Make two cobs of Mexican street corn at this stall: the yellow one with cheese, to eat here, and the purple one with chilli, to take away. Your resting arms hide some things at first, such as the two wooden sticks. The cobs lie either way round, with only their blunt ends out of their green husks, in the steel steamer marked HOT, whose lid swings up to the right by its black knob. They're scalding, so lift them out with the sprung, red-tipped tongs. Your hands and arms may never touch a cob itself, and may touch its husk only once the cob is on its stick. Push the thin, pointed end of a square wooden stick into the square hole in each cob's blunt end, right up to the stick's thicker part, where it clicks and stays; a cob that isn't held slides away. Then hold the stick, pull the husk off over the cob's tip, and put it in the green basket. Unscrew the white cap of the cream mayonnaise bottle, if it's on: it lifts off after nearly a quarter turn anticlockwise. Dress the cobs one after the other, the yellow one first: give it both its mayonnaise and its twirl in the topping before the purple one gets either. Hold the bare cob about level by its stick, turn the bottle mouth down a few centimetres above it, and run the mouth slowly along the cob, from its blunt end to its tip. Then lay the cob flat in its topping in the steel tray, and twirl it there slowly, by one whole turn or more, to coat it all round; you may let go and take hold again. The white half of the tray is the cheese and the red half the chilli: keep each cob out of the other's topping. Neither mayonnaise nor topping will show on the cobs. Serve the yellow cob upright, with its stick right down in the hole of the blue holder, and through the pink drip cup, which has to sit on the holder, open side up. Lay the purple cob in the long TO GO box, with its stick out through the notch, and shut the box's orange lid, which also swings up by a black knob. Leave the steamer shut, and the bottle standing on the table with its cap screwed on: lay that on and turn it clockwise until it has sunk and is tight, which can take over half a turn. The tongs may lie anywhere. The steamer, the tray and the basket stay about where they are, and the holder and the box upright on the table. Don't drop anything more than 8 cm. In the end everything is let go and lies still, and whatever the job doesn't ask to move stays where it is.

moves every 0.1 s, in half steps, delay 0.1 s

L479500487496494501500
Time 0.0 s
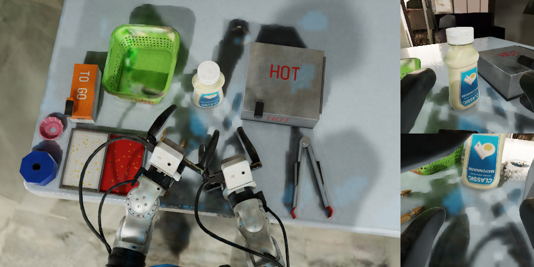C575 R510722301471516594595494530078e535704218 L497707312553496585585506447077e463700226

L458500475494488500500
L438496464491484502500
L431490467493482502500
L435490468493484502500
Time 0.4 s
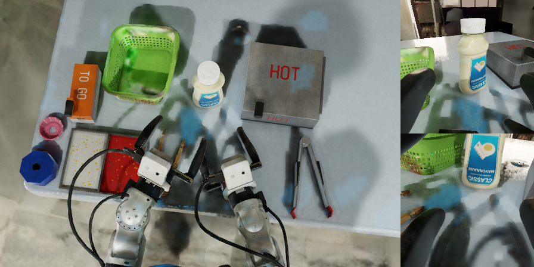C575 R510722301471516594595494530078e535704218 L489709307547500588588503453077e462703219

L429492479492482500500
L422496487490482499500
L437498494492484500500
R516484496503510503493 L435504501491484502484
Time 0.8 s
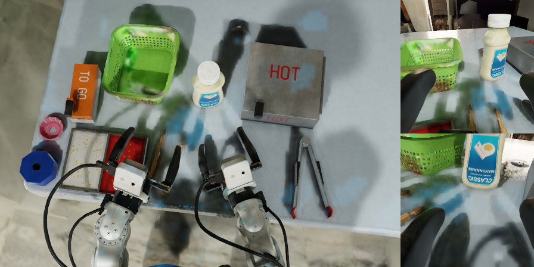C575 R510722301471516594595494530078e535704218 L476709303537506593593502463077e459704213

R530466490507520506493 L426508509491484502484
R530464492507520506495 L433510509492486500490
R542456500507522504488 L430508510492484500487
R553454504505524504488 L425510513490482499488
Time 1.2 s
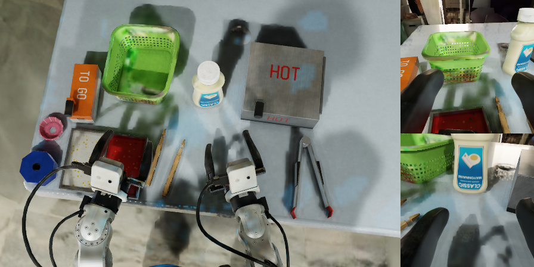C575 R513718300479513597598496522069e534703214 L465710304529510595596500470060e456704213

R560450503505528504493 L418512515489482501493
R553458505503528503488 L414514514487480500487
R544468507502528501489 L417514512487480500488
R536478507500526500494 L424512510489482501493
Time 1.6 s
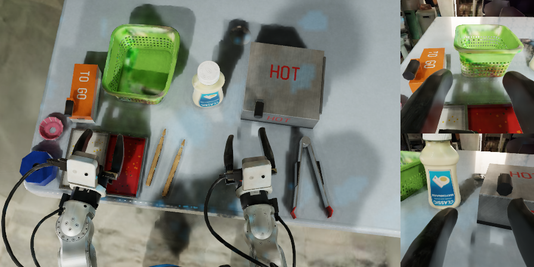C575 R522711300494510599600497506053e533703213 L453712306520516597598499480043e453703215

R525482506501520498500 L441510507492486500500
R518488501501518498492 L450508506494490500490
R511492499501516498492 L458506506494490500490
R507492498500514500495 L460504507496492501494
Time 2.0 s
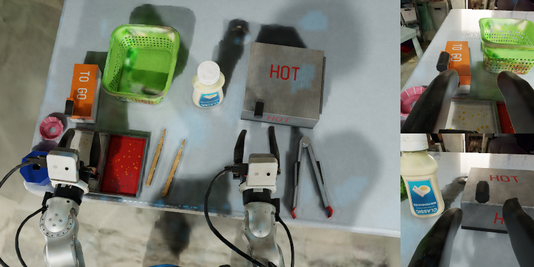C575 R526708301507511599600497494045e531703213 L443713307513521597599499487033e450702217

R504492499501510498500 L467502505496492501500
R502494501501508498500 L470502503498494501500
R500496500e501500502 L480500502e494498505
R498496499500506500500 L480500502500496500500
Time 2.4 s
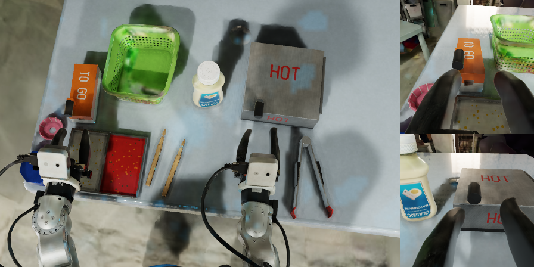C575 R527708301514511598599497487042e529703213 L439714307509523597600498491030e449702218

R498496499500506500500 L478498504500494500500
Re503500503 L482496503e494496505
R500496500502504501500 L480496502
R498496499502504501500 L480498504498496501500
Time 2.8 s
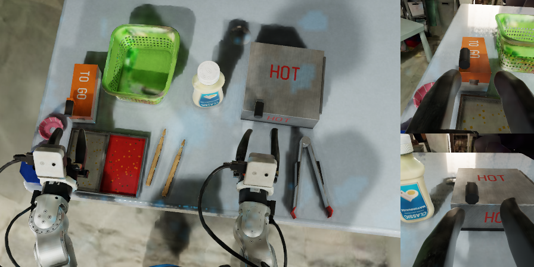C575 R527707301517511598599496483042e529703213 L437715307508524597600498492030e448702219

L482498503
L487498502
L490498499
L492496500
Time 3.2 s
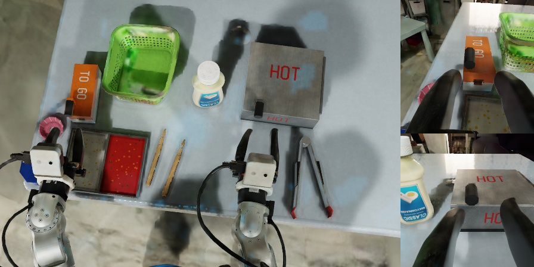C575 R527707301518511598598497482042e529703214 L436715308507525597600498493030e447701219

L492496500
L491496502
L493494502
L496496501
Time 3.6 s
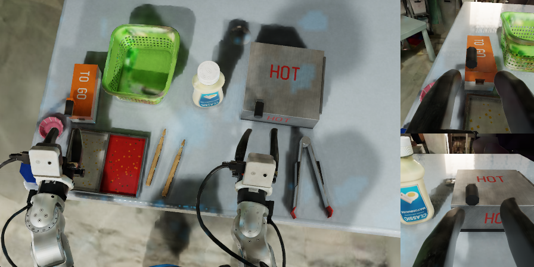C575 R527707301518510598598497482042e529703214 L435715308507525597600498494030e447701219

hold
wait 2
R501504517
R505508533
R509512540 L501506517
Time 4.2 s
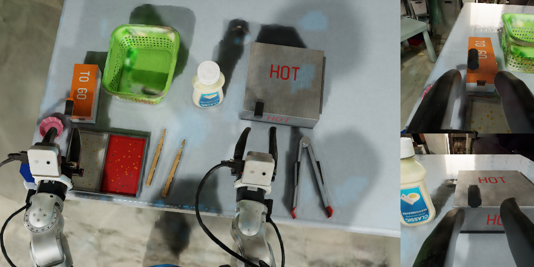C575 R526707303518509598598497482042e529704216 L435715308506525597600498494030e447701220

R512514537 L501514532
R509512532499500502494 L500518540
R510510530499500502494 L504522537
R509506519 L505518533499500502494
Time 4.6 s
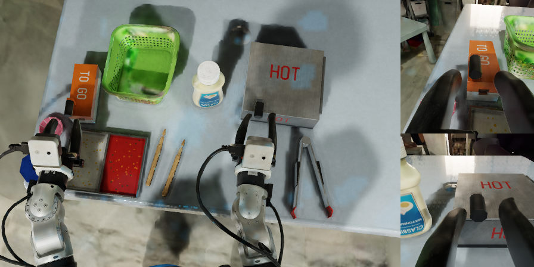C575 R527708309518509598598497482038e529705221 L435716313506524597600497494030e447699224

R505504510 L505516531499500502494
R504502501500500500475 L507512519
R502500501500500500475 L506508508
R502498501500500500486 L506504502499502502485
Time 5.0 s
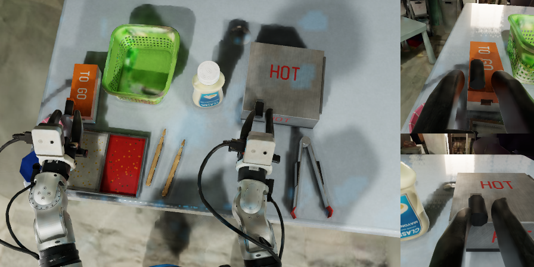C575 R527709310518510598598497482021e529705223 L435718317506524597600497495024e447697228

L504500501499502502485
R513470500 L504500501499502502492
R521442500 L503500503
R537424496502500501506 L510492501
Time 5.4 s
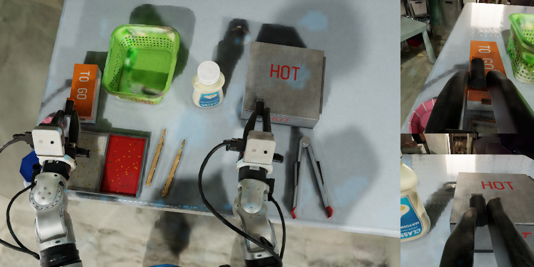C575 R528707310517511598599497483016e530705224 L435718317506524597600498495014e447697228

R547422495 L515484500
R547432495 L515478498500500500506
R557440492 L520482496
R566444491 L521484494
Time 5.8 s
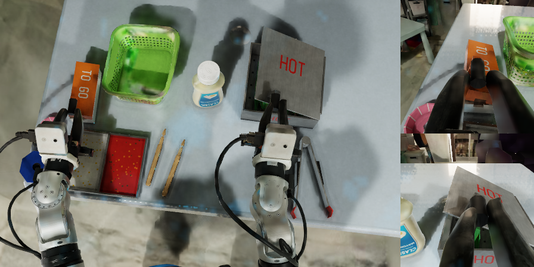C575 R534695310515510598599498485016e533704226 L437716317507525597600498494014e448698228

R566450491 L523486494
R572462490 L524488497
R578470490 L526490495
R576476490 L524492497
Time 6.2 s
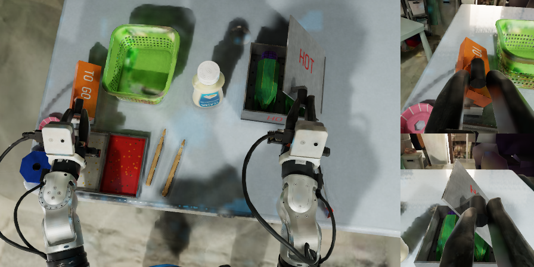C575 R544687308516509598599497484016e539703228 L441714316506525597600498494014e450699227

R581486489 L526494497
R586496486 L528498498
R581500487498502499500 L526500497
R581514487 L526504497
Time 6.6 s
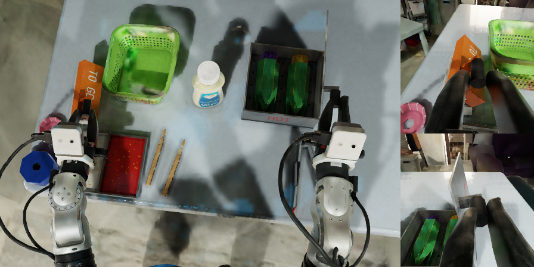C575 R559684306517509598599497483016e545701227 L445714316506525597600498495014e452700226

R579522488 L524508497
R575524487 L523510499
R551520490 L517510499
R540520493 L515510498
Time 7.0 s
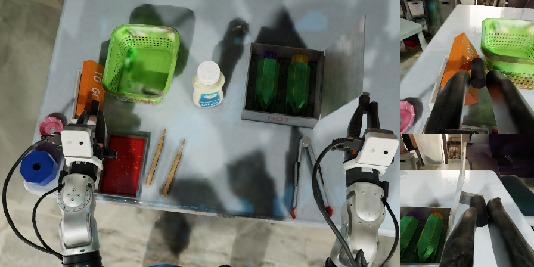C575 R570687305518509598598497483016e549700224 L448714316506524597600498495014e454700226

R533522493 L516510496
R533524493 L514512496
R529522494 L513512498
R525520495 L511510497
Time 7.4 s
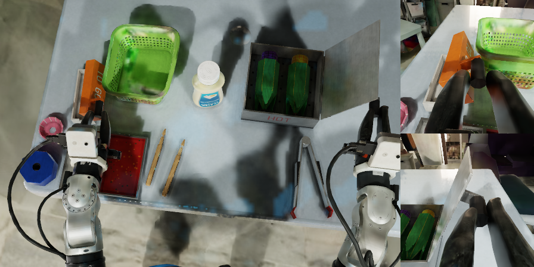C575 R574689304518509598598498482016e550699223 L450715316506524597600499495014e455700226

R521518494 L509510497
R518516495 L507510496
R518516495 L507510496
R521516494 L509512497
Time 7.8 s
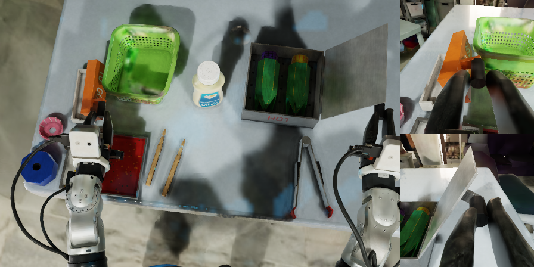C575 R577692303518509598598498482016e550699223 L451715316506524597600499495014e455701225

R516512494 L507510496
R509506497 L505510497
R507504496498502499520 L503508497498500499514
R506502495499502498520 L503508497498500499507
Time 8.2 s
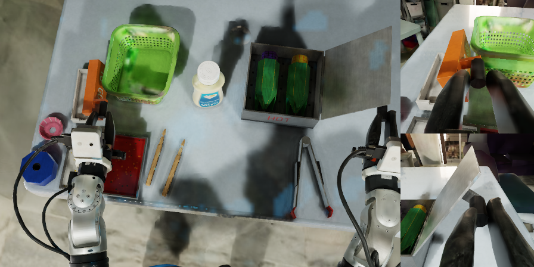C575 R578693303517509598598498483019e550699222 L451716316506524597600499494016e456701225

R507500496499502498513 L503506497
R508498494 L503506497
R507496496 L503504497
R507498496
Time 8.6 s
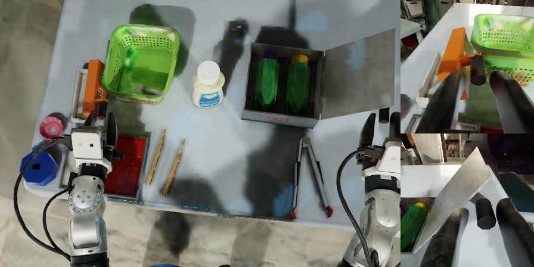C575 R578694303518510598598498483035e550699222 L451717315506524597600498495021e456701225

R504498499
hold
hold
hold
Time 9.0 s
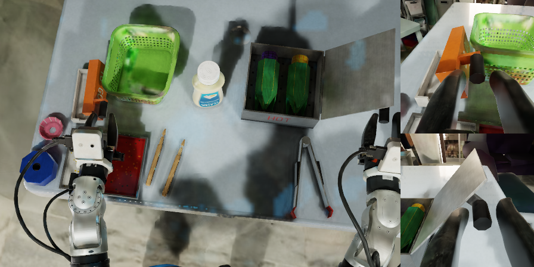C575 R578693303518509598598497482035e550699221 L452717315506524597600498494021e456701225

hold
R496500472
R490498445
R458492454498498501505
R428484482498496501505
R416486502493496502500
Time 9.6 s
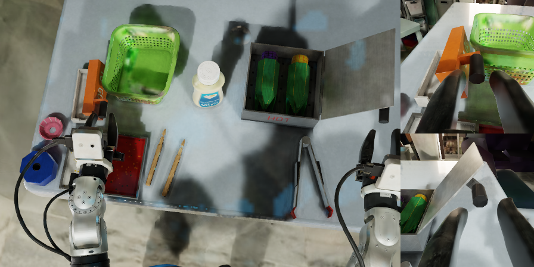C575 R576693296519512597598496482038e548699216 L452717315506524597600498494021e456701224

R412498509491496502505 L497496482
R412504515491498502505 L495492463
R408508520492498500500 L496484451
R437506514494498500500 L497482468
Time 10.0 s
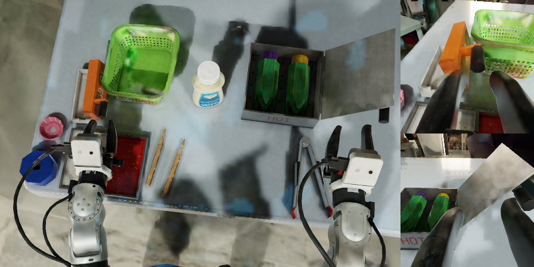C575 R561692298517516597598496483044e545701217 L451717311505525597600498495021e456702222

R437510514494498498506 L483486487493500502508
R432514519496498499506 L469492499483498501508
R413514524 L458498500475496501505
R436512518 L467500498482496499500
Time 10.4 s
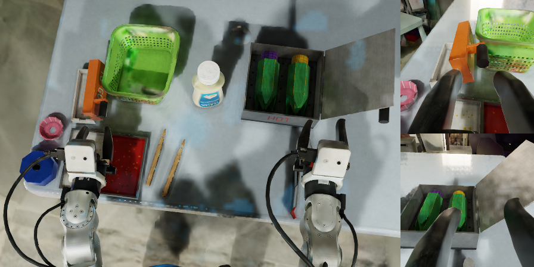C575 R550693301517519597598494483049e541703220 L448715308505530595600499495028e454702220

R436514518500496500505 L466504500480496498509
R430518523501496498505e484504512 L458502506476496497509
R416522529e476506518 L447500509471496500506
R435516522 L461508503476496497500
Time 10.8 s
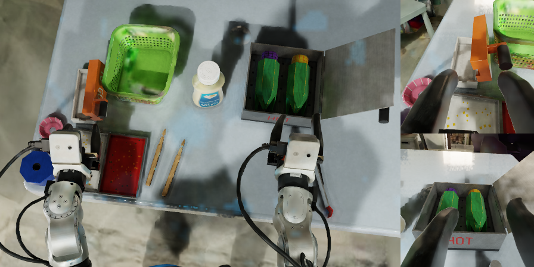C575 R540696304517519597598492484054e537704223 L442714308502542591600500498037e450700225

R436516518506496502506 L464510502476496497510
R427520520508494502506 L458506506474496496509
R411524525510492503500 L445502509469494499506
R432514519506492502500 L461508503476494497500
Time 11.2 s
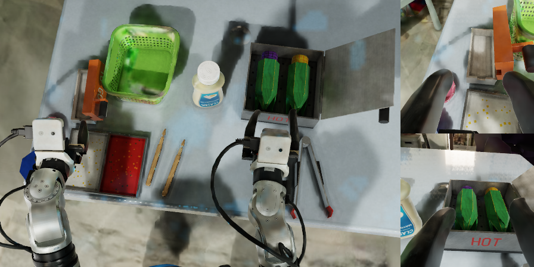C575 R531700308516517597599492485059e534704224 L435714309500554584600501499046e445695231

R433516515506492502506 L466510502478494496510
R427518513507492504506 L465506504480496496509
R416520514509490505500 L458500508478494497506
R428514512509490505500 L468504503482496499500
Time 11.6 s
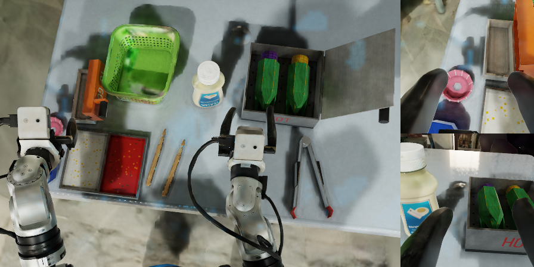C575 R521705310514515598599493487065e530705226 L428715309498565576600501502055e442689237

R437508508507492504505 L479514502486498498500
R444504506507492506505 L483518501492498498500
R446502505507492506500 L484516504
R453500505507492506500 L486510504498498499500
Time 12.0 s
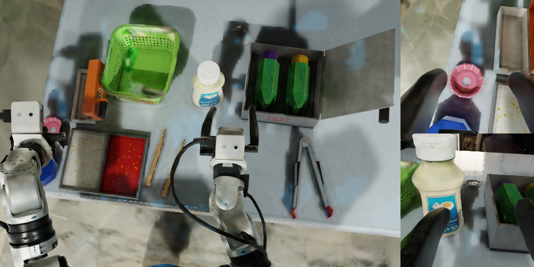C575 R514708312511513599599494490069e527705227 L426718309498572570600500503056e440685239

R457498504507492506500 L488504505
R459496504505494506500 L489504503
R461494503505494504500 L490500505
R461494503505494504500 L490500505500498500500
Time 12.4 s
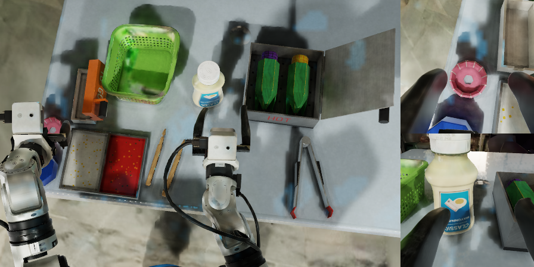C575 R510710312509512599600495491069e525705228 L425720309498573569600500503056e440685240

R462494501505494504500 L489502503
R464492502505494506500 L489500503
R470490501505494506500 L490494505
R475488501505494504500 L490492505
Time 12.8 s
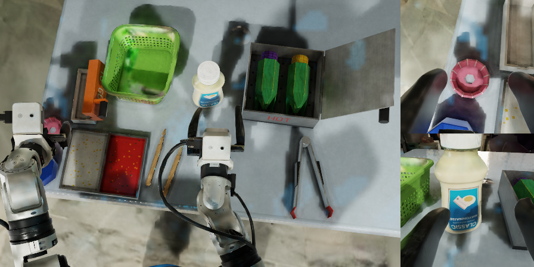C575 R508711313509512599600496492069e524705228 L425722309498573568600500503056e440685240

R475486501505494504500 L491490503
R477486501503494503500 L493488504
R477486499503496503500 L492488506
R484490499 L494490505
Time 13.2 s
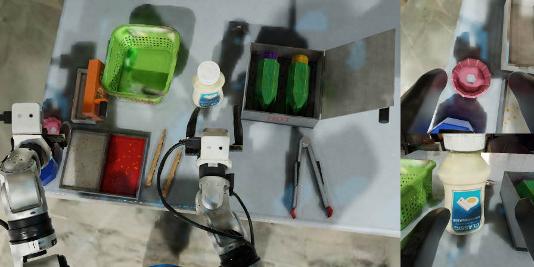C575 R506710313507511599600497493069e524705229 L424722309498573568600500503056e440685240

R488492498 L495494503
R494494500
R498496501
hold
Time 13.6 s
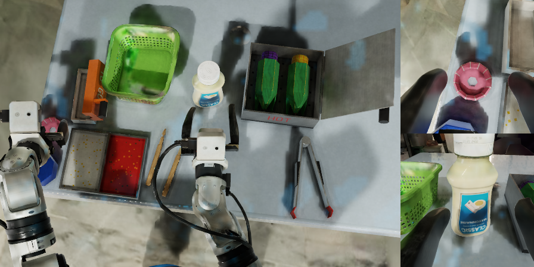C575 R505710313506510599600497494069e523705229 L424721309497573568600500504056e440684240

hold
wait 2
R500506521 L499518504
R501510544 L500534506
R504516557 L500544506
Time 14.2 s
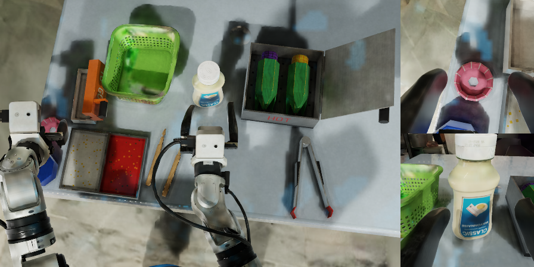C575 R504709315506509599600497494069e523704231 L423722309497573568600500504056e440684240

R506520556 L502542507
R508520550 L501538502
R507516546 L504534501
R508512528499500502460 L504520501
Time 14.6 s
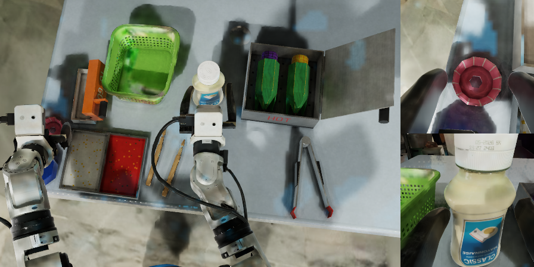C575 R504711324506509599600497494069e521703239 L423729310497573569600500504056e441685241

R507508511499500502460 L502514499
R506504502499500502463 L502506499498500499485
R504504501499500502472 L504504499498500499485
R504504501499500502472 L504502499498500499491
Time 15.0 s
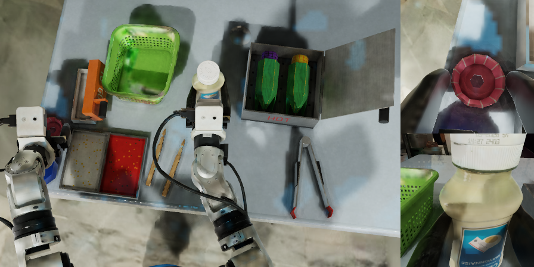C575 R504712327506509599600497494048e521702242 L423731310497573569600500504049e441685241

R504502501500500500473 L504502499498500499494
R504502501 L504478501500500500494
R504502501 L502454501500500500494
R504482501 L496438472500506500504
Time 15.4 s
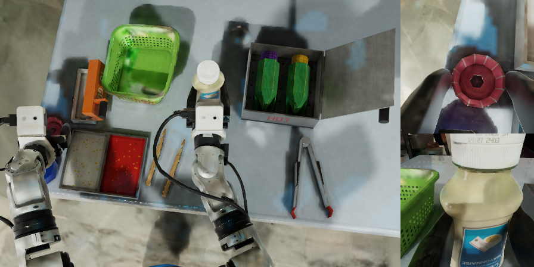C575 R504712327505509599600498495046e521702242 L423729310497573568600500505048e440685240

R502462501 L488438442500512500500
R502442501 L490454430500516500500
R499428504 L501472440501516498500
R499430504506500502490 L502486452501512496500
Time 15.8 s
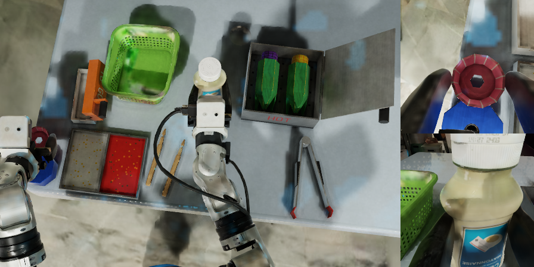C575 R505708327506512599600497495046e522702242 L420720301499574568600502499048e435687234

R497440503 L500492460501510496500
R497448503506500502490 L499494470501506496500
R497454503508500502490 L497496476501504498500
R496458505508500502490 L498496480
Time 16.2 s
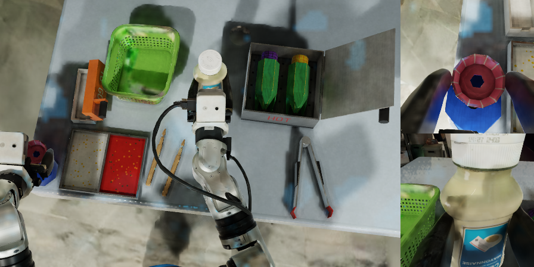C575 R505701327505513599600496495046e521701243 L420719295504573568600501493048e432689227

R498458506508500502490 L494498479501502498500
R498458506508500502490 L495500482
R499460504508500502490 L493500481501502498500
R497460503508500502490 L495498482
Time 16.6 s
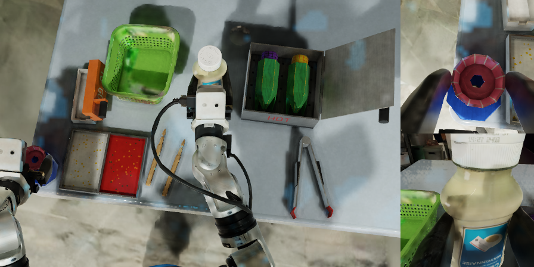C575 R505698327505513599600496495046e521701244 L419719293505573568600501492048e431689225

R497464503508500502490 L494498484499502498500
R497470503506500502490 L497500491
R499474504506500502490 L496502493
R497476503508500502490 L497504495
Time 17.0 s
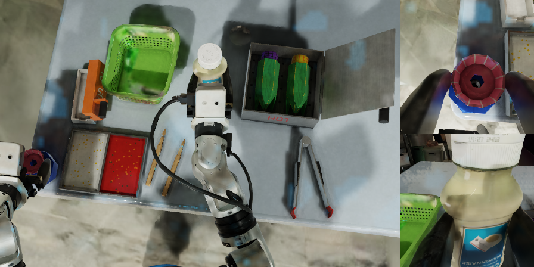C575 R505696327505513599600496495045e521701245 L419718291506573568600501490048e430689224

R497476503508500502490 L497504495
R497476503508500502490 L495504494
R498480501508500502490 L495504494
R499488502 L497502497
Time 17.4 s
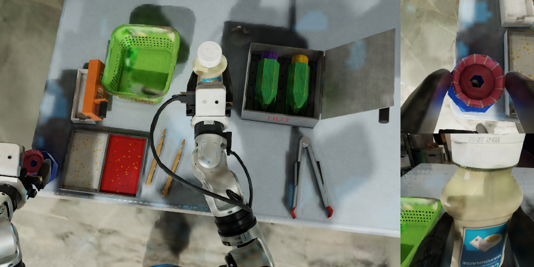C575 R505695327505512599600497495045e521701245 L419718291507573568600500490048e430689224

R500494500
hold
hold
hold
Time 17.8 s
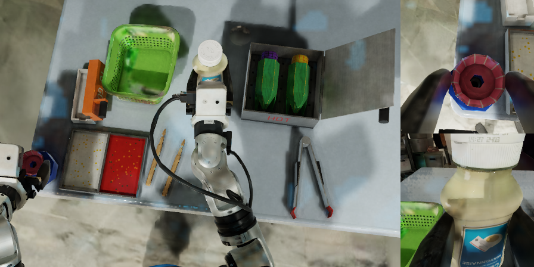C575 R505693327506510599600498495045e521701245 L419718291507573568600500490048e430689223

L499512498
L499522496
L499526498
L501522502
L501512502
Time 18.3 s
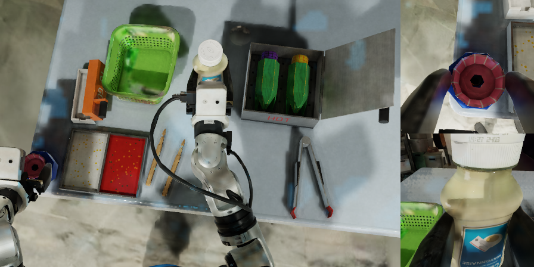C575 R505693327506509599600498494045e521701245 L419722290507574567600499490048e430690222

L501506502
L500502500499500502514
L500502500499500502513
L502502501499500502509
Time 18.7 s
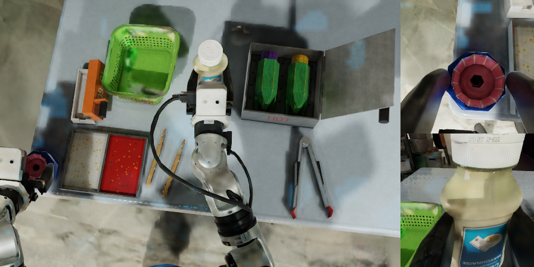C575 R505693327506509599600498494045e521701245 L419723290508573567600499490055e430691222

hold
L501482496
L500462492502500501500
L500448487513500498500
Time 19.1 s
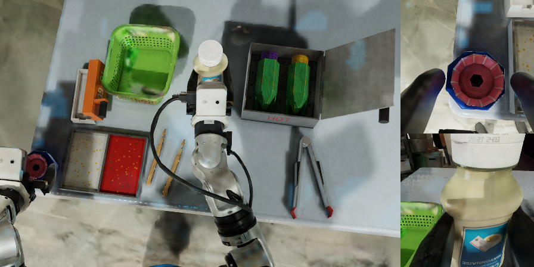C575 R505693327506510599600498494045e521701245 L419722289507574567600500491060e430691222

L499440489526500497500
L501446490528502496500
L500450494528502496500
L502468499520502498500
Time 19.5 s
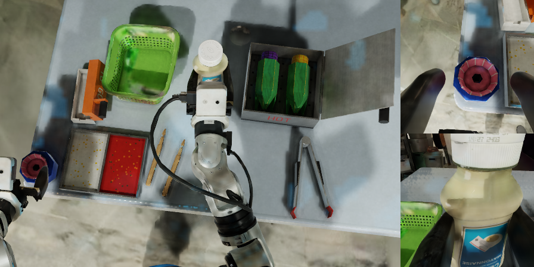C575 R505693327506510599600498494045e521701245 L418714287506566575600500491060e429691218

L504484501511502497500
L503494503
hold
hold
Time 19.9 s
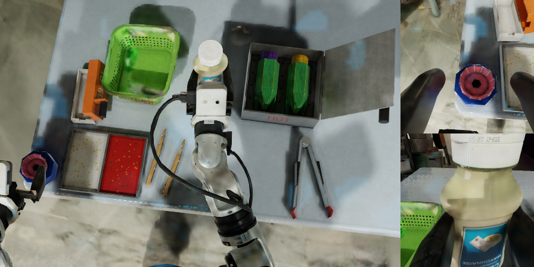C575 R505693327506510599600498494045e521701245 L418711288507561579600500491060e430692216

hold
R500502492500484500490
R499502483499468502490
R495500475501456502490 L525494499501512498500
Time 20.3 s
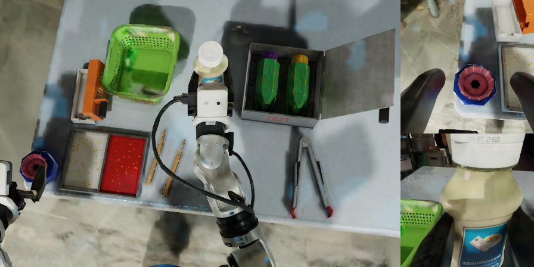C575 R505694327502510600600496499045e523701244 L418711288508560579600500490060e430692216

R492496472503452505490 L548486500501526496500
R494496471503454505490 L571480499504540495500
R495494469504454507490 L578478498506544495500
R497494468504454507490 L584474500506546495500
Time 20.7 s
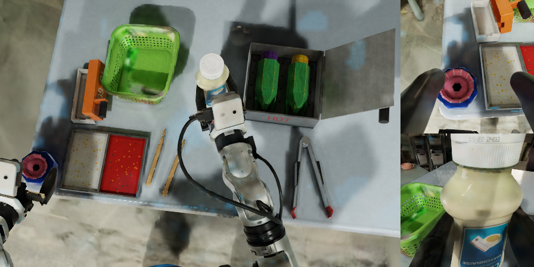C575 R506696322475510596597497525045e533702240 L426709288522559578597497475060e429691216

R500496465505454506490 L584474500506546495500
R503498457505454506490 L584472500506548495500
R504500453505456506490 L584474500506548493500
R506506445505456506490 L582476500506548493500
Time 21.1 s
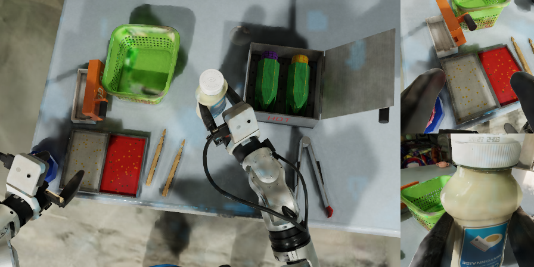C575 R506697315449508586586498551045e542701237 L441705289545555570586495450060e428690218

R507510442505456506490 L580478497504546495500
R506512437505456506490 L580478497504546495500
R507512435503458503490 L580478497504546495500
R504512439501458502490 L580480497504546493500
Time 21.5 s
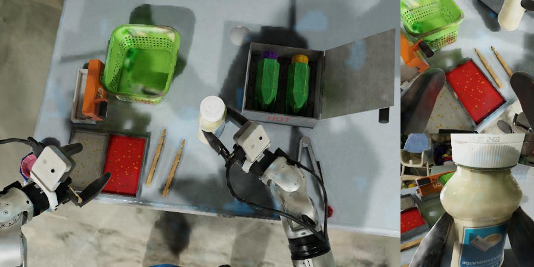C575 R506701305427506568568498573045e548699232 L455700290564551557569494428060e428687223

R501512442501458502490 L581480495504546493500
R498510451499458502490 L581478495504546493500
R497512455498458501490 L580478497504546495500
R495510463496458501490 L580478497504546495500
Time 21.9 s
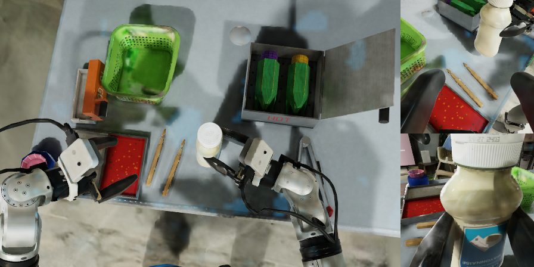C575 R504703295411506546546497589045e552698231 L470697290580547538546494411060e430685230

R495506469495460503490 L574482497504542495500
R501502482497474503490 L549488496501528496500
R502502486497480503490 L540490498501524496500
R503500489497482503490 L540488500503524497500
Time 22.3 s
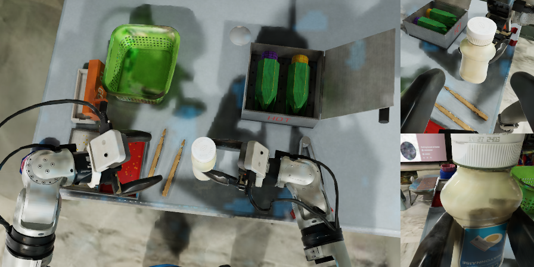C575 R502705290403507524524498597045e552696236 L482694290588544520525494403060e435683237

R501498490497480503490 L542484500505524497500
R504498493495484503490 L533488502502520499500
R507496498495492503490 L518492501502512499500
R507496498497494503490 L516494503502510499500e500482513
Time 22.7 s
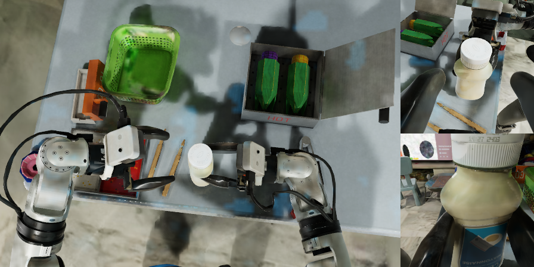C575 R501706288401508511511499599045e551696239 L489692290591541508511494401060e438680242

R504494499497492503490 L516492501504510499500e497480511
R504494499497490503490 L521488500502510499500
R504496499497490503490 L521488500502510499500
R505496497497490503490 L520488502502510499500
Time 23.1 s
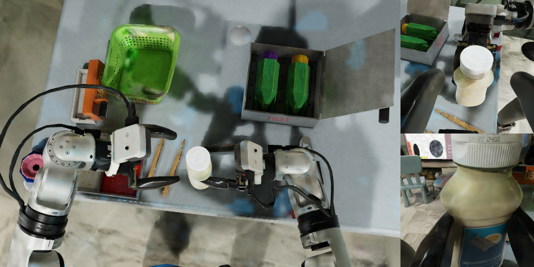C575 R500706286400508503503499600045e551695241 L492692290591542504506496400060e438678243

R504496499497490503490e509486517 L520488502503510497500
R506496500497494503490e512484514 L515490500501508496500
R509494505 L508490502
R507490506496504505490 L504490501e496488505
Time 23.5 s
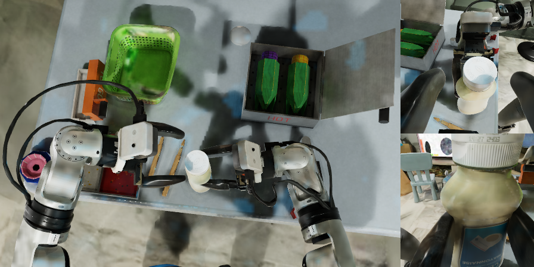C575 R500707285400509496496500600045e552694243 L494691290591540500502495400060e440678245

R509490511497506503490 L504490501
R509488511499506504490 L504492501
R506492508499504504490 L503490503
R505494506 L501492502
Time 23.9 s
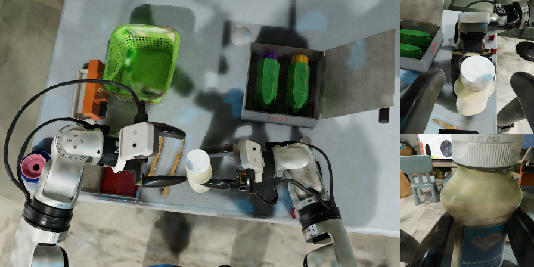C575 R500706286400507497497500600045e552694244 L494691289592540499501495400060e439677245

R503500503 L501494502
hold
hold
hold
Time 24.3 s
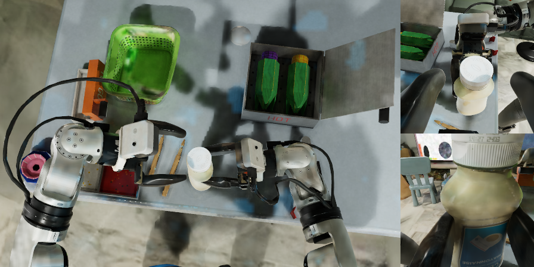C575 R500706286400507499499501600045e552694244 L495690290592540499501496400060e440676245

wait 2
L509510498
L519520499
L528526498
L530530499
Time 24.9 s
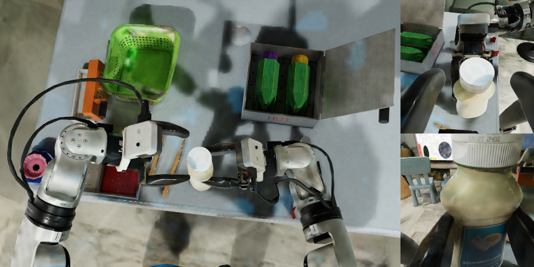C575 R500706286400507499499501600045e552694244 L498692290592539499500496400060e441677245

L517524499
L515524500
Re511490503 L515522500
Re511488503 L517522499
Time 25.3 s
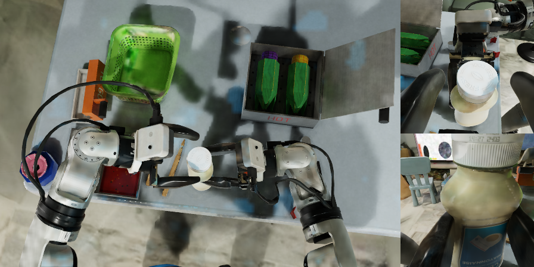C575 R500706286400507499499500600045e552693244 L500694290592539499500496400060e442679245

L509516498
R497498497 L504512499
L501508498501500502466
L501506498499500502466
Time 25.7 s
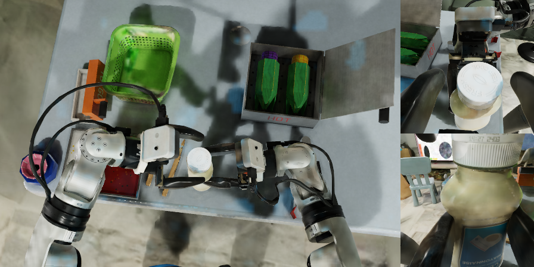C575 R500706286400507498498500600045e553692244 L502696290592539499501496400054e444679246

R500500500498516499490 L501506498499500502478
R499502502498532499490 L500506500499500502486
R499500504500544500490 L500506500499498502486
R500496508501546498490 L499502502502498501486
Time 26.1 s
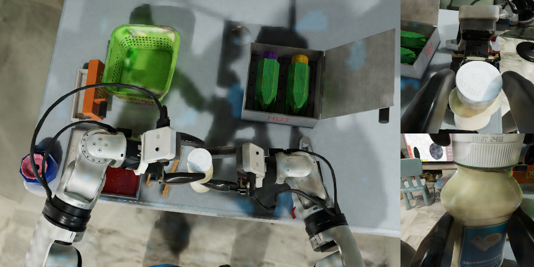C575 R500706285401507509510502600045e555693239 L502697289592540498500496400041e443680245

R500496508502546499490 L499496504502482501490
R498494508502546499490 L499490504502468501490
R498494506502546499490 L499488504499456502490
R500496506502546499490 L499486504499454502490
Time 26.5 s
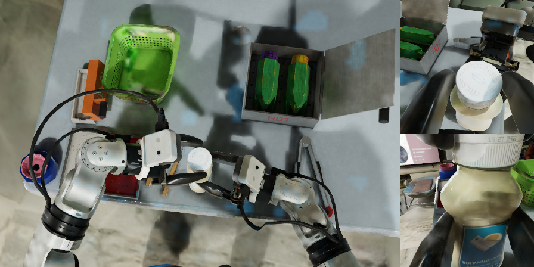C575 R500706286407508536537502593045e557694229 L502697290591541510512497401041e442682243

R501498504502546499490 L499486502500456500490
R501500502503546497490 L500486500500456500490
R502502501501546496490 L501488498499456498490
R502504501499546496490 L499488498498456499490e521526487
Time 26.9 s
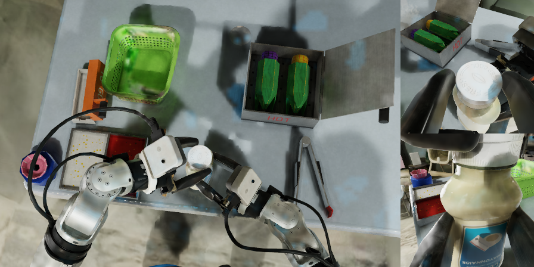C575 R500705286423507564564501577045e555695220 L500695291582542539544497410041e443688239

R502506499497546495490 L499488498500458500490e530524490
R501502498499544496490 L500494494498458501490
R494498492503526497490 L502500492498474499490
R494498492503510497490 L497502495498488501490
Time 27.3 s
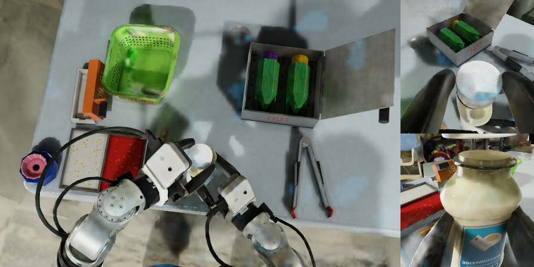C575 R501706287441510580580502559045e551697214 L500693291572541556563498422041e448691237

R494500492 L497506497
R494498492 L502506494
R494498492 L506502493
R494498492 L506502493
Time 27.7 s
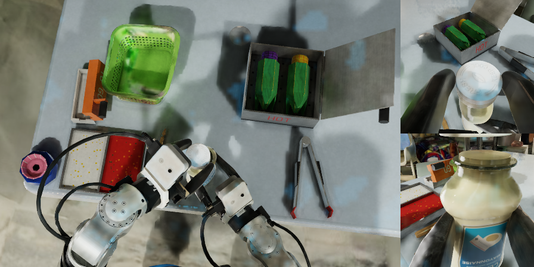C575 R501706287443510582582501557045e550697213 L498693291569542560566498425041e450692237

R494498492 L506504493
R497498495 L506502493
L506502495
L503502497
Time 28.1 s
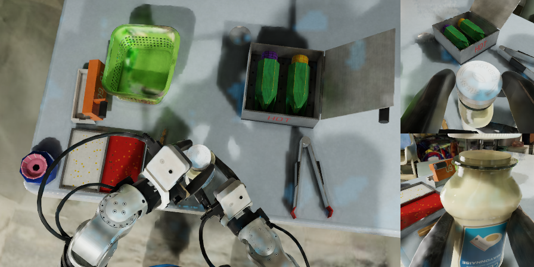C575 R500706286443510582582500557045e550697213 L499693291569542559566498425041e450692237

hold
hold
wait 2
R503506518502508501490 L483488493
R505512533502514501490 L467476484
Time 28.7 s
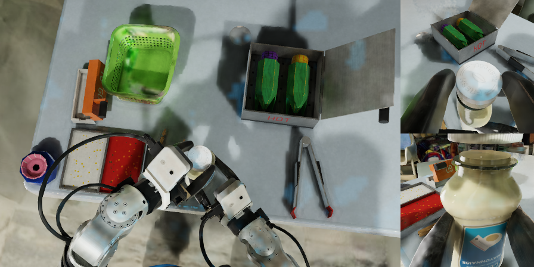C575 R500706286443509582582500557045e549698213 L499693290569542558565498424041e449692237

R509504555502524499490 L442492485
R513496567501530496490 L427512493502502501490
R513490562499528496490 L434522499
R513498567497530497490 L443526502
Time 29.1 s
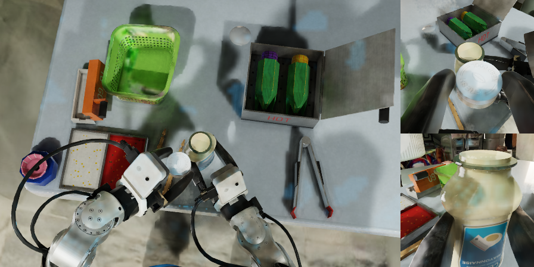C575 R501704296456506590590499544045e544701219 L487695287569544557565498424041e441692231

R512504572497532497490 L445534502
R510506570497530497490 L442538505
R512512571495530494490 L456544508504500499490
R512514577495534494490 L464556508
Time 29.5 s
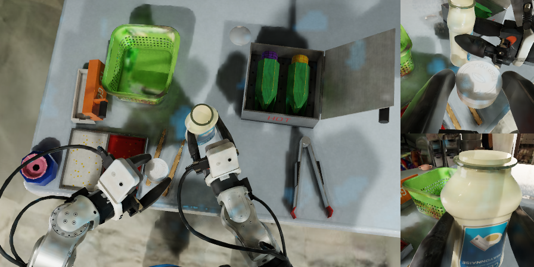C575 R501703306471507595596500529045e537704226 L481701287571542556563495423041e434693224

R510512564497528495490 L472552508
R514512565495530496490 L481528507505500504490
R518506572497534497490 L489506507505500504490
R512500558499528498490 L491500503
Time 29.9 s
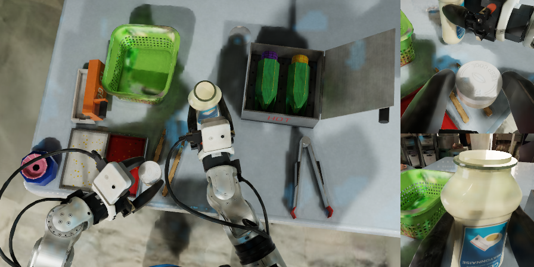C575 R503705318489509599599499512045e530704234 L478709287572541556563495422041e433694219

R514516544497522497490 L491500503
R513524539499520498490 L491500503
R505522533501514498490 L491500503
R499522516501508498490 L493500504
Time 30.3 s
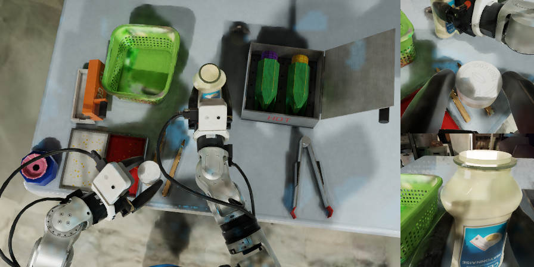C575 R505709326504511599600499496045e524702241 L477709288572541556563497422041e433694219

R496520505 L495500503
R492512506
R490506505
R490506505
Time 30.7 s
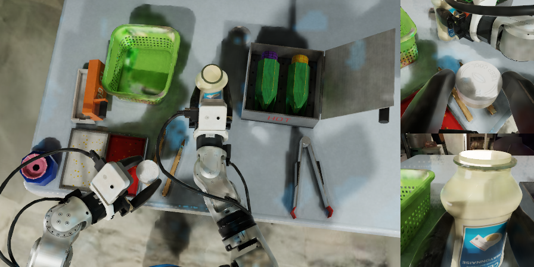C575 R506711327507509599600499493045e523702242 L477709288571541557563497423041e433694219

R491506503499498498525
R491506502497496497525
R491506502497496497520
R493502502
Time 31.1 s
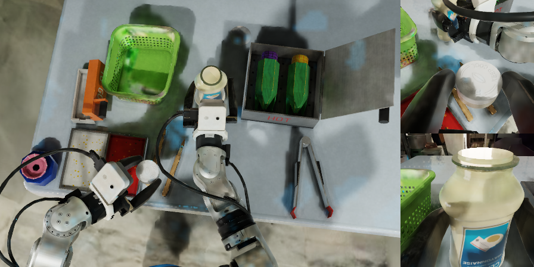C575 R505712327506509599600499494068e523702243 L477709288571541557563497423041e433694219

R495502503
R497500503
hold
hold
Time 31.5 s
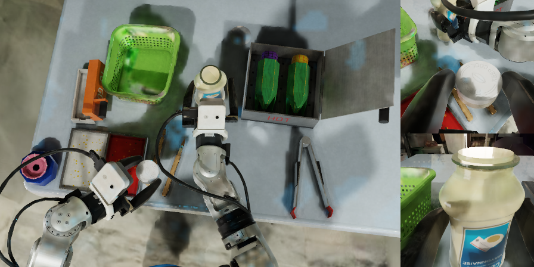C575 R505712327506510599600498494069e523702243 L477709288571541557563497423041e433694219

R498498479
R498496458
R497486447
R495478455
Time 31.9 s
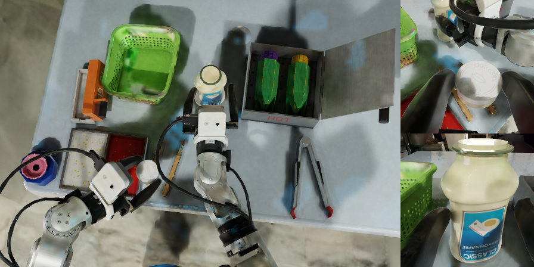C575 R505713323505511599600498495069e524703239 L477709288571541557563497423041e433694219

R495478463
R495482469
R497488476
R498486485
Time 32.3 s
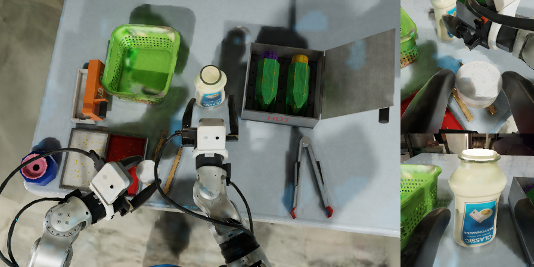C575 R505710317505510599600498495069e525704234 L477709288571541557563497423041e433694219

R499486489
R498484491
R501486490
R500486492
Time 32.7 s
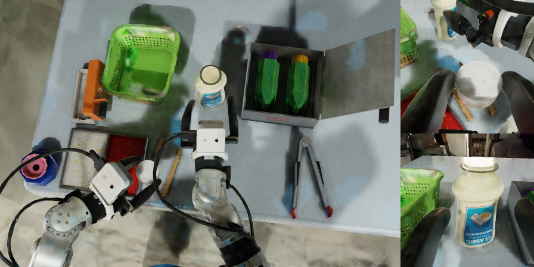C575 R504707315505509599600498495069e525704232 L477709288571541557563497423041e433694219

R502490492
R502496494
R501500496
R501504496
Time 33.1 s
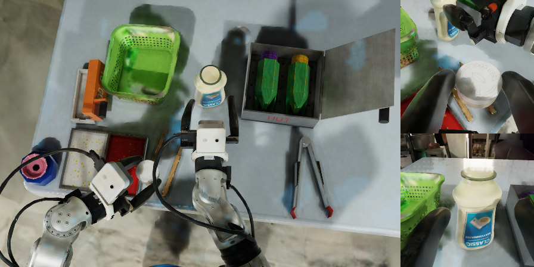C575 R504705315505509599600498495069e525704232 L477709288571541557563497423041e433694219

R501504496
R501502496
hold
hold
hold
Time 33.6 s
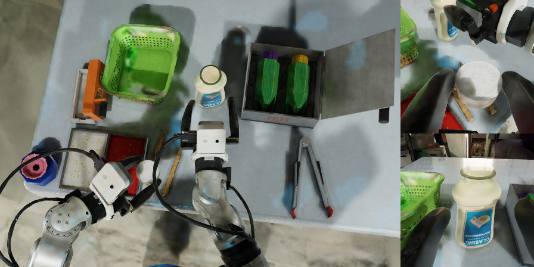C575 R505705315505510599600498495069e525704231 L477709288571541557563497423041e433694219

hold
R522508484494498505500 L523510499
R545516470489494507500 L549520496
R560518460486490512500 L569528494
R566512461485490514500 L573530493
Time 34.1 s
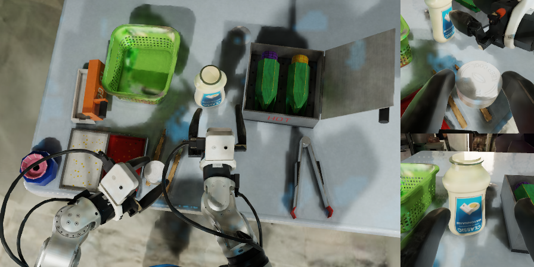C575 R509708310503515599600499497069e528705227 L481710288571541557563497423041e435695220

R567508460485490514500 L576532492
R543502475490494512500 L552524493
R547500475487496509500 L550526494
R555504469481496507500 L556526494
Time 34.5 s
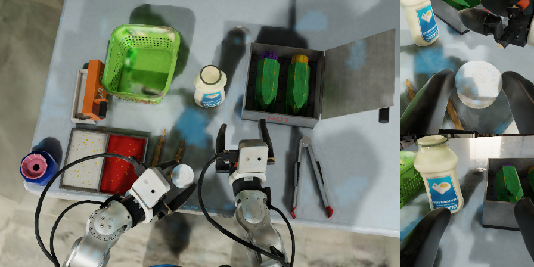C575 R520709304497523597600506501069e537703219 L492715287571542557564497423041e443699221

R573508457477496506500 L573528493
R550502471484498506500 L552522493
R552502472480498504500 L544528492
R562504469473498500500 L542534494
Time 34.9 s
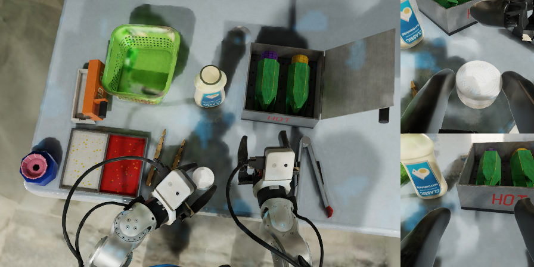C575 R529710299495534594600508502069e542702216 L501719286571542557564497423041e447700221

R567506464471500500500 L544534492
R566506461466500496500 L530540492
R568510460460502494500 L517548493
R570514463455500489500 L512544495
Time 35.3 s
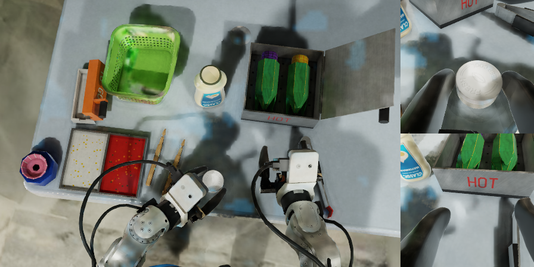C575 R539711293495550587600507502069e548699217 L505725286570542557564497423041e450701221

R565518463455502491500e547476539 L512532495
R560522466453502488500e543474544 L512516493
R554522466453502488500 L512506493
R534514477468502495500 L511504491498502499516
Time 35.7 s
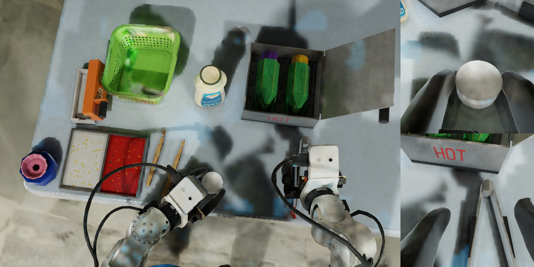C575 R549713289500570571600498502069e555696224 L505730286570541558564498424041e451702220

R517508484484500499500 L511504491496502499516
R508502494e525478487 L511502491498502499512
R508496500e528474483 L514498494
R505494504 L510498495
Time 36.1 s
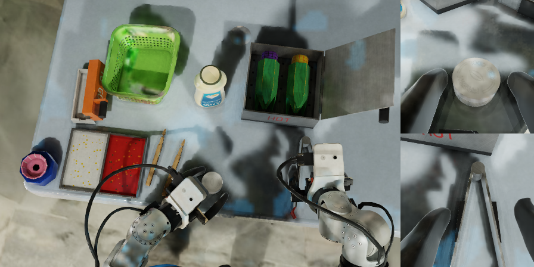C575 R552714286502578563600495503069e558693226 L506731285570542557564498423055e451702220

R501494504503504505500 L504498499
R506496500 L497480497
R506498500 L492464493
R506500500 L488456492
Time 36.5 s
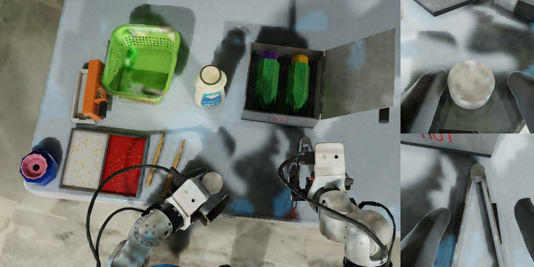C575 R552714287501577564600497502069e561691225 L506728285571542557563499423055e451702219

Re524474489 L488466492
Re527470485 L490472493
L491478495
R493498504 L493480496
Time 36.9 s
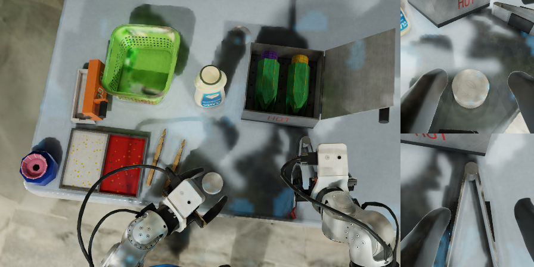C575 R552714287502577563600497501069e563688224 L504723283571542557563499423055e449702219

L492484498
R503502497e517480493 L492484498
R503502497e517478491 L492484498
L492482498
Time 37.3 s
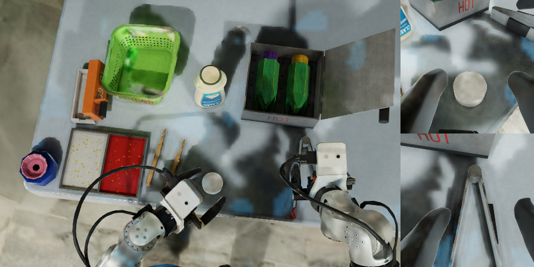C575 R553714286503578563600496501069e564687223 L504720283571542557563498423055e448701219

R495498503 L494488500
R500500500 L496494501
L497498503
L497498503
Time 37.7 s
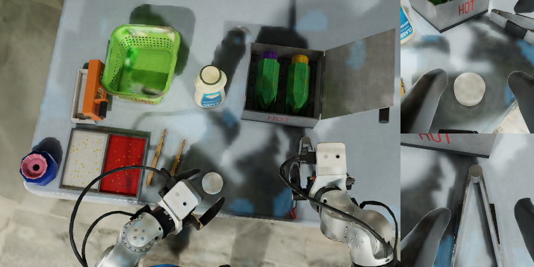C575 R552714287501577564600497501069e565686223 L503719282571542557564498423055e448701219

hold
hold
hold
hold
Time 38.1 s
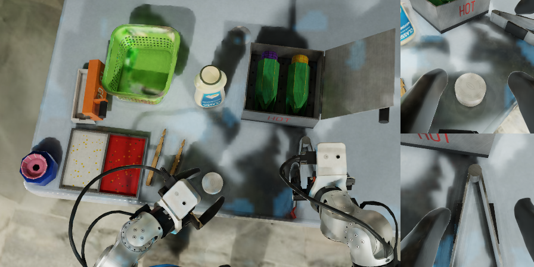C575 R552714287502577564600497501069e565686223 L503719283571542557564498423055e448701219

hold
hold
R501516498487500500500
R501530496475500501500
R500540494471500500500
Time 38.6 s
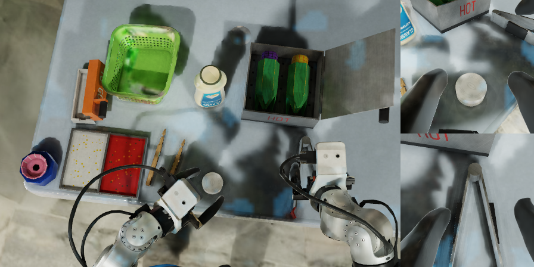C575 R552715287502579561600497501069e565686224 L503719283571542557564498423055e448701219

R498546491473500500500
R498544491483500501500
R501540496492500500500
R502524499e501500496
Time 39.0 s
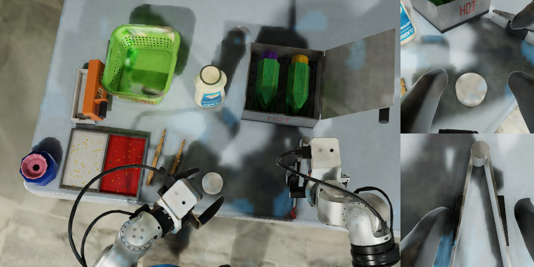C575 R552723286501587549600498502069e565685228 L503719283571542557564498423055e448701219

R501510502e502496499
R501500502501500498482
R499500502502500501482
R504500501490490497489
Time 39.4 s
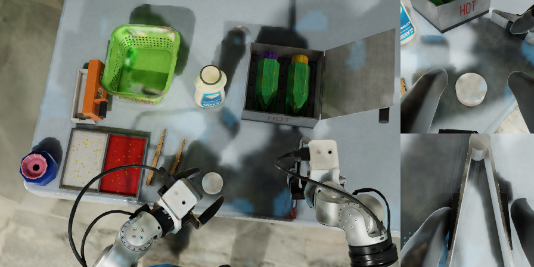C575 R552724286502587549600497501057e566685229 L503719283571542557564498423055e448701219

R508500502479482494500
R510502501469476493500
R508506494466476496500
R509508490464476493500e511442553
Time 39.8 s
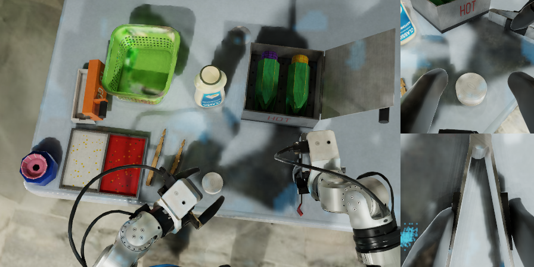C575 R553723288500592540599494513052e567680235 L503719283571542557564498423055e448701219

R511508491465474492500e507438554
R512508493467476492500
R511512491466476494500
R520510489464476489500
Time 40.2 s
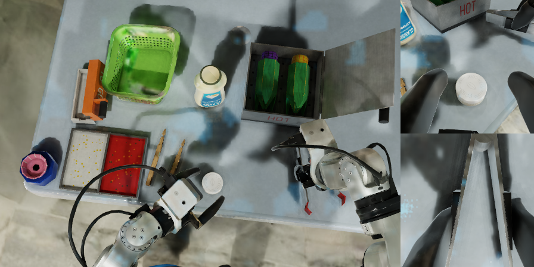C575 R553723288497597522595496530052e567671245 L503719283571542557564498423055e448701219

R524508489464476487500
R527510487465478485500 L478496504500490500495
R530510484465478485500 L453494509500478500495
R527508487477488487500 L431490515500466500490
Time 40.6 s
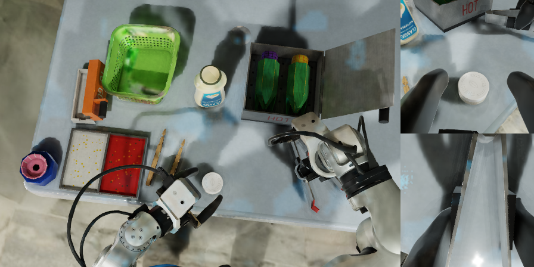C575 R554724289498600503589500546052e564666254 L501719283568542559566498425053e447701218

R526506491486496490500 L421486518500462500492
R516502496495502494500 L444490512500472500495
R510498501499502496488 L442490512500472500492
R508498502501502496488e499486502 L433490513500468500492
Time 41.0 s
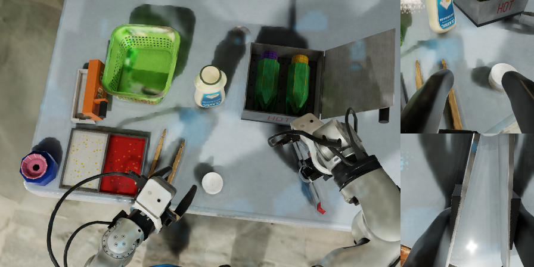C575 R556725288502600495587500550050e562664257 L489717285556543571579498439042e446702214

R505498504501500498493e499484504 L445492509500474500495
R500498500 L440492511499472502492
L434492511499468502493
L445494509498472499495
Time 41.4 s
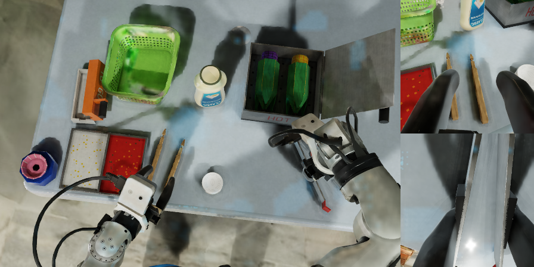C575 R557725288504600495587499550042e561663257 L478716287542543580589499454032e446702212

R501484502 L453502509500472500492
R499472502 L455508509500472500492
R499474502 L464510508499478502500
R496482501 L486516506499486502500
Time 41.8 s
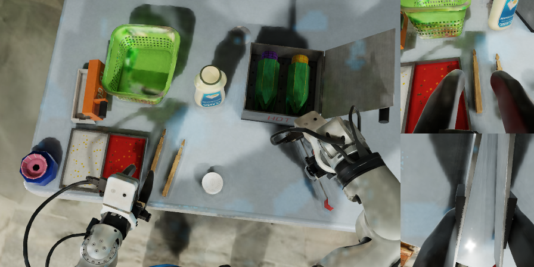C575 R557722288504600496587498549042e562662257 L470716288529543585595498469023e448703210

R498488501 L508524502499494502500
R498488501 L517526499
R500488500e500480500 L517524499
R499490502e499480502 L515518498
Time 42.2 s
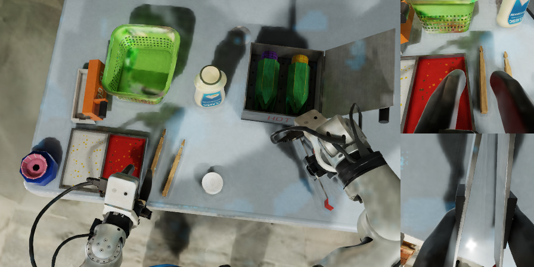C575 R557720288504600495587499549042e562660257 L470719289525544586596498473022e450704209

R498494499 L515518498
R499500496 L513516498
R502494501 L513516498
R499492502 L513514498
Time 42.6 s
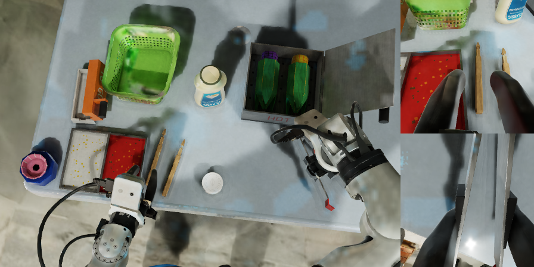C575 R557719288504600495587499549042e562658257 L472722289525544586596498473022e451704208

R499494502 L511510497
R499496502 L507506498
R497496503 L505504497
R499496504 L503502497
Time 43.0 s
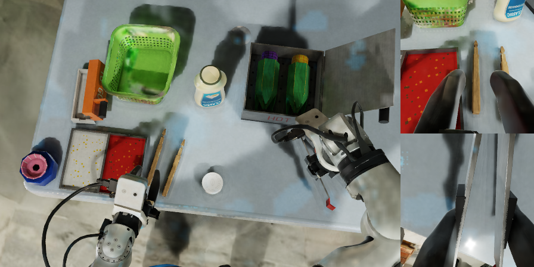C575 R557718288504600495587499549042e562658257 L473723289525544586596498473022e451704208

R499498504 L505502497
R499500502 L503502497
L503500497
hold
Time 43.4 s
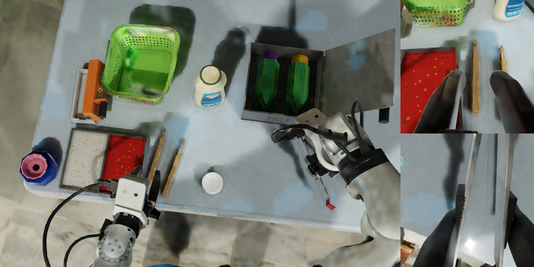C575 R557718288504600495587499550042e562658257 L473723289525544586596498473022e451704208

hold
hold
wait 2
R493480517511502499500 L504512507484498504500
R486460533520504498500 L511522514470498508500
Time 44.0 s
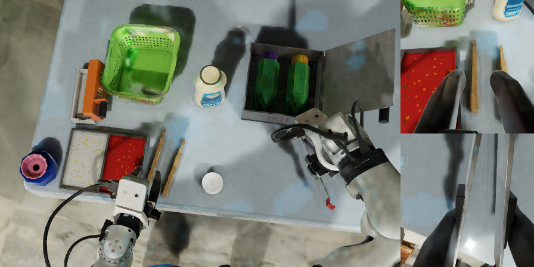C575 R557718289504600497587498549042e562657257 L473723289524545586596499473022e452704210

R477444549530508497500 L511530514464500510500
R472440556536508498500 L505538506464500510500
R477454543527506500500 L502530501475500505500
R476464545532506505500 L502526499487500502500
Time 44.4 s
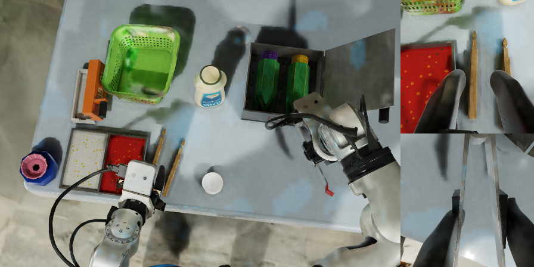C575 R554710295507599511589489544042e562656257 L474726291521559578597500474022e454703217

R476468551540508506500e508482486 L501524498
R471468560550512509500e515478477 L504518501507496498500
R469472560551514511500 L504512499516492494500
R471484554550516513500 L504504501525490495500
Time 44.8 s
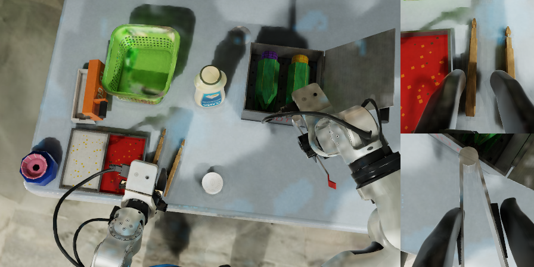C575 R551706300506596527591484538043e564653255 L475730290520561577597499475022e455703216

R477480554554516514500 L501500502526490495500
R475476549554516516500 L501500502526490497495
R470478537549514517500 L502502501526488497495
R470480529545514516500 L501500502517492499500
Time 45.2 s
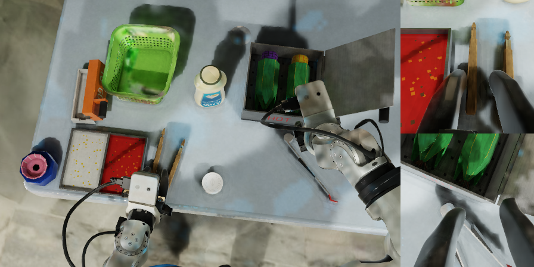C575 R550705306505585552595480523041e567651249 L476731290517549586598498482019e457705210

R474470530547514516500 L501500502509496498500
R473454534551512518500 L501498502502500501483
R474448532551512518500 L502498501500500500483
R475448526549510517500 L502500499500502500492
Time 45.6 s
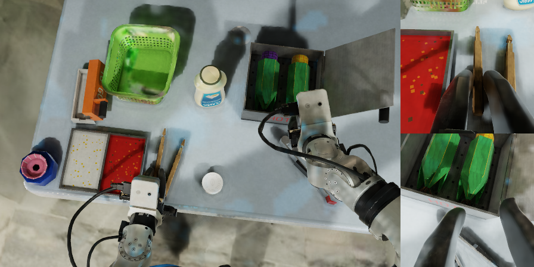C575 R548703308505571571598483509041e568649246 L475731290515544589599499484008e457705207

R482450520548512514500 L502500501500502500492
R487448515547512512500 L502472501500502500492
R488446511544510513500 L501444502
R489448509540508512500 L501428502
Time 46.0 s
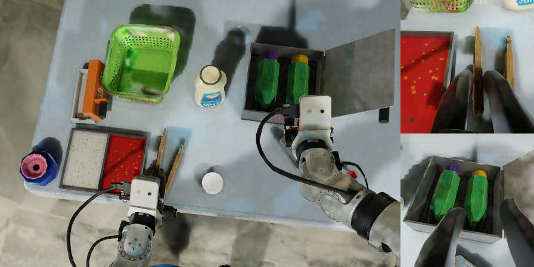C575 R545695311507549587600490498041e568648245 L475729290515544589599500484008e457705208

R489450507538508512500 L499430502
R493466504525506508500 L501458498
R496486499512502502500 L501482498
R499498498
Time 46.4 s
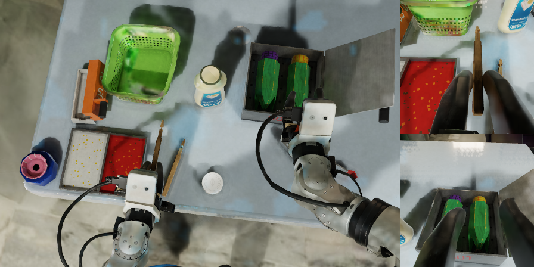C575 R544689312509532594600497491041e569650245 L475719291514544589599500484008e458705211

R497502497
R497504497 L502498501
R497502497 L504498501
L502496501
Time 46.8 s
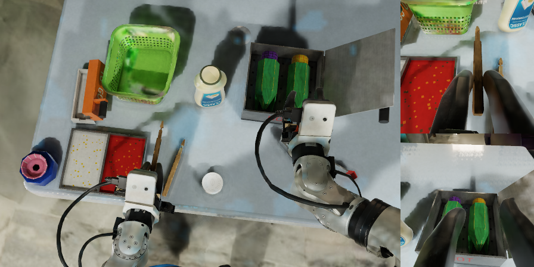C575 R544688312509531595600497491041e569650245 L475719291515544589599500484008e458705211

hold
hold
hold
hold
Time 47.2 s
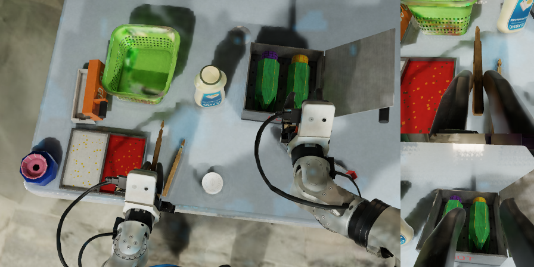C575 R544688312509532594600497492041e569651245 L475719291515544589599499484008e458705211

hold
R495522511490494493500
R489542522479486485500
R486556527468480480504
R489562524463478476500
R492562512457480477506
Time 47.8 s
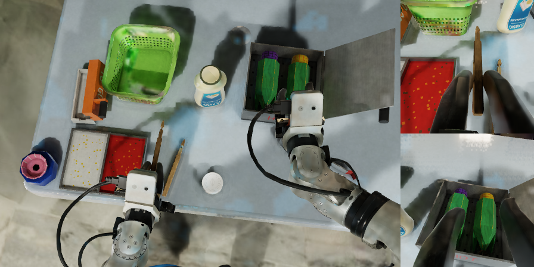C575 R541693316503541591599489502043e569655247 L475719291515544589599499484009e458705211

R495558503454480480500
R498546493453480482500
R498542485454480486500
R501532477453480488500
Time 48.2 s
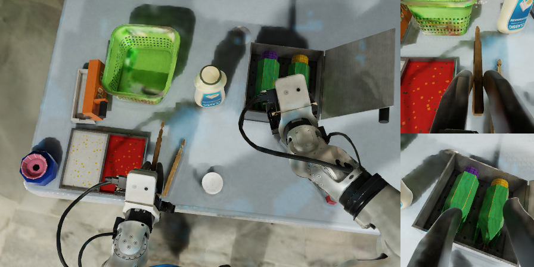C575 R538701318496563577595479522047e566658251 L475719291515544589599499484009e458705211

R502526471453478490500
R504522466452478492507
R508522461454478492507e488502519
R513518456456476493506
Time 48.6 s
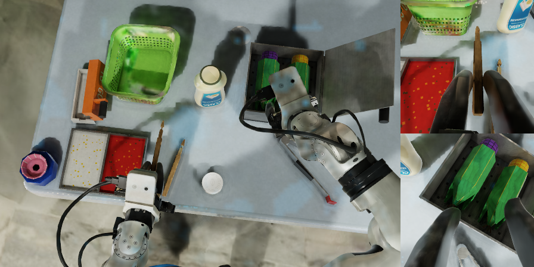C575 R538703314491579560591482538052e564657254 L475719291515544589599499484009e458705211

R516512453458474494500
R523510453461474492500
R531520445459474492500
R541526441463474491506
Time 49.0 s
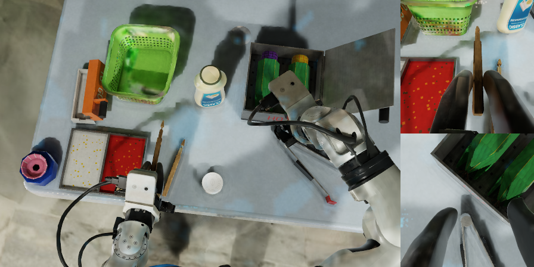C575 R541705307486592537582490556056e563656256 L475719291515544589599499484009e458705211

R541528446469474491506
R532524457477478493500
R521524467483482495505
R521522473489486497500
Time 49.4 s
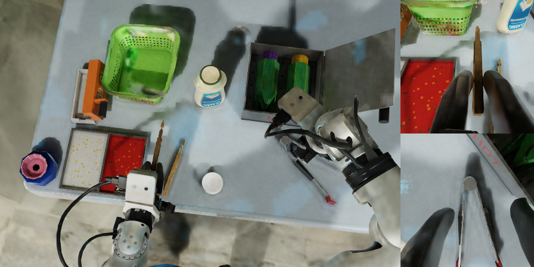C575 R548710298488598517573497568063e564654255 L475719291515544589599499484009e458705211

R519518479492488498500
R513514483494490498500
R508510488494492498500
R508510488494494498500
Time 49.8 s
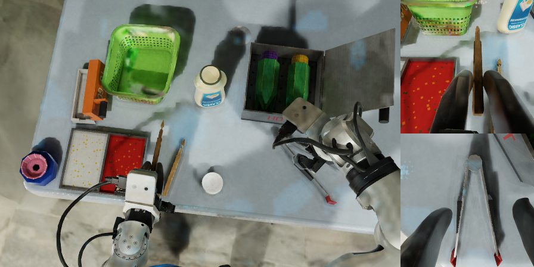C575 R551713295489599512569499573065e564653254 L475719291515544589599499484009e458705211

R509508490496494499500
R509508490496494501500
R507508490496494501500
R504506493
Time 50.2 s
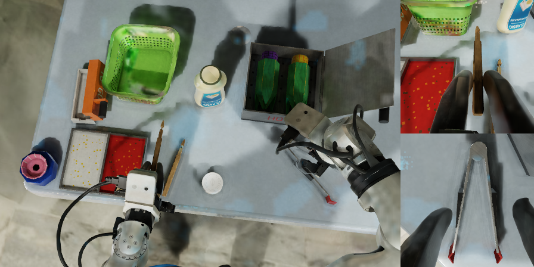C575 R552714293489599510566500575065e565653253 L475719291515544589599499484009e458705211

R503504497
hold
hold
hold
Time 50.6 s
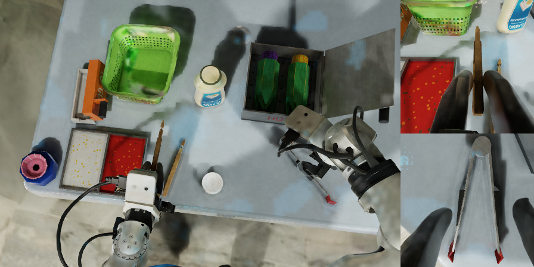C575 R552714293489599508565501576065e564654253 L475719291515544589599499484009e458705211

R502514499493500489500
R505526497485502479500
R507536496481502473500
R514538494483502474500
R514538496489502482500
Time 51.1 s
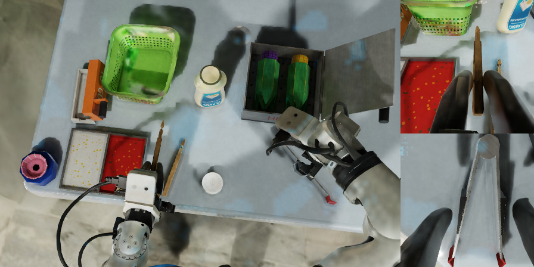C575 R552719293499600501565500576065e562658257 L475719291515544589599499484009e458705211

R511536497495502490500
R504522499
R502510501
R497502503500500500474
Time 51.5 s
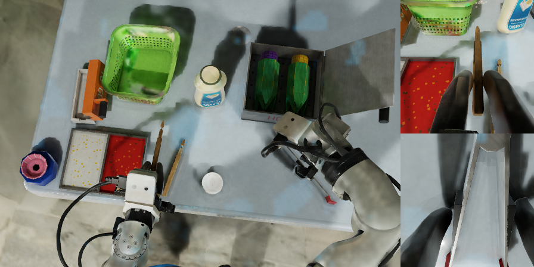C575 R553724292505600497566499576065e560661260 L475719291515544589599499484009e458705211

R498500501500500500474
R498500501500500500484
hold
hold
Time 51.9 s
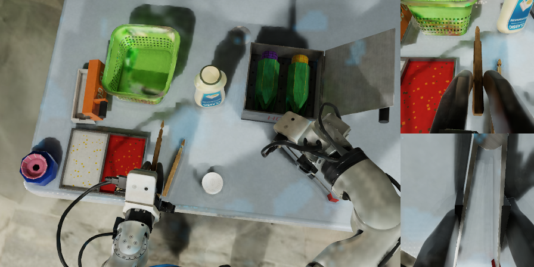C575 R553725292505600497566499575041e559661260 L475719291515544589599499484009e458705211

hold
R496486501
R498472501
R498466499
R503468497
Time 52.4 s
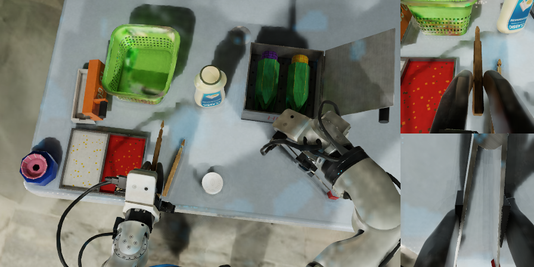C575 R553722293505600498565499576041e560660260 L475719291515544589599499484009e458705211

R503480497
R504490499
hold
R504498501
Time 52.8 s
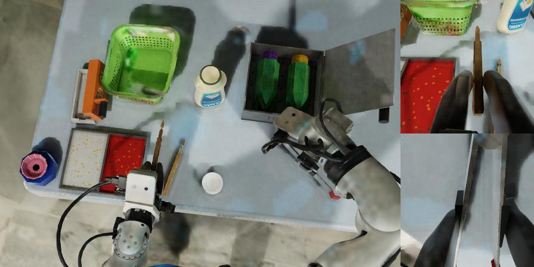C575 R553719292505600497565499576041e560658259 L475719291515544589599499484009e458705211

hold
hold
R486478512511506503500
R470458524524510505500
R450444533534516512500
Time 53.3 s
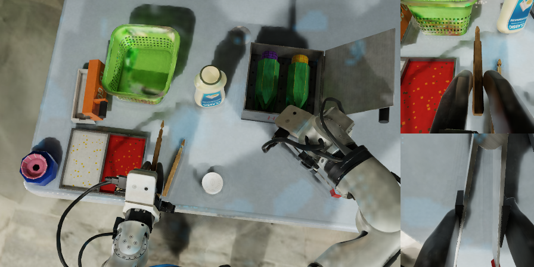C575 R552717294505600501567496574041e560658259 L475719291515544589599499484009e458705211

R443444537537518515500
R449452539538522520500
R451458544539522522500
R456468543539522524500
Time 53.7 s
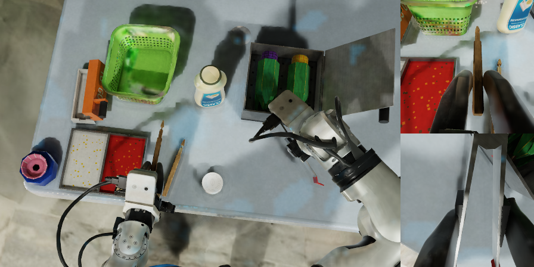C575 R546709299501598522576485564041e562657257 L475719291515544589599499484009e458705211

R458470544538524526500e513500485
R464472542540524527500e517494478
R469476539538526526500
R472482531538524526500
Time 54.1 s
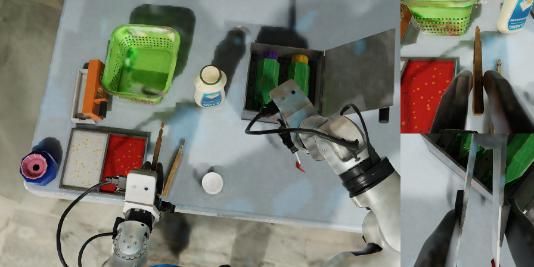C575 R542706305495590542586482548041e564659254 L475719291515544589599499484009e458705211

R476468539542524525500
R483462535543524523500
R483458535545524524500
R489454528546524520500e516524467
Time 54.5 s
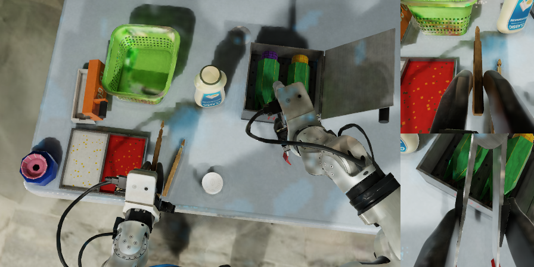C575 R541705308494579561594483531041e567660249 L475719291515544589599499484009e458705211

R492448527548524521500e514538469
R496440526549524519500
R505432525552524516500
R507434517550522515500
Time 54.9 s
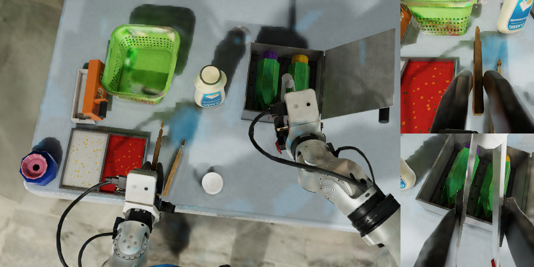C575 R541701310497563578598488513041e570665243 L475719291515544589599499484009e458705211

R509434511550522513500
R510432509548522513500
R511438505545520511500
R510458503529512507500
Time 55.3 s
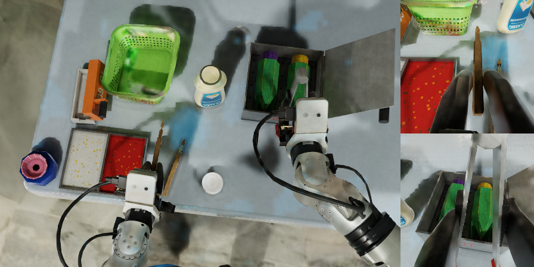C575 R543693311505540591600494497041e570671238 L475719291515544589599499484009e458705211

R504474501516506503500
R500486500506502500500
R498492499
R498494499
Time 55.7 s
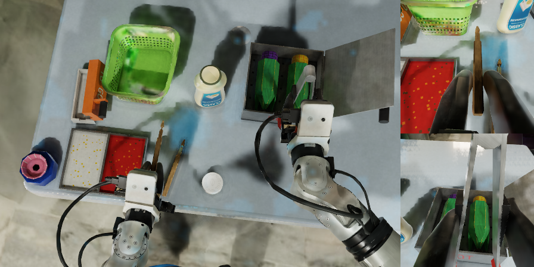C575 R544689312509532594600496492041e570673237 L475719291515544589599499484009e458705211

R499496498
hold
hold
hold
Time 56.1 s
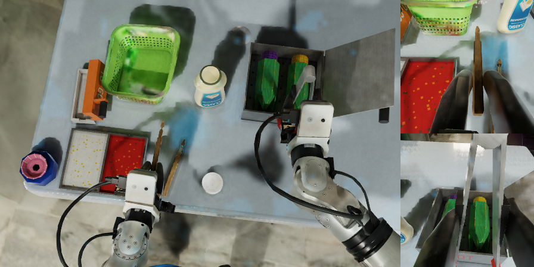C575 R543689312509532594600496492041e570673236 L475719291515544589599499484009e458705211

hold
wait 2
R508496521511502499500
R516490544521506498500
R524488566530510497500
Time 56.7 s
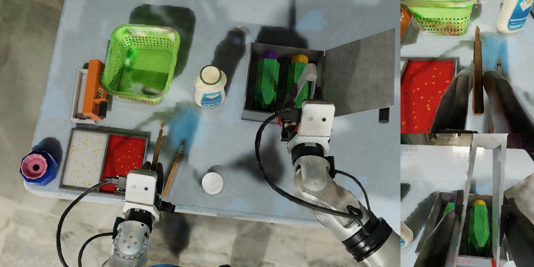C575 R544688314509528596600497491041e569674237 L475719291515544589599499484009e458705211

R528490573533512493500
R523498549523508494500
R520518537519506493500
R516530536518504495500
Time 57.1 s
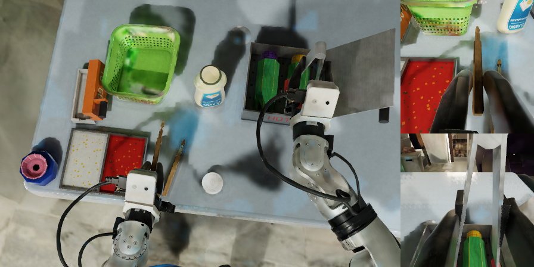C575 R548686324516510598599498485041e565680242 L475719291515544589599499484009e458705211

R510544530514504496500
R504552514506502493500
R499548504
R495538503
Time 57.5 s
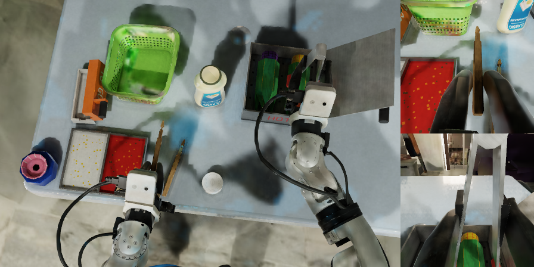C575 R550695327519504598598497481041e560686243 L475719291515544589599499484009e458705211

R495530503
R493530502
R493520502
R493510502
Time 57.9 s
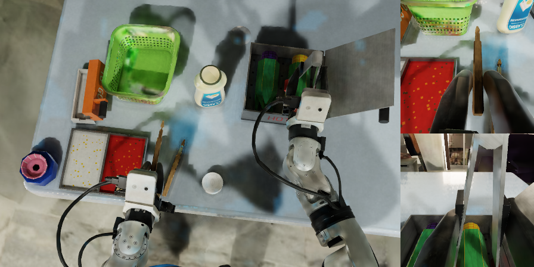C575 R550701327519504598598496481041e558689243 L475719291515544589599499484009e458705211

R491498503502496501483
R491498502502496501483
R493498502500498500489
R493496502502498501490
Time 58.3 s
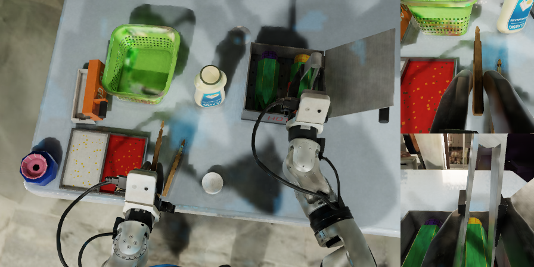C575 R550702327518504598598496482034e558689243 L475719291515544589599499484009e458705211

R495472503502498501490
R498450501500498500490
R499424502
R502414501
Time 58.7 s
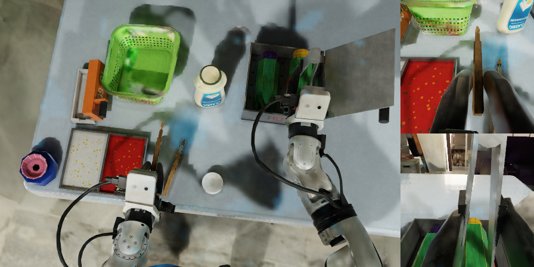C575 R549694328517502599599495484034e560686244 L475719291515544589599499484009e458705211

R501424498
R501438498e511480503
R502468499e504494501
R506484500
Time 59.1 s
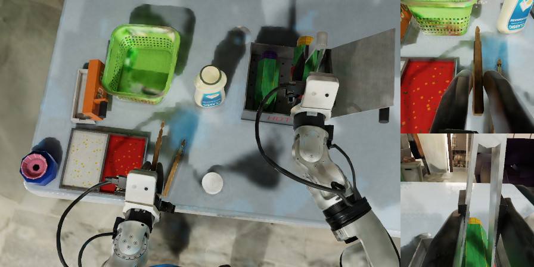C575 R548684328516503599599496484034e563682245 L475719291515544589599499484009e458705211

R506494500
R504494499
R504496499
R504496499
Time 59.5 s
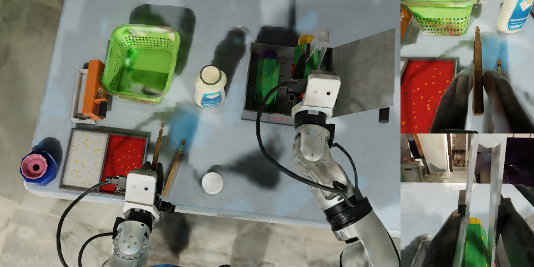C575 R548683328516504599599496484034e563682245 L475719291515544589599499484009e458705211

R504498499
hold
hold
hold
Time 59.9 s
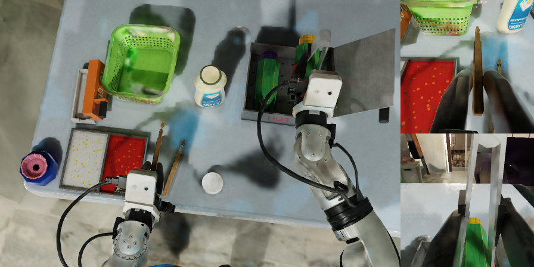C575 R549682328517504599599496483034e564681243 L475719291515544589599499484009e456704211

hold
R491500483505486497490 L497494497503514503492
R479502465507472496490 L493488494506528508492
R467496450512460493490 L490480491510540509492
R459482450516456494490 L495474490510542507492
R459482448516454494490 L493474489510542507492
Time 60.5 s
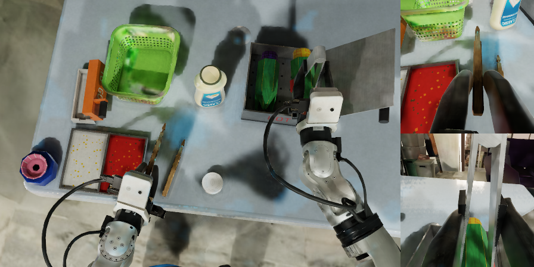C575 R546685320498502600600493502034e567680236 L473717290529542586593507464009e448703211

R460482446516454494490 L493474489510542509492
R462486445517454493490 L490474491510542509492
R462486445517454493490 L490474491510540509492
R463490443514454494490 L486476492508540507492
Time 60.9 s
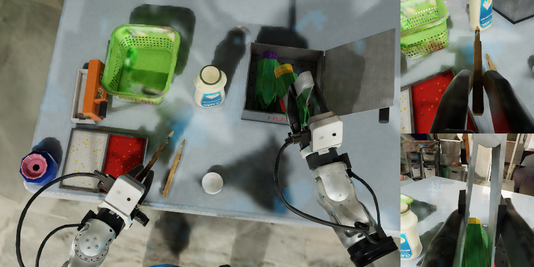C575 R540684311471495595595488529034e570677228 L473713289549541577580515442009e437698212

R467494442512456493490 L484476491508540509492
R469498443512458493490 L481474494510540509492
R470498441512458493490 L481474494510538509492
R472502441512458495490 L481474494510538509492
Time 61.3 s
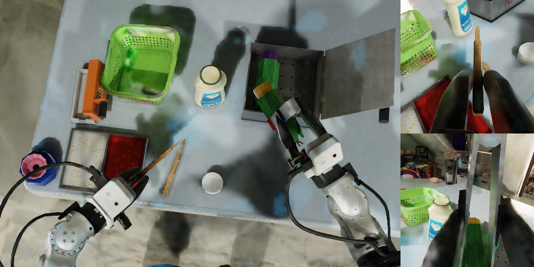C575 R535683302448491585585482550034e571676224 L472710287563541566563521426009e430693213

R472504439510456495490 L479474494512538510492
R472506439510456495490 L477474493512538510492
R473508437509458492490 L475474494512538510492
R473508437508458494490 L475472494512538510492
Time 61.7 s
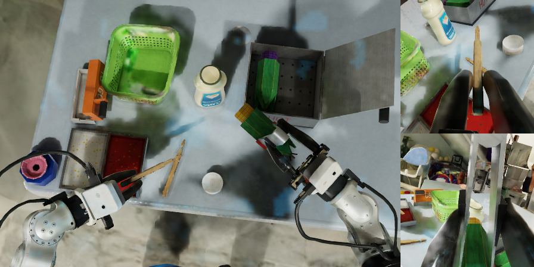C575 R530683293426488567567474570034e571675223 L471706286575543550541529413009e426688216

R473510437506458493490 L475474494512538510492
R475510438506458493490 L475474494509538511492
R474508440508458494490 L475474494509538511492
R475506444506460495490e495510503 L481476494510534509492
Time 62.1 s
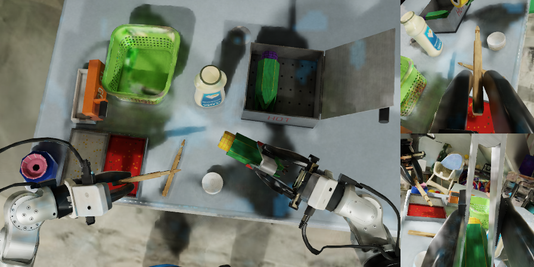C575 R524684283411490544545466583034e571675223 L469703285583546531515536408009e425685221

R479506452503466497490 L487480494508528507492
R485506460502474499490 L495482496507524504492
R491504474500484500490 L495484503504512501492
R492502479499488502490 L501488504
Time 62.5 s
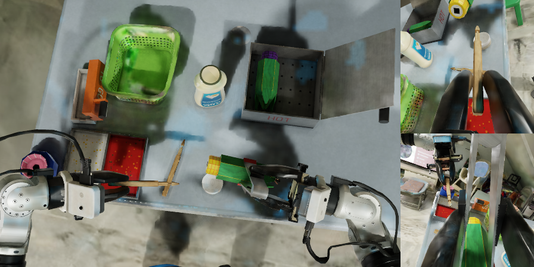C575 R521684275403492524525461589034e570676224 L469701283585550517495540408009e425682226

R494504479498488501490 L507490506503498497492e493488502
R492502479499488502490 L513488506e493486502
R493502481499490502490 L513490506
R493502483499490502490 L512488508
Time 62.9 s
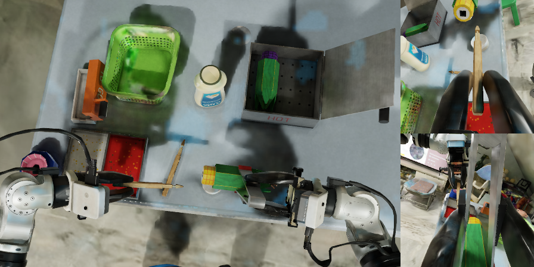C575 R519685272402493516518460590034e570676225 L472701282585550515493540408009e425681227

R493502483499488502490 L509486511502498499492
R493502483498490501490 L507486511
R497502489498494501490 L501488511
R500502494 L497490510504494499492
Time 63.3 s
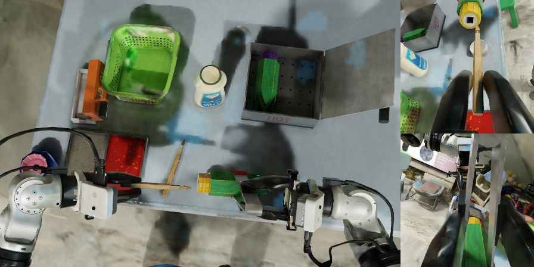C575 R518685270401494509511458590034e570677225 L475701282586550514492539408009e425681227

R501502496 L495488511504494499492
R502502499495502503490 L493488510504496499492
R502502499495502503490 L488490511
R502502501495502503490 L488490511502494499492
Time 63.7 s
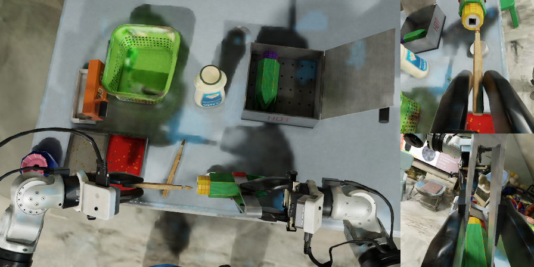C575 R518685269401494508510458590034e570676225 L475701282585550514492540409009e425681227

L491490510502496499492
L496492507
L497496503
hold
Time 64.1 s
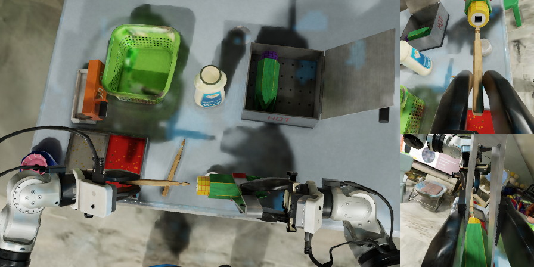C575 R518685269401493509511459591034e570676225 L474700283585550516494541409009e425681228

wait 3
L505498497
L507496496
L512496495
L512498495
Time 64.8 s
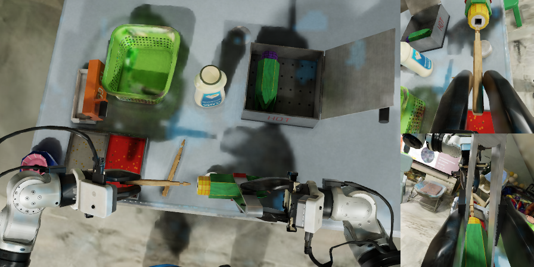C575 R518685269401493509511459591034e570676225 L475699283585549516494541409009e425681228

L516502496
L518506497
L515506498
L515508498
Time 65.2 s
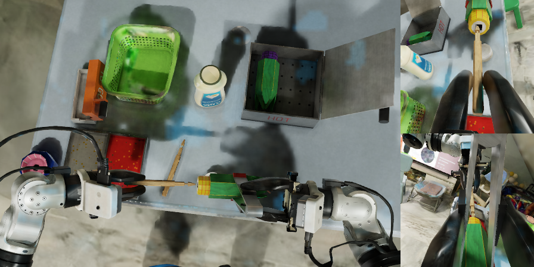C575 R518685269401493509511459591034e570676225 L477699283586549516494541409009e425681228

L515506498
L517506499
L520506498
L521504498
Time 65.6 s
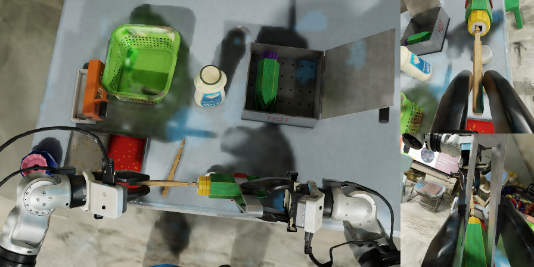C575 R518685269401493509511459591034e570676225 L479699283585549517495540409009e426681228

L520504498
L513502498
L509500498
L507500498
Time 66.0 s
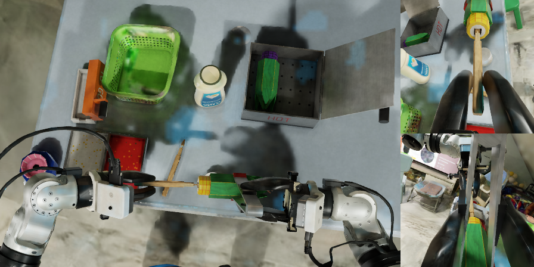C575 R518685269401493509511460591034e570676225 L480700283585550517495540408009e426682228

L507500498
L506500500
L506500500
L504500499
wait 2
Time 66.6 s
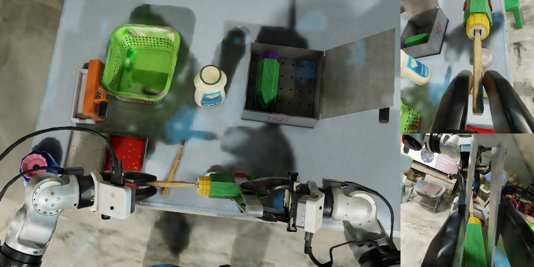C575 R518685269401493509511460591034e570676225 L481700283585550516494540409009e426682228

hold
L504498499501500502492
L509498498
L511500499501498504492
L510500501
L510504501499502498492
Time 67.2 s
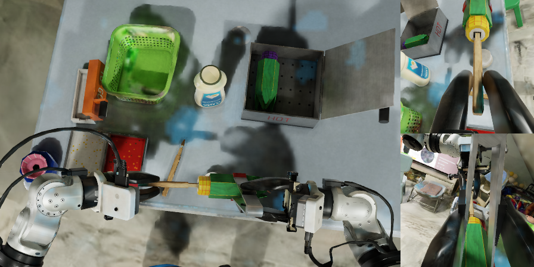C575 R518685269401493509511459591034e570676225 L482700282584551517493541409009e427682229

L510508503498504491492
L510506503500502494492
L510504501500498500492
L511504499500496506492
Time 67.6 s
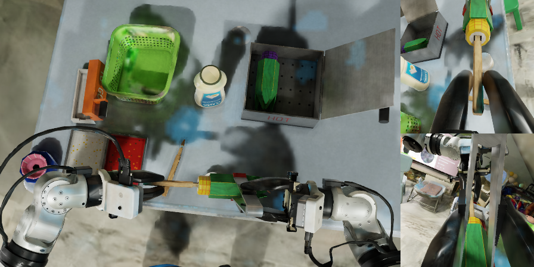C575 R518685269401493509511459591034e570676225 L485701283586549516493541409009e428683230

L513504500500496508492
L510504501499498502492
L508508500497500495492
L510508501497504491492
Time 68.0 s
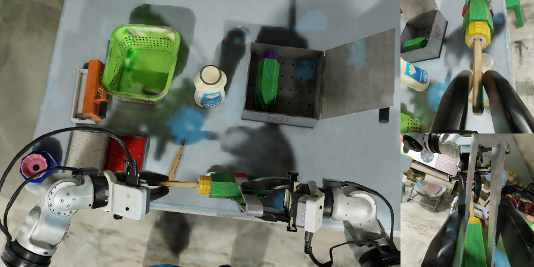C575 R518685270401493510512460591034e570676225 L486701283584551517493542409009e428683230

L510508501497504489492
L506504500497502495492
L505500497499498502492
L505498497500496508492
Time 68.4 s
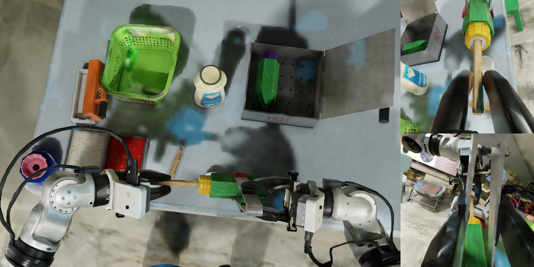C575 R518685270401493510512460591034e570676225 L487702283586549516493541409009e429683230

L506496495501494511492
L505502497499498502492
L504504499497502495492
L502506501498502493492
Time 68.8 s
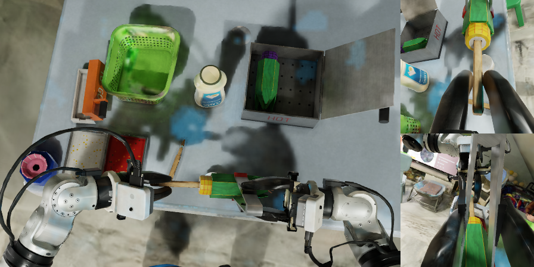C575 R518685270401493510512460591034e570676225 L487701283584551517493541409009e428683230

R499498498 L502504501
R499498498
hold
R499498498
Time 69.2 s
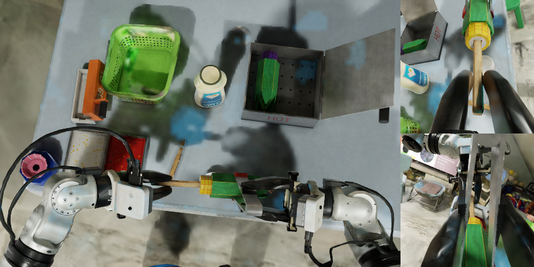C575 R518685270401493510512460591034e570676225 L487701283585550517493542409009e429683230

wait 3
R501498498 L494502498
R504498499 L488500498
R506500500 L484498499
R510502503 L479498502
R513504504 L472498504
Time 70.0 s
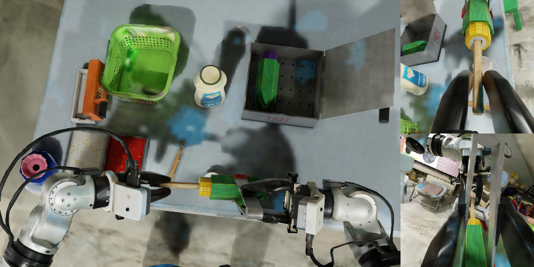C575 R518685269401493508510459590034e570676225 L487701282586549515492542409009e428683230

R517506505 L465498504
R523506507 L455496505
R525508508 L448494505
R520506508496504499490 L461496505
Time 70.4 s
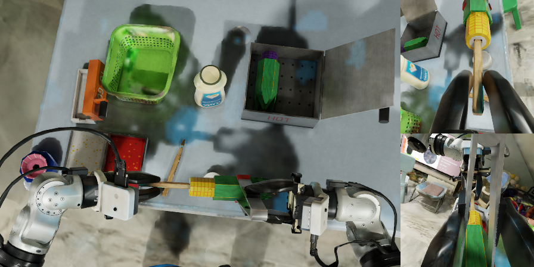C575 R520685268401492507510458590034e570676225 L482700282586549515492541409009e427682229

R519506508496506499490 L465496504
R519506506496506499490 L466496502
R519504506 L463496504
R515504507 L472496502
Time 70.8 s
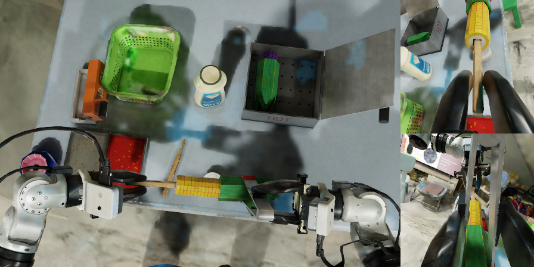C575 R522685268401493507510459590034e570676225 L476699283586549515492542409009e425681228

R514504508 L479498502
R514504508 L479498502
R514504508 L476498503
R514504508 L474496503
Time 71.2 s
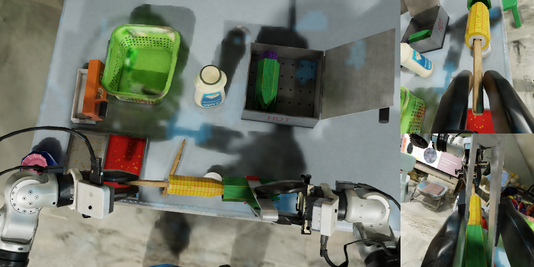C575 R524686268401493507510459591034e571676225 L473699283586549515493541409009e425680227

R515504507e504488507 L475496501
R512502508e505486510 L480496502
R510504507 L487498502e490486497
R508504509498504501490 L491500502e492488500
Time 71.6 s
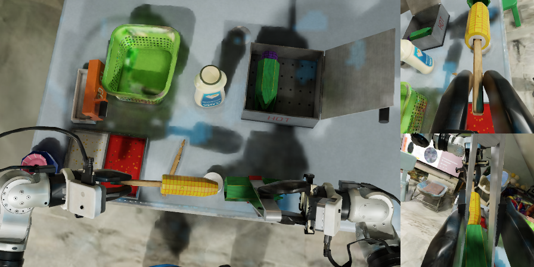C575 R525685268401492507510458590034e571675225 L470699283586549516493541409009e424680227

R508504509 L494500500
R507504506 L496498501
R507504506496506499490 L495498503
R505504506 L493498502
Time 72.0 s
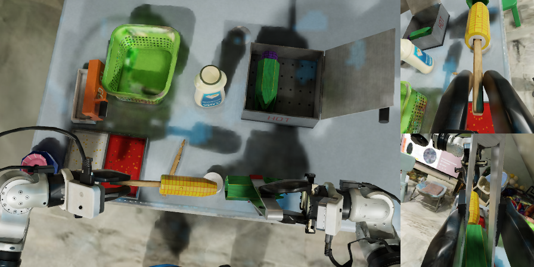C575 R525686268401492508510458590034e571675226 L470699283586549516493541409009e423679227

R503502505 L496500501
hold
hold
hold
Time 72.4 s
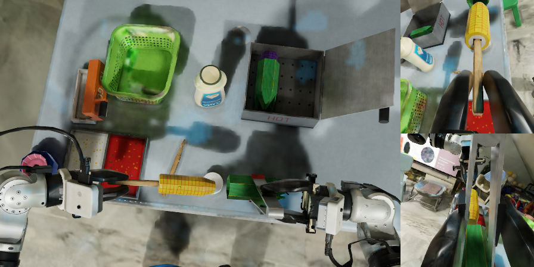C575 R526686269401492510512459591034e571675225 L470699283586549516494541409009e423679226

hold
L500506500497486497492
L500514500494470492492
L501518498493460489492
L502514501493458489492
L504512501493458489492
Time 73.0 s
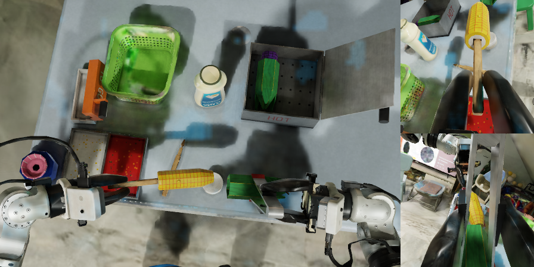C575 R526686269401492510512459591034e571675225 L468702283584546529512537408009e421680221

L502512501493458489492
L502514501493456489492
Re504488507 L499514502493456489492
Re503488509 L500514500493456489492
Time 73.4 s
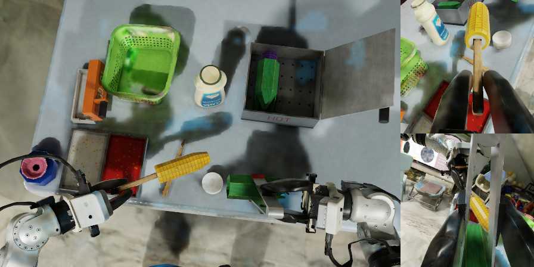C575 R526686269401493509511459590034e571674226 L467706282575543551542529414009e421682212

L498516499493458489492
R486496525493510504490 L501516498493458489492
R472494552489516503490 L501516498493458489492
R459494567485518502490 L503514497495464490492
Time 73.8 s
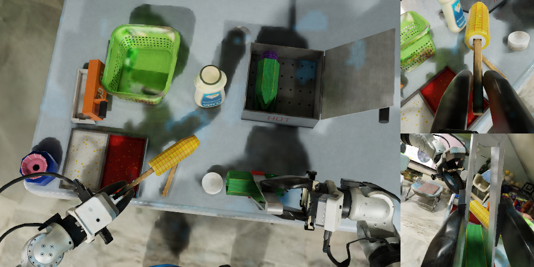C575 R525685272401492513516460591034e571674227 L466709281563542565562522425009e422684207

R456496570483520501490 L501514496494468492492
R454498570483522501490 L501512496495472494492
R467500548488516498490 L501510496495482496492
R465500548488516498490 L504510495495482494492
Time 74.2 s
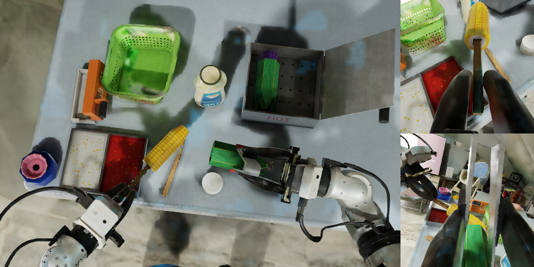C575 R517684284404491527528469591034e570675233 L465711281552542575577517438009e425688204

R460496555488518498490 L504512495495480494492
R451492567487520500490 L504512493496476493492
R465500548490514499490 L504510495497482495492
R463500547490516499490 L506512493495482494492
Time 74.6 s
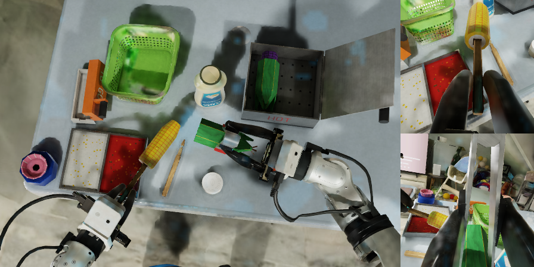C575 R510682295408492539539476589034e568676239 L465713280541542581586512450009e428691203

R457498554489520501490 L506512493495480494492
R447492564489522501490 L507514490494476492492
R461498547490516499490 L507512492495482494492
R461500547490516497490 L507508492497492497492
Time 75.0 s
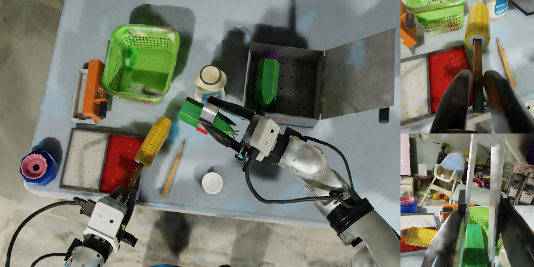C575 R503681304413493549549482585034e565678245 L464715279533543584591508460009e431694202

R455496551492520500490 L508504494
R446490561491524502490 L511502493
R463498547492520498490 L509502492
R462500549490520497490 L510500495
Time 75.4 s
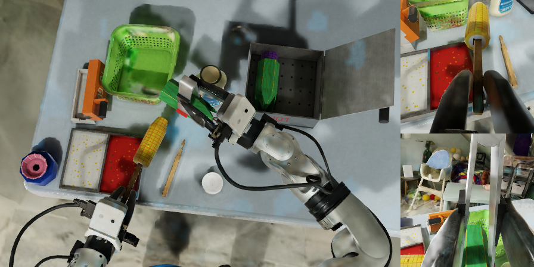C575 R495680312419495559559489580034e558681252 L464715279530544585593508463009e432695202

R458496556490524497490 L507500496
R447492565490528499490 L505500497
R470498543495520496490
R472500546495520496490
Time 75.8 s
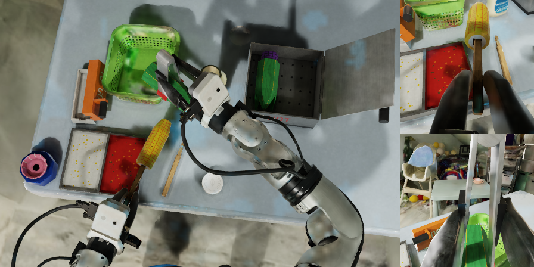C575 R486681322429501570570496571034e548682260 L466716278532544584592506462009e432695201

R466494557493526496490
R457488560492526498490
R464498564491530495490
R465500569489534495490
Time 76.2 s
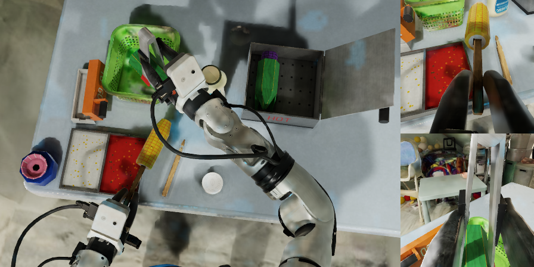C575 R480681330438506578579500562034e539682265 L465715278532544584592507462009e432695201

R468496557493528496490
R477510554493528494490
R481520551495526494490
R483534537501518496490 Le491494503
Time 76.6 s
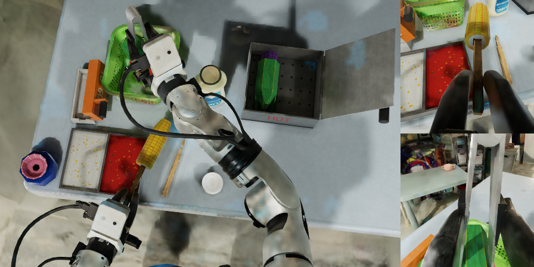C575 R474685339453515587588504547034e527680268 L465716278532544584592507462009e432695201

R496542522507508496490 Le491492503
R502540509511502497490
R494534505511498497490
R491510503511498497490
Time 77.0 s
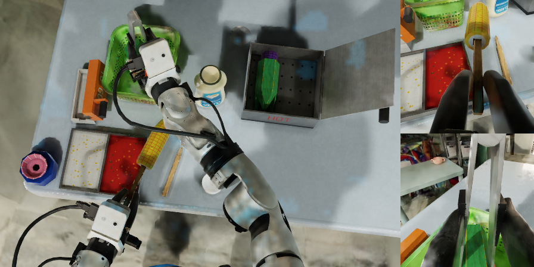C575 R473696342459519589591504541034e519680268 L466715278532543584592507462009e431694202

R491490503511496497490
R491468503513496498514
R485466502513494500508
R487468502511496497500
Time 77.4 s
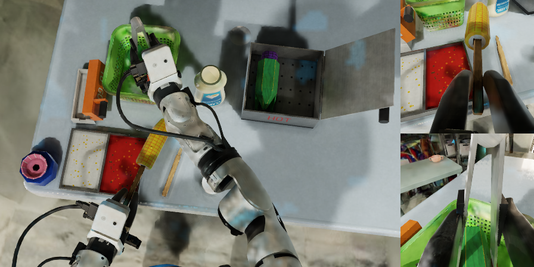C575 R474700342460519590591504540041e517681267 L465715278531544584592507462009e431694202

R487470502511496497500
R489456503509496498500
R493442502506498500500
R494438500
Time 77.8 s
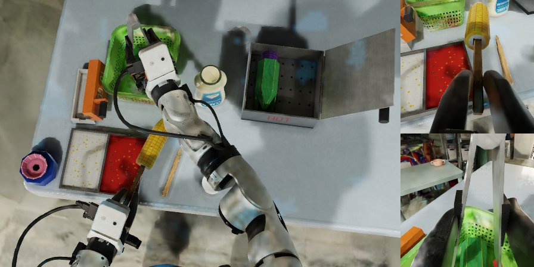C575 R473695342459515590591501542044e518680267 L465715278531544584592507462009e431694202

R494448498
R496456499
R498468499
R498472499499500502493
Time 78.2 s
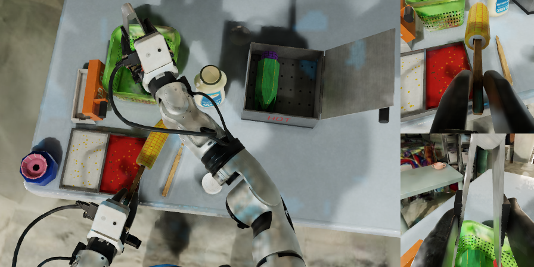C575 R472688342458515590591500542044e520679269 L465715278531544584592507462009e431694202

R498476501499500502493
R499474502499500502495
R501476502
R501476502 Le493494504
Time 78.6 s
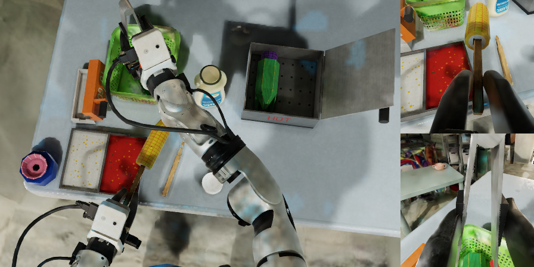C575 R472685342458515589590500543039e521677270 L465715278531544584592507462009e431694202

R501474502 Le490492505
R499478502
R502486501
R500490500
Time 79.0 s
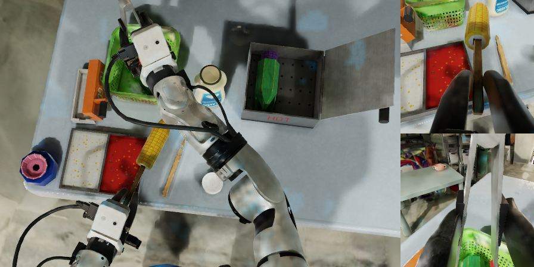C575 R472682342458515589590500543039e521676270 L465715278532544584592507462009e430693202

R500492500
R501494502
R501494502
R501496502
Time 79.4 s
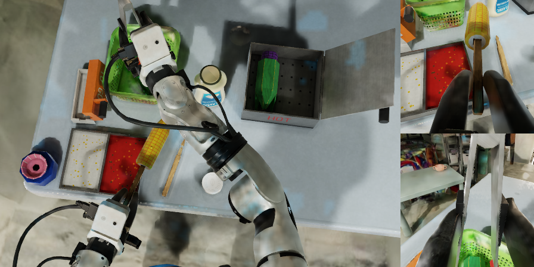C575 R472681342458515589590500543039e521676270 L465715278531544584592507462009e430693202

hold
hold
hold
hold
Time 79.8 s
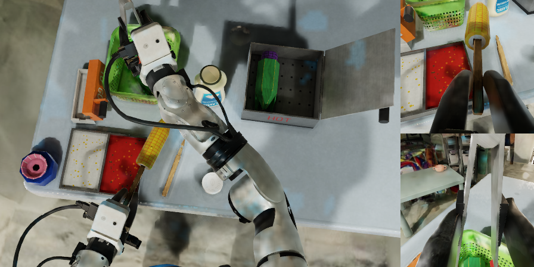C575 R472681342458515589591501542039e522676270 L465716278531544584592507462009e430693202

hold
R517500478488494498500
R534500456478490496500
R544498436469484491500
R538502424467480490500
R532504436471482491500
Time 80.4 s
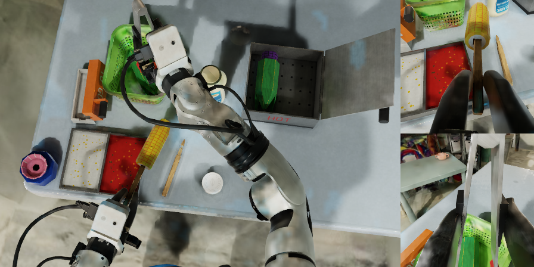C575 R480680335454529584588503547039e532676270 L465715278531544584592507462009e430693202

R537510440471484491500
R547512441472486489500
R553514443472488487500
R553518443475488486500
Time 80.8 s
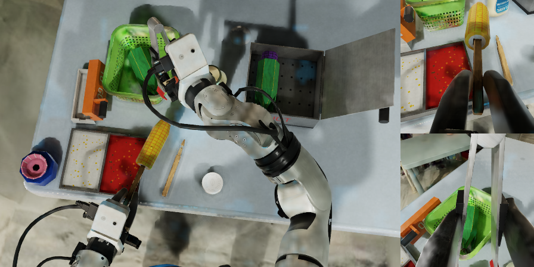C575 R487681327451543576585505553039e540674269 L465715278531544584592507462009e430693202

R558522446476488484500
R568526447476490482500
R545518463483492488500
R544524465483494488500
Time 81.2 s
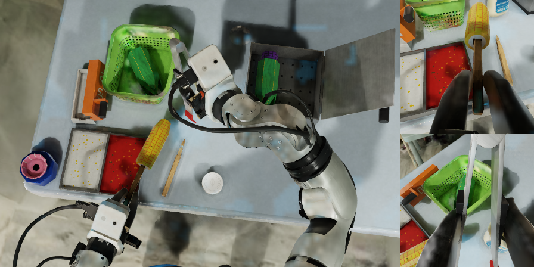C575 R498683318451558565581503558039e549671266 L465715278531544584592507462009e430693202

R555530464483496487500
R575534460481496480500
R552524468485496487500
R550526471485498487500
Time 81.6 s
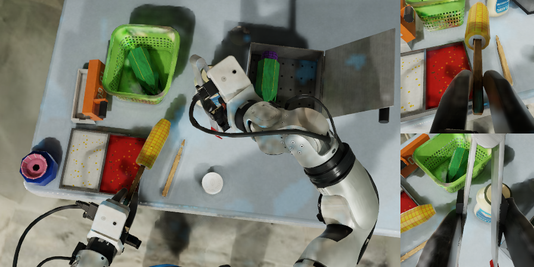C575 R507687313455567559580500560039e554669263 L465715278531544584592507462009e430693202

R559534470484500485500
R576540469484502478500
R556530475488502484500
R557530478486504483500
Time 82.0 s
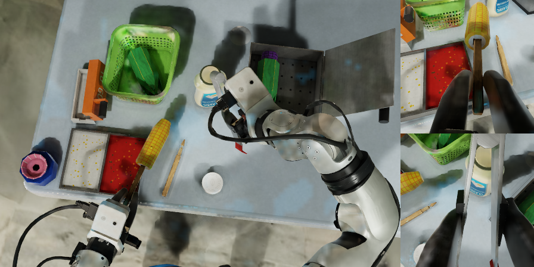C575 R517692308463577552579497561039e560666259 L465715278531544584592507462009e430693202

R565534478484506483500
R581542474482508478500
R560532481486508483500e522472475
R558530480484508483500e518468480
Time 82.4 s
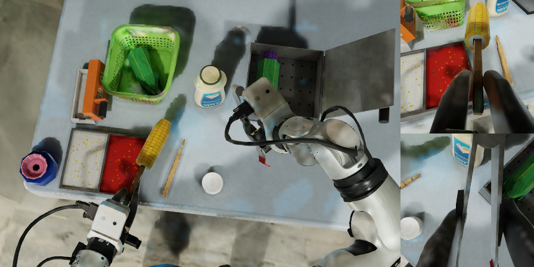C575 R526697304471584546580494560039e563663256 L465715278531544584592507462009e430693202

R564538475480508483500
R568546468476510482500
R580546470473514477500
R581544468471514479500
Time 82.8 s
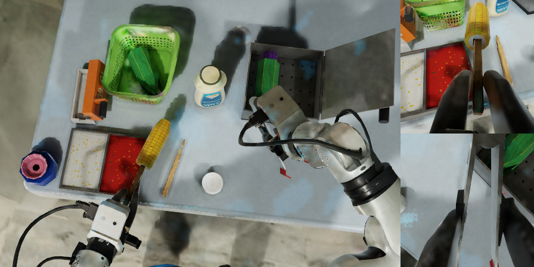C575 R534702300481590538581493558039e565659253 L465715278531544584592507462009e430693202

R574540470472512481500
R574540468470514481500
R578542463465514479500e496488507
R566534470472514481500e496486507
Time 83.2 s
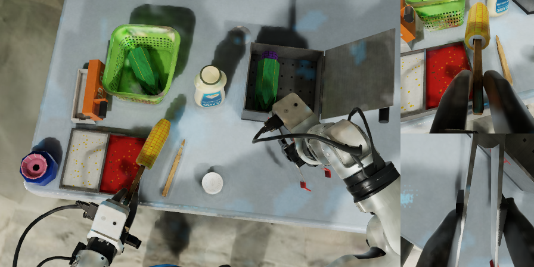C575 R544708296491597524583494556039e565658253 L465715278531544584592507462009e430693202

R570540463468514482500
R572546457462516482500
R564556467470514483500
R550566473479510485500
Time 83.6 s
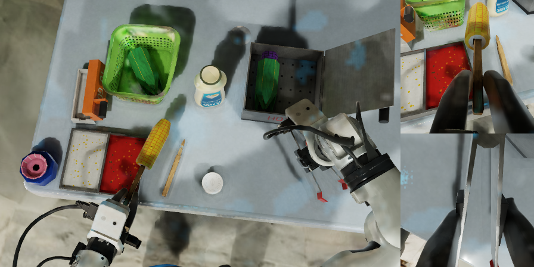C575 R553715291501600504585497552039e563658256 L465715278531544584592507462009e430693202

R532560483490508493500
R521548492495506494500
R519528493497506495500
R519516493497504495500
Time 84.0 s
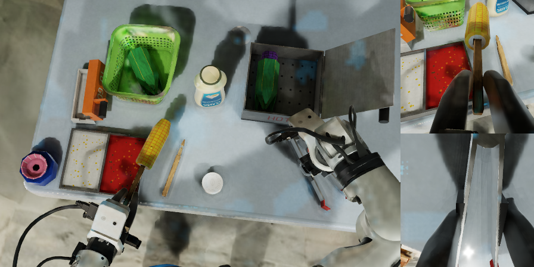C575 R554723290502600500586498551039e562662257 L465715278531544584592507462009e430693202

R521506494497504495525
R519504493497504495525
R517504493499504496514
R517504493499504496500
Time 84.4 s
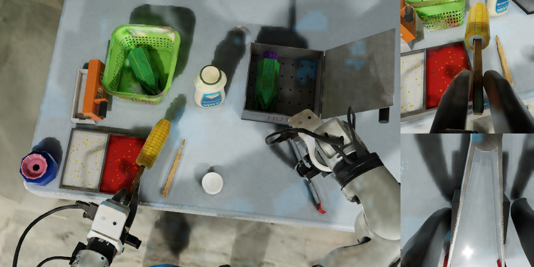C575 R555723290503600500586497551062e562662257 L465715278531544584592507462009e430693202

R512474495e502474499
R504444499e502458499
R504436493
R501446484492502500500
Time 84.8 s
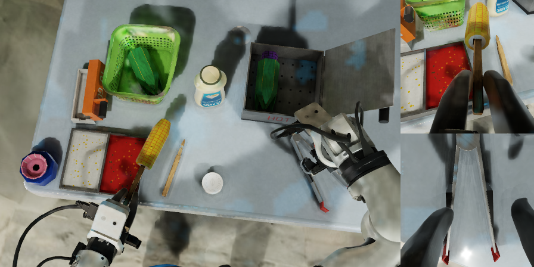C575 R557717292504600504586494550063e562658257 L465715278531544584592507462009e430693202

R502468486494502500500
R507486492
R505502491
R506502495
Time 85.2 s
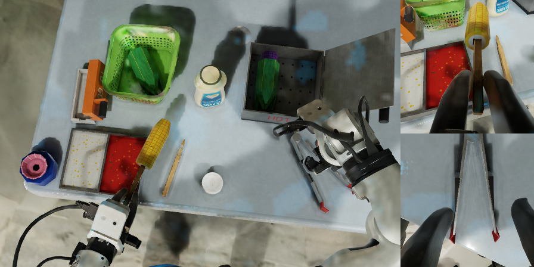C575 R556711290503600501587497550063e563654256 L465715278531544584592507462009e430693202

R504502495
R503502497
R503500497
hold
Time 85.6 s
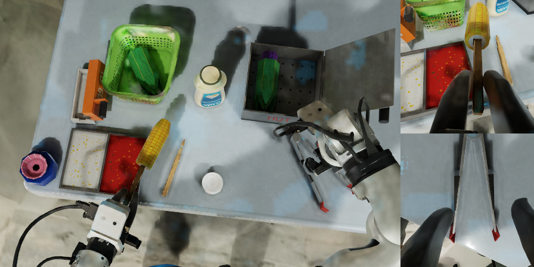C575 R557711290503600500587497550063e563655256 L465715278531544584592507462009e430693202

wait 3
R480500517510498501500
R462498537522498503500
R439494550535496508500
R430490558540496512500
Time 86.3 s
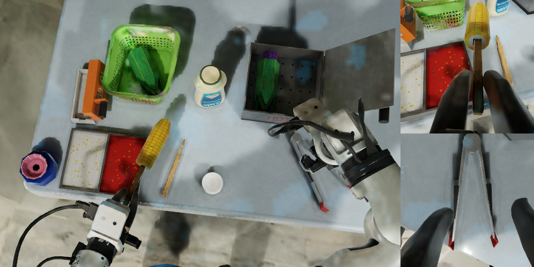C575 R553712293505599510586491549063e563656256 L465715278531544584592507462009e430693202

R445490544530498511500
R444488541532498512500
R444490540536500511500e507498492
R433490540544502513500e510500486
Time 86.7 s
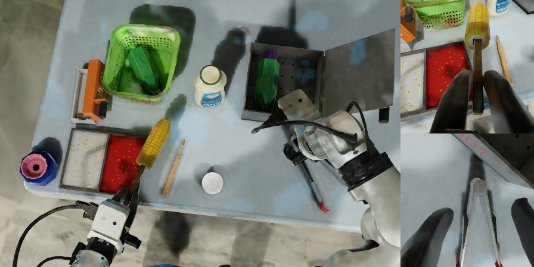C575 R546711299501596527586486548063e563658256 L465715278531544584592507462009e430693202

R435488537546506514500
R438490525545508516500
R442482524547508516500
R446480519547510516500
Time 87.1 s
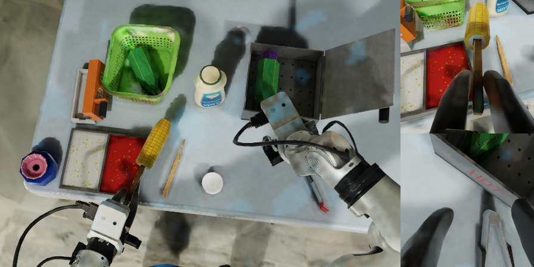C575 R538711303498587549589479541063e565659253 L465715278531544584592507462009e430693202

R447480517547512516500
R450480512548514514500e505548485
R453482511548514514500e500562485
R455478509550514515500
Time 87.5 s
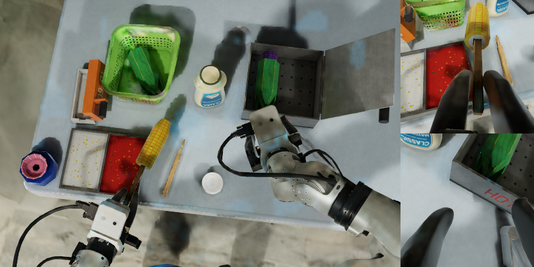C575 R530711303497573569593477529063e566664250 L465715278531544584592507462009e430693202

R459474513550514513500
R457480510548514513505
R457486510546514514505
R454488513544514513500
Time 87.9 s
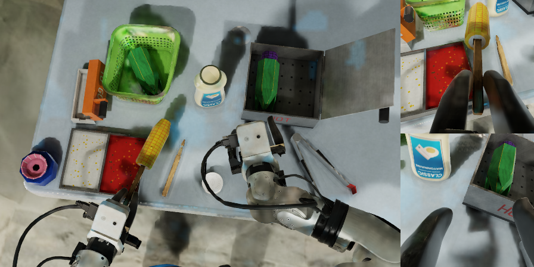C575 R522710304499549587597479512067e563678248 L465715278531544584592507462009e430693202

R453490517543512515500
R447490522542510515500
R451490525537508515500
R456490522530506511500
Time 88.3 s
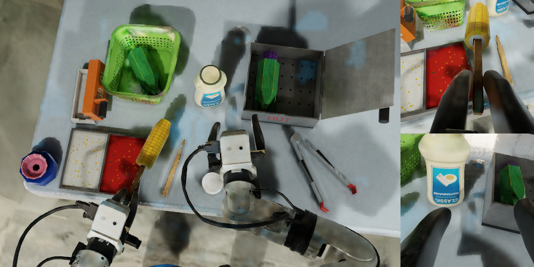C575 R514710307504528596599487500067e555689247 L465715278531544584592507462009e430693202

R463492518524502509500
R466492515518500510500
R469494512516500509500
R472494510512498508500
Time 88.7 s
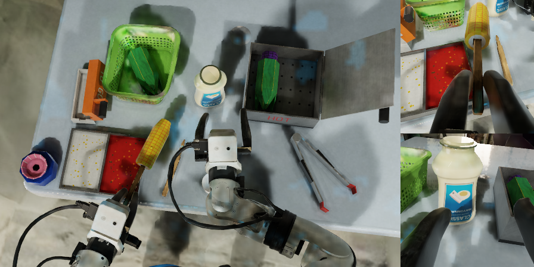C575 R510710310506518598599491495067e549694247 L465715278531544584592507462009e430693202

R472492508512498508500
R473492506510498507500
R471492506510498507500
R473492506510498507500
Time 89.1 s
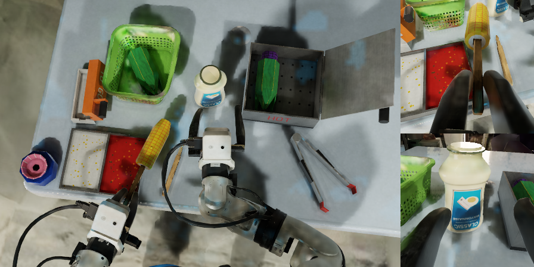C575 R508710313507513599600494493067e545695248 L465715278531544584592507462009e430693202

R477492501508496507500
R482492499505496504500
R484492497503494503500
R485494495503496503500
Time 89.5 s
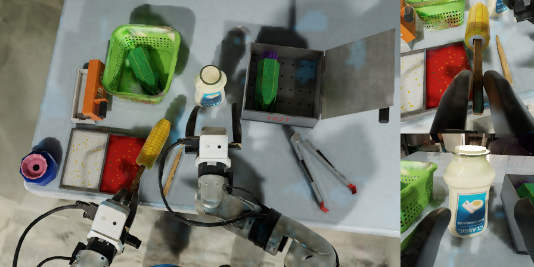C575 R507710313508510599600496493067e543696248 L465715278531544584592507462009e430693202

R485492495503496503500
R485492495
R486494498
R490494499
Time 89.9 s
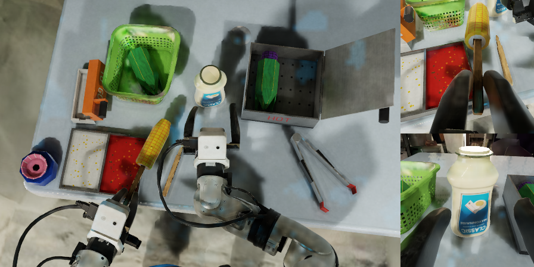C575 R506710313507509599600496494067e543696248 L465715278531544584592507462009e430693202

R494496498
hold
hold
hold
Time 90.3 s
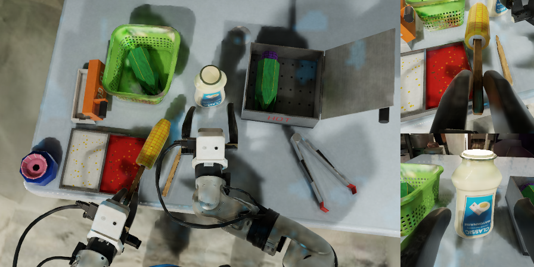C575 R505709313506509599600497495067e542696249 L465715278531544584592507462009e430693202

hold
R499504523
R501510544
R507514561
R513518560
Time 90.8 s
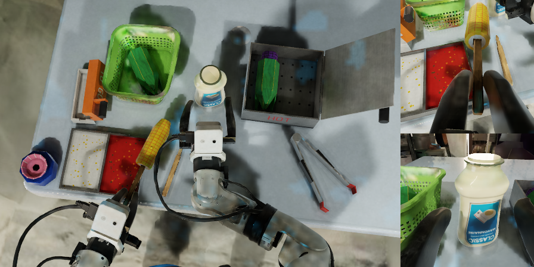C575 R504709317505508600600497496067e540696250 L465715278531544584592507462009e430693202

R510516555
R510514549
R510510530498502501460
R511506514498502501460
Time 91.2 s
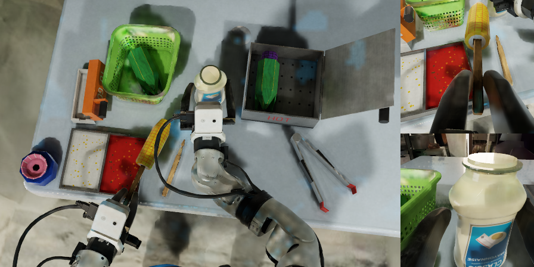C575 R504711326505508600600497495061e536695254 L465715278531544584592507462009e430693202

R505502506498500501465
R503502503498500499472
R503502503498500499472
R503502503498502499473
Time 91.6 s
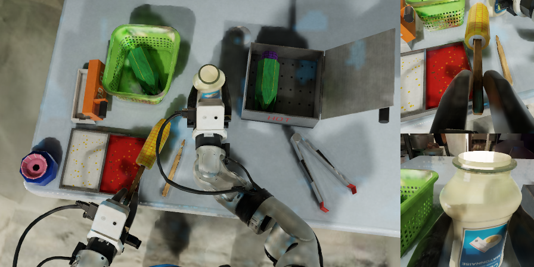C575 R505711327505508600600497495047e536695254 L465715278531544584592507462009e430693202

R503502503
R506502502
R504482501
R504462501
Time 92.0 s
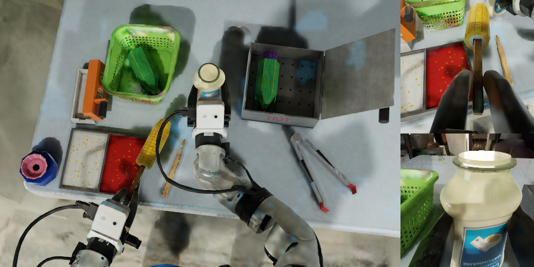C575 R505711327505510599600497495046e537694255 L465715278531544584592507462009e430693202

R502428501
R494402500
R491402502505498506490
R491416502505498506490
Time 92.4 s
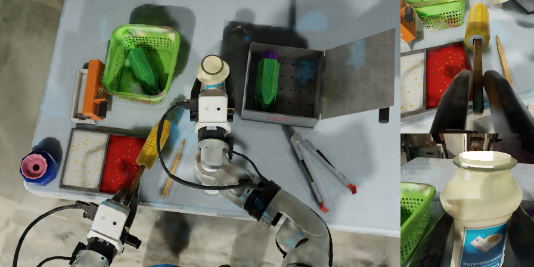C575 R506702328506511599600495495046e540691257 L465715278531544584592507462009e430693202

R496448501
R499468502
R499482502
R501482502
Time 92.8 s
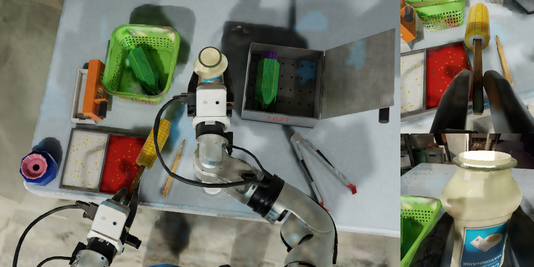C575 R505695327505511599600496496045e542689259 L465715278531544584592507462009e430693202

R501482502
R501482504
R501486504
R499488502
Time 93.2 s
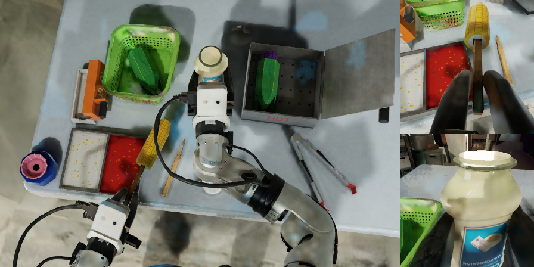C575 R505694328505510599600497495045e542689259 L465715278531544584592507462009e430693202

R500494500
R500496500
hold
hold
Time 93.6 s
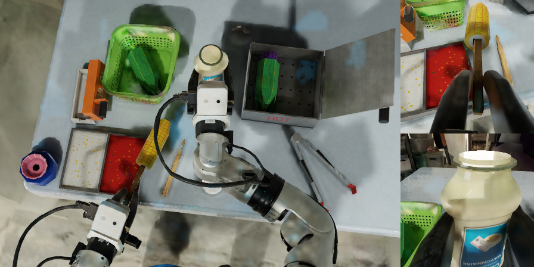C575 R505693328505509599600497495045e542688259 L465715278531544584592507462009e430693202

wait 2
R490480493502488501490
R479460485506476502490
R472450475507464504490 L515498519500512500492
R468456467505458504490 L531496536502524499492
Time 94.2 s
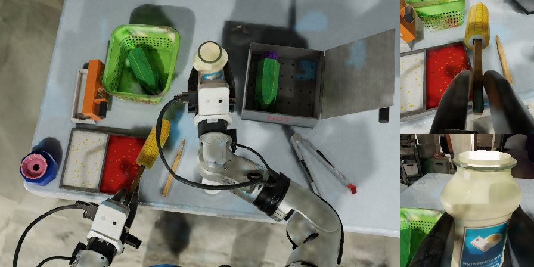C575 R504688327497505600600497503045e545686259 L466715279532543584592508461009e430693204

R481468461505458504490 L543496553501536496492
R487476459505456504490 L548502556499540496492
R497490455503456505490 L549500561499540496492
R500492458503458505490 L545502558501538498492
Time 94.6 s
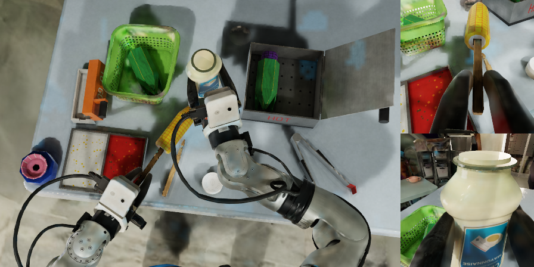C575 R502683321472501596596497528045e554682256 L474713289550541576582507443009e429692215

R501496469502472507490 L528506540500526500492
R497492476502476507490 L521504534500522500492
R494492479502478507490 L519500533501520498492
R499494481501480504490 L523494536502520499492
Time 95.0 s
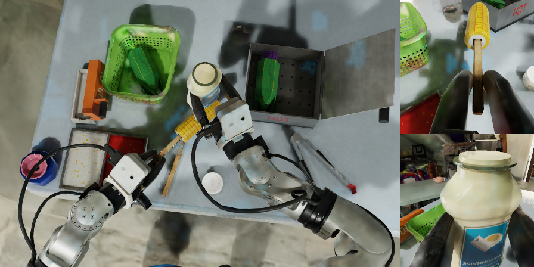C575 R502682315455499589589497545045e560679251 L480714296563540566570506429009e432690225

R499496483499482504490 L518496530502516499492
R501498490499490504490 L510498522502510501492
R500496492499490504490 L507496519502508499492
R498496491499490504490 L507492517502508499492
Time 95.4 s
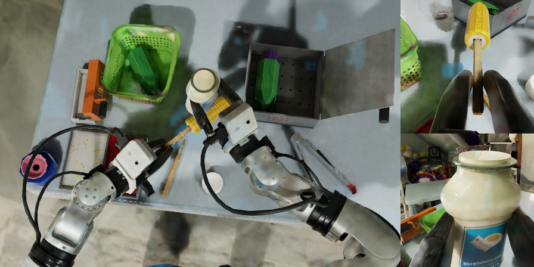C575 R502681313446497584584497554045e562677250 L484714301570540560563505423009e434689231

R498496491499490504490 L511490520502510499492
R498496491499492504490 L511490520502508499492
R498496491499490504490 L509492519502508499492
R498498493497492503490 L507492517504508499492
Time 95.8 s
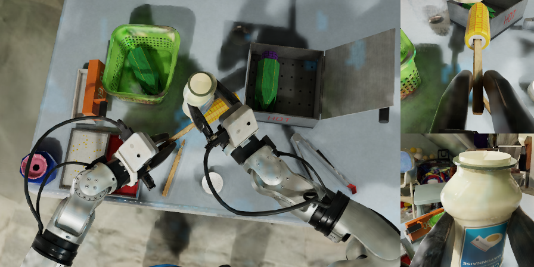C575 R500680311440496580580497560045e563676249 L486714303573539556559505420009e436688233

R501500496497496503490 L504492514504506501492
R506502502 L503492509
R506502502 L502490507
R508502502 L503488505
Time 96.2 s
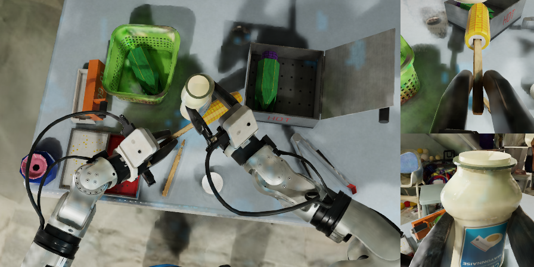C575 R500679310437495578578497563045e563676249 L486714304574539554557505418009e437687235

R508502502 L502488507
R508504502 L502488507
R506502502 L501492504
R503502503 L499496504
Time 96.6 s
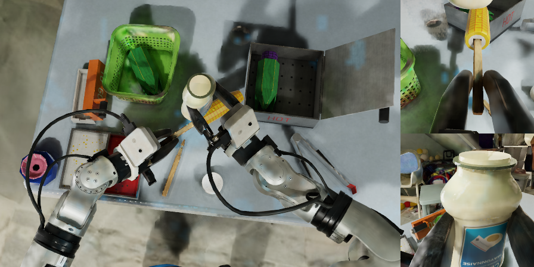C575 R500679310437496578578498563045e564676249 L487713305575539554556506418009e437687236

L499496502
hold
hold
hold
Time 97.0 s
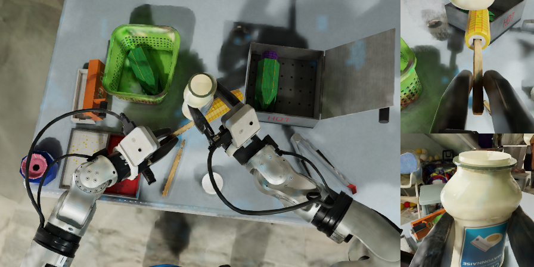C575 R500679310438496578578498562045e564676249 L486713305575539554557506418009e437687236

hold
R498500499517500480490
R500500500532502462490
R499502498556504433490
R499504498569504418490
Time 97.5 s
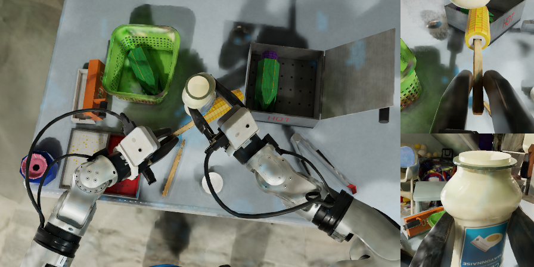C575 R500679310437495578577482561045e564674250 L487713305575538554556506418009e437687236

R499504498576504408490
R501504498578506407490
R502506501581508405490
R502504501581508405490
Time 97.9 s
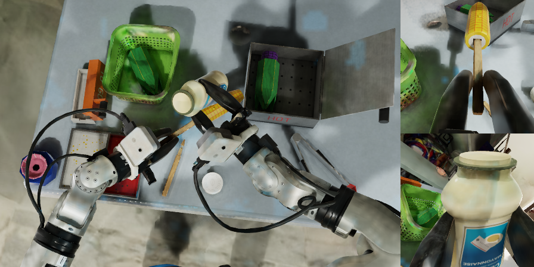C575 R500679310435495576552424539045e564669252 L487713305575538554556506418009e437687236

R506502502581508405490
R508502502582508408490
R508502502582508408490e496496507
R507498504584508408490
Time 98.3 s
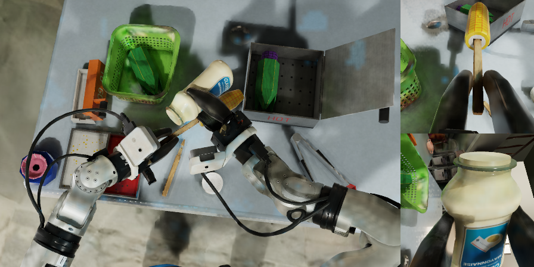C575 R499681309433498574494401492045e563666254 L487713305575538554556506418009e437687236

R507492504586508409490
R505488504588506410490
R508492502588508408490
R508490502588506408490
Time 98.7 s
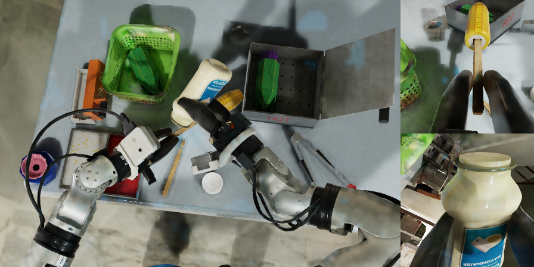C575 R499682310433501574445432451045e562665256 L487713305575538554556506418009e437687236

R506488500578504423490
R506488500565502436490
R503500497538502463490
R501504496522502484490
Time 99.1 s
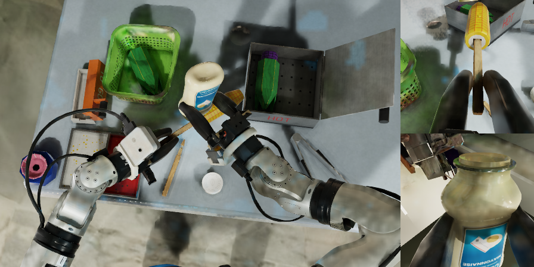C575 R500682310433501574427477435045e562664257 L487713305575538554556506418009e437687236

R501510496509500498490
R501510496507500504490
R502502499507500504490
R501492498507500504490
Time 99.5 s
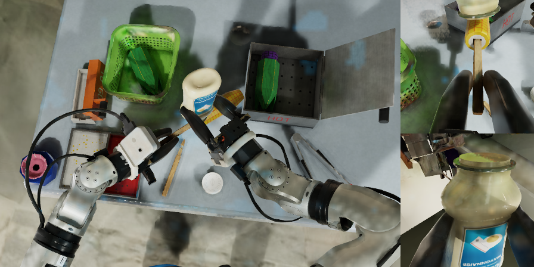C575 R500686309433502575426484435045e561665257 L487713305575538554556506418009e437687236

R507488504507500504490
R513488506505500504490
R516488509505500506490
R518488510505500506490
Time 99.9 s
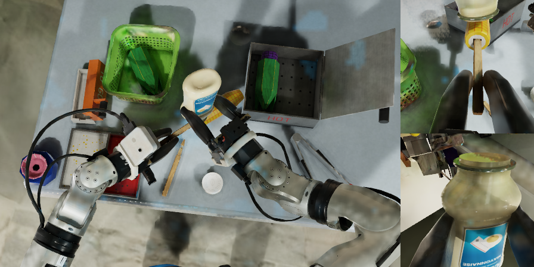C575 R500686310433501574427485434045e561666257 L487713305575538554556506418009e437687236

R519488512505502506490
R519486512505502504490
R521484513505502504490
R521484513505502504490
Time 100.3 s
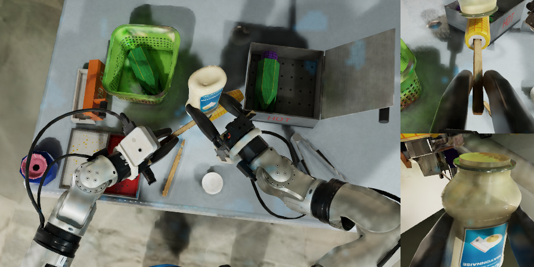C575 R503687311433502574427484434045e562665256 L487713305575538554556506418009e437687236

R521486513507502506490
R521486513507502506490
R521486513507502504490
R519484512505500504490
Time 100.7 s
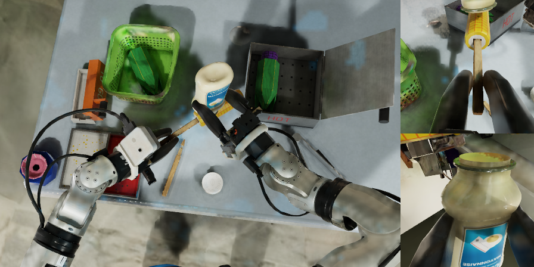C575 R505687313433502574427484434045e562665256 L487713305575538554556506418009e437687236

R521484513505502504490
R523486513505502504490
R521488513505502504490
R523488513508502502490
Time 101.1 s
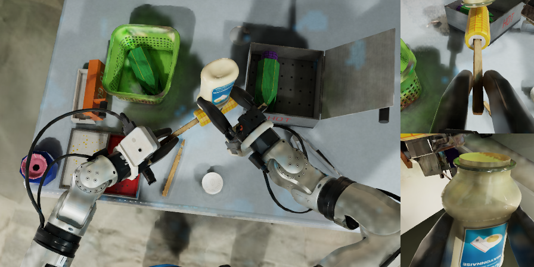C575 R507687314432502574427483434045e563664256 L487713305575538554556506418009e437687236

R521486513508502502490
R523486513508502502490
R523484513507502504490
R524486516508504502490
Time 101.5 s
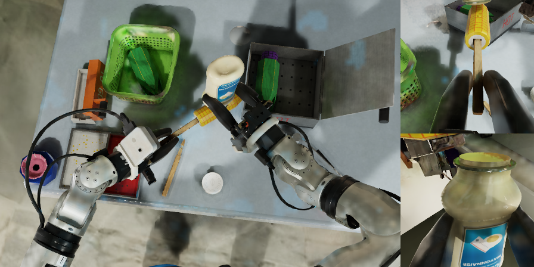C575 R510687316432501573427483433045e563664256 L487713305575538554556506418009e437687236

R523484515508504502490
R523484513506504502490
R523486513506502502490
R525486514506502502490
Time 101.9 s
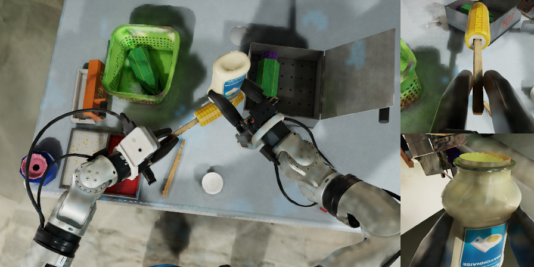C575 R512687317432501574427483434045e563664255 L487713305575538554556506418009e437687236

R525488514506502502490
R523488513506502502490
R523486513508504502490
R524486516508504502490
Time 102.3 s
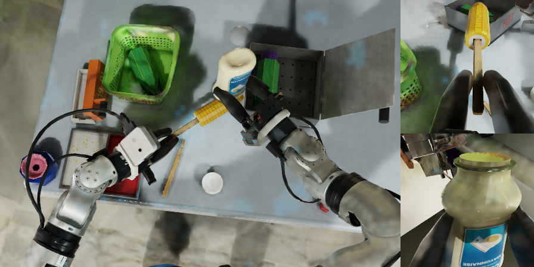C575 R514687319432501573428483433045e563664255 L487713305575538554556506418009e437687236

R523486513508502502490
R523486515506502502490
R523488513506502502490
R523488513506504500490
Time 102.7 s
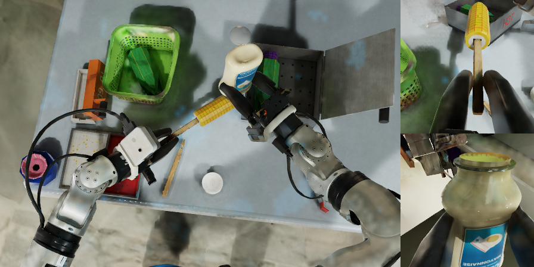C575 R517687320432501573428483433045e563664255 L487713305575538554556506418009e437687236

R523486515508504500490
R523488513508502500490
R519486512508502502490
R514484508508502502490
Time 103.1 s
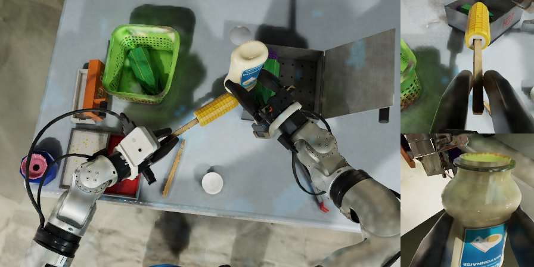C575 R519687322432501573427483433045e563664255 L487713305575538554556506418009e437687236

R509468505506502502490
R509450505506504500490
R507454504490502520490
R505468504475502541490
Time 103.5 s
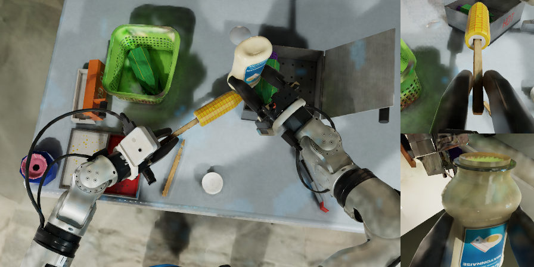C575 R520684323433502574427482434045e564662255 L487713305575538554556506418009e437687236

R505482504453500567490
R509482505438500581490
R511484505429500589490
R509484505428500593490
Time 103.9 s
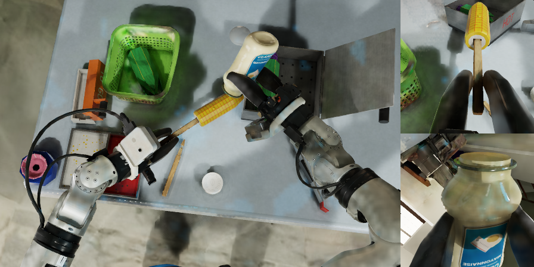C575 R519683322432500573443437447045e564660254 L487713305575538554556506418009e437687236

R509484505428500593490
R512484508428502593490
R514482508428502593490
R514484510428502593490
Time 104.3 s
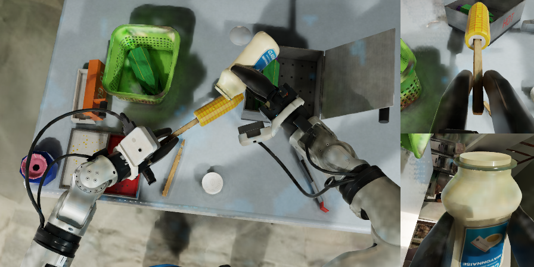C575 R519682321432498573489402486045e564660254 L487713305575538554556506418009e437687236

R512486510425502594490
R512486510425502594490
R514482510425502594490
R514484510425502594490
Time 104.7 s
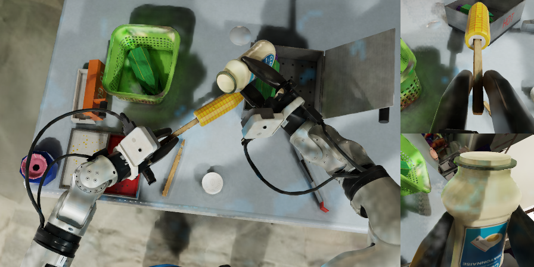C575 R519682322433497574545419537045e564662254 L487713305575538554556506418009e437687236

R515484511425504594490
R515486511424504594490
R510488507433502582490
R510492507444502569490
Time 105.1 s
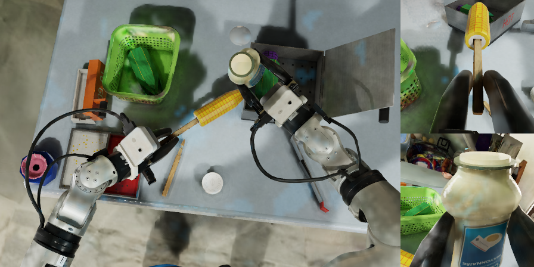C575 R520680322436496576573468560045e565664253 L487713305575538554556506418009e437687236

R508496507467502540490
R507496506484502518490
R507498504
R505500504
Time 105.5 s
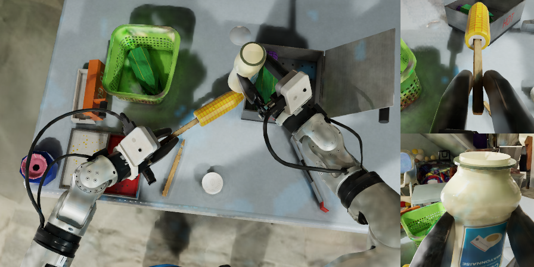C575 R521680323437496578578499563045e565664253 L487713305575538554556506418009e437687236

R505498504
R507498504
R507498504
R505498504
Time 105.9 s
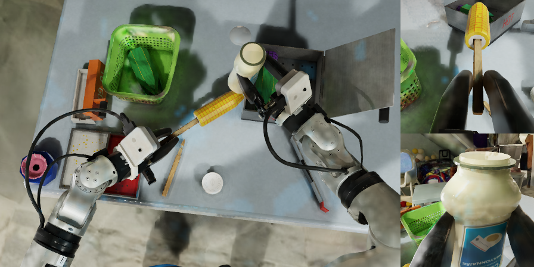C575 R521680323437496578578499563045e565664253 L487713305575538554556506418009e437687236

hold
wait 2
L487500494491494487492
L474500488484488476492
L464498481477484466492
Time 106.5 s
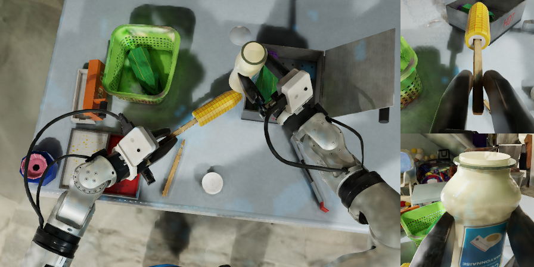C575 R521680323437496578578499563045e565664253 L484713304575537555559501420009e436688234

L463496478476484463492
R491514503500516500490 L458494473476484461492
R479530508498530499490 L455496468476482461492
R465544506496538499490 L448496457476482463492
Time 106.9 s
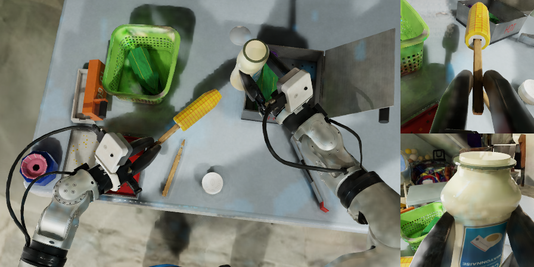C575 R521681325443496582582499557045e564665253 L478715300575531558565480427009e433690228

R459550504495540496490 L446496450476482463492
R463550504495542496490 L443496447479482465492
R464548502495538494490 L446496444481482465492
R473536500497528495490 L458494458487486473492
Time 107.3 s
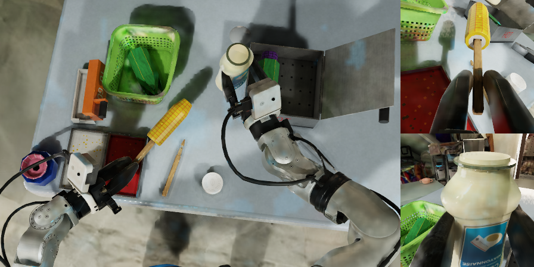C575 R515689326466499594594501534045e560671256 L469716290573525563567457440009e429691217

R475534501497526495490 L458496458487488475492
R474536503497530495490 L452500452485486474492
R472532502497526495490 L453504455486486477492
R474536503498530493490 L452500458485484473492
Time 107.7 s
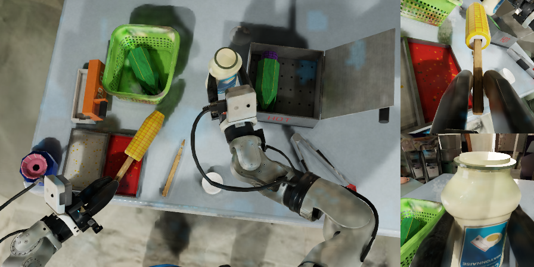C575 R510694327485502599599500515045e553678259 L461717282570522568565443451009e427691207

R472544504498536493490 L446502457484482470492
R471534500497522495490 L456504466486486477492
R485540500500514494490 L458504473484484476492
R492550500502508494490 L455506476481480473492
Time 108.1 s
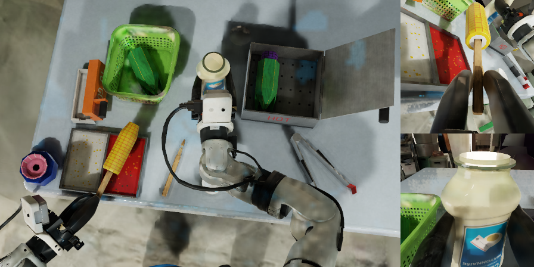C575 R507701328503505600600499497045e543685261 L454717275567518572561431461009e426689200

R482554497 L448514478474476467492
R487546494 L450512485475476465492
R489532495503494497490 L456512495475476465492
R481528492503492497490 L458514500473476465492
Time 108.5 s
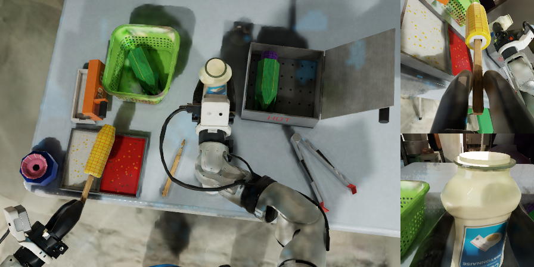C575 R507709328509505599600498491045e538689260 L447718273560516578552417478009e426688197

R481516492503492497490 L462514507473476465492
R480508492502492499490 L465514510473476465492
R480504490501492498525 L477510506480484475492
R480504490501494498525 L488506498489492486492
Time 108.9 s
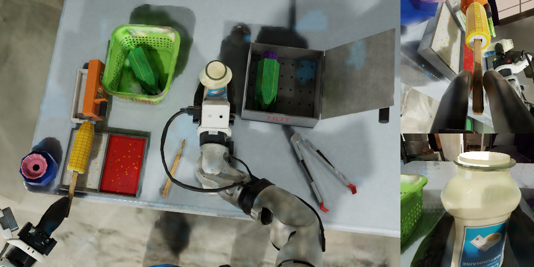C575 R508711329509504600600497491047e536690259 L442720274552518583538408496009e426689199

R480504490501494498520 L495504494496496493492e509510497
R480508490499492498500 L497504495e511512497
R483508493499494498500 L496506493
R487506494 L495510490
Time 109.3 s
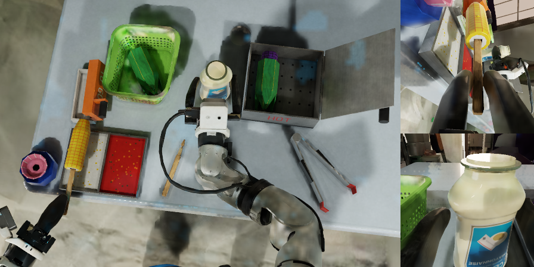C575 R506711328506503600600498494069e536690259 L442719275551517584534406499009e427690199

R495506496 L500506494
R497504497 L501504496
R497502476
R496502457
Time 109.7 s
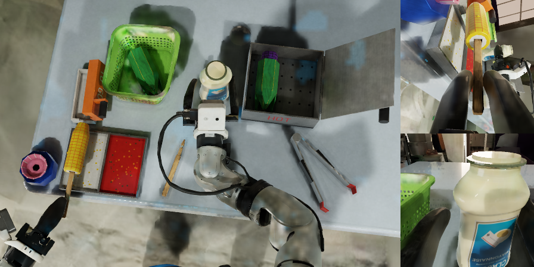C575 R506712327506504600600497494069e537691259 L442720274551518584534406500009e427690199

R495494446
R497486453
R499484462
R497486468
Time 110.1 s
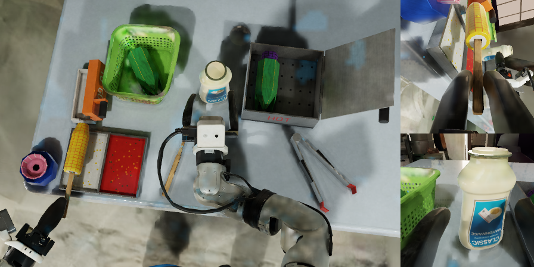C575 R505711318505504600600497495069e540691257 L442720274551518584533406500009e427690198

R501490477
R502488486
R504486493
R504484495
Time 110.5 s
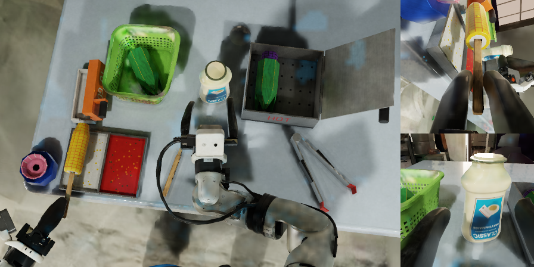C575 R504709315505504600600497495069e542691256 L442720274551518584533406500009e427690198

R504484495
R503482497
R502486499e506502493
R502490501e504506493 Le508508502
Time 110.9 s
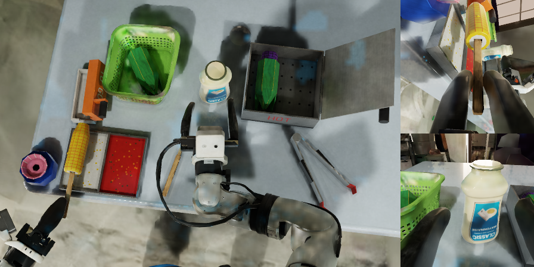C575 R504707314505504600600496495069e544690257 L442720274551518584533406500009e427690198

R504492501 Le508508502
R503492503
R504496501
R504498501
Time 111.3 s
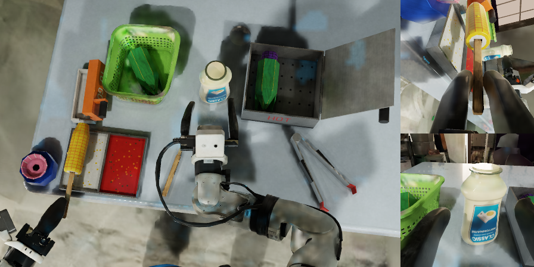C575 R505706314505504600600496495069e544690256 L442720274551518584533406500009e428691199

hold
hold
hold
hold
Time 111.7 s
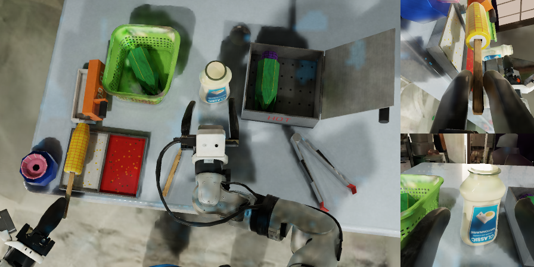C575 R505706314506504600600497494069e544690256 L442720274551518584533406500009e428691199

L500514492
L501528482500504500492
L499536481
L500536485
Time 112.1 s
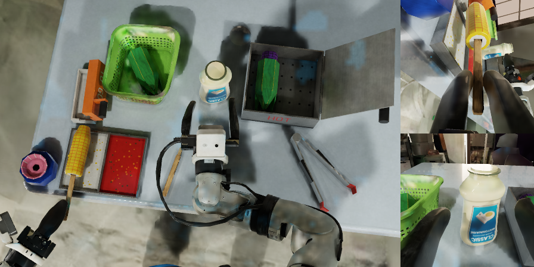C575 R505706314506504600600497494069e544690256 L442722272552517584533406499009e428691198

L498524491500500515492
L501512496503500530492
L502504499506500542492
L498502499506500548492
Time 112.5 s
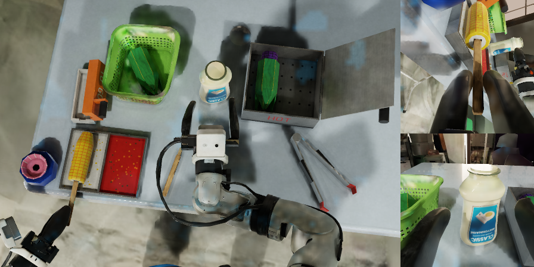C575 R505706314506504600600497494069e544690256 L442726271550522584542409498009e429692197

L498500501506500550492
L498500501506500550492
L498500501506500550492
L496500499508500550492
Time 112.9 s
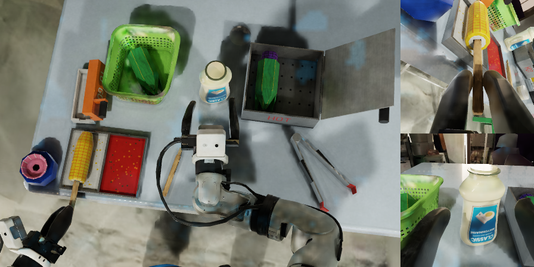C575 R505706314506504600600497494069e544690255 L440727271542532585568427494009e430691193

Re500508492 L498500499507500552492
Re500508492 L500500500506502550492
L500500500506502550492
R498496501 L501502498506502550492
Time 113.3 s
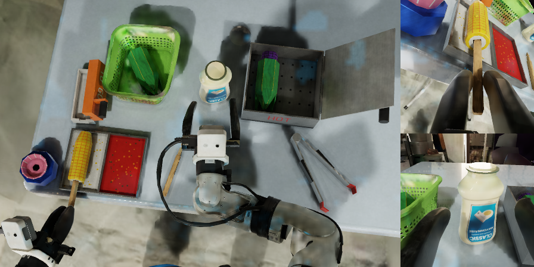C575 R505706314506504600600497494069e544691255 L439726272533539586584446492009e430690190

L501502498506500550492
L501502498506500550492
L501502498506500550492
L501502498507502552492
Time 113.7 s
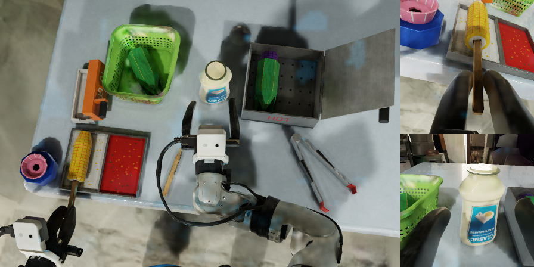C575 R505706314506504600600497494069e544691255 L437726272520544588597476490009e431690188

L503502497505502552492
L503502497506502550492
L503504497506502550492
L503504497506502550492
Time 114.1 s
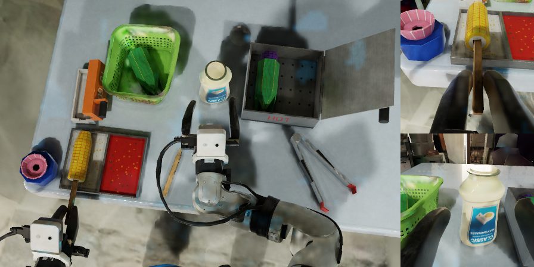C575 R505705315506504600600497494069e544691255 L436725272509545589599502489009e431689188

L503504497506500550492
L503504497506502550492
L503504497505502552492
L504504495505502552492
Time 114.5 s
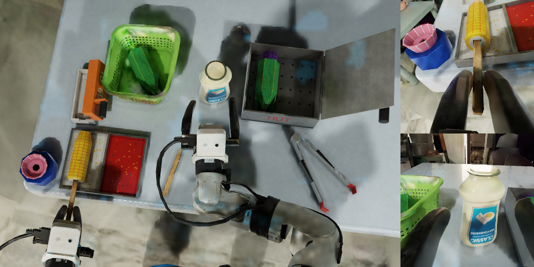C575 R505705315506504600600497494069e544691255 L435724272497542591595530489009e431690188

L504504495505500552492
L504504495506500550492
L504506495506502550492
L506504495506502550492
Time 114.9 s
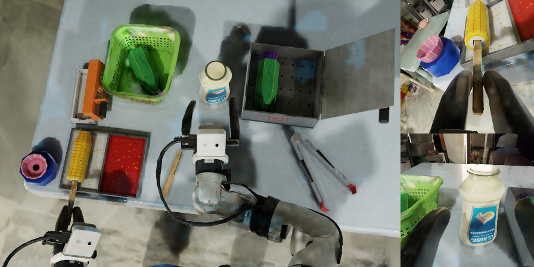C575 R505706314506504600600497494069e544691255 L434723272486536592582556491009e431691189

Re498508491 L505504497506502550492
Re498508491 L506506495505500552492
L504506495505502552492
L504506495505502552492
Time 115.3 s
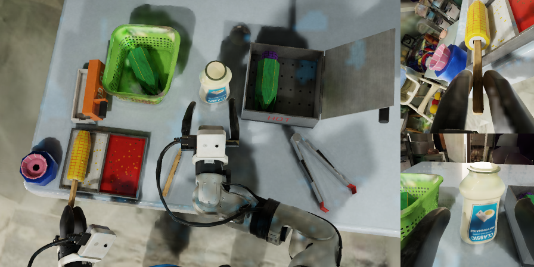C575 R505706314506504600600497494069e544692254 L434721273477527594563578493009e432692191

L504506495503502551492e517516507
L506506493506502550492e519518506
L506506493505502552492
L506506495505502552492
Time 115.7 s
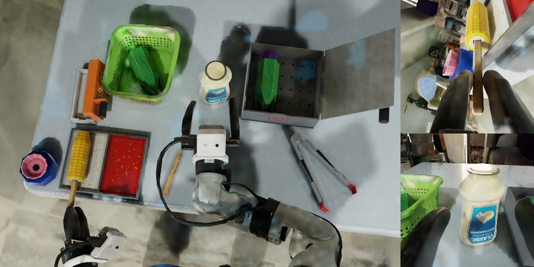C575 R505706314506504600600497494069e544692254 L434720272471516595538592496009e434695193

L506506495505502552492
L506506493503502551492
L508506494503502551492
L508506494503502551492
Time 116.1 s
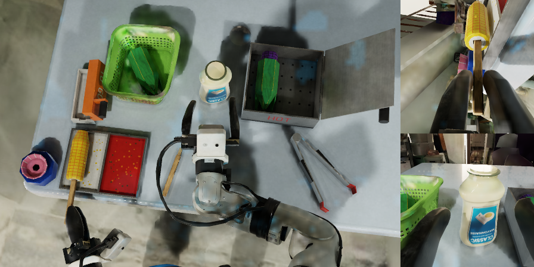C575 R505705315506504600600497494069e544692254 L434718273469503595510599500009e436697196

L508506494505504552492
L508506494505504552492
R519508487489502495500 L510506495505504552492
R539512474476504489500 L510506495503504551492
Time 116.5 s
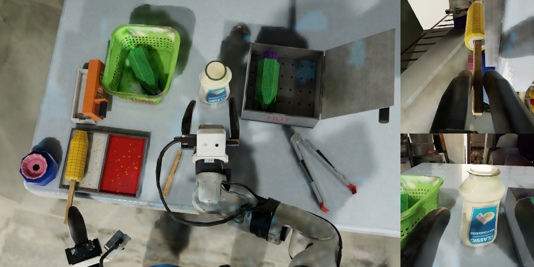C575 R505705314506504600600496494069e545691254 L435717272469491595481598503009e439699199

R554516466465504485500 L510506495503504551492
R555518464458502485500 L510506495504504549492
R549518469456498487500 L512506495502504534492
R546516472455494489500e549456490 L512506495499504518492
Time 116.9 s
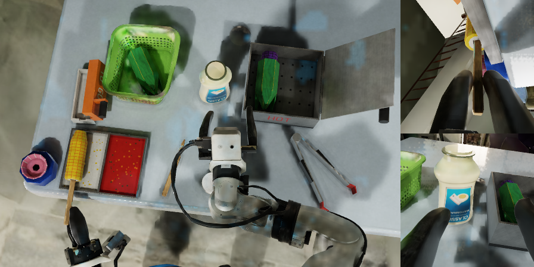C575 R515707309508525597599485495069e554685252 L436717272474479594453588507009e441701202

R539512481457490489500e544450492 L512504495498504506520
R534510485457486489500 L512504495497506503520
R529506494459482492500 L511504497499506502516
R526506495459482492500 L513504498499506502500
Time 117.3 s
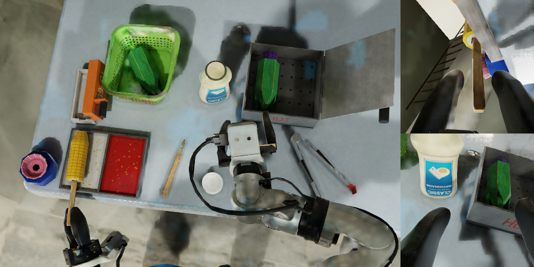C575 R521708307505544589597478506069e561677252 L436717272474479594451587506026e441701202

R525504499460480494500 L511504497497512489500
R523504499460478494500 L507502498495518475500
R530506499461480492500 L502500499492522464500
R532506499461480492500 L500502500491520460500
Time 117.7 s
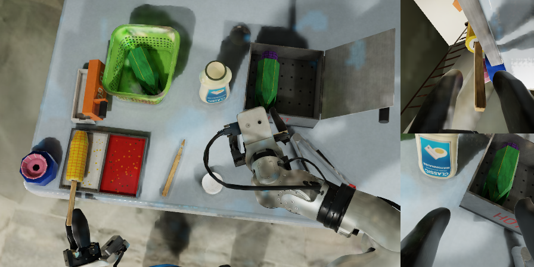C575 R525708307495563577594477525069e565665252 L437717272480482596458590508027e439699200

R537508495461482490500 L499502502491520460500
R544506492461484490500 L499502502491520460500
R551508484459486490500 L498502501491520460500
R557512478457486489500 L498500499491518460500
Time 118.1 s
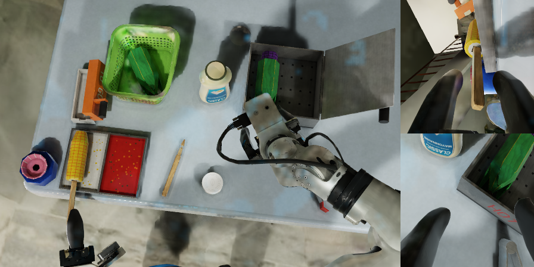C575 R530709306489579560588480543069e565659253 L436718272490491599479598507027e432695198

R569514466455490489500 L498500499493518460500
R577514460458494487500 L496498499493518460500
R581514453460500488500e505490491 L496498501493518462500
R574512456466502490500 L493496502495516467500
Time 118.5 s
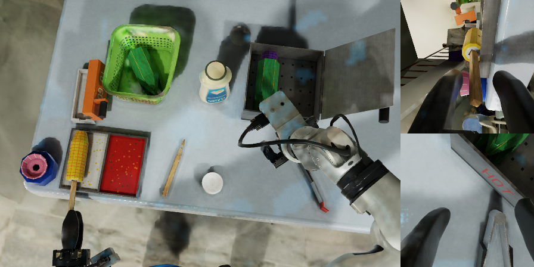C575 R539711300489592537582488555069e565656254 L435720272501497600501600503027e428690197

R565506465473504492500 L494496505496512472500
R543498484487506496500 L493498502497506482500
R538502484489506497500 L491496502498504487500
R534502483490506499500 L489496503499502489500
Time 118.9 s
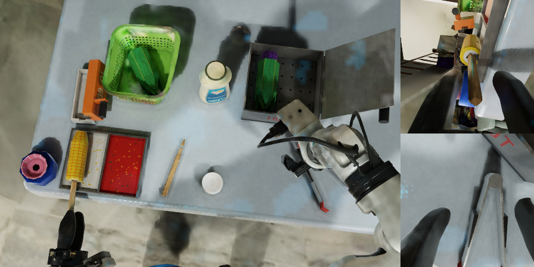C575 R547713294492597521582494557069e565655252 L436720273509500600516599499027e425687198

R537502482489506497500 L489496503499502489500
R533502487490506497500 L489494503499502489500
R528500492492506498500 L488494505500502492500
R527498494495506496500 L488494505500500492500
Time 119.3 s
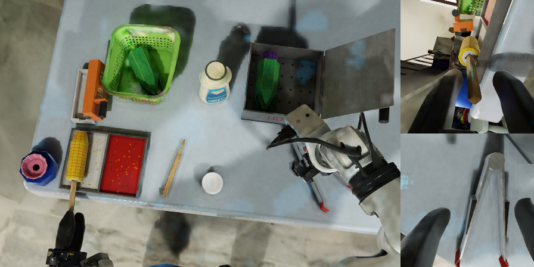C575 R551714291493599515582497558069e566654252 L436721273512500599521598497027e425687198

R525498493497506497500 L488496505500500492500
R525498493497506497500 L489496503500500494500
R525498493497506497500 L489494503500500494500
R520498498498506499500 L489494503
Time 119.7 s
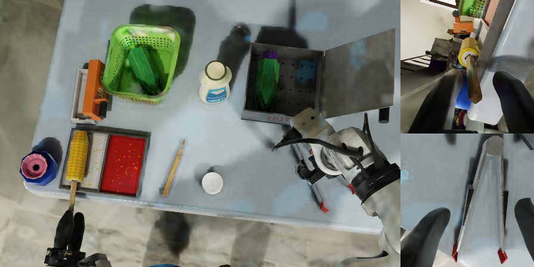C575 R553715290494599511582498557069e566653251 L435721273514500599525597496027e424686199

R516496501501506498500 L488496505
R513496504501506498500 L488496505
R511496503501506498500 L488496505
R511496503501506498500 L491496503
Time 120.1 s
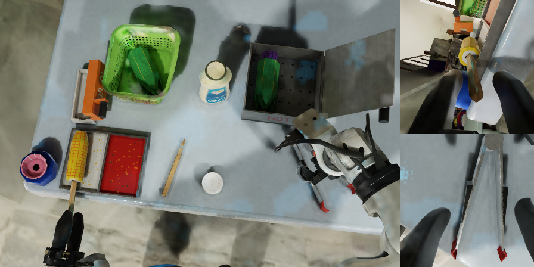C575 R554715289494599510582499557069e566653251 L435721273514501599527596496027e424686199

R510496503 L495496503
R506496502 L498498501
R504498501
hold
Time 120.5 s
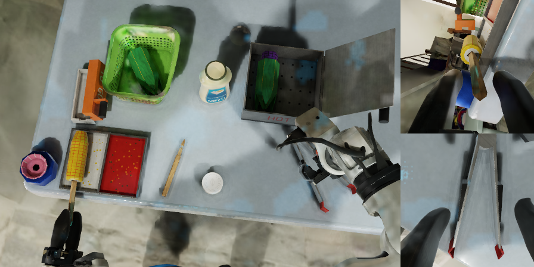C575 R555714289495599511583498556069e566653251 L434721273514500599527596496027e424686199

hold
hold
hold
L499496502500494500500
L497494503500488500500
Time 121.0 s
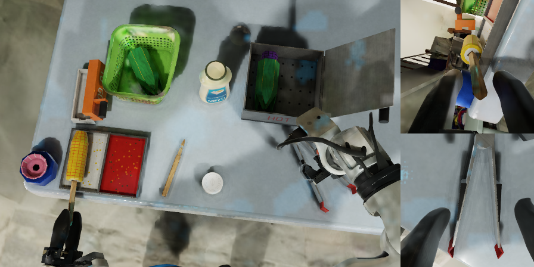C575 R555714289495599511583498555069e566653251 L434720273513500599527596497027e424686199

L497496503497490474500
L499500502495494448500
L502504499492498410500
L502502501492498389500
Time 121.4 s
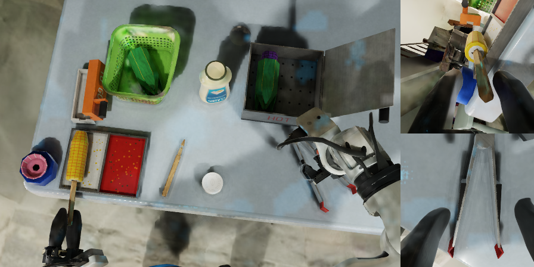C575 R555714289495599511583498555069e566653251 L433721273508500600544590496027e424687198

L502498501492498374500
L500496500493498372500
L498494499493498372500
L498494499493498372500
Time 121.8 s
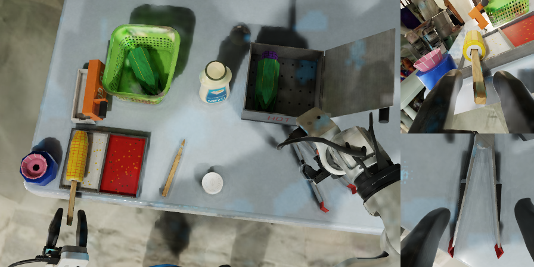C575 R555714289495599511583498555069e566653251 L435725274507502600592538493027e426689199

L494496498493496372500
L494498498493496372500
L497500497491496372500
L499502498489496371500
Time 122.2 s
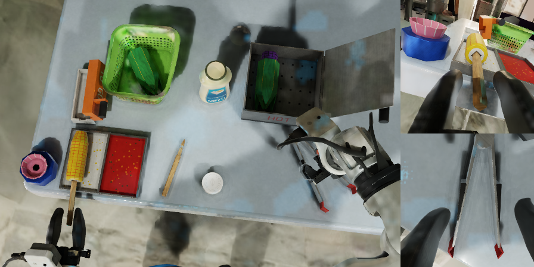C575 R555714289495599511583498555069e566653251 L437727273507502600593465494027e428691198

L502502499492498389500
L502498501495498407500
L504498499498500445473
L504498499499500475473e515508477
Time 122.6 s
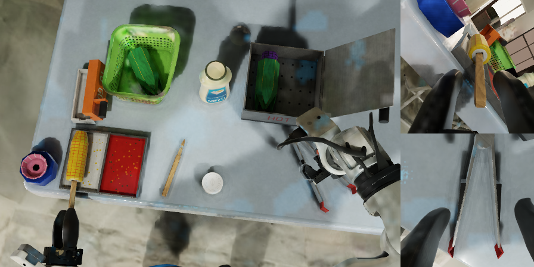C575 R555714289495599511583498555069e566653251 L440727273506503600555416500021e428690195

L502498499500502494485e519510479
L502500501499502502492
L502502501499502504492
L504502499499502502492
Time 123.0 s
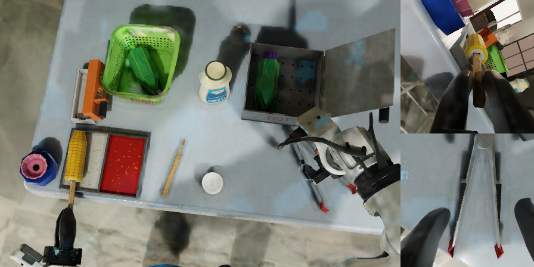C575 R555714289495599511583498555069e566653251 L440726273506503600548412500009e430691193

L505504497501502517492
L505504497500504534492
L505504497501504544492
L505504497501504546492e510508495
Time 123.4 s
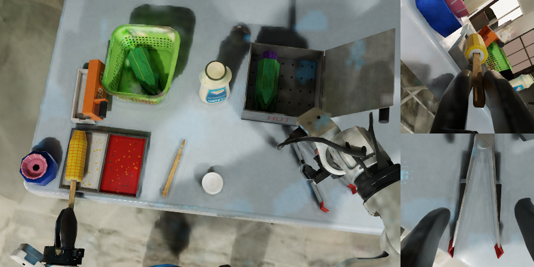C575 R555714289495599511583498555069e566653251 L440727273506502600558419498009e431692193

L505506497503502547492e512508495
L503506497502502549492
L501508496502502549492
L501506496503502547492
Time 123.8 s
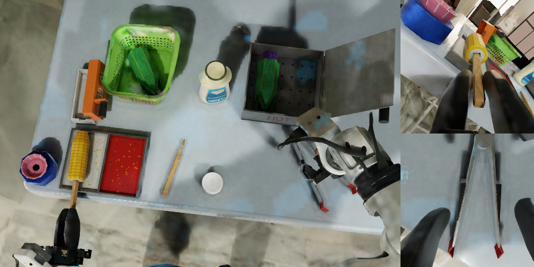C575 R555714289495599511583498555069e566653251 L440727273508501600578438494009e432693193

L499506496503500547492
L499506496501500546492
L499506498503500547492
L501508498502500549492
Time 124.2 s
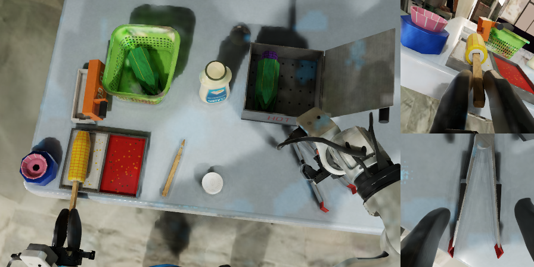C575 R555714289495599511583498555069e566653251 L438726273509501600593465492009e431693194

L499508498502500549492
L501508496501500546492
L499508498501500546492
L497508497502500549492
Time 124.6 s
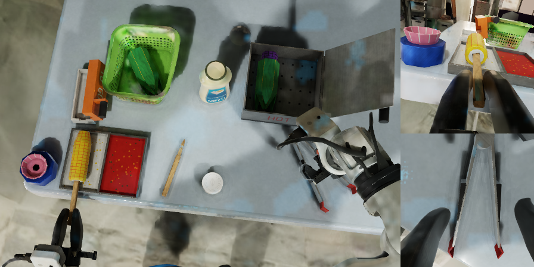C575 R555714289495599511583498555069e566653251 L437726273509500600599492491009e431693195

L495510496502500549492
L492510498502498549492
L492508498501498551492
L492508500501498551492
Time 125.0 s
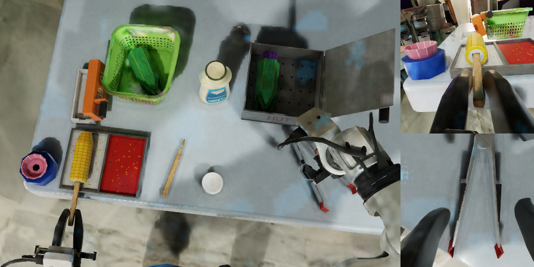C575 R555714289495599511583498555069e566653251 L436725273510499599597520490009e430692196

L492508500501498551492
L492508500502498549492
L492508500501498551492
L490508499501498551492
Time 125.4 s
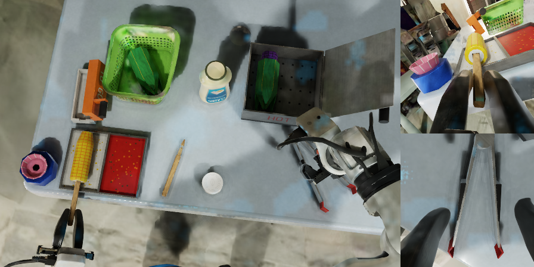C575 R555714289495599511583498555069e566653251 L436723274512499599588546490009e429691196

L490508497501498551492
L490508497502496549492
L490508497504496549492e503500489
L490506499504496549492
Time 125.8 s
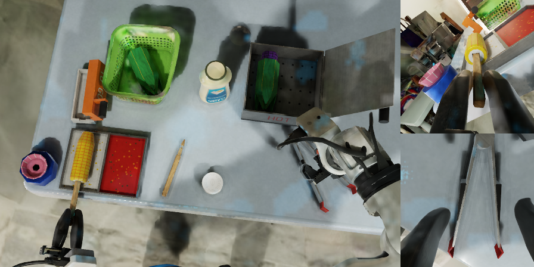C575 R555714289495599511583498555069e566653251 L435722274513499599572569491009e429690195

L488506498503496551492
L488506498503496551492
L488506498503496551492
L488506498503498551492
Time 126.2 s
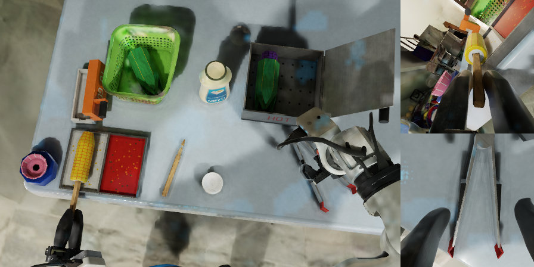C575 R555714289495599511583498555069e566653251 L435721274514499599553584494009e429690194

L488504498503498551492
L488504498504496549492
L490504497506496550492
L492504498506496550492
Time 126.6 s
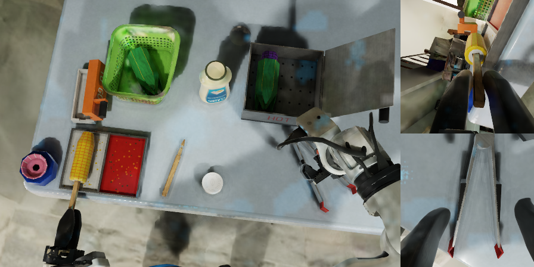C575 R555714289495599511583498555069e566653251 L435719274514499599527596497009e428690194

L494504498506498550492
L492504498504496549492
L494502498505496547492
L494502498505496547492
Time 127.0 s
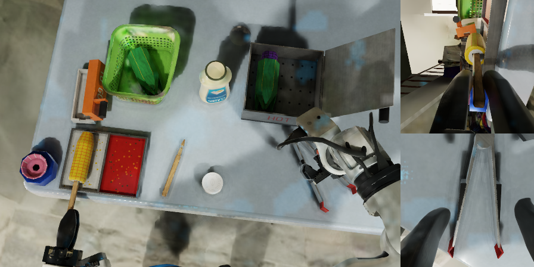C575 R555714289495599511583498555069e566653252 L436718274515499599499600501009e428690193

R501514502489502495500 L494502498506498548492
R503528505479504487500 L494502498506498548492
R510540503474504482500 L496502499506498548492
R520542496475506480500 L496500499506496548492
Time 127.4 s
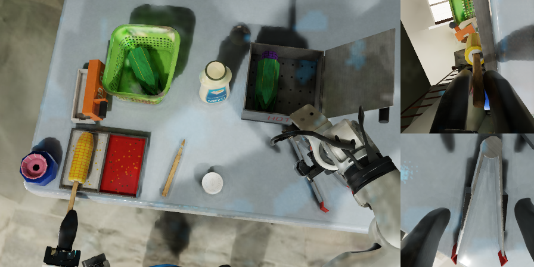C575 R553717291496600505583500555069e564657255 L437717273516500599472596505009e429690193

R521540494486504485500 L494500500506496548492
R516536496492502491500 L494500500506496548492
R509522498 L494500500506498548492
R501512502 L494500500508498548492
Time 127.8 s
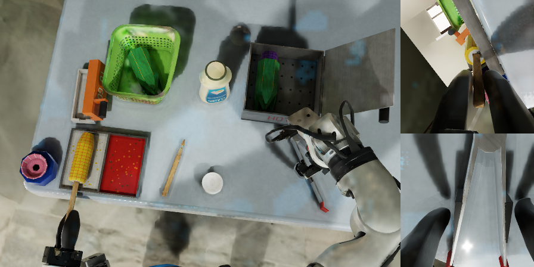C575 R555724290503600496585500553069e560662259 L438716273516500599447584508009e429690193

R500504500501498498470 L494498500508498548492
R500502500501498498470 L496498499508496548492
R498500499501498498482 L496498499508496548492
R498500501 L496498499508496548492
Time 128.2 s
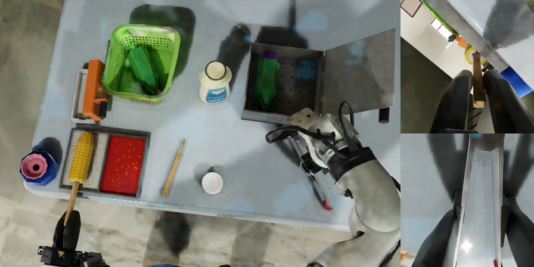C575 R556724291504600496585499553042e560663259 L440716273516501599423563512009e430691194

L496498501505498533492
L498498499504498516492
R496490501 L496498499501498504520
R498482499 L496498501502498501520
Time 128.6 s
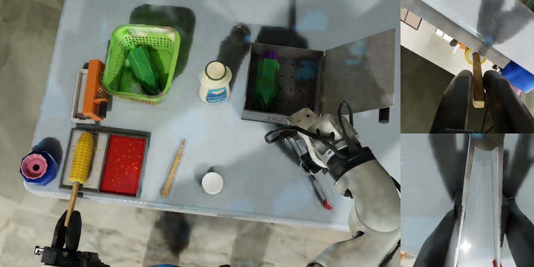C575 R556724291504600496584498554042e560662260 L441716273516501599416552513010e430691194

R498478499 L496498499502498501516e488492513
R502482499e499478502 Le487492515
R502484499e499478502 L494500498
R506486495 L497502497
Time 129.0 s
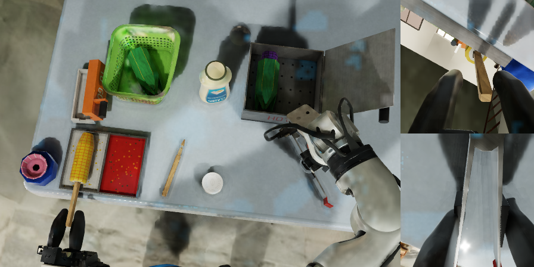C575 R555721291504600497584498554042e560660260 L441716273516501599415551514027e428690196

R504488493
R501486498 L498498501
R501490498 Le490494514
R502496499 Le490494512
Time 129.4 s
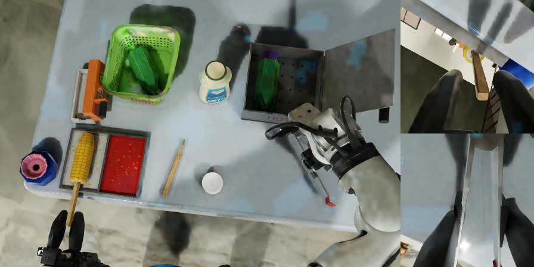C575 R555719291505600497584498554042e560658260 L440716272515501599415551513027e428690196

R504498499
hold
hold
hold
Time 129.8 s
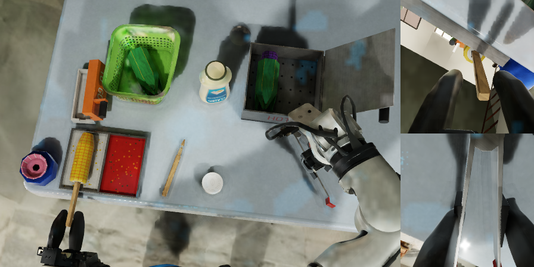C575 R555718291505600496584498554042e560658260 L440716272515501599415551513027e427690197

hold
hold
L499498502497500474500
L499498502492500450500
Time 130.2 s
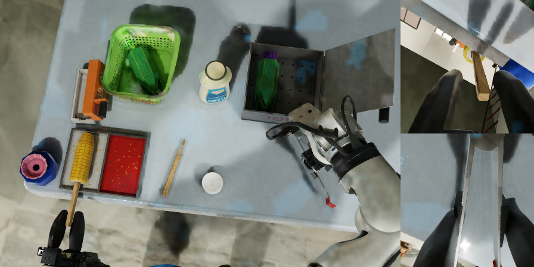C575 R555718291505600496584498554042e560658260 L440716272515501599416552513027e427690197

L501498502489500413500
L500498500485500391500
L500498500485500376500
L499496502486498374500
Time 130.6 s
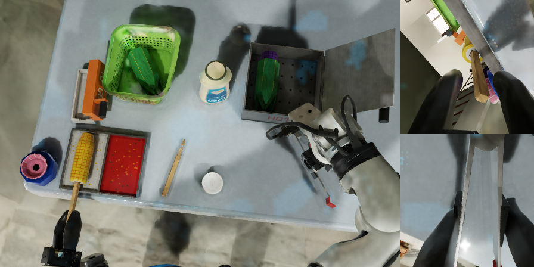C575 R555718291505600496584498554042e560658260 L437717273515501599450587507027e426688196

L501494502486498373500
L502494501486498373500
L500494500484498372500
L499490502486498373500
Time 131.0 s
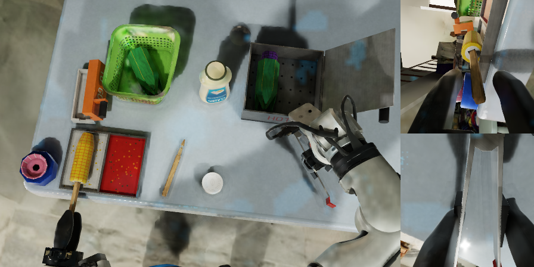C575 R555718291505600496584498554042e560658260 L435720273514501599522598496027e426688196

L499490504486498373500
L497490503489498371500
Re497488503 L498490501489498371500
Re497488503 L496490501488496373500
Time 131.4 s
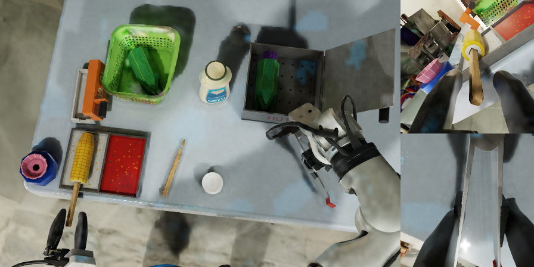C575 R555718291505600496584498554042e560657260 L435724273513502599582556488027e427689198

R501504496 L494488500488496375500
R502506494 L491490502486494374500
L491492502489494390500
R497498503 L494494500490494407500
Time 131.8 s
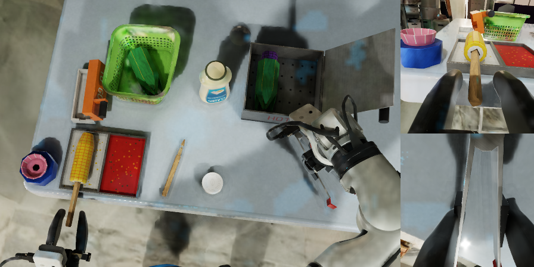C575 R556718291505600496584498554042e560656260 L438726273513501599597478487027e427690198

L496500501478502447500
L501500502469512478500
L503500503463520497500
L511502503462520501500
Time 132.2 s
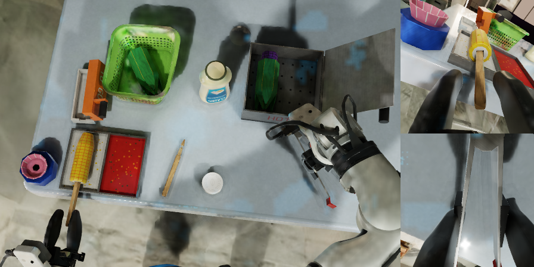C575 R556718291505600496584498554042e560656260 L438727272517512598590457490027e424686197

L510504503462520501500
L510504503461520503500
L508504502460520502500
L508504502460520502500
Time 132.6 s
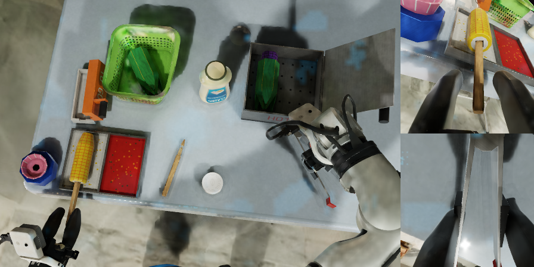C575 R555718291505600496584498554042e560656260 L438728271529537588590457488027e418675200

L506504502460520502500
L506504502460520502500
L504502501461520505500
L503502503461518505500
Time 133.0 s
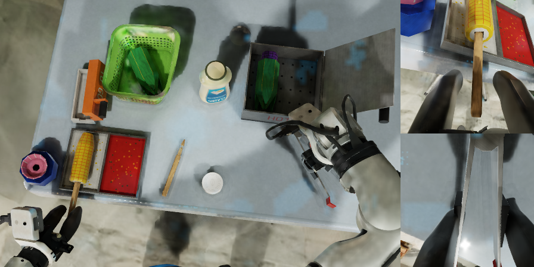C575 R555718291505600496584498554042e559656260 L439728271539558572589457487027e415668205

L501502504461518505500
Re497490503 L496502505459518504500
R486478512508498502500e498480499 L498502506459518504500
R475458522515496505500 L497504503457516506500
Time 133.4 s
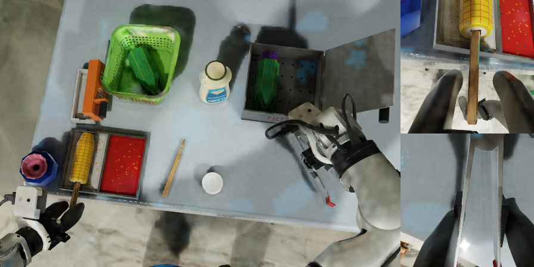C575 R555717292505600498584497554042e559655260 L440728271544572554589457485027e415665212

R464448529523496507500 L497502503460514507500
R454442534527496508500 L495502503465512506500
R454448536526496510500 L493502502471510506500
R451454537532500512500 L492500506469512507500
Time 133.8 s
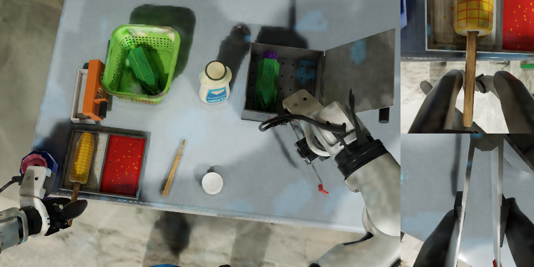C575 R550709297501599511583493555042e560651259 L441728270546583532589456486027e417665222

R451458539538504513500 L493498510466514509500
R447466543542508519500 L490498512462514509500
R447474543544510522500 L487500509462514509500
R453482538544514522500 L483500507461514511500
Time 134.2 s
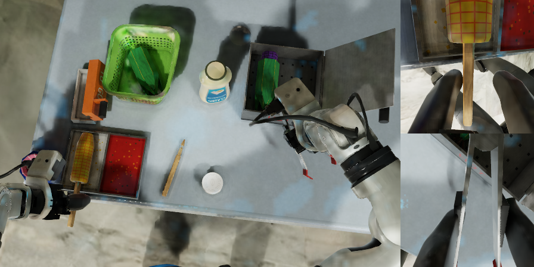C575 R543703303496594535587486548042e562649255 L442727271546588505588455485027e425665237

R455484537544516522500 L481498509463512512500
R458484535544518520500 L477498506476506511500
R462486535544518520500 L471494506492500512500
R468486530544520520500 L475490507502498507473
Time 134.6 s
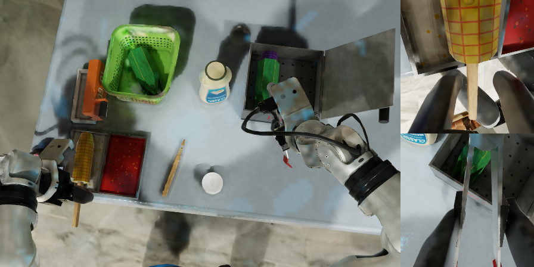C575 R538702307492584554592485537042e565649252 L441727271543589487588455487027e436665247

R473486527542520519500 L492488512505500504473
R478478525542522519500 L494490513505500504485
R480474523543522517500 L494492513505500506492
R485468521543522515500 L497492510503500503492
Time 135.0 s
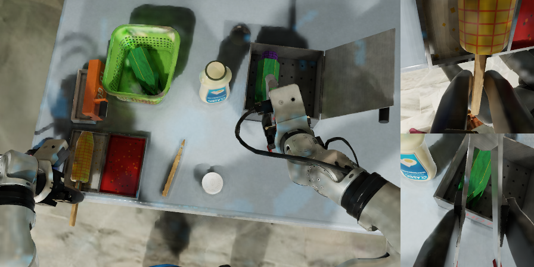C575 R535702310494568573597487520042e566650250 L439727271542590487589457488009e436664247

R488462517544522513500 L498494506502500501492
R492452514544522513500 L499474504
R495444511544522513500 L499454502
R498438508540520512500 L500444500
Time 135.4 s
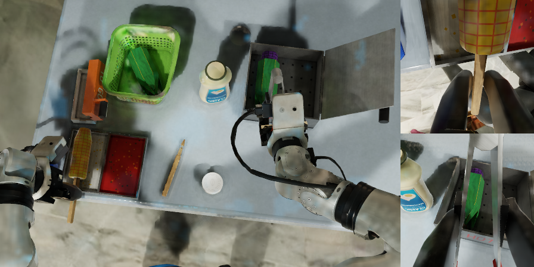C575 R535697312502549587600490503042e566653251 L438724272541590489590458487009e436663247

R499438504537518509500 L505450497
R498458501525510508500 L506470495
R494478500513502504500 L504488495
R494490500
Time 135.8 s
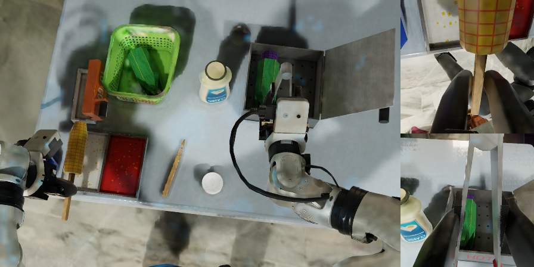C575 R535689313510533594599495491042e566654251 L439716272541590488590458487009e434657247

R492494500
R492494500
R492494500
R494496500
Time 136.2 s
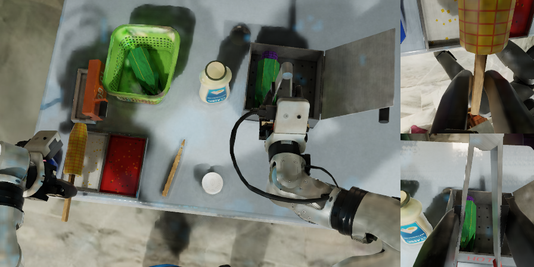C575 R535689313510532594600495491042e566654251 L439716272541590488590458487009e433657247

R496498501
hold
hold
hold
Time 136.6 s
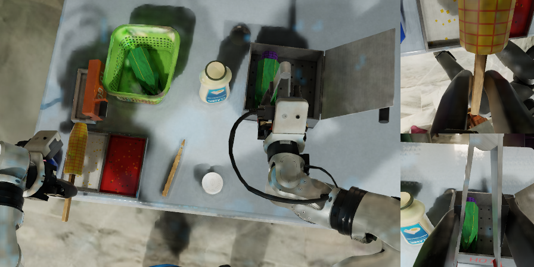C575 R534688313509531595600496492042e566655252 L439716272541590488590458487009e433657246

hold
R500496521511504499500 L487492515516496503492
R499490544521506500500 L475482528530492505492
R502482570534510498500 L473474536541488502492
R509474580540514498500 L479474535541488502492
R509490574539514497500 L483472537543488503492
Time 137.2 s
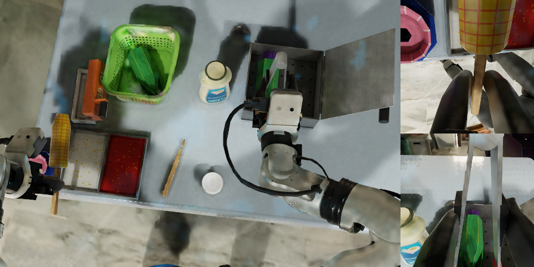C575 R533688320511520597599498489042e563661255 L432714276537593506592464487009e427656241

R512508564533514495500 L487470538545488503492
R509528538520508496500 L489470536547486504492
R509540519512504495500 L492468535546486506492
R508536507507502498500 L494466534546484506492
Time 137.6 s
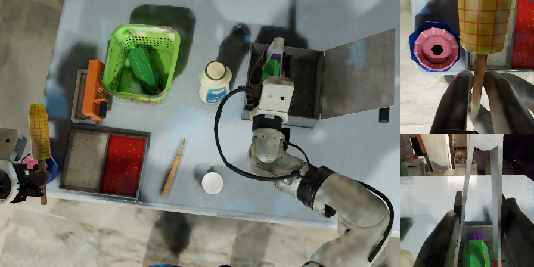C575 R533693329517505598598499483042e557672260 L427712281530590531595472489009e420658232

R503534503 L494466534548482508492
R503528503 L495466532548482508492
R501530502 L497464530548482508492e484504449
R501518502 L495464530547480510492e489504453
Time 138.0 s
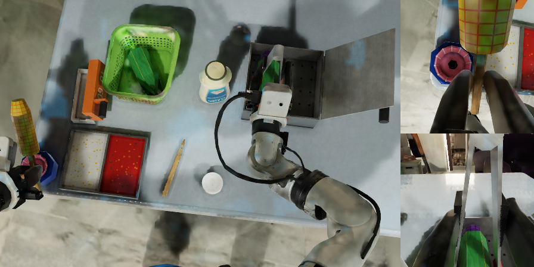C575 R534699330518503598598499482042e554677259 L424710285519582554598481494008e416661222

R502506501 L494470525545478509492
R502498501501498498482 L496476522543478511492
R500498500501498498482 L491468522544476513492
R500498500500500500489 L489470522546476514492
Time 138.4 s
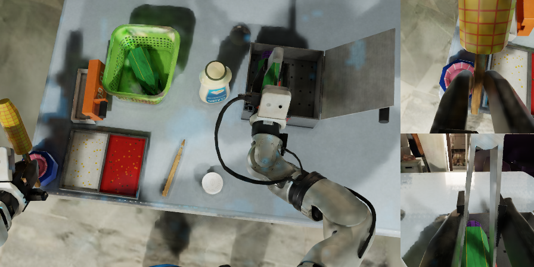C575 R534701330518502598598498482035e554678259 L422709288505569572599489504008e415663215

R499496502500500500490 L487472521545474516492
R499472502500500500490 L483474520545474518492
R499450502500500500490 L488474517543476517492
R499438502 L488482513535480515492
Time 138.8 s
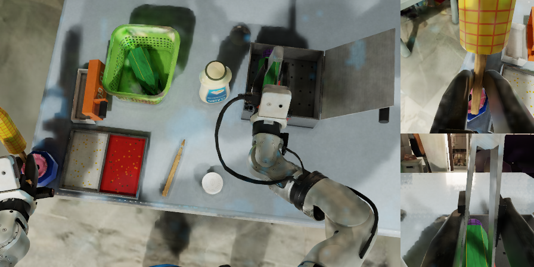C575 R534699330518502598598497482034e554677259 L420708291487551585598496518008e415667212

R496444501 L491490508528486513492
R496452501 L493496504520490510492
R498460501 L493498502514490508492
R498468501 L495498503511492505492
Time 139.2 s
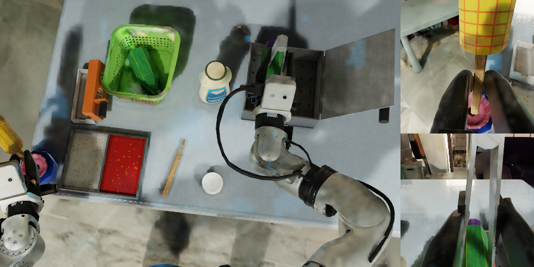C575 R534690330518503598598497483034e557670260 L418707293476537590597499526008e416673211

R499472502 L498504501508496502492
R501474502 L498510499
R501476502 L499512498
R501476502 L501512498
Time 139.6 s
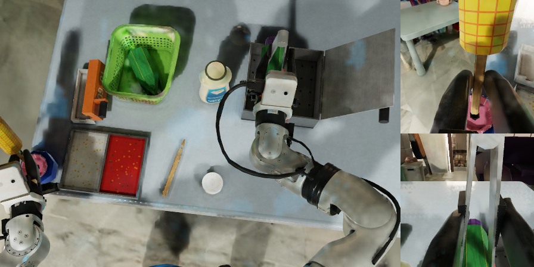C575 R534686330517503598598497483034e558668260 L417708293473534590596500529008e417675212

R499476502 L501512498
R501476502 L502512499
R501482502 L501506498
R501488502
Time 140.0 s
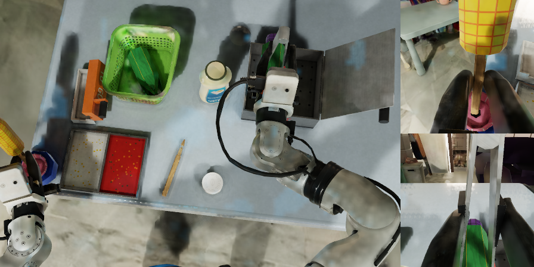C575 R533683330517503598598497483034e559666259 L417711293473534590596500529008e418676212

R501492502e501506496
R501492502e501506496
R500492500
R498494499 L502498499
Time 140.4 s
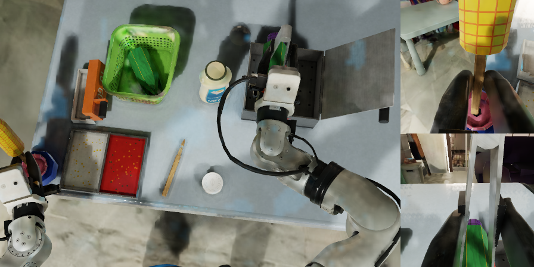C575 R534683330518503598598498482034e559667259 L417711293473534590596500529008e418677212

L504496501
L502496501
hold
hold
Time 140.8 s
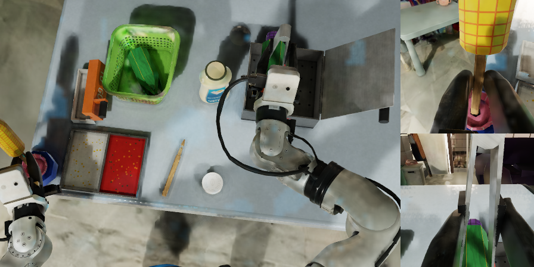C575 R533682330518503598598498482034e559667259 L417711293473533590596500528008e418677211

hold
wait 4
L502506501
L502510499
L502514501
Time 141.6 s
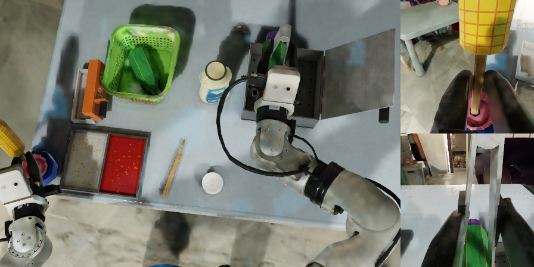C575 R534682330518503598598498482034e559667259 L418711293473533591596499528009e418677211

L502520501
L501516502
L499512504
L498508506
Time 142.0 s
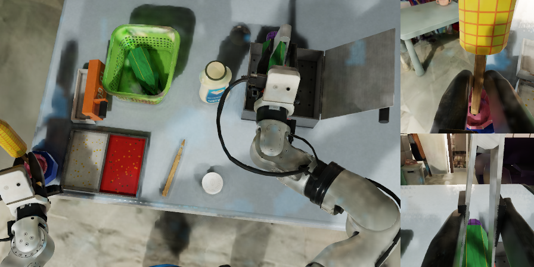C575 R534682330518503598598498482034e559667259 L418713293473533591596500529009e419678212

L500506506
L500506506
L500506506
L503508505
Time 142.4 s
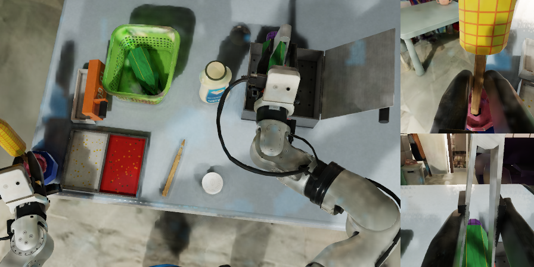C575 R534682330518503598598498482034e559667259 L417714294473533590596499529009e419679212

L503510503
L502508501
L502506501
hold
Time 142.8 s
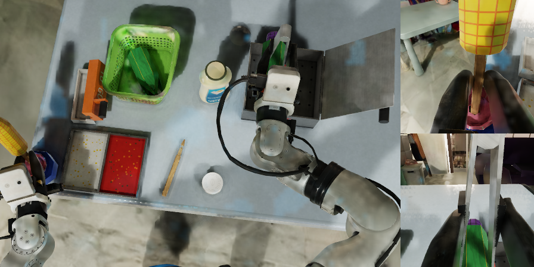C575 R534682330518503598598498482034e559667259 L417715294474533591596499528009e419680212

hold
hold
hold
hold
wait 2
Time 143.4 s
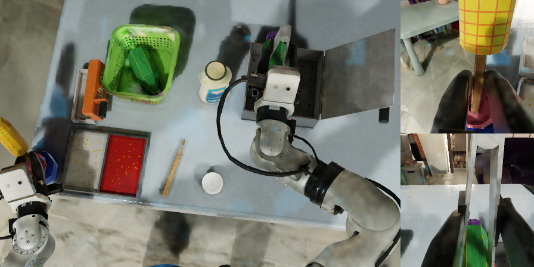C575 R534682330518503598598498482034e559667259 L417715294474533591596500528009e420680212

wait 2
L500504500506500502492
L499510498510500503492
L499510496508500502492
L498510493512500502492
L498508491516500501492
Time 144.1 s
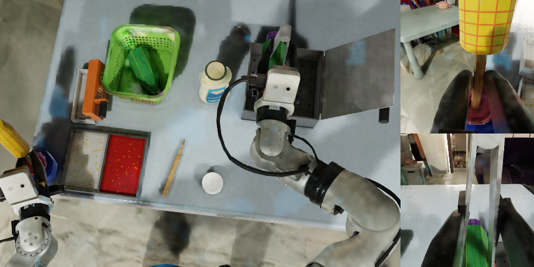C575 R534682330518503598598498482034e559667259 L417716294473529592596499528009e421682212

L499510489523500501492
L499510489522500503492
L498510491518500501492
L498512491513500500492
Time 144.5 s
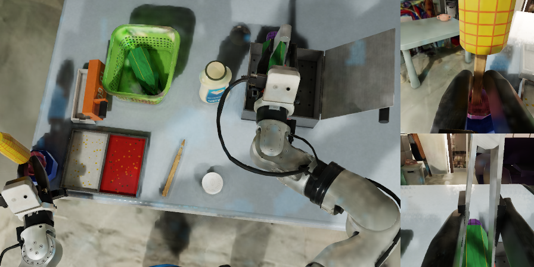C575 R534682330518503598598498482034e559667259 L417718294472516595596496529009e424686210

L498510493506500500492
L498508493
L499506496
L499506496
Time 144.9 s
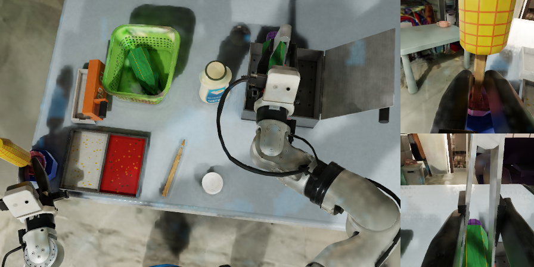C575 R534682330518503598598498482034e559667259 L417718294473513595596495528009e425688210

L499506496
L499506496
L501506496
L501506496
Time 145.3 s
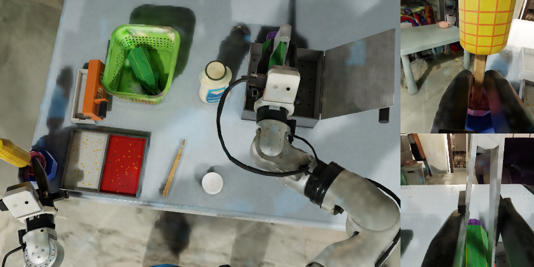C575 R534682330518503598598498482034e559667259 L417719293473512595596495528008e425688210

L501504498
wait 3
L501502498498500499526
L501502498498500499526
L500502500500500500520
hold
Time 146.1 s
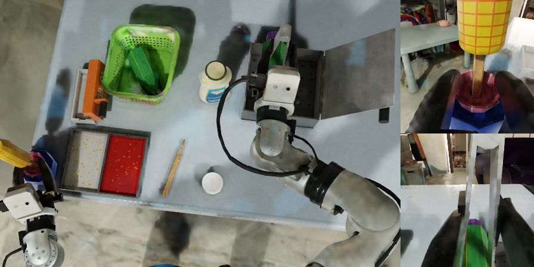C575 R534682330518503598598498482034e559667259 L417719293473513595596495528031e425688209

L508494473
L517490444
L518488453
L544480472502512501500
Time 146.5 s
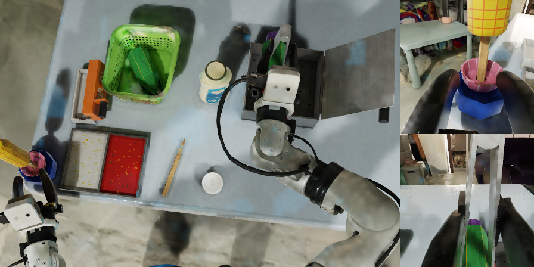C575 R534682330518503598598498482034e559667259 L418720286471515595595495530033e424687206

L565480478496520501500
L576484471491524503500
L584488484489526503500
L589492496489528503500
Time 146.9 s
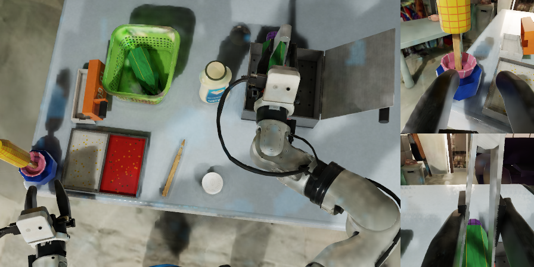C575 R534682330518503598598498482034e559667259 L427717282481518596598497520033e422684202

L589494502487530502500
L589494504487530502494
L589494502485530502494
L587496501485528502500
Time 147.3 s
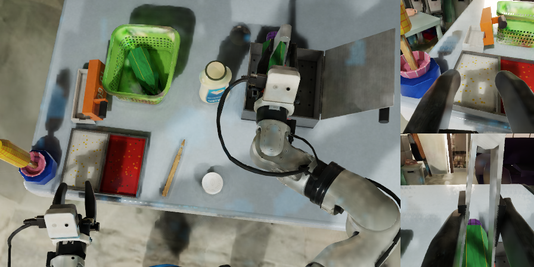C575 R534682330518503598598498482034e559667259 L444716283499526597600500501028e421683205

L590498500483528501500
L590498500483530501500
L589500497483528501500
L589504497483528501494
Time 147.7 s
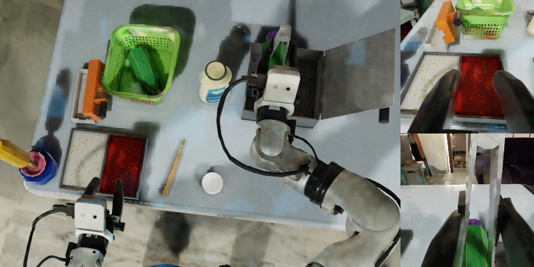C575 R534682330518503598598498482034e559667259 L457715284513534593599501486028e421683211

L589506497485526500494
L582508498485524500500
L557506496489518501500
L542516498494510500500
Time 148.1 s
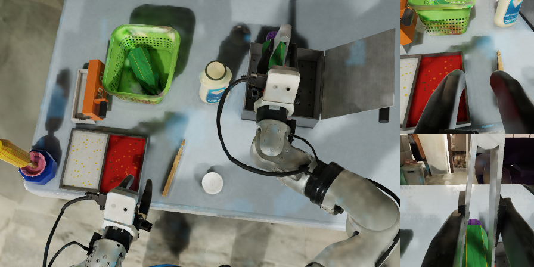C575 R534682330518503598598498482034e559667259 L472716284527542587595500470023e425686218

L532522499e524526505
L531522501
L522518504501502502500
L517512505
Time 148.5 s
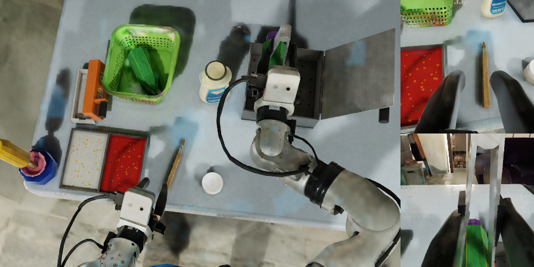C575 R534682330518503598598498482034e559667259 L477720283529544585595498469023e428689220

L516512503
L518506503
L518506501
L518506501
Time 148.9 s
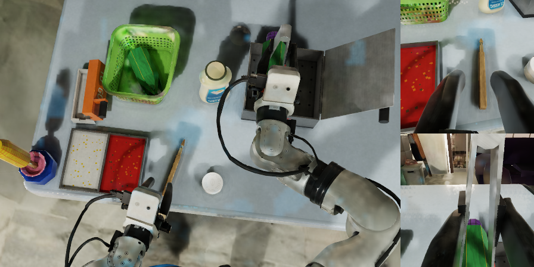C575 R534682330518503598598498482034e559667259 L479723283529545585595499468023e430691220

L514504502
L510500501
L508498500
L506496500
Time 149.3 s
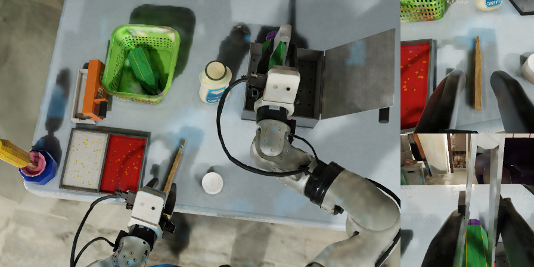C575 R534682330518503598598498482034e559667259 L480724283529545585595499468023e432692221

L506494500
L506494500
L506494502
L506494502
L504496501
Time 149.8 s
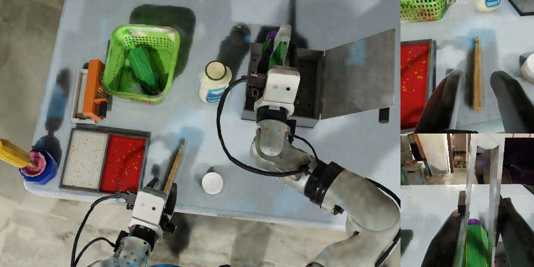C575 R534682330518503598598498482034e559667259 L481724283529544585595499468023e432692221

L504496501
L502498501
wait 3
L503514509
L507530517
L503538518
L498534512
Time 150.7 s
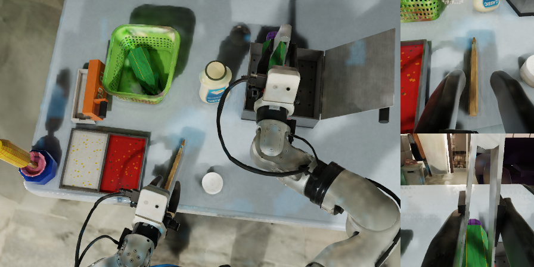C575 R534682330518503598598498482034e559667259 L482727286530543585595499468023e434694221

L496530505
L498528499
L498520499
L498512499
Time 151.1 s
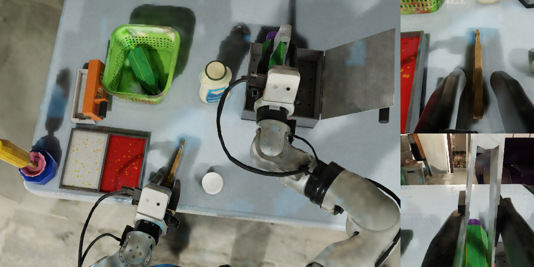C575 R534682330518503598598498482034e559667259 L482731286529543585595499468023e435695221

L499506498498500499478
L499504498498500499478
L501504498498500499490
L501504498498500499492
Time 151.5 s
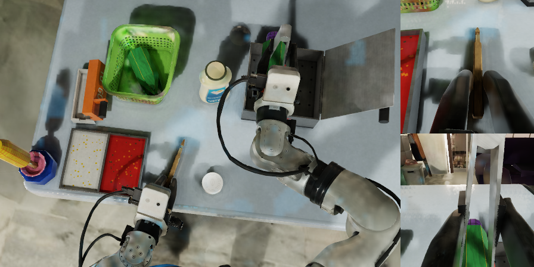C575 R534682330518503598598498482034e559667259 L482731287529543585595499468008e435695221

L499476498498500499492
L499448498500500500492
L500428500
L501428502
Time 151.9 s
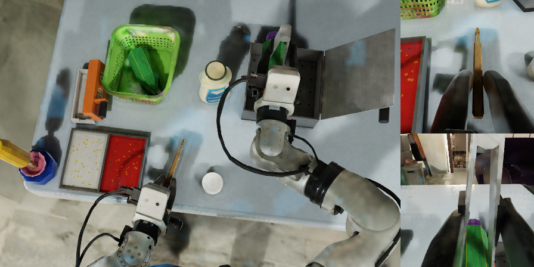C575 R534682330518503598598498482034e559667259 L482726286529543585595500468008e434694222

L499456502
L500480500
L498494501
L497494503
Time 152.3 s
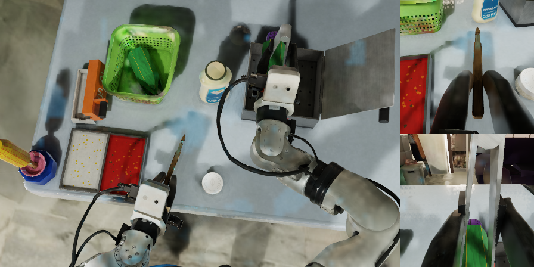C575 R534682330518503598598498482034e559667259 L482720286530543585594499467008e432692224

L497496503
L497496503
L499496504
hold
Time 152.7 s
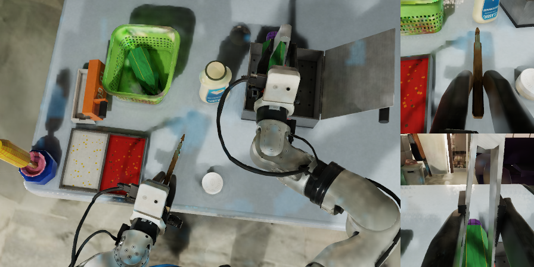C575 R534682330518503598598498482034e559667259 L482719286530543585595499467009e432691224

hold
hold
hold
R499500483506484500490
R496500463511470499490
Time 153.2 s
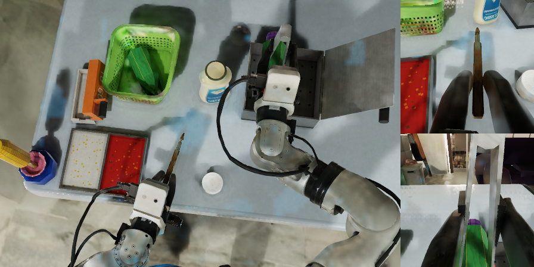C575 R534682330517503598599498483034e560666258 L482719286529543585595499468009e432691224

R490496449515458500490 L492492498503514503492
R478492447516452503490 L487486494506528508492
R480492448518452501490 L483480493509538511492
R482494449518452501490 L490476493512542510492
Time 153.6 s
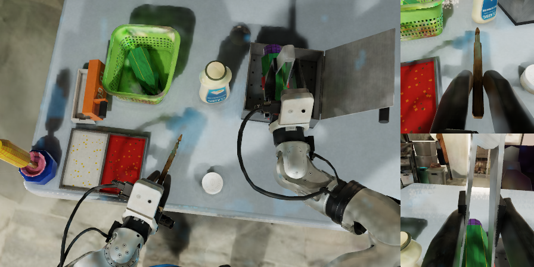C575 R535683322495496600600497505034e565663252 L480718286536543583591503459009e428688223

R484496449518452501490 L486476492514542510492
R490498451517454499490 L486476492514542510492
R490502451516454496490 L486478492512542510492
R490504451516456496490 L483478495511542512492
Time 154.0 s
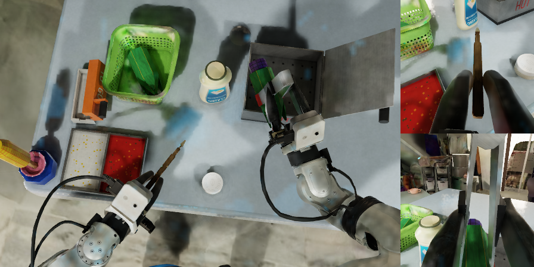C575 R532683312464486592593495536034e568663248 L477713286556540573575512435009e422679221

R492508452514456496490 L479480494513540512492
R494510452514458496490 L478478496513540512492
R494512450512460493490 L476478495513540512492
R492512450512460493490 L476476497513540512492
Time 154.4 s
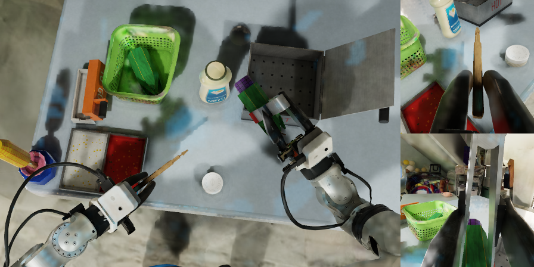C575 R530684305441480579581488558034e568664247 L475710285569540561558520421009e419674221

R491512447511460491490 L474478496513540512492
R490512445511460491490 L471478498515540513492
R487512440510460488490 L470478497514538515492
R486510437510462486490e507508483 L469478499514538515492
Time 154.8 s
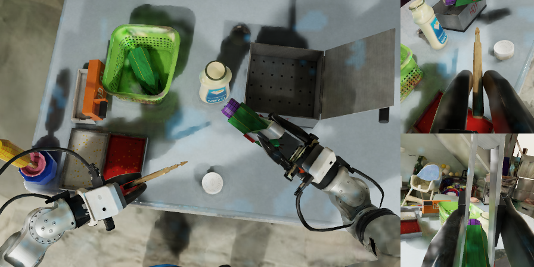C575 R527685296421478558562479576034e568666245 L473706285580541544535529411009e418671222

R483506432511462485490e508500480 L469478499512538514492
R478500429513460483490 L469478499513538512492
R471496429511460485490 L476478497513536512492
R477496432508466486490 L484482499512530510492
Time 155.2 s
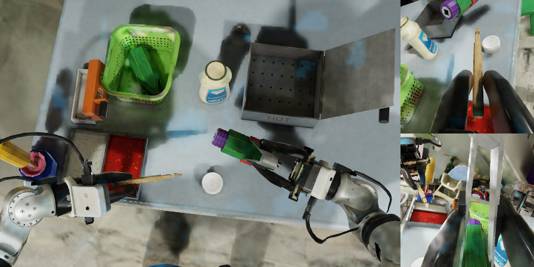C575 R524685285408483536540469586034e570666243 L470702284585545527509537408009e419669225

R482500440503474489490 L489484501510524509492
R491502462502486494490 L491490503505512504492
R492504470499490496490 L499494504
R494504473499490496490 L507496506
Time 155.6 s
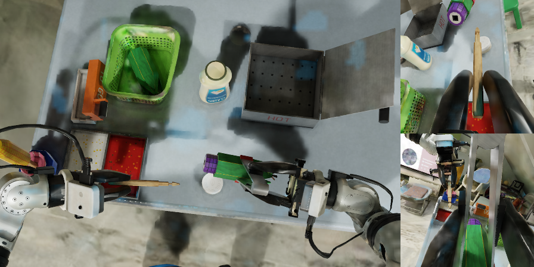C575 R520684277403488520523462589034e570662243 L470700283587547516495541409009e420669228

R494502471500488494490e506494487 L513496506
R497502476499492496490e507496485 L511498505502498501492
R495500482499494496490 L509500505
R492496485501494498490 L507498506
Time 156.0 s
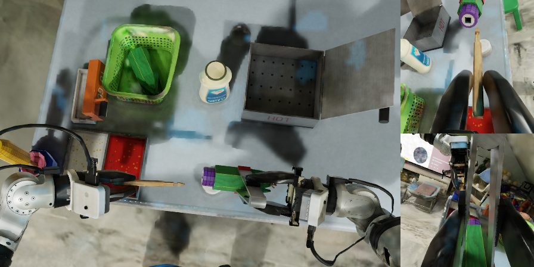C575 R519685272401491513516460590034e571661242 L473700283587547516495541409009e420669229

R494500484497494497490 L507498506
R497502482497494497490 L507498506
R500504487 L505498506501500502492
R500504494 L500496506
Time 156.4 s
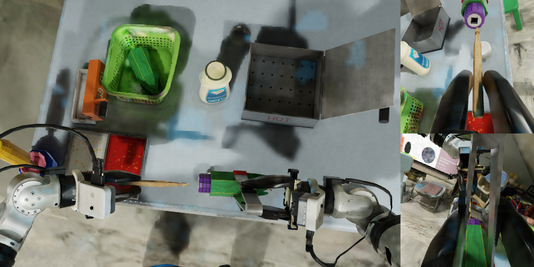C575 R518684270401493508510458590034e571659242 L475700283587547516494541409009e421669229

L498496506
L494498505
R504504499 L494498505
R504504499 L494498507
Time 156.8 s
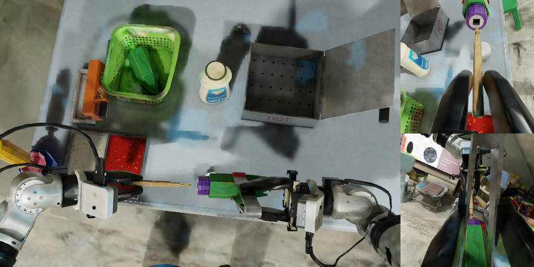C575 R518684269400493507509458590034e571659242 L475700283587548515493541409009e421669230

R504502501 L494498507
L496498505
hold
hold
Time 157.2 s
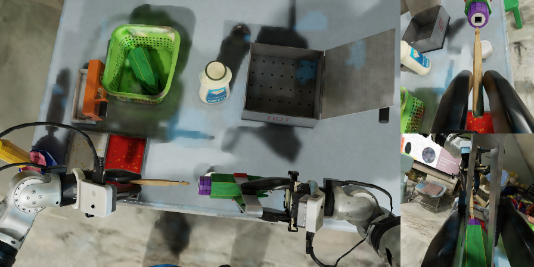C575 R518684269401493509511460591034e571659241 L475700284586548516494541409009e421669230

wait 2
L505496497
L508496494
L511496493
L510498495
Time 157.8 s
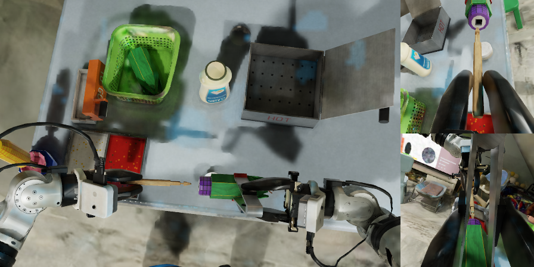C575 R518684269401493509511460591034e571659241 L475699283586548516494542409009e421669230

L509500497
L509502498
L511504499
L515506498
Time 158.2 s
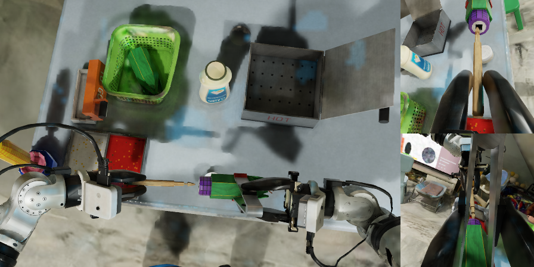C575 R518684269401493509511460591034e571659241 L477699283587547516494542410009e421669230

L516506496
L516506496
L516506496
L515506498
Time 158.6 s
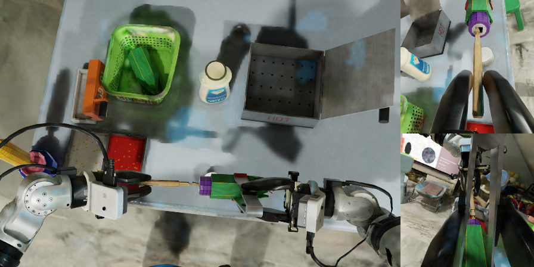C575 R518684269401493509511460591034e571659241 L479699283586548517494542409009e421669230

L518504497
L518504497
L518504497
L511502497
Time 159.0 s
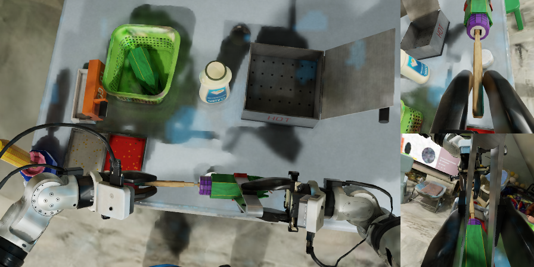C575 R518684269401493509511460591034e571659241 L481700283586548516494542409009e422669231

L507500498
hold
hold
L506500500
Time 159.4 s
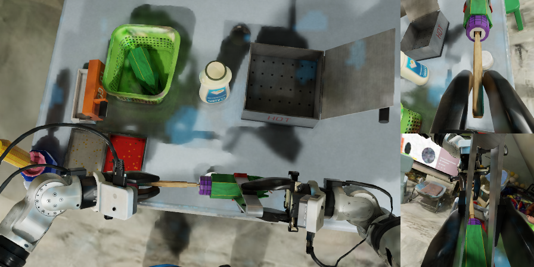C575 R518684269401493509511460591034e571659241 L482700283586548516494542409009e422669231

L509500498
L511502499
L513504500
L512506502499502496492
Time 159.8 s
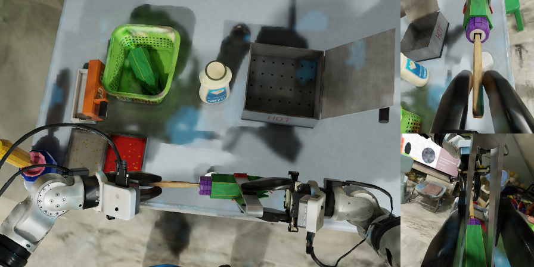C575 R518684269401493509511460591034e571659241 L483700283586548516494542409009e422670232

L511508503499504489492
L510506501500502494492
L511504499500500500492
L511502499502498507492
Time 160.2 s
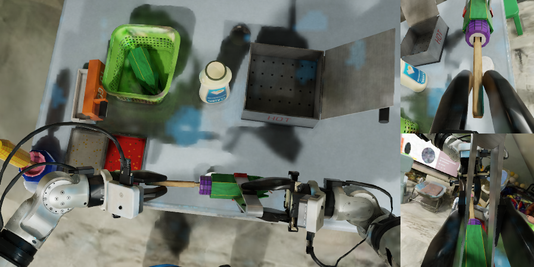C575 R518684269401493509511460591034e571659241 L486701283588545515494542409009e423671233

L513502498502496509492
L511504499499498502492
L508506500497502495492
L508508502499504489492
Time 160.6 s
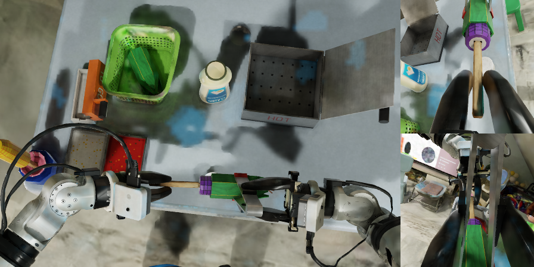C575 R518684269401493509511460591034e571659241 L487701283587548516494542410009e423671233

L508508500498504487492
L506504500499500496492
L507498498499498502492
R499498498 L505496497500496508492
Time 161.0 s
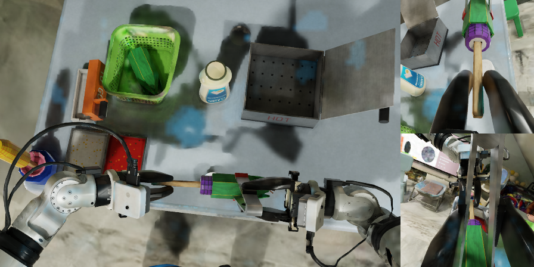C575 R518685270401494509511460591034e571659241 L488702283588544515494542409009e425672234

L505496497501496511492
L505500497501500502492
L504504499499502496492
L504504499498502493492
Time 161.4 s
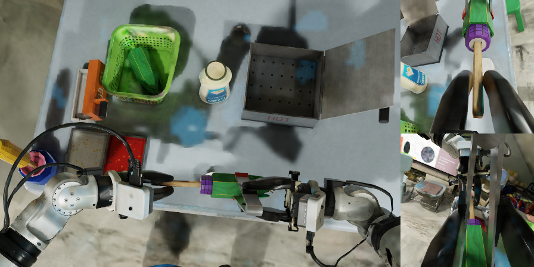C575 R518684270401493509511460591034e571659241 L488701283587547516494542409009e424671234

L504504499
L503502497
L503502497
L505502497
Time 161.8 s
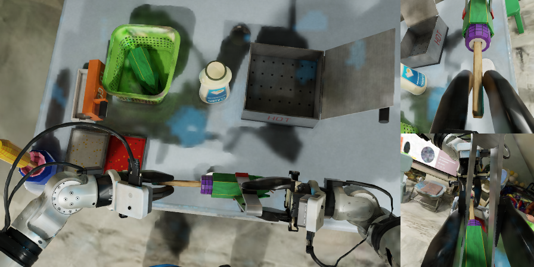C575 R518684270401493509511460591034e571659241 L488702283587546516494542410009e424671234

L504500499
L502500499
hold
R502498501 L496500499
R504500499 L490498499
R506500500 L484498499
R510500503 L479496502
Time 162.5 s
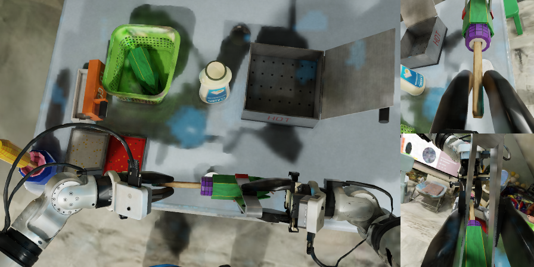C575 R518684269401492507510459591034e571659241 L488702282588545514493542409009e424672233

R513504504 L469498505
R517506507 L462498507
R521508506 L452498508
R525510508497504497490e505508485 L445498509
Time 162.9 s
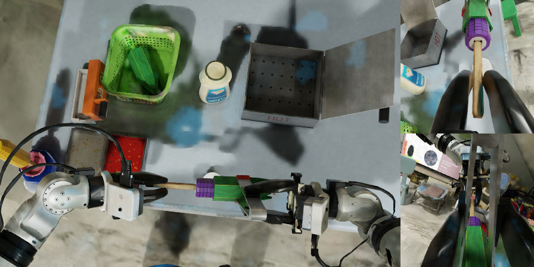C575 R520684268401491506509459591034e571660241 L485701282589545513493542409009e423671232

R519510508497504497490e505510483 L456498508
R517506512499506496490 L460498507
R515506511500504494490 L460496509
R518508510497504495490 L458496506
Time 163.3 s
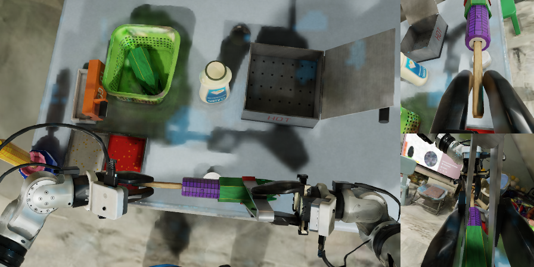C575 R522684268401491506510459591034e572661239 L479701283588545514493541409009e422671231

R514506510 L469496505
R514506510497506497490 L476496503
R512506510497506497490e504508487 L479496502
R514506510497506497490e505510483 L474496503
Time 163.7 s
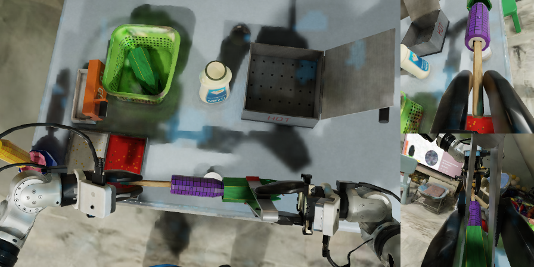C575 R524684268401491506509459591034e572661239 L475700283588545514493541409009e421670230

R513504512 L474496503
R512504510 L474496503
R512506510497504497490 L479496502
R508506509497504497490 L484496504
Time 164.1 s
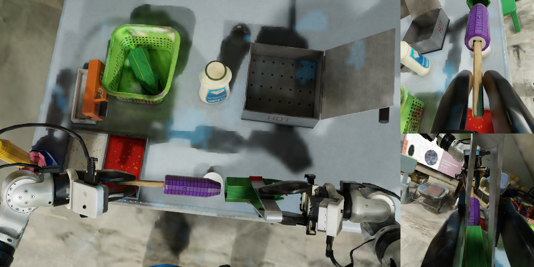C575 R525684268401492506509459591034e572662237 L472700283588545514493541409009e421670230

R507506511497506497490 L489498503
R505506510495506496490 L491498502
R505506510495504496490 L493498502
R505506506 L493498502
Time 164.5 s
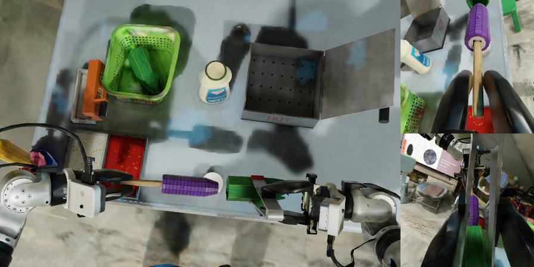C575 R526685268401492507510459591034e572663236 L471700283588545514494541409009e421670229

R503502505 L494498500
L496498501
hold
hold
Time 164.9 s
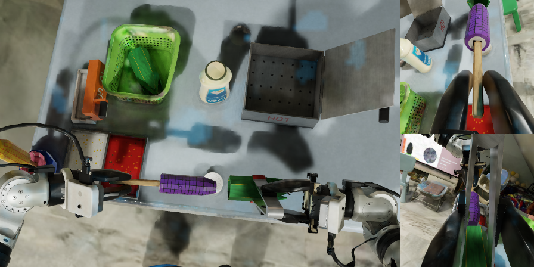C575 R526685269401493508510460591034e572662237 L471700283588545515494541409009e421670229

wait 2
L500506500497486497492
L500512500494470492492
L501518498490460491492
L505518497490458491492
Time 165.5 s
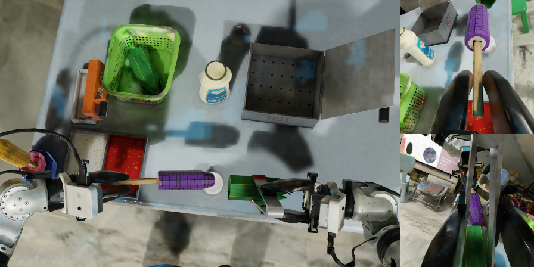C575 R526685269401493508510460591034e572662236 L469702283586543527509539408009e419670225

L504518499490458491492
Re502510486 L505518497491458489492
Re503512484 L505518497491458489492
L503518497491458489492
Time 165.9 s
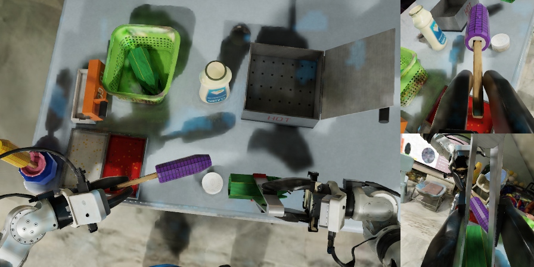C575 R526685269401493509511461591034e572663236 L468705283580540544532533411009e417669219

R485498521496508501490 L503518497490458491492
R474498544488518505490 L501520496490458491492
R464498562481526507490 L502520494490462491492
R460500569479528506490 L502520494492464491492
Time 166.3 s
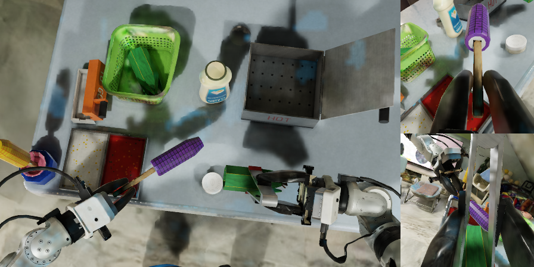C575 R523684274402491515517463591034e572664236 L467708283569538562557526422009e416670215

R466502559480524504490 L502516494493472494492
R465500560482524505490 L504514493493474494492
R462500564482526505490 L504514493493474494492
R460498563484526504490 L505516491492474493492
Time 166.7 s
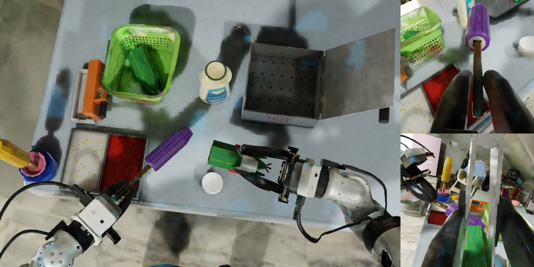C575 R517683285405490531532474591034e571665239 L466710282557538573572520434009e416671213

R458500563487528502490 L505516491492476493492
R458498564489528503490 L505516491493474494492
R455496566491528503490 L507516492493474494492
R454496568491528502490 L507516492493474494492
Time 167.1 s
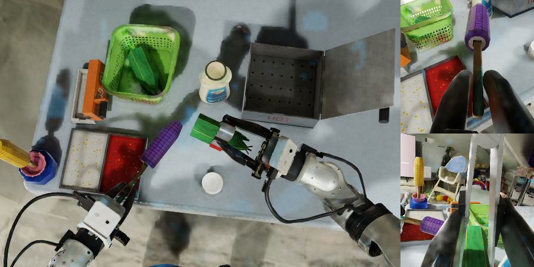C575 R509682297412490547548481586034e569668244 L465712281545539580583515446009e417674213

R453496567493530502490 L505516491492474493492
R453496565494530500490 L505516491492474493492
R453496565496530501490 L505510491495486496492
R453494567496532501490 L507506492
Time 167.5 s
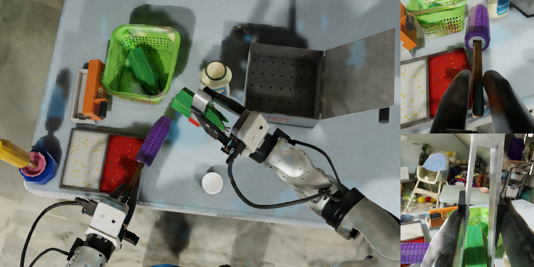C575 R500681308422491562562486577034e564673250 L465715280533541585591509461009e419678213

R458494564498530501490 L507504492e503510490
R461498566496532499490 L507502492e505510491
R461496568494536500490 L508500494
R466494559496530501490 L507494496
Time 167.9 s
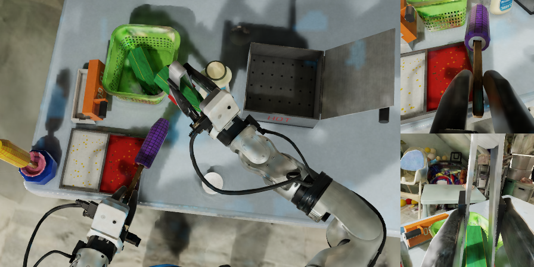C575 R491681319434493575575489565034e555678257 L465716279531542585592508462009e420680212

R467496561494532500490 L507498496
R465496567491536502490 L506500495
R470492550493528502490 L501504496
R476496551491530502490
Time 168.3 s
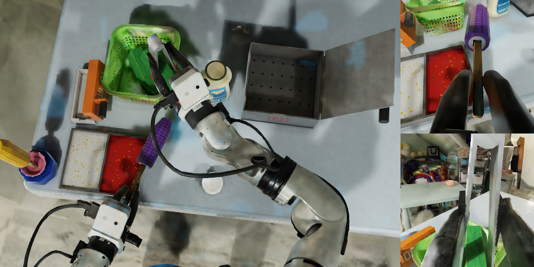C575 R483681329450498587587493550034e541680265 L466715279532541585592509461009e420680212

R474494559489536503490
R459498565484538504490
R467508567481540501490
R484534545487528500490
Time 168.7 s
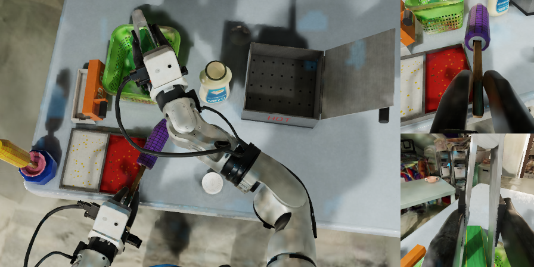C575 R477681338466505594594497534034e529680268 L466716279532541585592509461009e420680212

R495552524494516500490
R502554509500506500490
R487546500
R486526498
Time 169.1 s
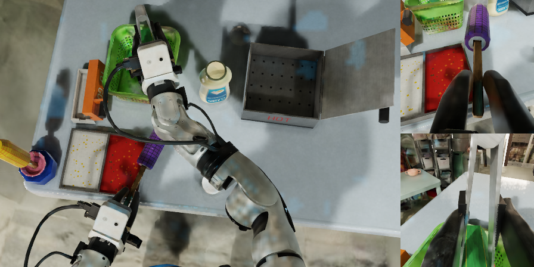C575 R477691342478510597597497523034e519679268 L466716279532541585592509461009e420680212

R485506495
R485494493503496503514
R481494492501496502508
R481492492
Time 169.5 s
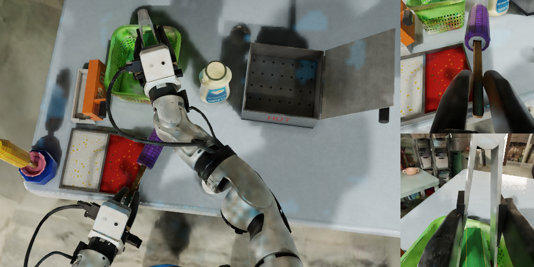C575 R478694343478510597598497522041e518680267 L466716279532541585592509461009e420680212

R479490494
R483474495
R490462499
R494466498
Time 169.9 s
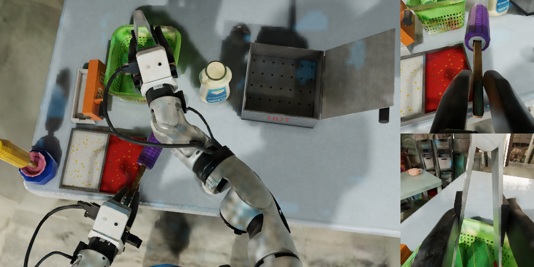C575 R476691342476509597597497524044e518680268 L466716279532541585592509461009e420680212

R496470499
R498472499
R500470500
R498476499
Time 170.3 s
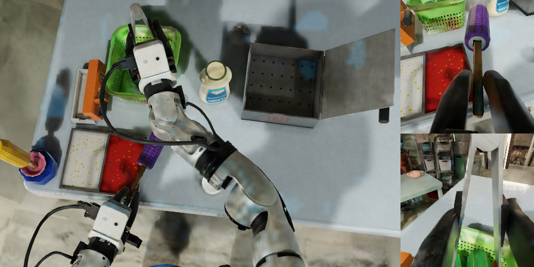C575 R476687342476509597597496524044e519679269 L466716279532541585592509461009e420680212

R498480499499500502493e498500499
R498480501499500502493e496500499
R499476502501502502495
R500480500
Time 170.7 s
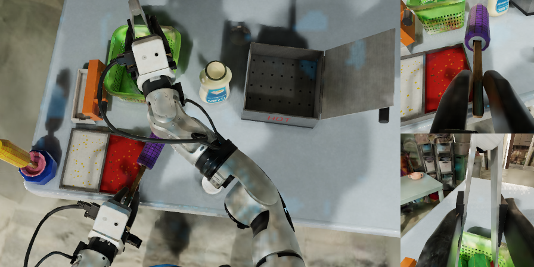C575 R475684342476509597597497524039e519678269 L466716279532541585592509461009e420680212

R498480499
R498484499
R499490502
R500494500
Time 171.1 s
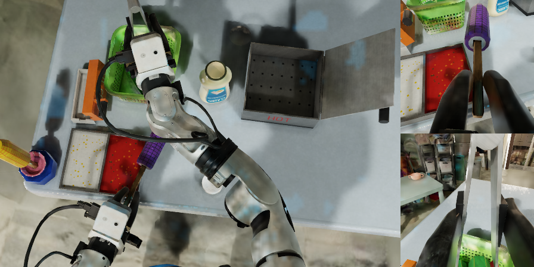C575 R475682342476509597597497524039e520678269 L466716279532541585592509461009e420680212

R500494500
R500496500
hold
hold
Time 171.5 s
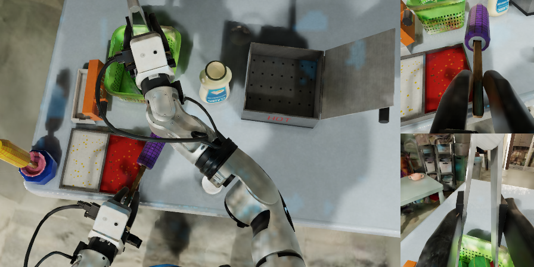C575 R475681342476508597597497524039e520678269 L466716279532541585592509461009e420680212

hold
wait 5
R510504480489494497500
R523508459475490494500
R534514437465484492500
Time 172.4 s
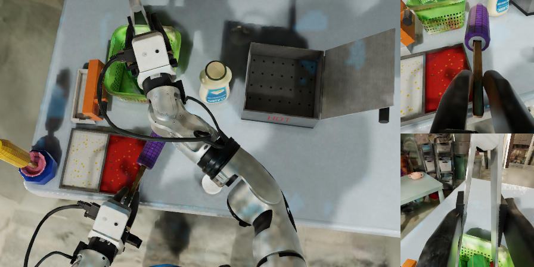C575 R477681341476512596597497525039e522678269 L466716279532541585592509461009e420680212

R529522423459482492500
R519516445473486494500
R523516446473486494500
R537522446469488493500
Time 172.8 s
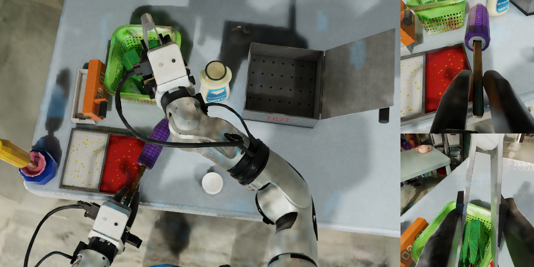C575 R482682331469531590594498533039e533678269 L466716279532541585592509461009e420680212

R537520453473490494500
R538522451473488492500
R549528450474488490500
R554530452474490488500
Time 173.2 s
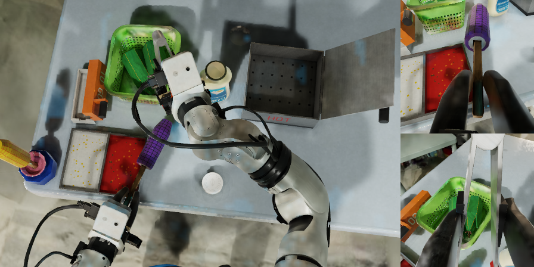C575 R489684323465545582592498540039e539677268 L466716279532541585592509461009e420680212

R552530453476488491500
R558532455476490489500
R570536456475490486500e545500474
R543524467481494492500e524508482
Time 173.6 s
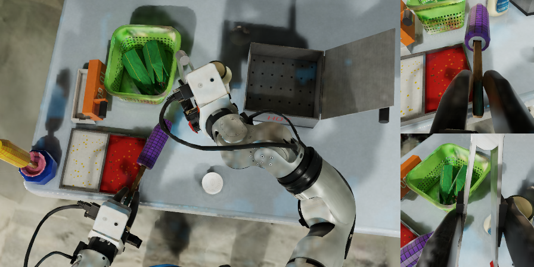C575 R499689316465559573589496545039e548676264 L466716279532541585592509461009e420680212

R548524473485496493500
R560528474486496490500
R576538469482496484500
R551524478486496492500
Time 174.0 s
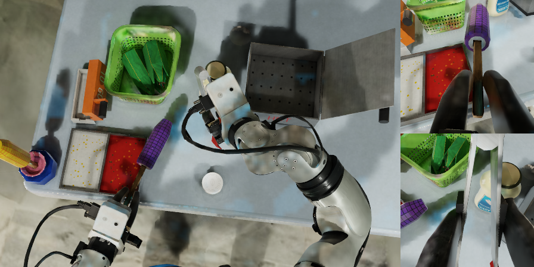C575 R510694310467568565586494550039e554675260 L466716279532541585592509461009e420680212

R551526478486498492500
R559532476485500489500
R581538474482502482500
R557526484489502488500
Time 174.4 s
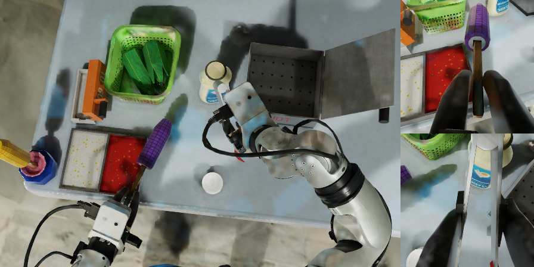C575 R517698306470575559585493552039e559673257 L466716279532541585592509461009e420680212

R559526484486502490500
R567530480483504487500
R585538475479506481500e531462474
R561526485485506487500e522464482
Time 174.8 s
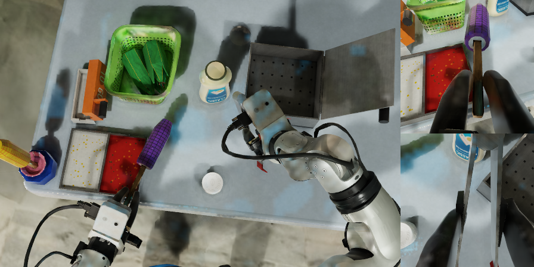C575 R526702303475582552584491554039e563671253 L466716279532541585592509461009e420680212

R560528482481508488500
R561534477474508488500
R572534476474510484500
R578536471468510482500
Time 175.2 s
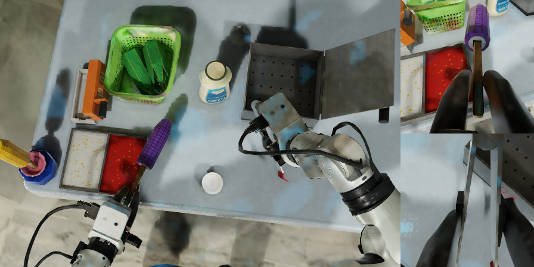C575 R537706299484589542584490554039e566664251 L466716279532541585592509461009e420680212

R582538464462510480500e501464502
R587538460456512478500e497462510
R584538456454514480500
R578542455453514482500
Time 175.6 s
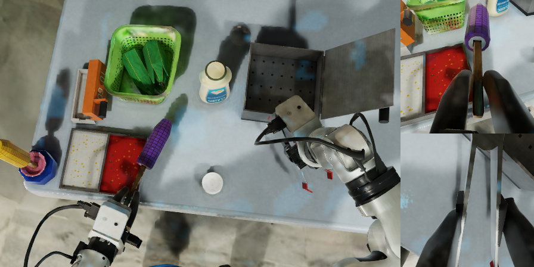C575 R545710296491596526584493554039e565660252 L466716279532541585592509461009e420680212

R582542451452516479500
R564554461463512483500
R549564471477510487500
R532558483488508492500
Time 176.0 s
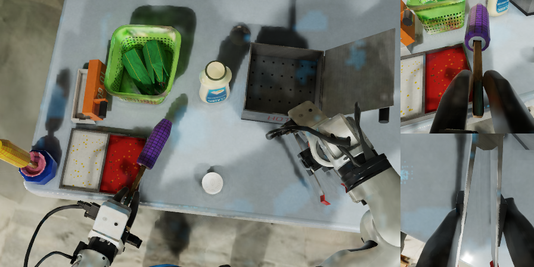C575 R553717291500600504585498552039e563660256 L466716279532541585592509461009e420680212

R523546492495506494500
R521526494497506495500
R519516493499506496500
R519506493499506496525
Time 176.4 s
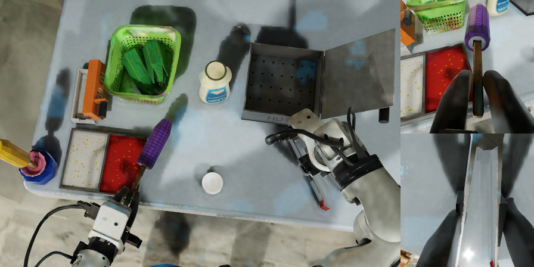C575 R554723290501600501586498551039e562663257 L466716279532541585592509461009e420680212

R514504494499506498525e502488499
R512504493499506498514e502488501
R516506490496506499500
R514480489496504499500
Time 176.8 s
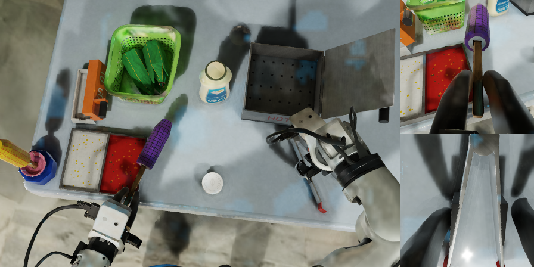C575 R555724290502600502586497551063e562662257 L466716279532541585592509461009e420680212

R509444498
R508428500
R503434497
R504462495
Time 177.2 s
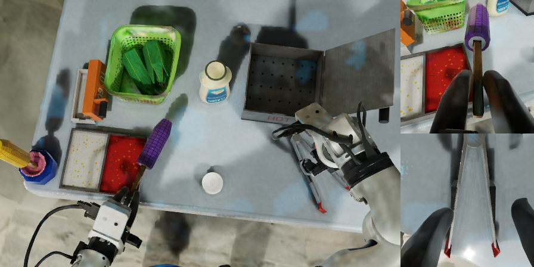C575 R556715291501600502587498550063e563658256 L466716279532541585592509461009e420680212

R506484495
R506498495
hold
hold
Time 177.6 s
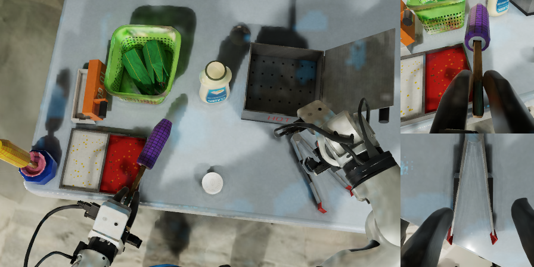C575 R556712290502600501587498550063e563656256 L466716279532541585592509461009e420680212

hold
hold
hold
hold
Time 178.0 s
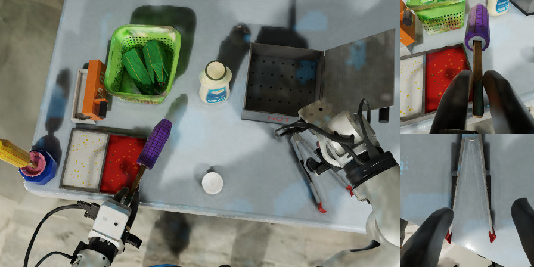C575 R557711290503600501587497550063e563655256 L466716279532541585592509461009e420680212

hold
hold
R479500521513500504500
R461502540527500506500
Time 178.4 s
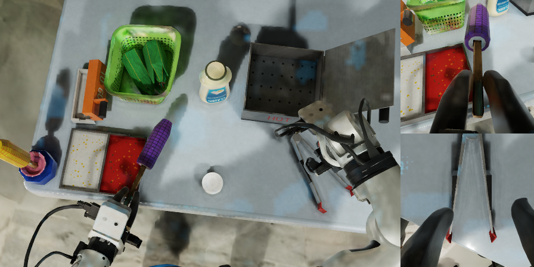C575 R557712290504600503587496549063e563656255 L466716279532541585592509461009e420680212

R438500552538500513500
R428494558545500516500
R427486553549504517500
R429482549551506518500e512504481
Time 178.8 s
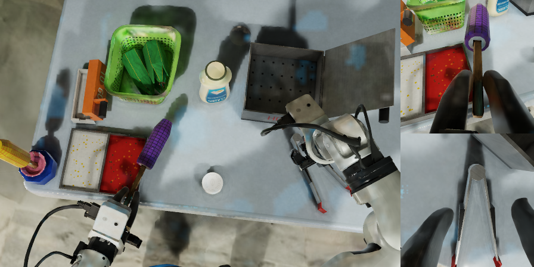C575 R550713297500598522588490547063e564659254 L466716279532541585592509461009e420680212

R430478544551508518500e515502479
R435478537550510515500
R437480529548514514500
R437476527550514515500
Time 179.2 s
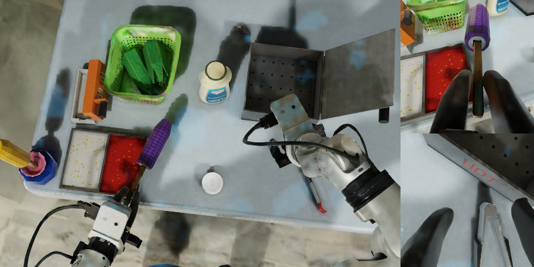C575 R541711302497588548591483538063e566661251 L466716279532541585592509461009e420680212

R439474523550516515500
R443474522550516513500
R445472523551516511500e488574492
R449476522549516511500e479580494
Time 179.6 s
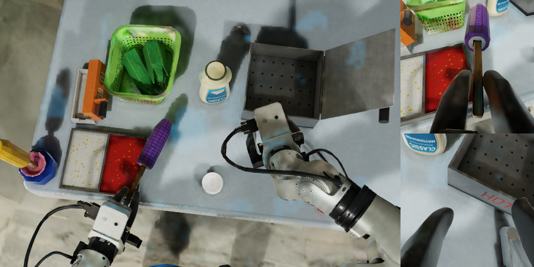C575 R529709305497569572596481523063e566670248 L466716279532541585592509461009e420680212

R449478522547516512505
R450476527549518511505
R441482528544516513500
R443486529540514514500
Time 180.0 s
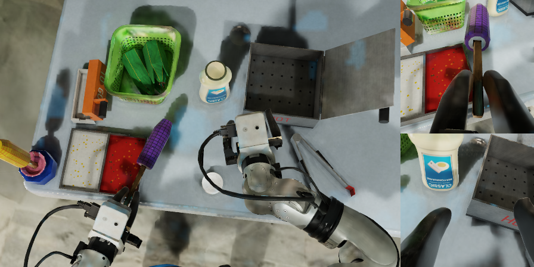C575 R519707308500548588599485508067e560683248 L466716279532541585592509461009e420680212

R459492525530512511500
R467494519522508509500
R470494518519506508500
R471496514514504508500
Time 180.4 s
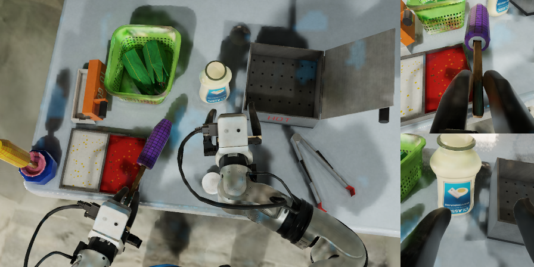C575 R514707312503536593599490500067e553690249 L466716279532541585592509461009e420680212

R474496511512504508500
R478496510511502505500
R477494508511502505500
R479494508508500507500
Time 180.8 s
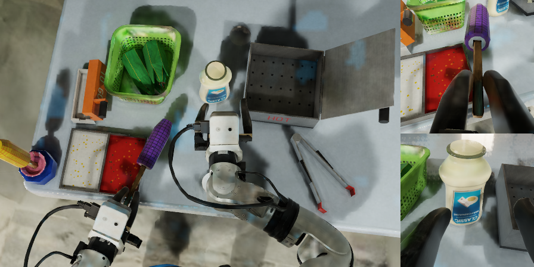C575 R511708314506531595600493496067e548692250 L466716279532541585592509461009e420680212

R477494506508500507500
R479494506508500507500
R481494501507498504500
R485494500505498504500
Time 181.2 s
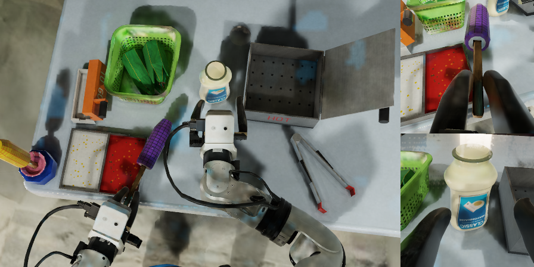C575 R509708316507528596600495494067e546693250 L466716279532541585592509461009e420680212

R488494498
R489494497
R489492497
R489492497
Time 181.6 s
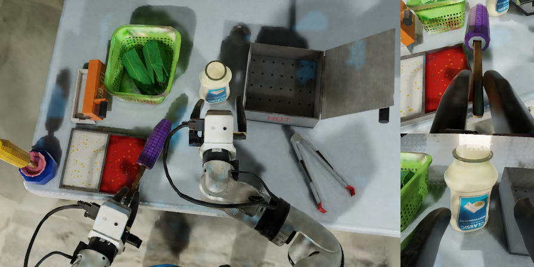C575 R508708316507527596600496494067e545694250 L466716279532541585592509461009e420680212

R490494497
R492496498
R496498499
hold
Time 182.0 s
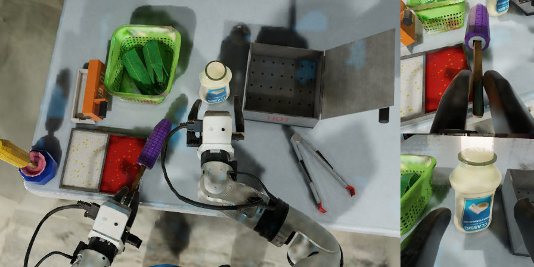C575 R507707316506526596600497495067e545694250 L466716279532541585592509461009e420680212

hold
hold
R502508521
R502516542
R505522558
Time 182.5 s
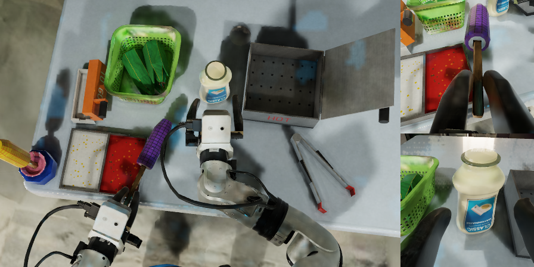C575 R507708317505526596600497496067e544694251 L466716279532541585592509461009e420680212

R509524559
R511522553
R510518549
R510512530499502498460
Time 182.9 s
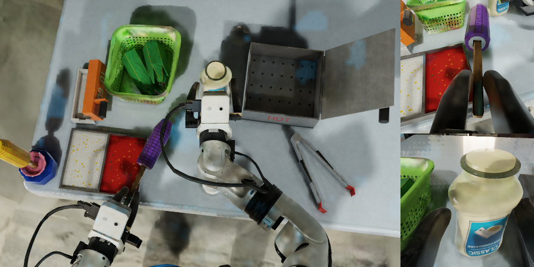C575 R507711327505526596600497496067e540693255 L466716279532541585592509461009e420680212

R506506514498502499460
R503502505500500500465
R503502503500500500471
R501502502500500500472
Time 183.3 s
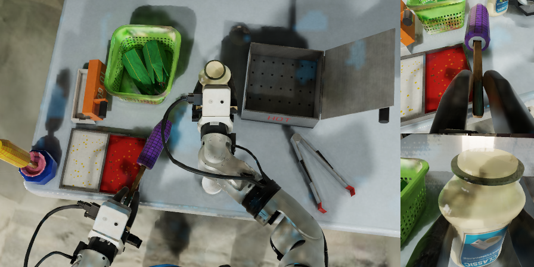C575 R507712329505526596600497495048e538693256 L466716279532541585592509461009e420680212

R501502502500500500472
hold
hold
R502482501
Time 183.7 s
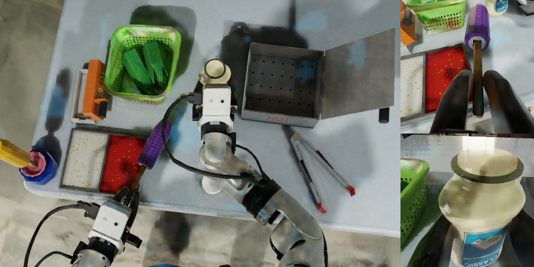C575 R507712330505526597600497496047e538692256 L466716279532541585592509461009e420680212

R502460501
R500428500
R495398503
R495400503
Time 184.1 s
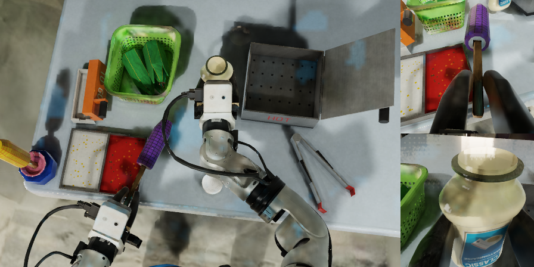C575 R508706329506527596600495495047e540690257 L466716279532541585592509461009e420680212

R496418501
R498450501
R498470501
R499482502
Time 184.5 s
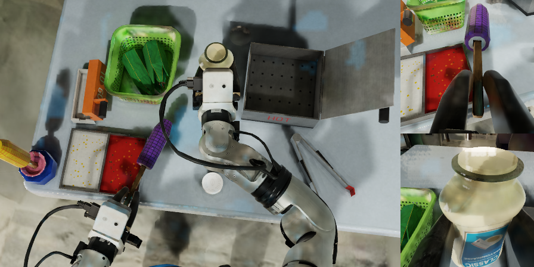C575 R507696329505528596600495496046e542687260 L466716279532541585592509461009e420680212

R501482504
R501482504
R501482504
R499486502
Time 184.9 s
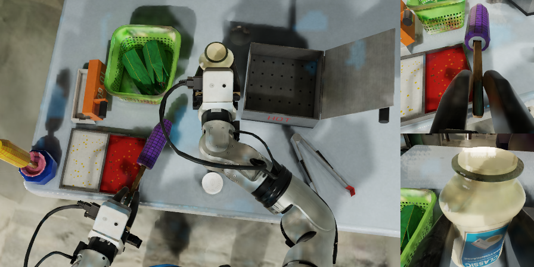C575 R508695329505527596600496496046e542686261 L466716279532541585592509461009e420680212

R499490502
R499494502
hold
hold
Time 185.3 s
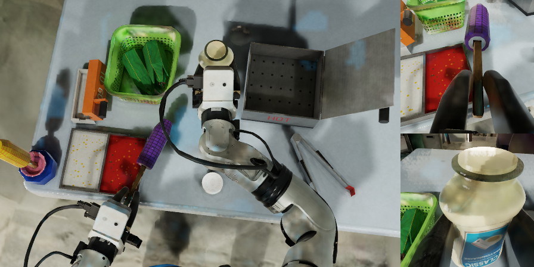C575 R507693330505526596600497496046e542686261 L466716279532541585592509461009e420680212

hold
hold
R490492493508488502490
R479482487515474507490
R472472481520462508490 L515496519501510498492
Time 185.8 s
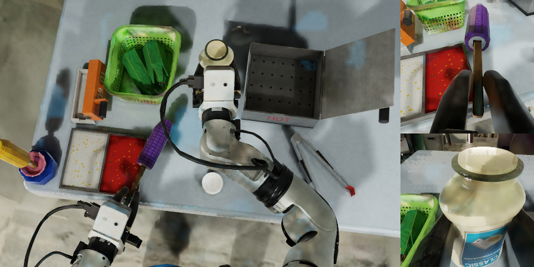C575 R507692329499523597600499501046e544686260 L466716279532541585592509461009e420680213

R470466476522460509490 L531494536503522497492
R474464467522458509490 L542494554503534497492
R481460459522458511490 L543498559501538498492
R487458452524458509490 L544500563501540498492
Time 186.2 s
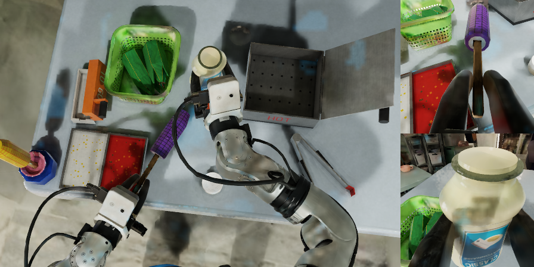C575 R504689325478513597597502522046e550685256 L472714286545538581585508448009e422681218

R486460450522458509490 L540500560499538498492
R488470463517470507490 L525502543500526500492
R490474472515476507490 L518498537502520501492
R489480476515480505490 L519496535502520501492
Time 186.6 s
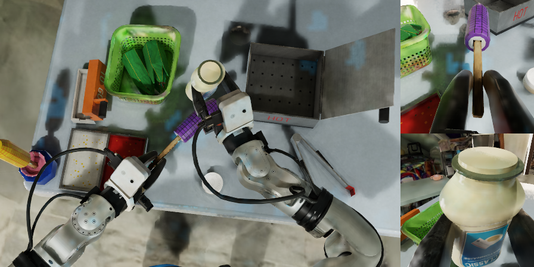C575 R503684318457502590590503543046e558683251 L480714296562538569572507431009e426681228

R492484477513482504490 L522492538504520499492
R492486479511484503490 L513494533504516501492
R496490486508488502490 L508494523502510501492
R498492487508490502490 L506492521502508499492
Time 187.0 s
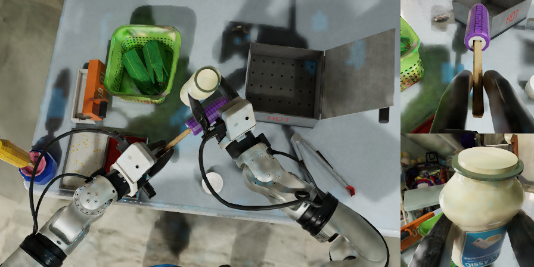C575 R501681314447494585585501553046e559683249 L484714301570537561564507423009e430681234

R497494489508490502490 L507490519502508499492
R497496489506490502490 L509488519504508499492
R499496489506490502490 L508488521504508499492
R500498487506490502490 L511490520504510499492
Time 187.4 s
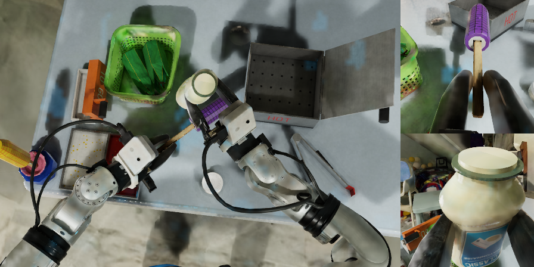C575 R499680313441490580581501559046e560683248 L486714303573536558560506420009e432681236

R499498489506490502490 L509490519504508499492
R502500494504494501490 L502490515
R504502499 L499490510
R506504500 L500488508
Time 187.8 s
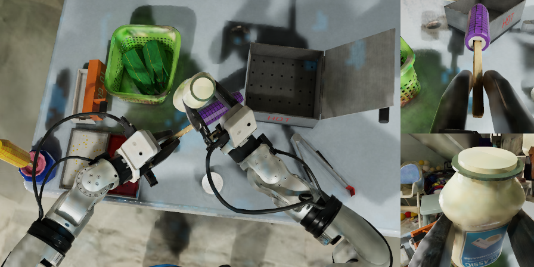C575 R499679311438487577578500563046e560683248 L487714305575536555557506418009e434681238

R506504500 L502488507
R506504500 L502488507
R504502501 L502488507
L501490504
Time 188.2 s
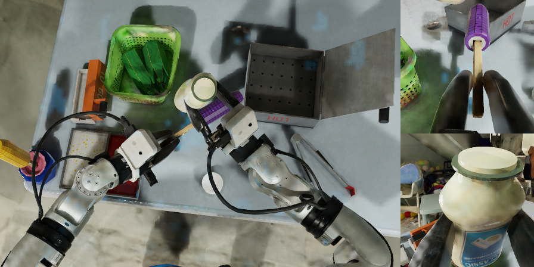C575 R499679311438487577578500562046e560683247 L487714305575536555557507418009e434681238

L499494504
L499496502
hold
R500502500517504480490
R500500500532508462490
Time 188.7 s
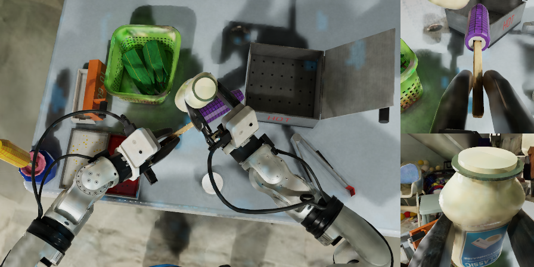C575 R500679311438487577578498562046e561682248 L487713305575535555557508418009e434681238

R498502499555512435490
R496502499566514420490
R496504499575514412490
R496504499575516410490
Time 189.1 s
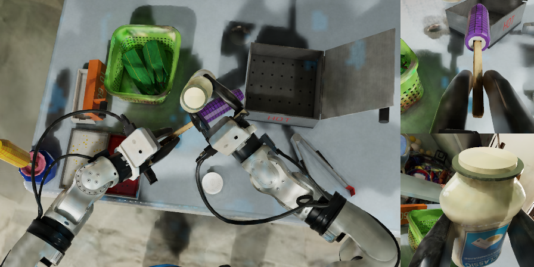C575 R500679311437486577572451550046e562679249 L487713306575535555557508418009e434681238

R498502499577516410490
R502502501578518409490
R504500501580518409490
R505500504582520410490
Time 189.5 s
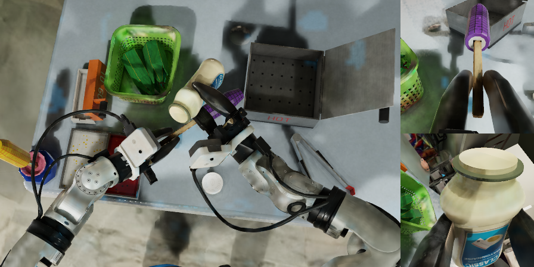C575 R498680311434487574533406513046e562674252 L487713306575535555557508418009e434681238

R505498504581520412490e495494511
R505498504582520410490
R508492502584520410490
R506488502585518411490
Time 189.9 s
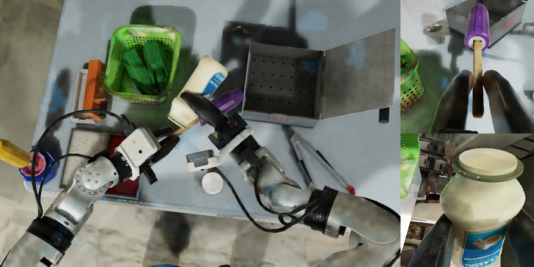C575 R498682310433490573473411463046e562671255 L487713306575535555557508418009e434681238

R510490503585518411490
R508488502585516411490
R506488502575514424490
R504488499565510438490
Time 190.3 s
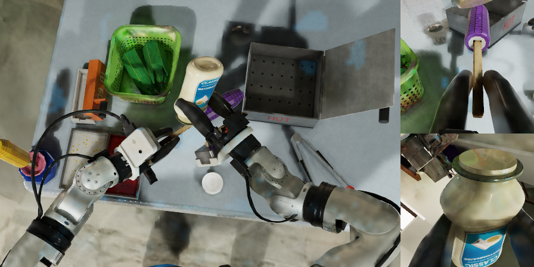C575 R498682311433493574436455438046e561669256 L487713306575535556557508418009e434681238

R502494499541506468490
R501500496522502488490
R501506496510502503490
R503506497507502506490
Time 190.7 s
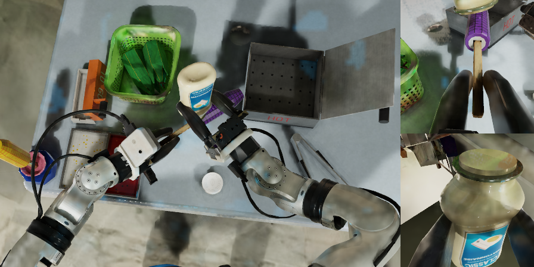C575 R499684311433493574427484433046e560669257 L487713306575535556557508418009e434681238

R502500499507500506490
R504492501507500506490
R510486503505500506490
R511486505505500506490
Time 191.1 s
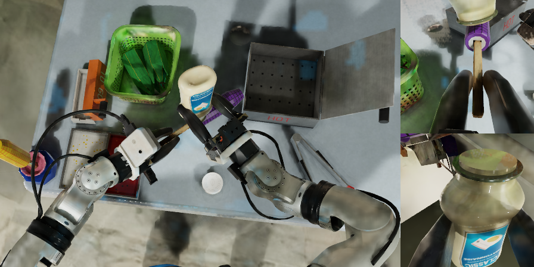C575 R499686310433492574427485433046e560671257 L487713306575535556557508418009e434681238

R516486509505500506490
R519486512504502507490
R523486513504502507490
R523484513505502506490e501486504
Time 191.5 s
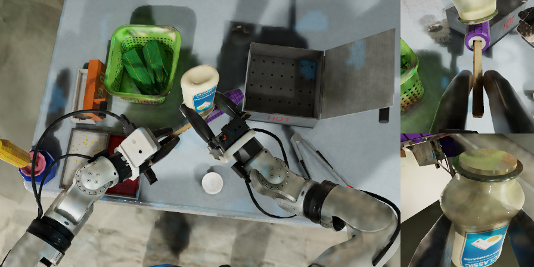C575 R500687311432492573428485432046e560670257 L487713306575535556557508418009e434681238

R523482513505502506490e500484506
R521486513505504506490
R521490513505504506490
R521486513507502506490
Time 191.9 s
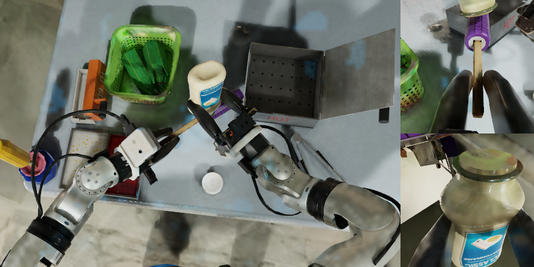C575 R503686313433492574428485432046e560669257 L487713306575535556557508418009e434681238

R521484513505502506490
R523484513505502506490
R523484515505504506490
R523484515507504504490
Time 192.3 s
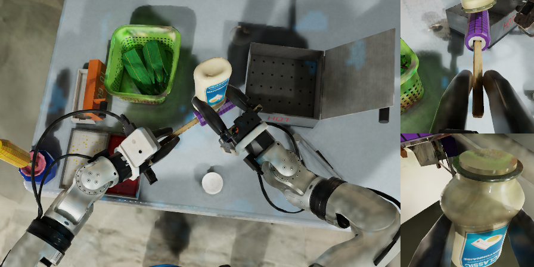C575 R505686314432492573428484432046e561668257 L487713306575535556557508418009e434681238

R523484515507504504490
R525484514507502504490
R525484514507502504490
R524484516505504504490
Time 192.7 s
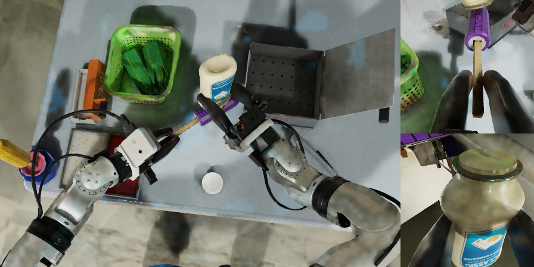C575 R507687316432492573429484432046e561668257 L487713306575535556557508418009e434681238

R524482516505504504490
R524482516505504504490
R524484516507504504490
R524484516507504504490
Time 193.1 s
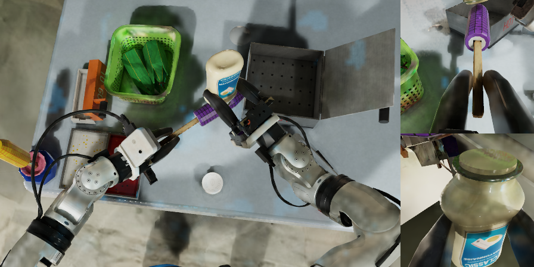C575 R510686317432492573429484432046e561667256 L487713306575535556557508418009e434681238

R524486516507504504490
R523484513507504504490
R525486514505504504490
R523484513505504504490
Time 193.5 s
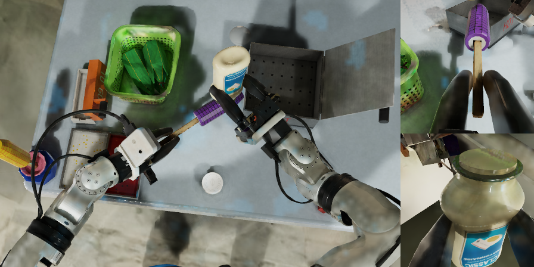C575 R512686319432492573428484432046e561668256 L487713306575535556557508418009e434681238

R526484516506504502490
R526484516508504502490
R526486516508504502490
R526484516508504502490
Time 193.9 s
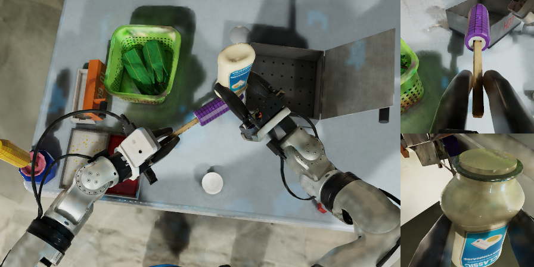C575 R515686320432492573429484432046e561667256 L487713306575535556557508418009e434681238

R524484516508504502490
R525486514505504504490
R524484516507504504490
R524486516506504502490
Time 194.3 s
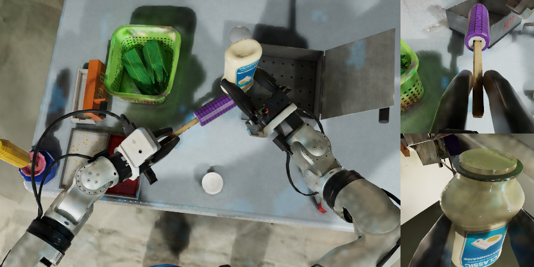C575 R517686322432492573429484432046e561667256 L487713306575535556557508418009e434681238

R521486513508504502490
R514484508508504502490
R512462508508506502490
R511446505508504502490
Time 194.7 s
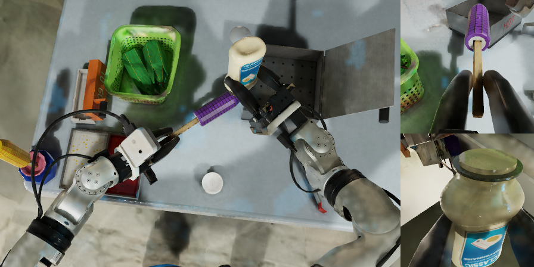C575 R519686323432492573429483432046e561667256 L487713306575535556557508418009e434681238

R509450505491500522490
R505466506475498542490
R507478506453494567490
R511482505440492582490
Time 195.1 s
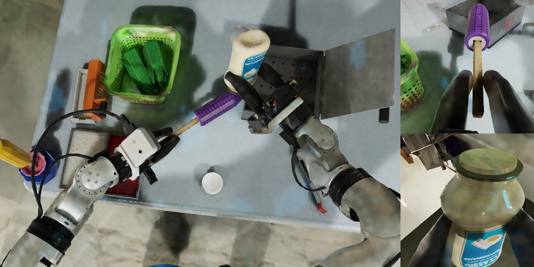C575 R519682323432492573433466434046e563664255 L487713306575535556557508418009e434681238

R513482506430490592490
R510480507428490593490
R510480507427490595490
R512482508427490595490
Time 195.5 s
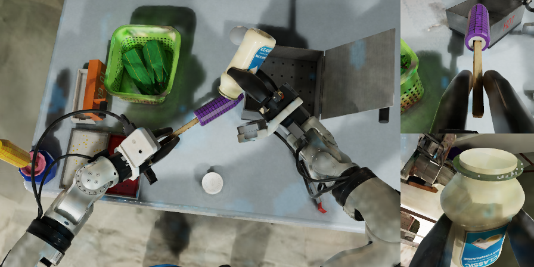C575 R518681322432489572475411463046e564663254 L487713306575535556557508418009e434681238

R514482510427492595490
R514480510427492595490
R514482510425492594490
R514482510427492595490
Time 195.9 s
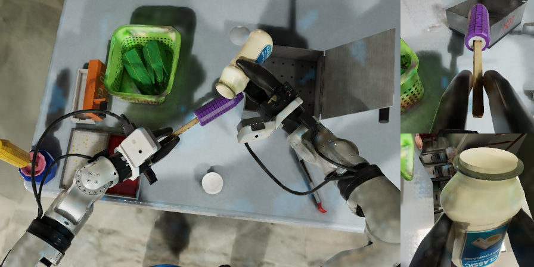C575 R518681322433488573520402503046e564663255 L487713306575535556557508418009e434681238

R515482513427492595490
R515482513425492596490
R517482513425494596490
R517482513423494596490
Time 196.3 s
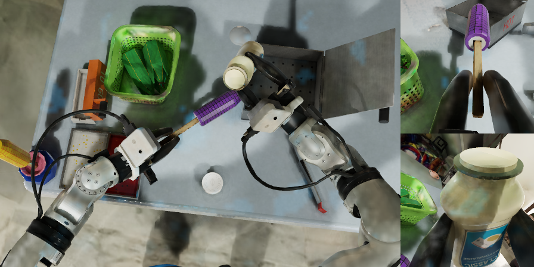C575 R519681322434488574563437546046e563667254 L487713306575535556557508418009e434681238

R512484510435494583490
R512490510443494571490
R510494509466498542490
R510496509483502520490
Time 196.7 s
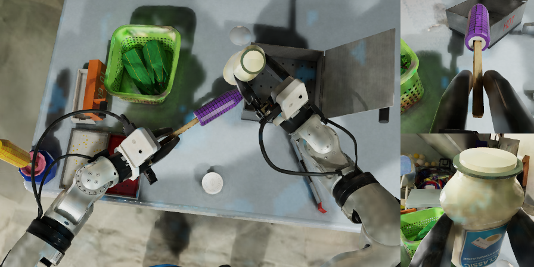C575 R520679323436486576577491563046e564668253 L487713306575535556557508418009e434681238

R507496506496504505490
R507498506
R507498506
R508498507
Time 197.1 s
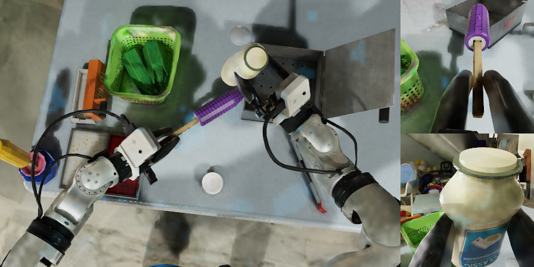C575 R520679323437486576577498563046e564668253 L487713306575535556557508418009e434681238

R507498506
R505498504
hold
hold
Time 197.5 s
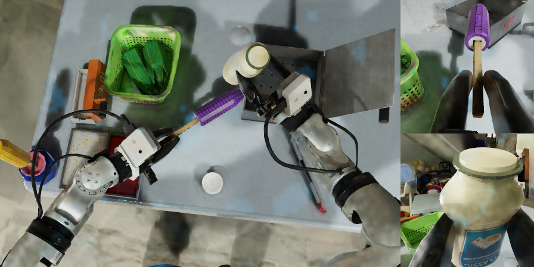C575 R521679324438486577578498562046e564668253 L487713306575535556557508418009e434681238

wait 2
L486502492488494490492
L472502481479488479492
L464502474470484468492
L467500471469482464492
L469498472471482464492
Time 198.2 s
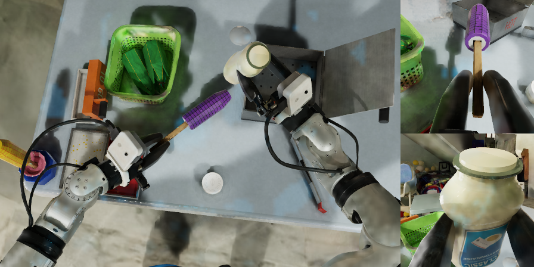C575 R521679324438486577578498562046e564668253 L482714302575534557563492423009e430682234

L471496470472482462492
L476494470472480462492
L480494469472480462492
L485492468474480461492
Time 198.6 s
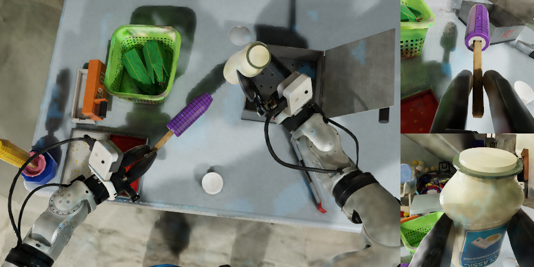C575 R521679324438486577578498562046e564668253 L477715296574528561567467434009e427683227

L487492467476480461492
L485494466477480460492
L483494466477480460492
R481512486494504498490 L477498466477480460492
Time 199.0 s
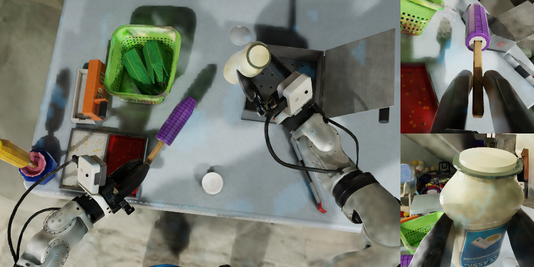C575 R521679324438486577578498562046e564667253 L476715289571522566565443449009e425685219

R463526470489510495490 L471502464476482461492
R443542454486510492490 L469504465477484466492
R433552444482512490490 L468506467480488469492
R437550445484512491490 L469506472481488471492
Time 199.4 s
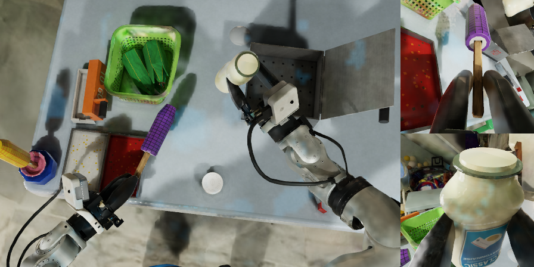C575 R516682320444492583583500556046e564667253 L471716283568518572556425465009e423685212

R434550442483512488490 L464510473481490473492
R433550444485512489490 L461514471478490475492
R432548442485512489490 L459518469476490476492e503502463
R453534456490506493490 L473514477482492482492e507510469
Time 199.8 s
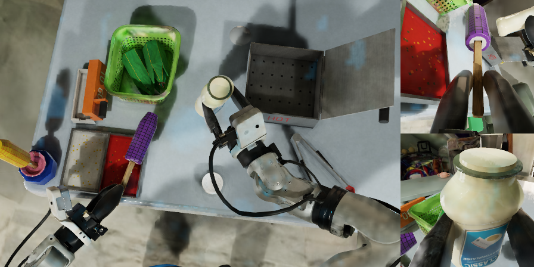C575 R504690311454505589589501546046e562671254 L465718277565517574546413480009e422684206

R454532457490506491490 L471512479484492483492
R451534456488510490490 L463512476485492481492
R432542442486508490490 L455520470478490477492
R438546444487510488490 L469514478484494483492
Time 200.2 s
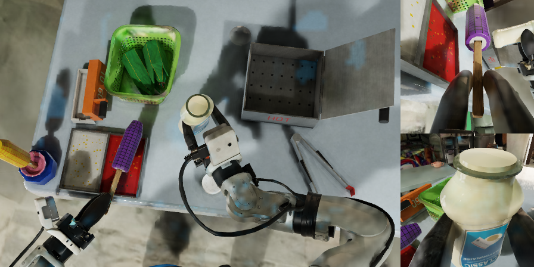C575 R497695306460512591592501540046e558677256 L460719275563517576539409488009e422685202

R443548445487510488490 L488510486490498491492e512514483
R460556459492506491490 L499508489493500494492e518522482
R475562472498500493490 L498508491
R489556486 L494508492
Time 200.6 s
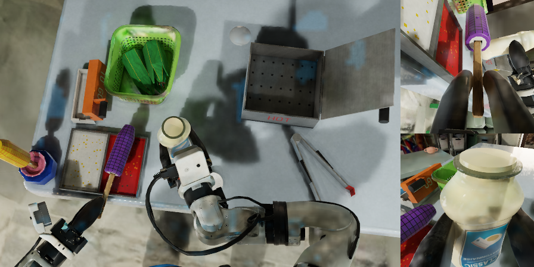C575 R489703299468521592594499533046e549685257 L458719273562516576533406492009e423686200

R489542488 L498508491
R487528488 L503508490e514516488
R488526486 L502504494e516518488
R486516483499494502490
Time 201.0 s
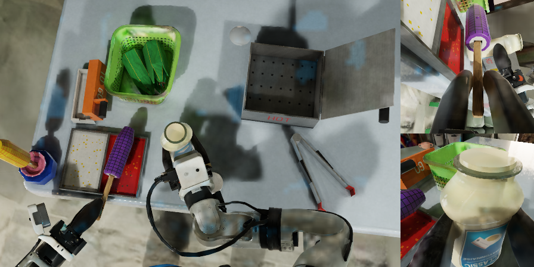C575 R490710299470521593595496532046e548689255 L459720272563517576532406494009e424687200

R486508483499494502490 L496500501
R486504483499494502525
R487504481499494502525
R487506481500494500520
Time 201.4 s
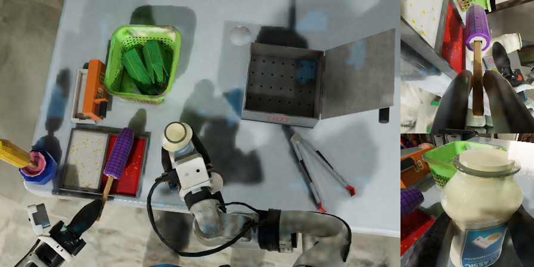C575 R490711299470520593595497532058e547690254 L458720272563518576534406494009e425688199

R486508483498494499500
R489508486498494499500 Le510512495
R495506490 Le510510495
R496504493
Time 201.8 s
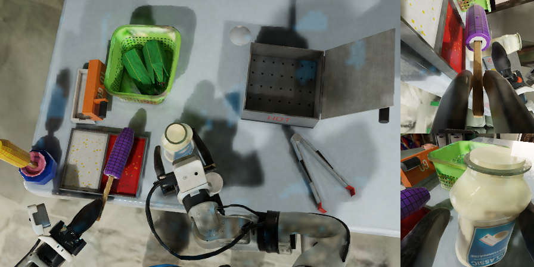C575 R489711298468520593594498533069e547690254 L458720272563517576533406494009e426689199

R497502497
R506496479
R515492458
R518484449
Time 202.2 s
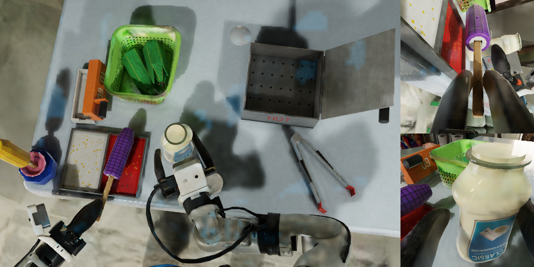C575 R489711294467521592594498535069e548690253 L458720272563518576533406494009e426689199

R515478458
R512478466
R511484472 Le512512495
R508488480 Le514514496
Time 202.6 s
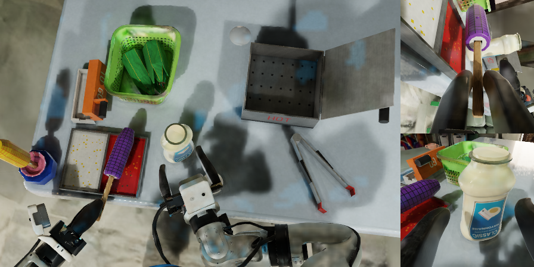C575 R491708288466520592594498535069e551690251 L458720272563517576533406494009e427690199

R506488487
R505486491e507502490 L496502499
R506486493e507502490
R505482497
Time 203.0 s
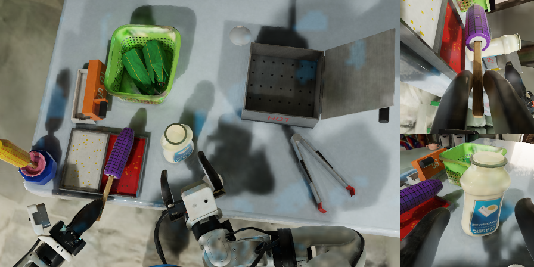C575 R492706285466520592594498535069e553689250 L458720272563517576534406494009e428691198

R502480499
R502488499
R502494501
Le509508498
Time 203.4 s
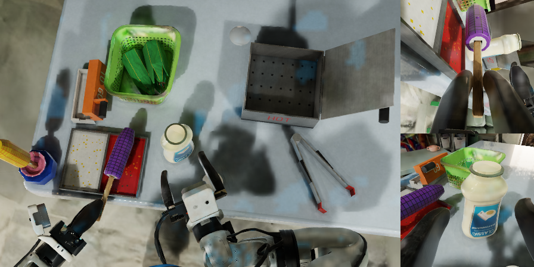C575 R492703285466520592594498535069e553689249 L458720272563517576533406494009e428691198

Le507508498
hold
hold
hold
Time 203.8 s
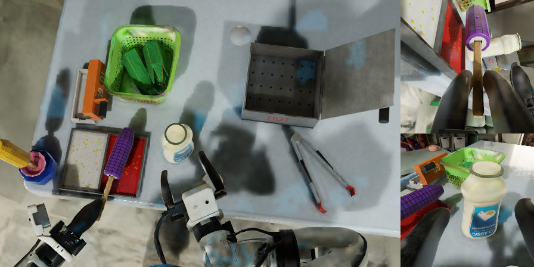C575 R492703285466520592594498535069e553689249 L458720272563517576533406494009e429692198

hold
hold
L498514491
L499530483
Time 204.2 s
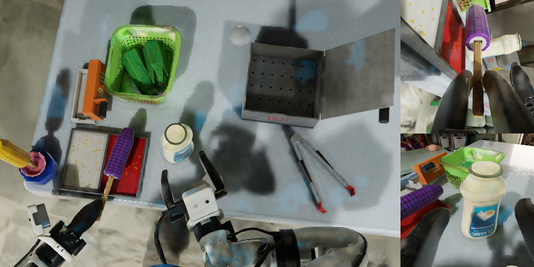C575 R492703285466520592594498535069e553689249 L458720272563518576533406494009e429692198

L499536483
L500532487
L500520492504502514492
L501512496508502528492
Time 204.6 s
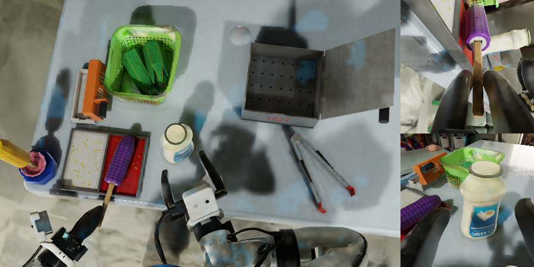C575 R492703285466520592594498535069e553689249 L457726270562518576535406494009e430693197

L505504497513502541492
Re502508488 L502500499513500546492
Re502508486 L502498501515500548492
L499498502515502548492
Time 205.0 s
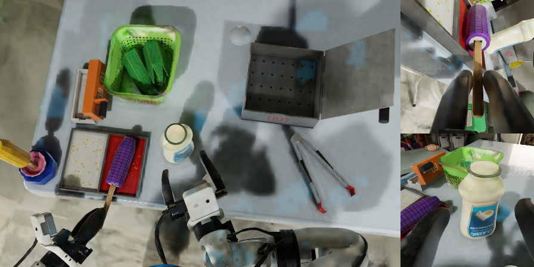C575 R493704285467521592594498534069e553689249 L457727269558525577553416488009e431692194

R498496499 L499500502514502550492
L500500500514502550492
L501500498515500548492
L500500500515500548492
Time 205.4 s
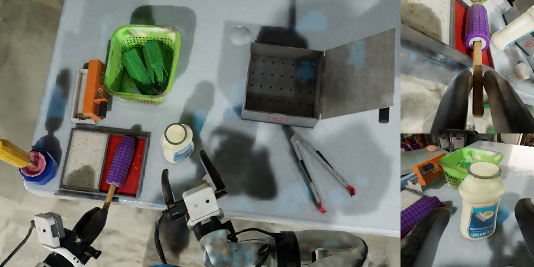C575 R493703285467520592594498534069e554690248 L455727270550534580574435481009e431691192

L500500500514500550492
L500500500514502550492
L501500498514502550492
L501500498515502548492
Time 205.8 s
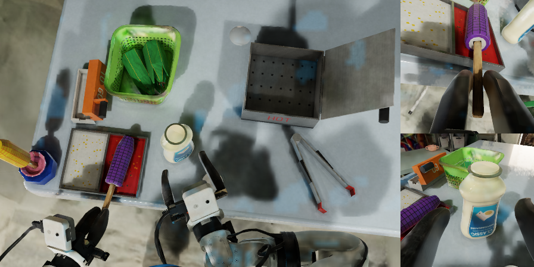C575 R493703285467520592594498534069e554690248 L454727271540540583589460477009e431691190

L503500497515500548492
Re499508489 L502500499515500548492
Re500508487 L502500499515500548492
L503502497515502548492
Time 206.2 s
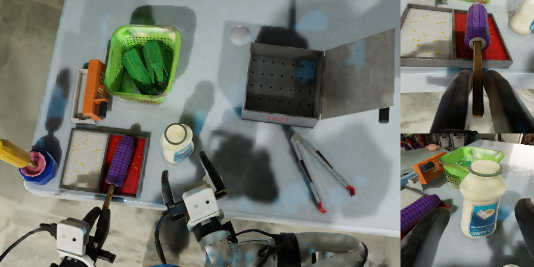C575 R493704285467520592594498534069e554690247 L452726271529542586596488474009e431690189

R499496502 L503502497514502550492
R499500502 L503502497514502550492
L503502497514502550492
L503502497514502550492
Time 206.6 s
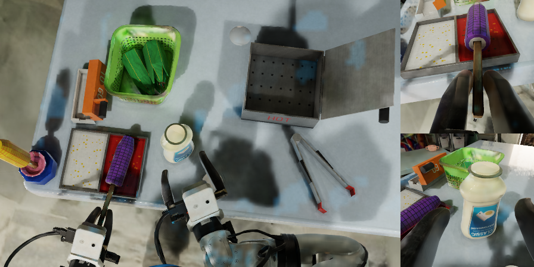C575 R493703285467520592594498535069e554691246 L451725272517541589595517474009e431690189

L503502497514502550492
L504502495512500550492
L504502495513500548492
L504504495513500548492
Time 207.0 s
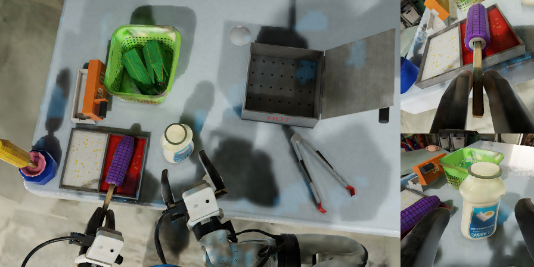C575 R493703285467520592594498535069e554691246 L450724272507537593586545476009e432691190

L503504497515500548492
L503504497514500550492
L504502495514502550492
L504502495512502550492
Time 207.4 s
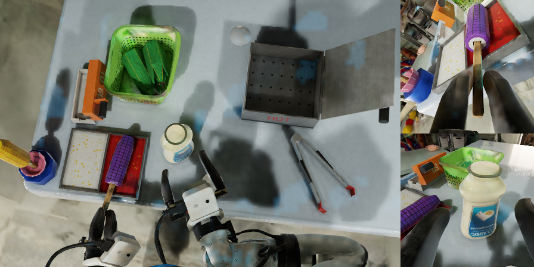C575 R493703285467520592594498534069e554691246 L450722272497529596570569481009e433693191

L504504495512500550492e518514503
L506504495512500550492e520516502
L504504495514502550492
L504504495514502550492
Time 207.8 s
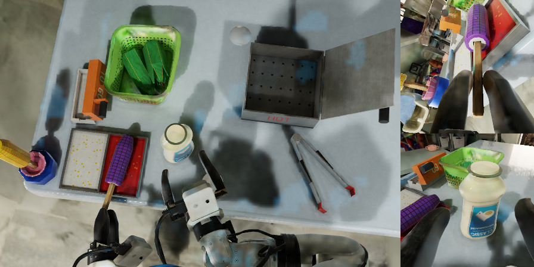C575 R493703285467520592594498534069e554691246 L450721272490520598549587487009e435695193

L504504493512502550492
L506504493512502550492
L506502493512502550492
L506504493512502550492
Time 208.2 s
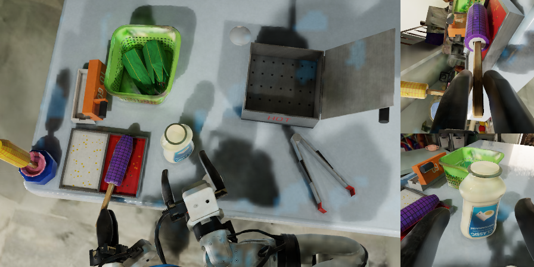C575 R493703285467520592594498534069e554691246 L450719272487507599519598496009e438697195

L506504493512502550492
L506504493512502550492
L508504494513502548492
Re500506492 L508504494513502548492
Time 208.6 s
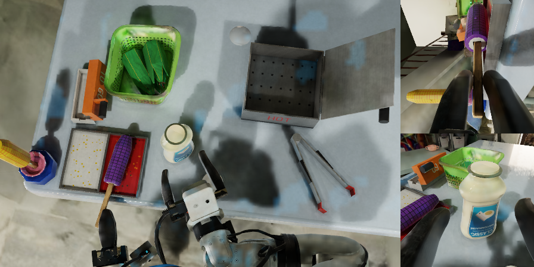C575 R493703285467520592594498534069e554691246 L451718272486495599491600504009e440699198

Re500506492 L508504494514502550492
L508504494514504550492
R500496500 L508504494512504550492
L508504494511504547492
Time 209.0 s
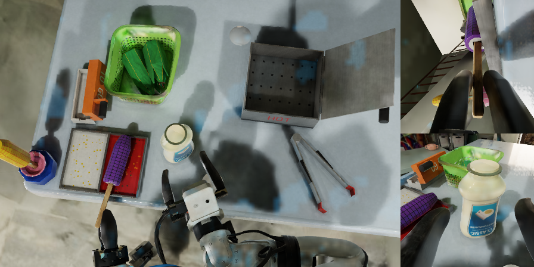C575 R493704285467520592594498534069e554691245 L452717271489484598467594511009e442701200

L510504495507502531492
L510504495504502516492
R524486503498510499500 L510502495500502506520
R549474504498520501500 L510502495499504502520
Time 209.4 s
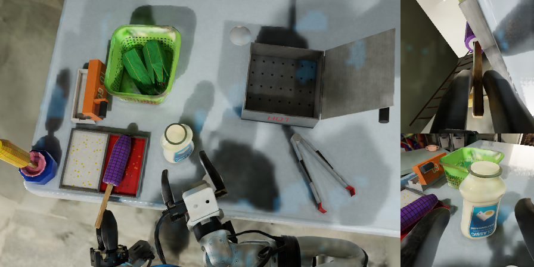C575 R493703285467519593594498534069e555690245 L452717271491478597452586515012e444702201

R571470507497526503492 L512500495499504502516
R577470509496526505492 L514500496
R576470510498526508495 L511498497
R577478515500524508495e539470468 L505500497496508493500
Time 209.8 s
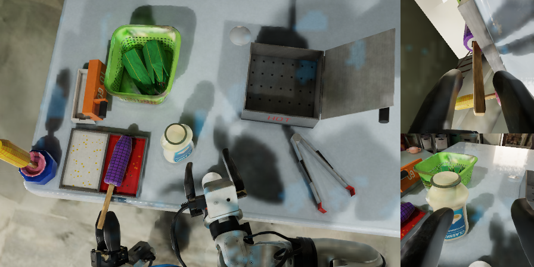C575 R504698286480520596598498521062e560687243 L453717271492479597451586515028e444702201

R580490520502522509500e539468462 L502500499494510484500
R582492525504520507500 L502500501492514477500
R581496531507518506500 L500502500490512472500
R583504531507516506500 L496502501489512474500
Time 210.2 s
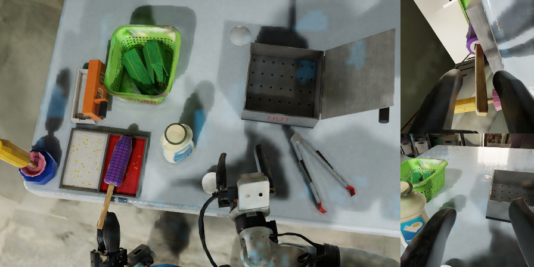C575 R518697289492520598600500508058e566680237 L453717271498482598459590516028e441700200

R585510530507516504500 L498502501489512474500
R558504522505512504500 L499502502493508481500
R557504519507510504492 L498502501493508481500
R567508520505510504492 L496502501492508479500
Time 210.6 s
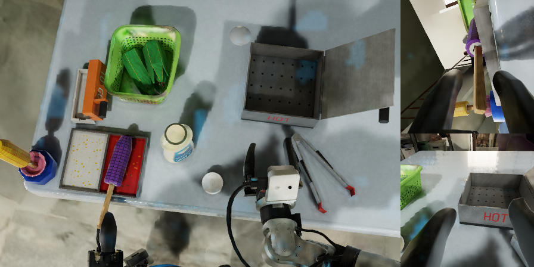C575 R530698293499516599600503501055e570673234 L453718271503487599473595513028e436697199

R587514522506512500495 L496500501490510476500
R592506521508512500495 L498500501491512474500
R595502518508512500500 L496500501491512474500
R595498516508512500500 L496498501492512472500
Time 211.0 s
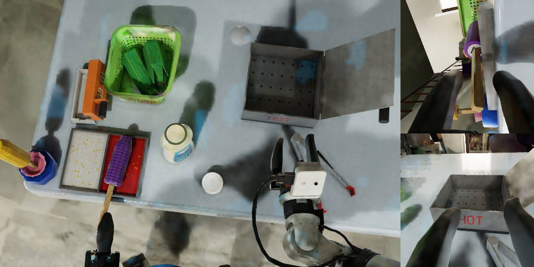C575 R543701295503514599600503496048e572670232 L452718271508492599484598509028e433695198

R567496512506510500500e504492487 L495496503495506482500
R569492506505510497495e504486487 L497496503495506482500
R577486502505510497495 L494496505494508479500
R593482503506512495500 L493496504493512475500
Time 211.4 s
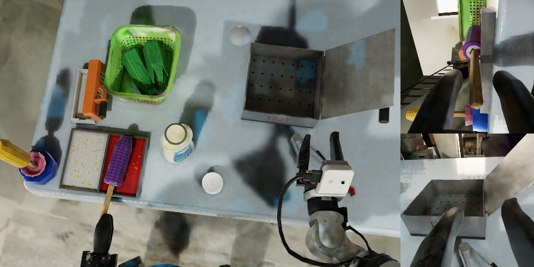C575 R554700296507511599600503493043e573667230 L452719271514495599496600506028e431693198

R590474500506514495495 L494496505493512475500
R582472500504512495500 L494496505492510477500
R570472498504510495500 L493496504493506481500
R559476499504510495500 L493496504494504484500
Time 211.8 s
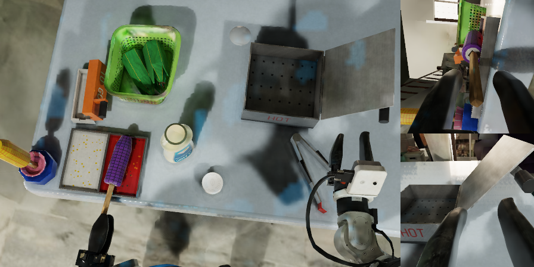C575 R566697295511510599599501489038e574660229 L451720271521498598509600500028e428690199

R549480498504510495500 L494496505498504487500
R542482498501508496500 L492494506498504487500
R539484497501506496500 L490496505495504488500
R534486498501506496500 L490496505495504488500
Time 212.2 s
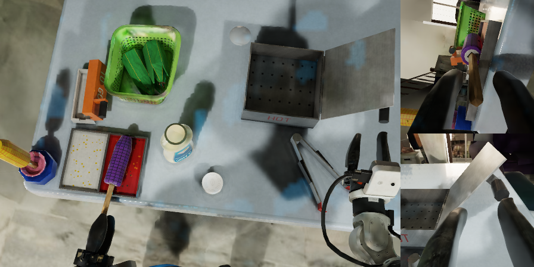C575 R572695295514509599599500486038e574657230 L451720271525499597517599497028e426689199

R532486499504506495500 L492496506497504489500
R530488499502506494500 L490498505497502489500
R532488497502506494500 L488496505497502489500
R530490499501506496500 L488496505497500491500
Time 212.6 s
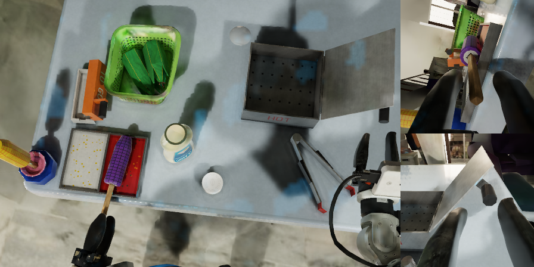C575 R575693294515509599599499485038e574655230 L451721272528500596523597494028e425688200

R523492499501506496500 L489494507500500494500
R519494499501506496500 L489496507
R517496499501504496500 L489496507
R517498499501504496500 L490496505
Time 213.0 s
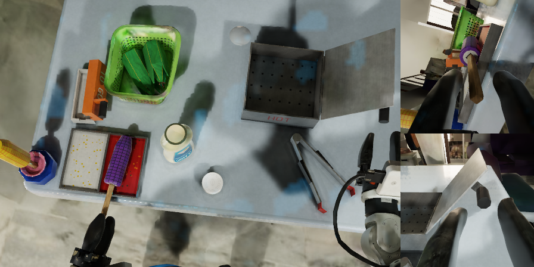C575 R576692294515509598599499485038e573654230 L451721272530500595526596492028e425688200

R517498499499506496500 L492494506
R513498498499504496500 L492496506
R509498498 L494496505
R504498501 L498498501
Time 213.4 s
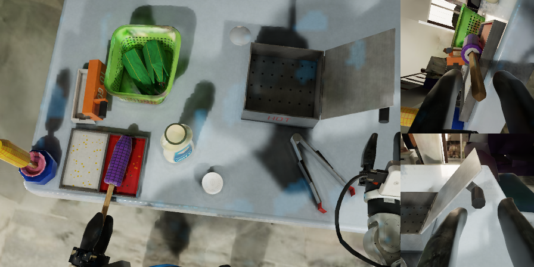C575 R577692294517509598599497483038e573653230 L450720272529499596526596493028e425688200

hold
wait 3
L497498503500498500500
L496498507500496500500
L498498508491496474500
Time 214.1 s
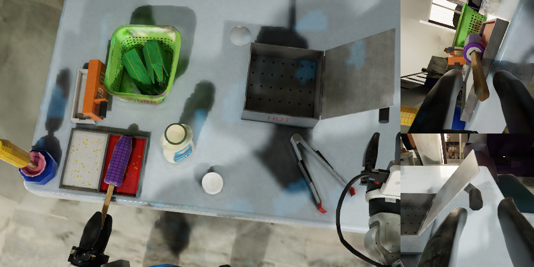C575 R578692294517508598598497483038e573653230 L449720273528499596526596494028e425688201

L501498504484498449500
L503498503476500413500
L502498501472500393500
L501498502467498379500
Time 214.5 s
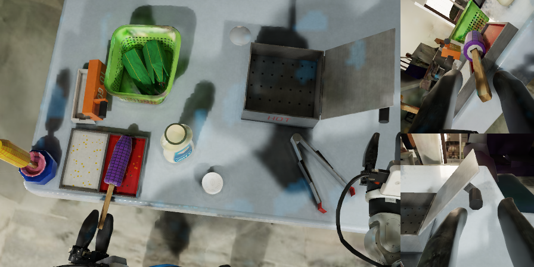C575 R578692294517508598598497483038e573653230 L449722273526500596556582485028e425688201

L499496502469498376500
L499494502469498376500
L498494501469498376500
L496494501469496376500
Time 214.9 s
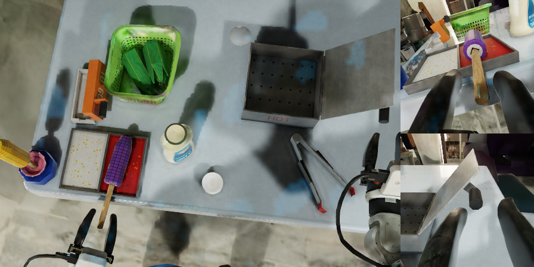C575 R578692294517508598598497483038e573653230 L451726273526502596594520474028e427690202

L496496501469494376500
L496496499469494376500
L498498499467496375500
L501502498470498393500
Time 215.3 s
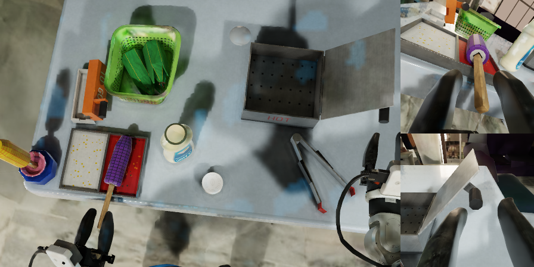C575 R578692294517508598598497483038e573653230 L454727272525502597583447480028e428691202

L500500500475498409500
L504498499487500446472e507502477
L502498499495502474472e511506476
L503494503502502492485
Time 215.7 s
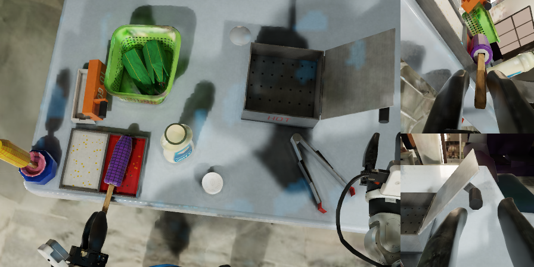C575 R578692294517508598598497483038e573653230 L456727271524503597548413491012e427690199

L501502502499502502492
L502502501499500502492
L504502499499500502492
L505502497504502516492
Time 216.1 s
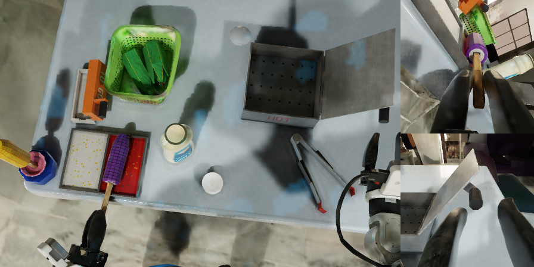C575 R578692294517508598598497483038e573653230 L456727271524502597547412490008e428691197

L505504497507502531492
L506504495510504543492e511508493
L507504496511504545492e512510493
L507504496511504547492
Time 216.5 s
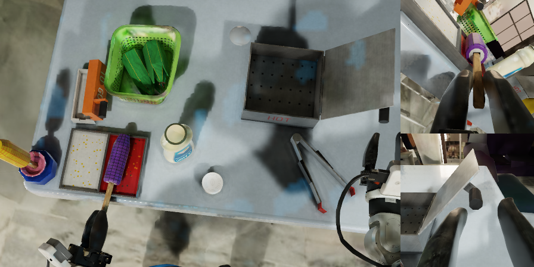C575 R578692294517508598598497483038e573653230 L456727272525502597561422485008e429692197

L505506497511502547492
L503506497511502547492
L503506497509502545492
L501506498509500547492
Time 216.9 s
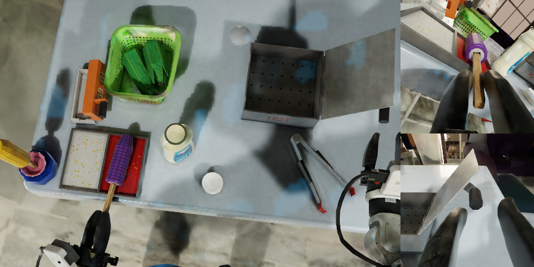C575 R578692294517508598598497483038e573653230 L455727272526501596582446478008e430693197

L501506498511500547492
L499508498511500547492
L501508496509502545492
L501508498509500545492
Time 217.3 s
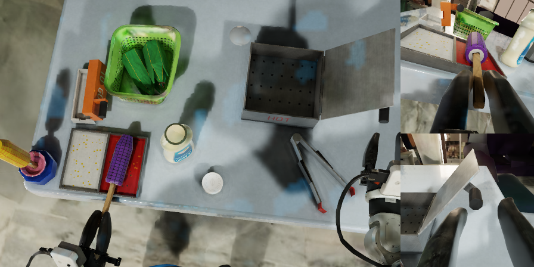C575 R578692294517508598598497483038e573653230 L454726272526500597592469475008e430693198

L499508498509500547492
L497508497511500547492
L497508497510500549492
L496508499510500549492
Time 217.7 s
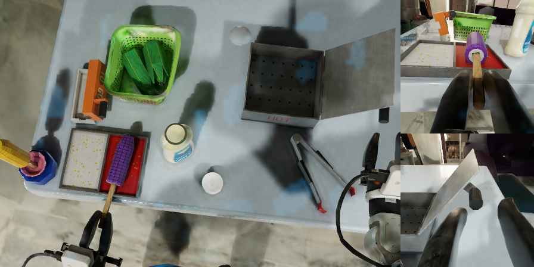C575 R578692294517508598598497483038e573653230 L453726272526500597596495474008e430693198

L498508499508500548492
L496508499509500547492
L496508499509500547492
L496508499511500547492
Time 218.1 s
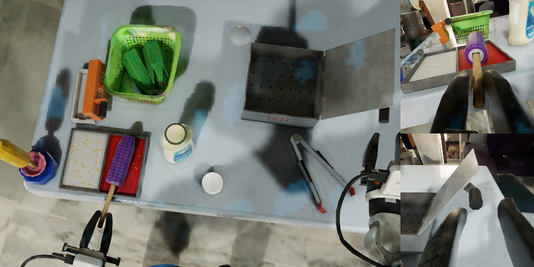C575 R578692294517508598598497483038e573653230 L452724273527499596593526474008e429692198

L496508499510500549492
L494508498510498549492
L494508498510498549492
L494508498510498549492
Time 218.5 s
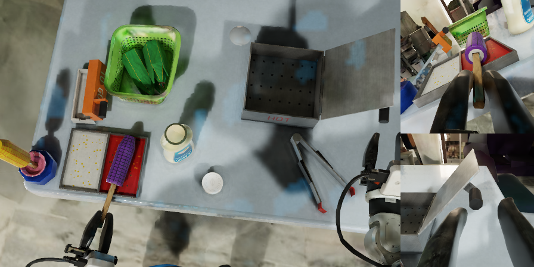C575 R578692294517508598598497483038e573653230 L451723273527498596584549477008e429691198

L494506498510500549492
R504508522 L494506498510500549492
R506514543 L496506499511498547492e502498488
R512516552 L496506499511498547492e504500487
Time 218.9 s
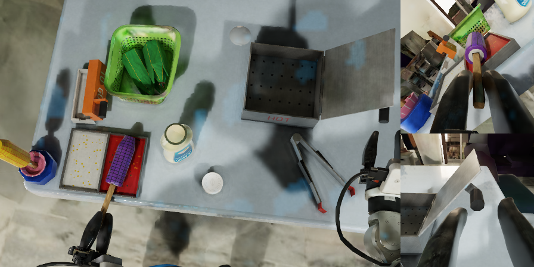C575 R578692296517507598599497484038e573654231 L450722273528498596567572482009e428691197

R516518544494502498500 L496506499511498547492
R513512527 L496504501510500549492
R507508511 L496504501510498549492
R504504501498502499474 L496504499511498547492
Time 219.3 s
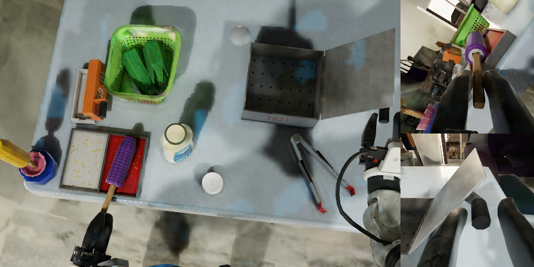C575 R579694303517509598599497483038e573659232 L451720272528498596546588488009e429691195

R500498500500502500474 L496504499511498547492
R499496502502500501485 L496502499511500547492
R499496504 L498502499511500547492
R477474508 L501502498511500545492
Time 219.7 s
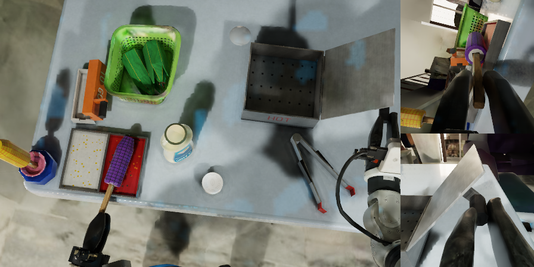C575 R579695303517510598598497483016e573658232 L450719272528498596520598496009e429690195

R457456510 L501502498511500545492
R457458510504500501506e496462513 L502502499508500530492
R446458513507500506500e493474515 L502502501505500525492
R435458514505500504500 L502502501507500525492
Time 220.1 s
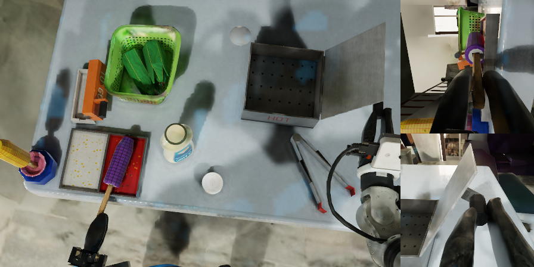C575 R575690304519510598598495482016e572653236 L451718272529499596496600503009e429690194

R426456515 L502502501506500527492
R415464518505496504500 L502500499508500530492
R409472518507496504500 L502500499507500531492
R416482514506496502500e507534498 L502500499508500530492
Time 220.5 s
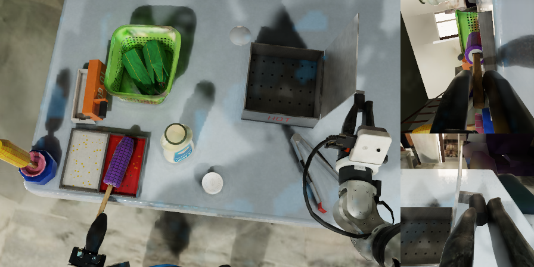C575 R563685306519510598598495481016e570648241 L451717272529499596480598507009e429691194

R426496511505500504500e533586460 L504500501508500530492
R423488519508502502500e549620433 L504500501510500530492
R393444549529494509500e536630448 L502500501508500530492
R397460544527496508500e528654454 L502500501508500530492
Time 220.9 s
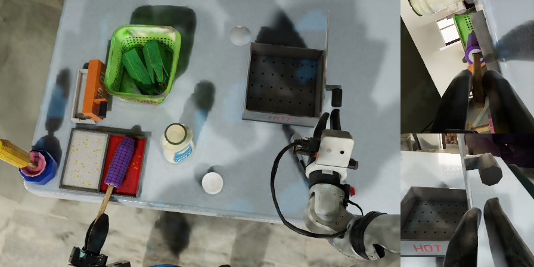C575 R553693304519519596598491482012e566650247 L453717271530499596463592512009e429691194

R500500500500500500500 L500500500500500500492
R500500500500500500500 L500500500500500500492
R508490500
R477508499
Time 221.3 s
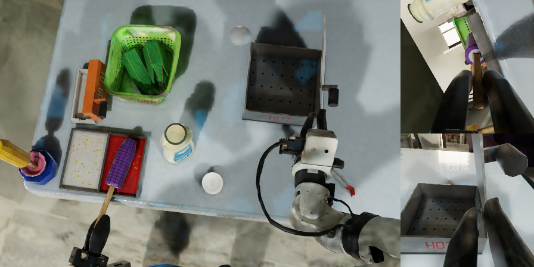C575 R548696304519521596598492482012e567656246 L453717271530499595458589514009e430691194

R499490502
R499488504
R499488504
R499488504
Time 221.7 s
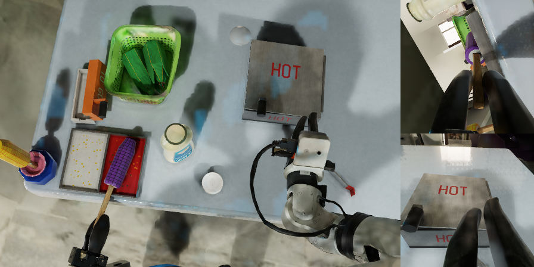C575 R546697304519522596598493482012e566658246 L453717271530499595457589514009e430691194

R497490503
R499492502
R499496502
hold
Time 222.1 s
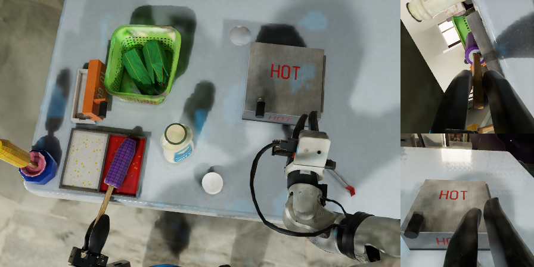C575 R546696304518521596598493483012e567657246 L453717271530500595457589514009e430691194

hold
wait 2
L499498502504500514492
L499498502510498530492
L501498502513498541492
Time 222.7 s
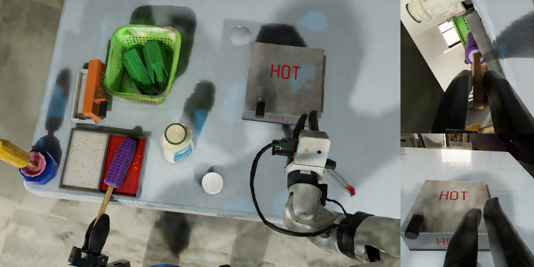C575 R546696305518521596598493483012e567657246 L453716271530500595454587515009e430691194

L500498500513498546492
L502498501515500546492
L502498501515500546492
L502500501515500546492
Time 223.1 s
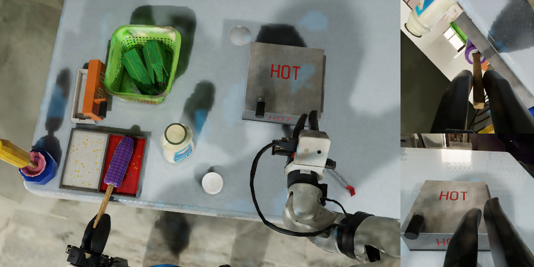C575 R546696305518521596598493483012e567657246 L454716271529500596432571520009e430692195

L502498499514502544492
L502498499510502530492e490496518
L502498499506500514492e491496516
L499502496501500504520
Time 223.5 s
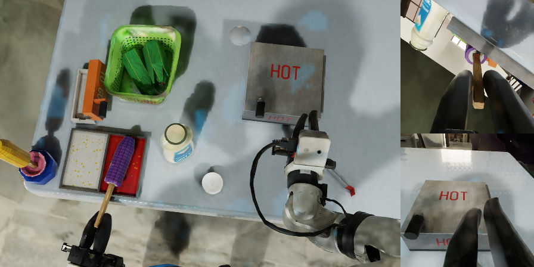C575 R546696305518521596598493483012e567657246 L456715271530500595419552526009e430692196

L497506495498498499520
L498504499498498499516
hold
Le493496517
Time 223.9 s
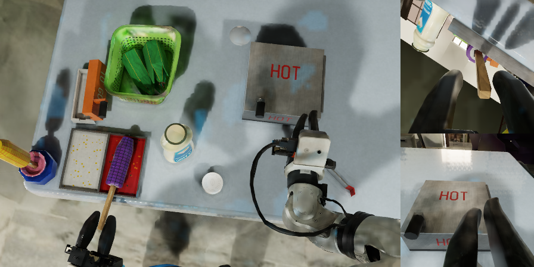C575 R546696305518521596598493483012e567657246 L456715271530500595418551526027e429691198

Le493496517
L499504498
L497506495
hold
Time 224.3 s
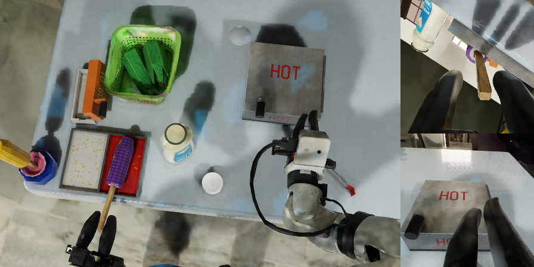C575 R546696305518521596598493483012e567657246 L456715271530500595418552526027e428691199

hold
hold
hold
hold
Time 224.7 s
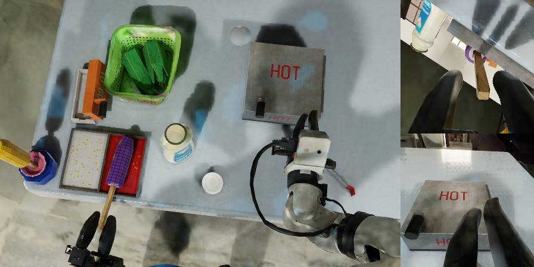C575 R546696305518521596598493483012e567657246 L456716271530501595418551525027e428691199

hold
R500498500e500498500
R495496503501496498500e500496500
R488490507503490497500e499494502
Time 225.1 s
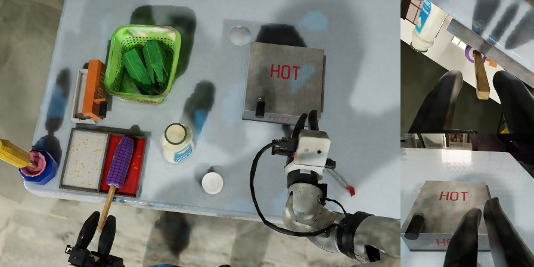C575 R546696305518520596598493483012e566657246 L456716271530500595418551525027e428691199

R483486509504484493500e499488504
R480482511505480489500e499484504
R478482512505476485500e499482502
R476482511504472480500e499480502
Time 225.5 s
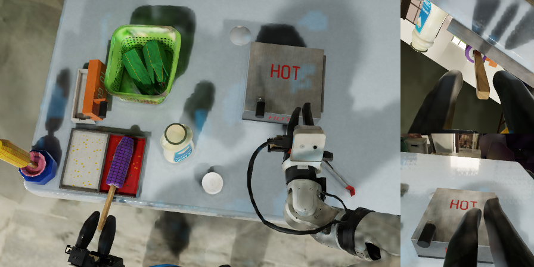C575 R543693307509516598599490492012e566655247 L456716271530500595418551525027e428691199

R471480512504470478500e500478500
R472480508504468478500e500476500
R475482507503468476500e501476496
R480482504504468474500e502474494
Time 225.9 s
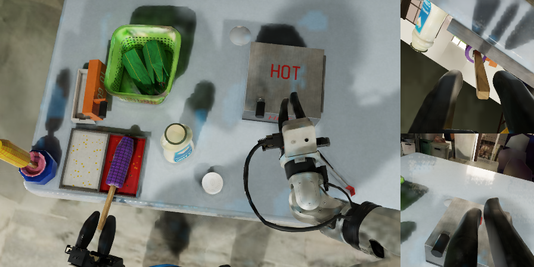C575 R536687310489511599597478514012e566651247 L456716271530500595418551525027e428691199

R485486502502468471500e503474490
R490488499502470471500e504474487
R497492497500472471500e505476483
R502494494498472472500e508480480
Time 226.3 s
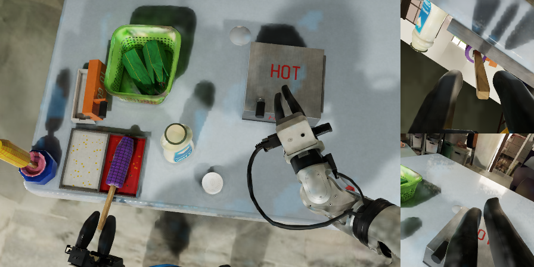C575 R534684310473512596589464529012e567647245 L456716271530500595418551525027e428691199

R509496492495474474500e510482474
R516500490495478475500e513490471
R522514484490482476500e514498467
R532536476482486478500e517506463
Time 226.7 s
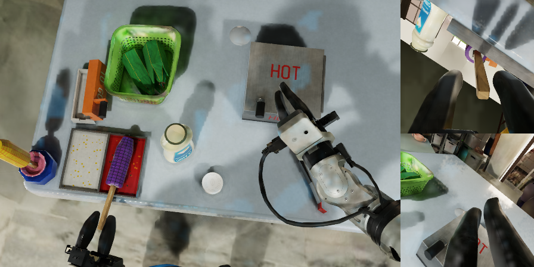C575 R533679310459514590577452542012e568644241 L456716271530500595418551525027e428691199

R536560469473488479500e517514463
R533568466469488484500e516520469
R524566463470486489500e514524473
R515564463470484495500e511528476
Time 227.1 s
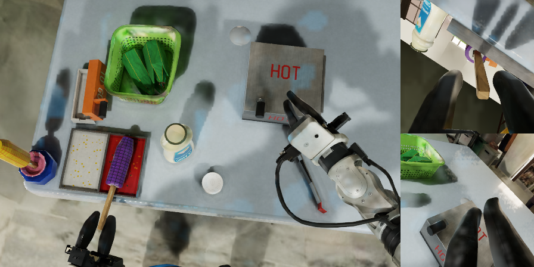C575 R537683306453526584568449553012e571646235 L456716271530500595418551525028e428691199

R503564461471482500500e510534482
R493566460470480503500e508538488
R482566457469478505500e507540492
R472564456469476507500e503542497
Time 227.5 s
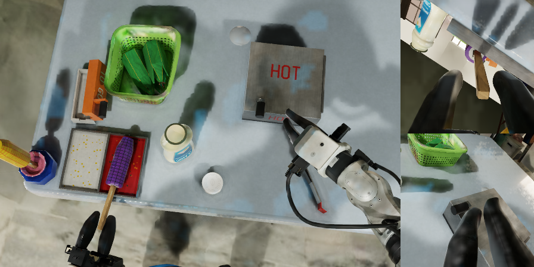C575 R537690301443535574562459567012e573653232 L456716271530500595418551525028e428691199

R461562455468472509500e501542502
R453556455470470510500e498542508
R447552453470468510500e497540511
R444546452472466510500e494538513
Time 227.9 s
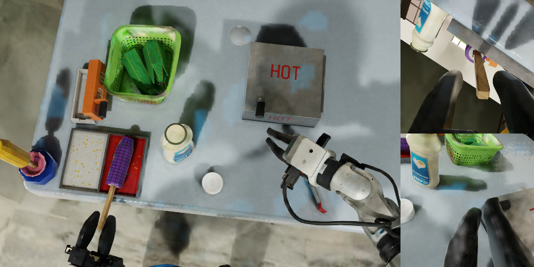C575 R530698295429540558552475582012e573661232 L456716271530500595418551525028e428691199

R444540452474466509500e493536517
R445534452477466508500e490532518
R449528455479468506500e490526520
R454520459481470507500e490522520
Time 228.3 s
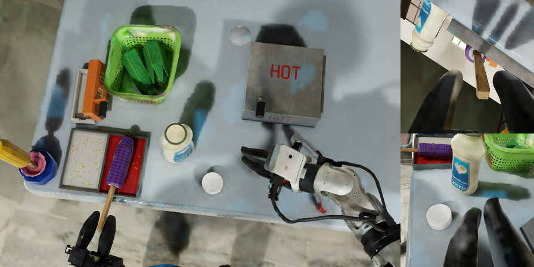C575 R520704289416540537536489593012e572668234 L456716271530500595418551525028e428691199

R460516461484472506500e490518518
R466512467486474504500e491514516
R473510473489478503500e493510515
R482508478491484502500e495506511
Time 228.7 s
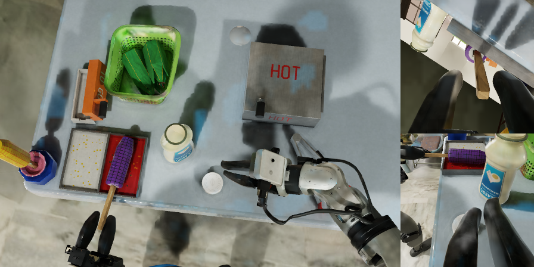C575 R512706284410538519520497598012e570672238 L456716271530500595418551525028e428691199

R490506484494492500500e498502506
R496500493e499498502
R499498496
R499496498
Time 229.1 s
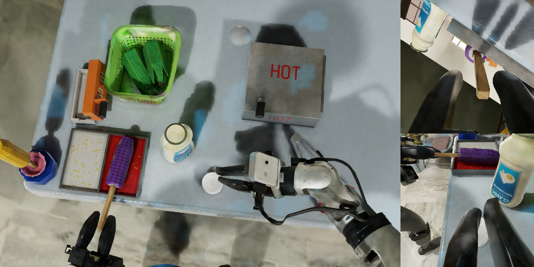C575 R510707281409538514515501599012e569673239 L456716271530500595418551525028e428691199

R501494498
R500494500
R500494500
R500496500
hold
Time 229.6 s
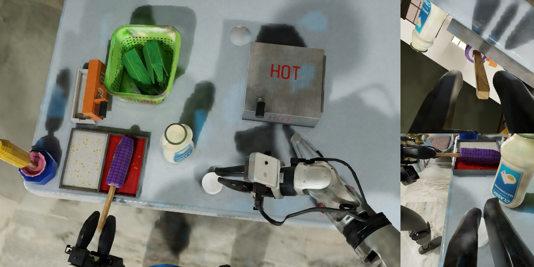C575 R510707281409538513515501599012e569673239 L456716271530500595418551525028e428691199

hold
hold
L500500500493500475500
L500500500486500450500
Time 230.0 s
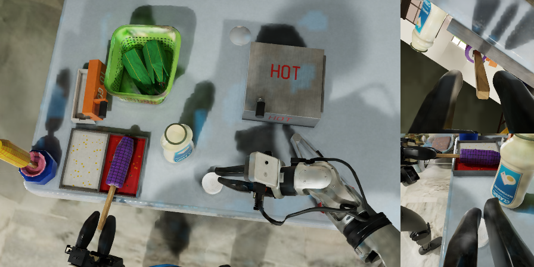C575 R510707281409538513515501599012e569673239 L456716271530500595419552525028e428691199

L500498500475500415500
L500500500469500395500
L500500500465500381500
L502498501464500376500
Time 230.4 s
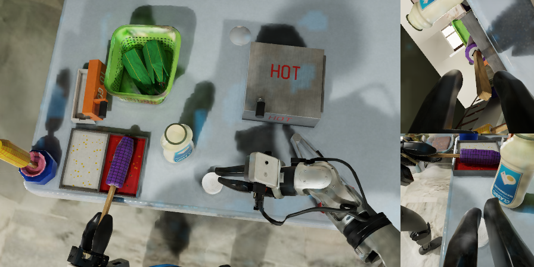C575 R510707281409538513515501599012e569673239 L453716271530500595452586515028e427689198

L502496501465498374500
L502494501467498375500
L500494500472498391500
L498496501475498409500
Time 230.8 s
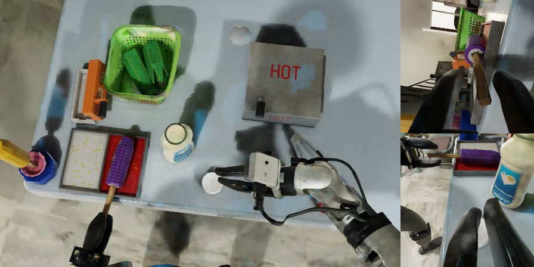C575 R510707281409538513515501599012e569673239 L451720272529499596528596492028e426688198

L497496503480486448500
L497496503482474478500
L499496504482466497500
L498496506482464503500
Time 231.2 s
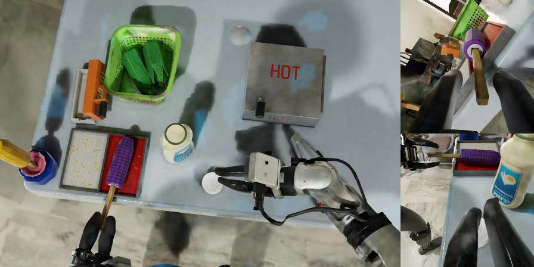C575 R510707281409538513515501599012e569673239 L450721272520504598548586486028e426689197

L498496506482462505500
L497498503482462505500
L498498501482464505500
L496498499481464507500
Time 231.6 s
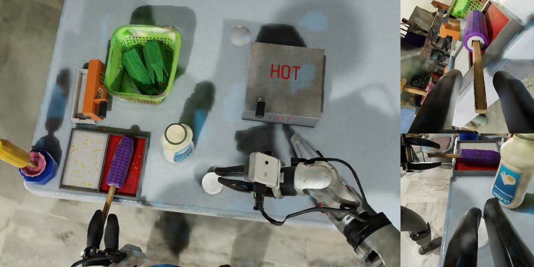C575 R510707281409538513515501599012e569673239 L449722271498517599550586487028e431692194

L499496498481466507500
L499498498481466507500
L499496498488478505500
L501496498495490503500
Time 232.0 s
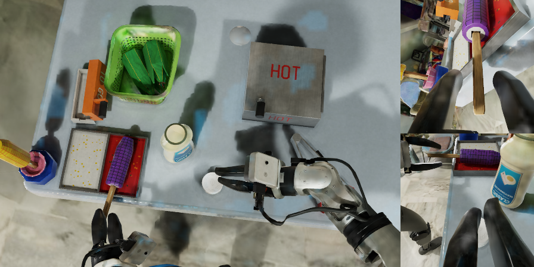C575 R510707281409538513515501599012e569673239 L449722271478528593549586487028e438698195

L501494496501500502472
L506492500502502499472
L508492500504502499485
L508496500501502498492
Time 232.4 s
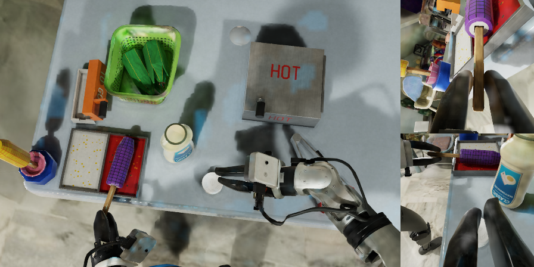C575 R510707281409538513515501599012e569673239 L448722270474528592548587487009e439699196

R499512502500498500514 L506496500502502499492
R499524504502498499512 L504496501502500499492
R499534504502498499519 L501480504
R502534501501500498513 L498468508
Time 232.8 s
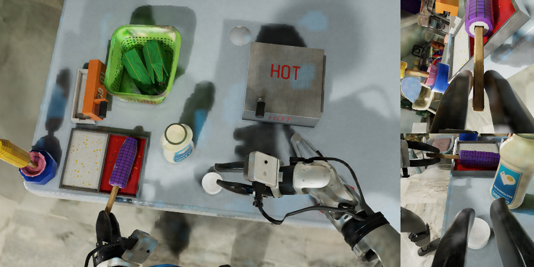C575 R510708282408537513514500599027e569675239 L449722270475529593549586486009e440699196

R500526500501500498508 L497462510
R500520500 L496470507
R500516500501498498513 L496474505
R500512500501498498513e496508501 L497484503e493498510
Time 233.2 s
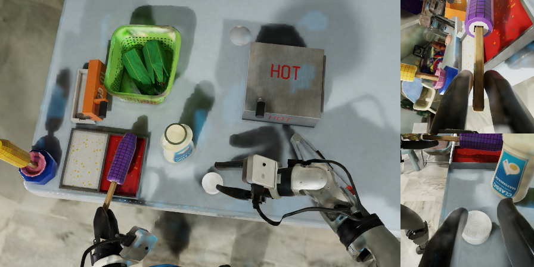C575 R510712282408538514514499599039e567678239 L449717271475528593549586487009e439699198

R500512500500498500507 L496484505
R498508499e498506501 L497490503e493498510
R498510499 L499490504
R499508498e498502499 L499492502e495498511
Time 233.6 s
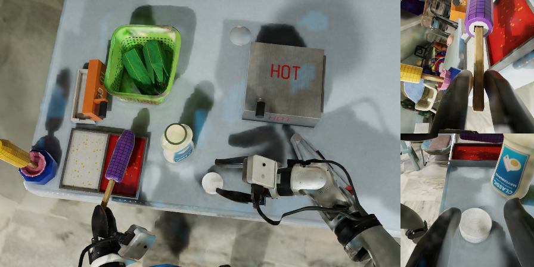C575 R510714282408538513514499599049e567679239 L448714272475528593549586487009e438698199

R500510500 L499488504
R498508499e498504499 L498492501e493498510
R498510501 L497490503
R498506499e498504499 L498494501e493498510
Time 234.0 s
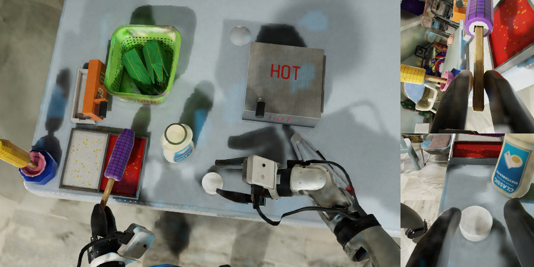C575 R510715282408538513514499599049e567679239 L448713272475528593549586487009e437698201

R498508499502500499500 L499490504
R498506499 L499494502
R498506499 L499496502
R498504499 L498498501
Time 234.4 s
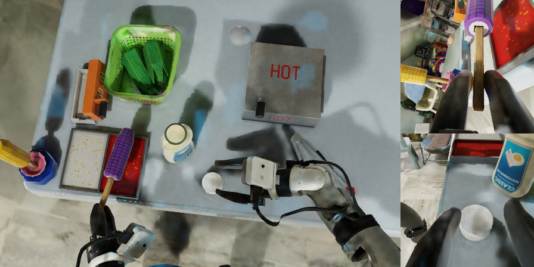C575 R510716282408538513514498599049e566680239 L448712272475528593549586487009e436698202

L497498503
L497496503
L499496504
L499496502
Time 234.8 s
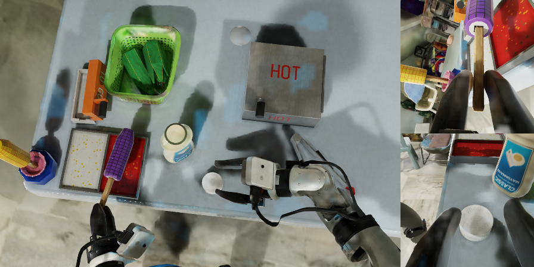C575 R510716282408538513514498599049e566680239 L448712272475528593549586487009e436698202

hold
hold
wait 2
R491514502 L477500501497492491492
R482528503 L454500501496486480492
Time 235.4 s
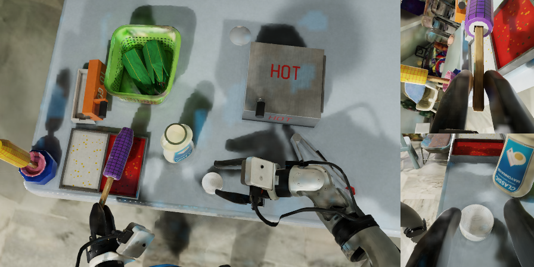C575 R509716282408538513514498599049e565681239 L447712272474528592550586487009e436698201

R483536501 L434500499492478470492
R490536499 L427500501493476467492
R499534498 L425496505496476465492
R501532498 L427498505495476467492
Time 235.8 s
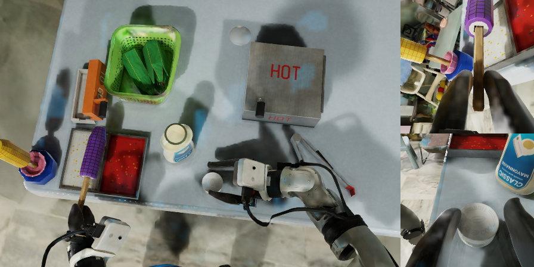C575 R507722283408538514514498599049e563685240 L436714271468539587566574491009e435697198

R501522496 L448496520497484474492
R501510496 L469500533498490480492
R501502496500498500477 L487506542498496487492
R501500498500498500477 L494510542497498489492
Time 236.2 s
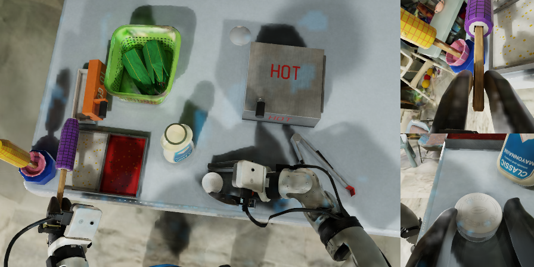C575 R507725283409538514514498599045e561687240 L430713275467543584575566496009e435697200

R499500498500498500486 L499512552497498491492
R499500498500498500486 L502512561497500491492
R499478498500498500486 L504514568497500491492
R498458499 L501518559494500492492
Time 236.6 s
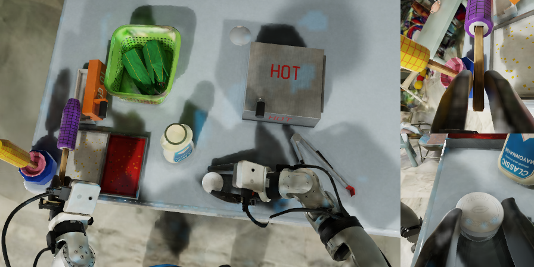C575 R507725282409538513513498599040e562686240 L430714285470545584579561496009e437698209

R498448501 L501514552496498493492
R497464503 L498510533
R498472501 L500506527
R499478502 L500504527499500496492
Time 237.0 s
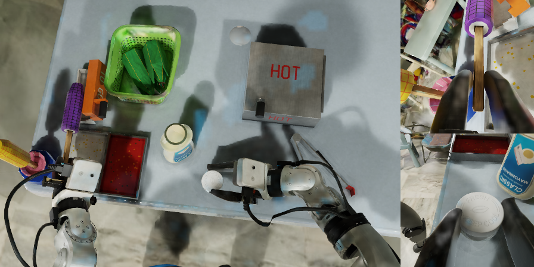C575 R507718282408539512512498599040e564682240 L431717293470548583581559495009e438698217

R501478502 L503502530
R501480502 L501502525
R501482502 L500500521501500496492
R501484502 L502498521
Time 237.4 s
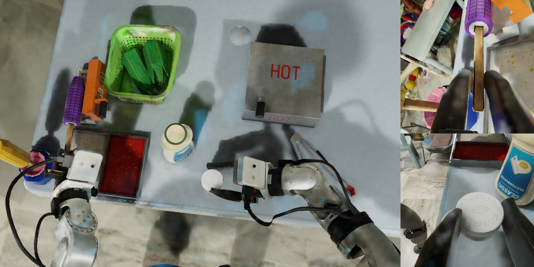C575 R507715282408538512512498599040e565680240 L431718297471549583582558495009e439697220

R501484502 L502498521
R503486503 L502498521501500496492
R503488503 L501498517
R501492502 L501496511
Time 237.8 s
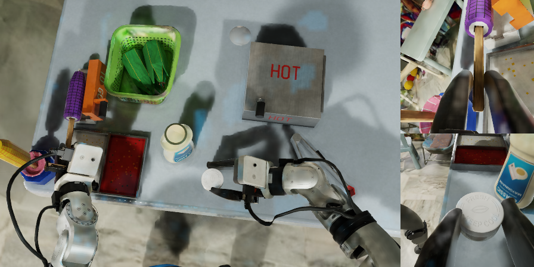C575 R507713282408538512512498599040e566679240 L432718299471549582582557495009e440697222

R501496502 L500494506
R501498502 L500494506
R503498503 L500492506
R503498503 L500492506
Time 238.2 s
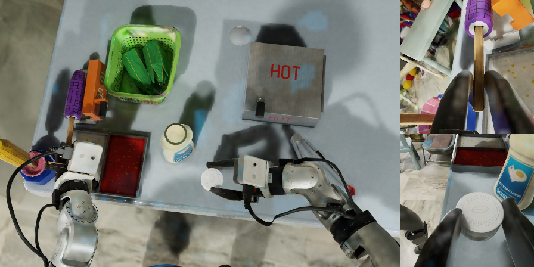C575 R506712282408538512512498599040e566679240 L432718300472549582583556495009e440697223

R503498503 L501494504
hold
hold
hold
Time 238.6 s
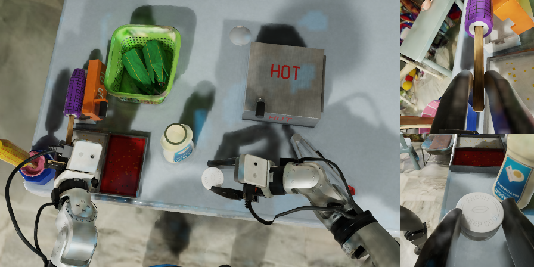C575 R507712282408538513513498599040e566679240 L432717301472549583583556495009e440696225

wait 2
L509504505487500496492
L516506509474500490492
L516514509474500488492
L511526505481498486492
L508530502493498481492
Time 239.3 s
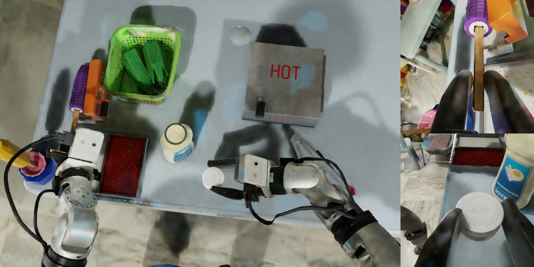C575 R507712282408538513513498599040e567679240 L434718303475558578586551489009e441694229

L503524503503496476492
L504520501510498474492
L502522499511498472492
L502518501511498476492
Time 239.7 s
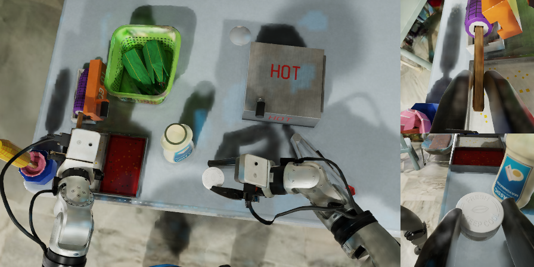C575 R507712282408538513513498599040e567679240 L435723303482560578592539492009e442696228

L502516501511500478492
L506514500508500481492
L506514500507500485492
L504508499503500490492
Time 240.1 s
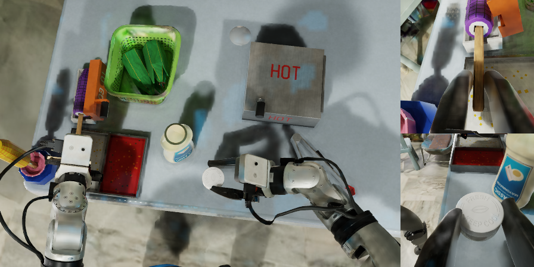C575 R507712282408538513513498599040e567679240 L436726303488557581596528495009e443698224

L505506497
L505504497499502498514
L503504497500502500514
L503504497500502500511
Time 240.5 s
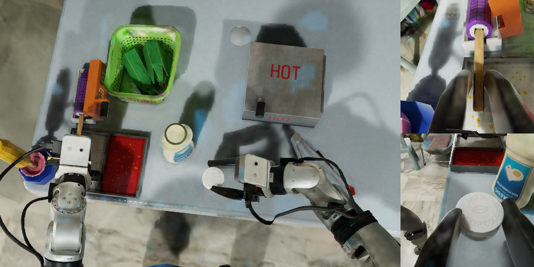C575 R507712282408538513513498599040e567679240 L436726304489556582597525495020e443698224

L503506497
L511482493
L518456489
L521444485
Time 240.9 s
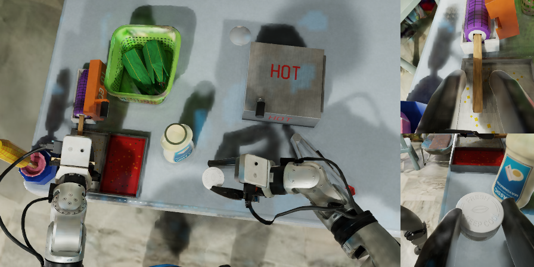C575 R507712282408538513513498599040e567679240 L437725303490556582597525494021e443698224

L518442489
L511464493
L505484497
hold
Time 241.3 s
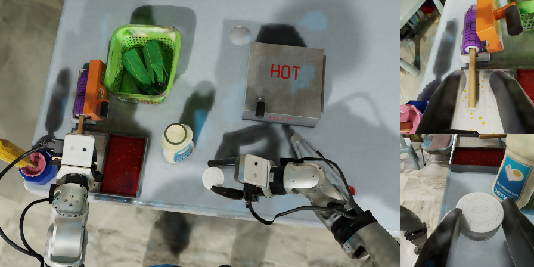C575 R507712282408538513513498599040e567679240 L440717301490556582597525494021e443697226

hold
hold
L513492504500500513500
L527486506502500528500
L537482509502500540500
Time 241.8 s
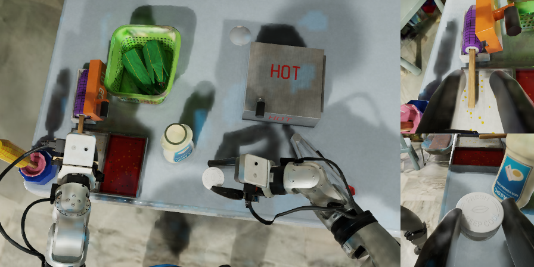C575 R507712282408538513513498599040e567679240 L441716302489556582596528494021e444697226

L533482508503500545500
L522488504501500532500
L518494503502498528500
L516494503503498526500
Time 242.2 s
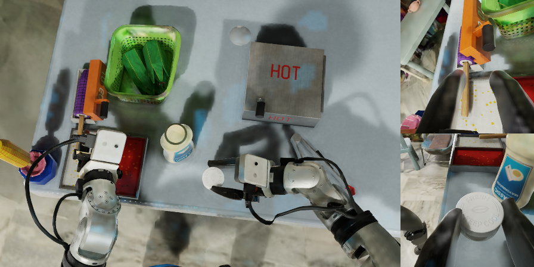C575 R507712282408538513513498599040e567679240 L446712303478551583588547494021e447696230

L519490506503500526500
L513492504502500521500
L510494503501498519500
L510494503501498519500
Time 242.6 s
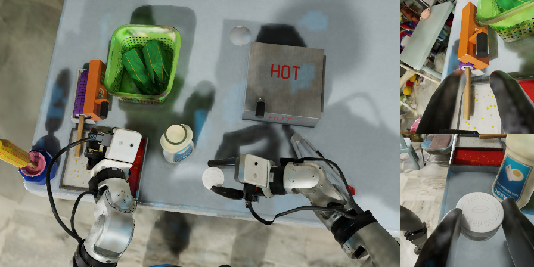C575 R507712282408538513513498599040e567679240 L449710304472547584581559494021e450696233

L511492503501498519500
L511492503501500519500
L508494502502500515500
L502496501501498511500
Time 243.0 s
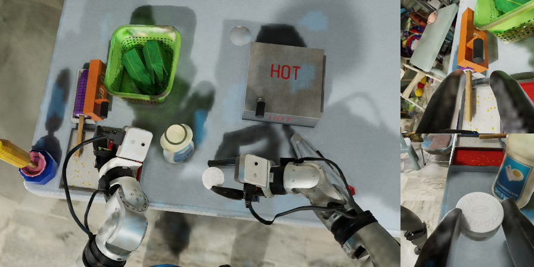C575 R507712282408538513513498599040e567679240 L451708304468544584576565494021e452695234

L500498500502498507500
hold
L498496501
hold
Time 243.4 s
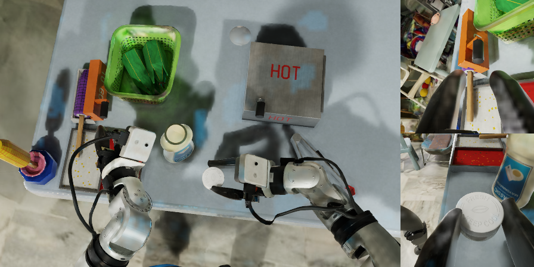C575 R507712282408538513513498599040e567679240 L452708304467543584574567495021e453695234

hold
hold
hold
hold
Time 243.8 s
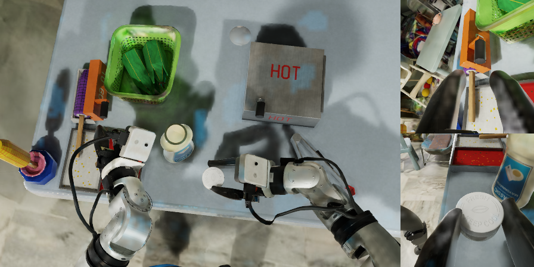C575 R507712282408538513513498599040e567679240 L451708304466542584573568495021e453695234

L496510513
L491522529
L489526536
L490524534
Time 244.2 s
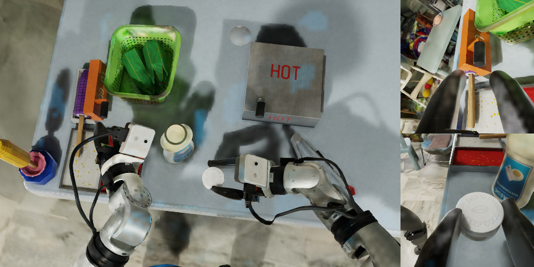C575 R507712282408538513513498599040e567679240 L450710308465541584572569496021e453694235

L491520531
L491518531
L494512519
L500508508
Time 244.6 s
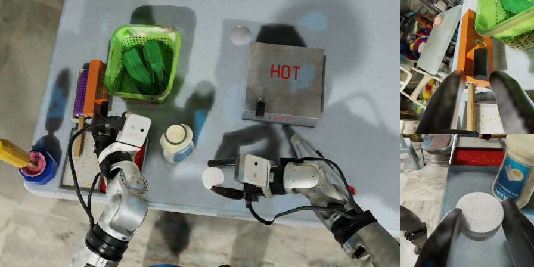C575 R507712282408538513513498599040e567679240 L448713313465541584572569496021e453693237

L502502501499500496488
L502502501499500498488
L502502501499500498493
hold
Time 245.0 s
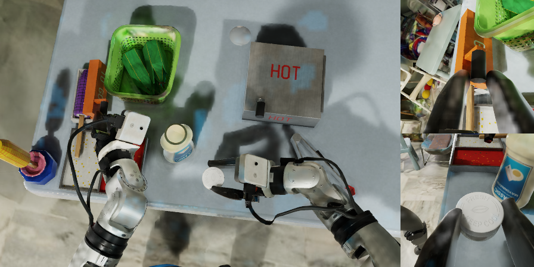C575 R507712282408538513513498599040e567679240 L448713313465541584572569496014e453693237

L485494502497500495500
L468486503498500493500
L453486503498500491506
L449490503500500492500
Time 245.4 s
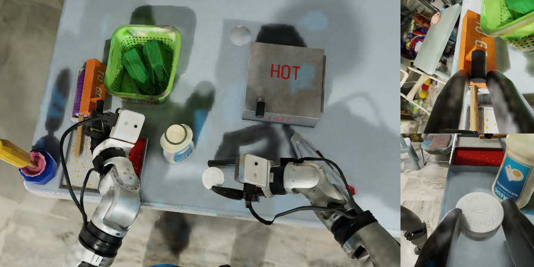C575 R507712282408538513513498599040e567678240 L445712314467543584574567495014e451692238

R494476505500494500490 L449500503500500492500
R488452511500488500490 L451508504500500492500
R481428515499482502490 L458514502500500492500
R479420515498480501490 L464518502500500494500
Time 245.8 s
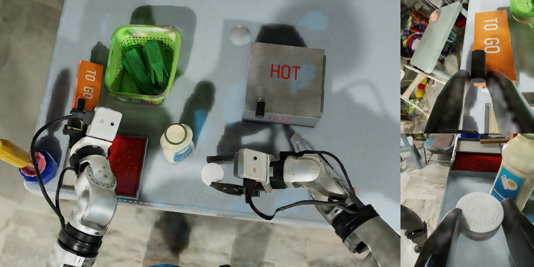C575 R505706285408538508507497600040e566676244 L436712314469545584577563495014e445691236

R484438510498484501490 L475516501
R486438511496482501490 L481518501
R483434514498480501490 L485520500499500496500
R487446515498486499490 L490516499
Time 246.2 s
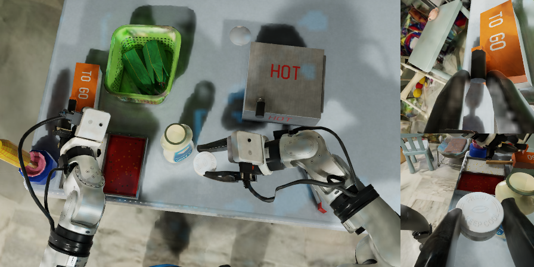C575 R503695287407538498497497600040e565672249 L433715315469545584578563496014e443691235

R481474521496488499490 L494512498
R472488531496486499490 L499508498
R464500542498484499490 L499504498499500498514
R474516536495488496490 L499502498498500499508
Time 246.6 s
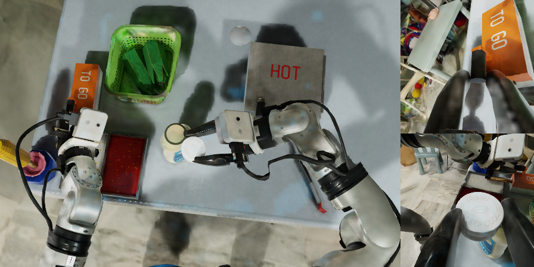C575 R496688292407536487485497599040e558672258 L432716315470545584579562495018e443691235

R480520532497490495490 L497498497
R490512520499494496490 L497498497
R489506515501494498490 L496496499
R487504515 L494498498
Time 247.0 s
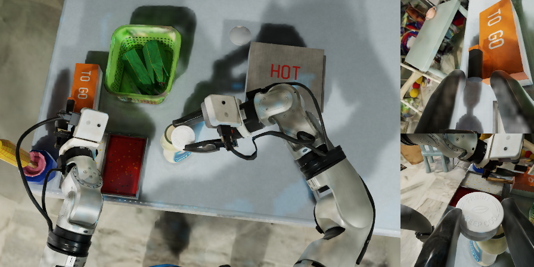C575 R494690296409537483481499598040e552674263 L433716315470546584579561495022e443691235

R483500516502494501490 L494500498
R485502514502494499490 L496498499
R486500512502494499490
R486500512502494499490
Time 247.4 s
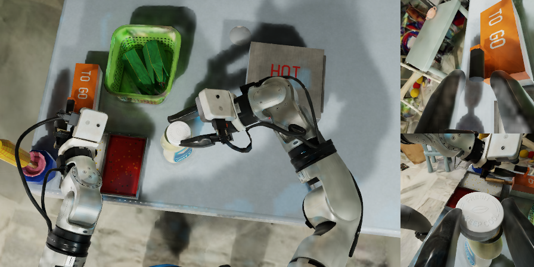C575 R492691298409537480478500598040e548674265 L432716315470545584579561495022e443691235

R488500513
R491500510
R494498505e493488508
R494496500e498488506
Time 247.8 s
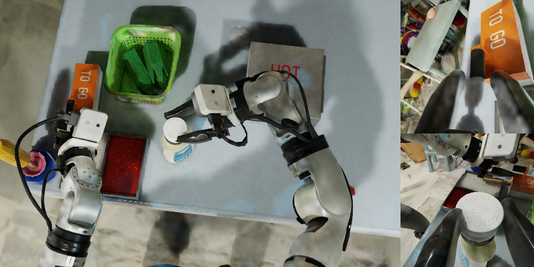C575 R491692300410538479477500597040e545674267 L432716315470545584579561495022e443691235

R492492500
R492492500
R495490503
R496492501
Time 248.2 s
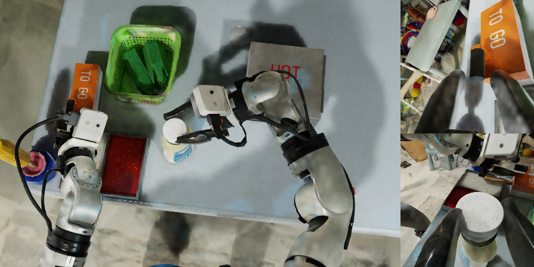C575 R490692300410538478476500597040e545673267 L432716315470546584579561495022e443691235

R498494501
hold
hold
hold
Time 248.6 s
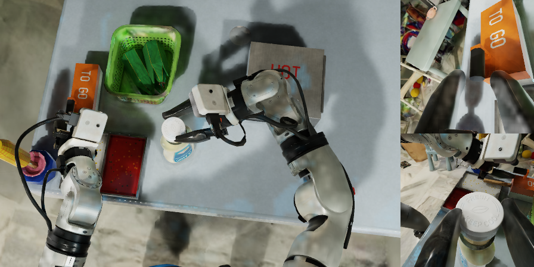C575 R490691300410537478476499597040e545672268 L432716315470546584579561495022e443691235

hold
L507488490
L515478477
L525470472
L533470474
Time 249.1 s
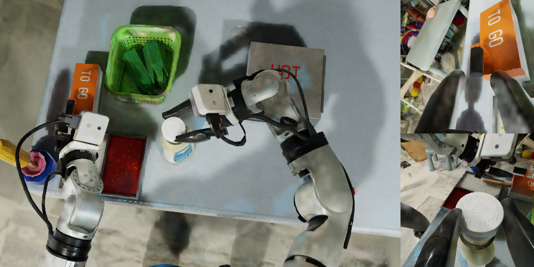C575 R490691300410538478476499597040e545672268 L434714312470546584579561495022e443692234

L552476480
L574486485
L564492490
L553492491499506496500
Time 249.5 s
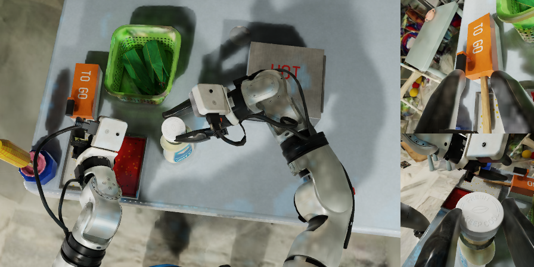C575 R490691300410538478476499597040e545672268 L443710309471546584579561494022e446693234

L553490489501514490500
L553492489503526478508
L548500487500534471508
L539500487504540468510
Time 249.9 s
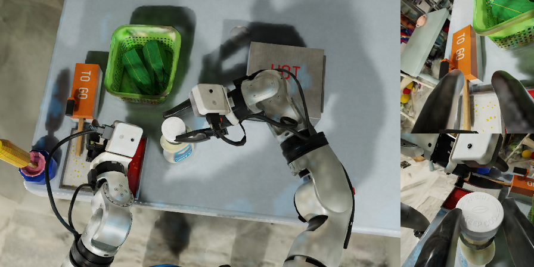C575 R490691300410538478476499597040e545672268 L451710307481547586582555488027e447694233

L539498487504540466505
L539498487504542466508
L539496487504542466506
L538498486506542466509
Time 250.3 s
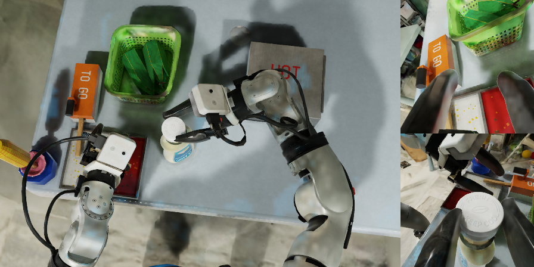C575 R490691300410538478476499597040e545672268 L456711306509548587586541469037e440695227

L536500484506540466506
L534502483504540466508
L534500483504540466506
L532500483504538466509
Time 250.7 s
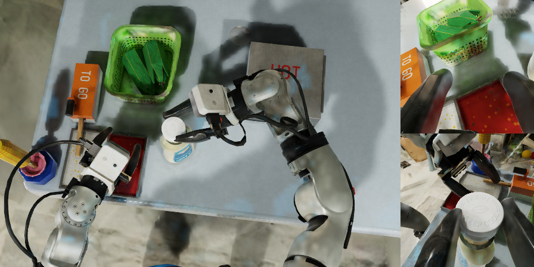C575 R490691300410538478476499597040e545672268 L462713304538542583582526449047e436695222

L530502482504538466506
L530500482502538465509
L530500482502536465506
L532494485502532465508
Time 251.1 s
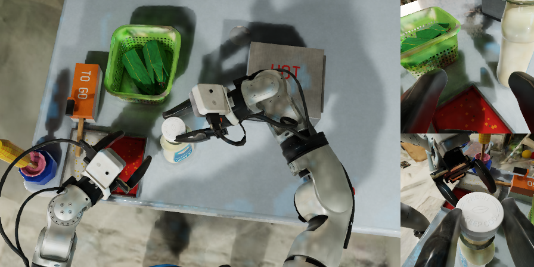C575 R490691300410538478476499597040e545672268 L469715301562532571572513431058e436695221

L529490488503528470506
L522490490502524473500
L512492495501514482500
L509492497501510484505
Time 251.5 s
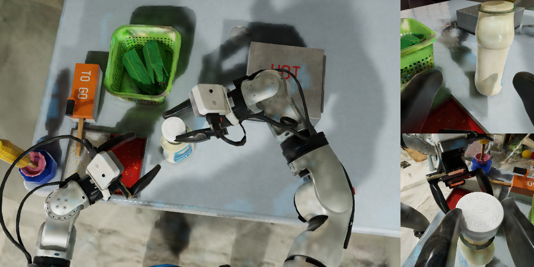C575 R490691300410538478476499597040e545672268 L475715299577521560560503420065e438695224

L512490495501512482505
L516490494502514480500
L516490494502514480500
L511492497501510484500
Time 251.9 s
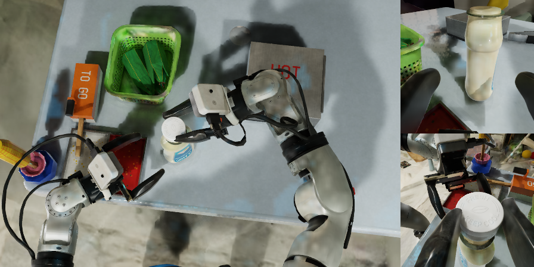C575 R490691300410538478476499597040e545672268 L478715298583515553554499416069e439695226

L504492499502506488500
L501492502502502492500
L501490502502500494500
L501490502
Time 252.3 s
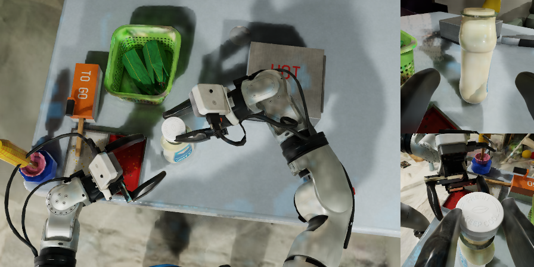C575 R490691300410538478476499597040e545672268 L479715297586512550550497414069e441695227

L501490502
L499492502
L501496502
hold
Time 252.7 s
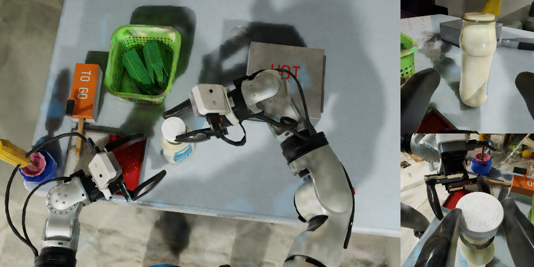C575 R490691300410538478476499597040e545672268 L479714298586510550551496414069e441695227

hold
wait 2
L518504510
L534508519
L531510516
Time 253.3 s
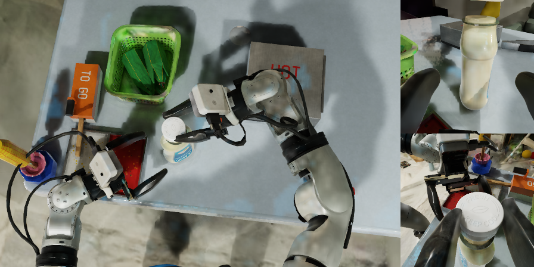C575 R490691300410538478476499597040e545672268 L483713299586507550550496414069e442695229

L526516512
L526516512
L529512513
L520512508
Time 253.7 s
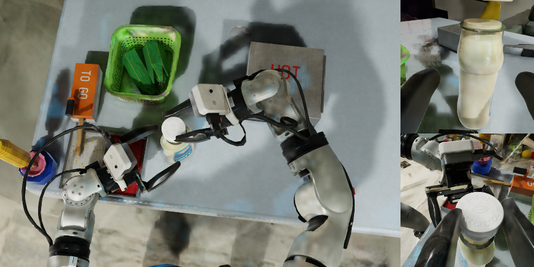C575 R490691300410538478476499597040e545672268 L487715302586508550551495414069e445695232

L515510507
L515508507
L517508507
L517508505
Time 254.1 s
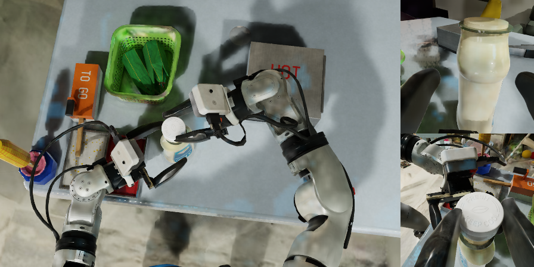C575 R490691300410538478476499597040e545672268 L489715304586508551551495414069e448694234

L517508505
L514508502
L508506500499502504460
L505504497501502504460
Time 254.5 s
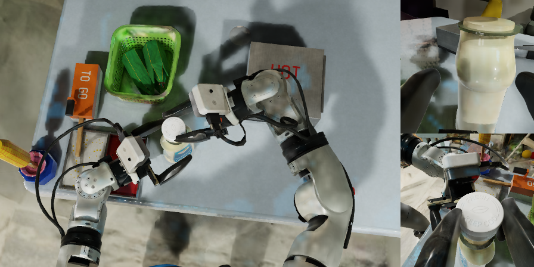C575 R490691300410538478476499597040e545672268 L491716305586508551551495414063e449693236

L504504499501502504460
L502504499501502502475
L502504499499502502476
L502504499499500502476
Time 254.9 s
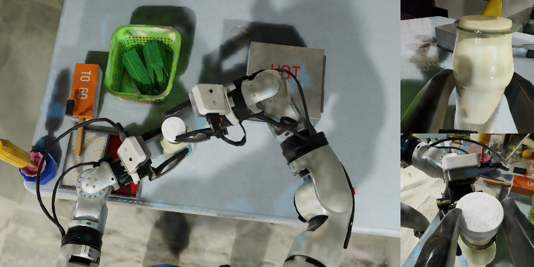C575 R490691300410538478476499597040e545672268 L492716305586508550551496414039e450693236

L502504499
hold
hold
hold
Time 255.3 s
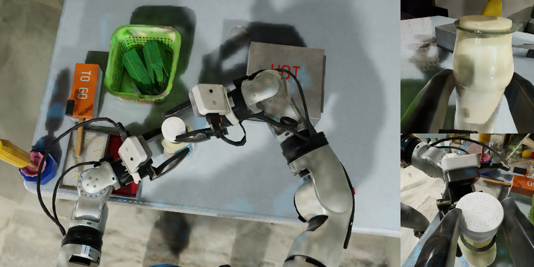C575 R490691300410538478476499597040e545672268 L492716305586509551551496414039e450693236

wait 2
R502510501
R503518503
R505524504
R504526501
R504520499
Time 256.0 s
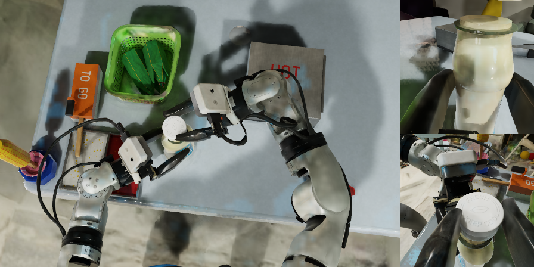C575 R490693301409537479477498597040e544673268 L492716305586509551551497414039e450693236

R503520497
R501522496
R501520498
R500516500
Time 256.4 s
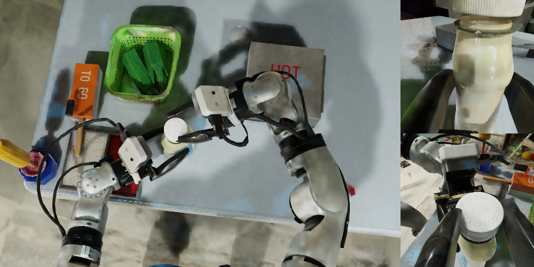C575 R491695301410537478475498597040e544674267 L492716305586509551551497414039e450693236

R500512500499516498490
R500512500499534498490
R500510500499546498490e565496463
R498508501497548497490e558490465
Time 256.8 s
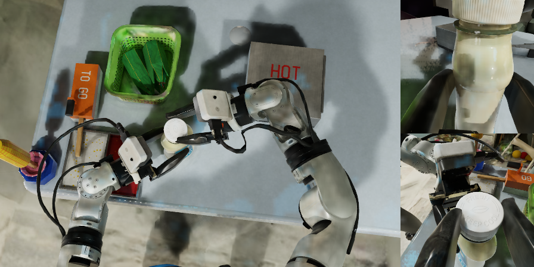C575 R491695301408536488486496599040e548675265 L492716305586509551551496414039e449693236

R498510501494548498490
R499510502494550498490
R499510502496550499490
R499510502496550499490
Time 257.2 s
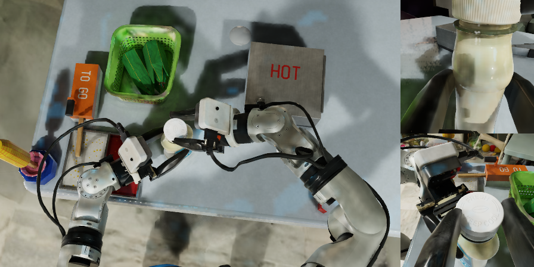C575 R491695300409537517517497598040e557673258 L492716305586509551551496414039e449693236

R499508502496550499490
R502508501496550499490
R504506501498548499490
R504504501498548499490
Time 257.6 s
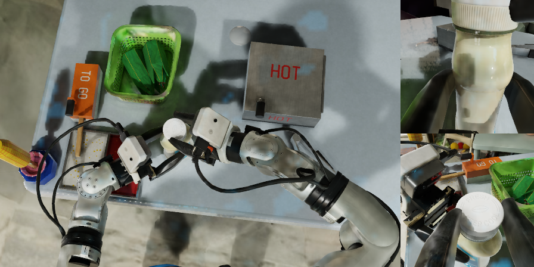C575 R490696300416537540542498591040e560674255 L491716305585509551552496415039e449693236

R504504501498548499490
R504504501498548499490
R506504502499548498490
R506504500499548498490
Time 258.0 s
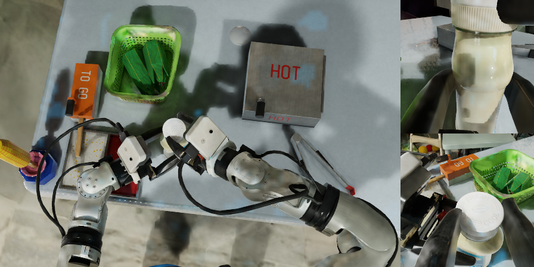C575 R490696300431538561566498575040e560677253 L491716305585509551552496415039e449693236

R506504500499548498490
R506506500499548498490
R506506500499548498490
R507506498501548498490
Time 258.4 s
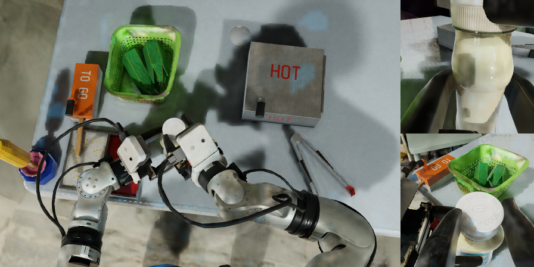C575 R490696300451539578584498554040e554684254 L491716305585509552552496415039e449693236

R507506498501548498490
R507506498501546498490
R507506498501530496490
R506506500501514496490
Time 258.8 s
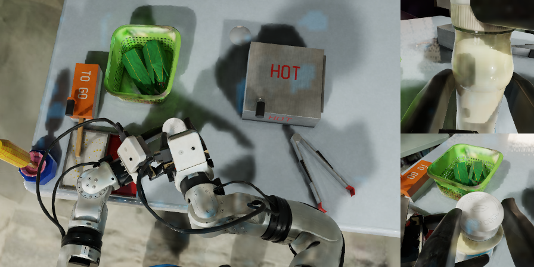C575 R490696299474539588596498529040e545690255 L491716305585509551552496415039e449693236

R504506499
R504504499
R504504499
R504504499
R504504499
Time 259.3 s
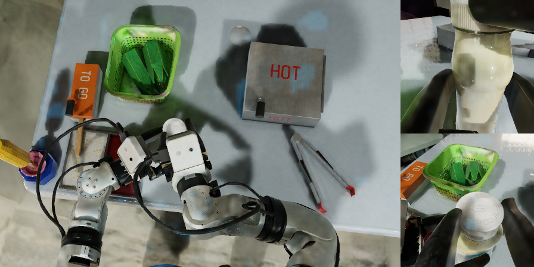C575 R490696299477539589596497526040e543691256 L491716305585509551552496415039e449693236

R502504499
R502504499
R502504499
R500502500
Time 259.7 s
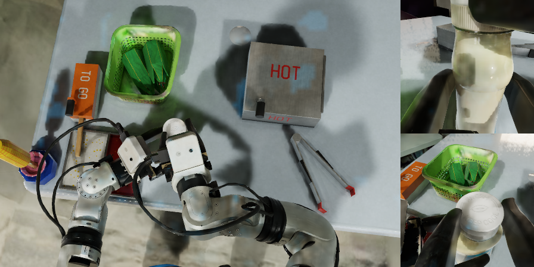C575 R490696299477538590597497526040e543691255 L491716305585509551552496414039e449693236

R500498500
R500498500500500500514
R498498499500500500512
R498498499499498502509
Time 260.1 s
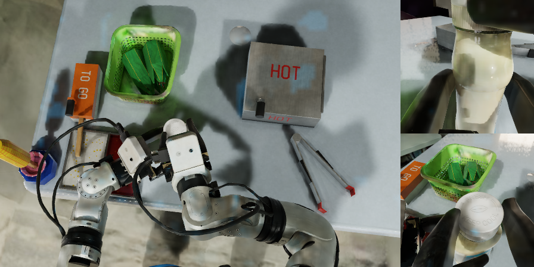C575 R490696299479539590597496524051e543691255 L492716305586509550551497414039e449693236

R494498498
R492496500499480502500
R490494499499466502500
R492494498499456502505e550474492
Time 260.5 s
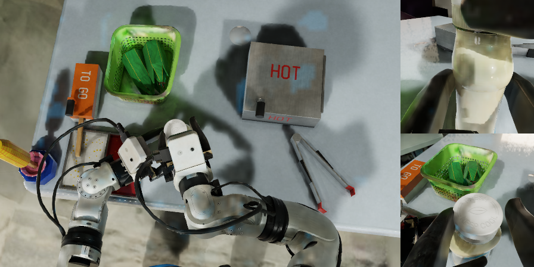C575 R491696300475539589596495529051e545690255 L492716305586509550551497414039e449693236

R489492495499454504505e547472491
R489490497499452504505
R489488497499452504500
R489492497499454504500
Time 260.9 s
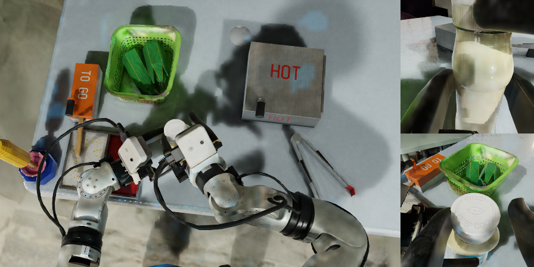C575 R491696300450540577583496556058e554684254 L492716305586509550551496414039e449693236

R490492497499456504500
R494490500501456504500
R496490501501456504500
R498492501501456502500
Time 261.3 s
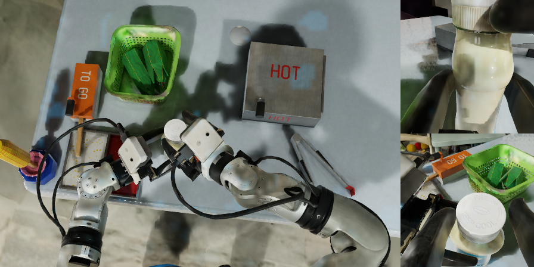C575 R490696300433540562567498574058e559678254 L492716305586509550551496414039e449693236

R498492501501456502500
R498490501503456503500
R498492499501456502500
R500492500501456502500
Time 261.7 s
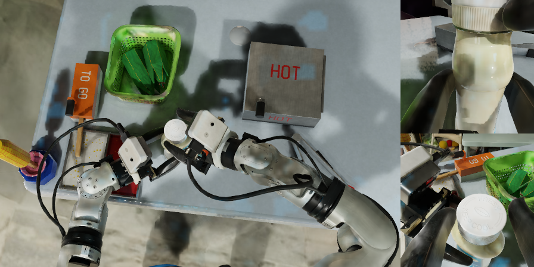C575 R490696300418539542545499589058e560675255 L492716305586509550551496414039e449693236

R501494502502456501500
R503494503502456501500
R502494501502456501500
R502496499499456502500
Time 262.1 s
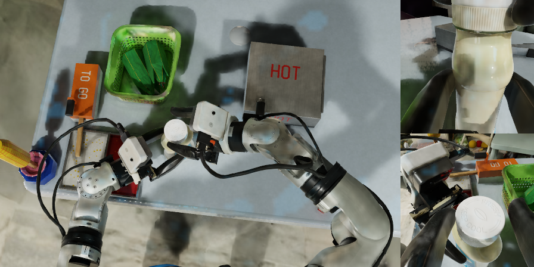C575 R490696300410539519520498598058e557674258 L492716305586509550551496414039e449693236

R502496499499456502500
R504496499499456502500
R506496500500456500500
R506496502500472500500
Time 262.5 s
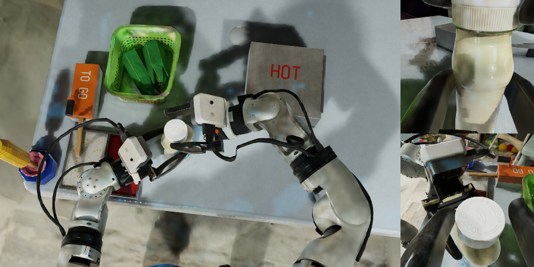C575 R489696300408538494493499600058e551674263 L492716305586509550551496414039e449693236

R508496502500488500500
R506492502501498502468
R500488500503498505468
R499488502501498504480
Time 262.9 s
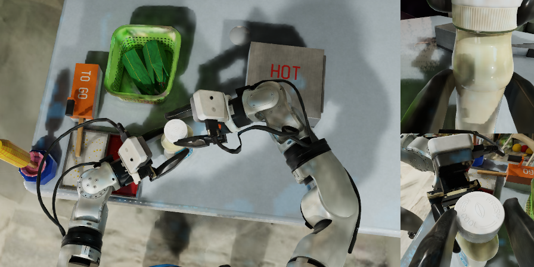C575 R490697301409539486484499599040e547674266 L492716305586509550551496414039e450693236

R498488501501500502486
R499488502501500502486
R498490501501500502486
R498490501
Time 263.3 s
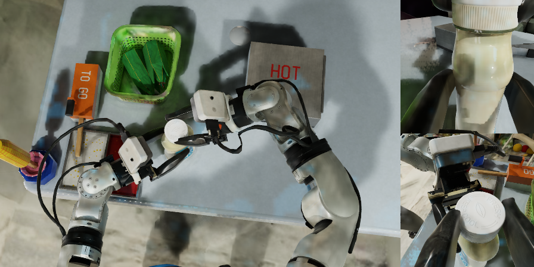C575 R490697301409539486484499599040e547674266 L492716305586509550551496414039e450693236

R498492501
R498492501
R498492501
R498492501
R498492501
R498492501
R498494501
R498500501
R498506501
R498510501
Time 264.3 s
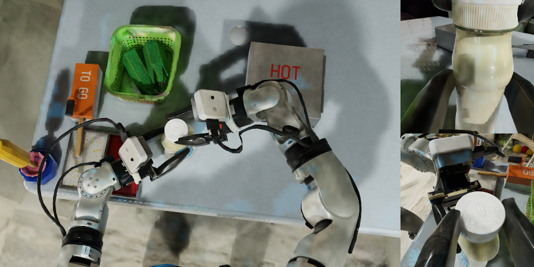C575 R490696301409538486484499599040e548674265 L492716305586509551551497414039e450693236

R498508501500516500490
R498508499500530500490
R498506499499542498490
R498506501499544498490
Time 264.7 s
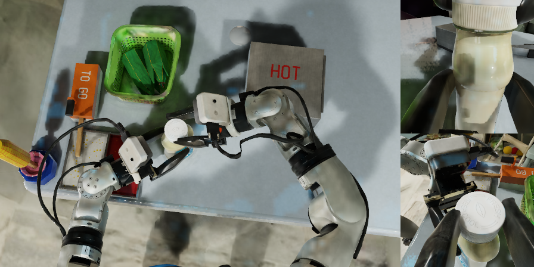C575 R490697301407537496495498600040e551675263 L492716305586509551551496414039e450693236

R498506501499546498490
R499506504501546498490
R499504502501544498490
R499506502501544498490
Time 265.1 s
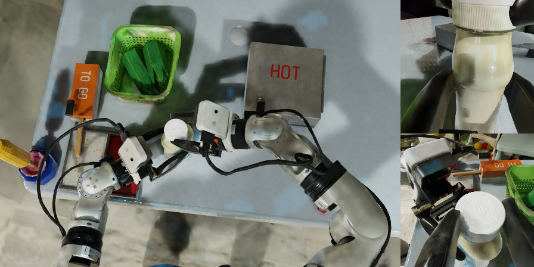C575 R490697300410537520521499598040e558674258 L492716305586509551551496414039e450693236

R501506502501546498490
R501506502501546498490
R503506503501546496490
R503506503501544496490
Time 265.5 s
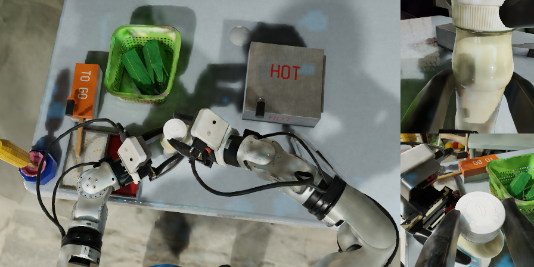C575 R490697300418538544547499588040e560676254 L491716305586509551551496414039e449693236

R504506501501544498490
R504506501501546498490
R506506502501546498490
R500500500500500500490
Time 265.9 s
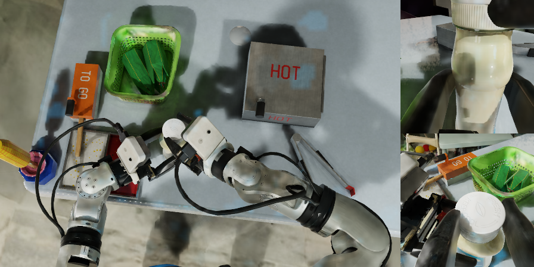C575 R489697300433539563568499573040e559679253 L491716305586509551551496414039e449693236

R500500500500500500490
L502498501
R498500499502506501490
L502496501
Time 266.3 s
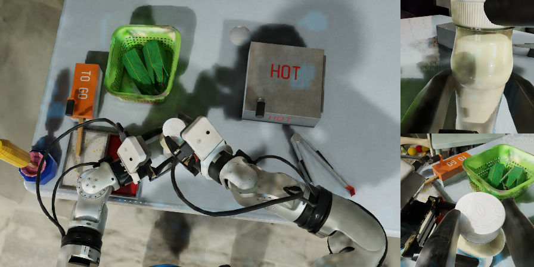C575 R490697300435540565571500571040e558680253 L491716305585509551552496414039e449693236

hold
hold
L502496501502502501536
L500498500502502501536
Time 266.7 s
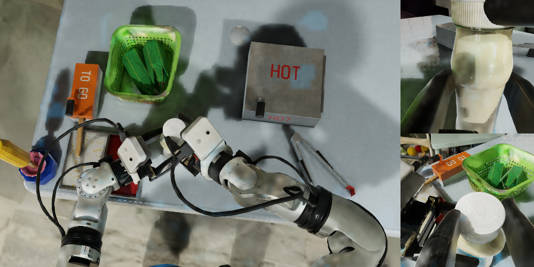C575 R490696300435540565571501571040e558680253 L491717305586510551551496414042e449693236

L499496502502500499529
R504512499 L500490506505498497509
R504512499499500496514 L498490506
R503510497499500498513 L499492504
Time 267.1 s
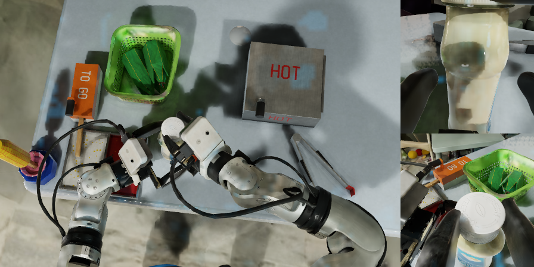C575 R489696300434537566571500571043e558680253 L492717304586510550550496414073e450693236

R502508499499500498510 L499492502
R502510499 L501494502
R514484489 L483492493
R524458482 L465492483
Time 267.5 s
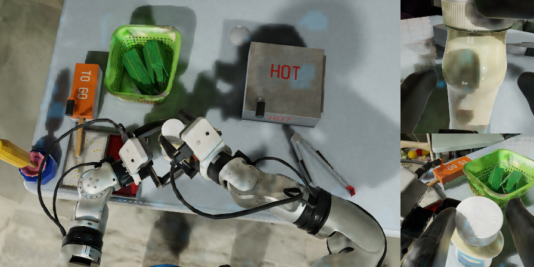C575 R489695300435537566571499571052e559680253 L492716304586509550550497414073e449694235

R543452482496500499505 L458488475
R550464486498500501505 L465486477
R550476494 L470488481
R538472499502498507500 L476490484
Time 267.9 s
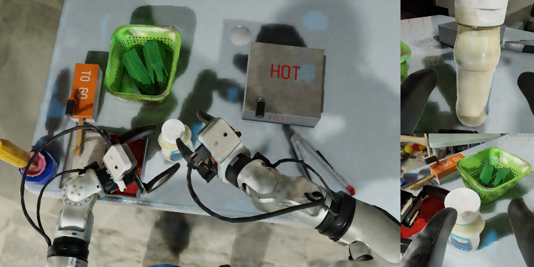C575 R498691298436541566571498570057e564673250 L485715301586510550551497414073e444695231

R529474502 L479494487
R524478503 L483496488
R522482504 L485498489
R522486504 L486500492
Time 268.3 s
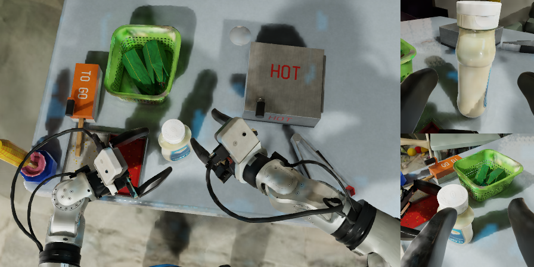C575 R503688297435539565570499571057e569668244 L481713299586509550551497414073e442695229

R520488504 L488500492
R519490506 L488500492
R519490506 L486500492
R517492505 L488500492
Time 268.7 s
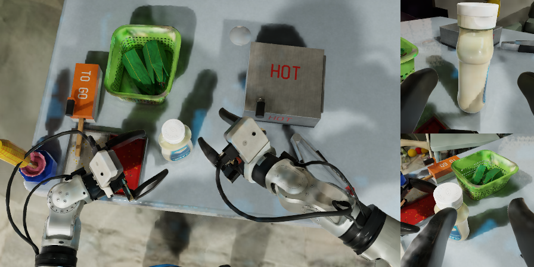C575 R506687297434538565570500571057e570666242 L480713298586509550550497414073e441695228

R513492504 L491502495
R507496504 L495502496
R505498506 L495504496
R503500503 L495504496
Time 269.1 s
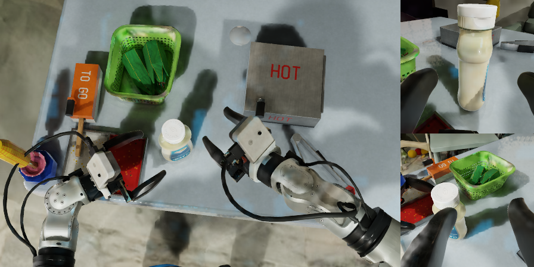C575 R507686297434538565570500571057e571666241 L479713298586509550550497414073e440695227

R503500503 L494504498
R503500503
R503500503
hold
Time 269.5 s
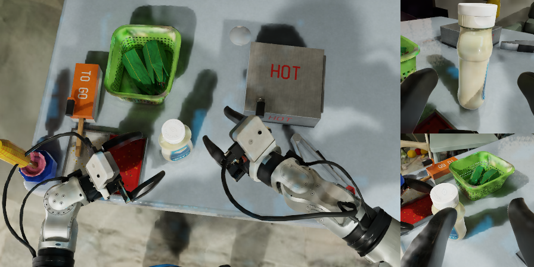C575 R508686298435538565571499571057e570666241 L479713297586509550551497414073e440695227

hold
hold
L505498485500492500500
L512496468500486500500
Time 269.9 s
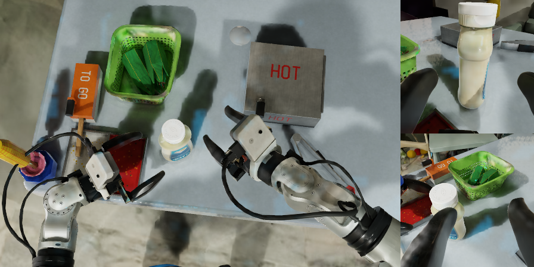C575 R508686298435538566571500571057e571666241 L478714297585509551552496415073e440696225

L513490472502490501500
L517486478504492501500
L515490479501492502500
L514494473501490502500
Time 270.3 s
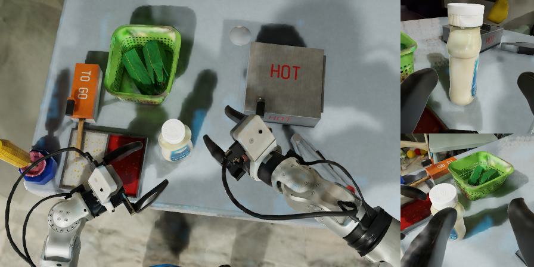C575 R508686298435538566571500571057e571665241 L480713292582508557558495418073e439698218

L513492479501492502500
L510496486501494502500
L508498488
L508500486501496502500
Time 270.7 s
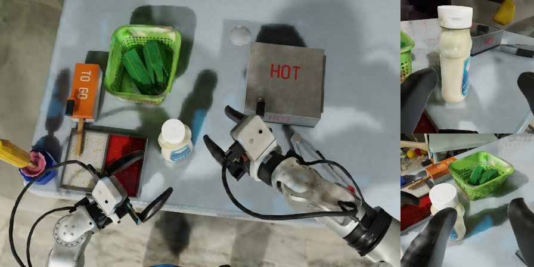C575 R508686298435538566571500571057e571665241 L481711289579508561562495421073e438699213

L510500482501494502500
L510498482501494502500
L508498486
L506500493
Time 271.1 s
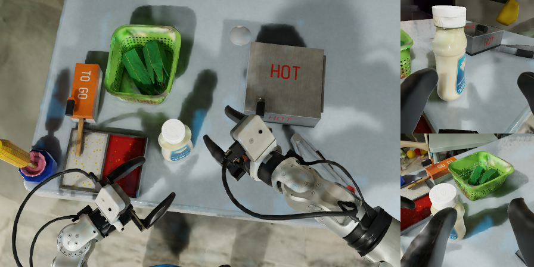C575 R508686298435538566571500571057e571665241 L482711286576508564564495424073e439699210

L505500497
L503502497
L503502497
L503502497
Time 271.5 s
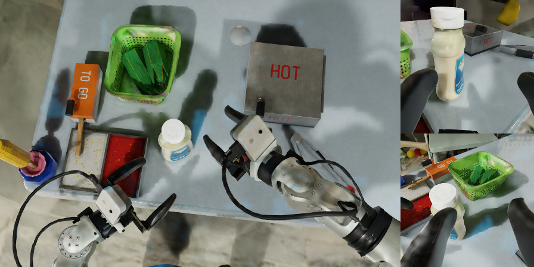C575 R508686298435538566571500571057e571665241 L482711286576508564565495424073e439699209

L502504499
hold
hold
hold
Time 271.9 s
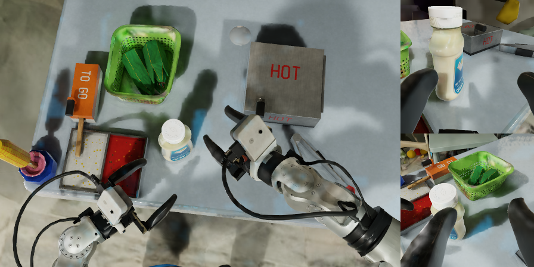C575 R508686298435538566571500571057e571665241 L482711286576509564564496424073e439699209

hold
hold
hold
hold
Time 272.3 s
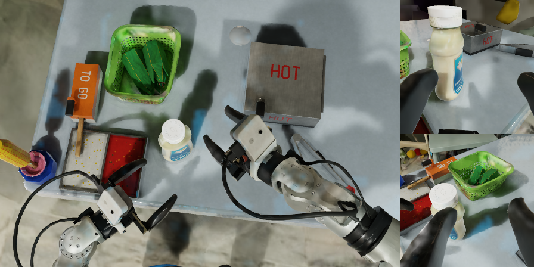C575 R508686298435538566571500571057e571665241 L482711286576509564564496424073e439699209

hold
hold
hold
hold
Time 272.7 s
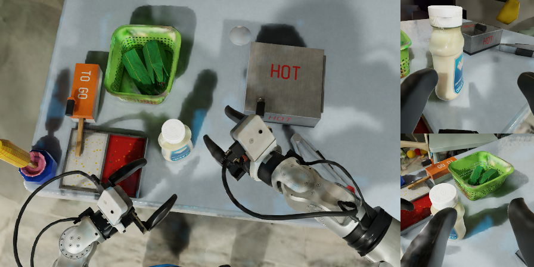C575 R508686298435538566571500571057e571665241 L482711286576509564564496424073e439699209

hold
hold
hold
hold
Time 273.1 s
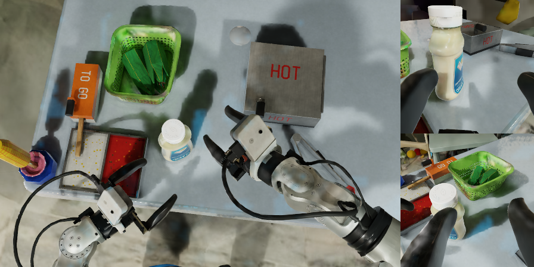C575 R508686298435538566571500571057e571665241 L482711286576509564564496424073e439699209

done
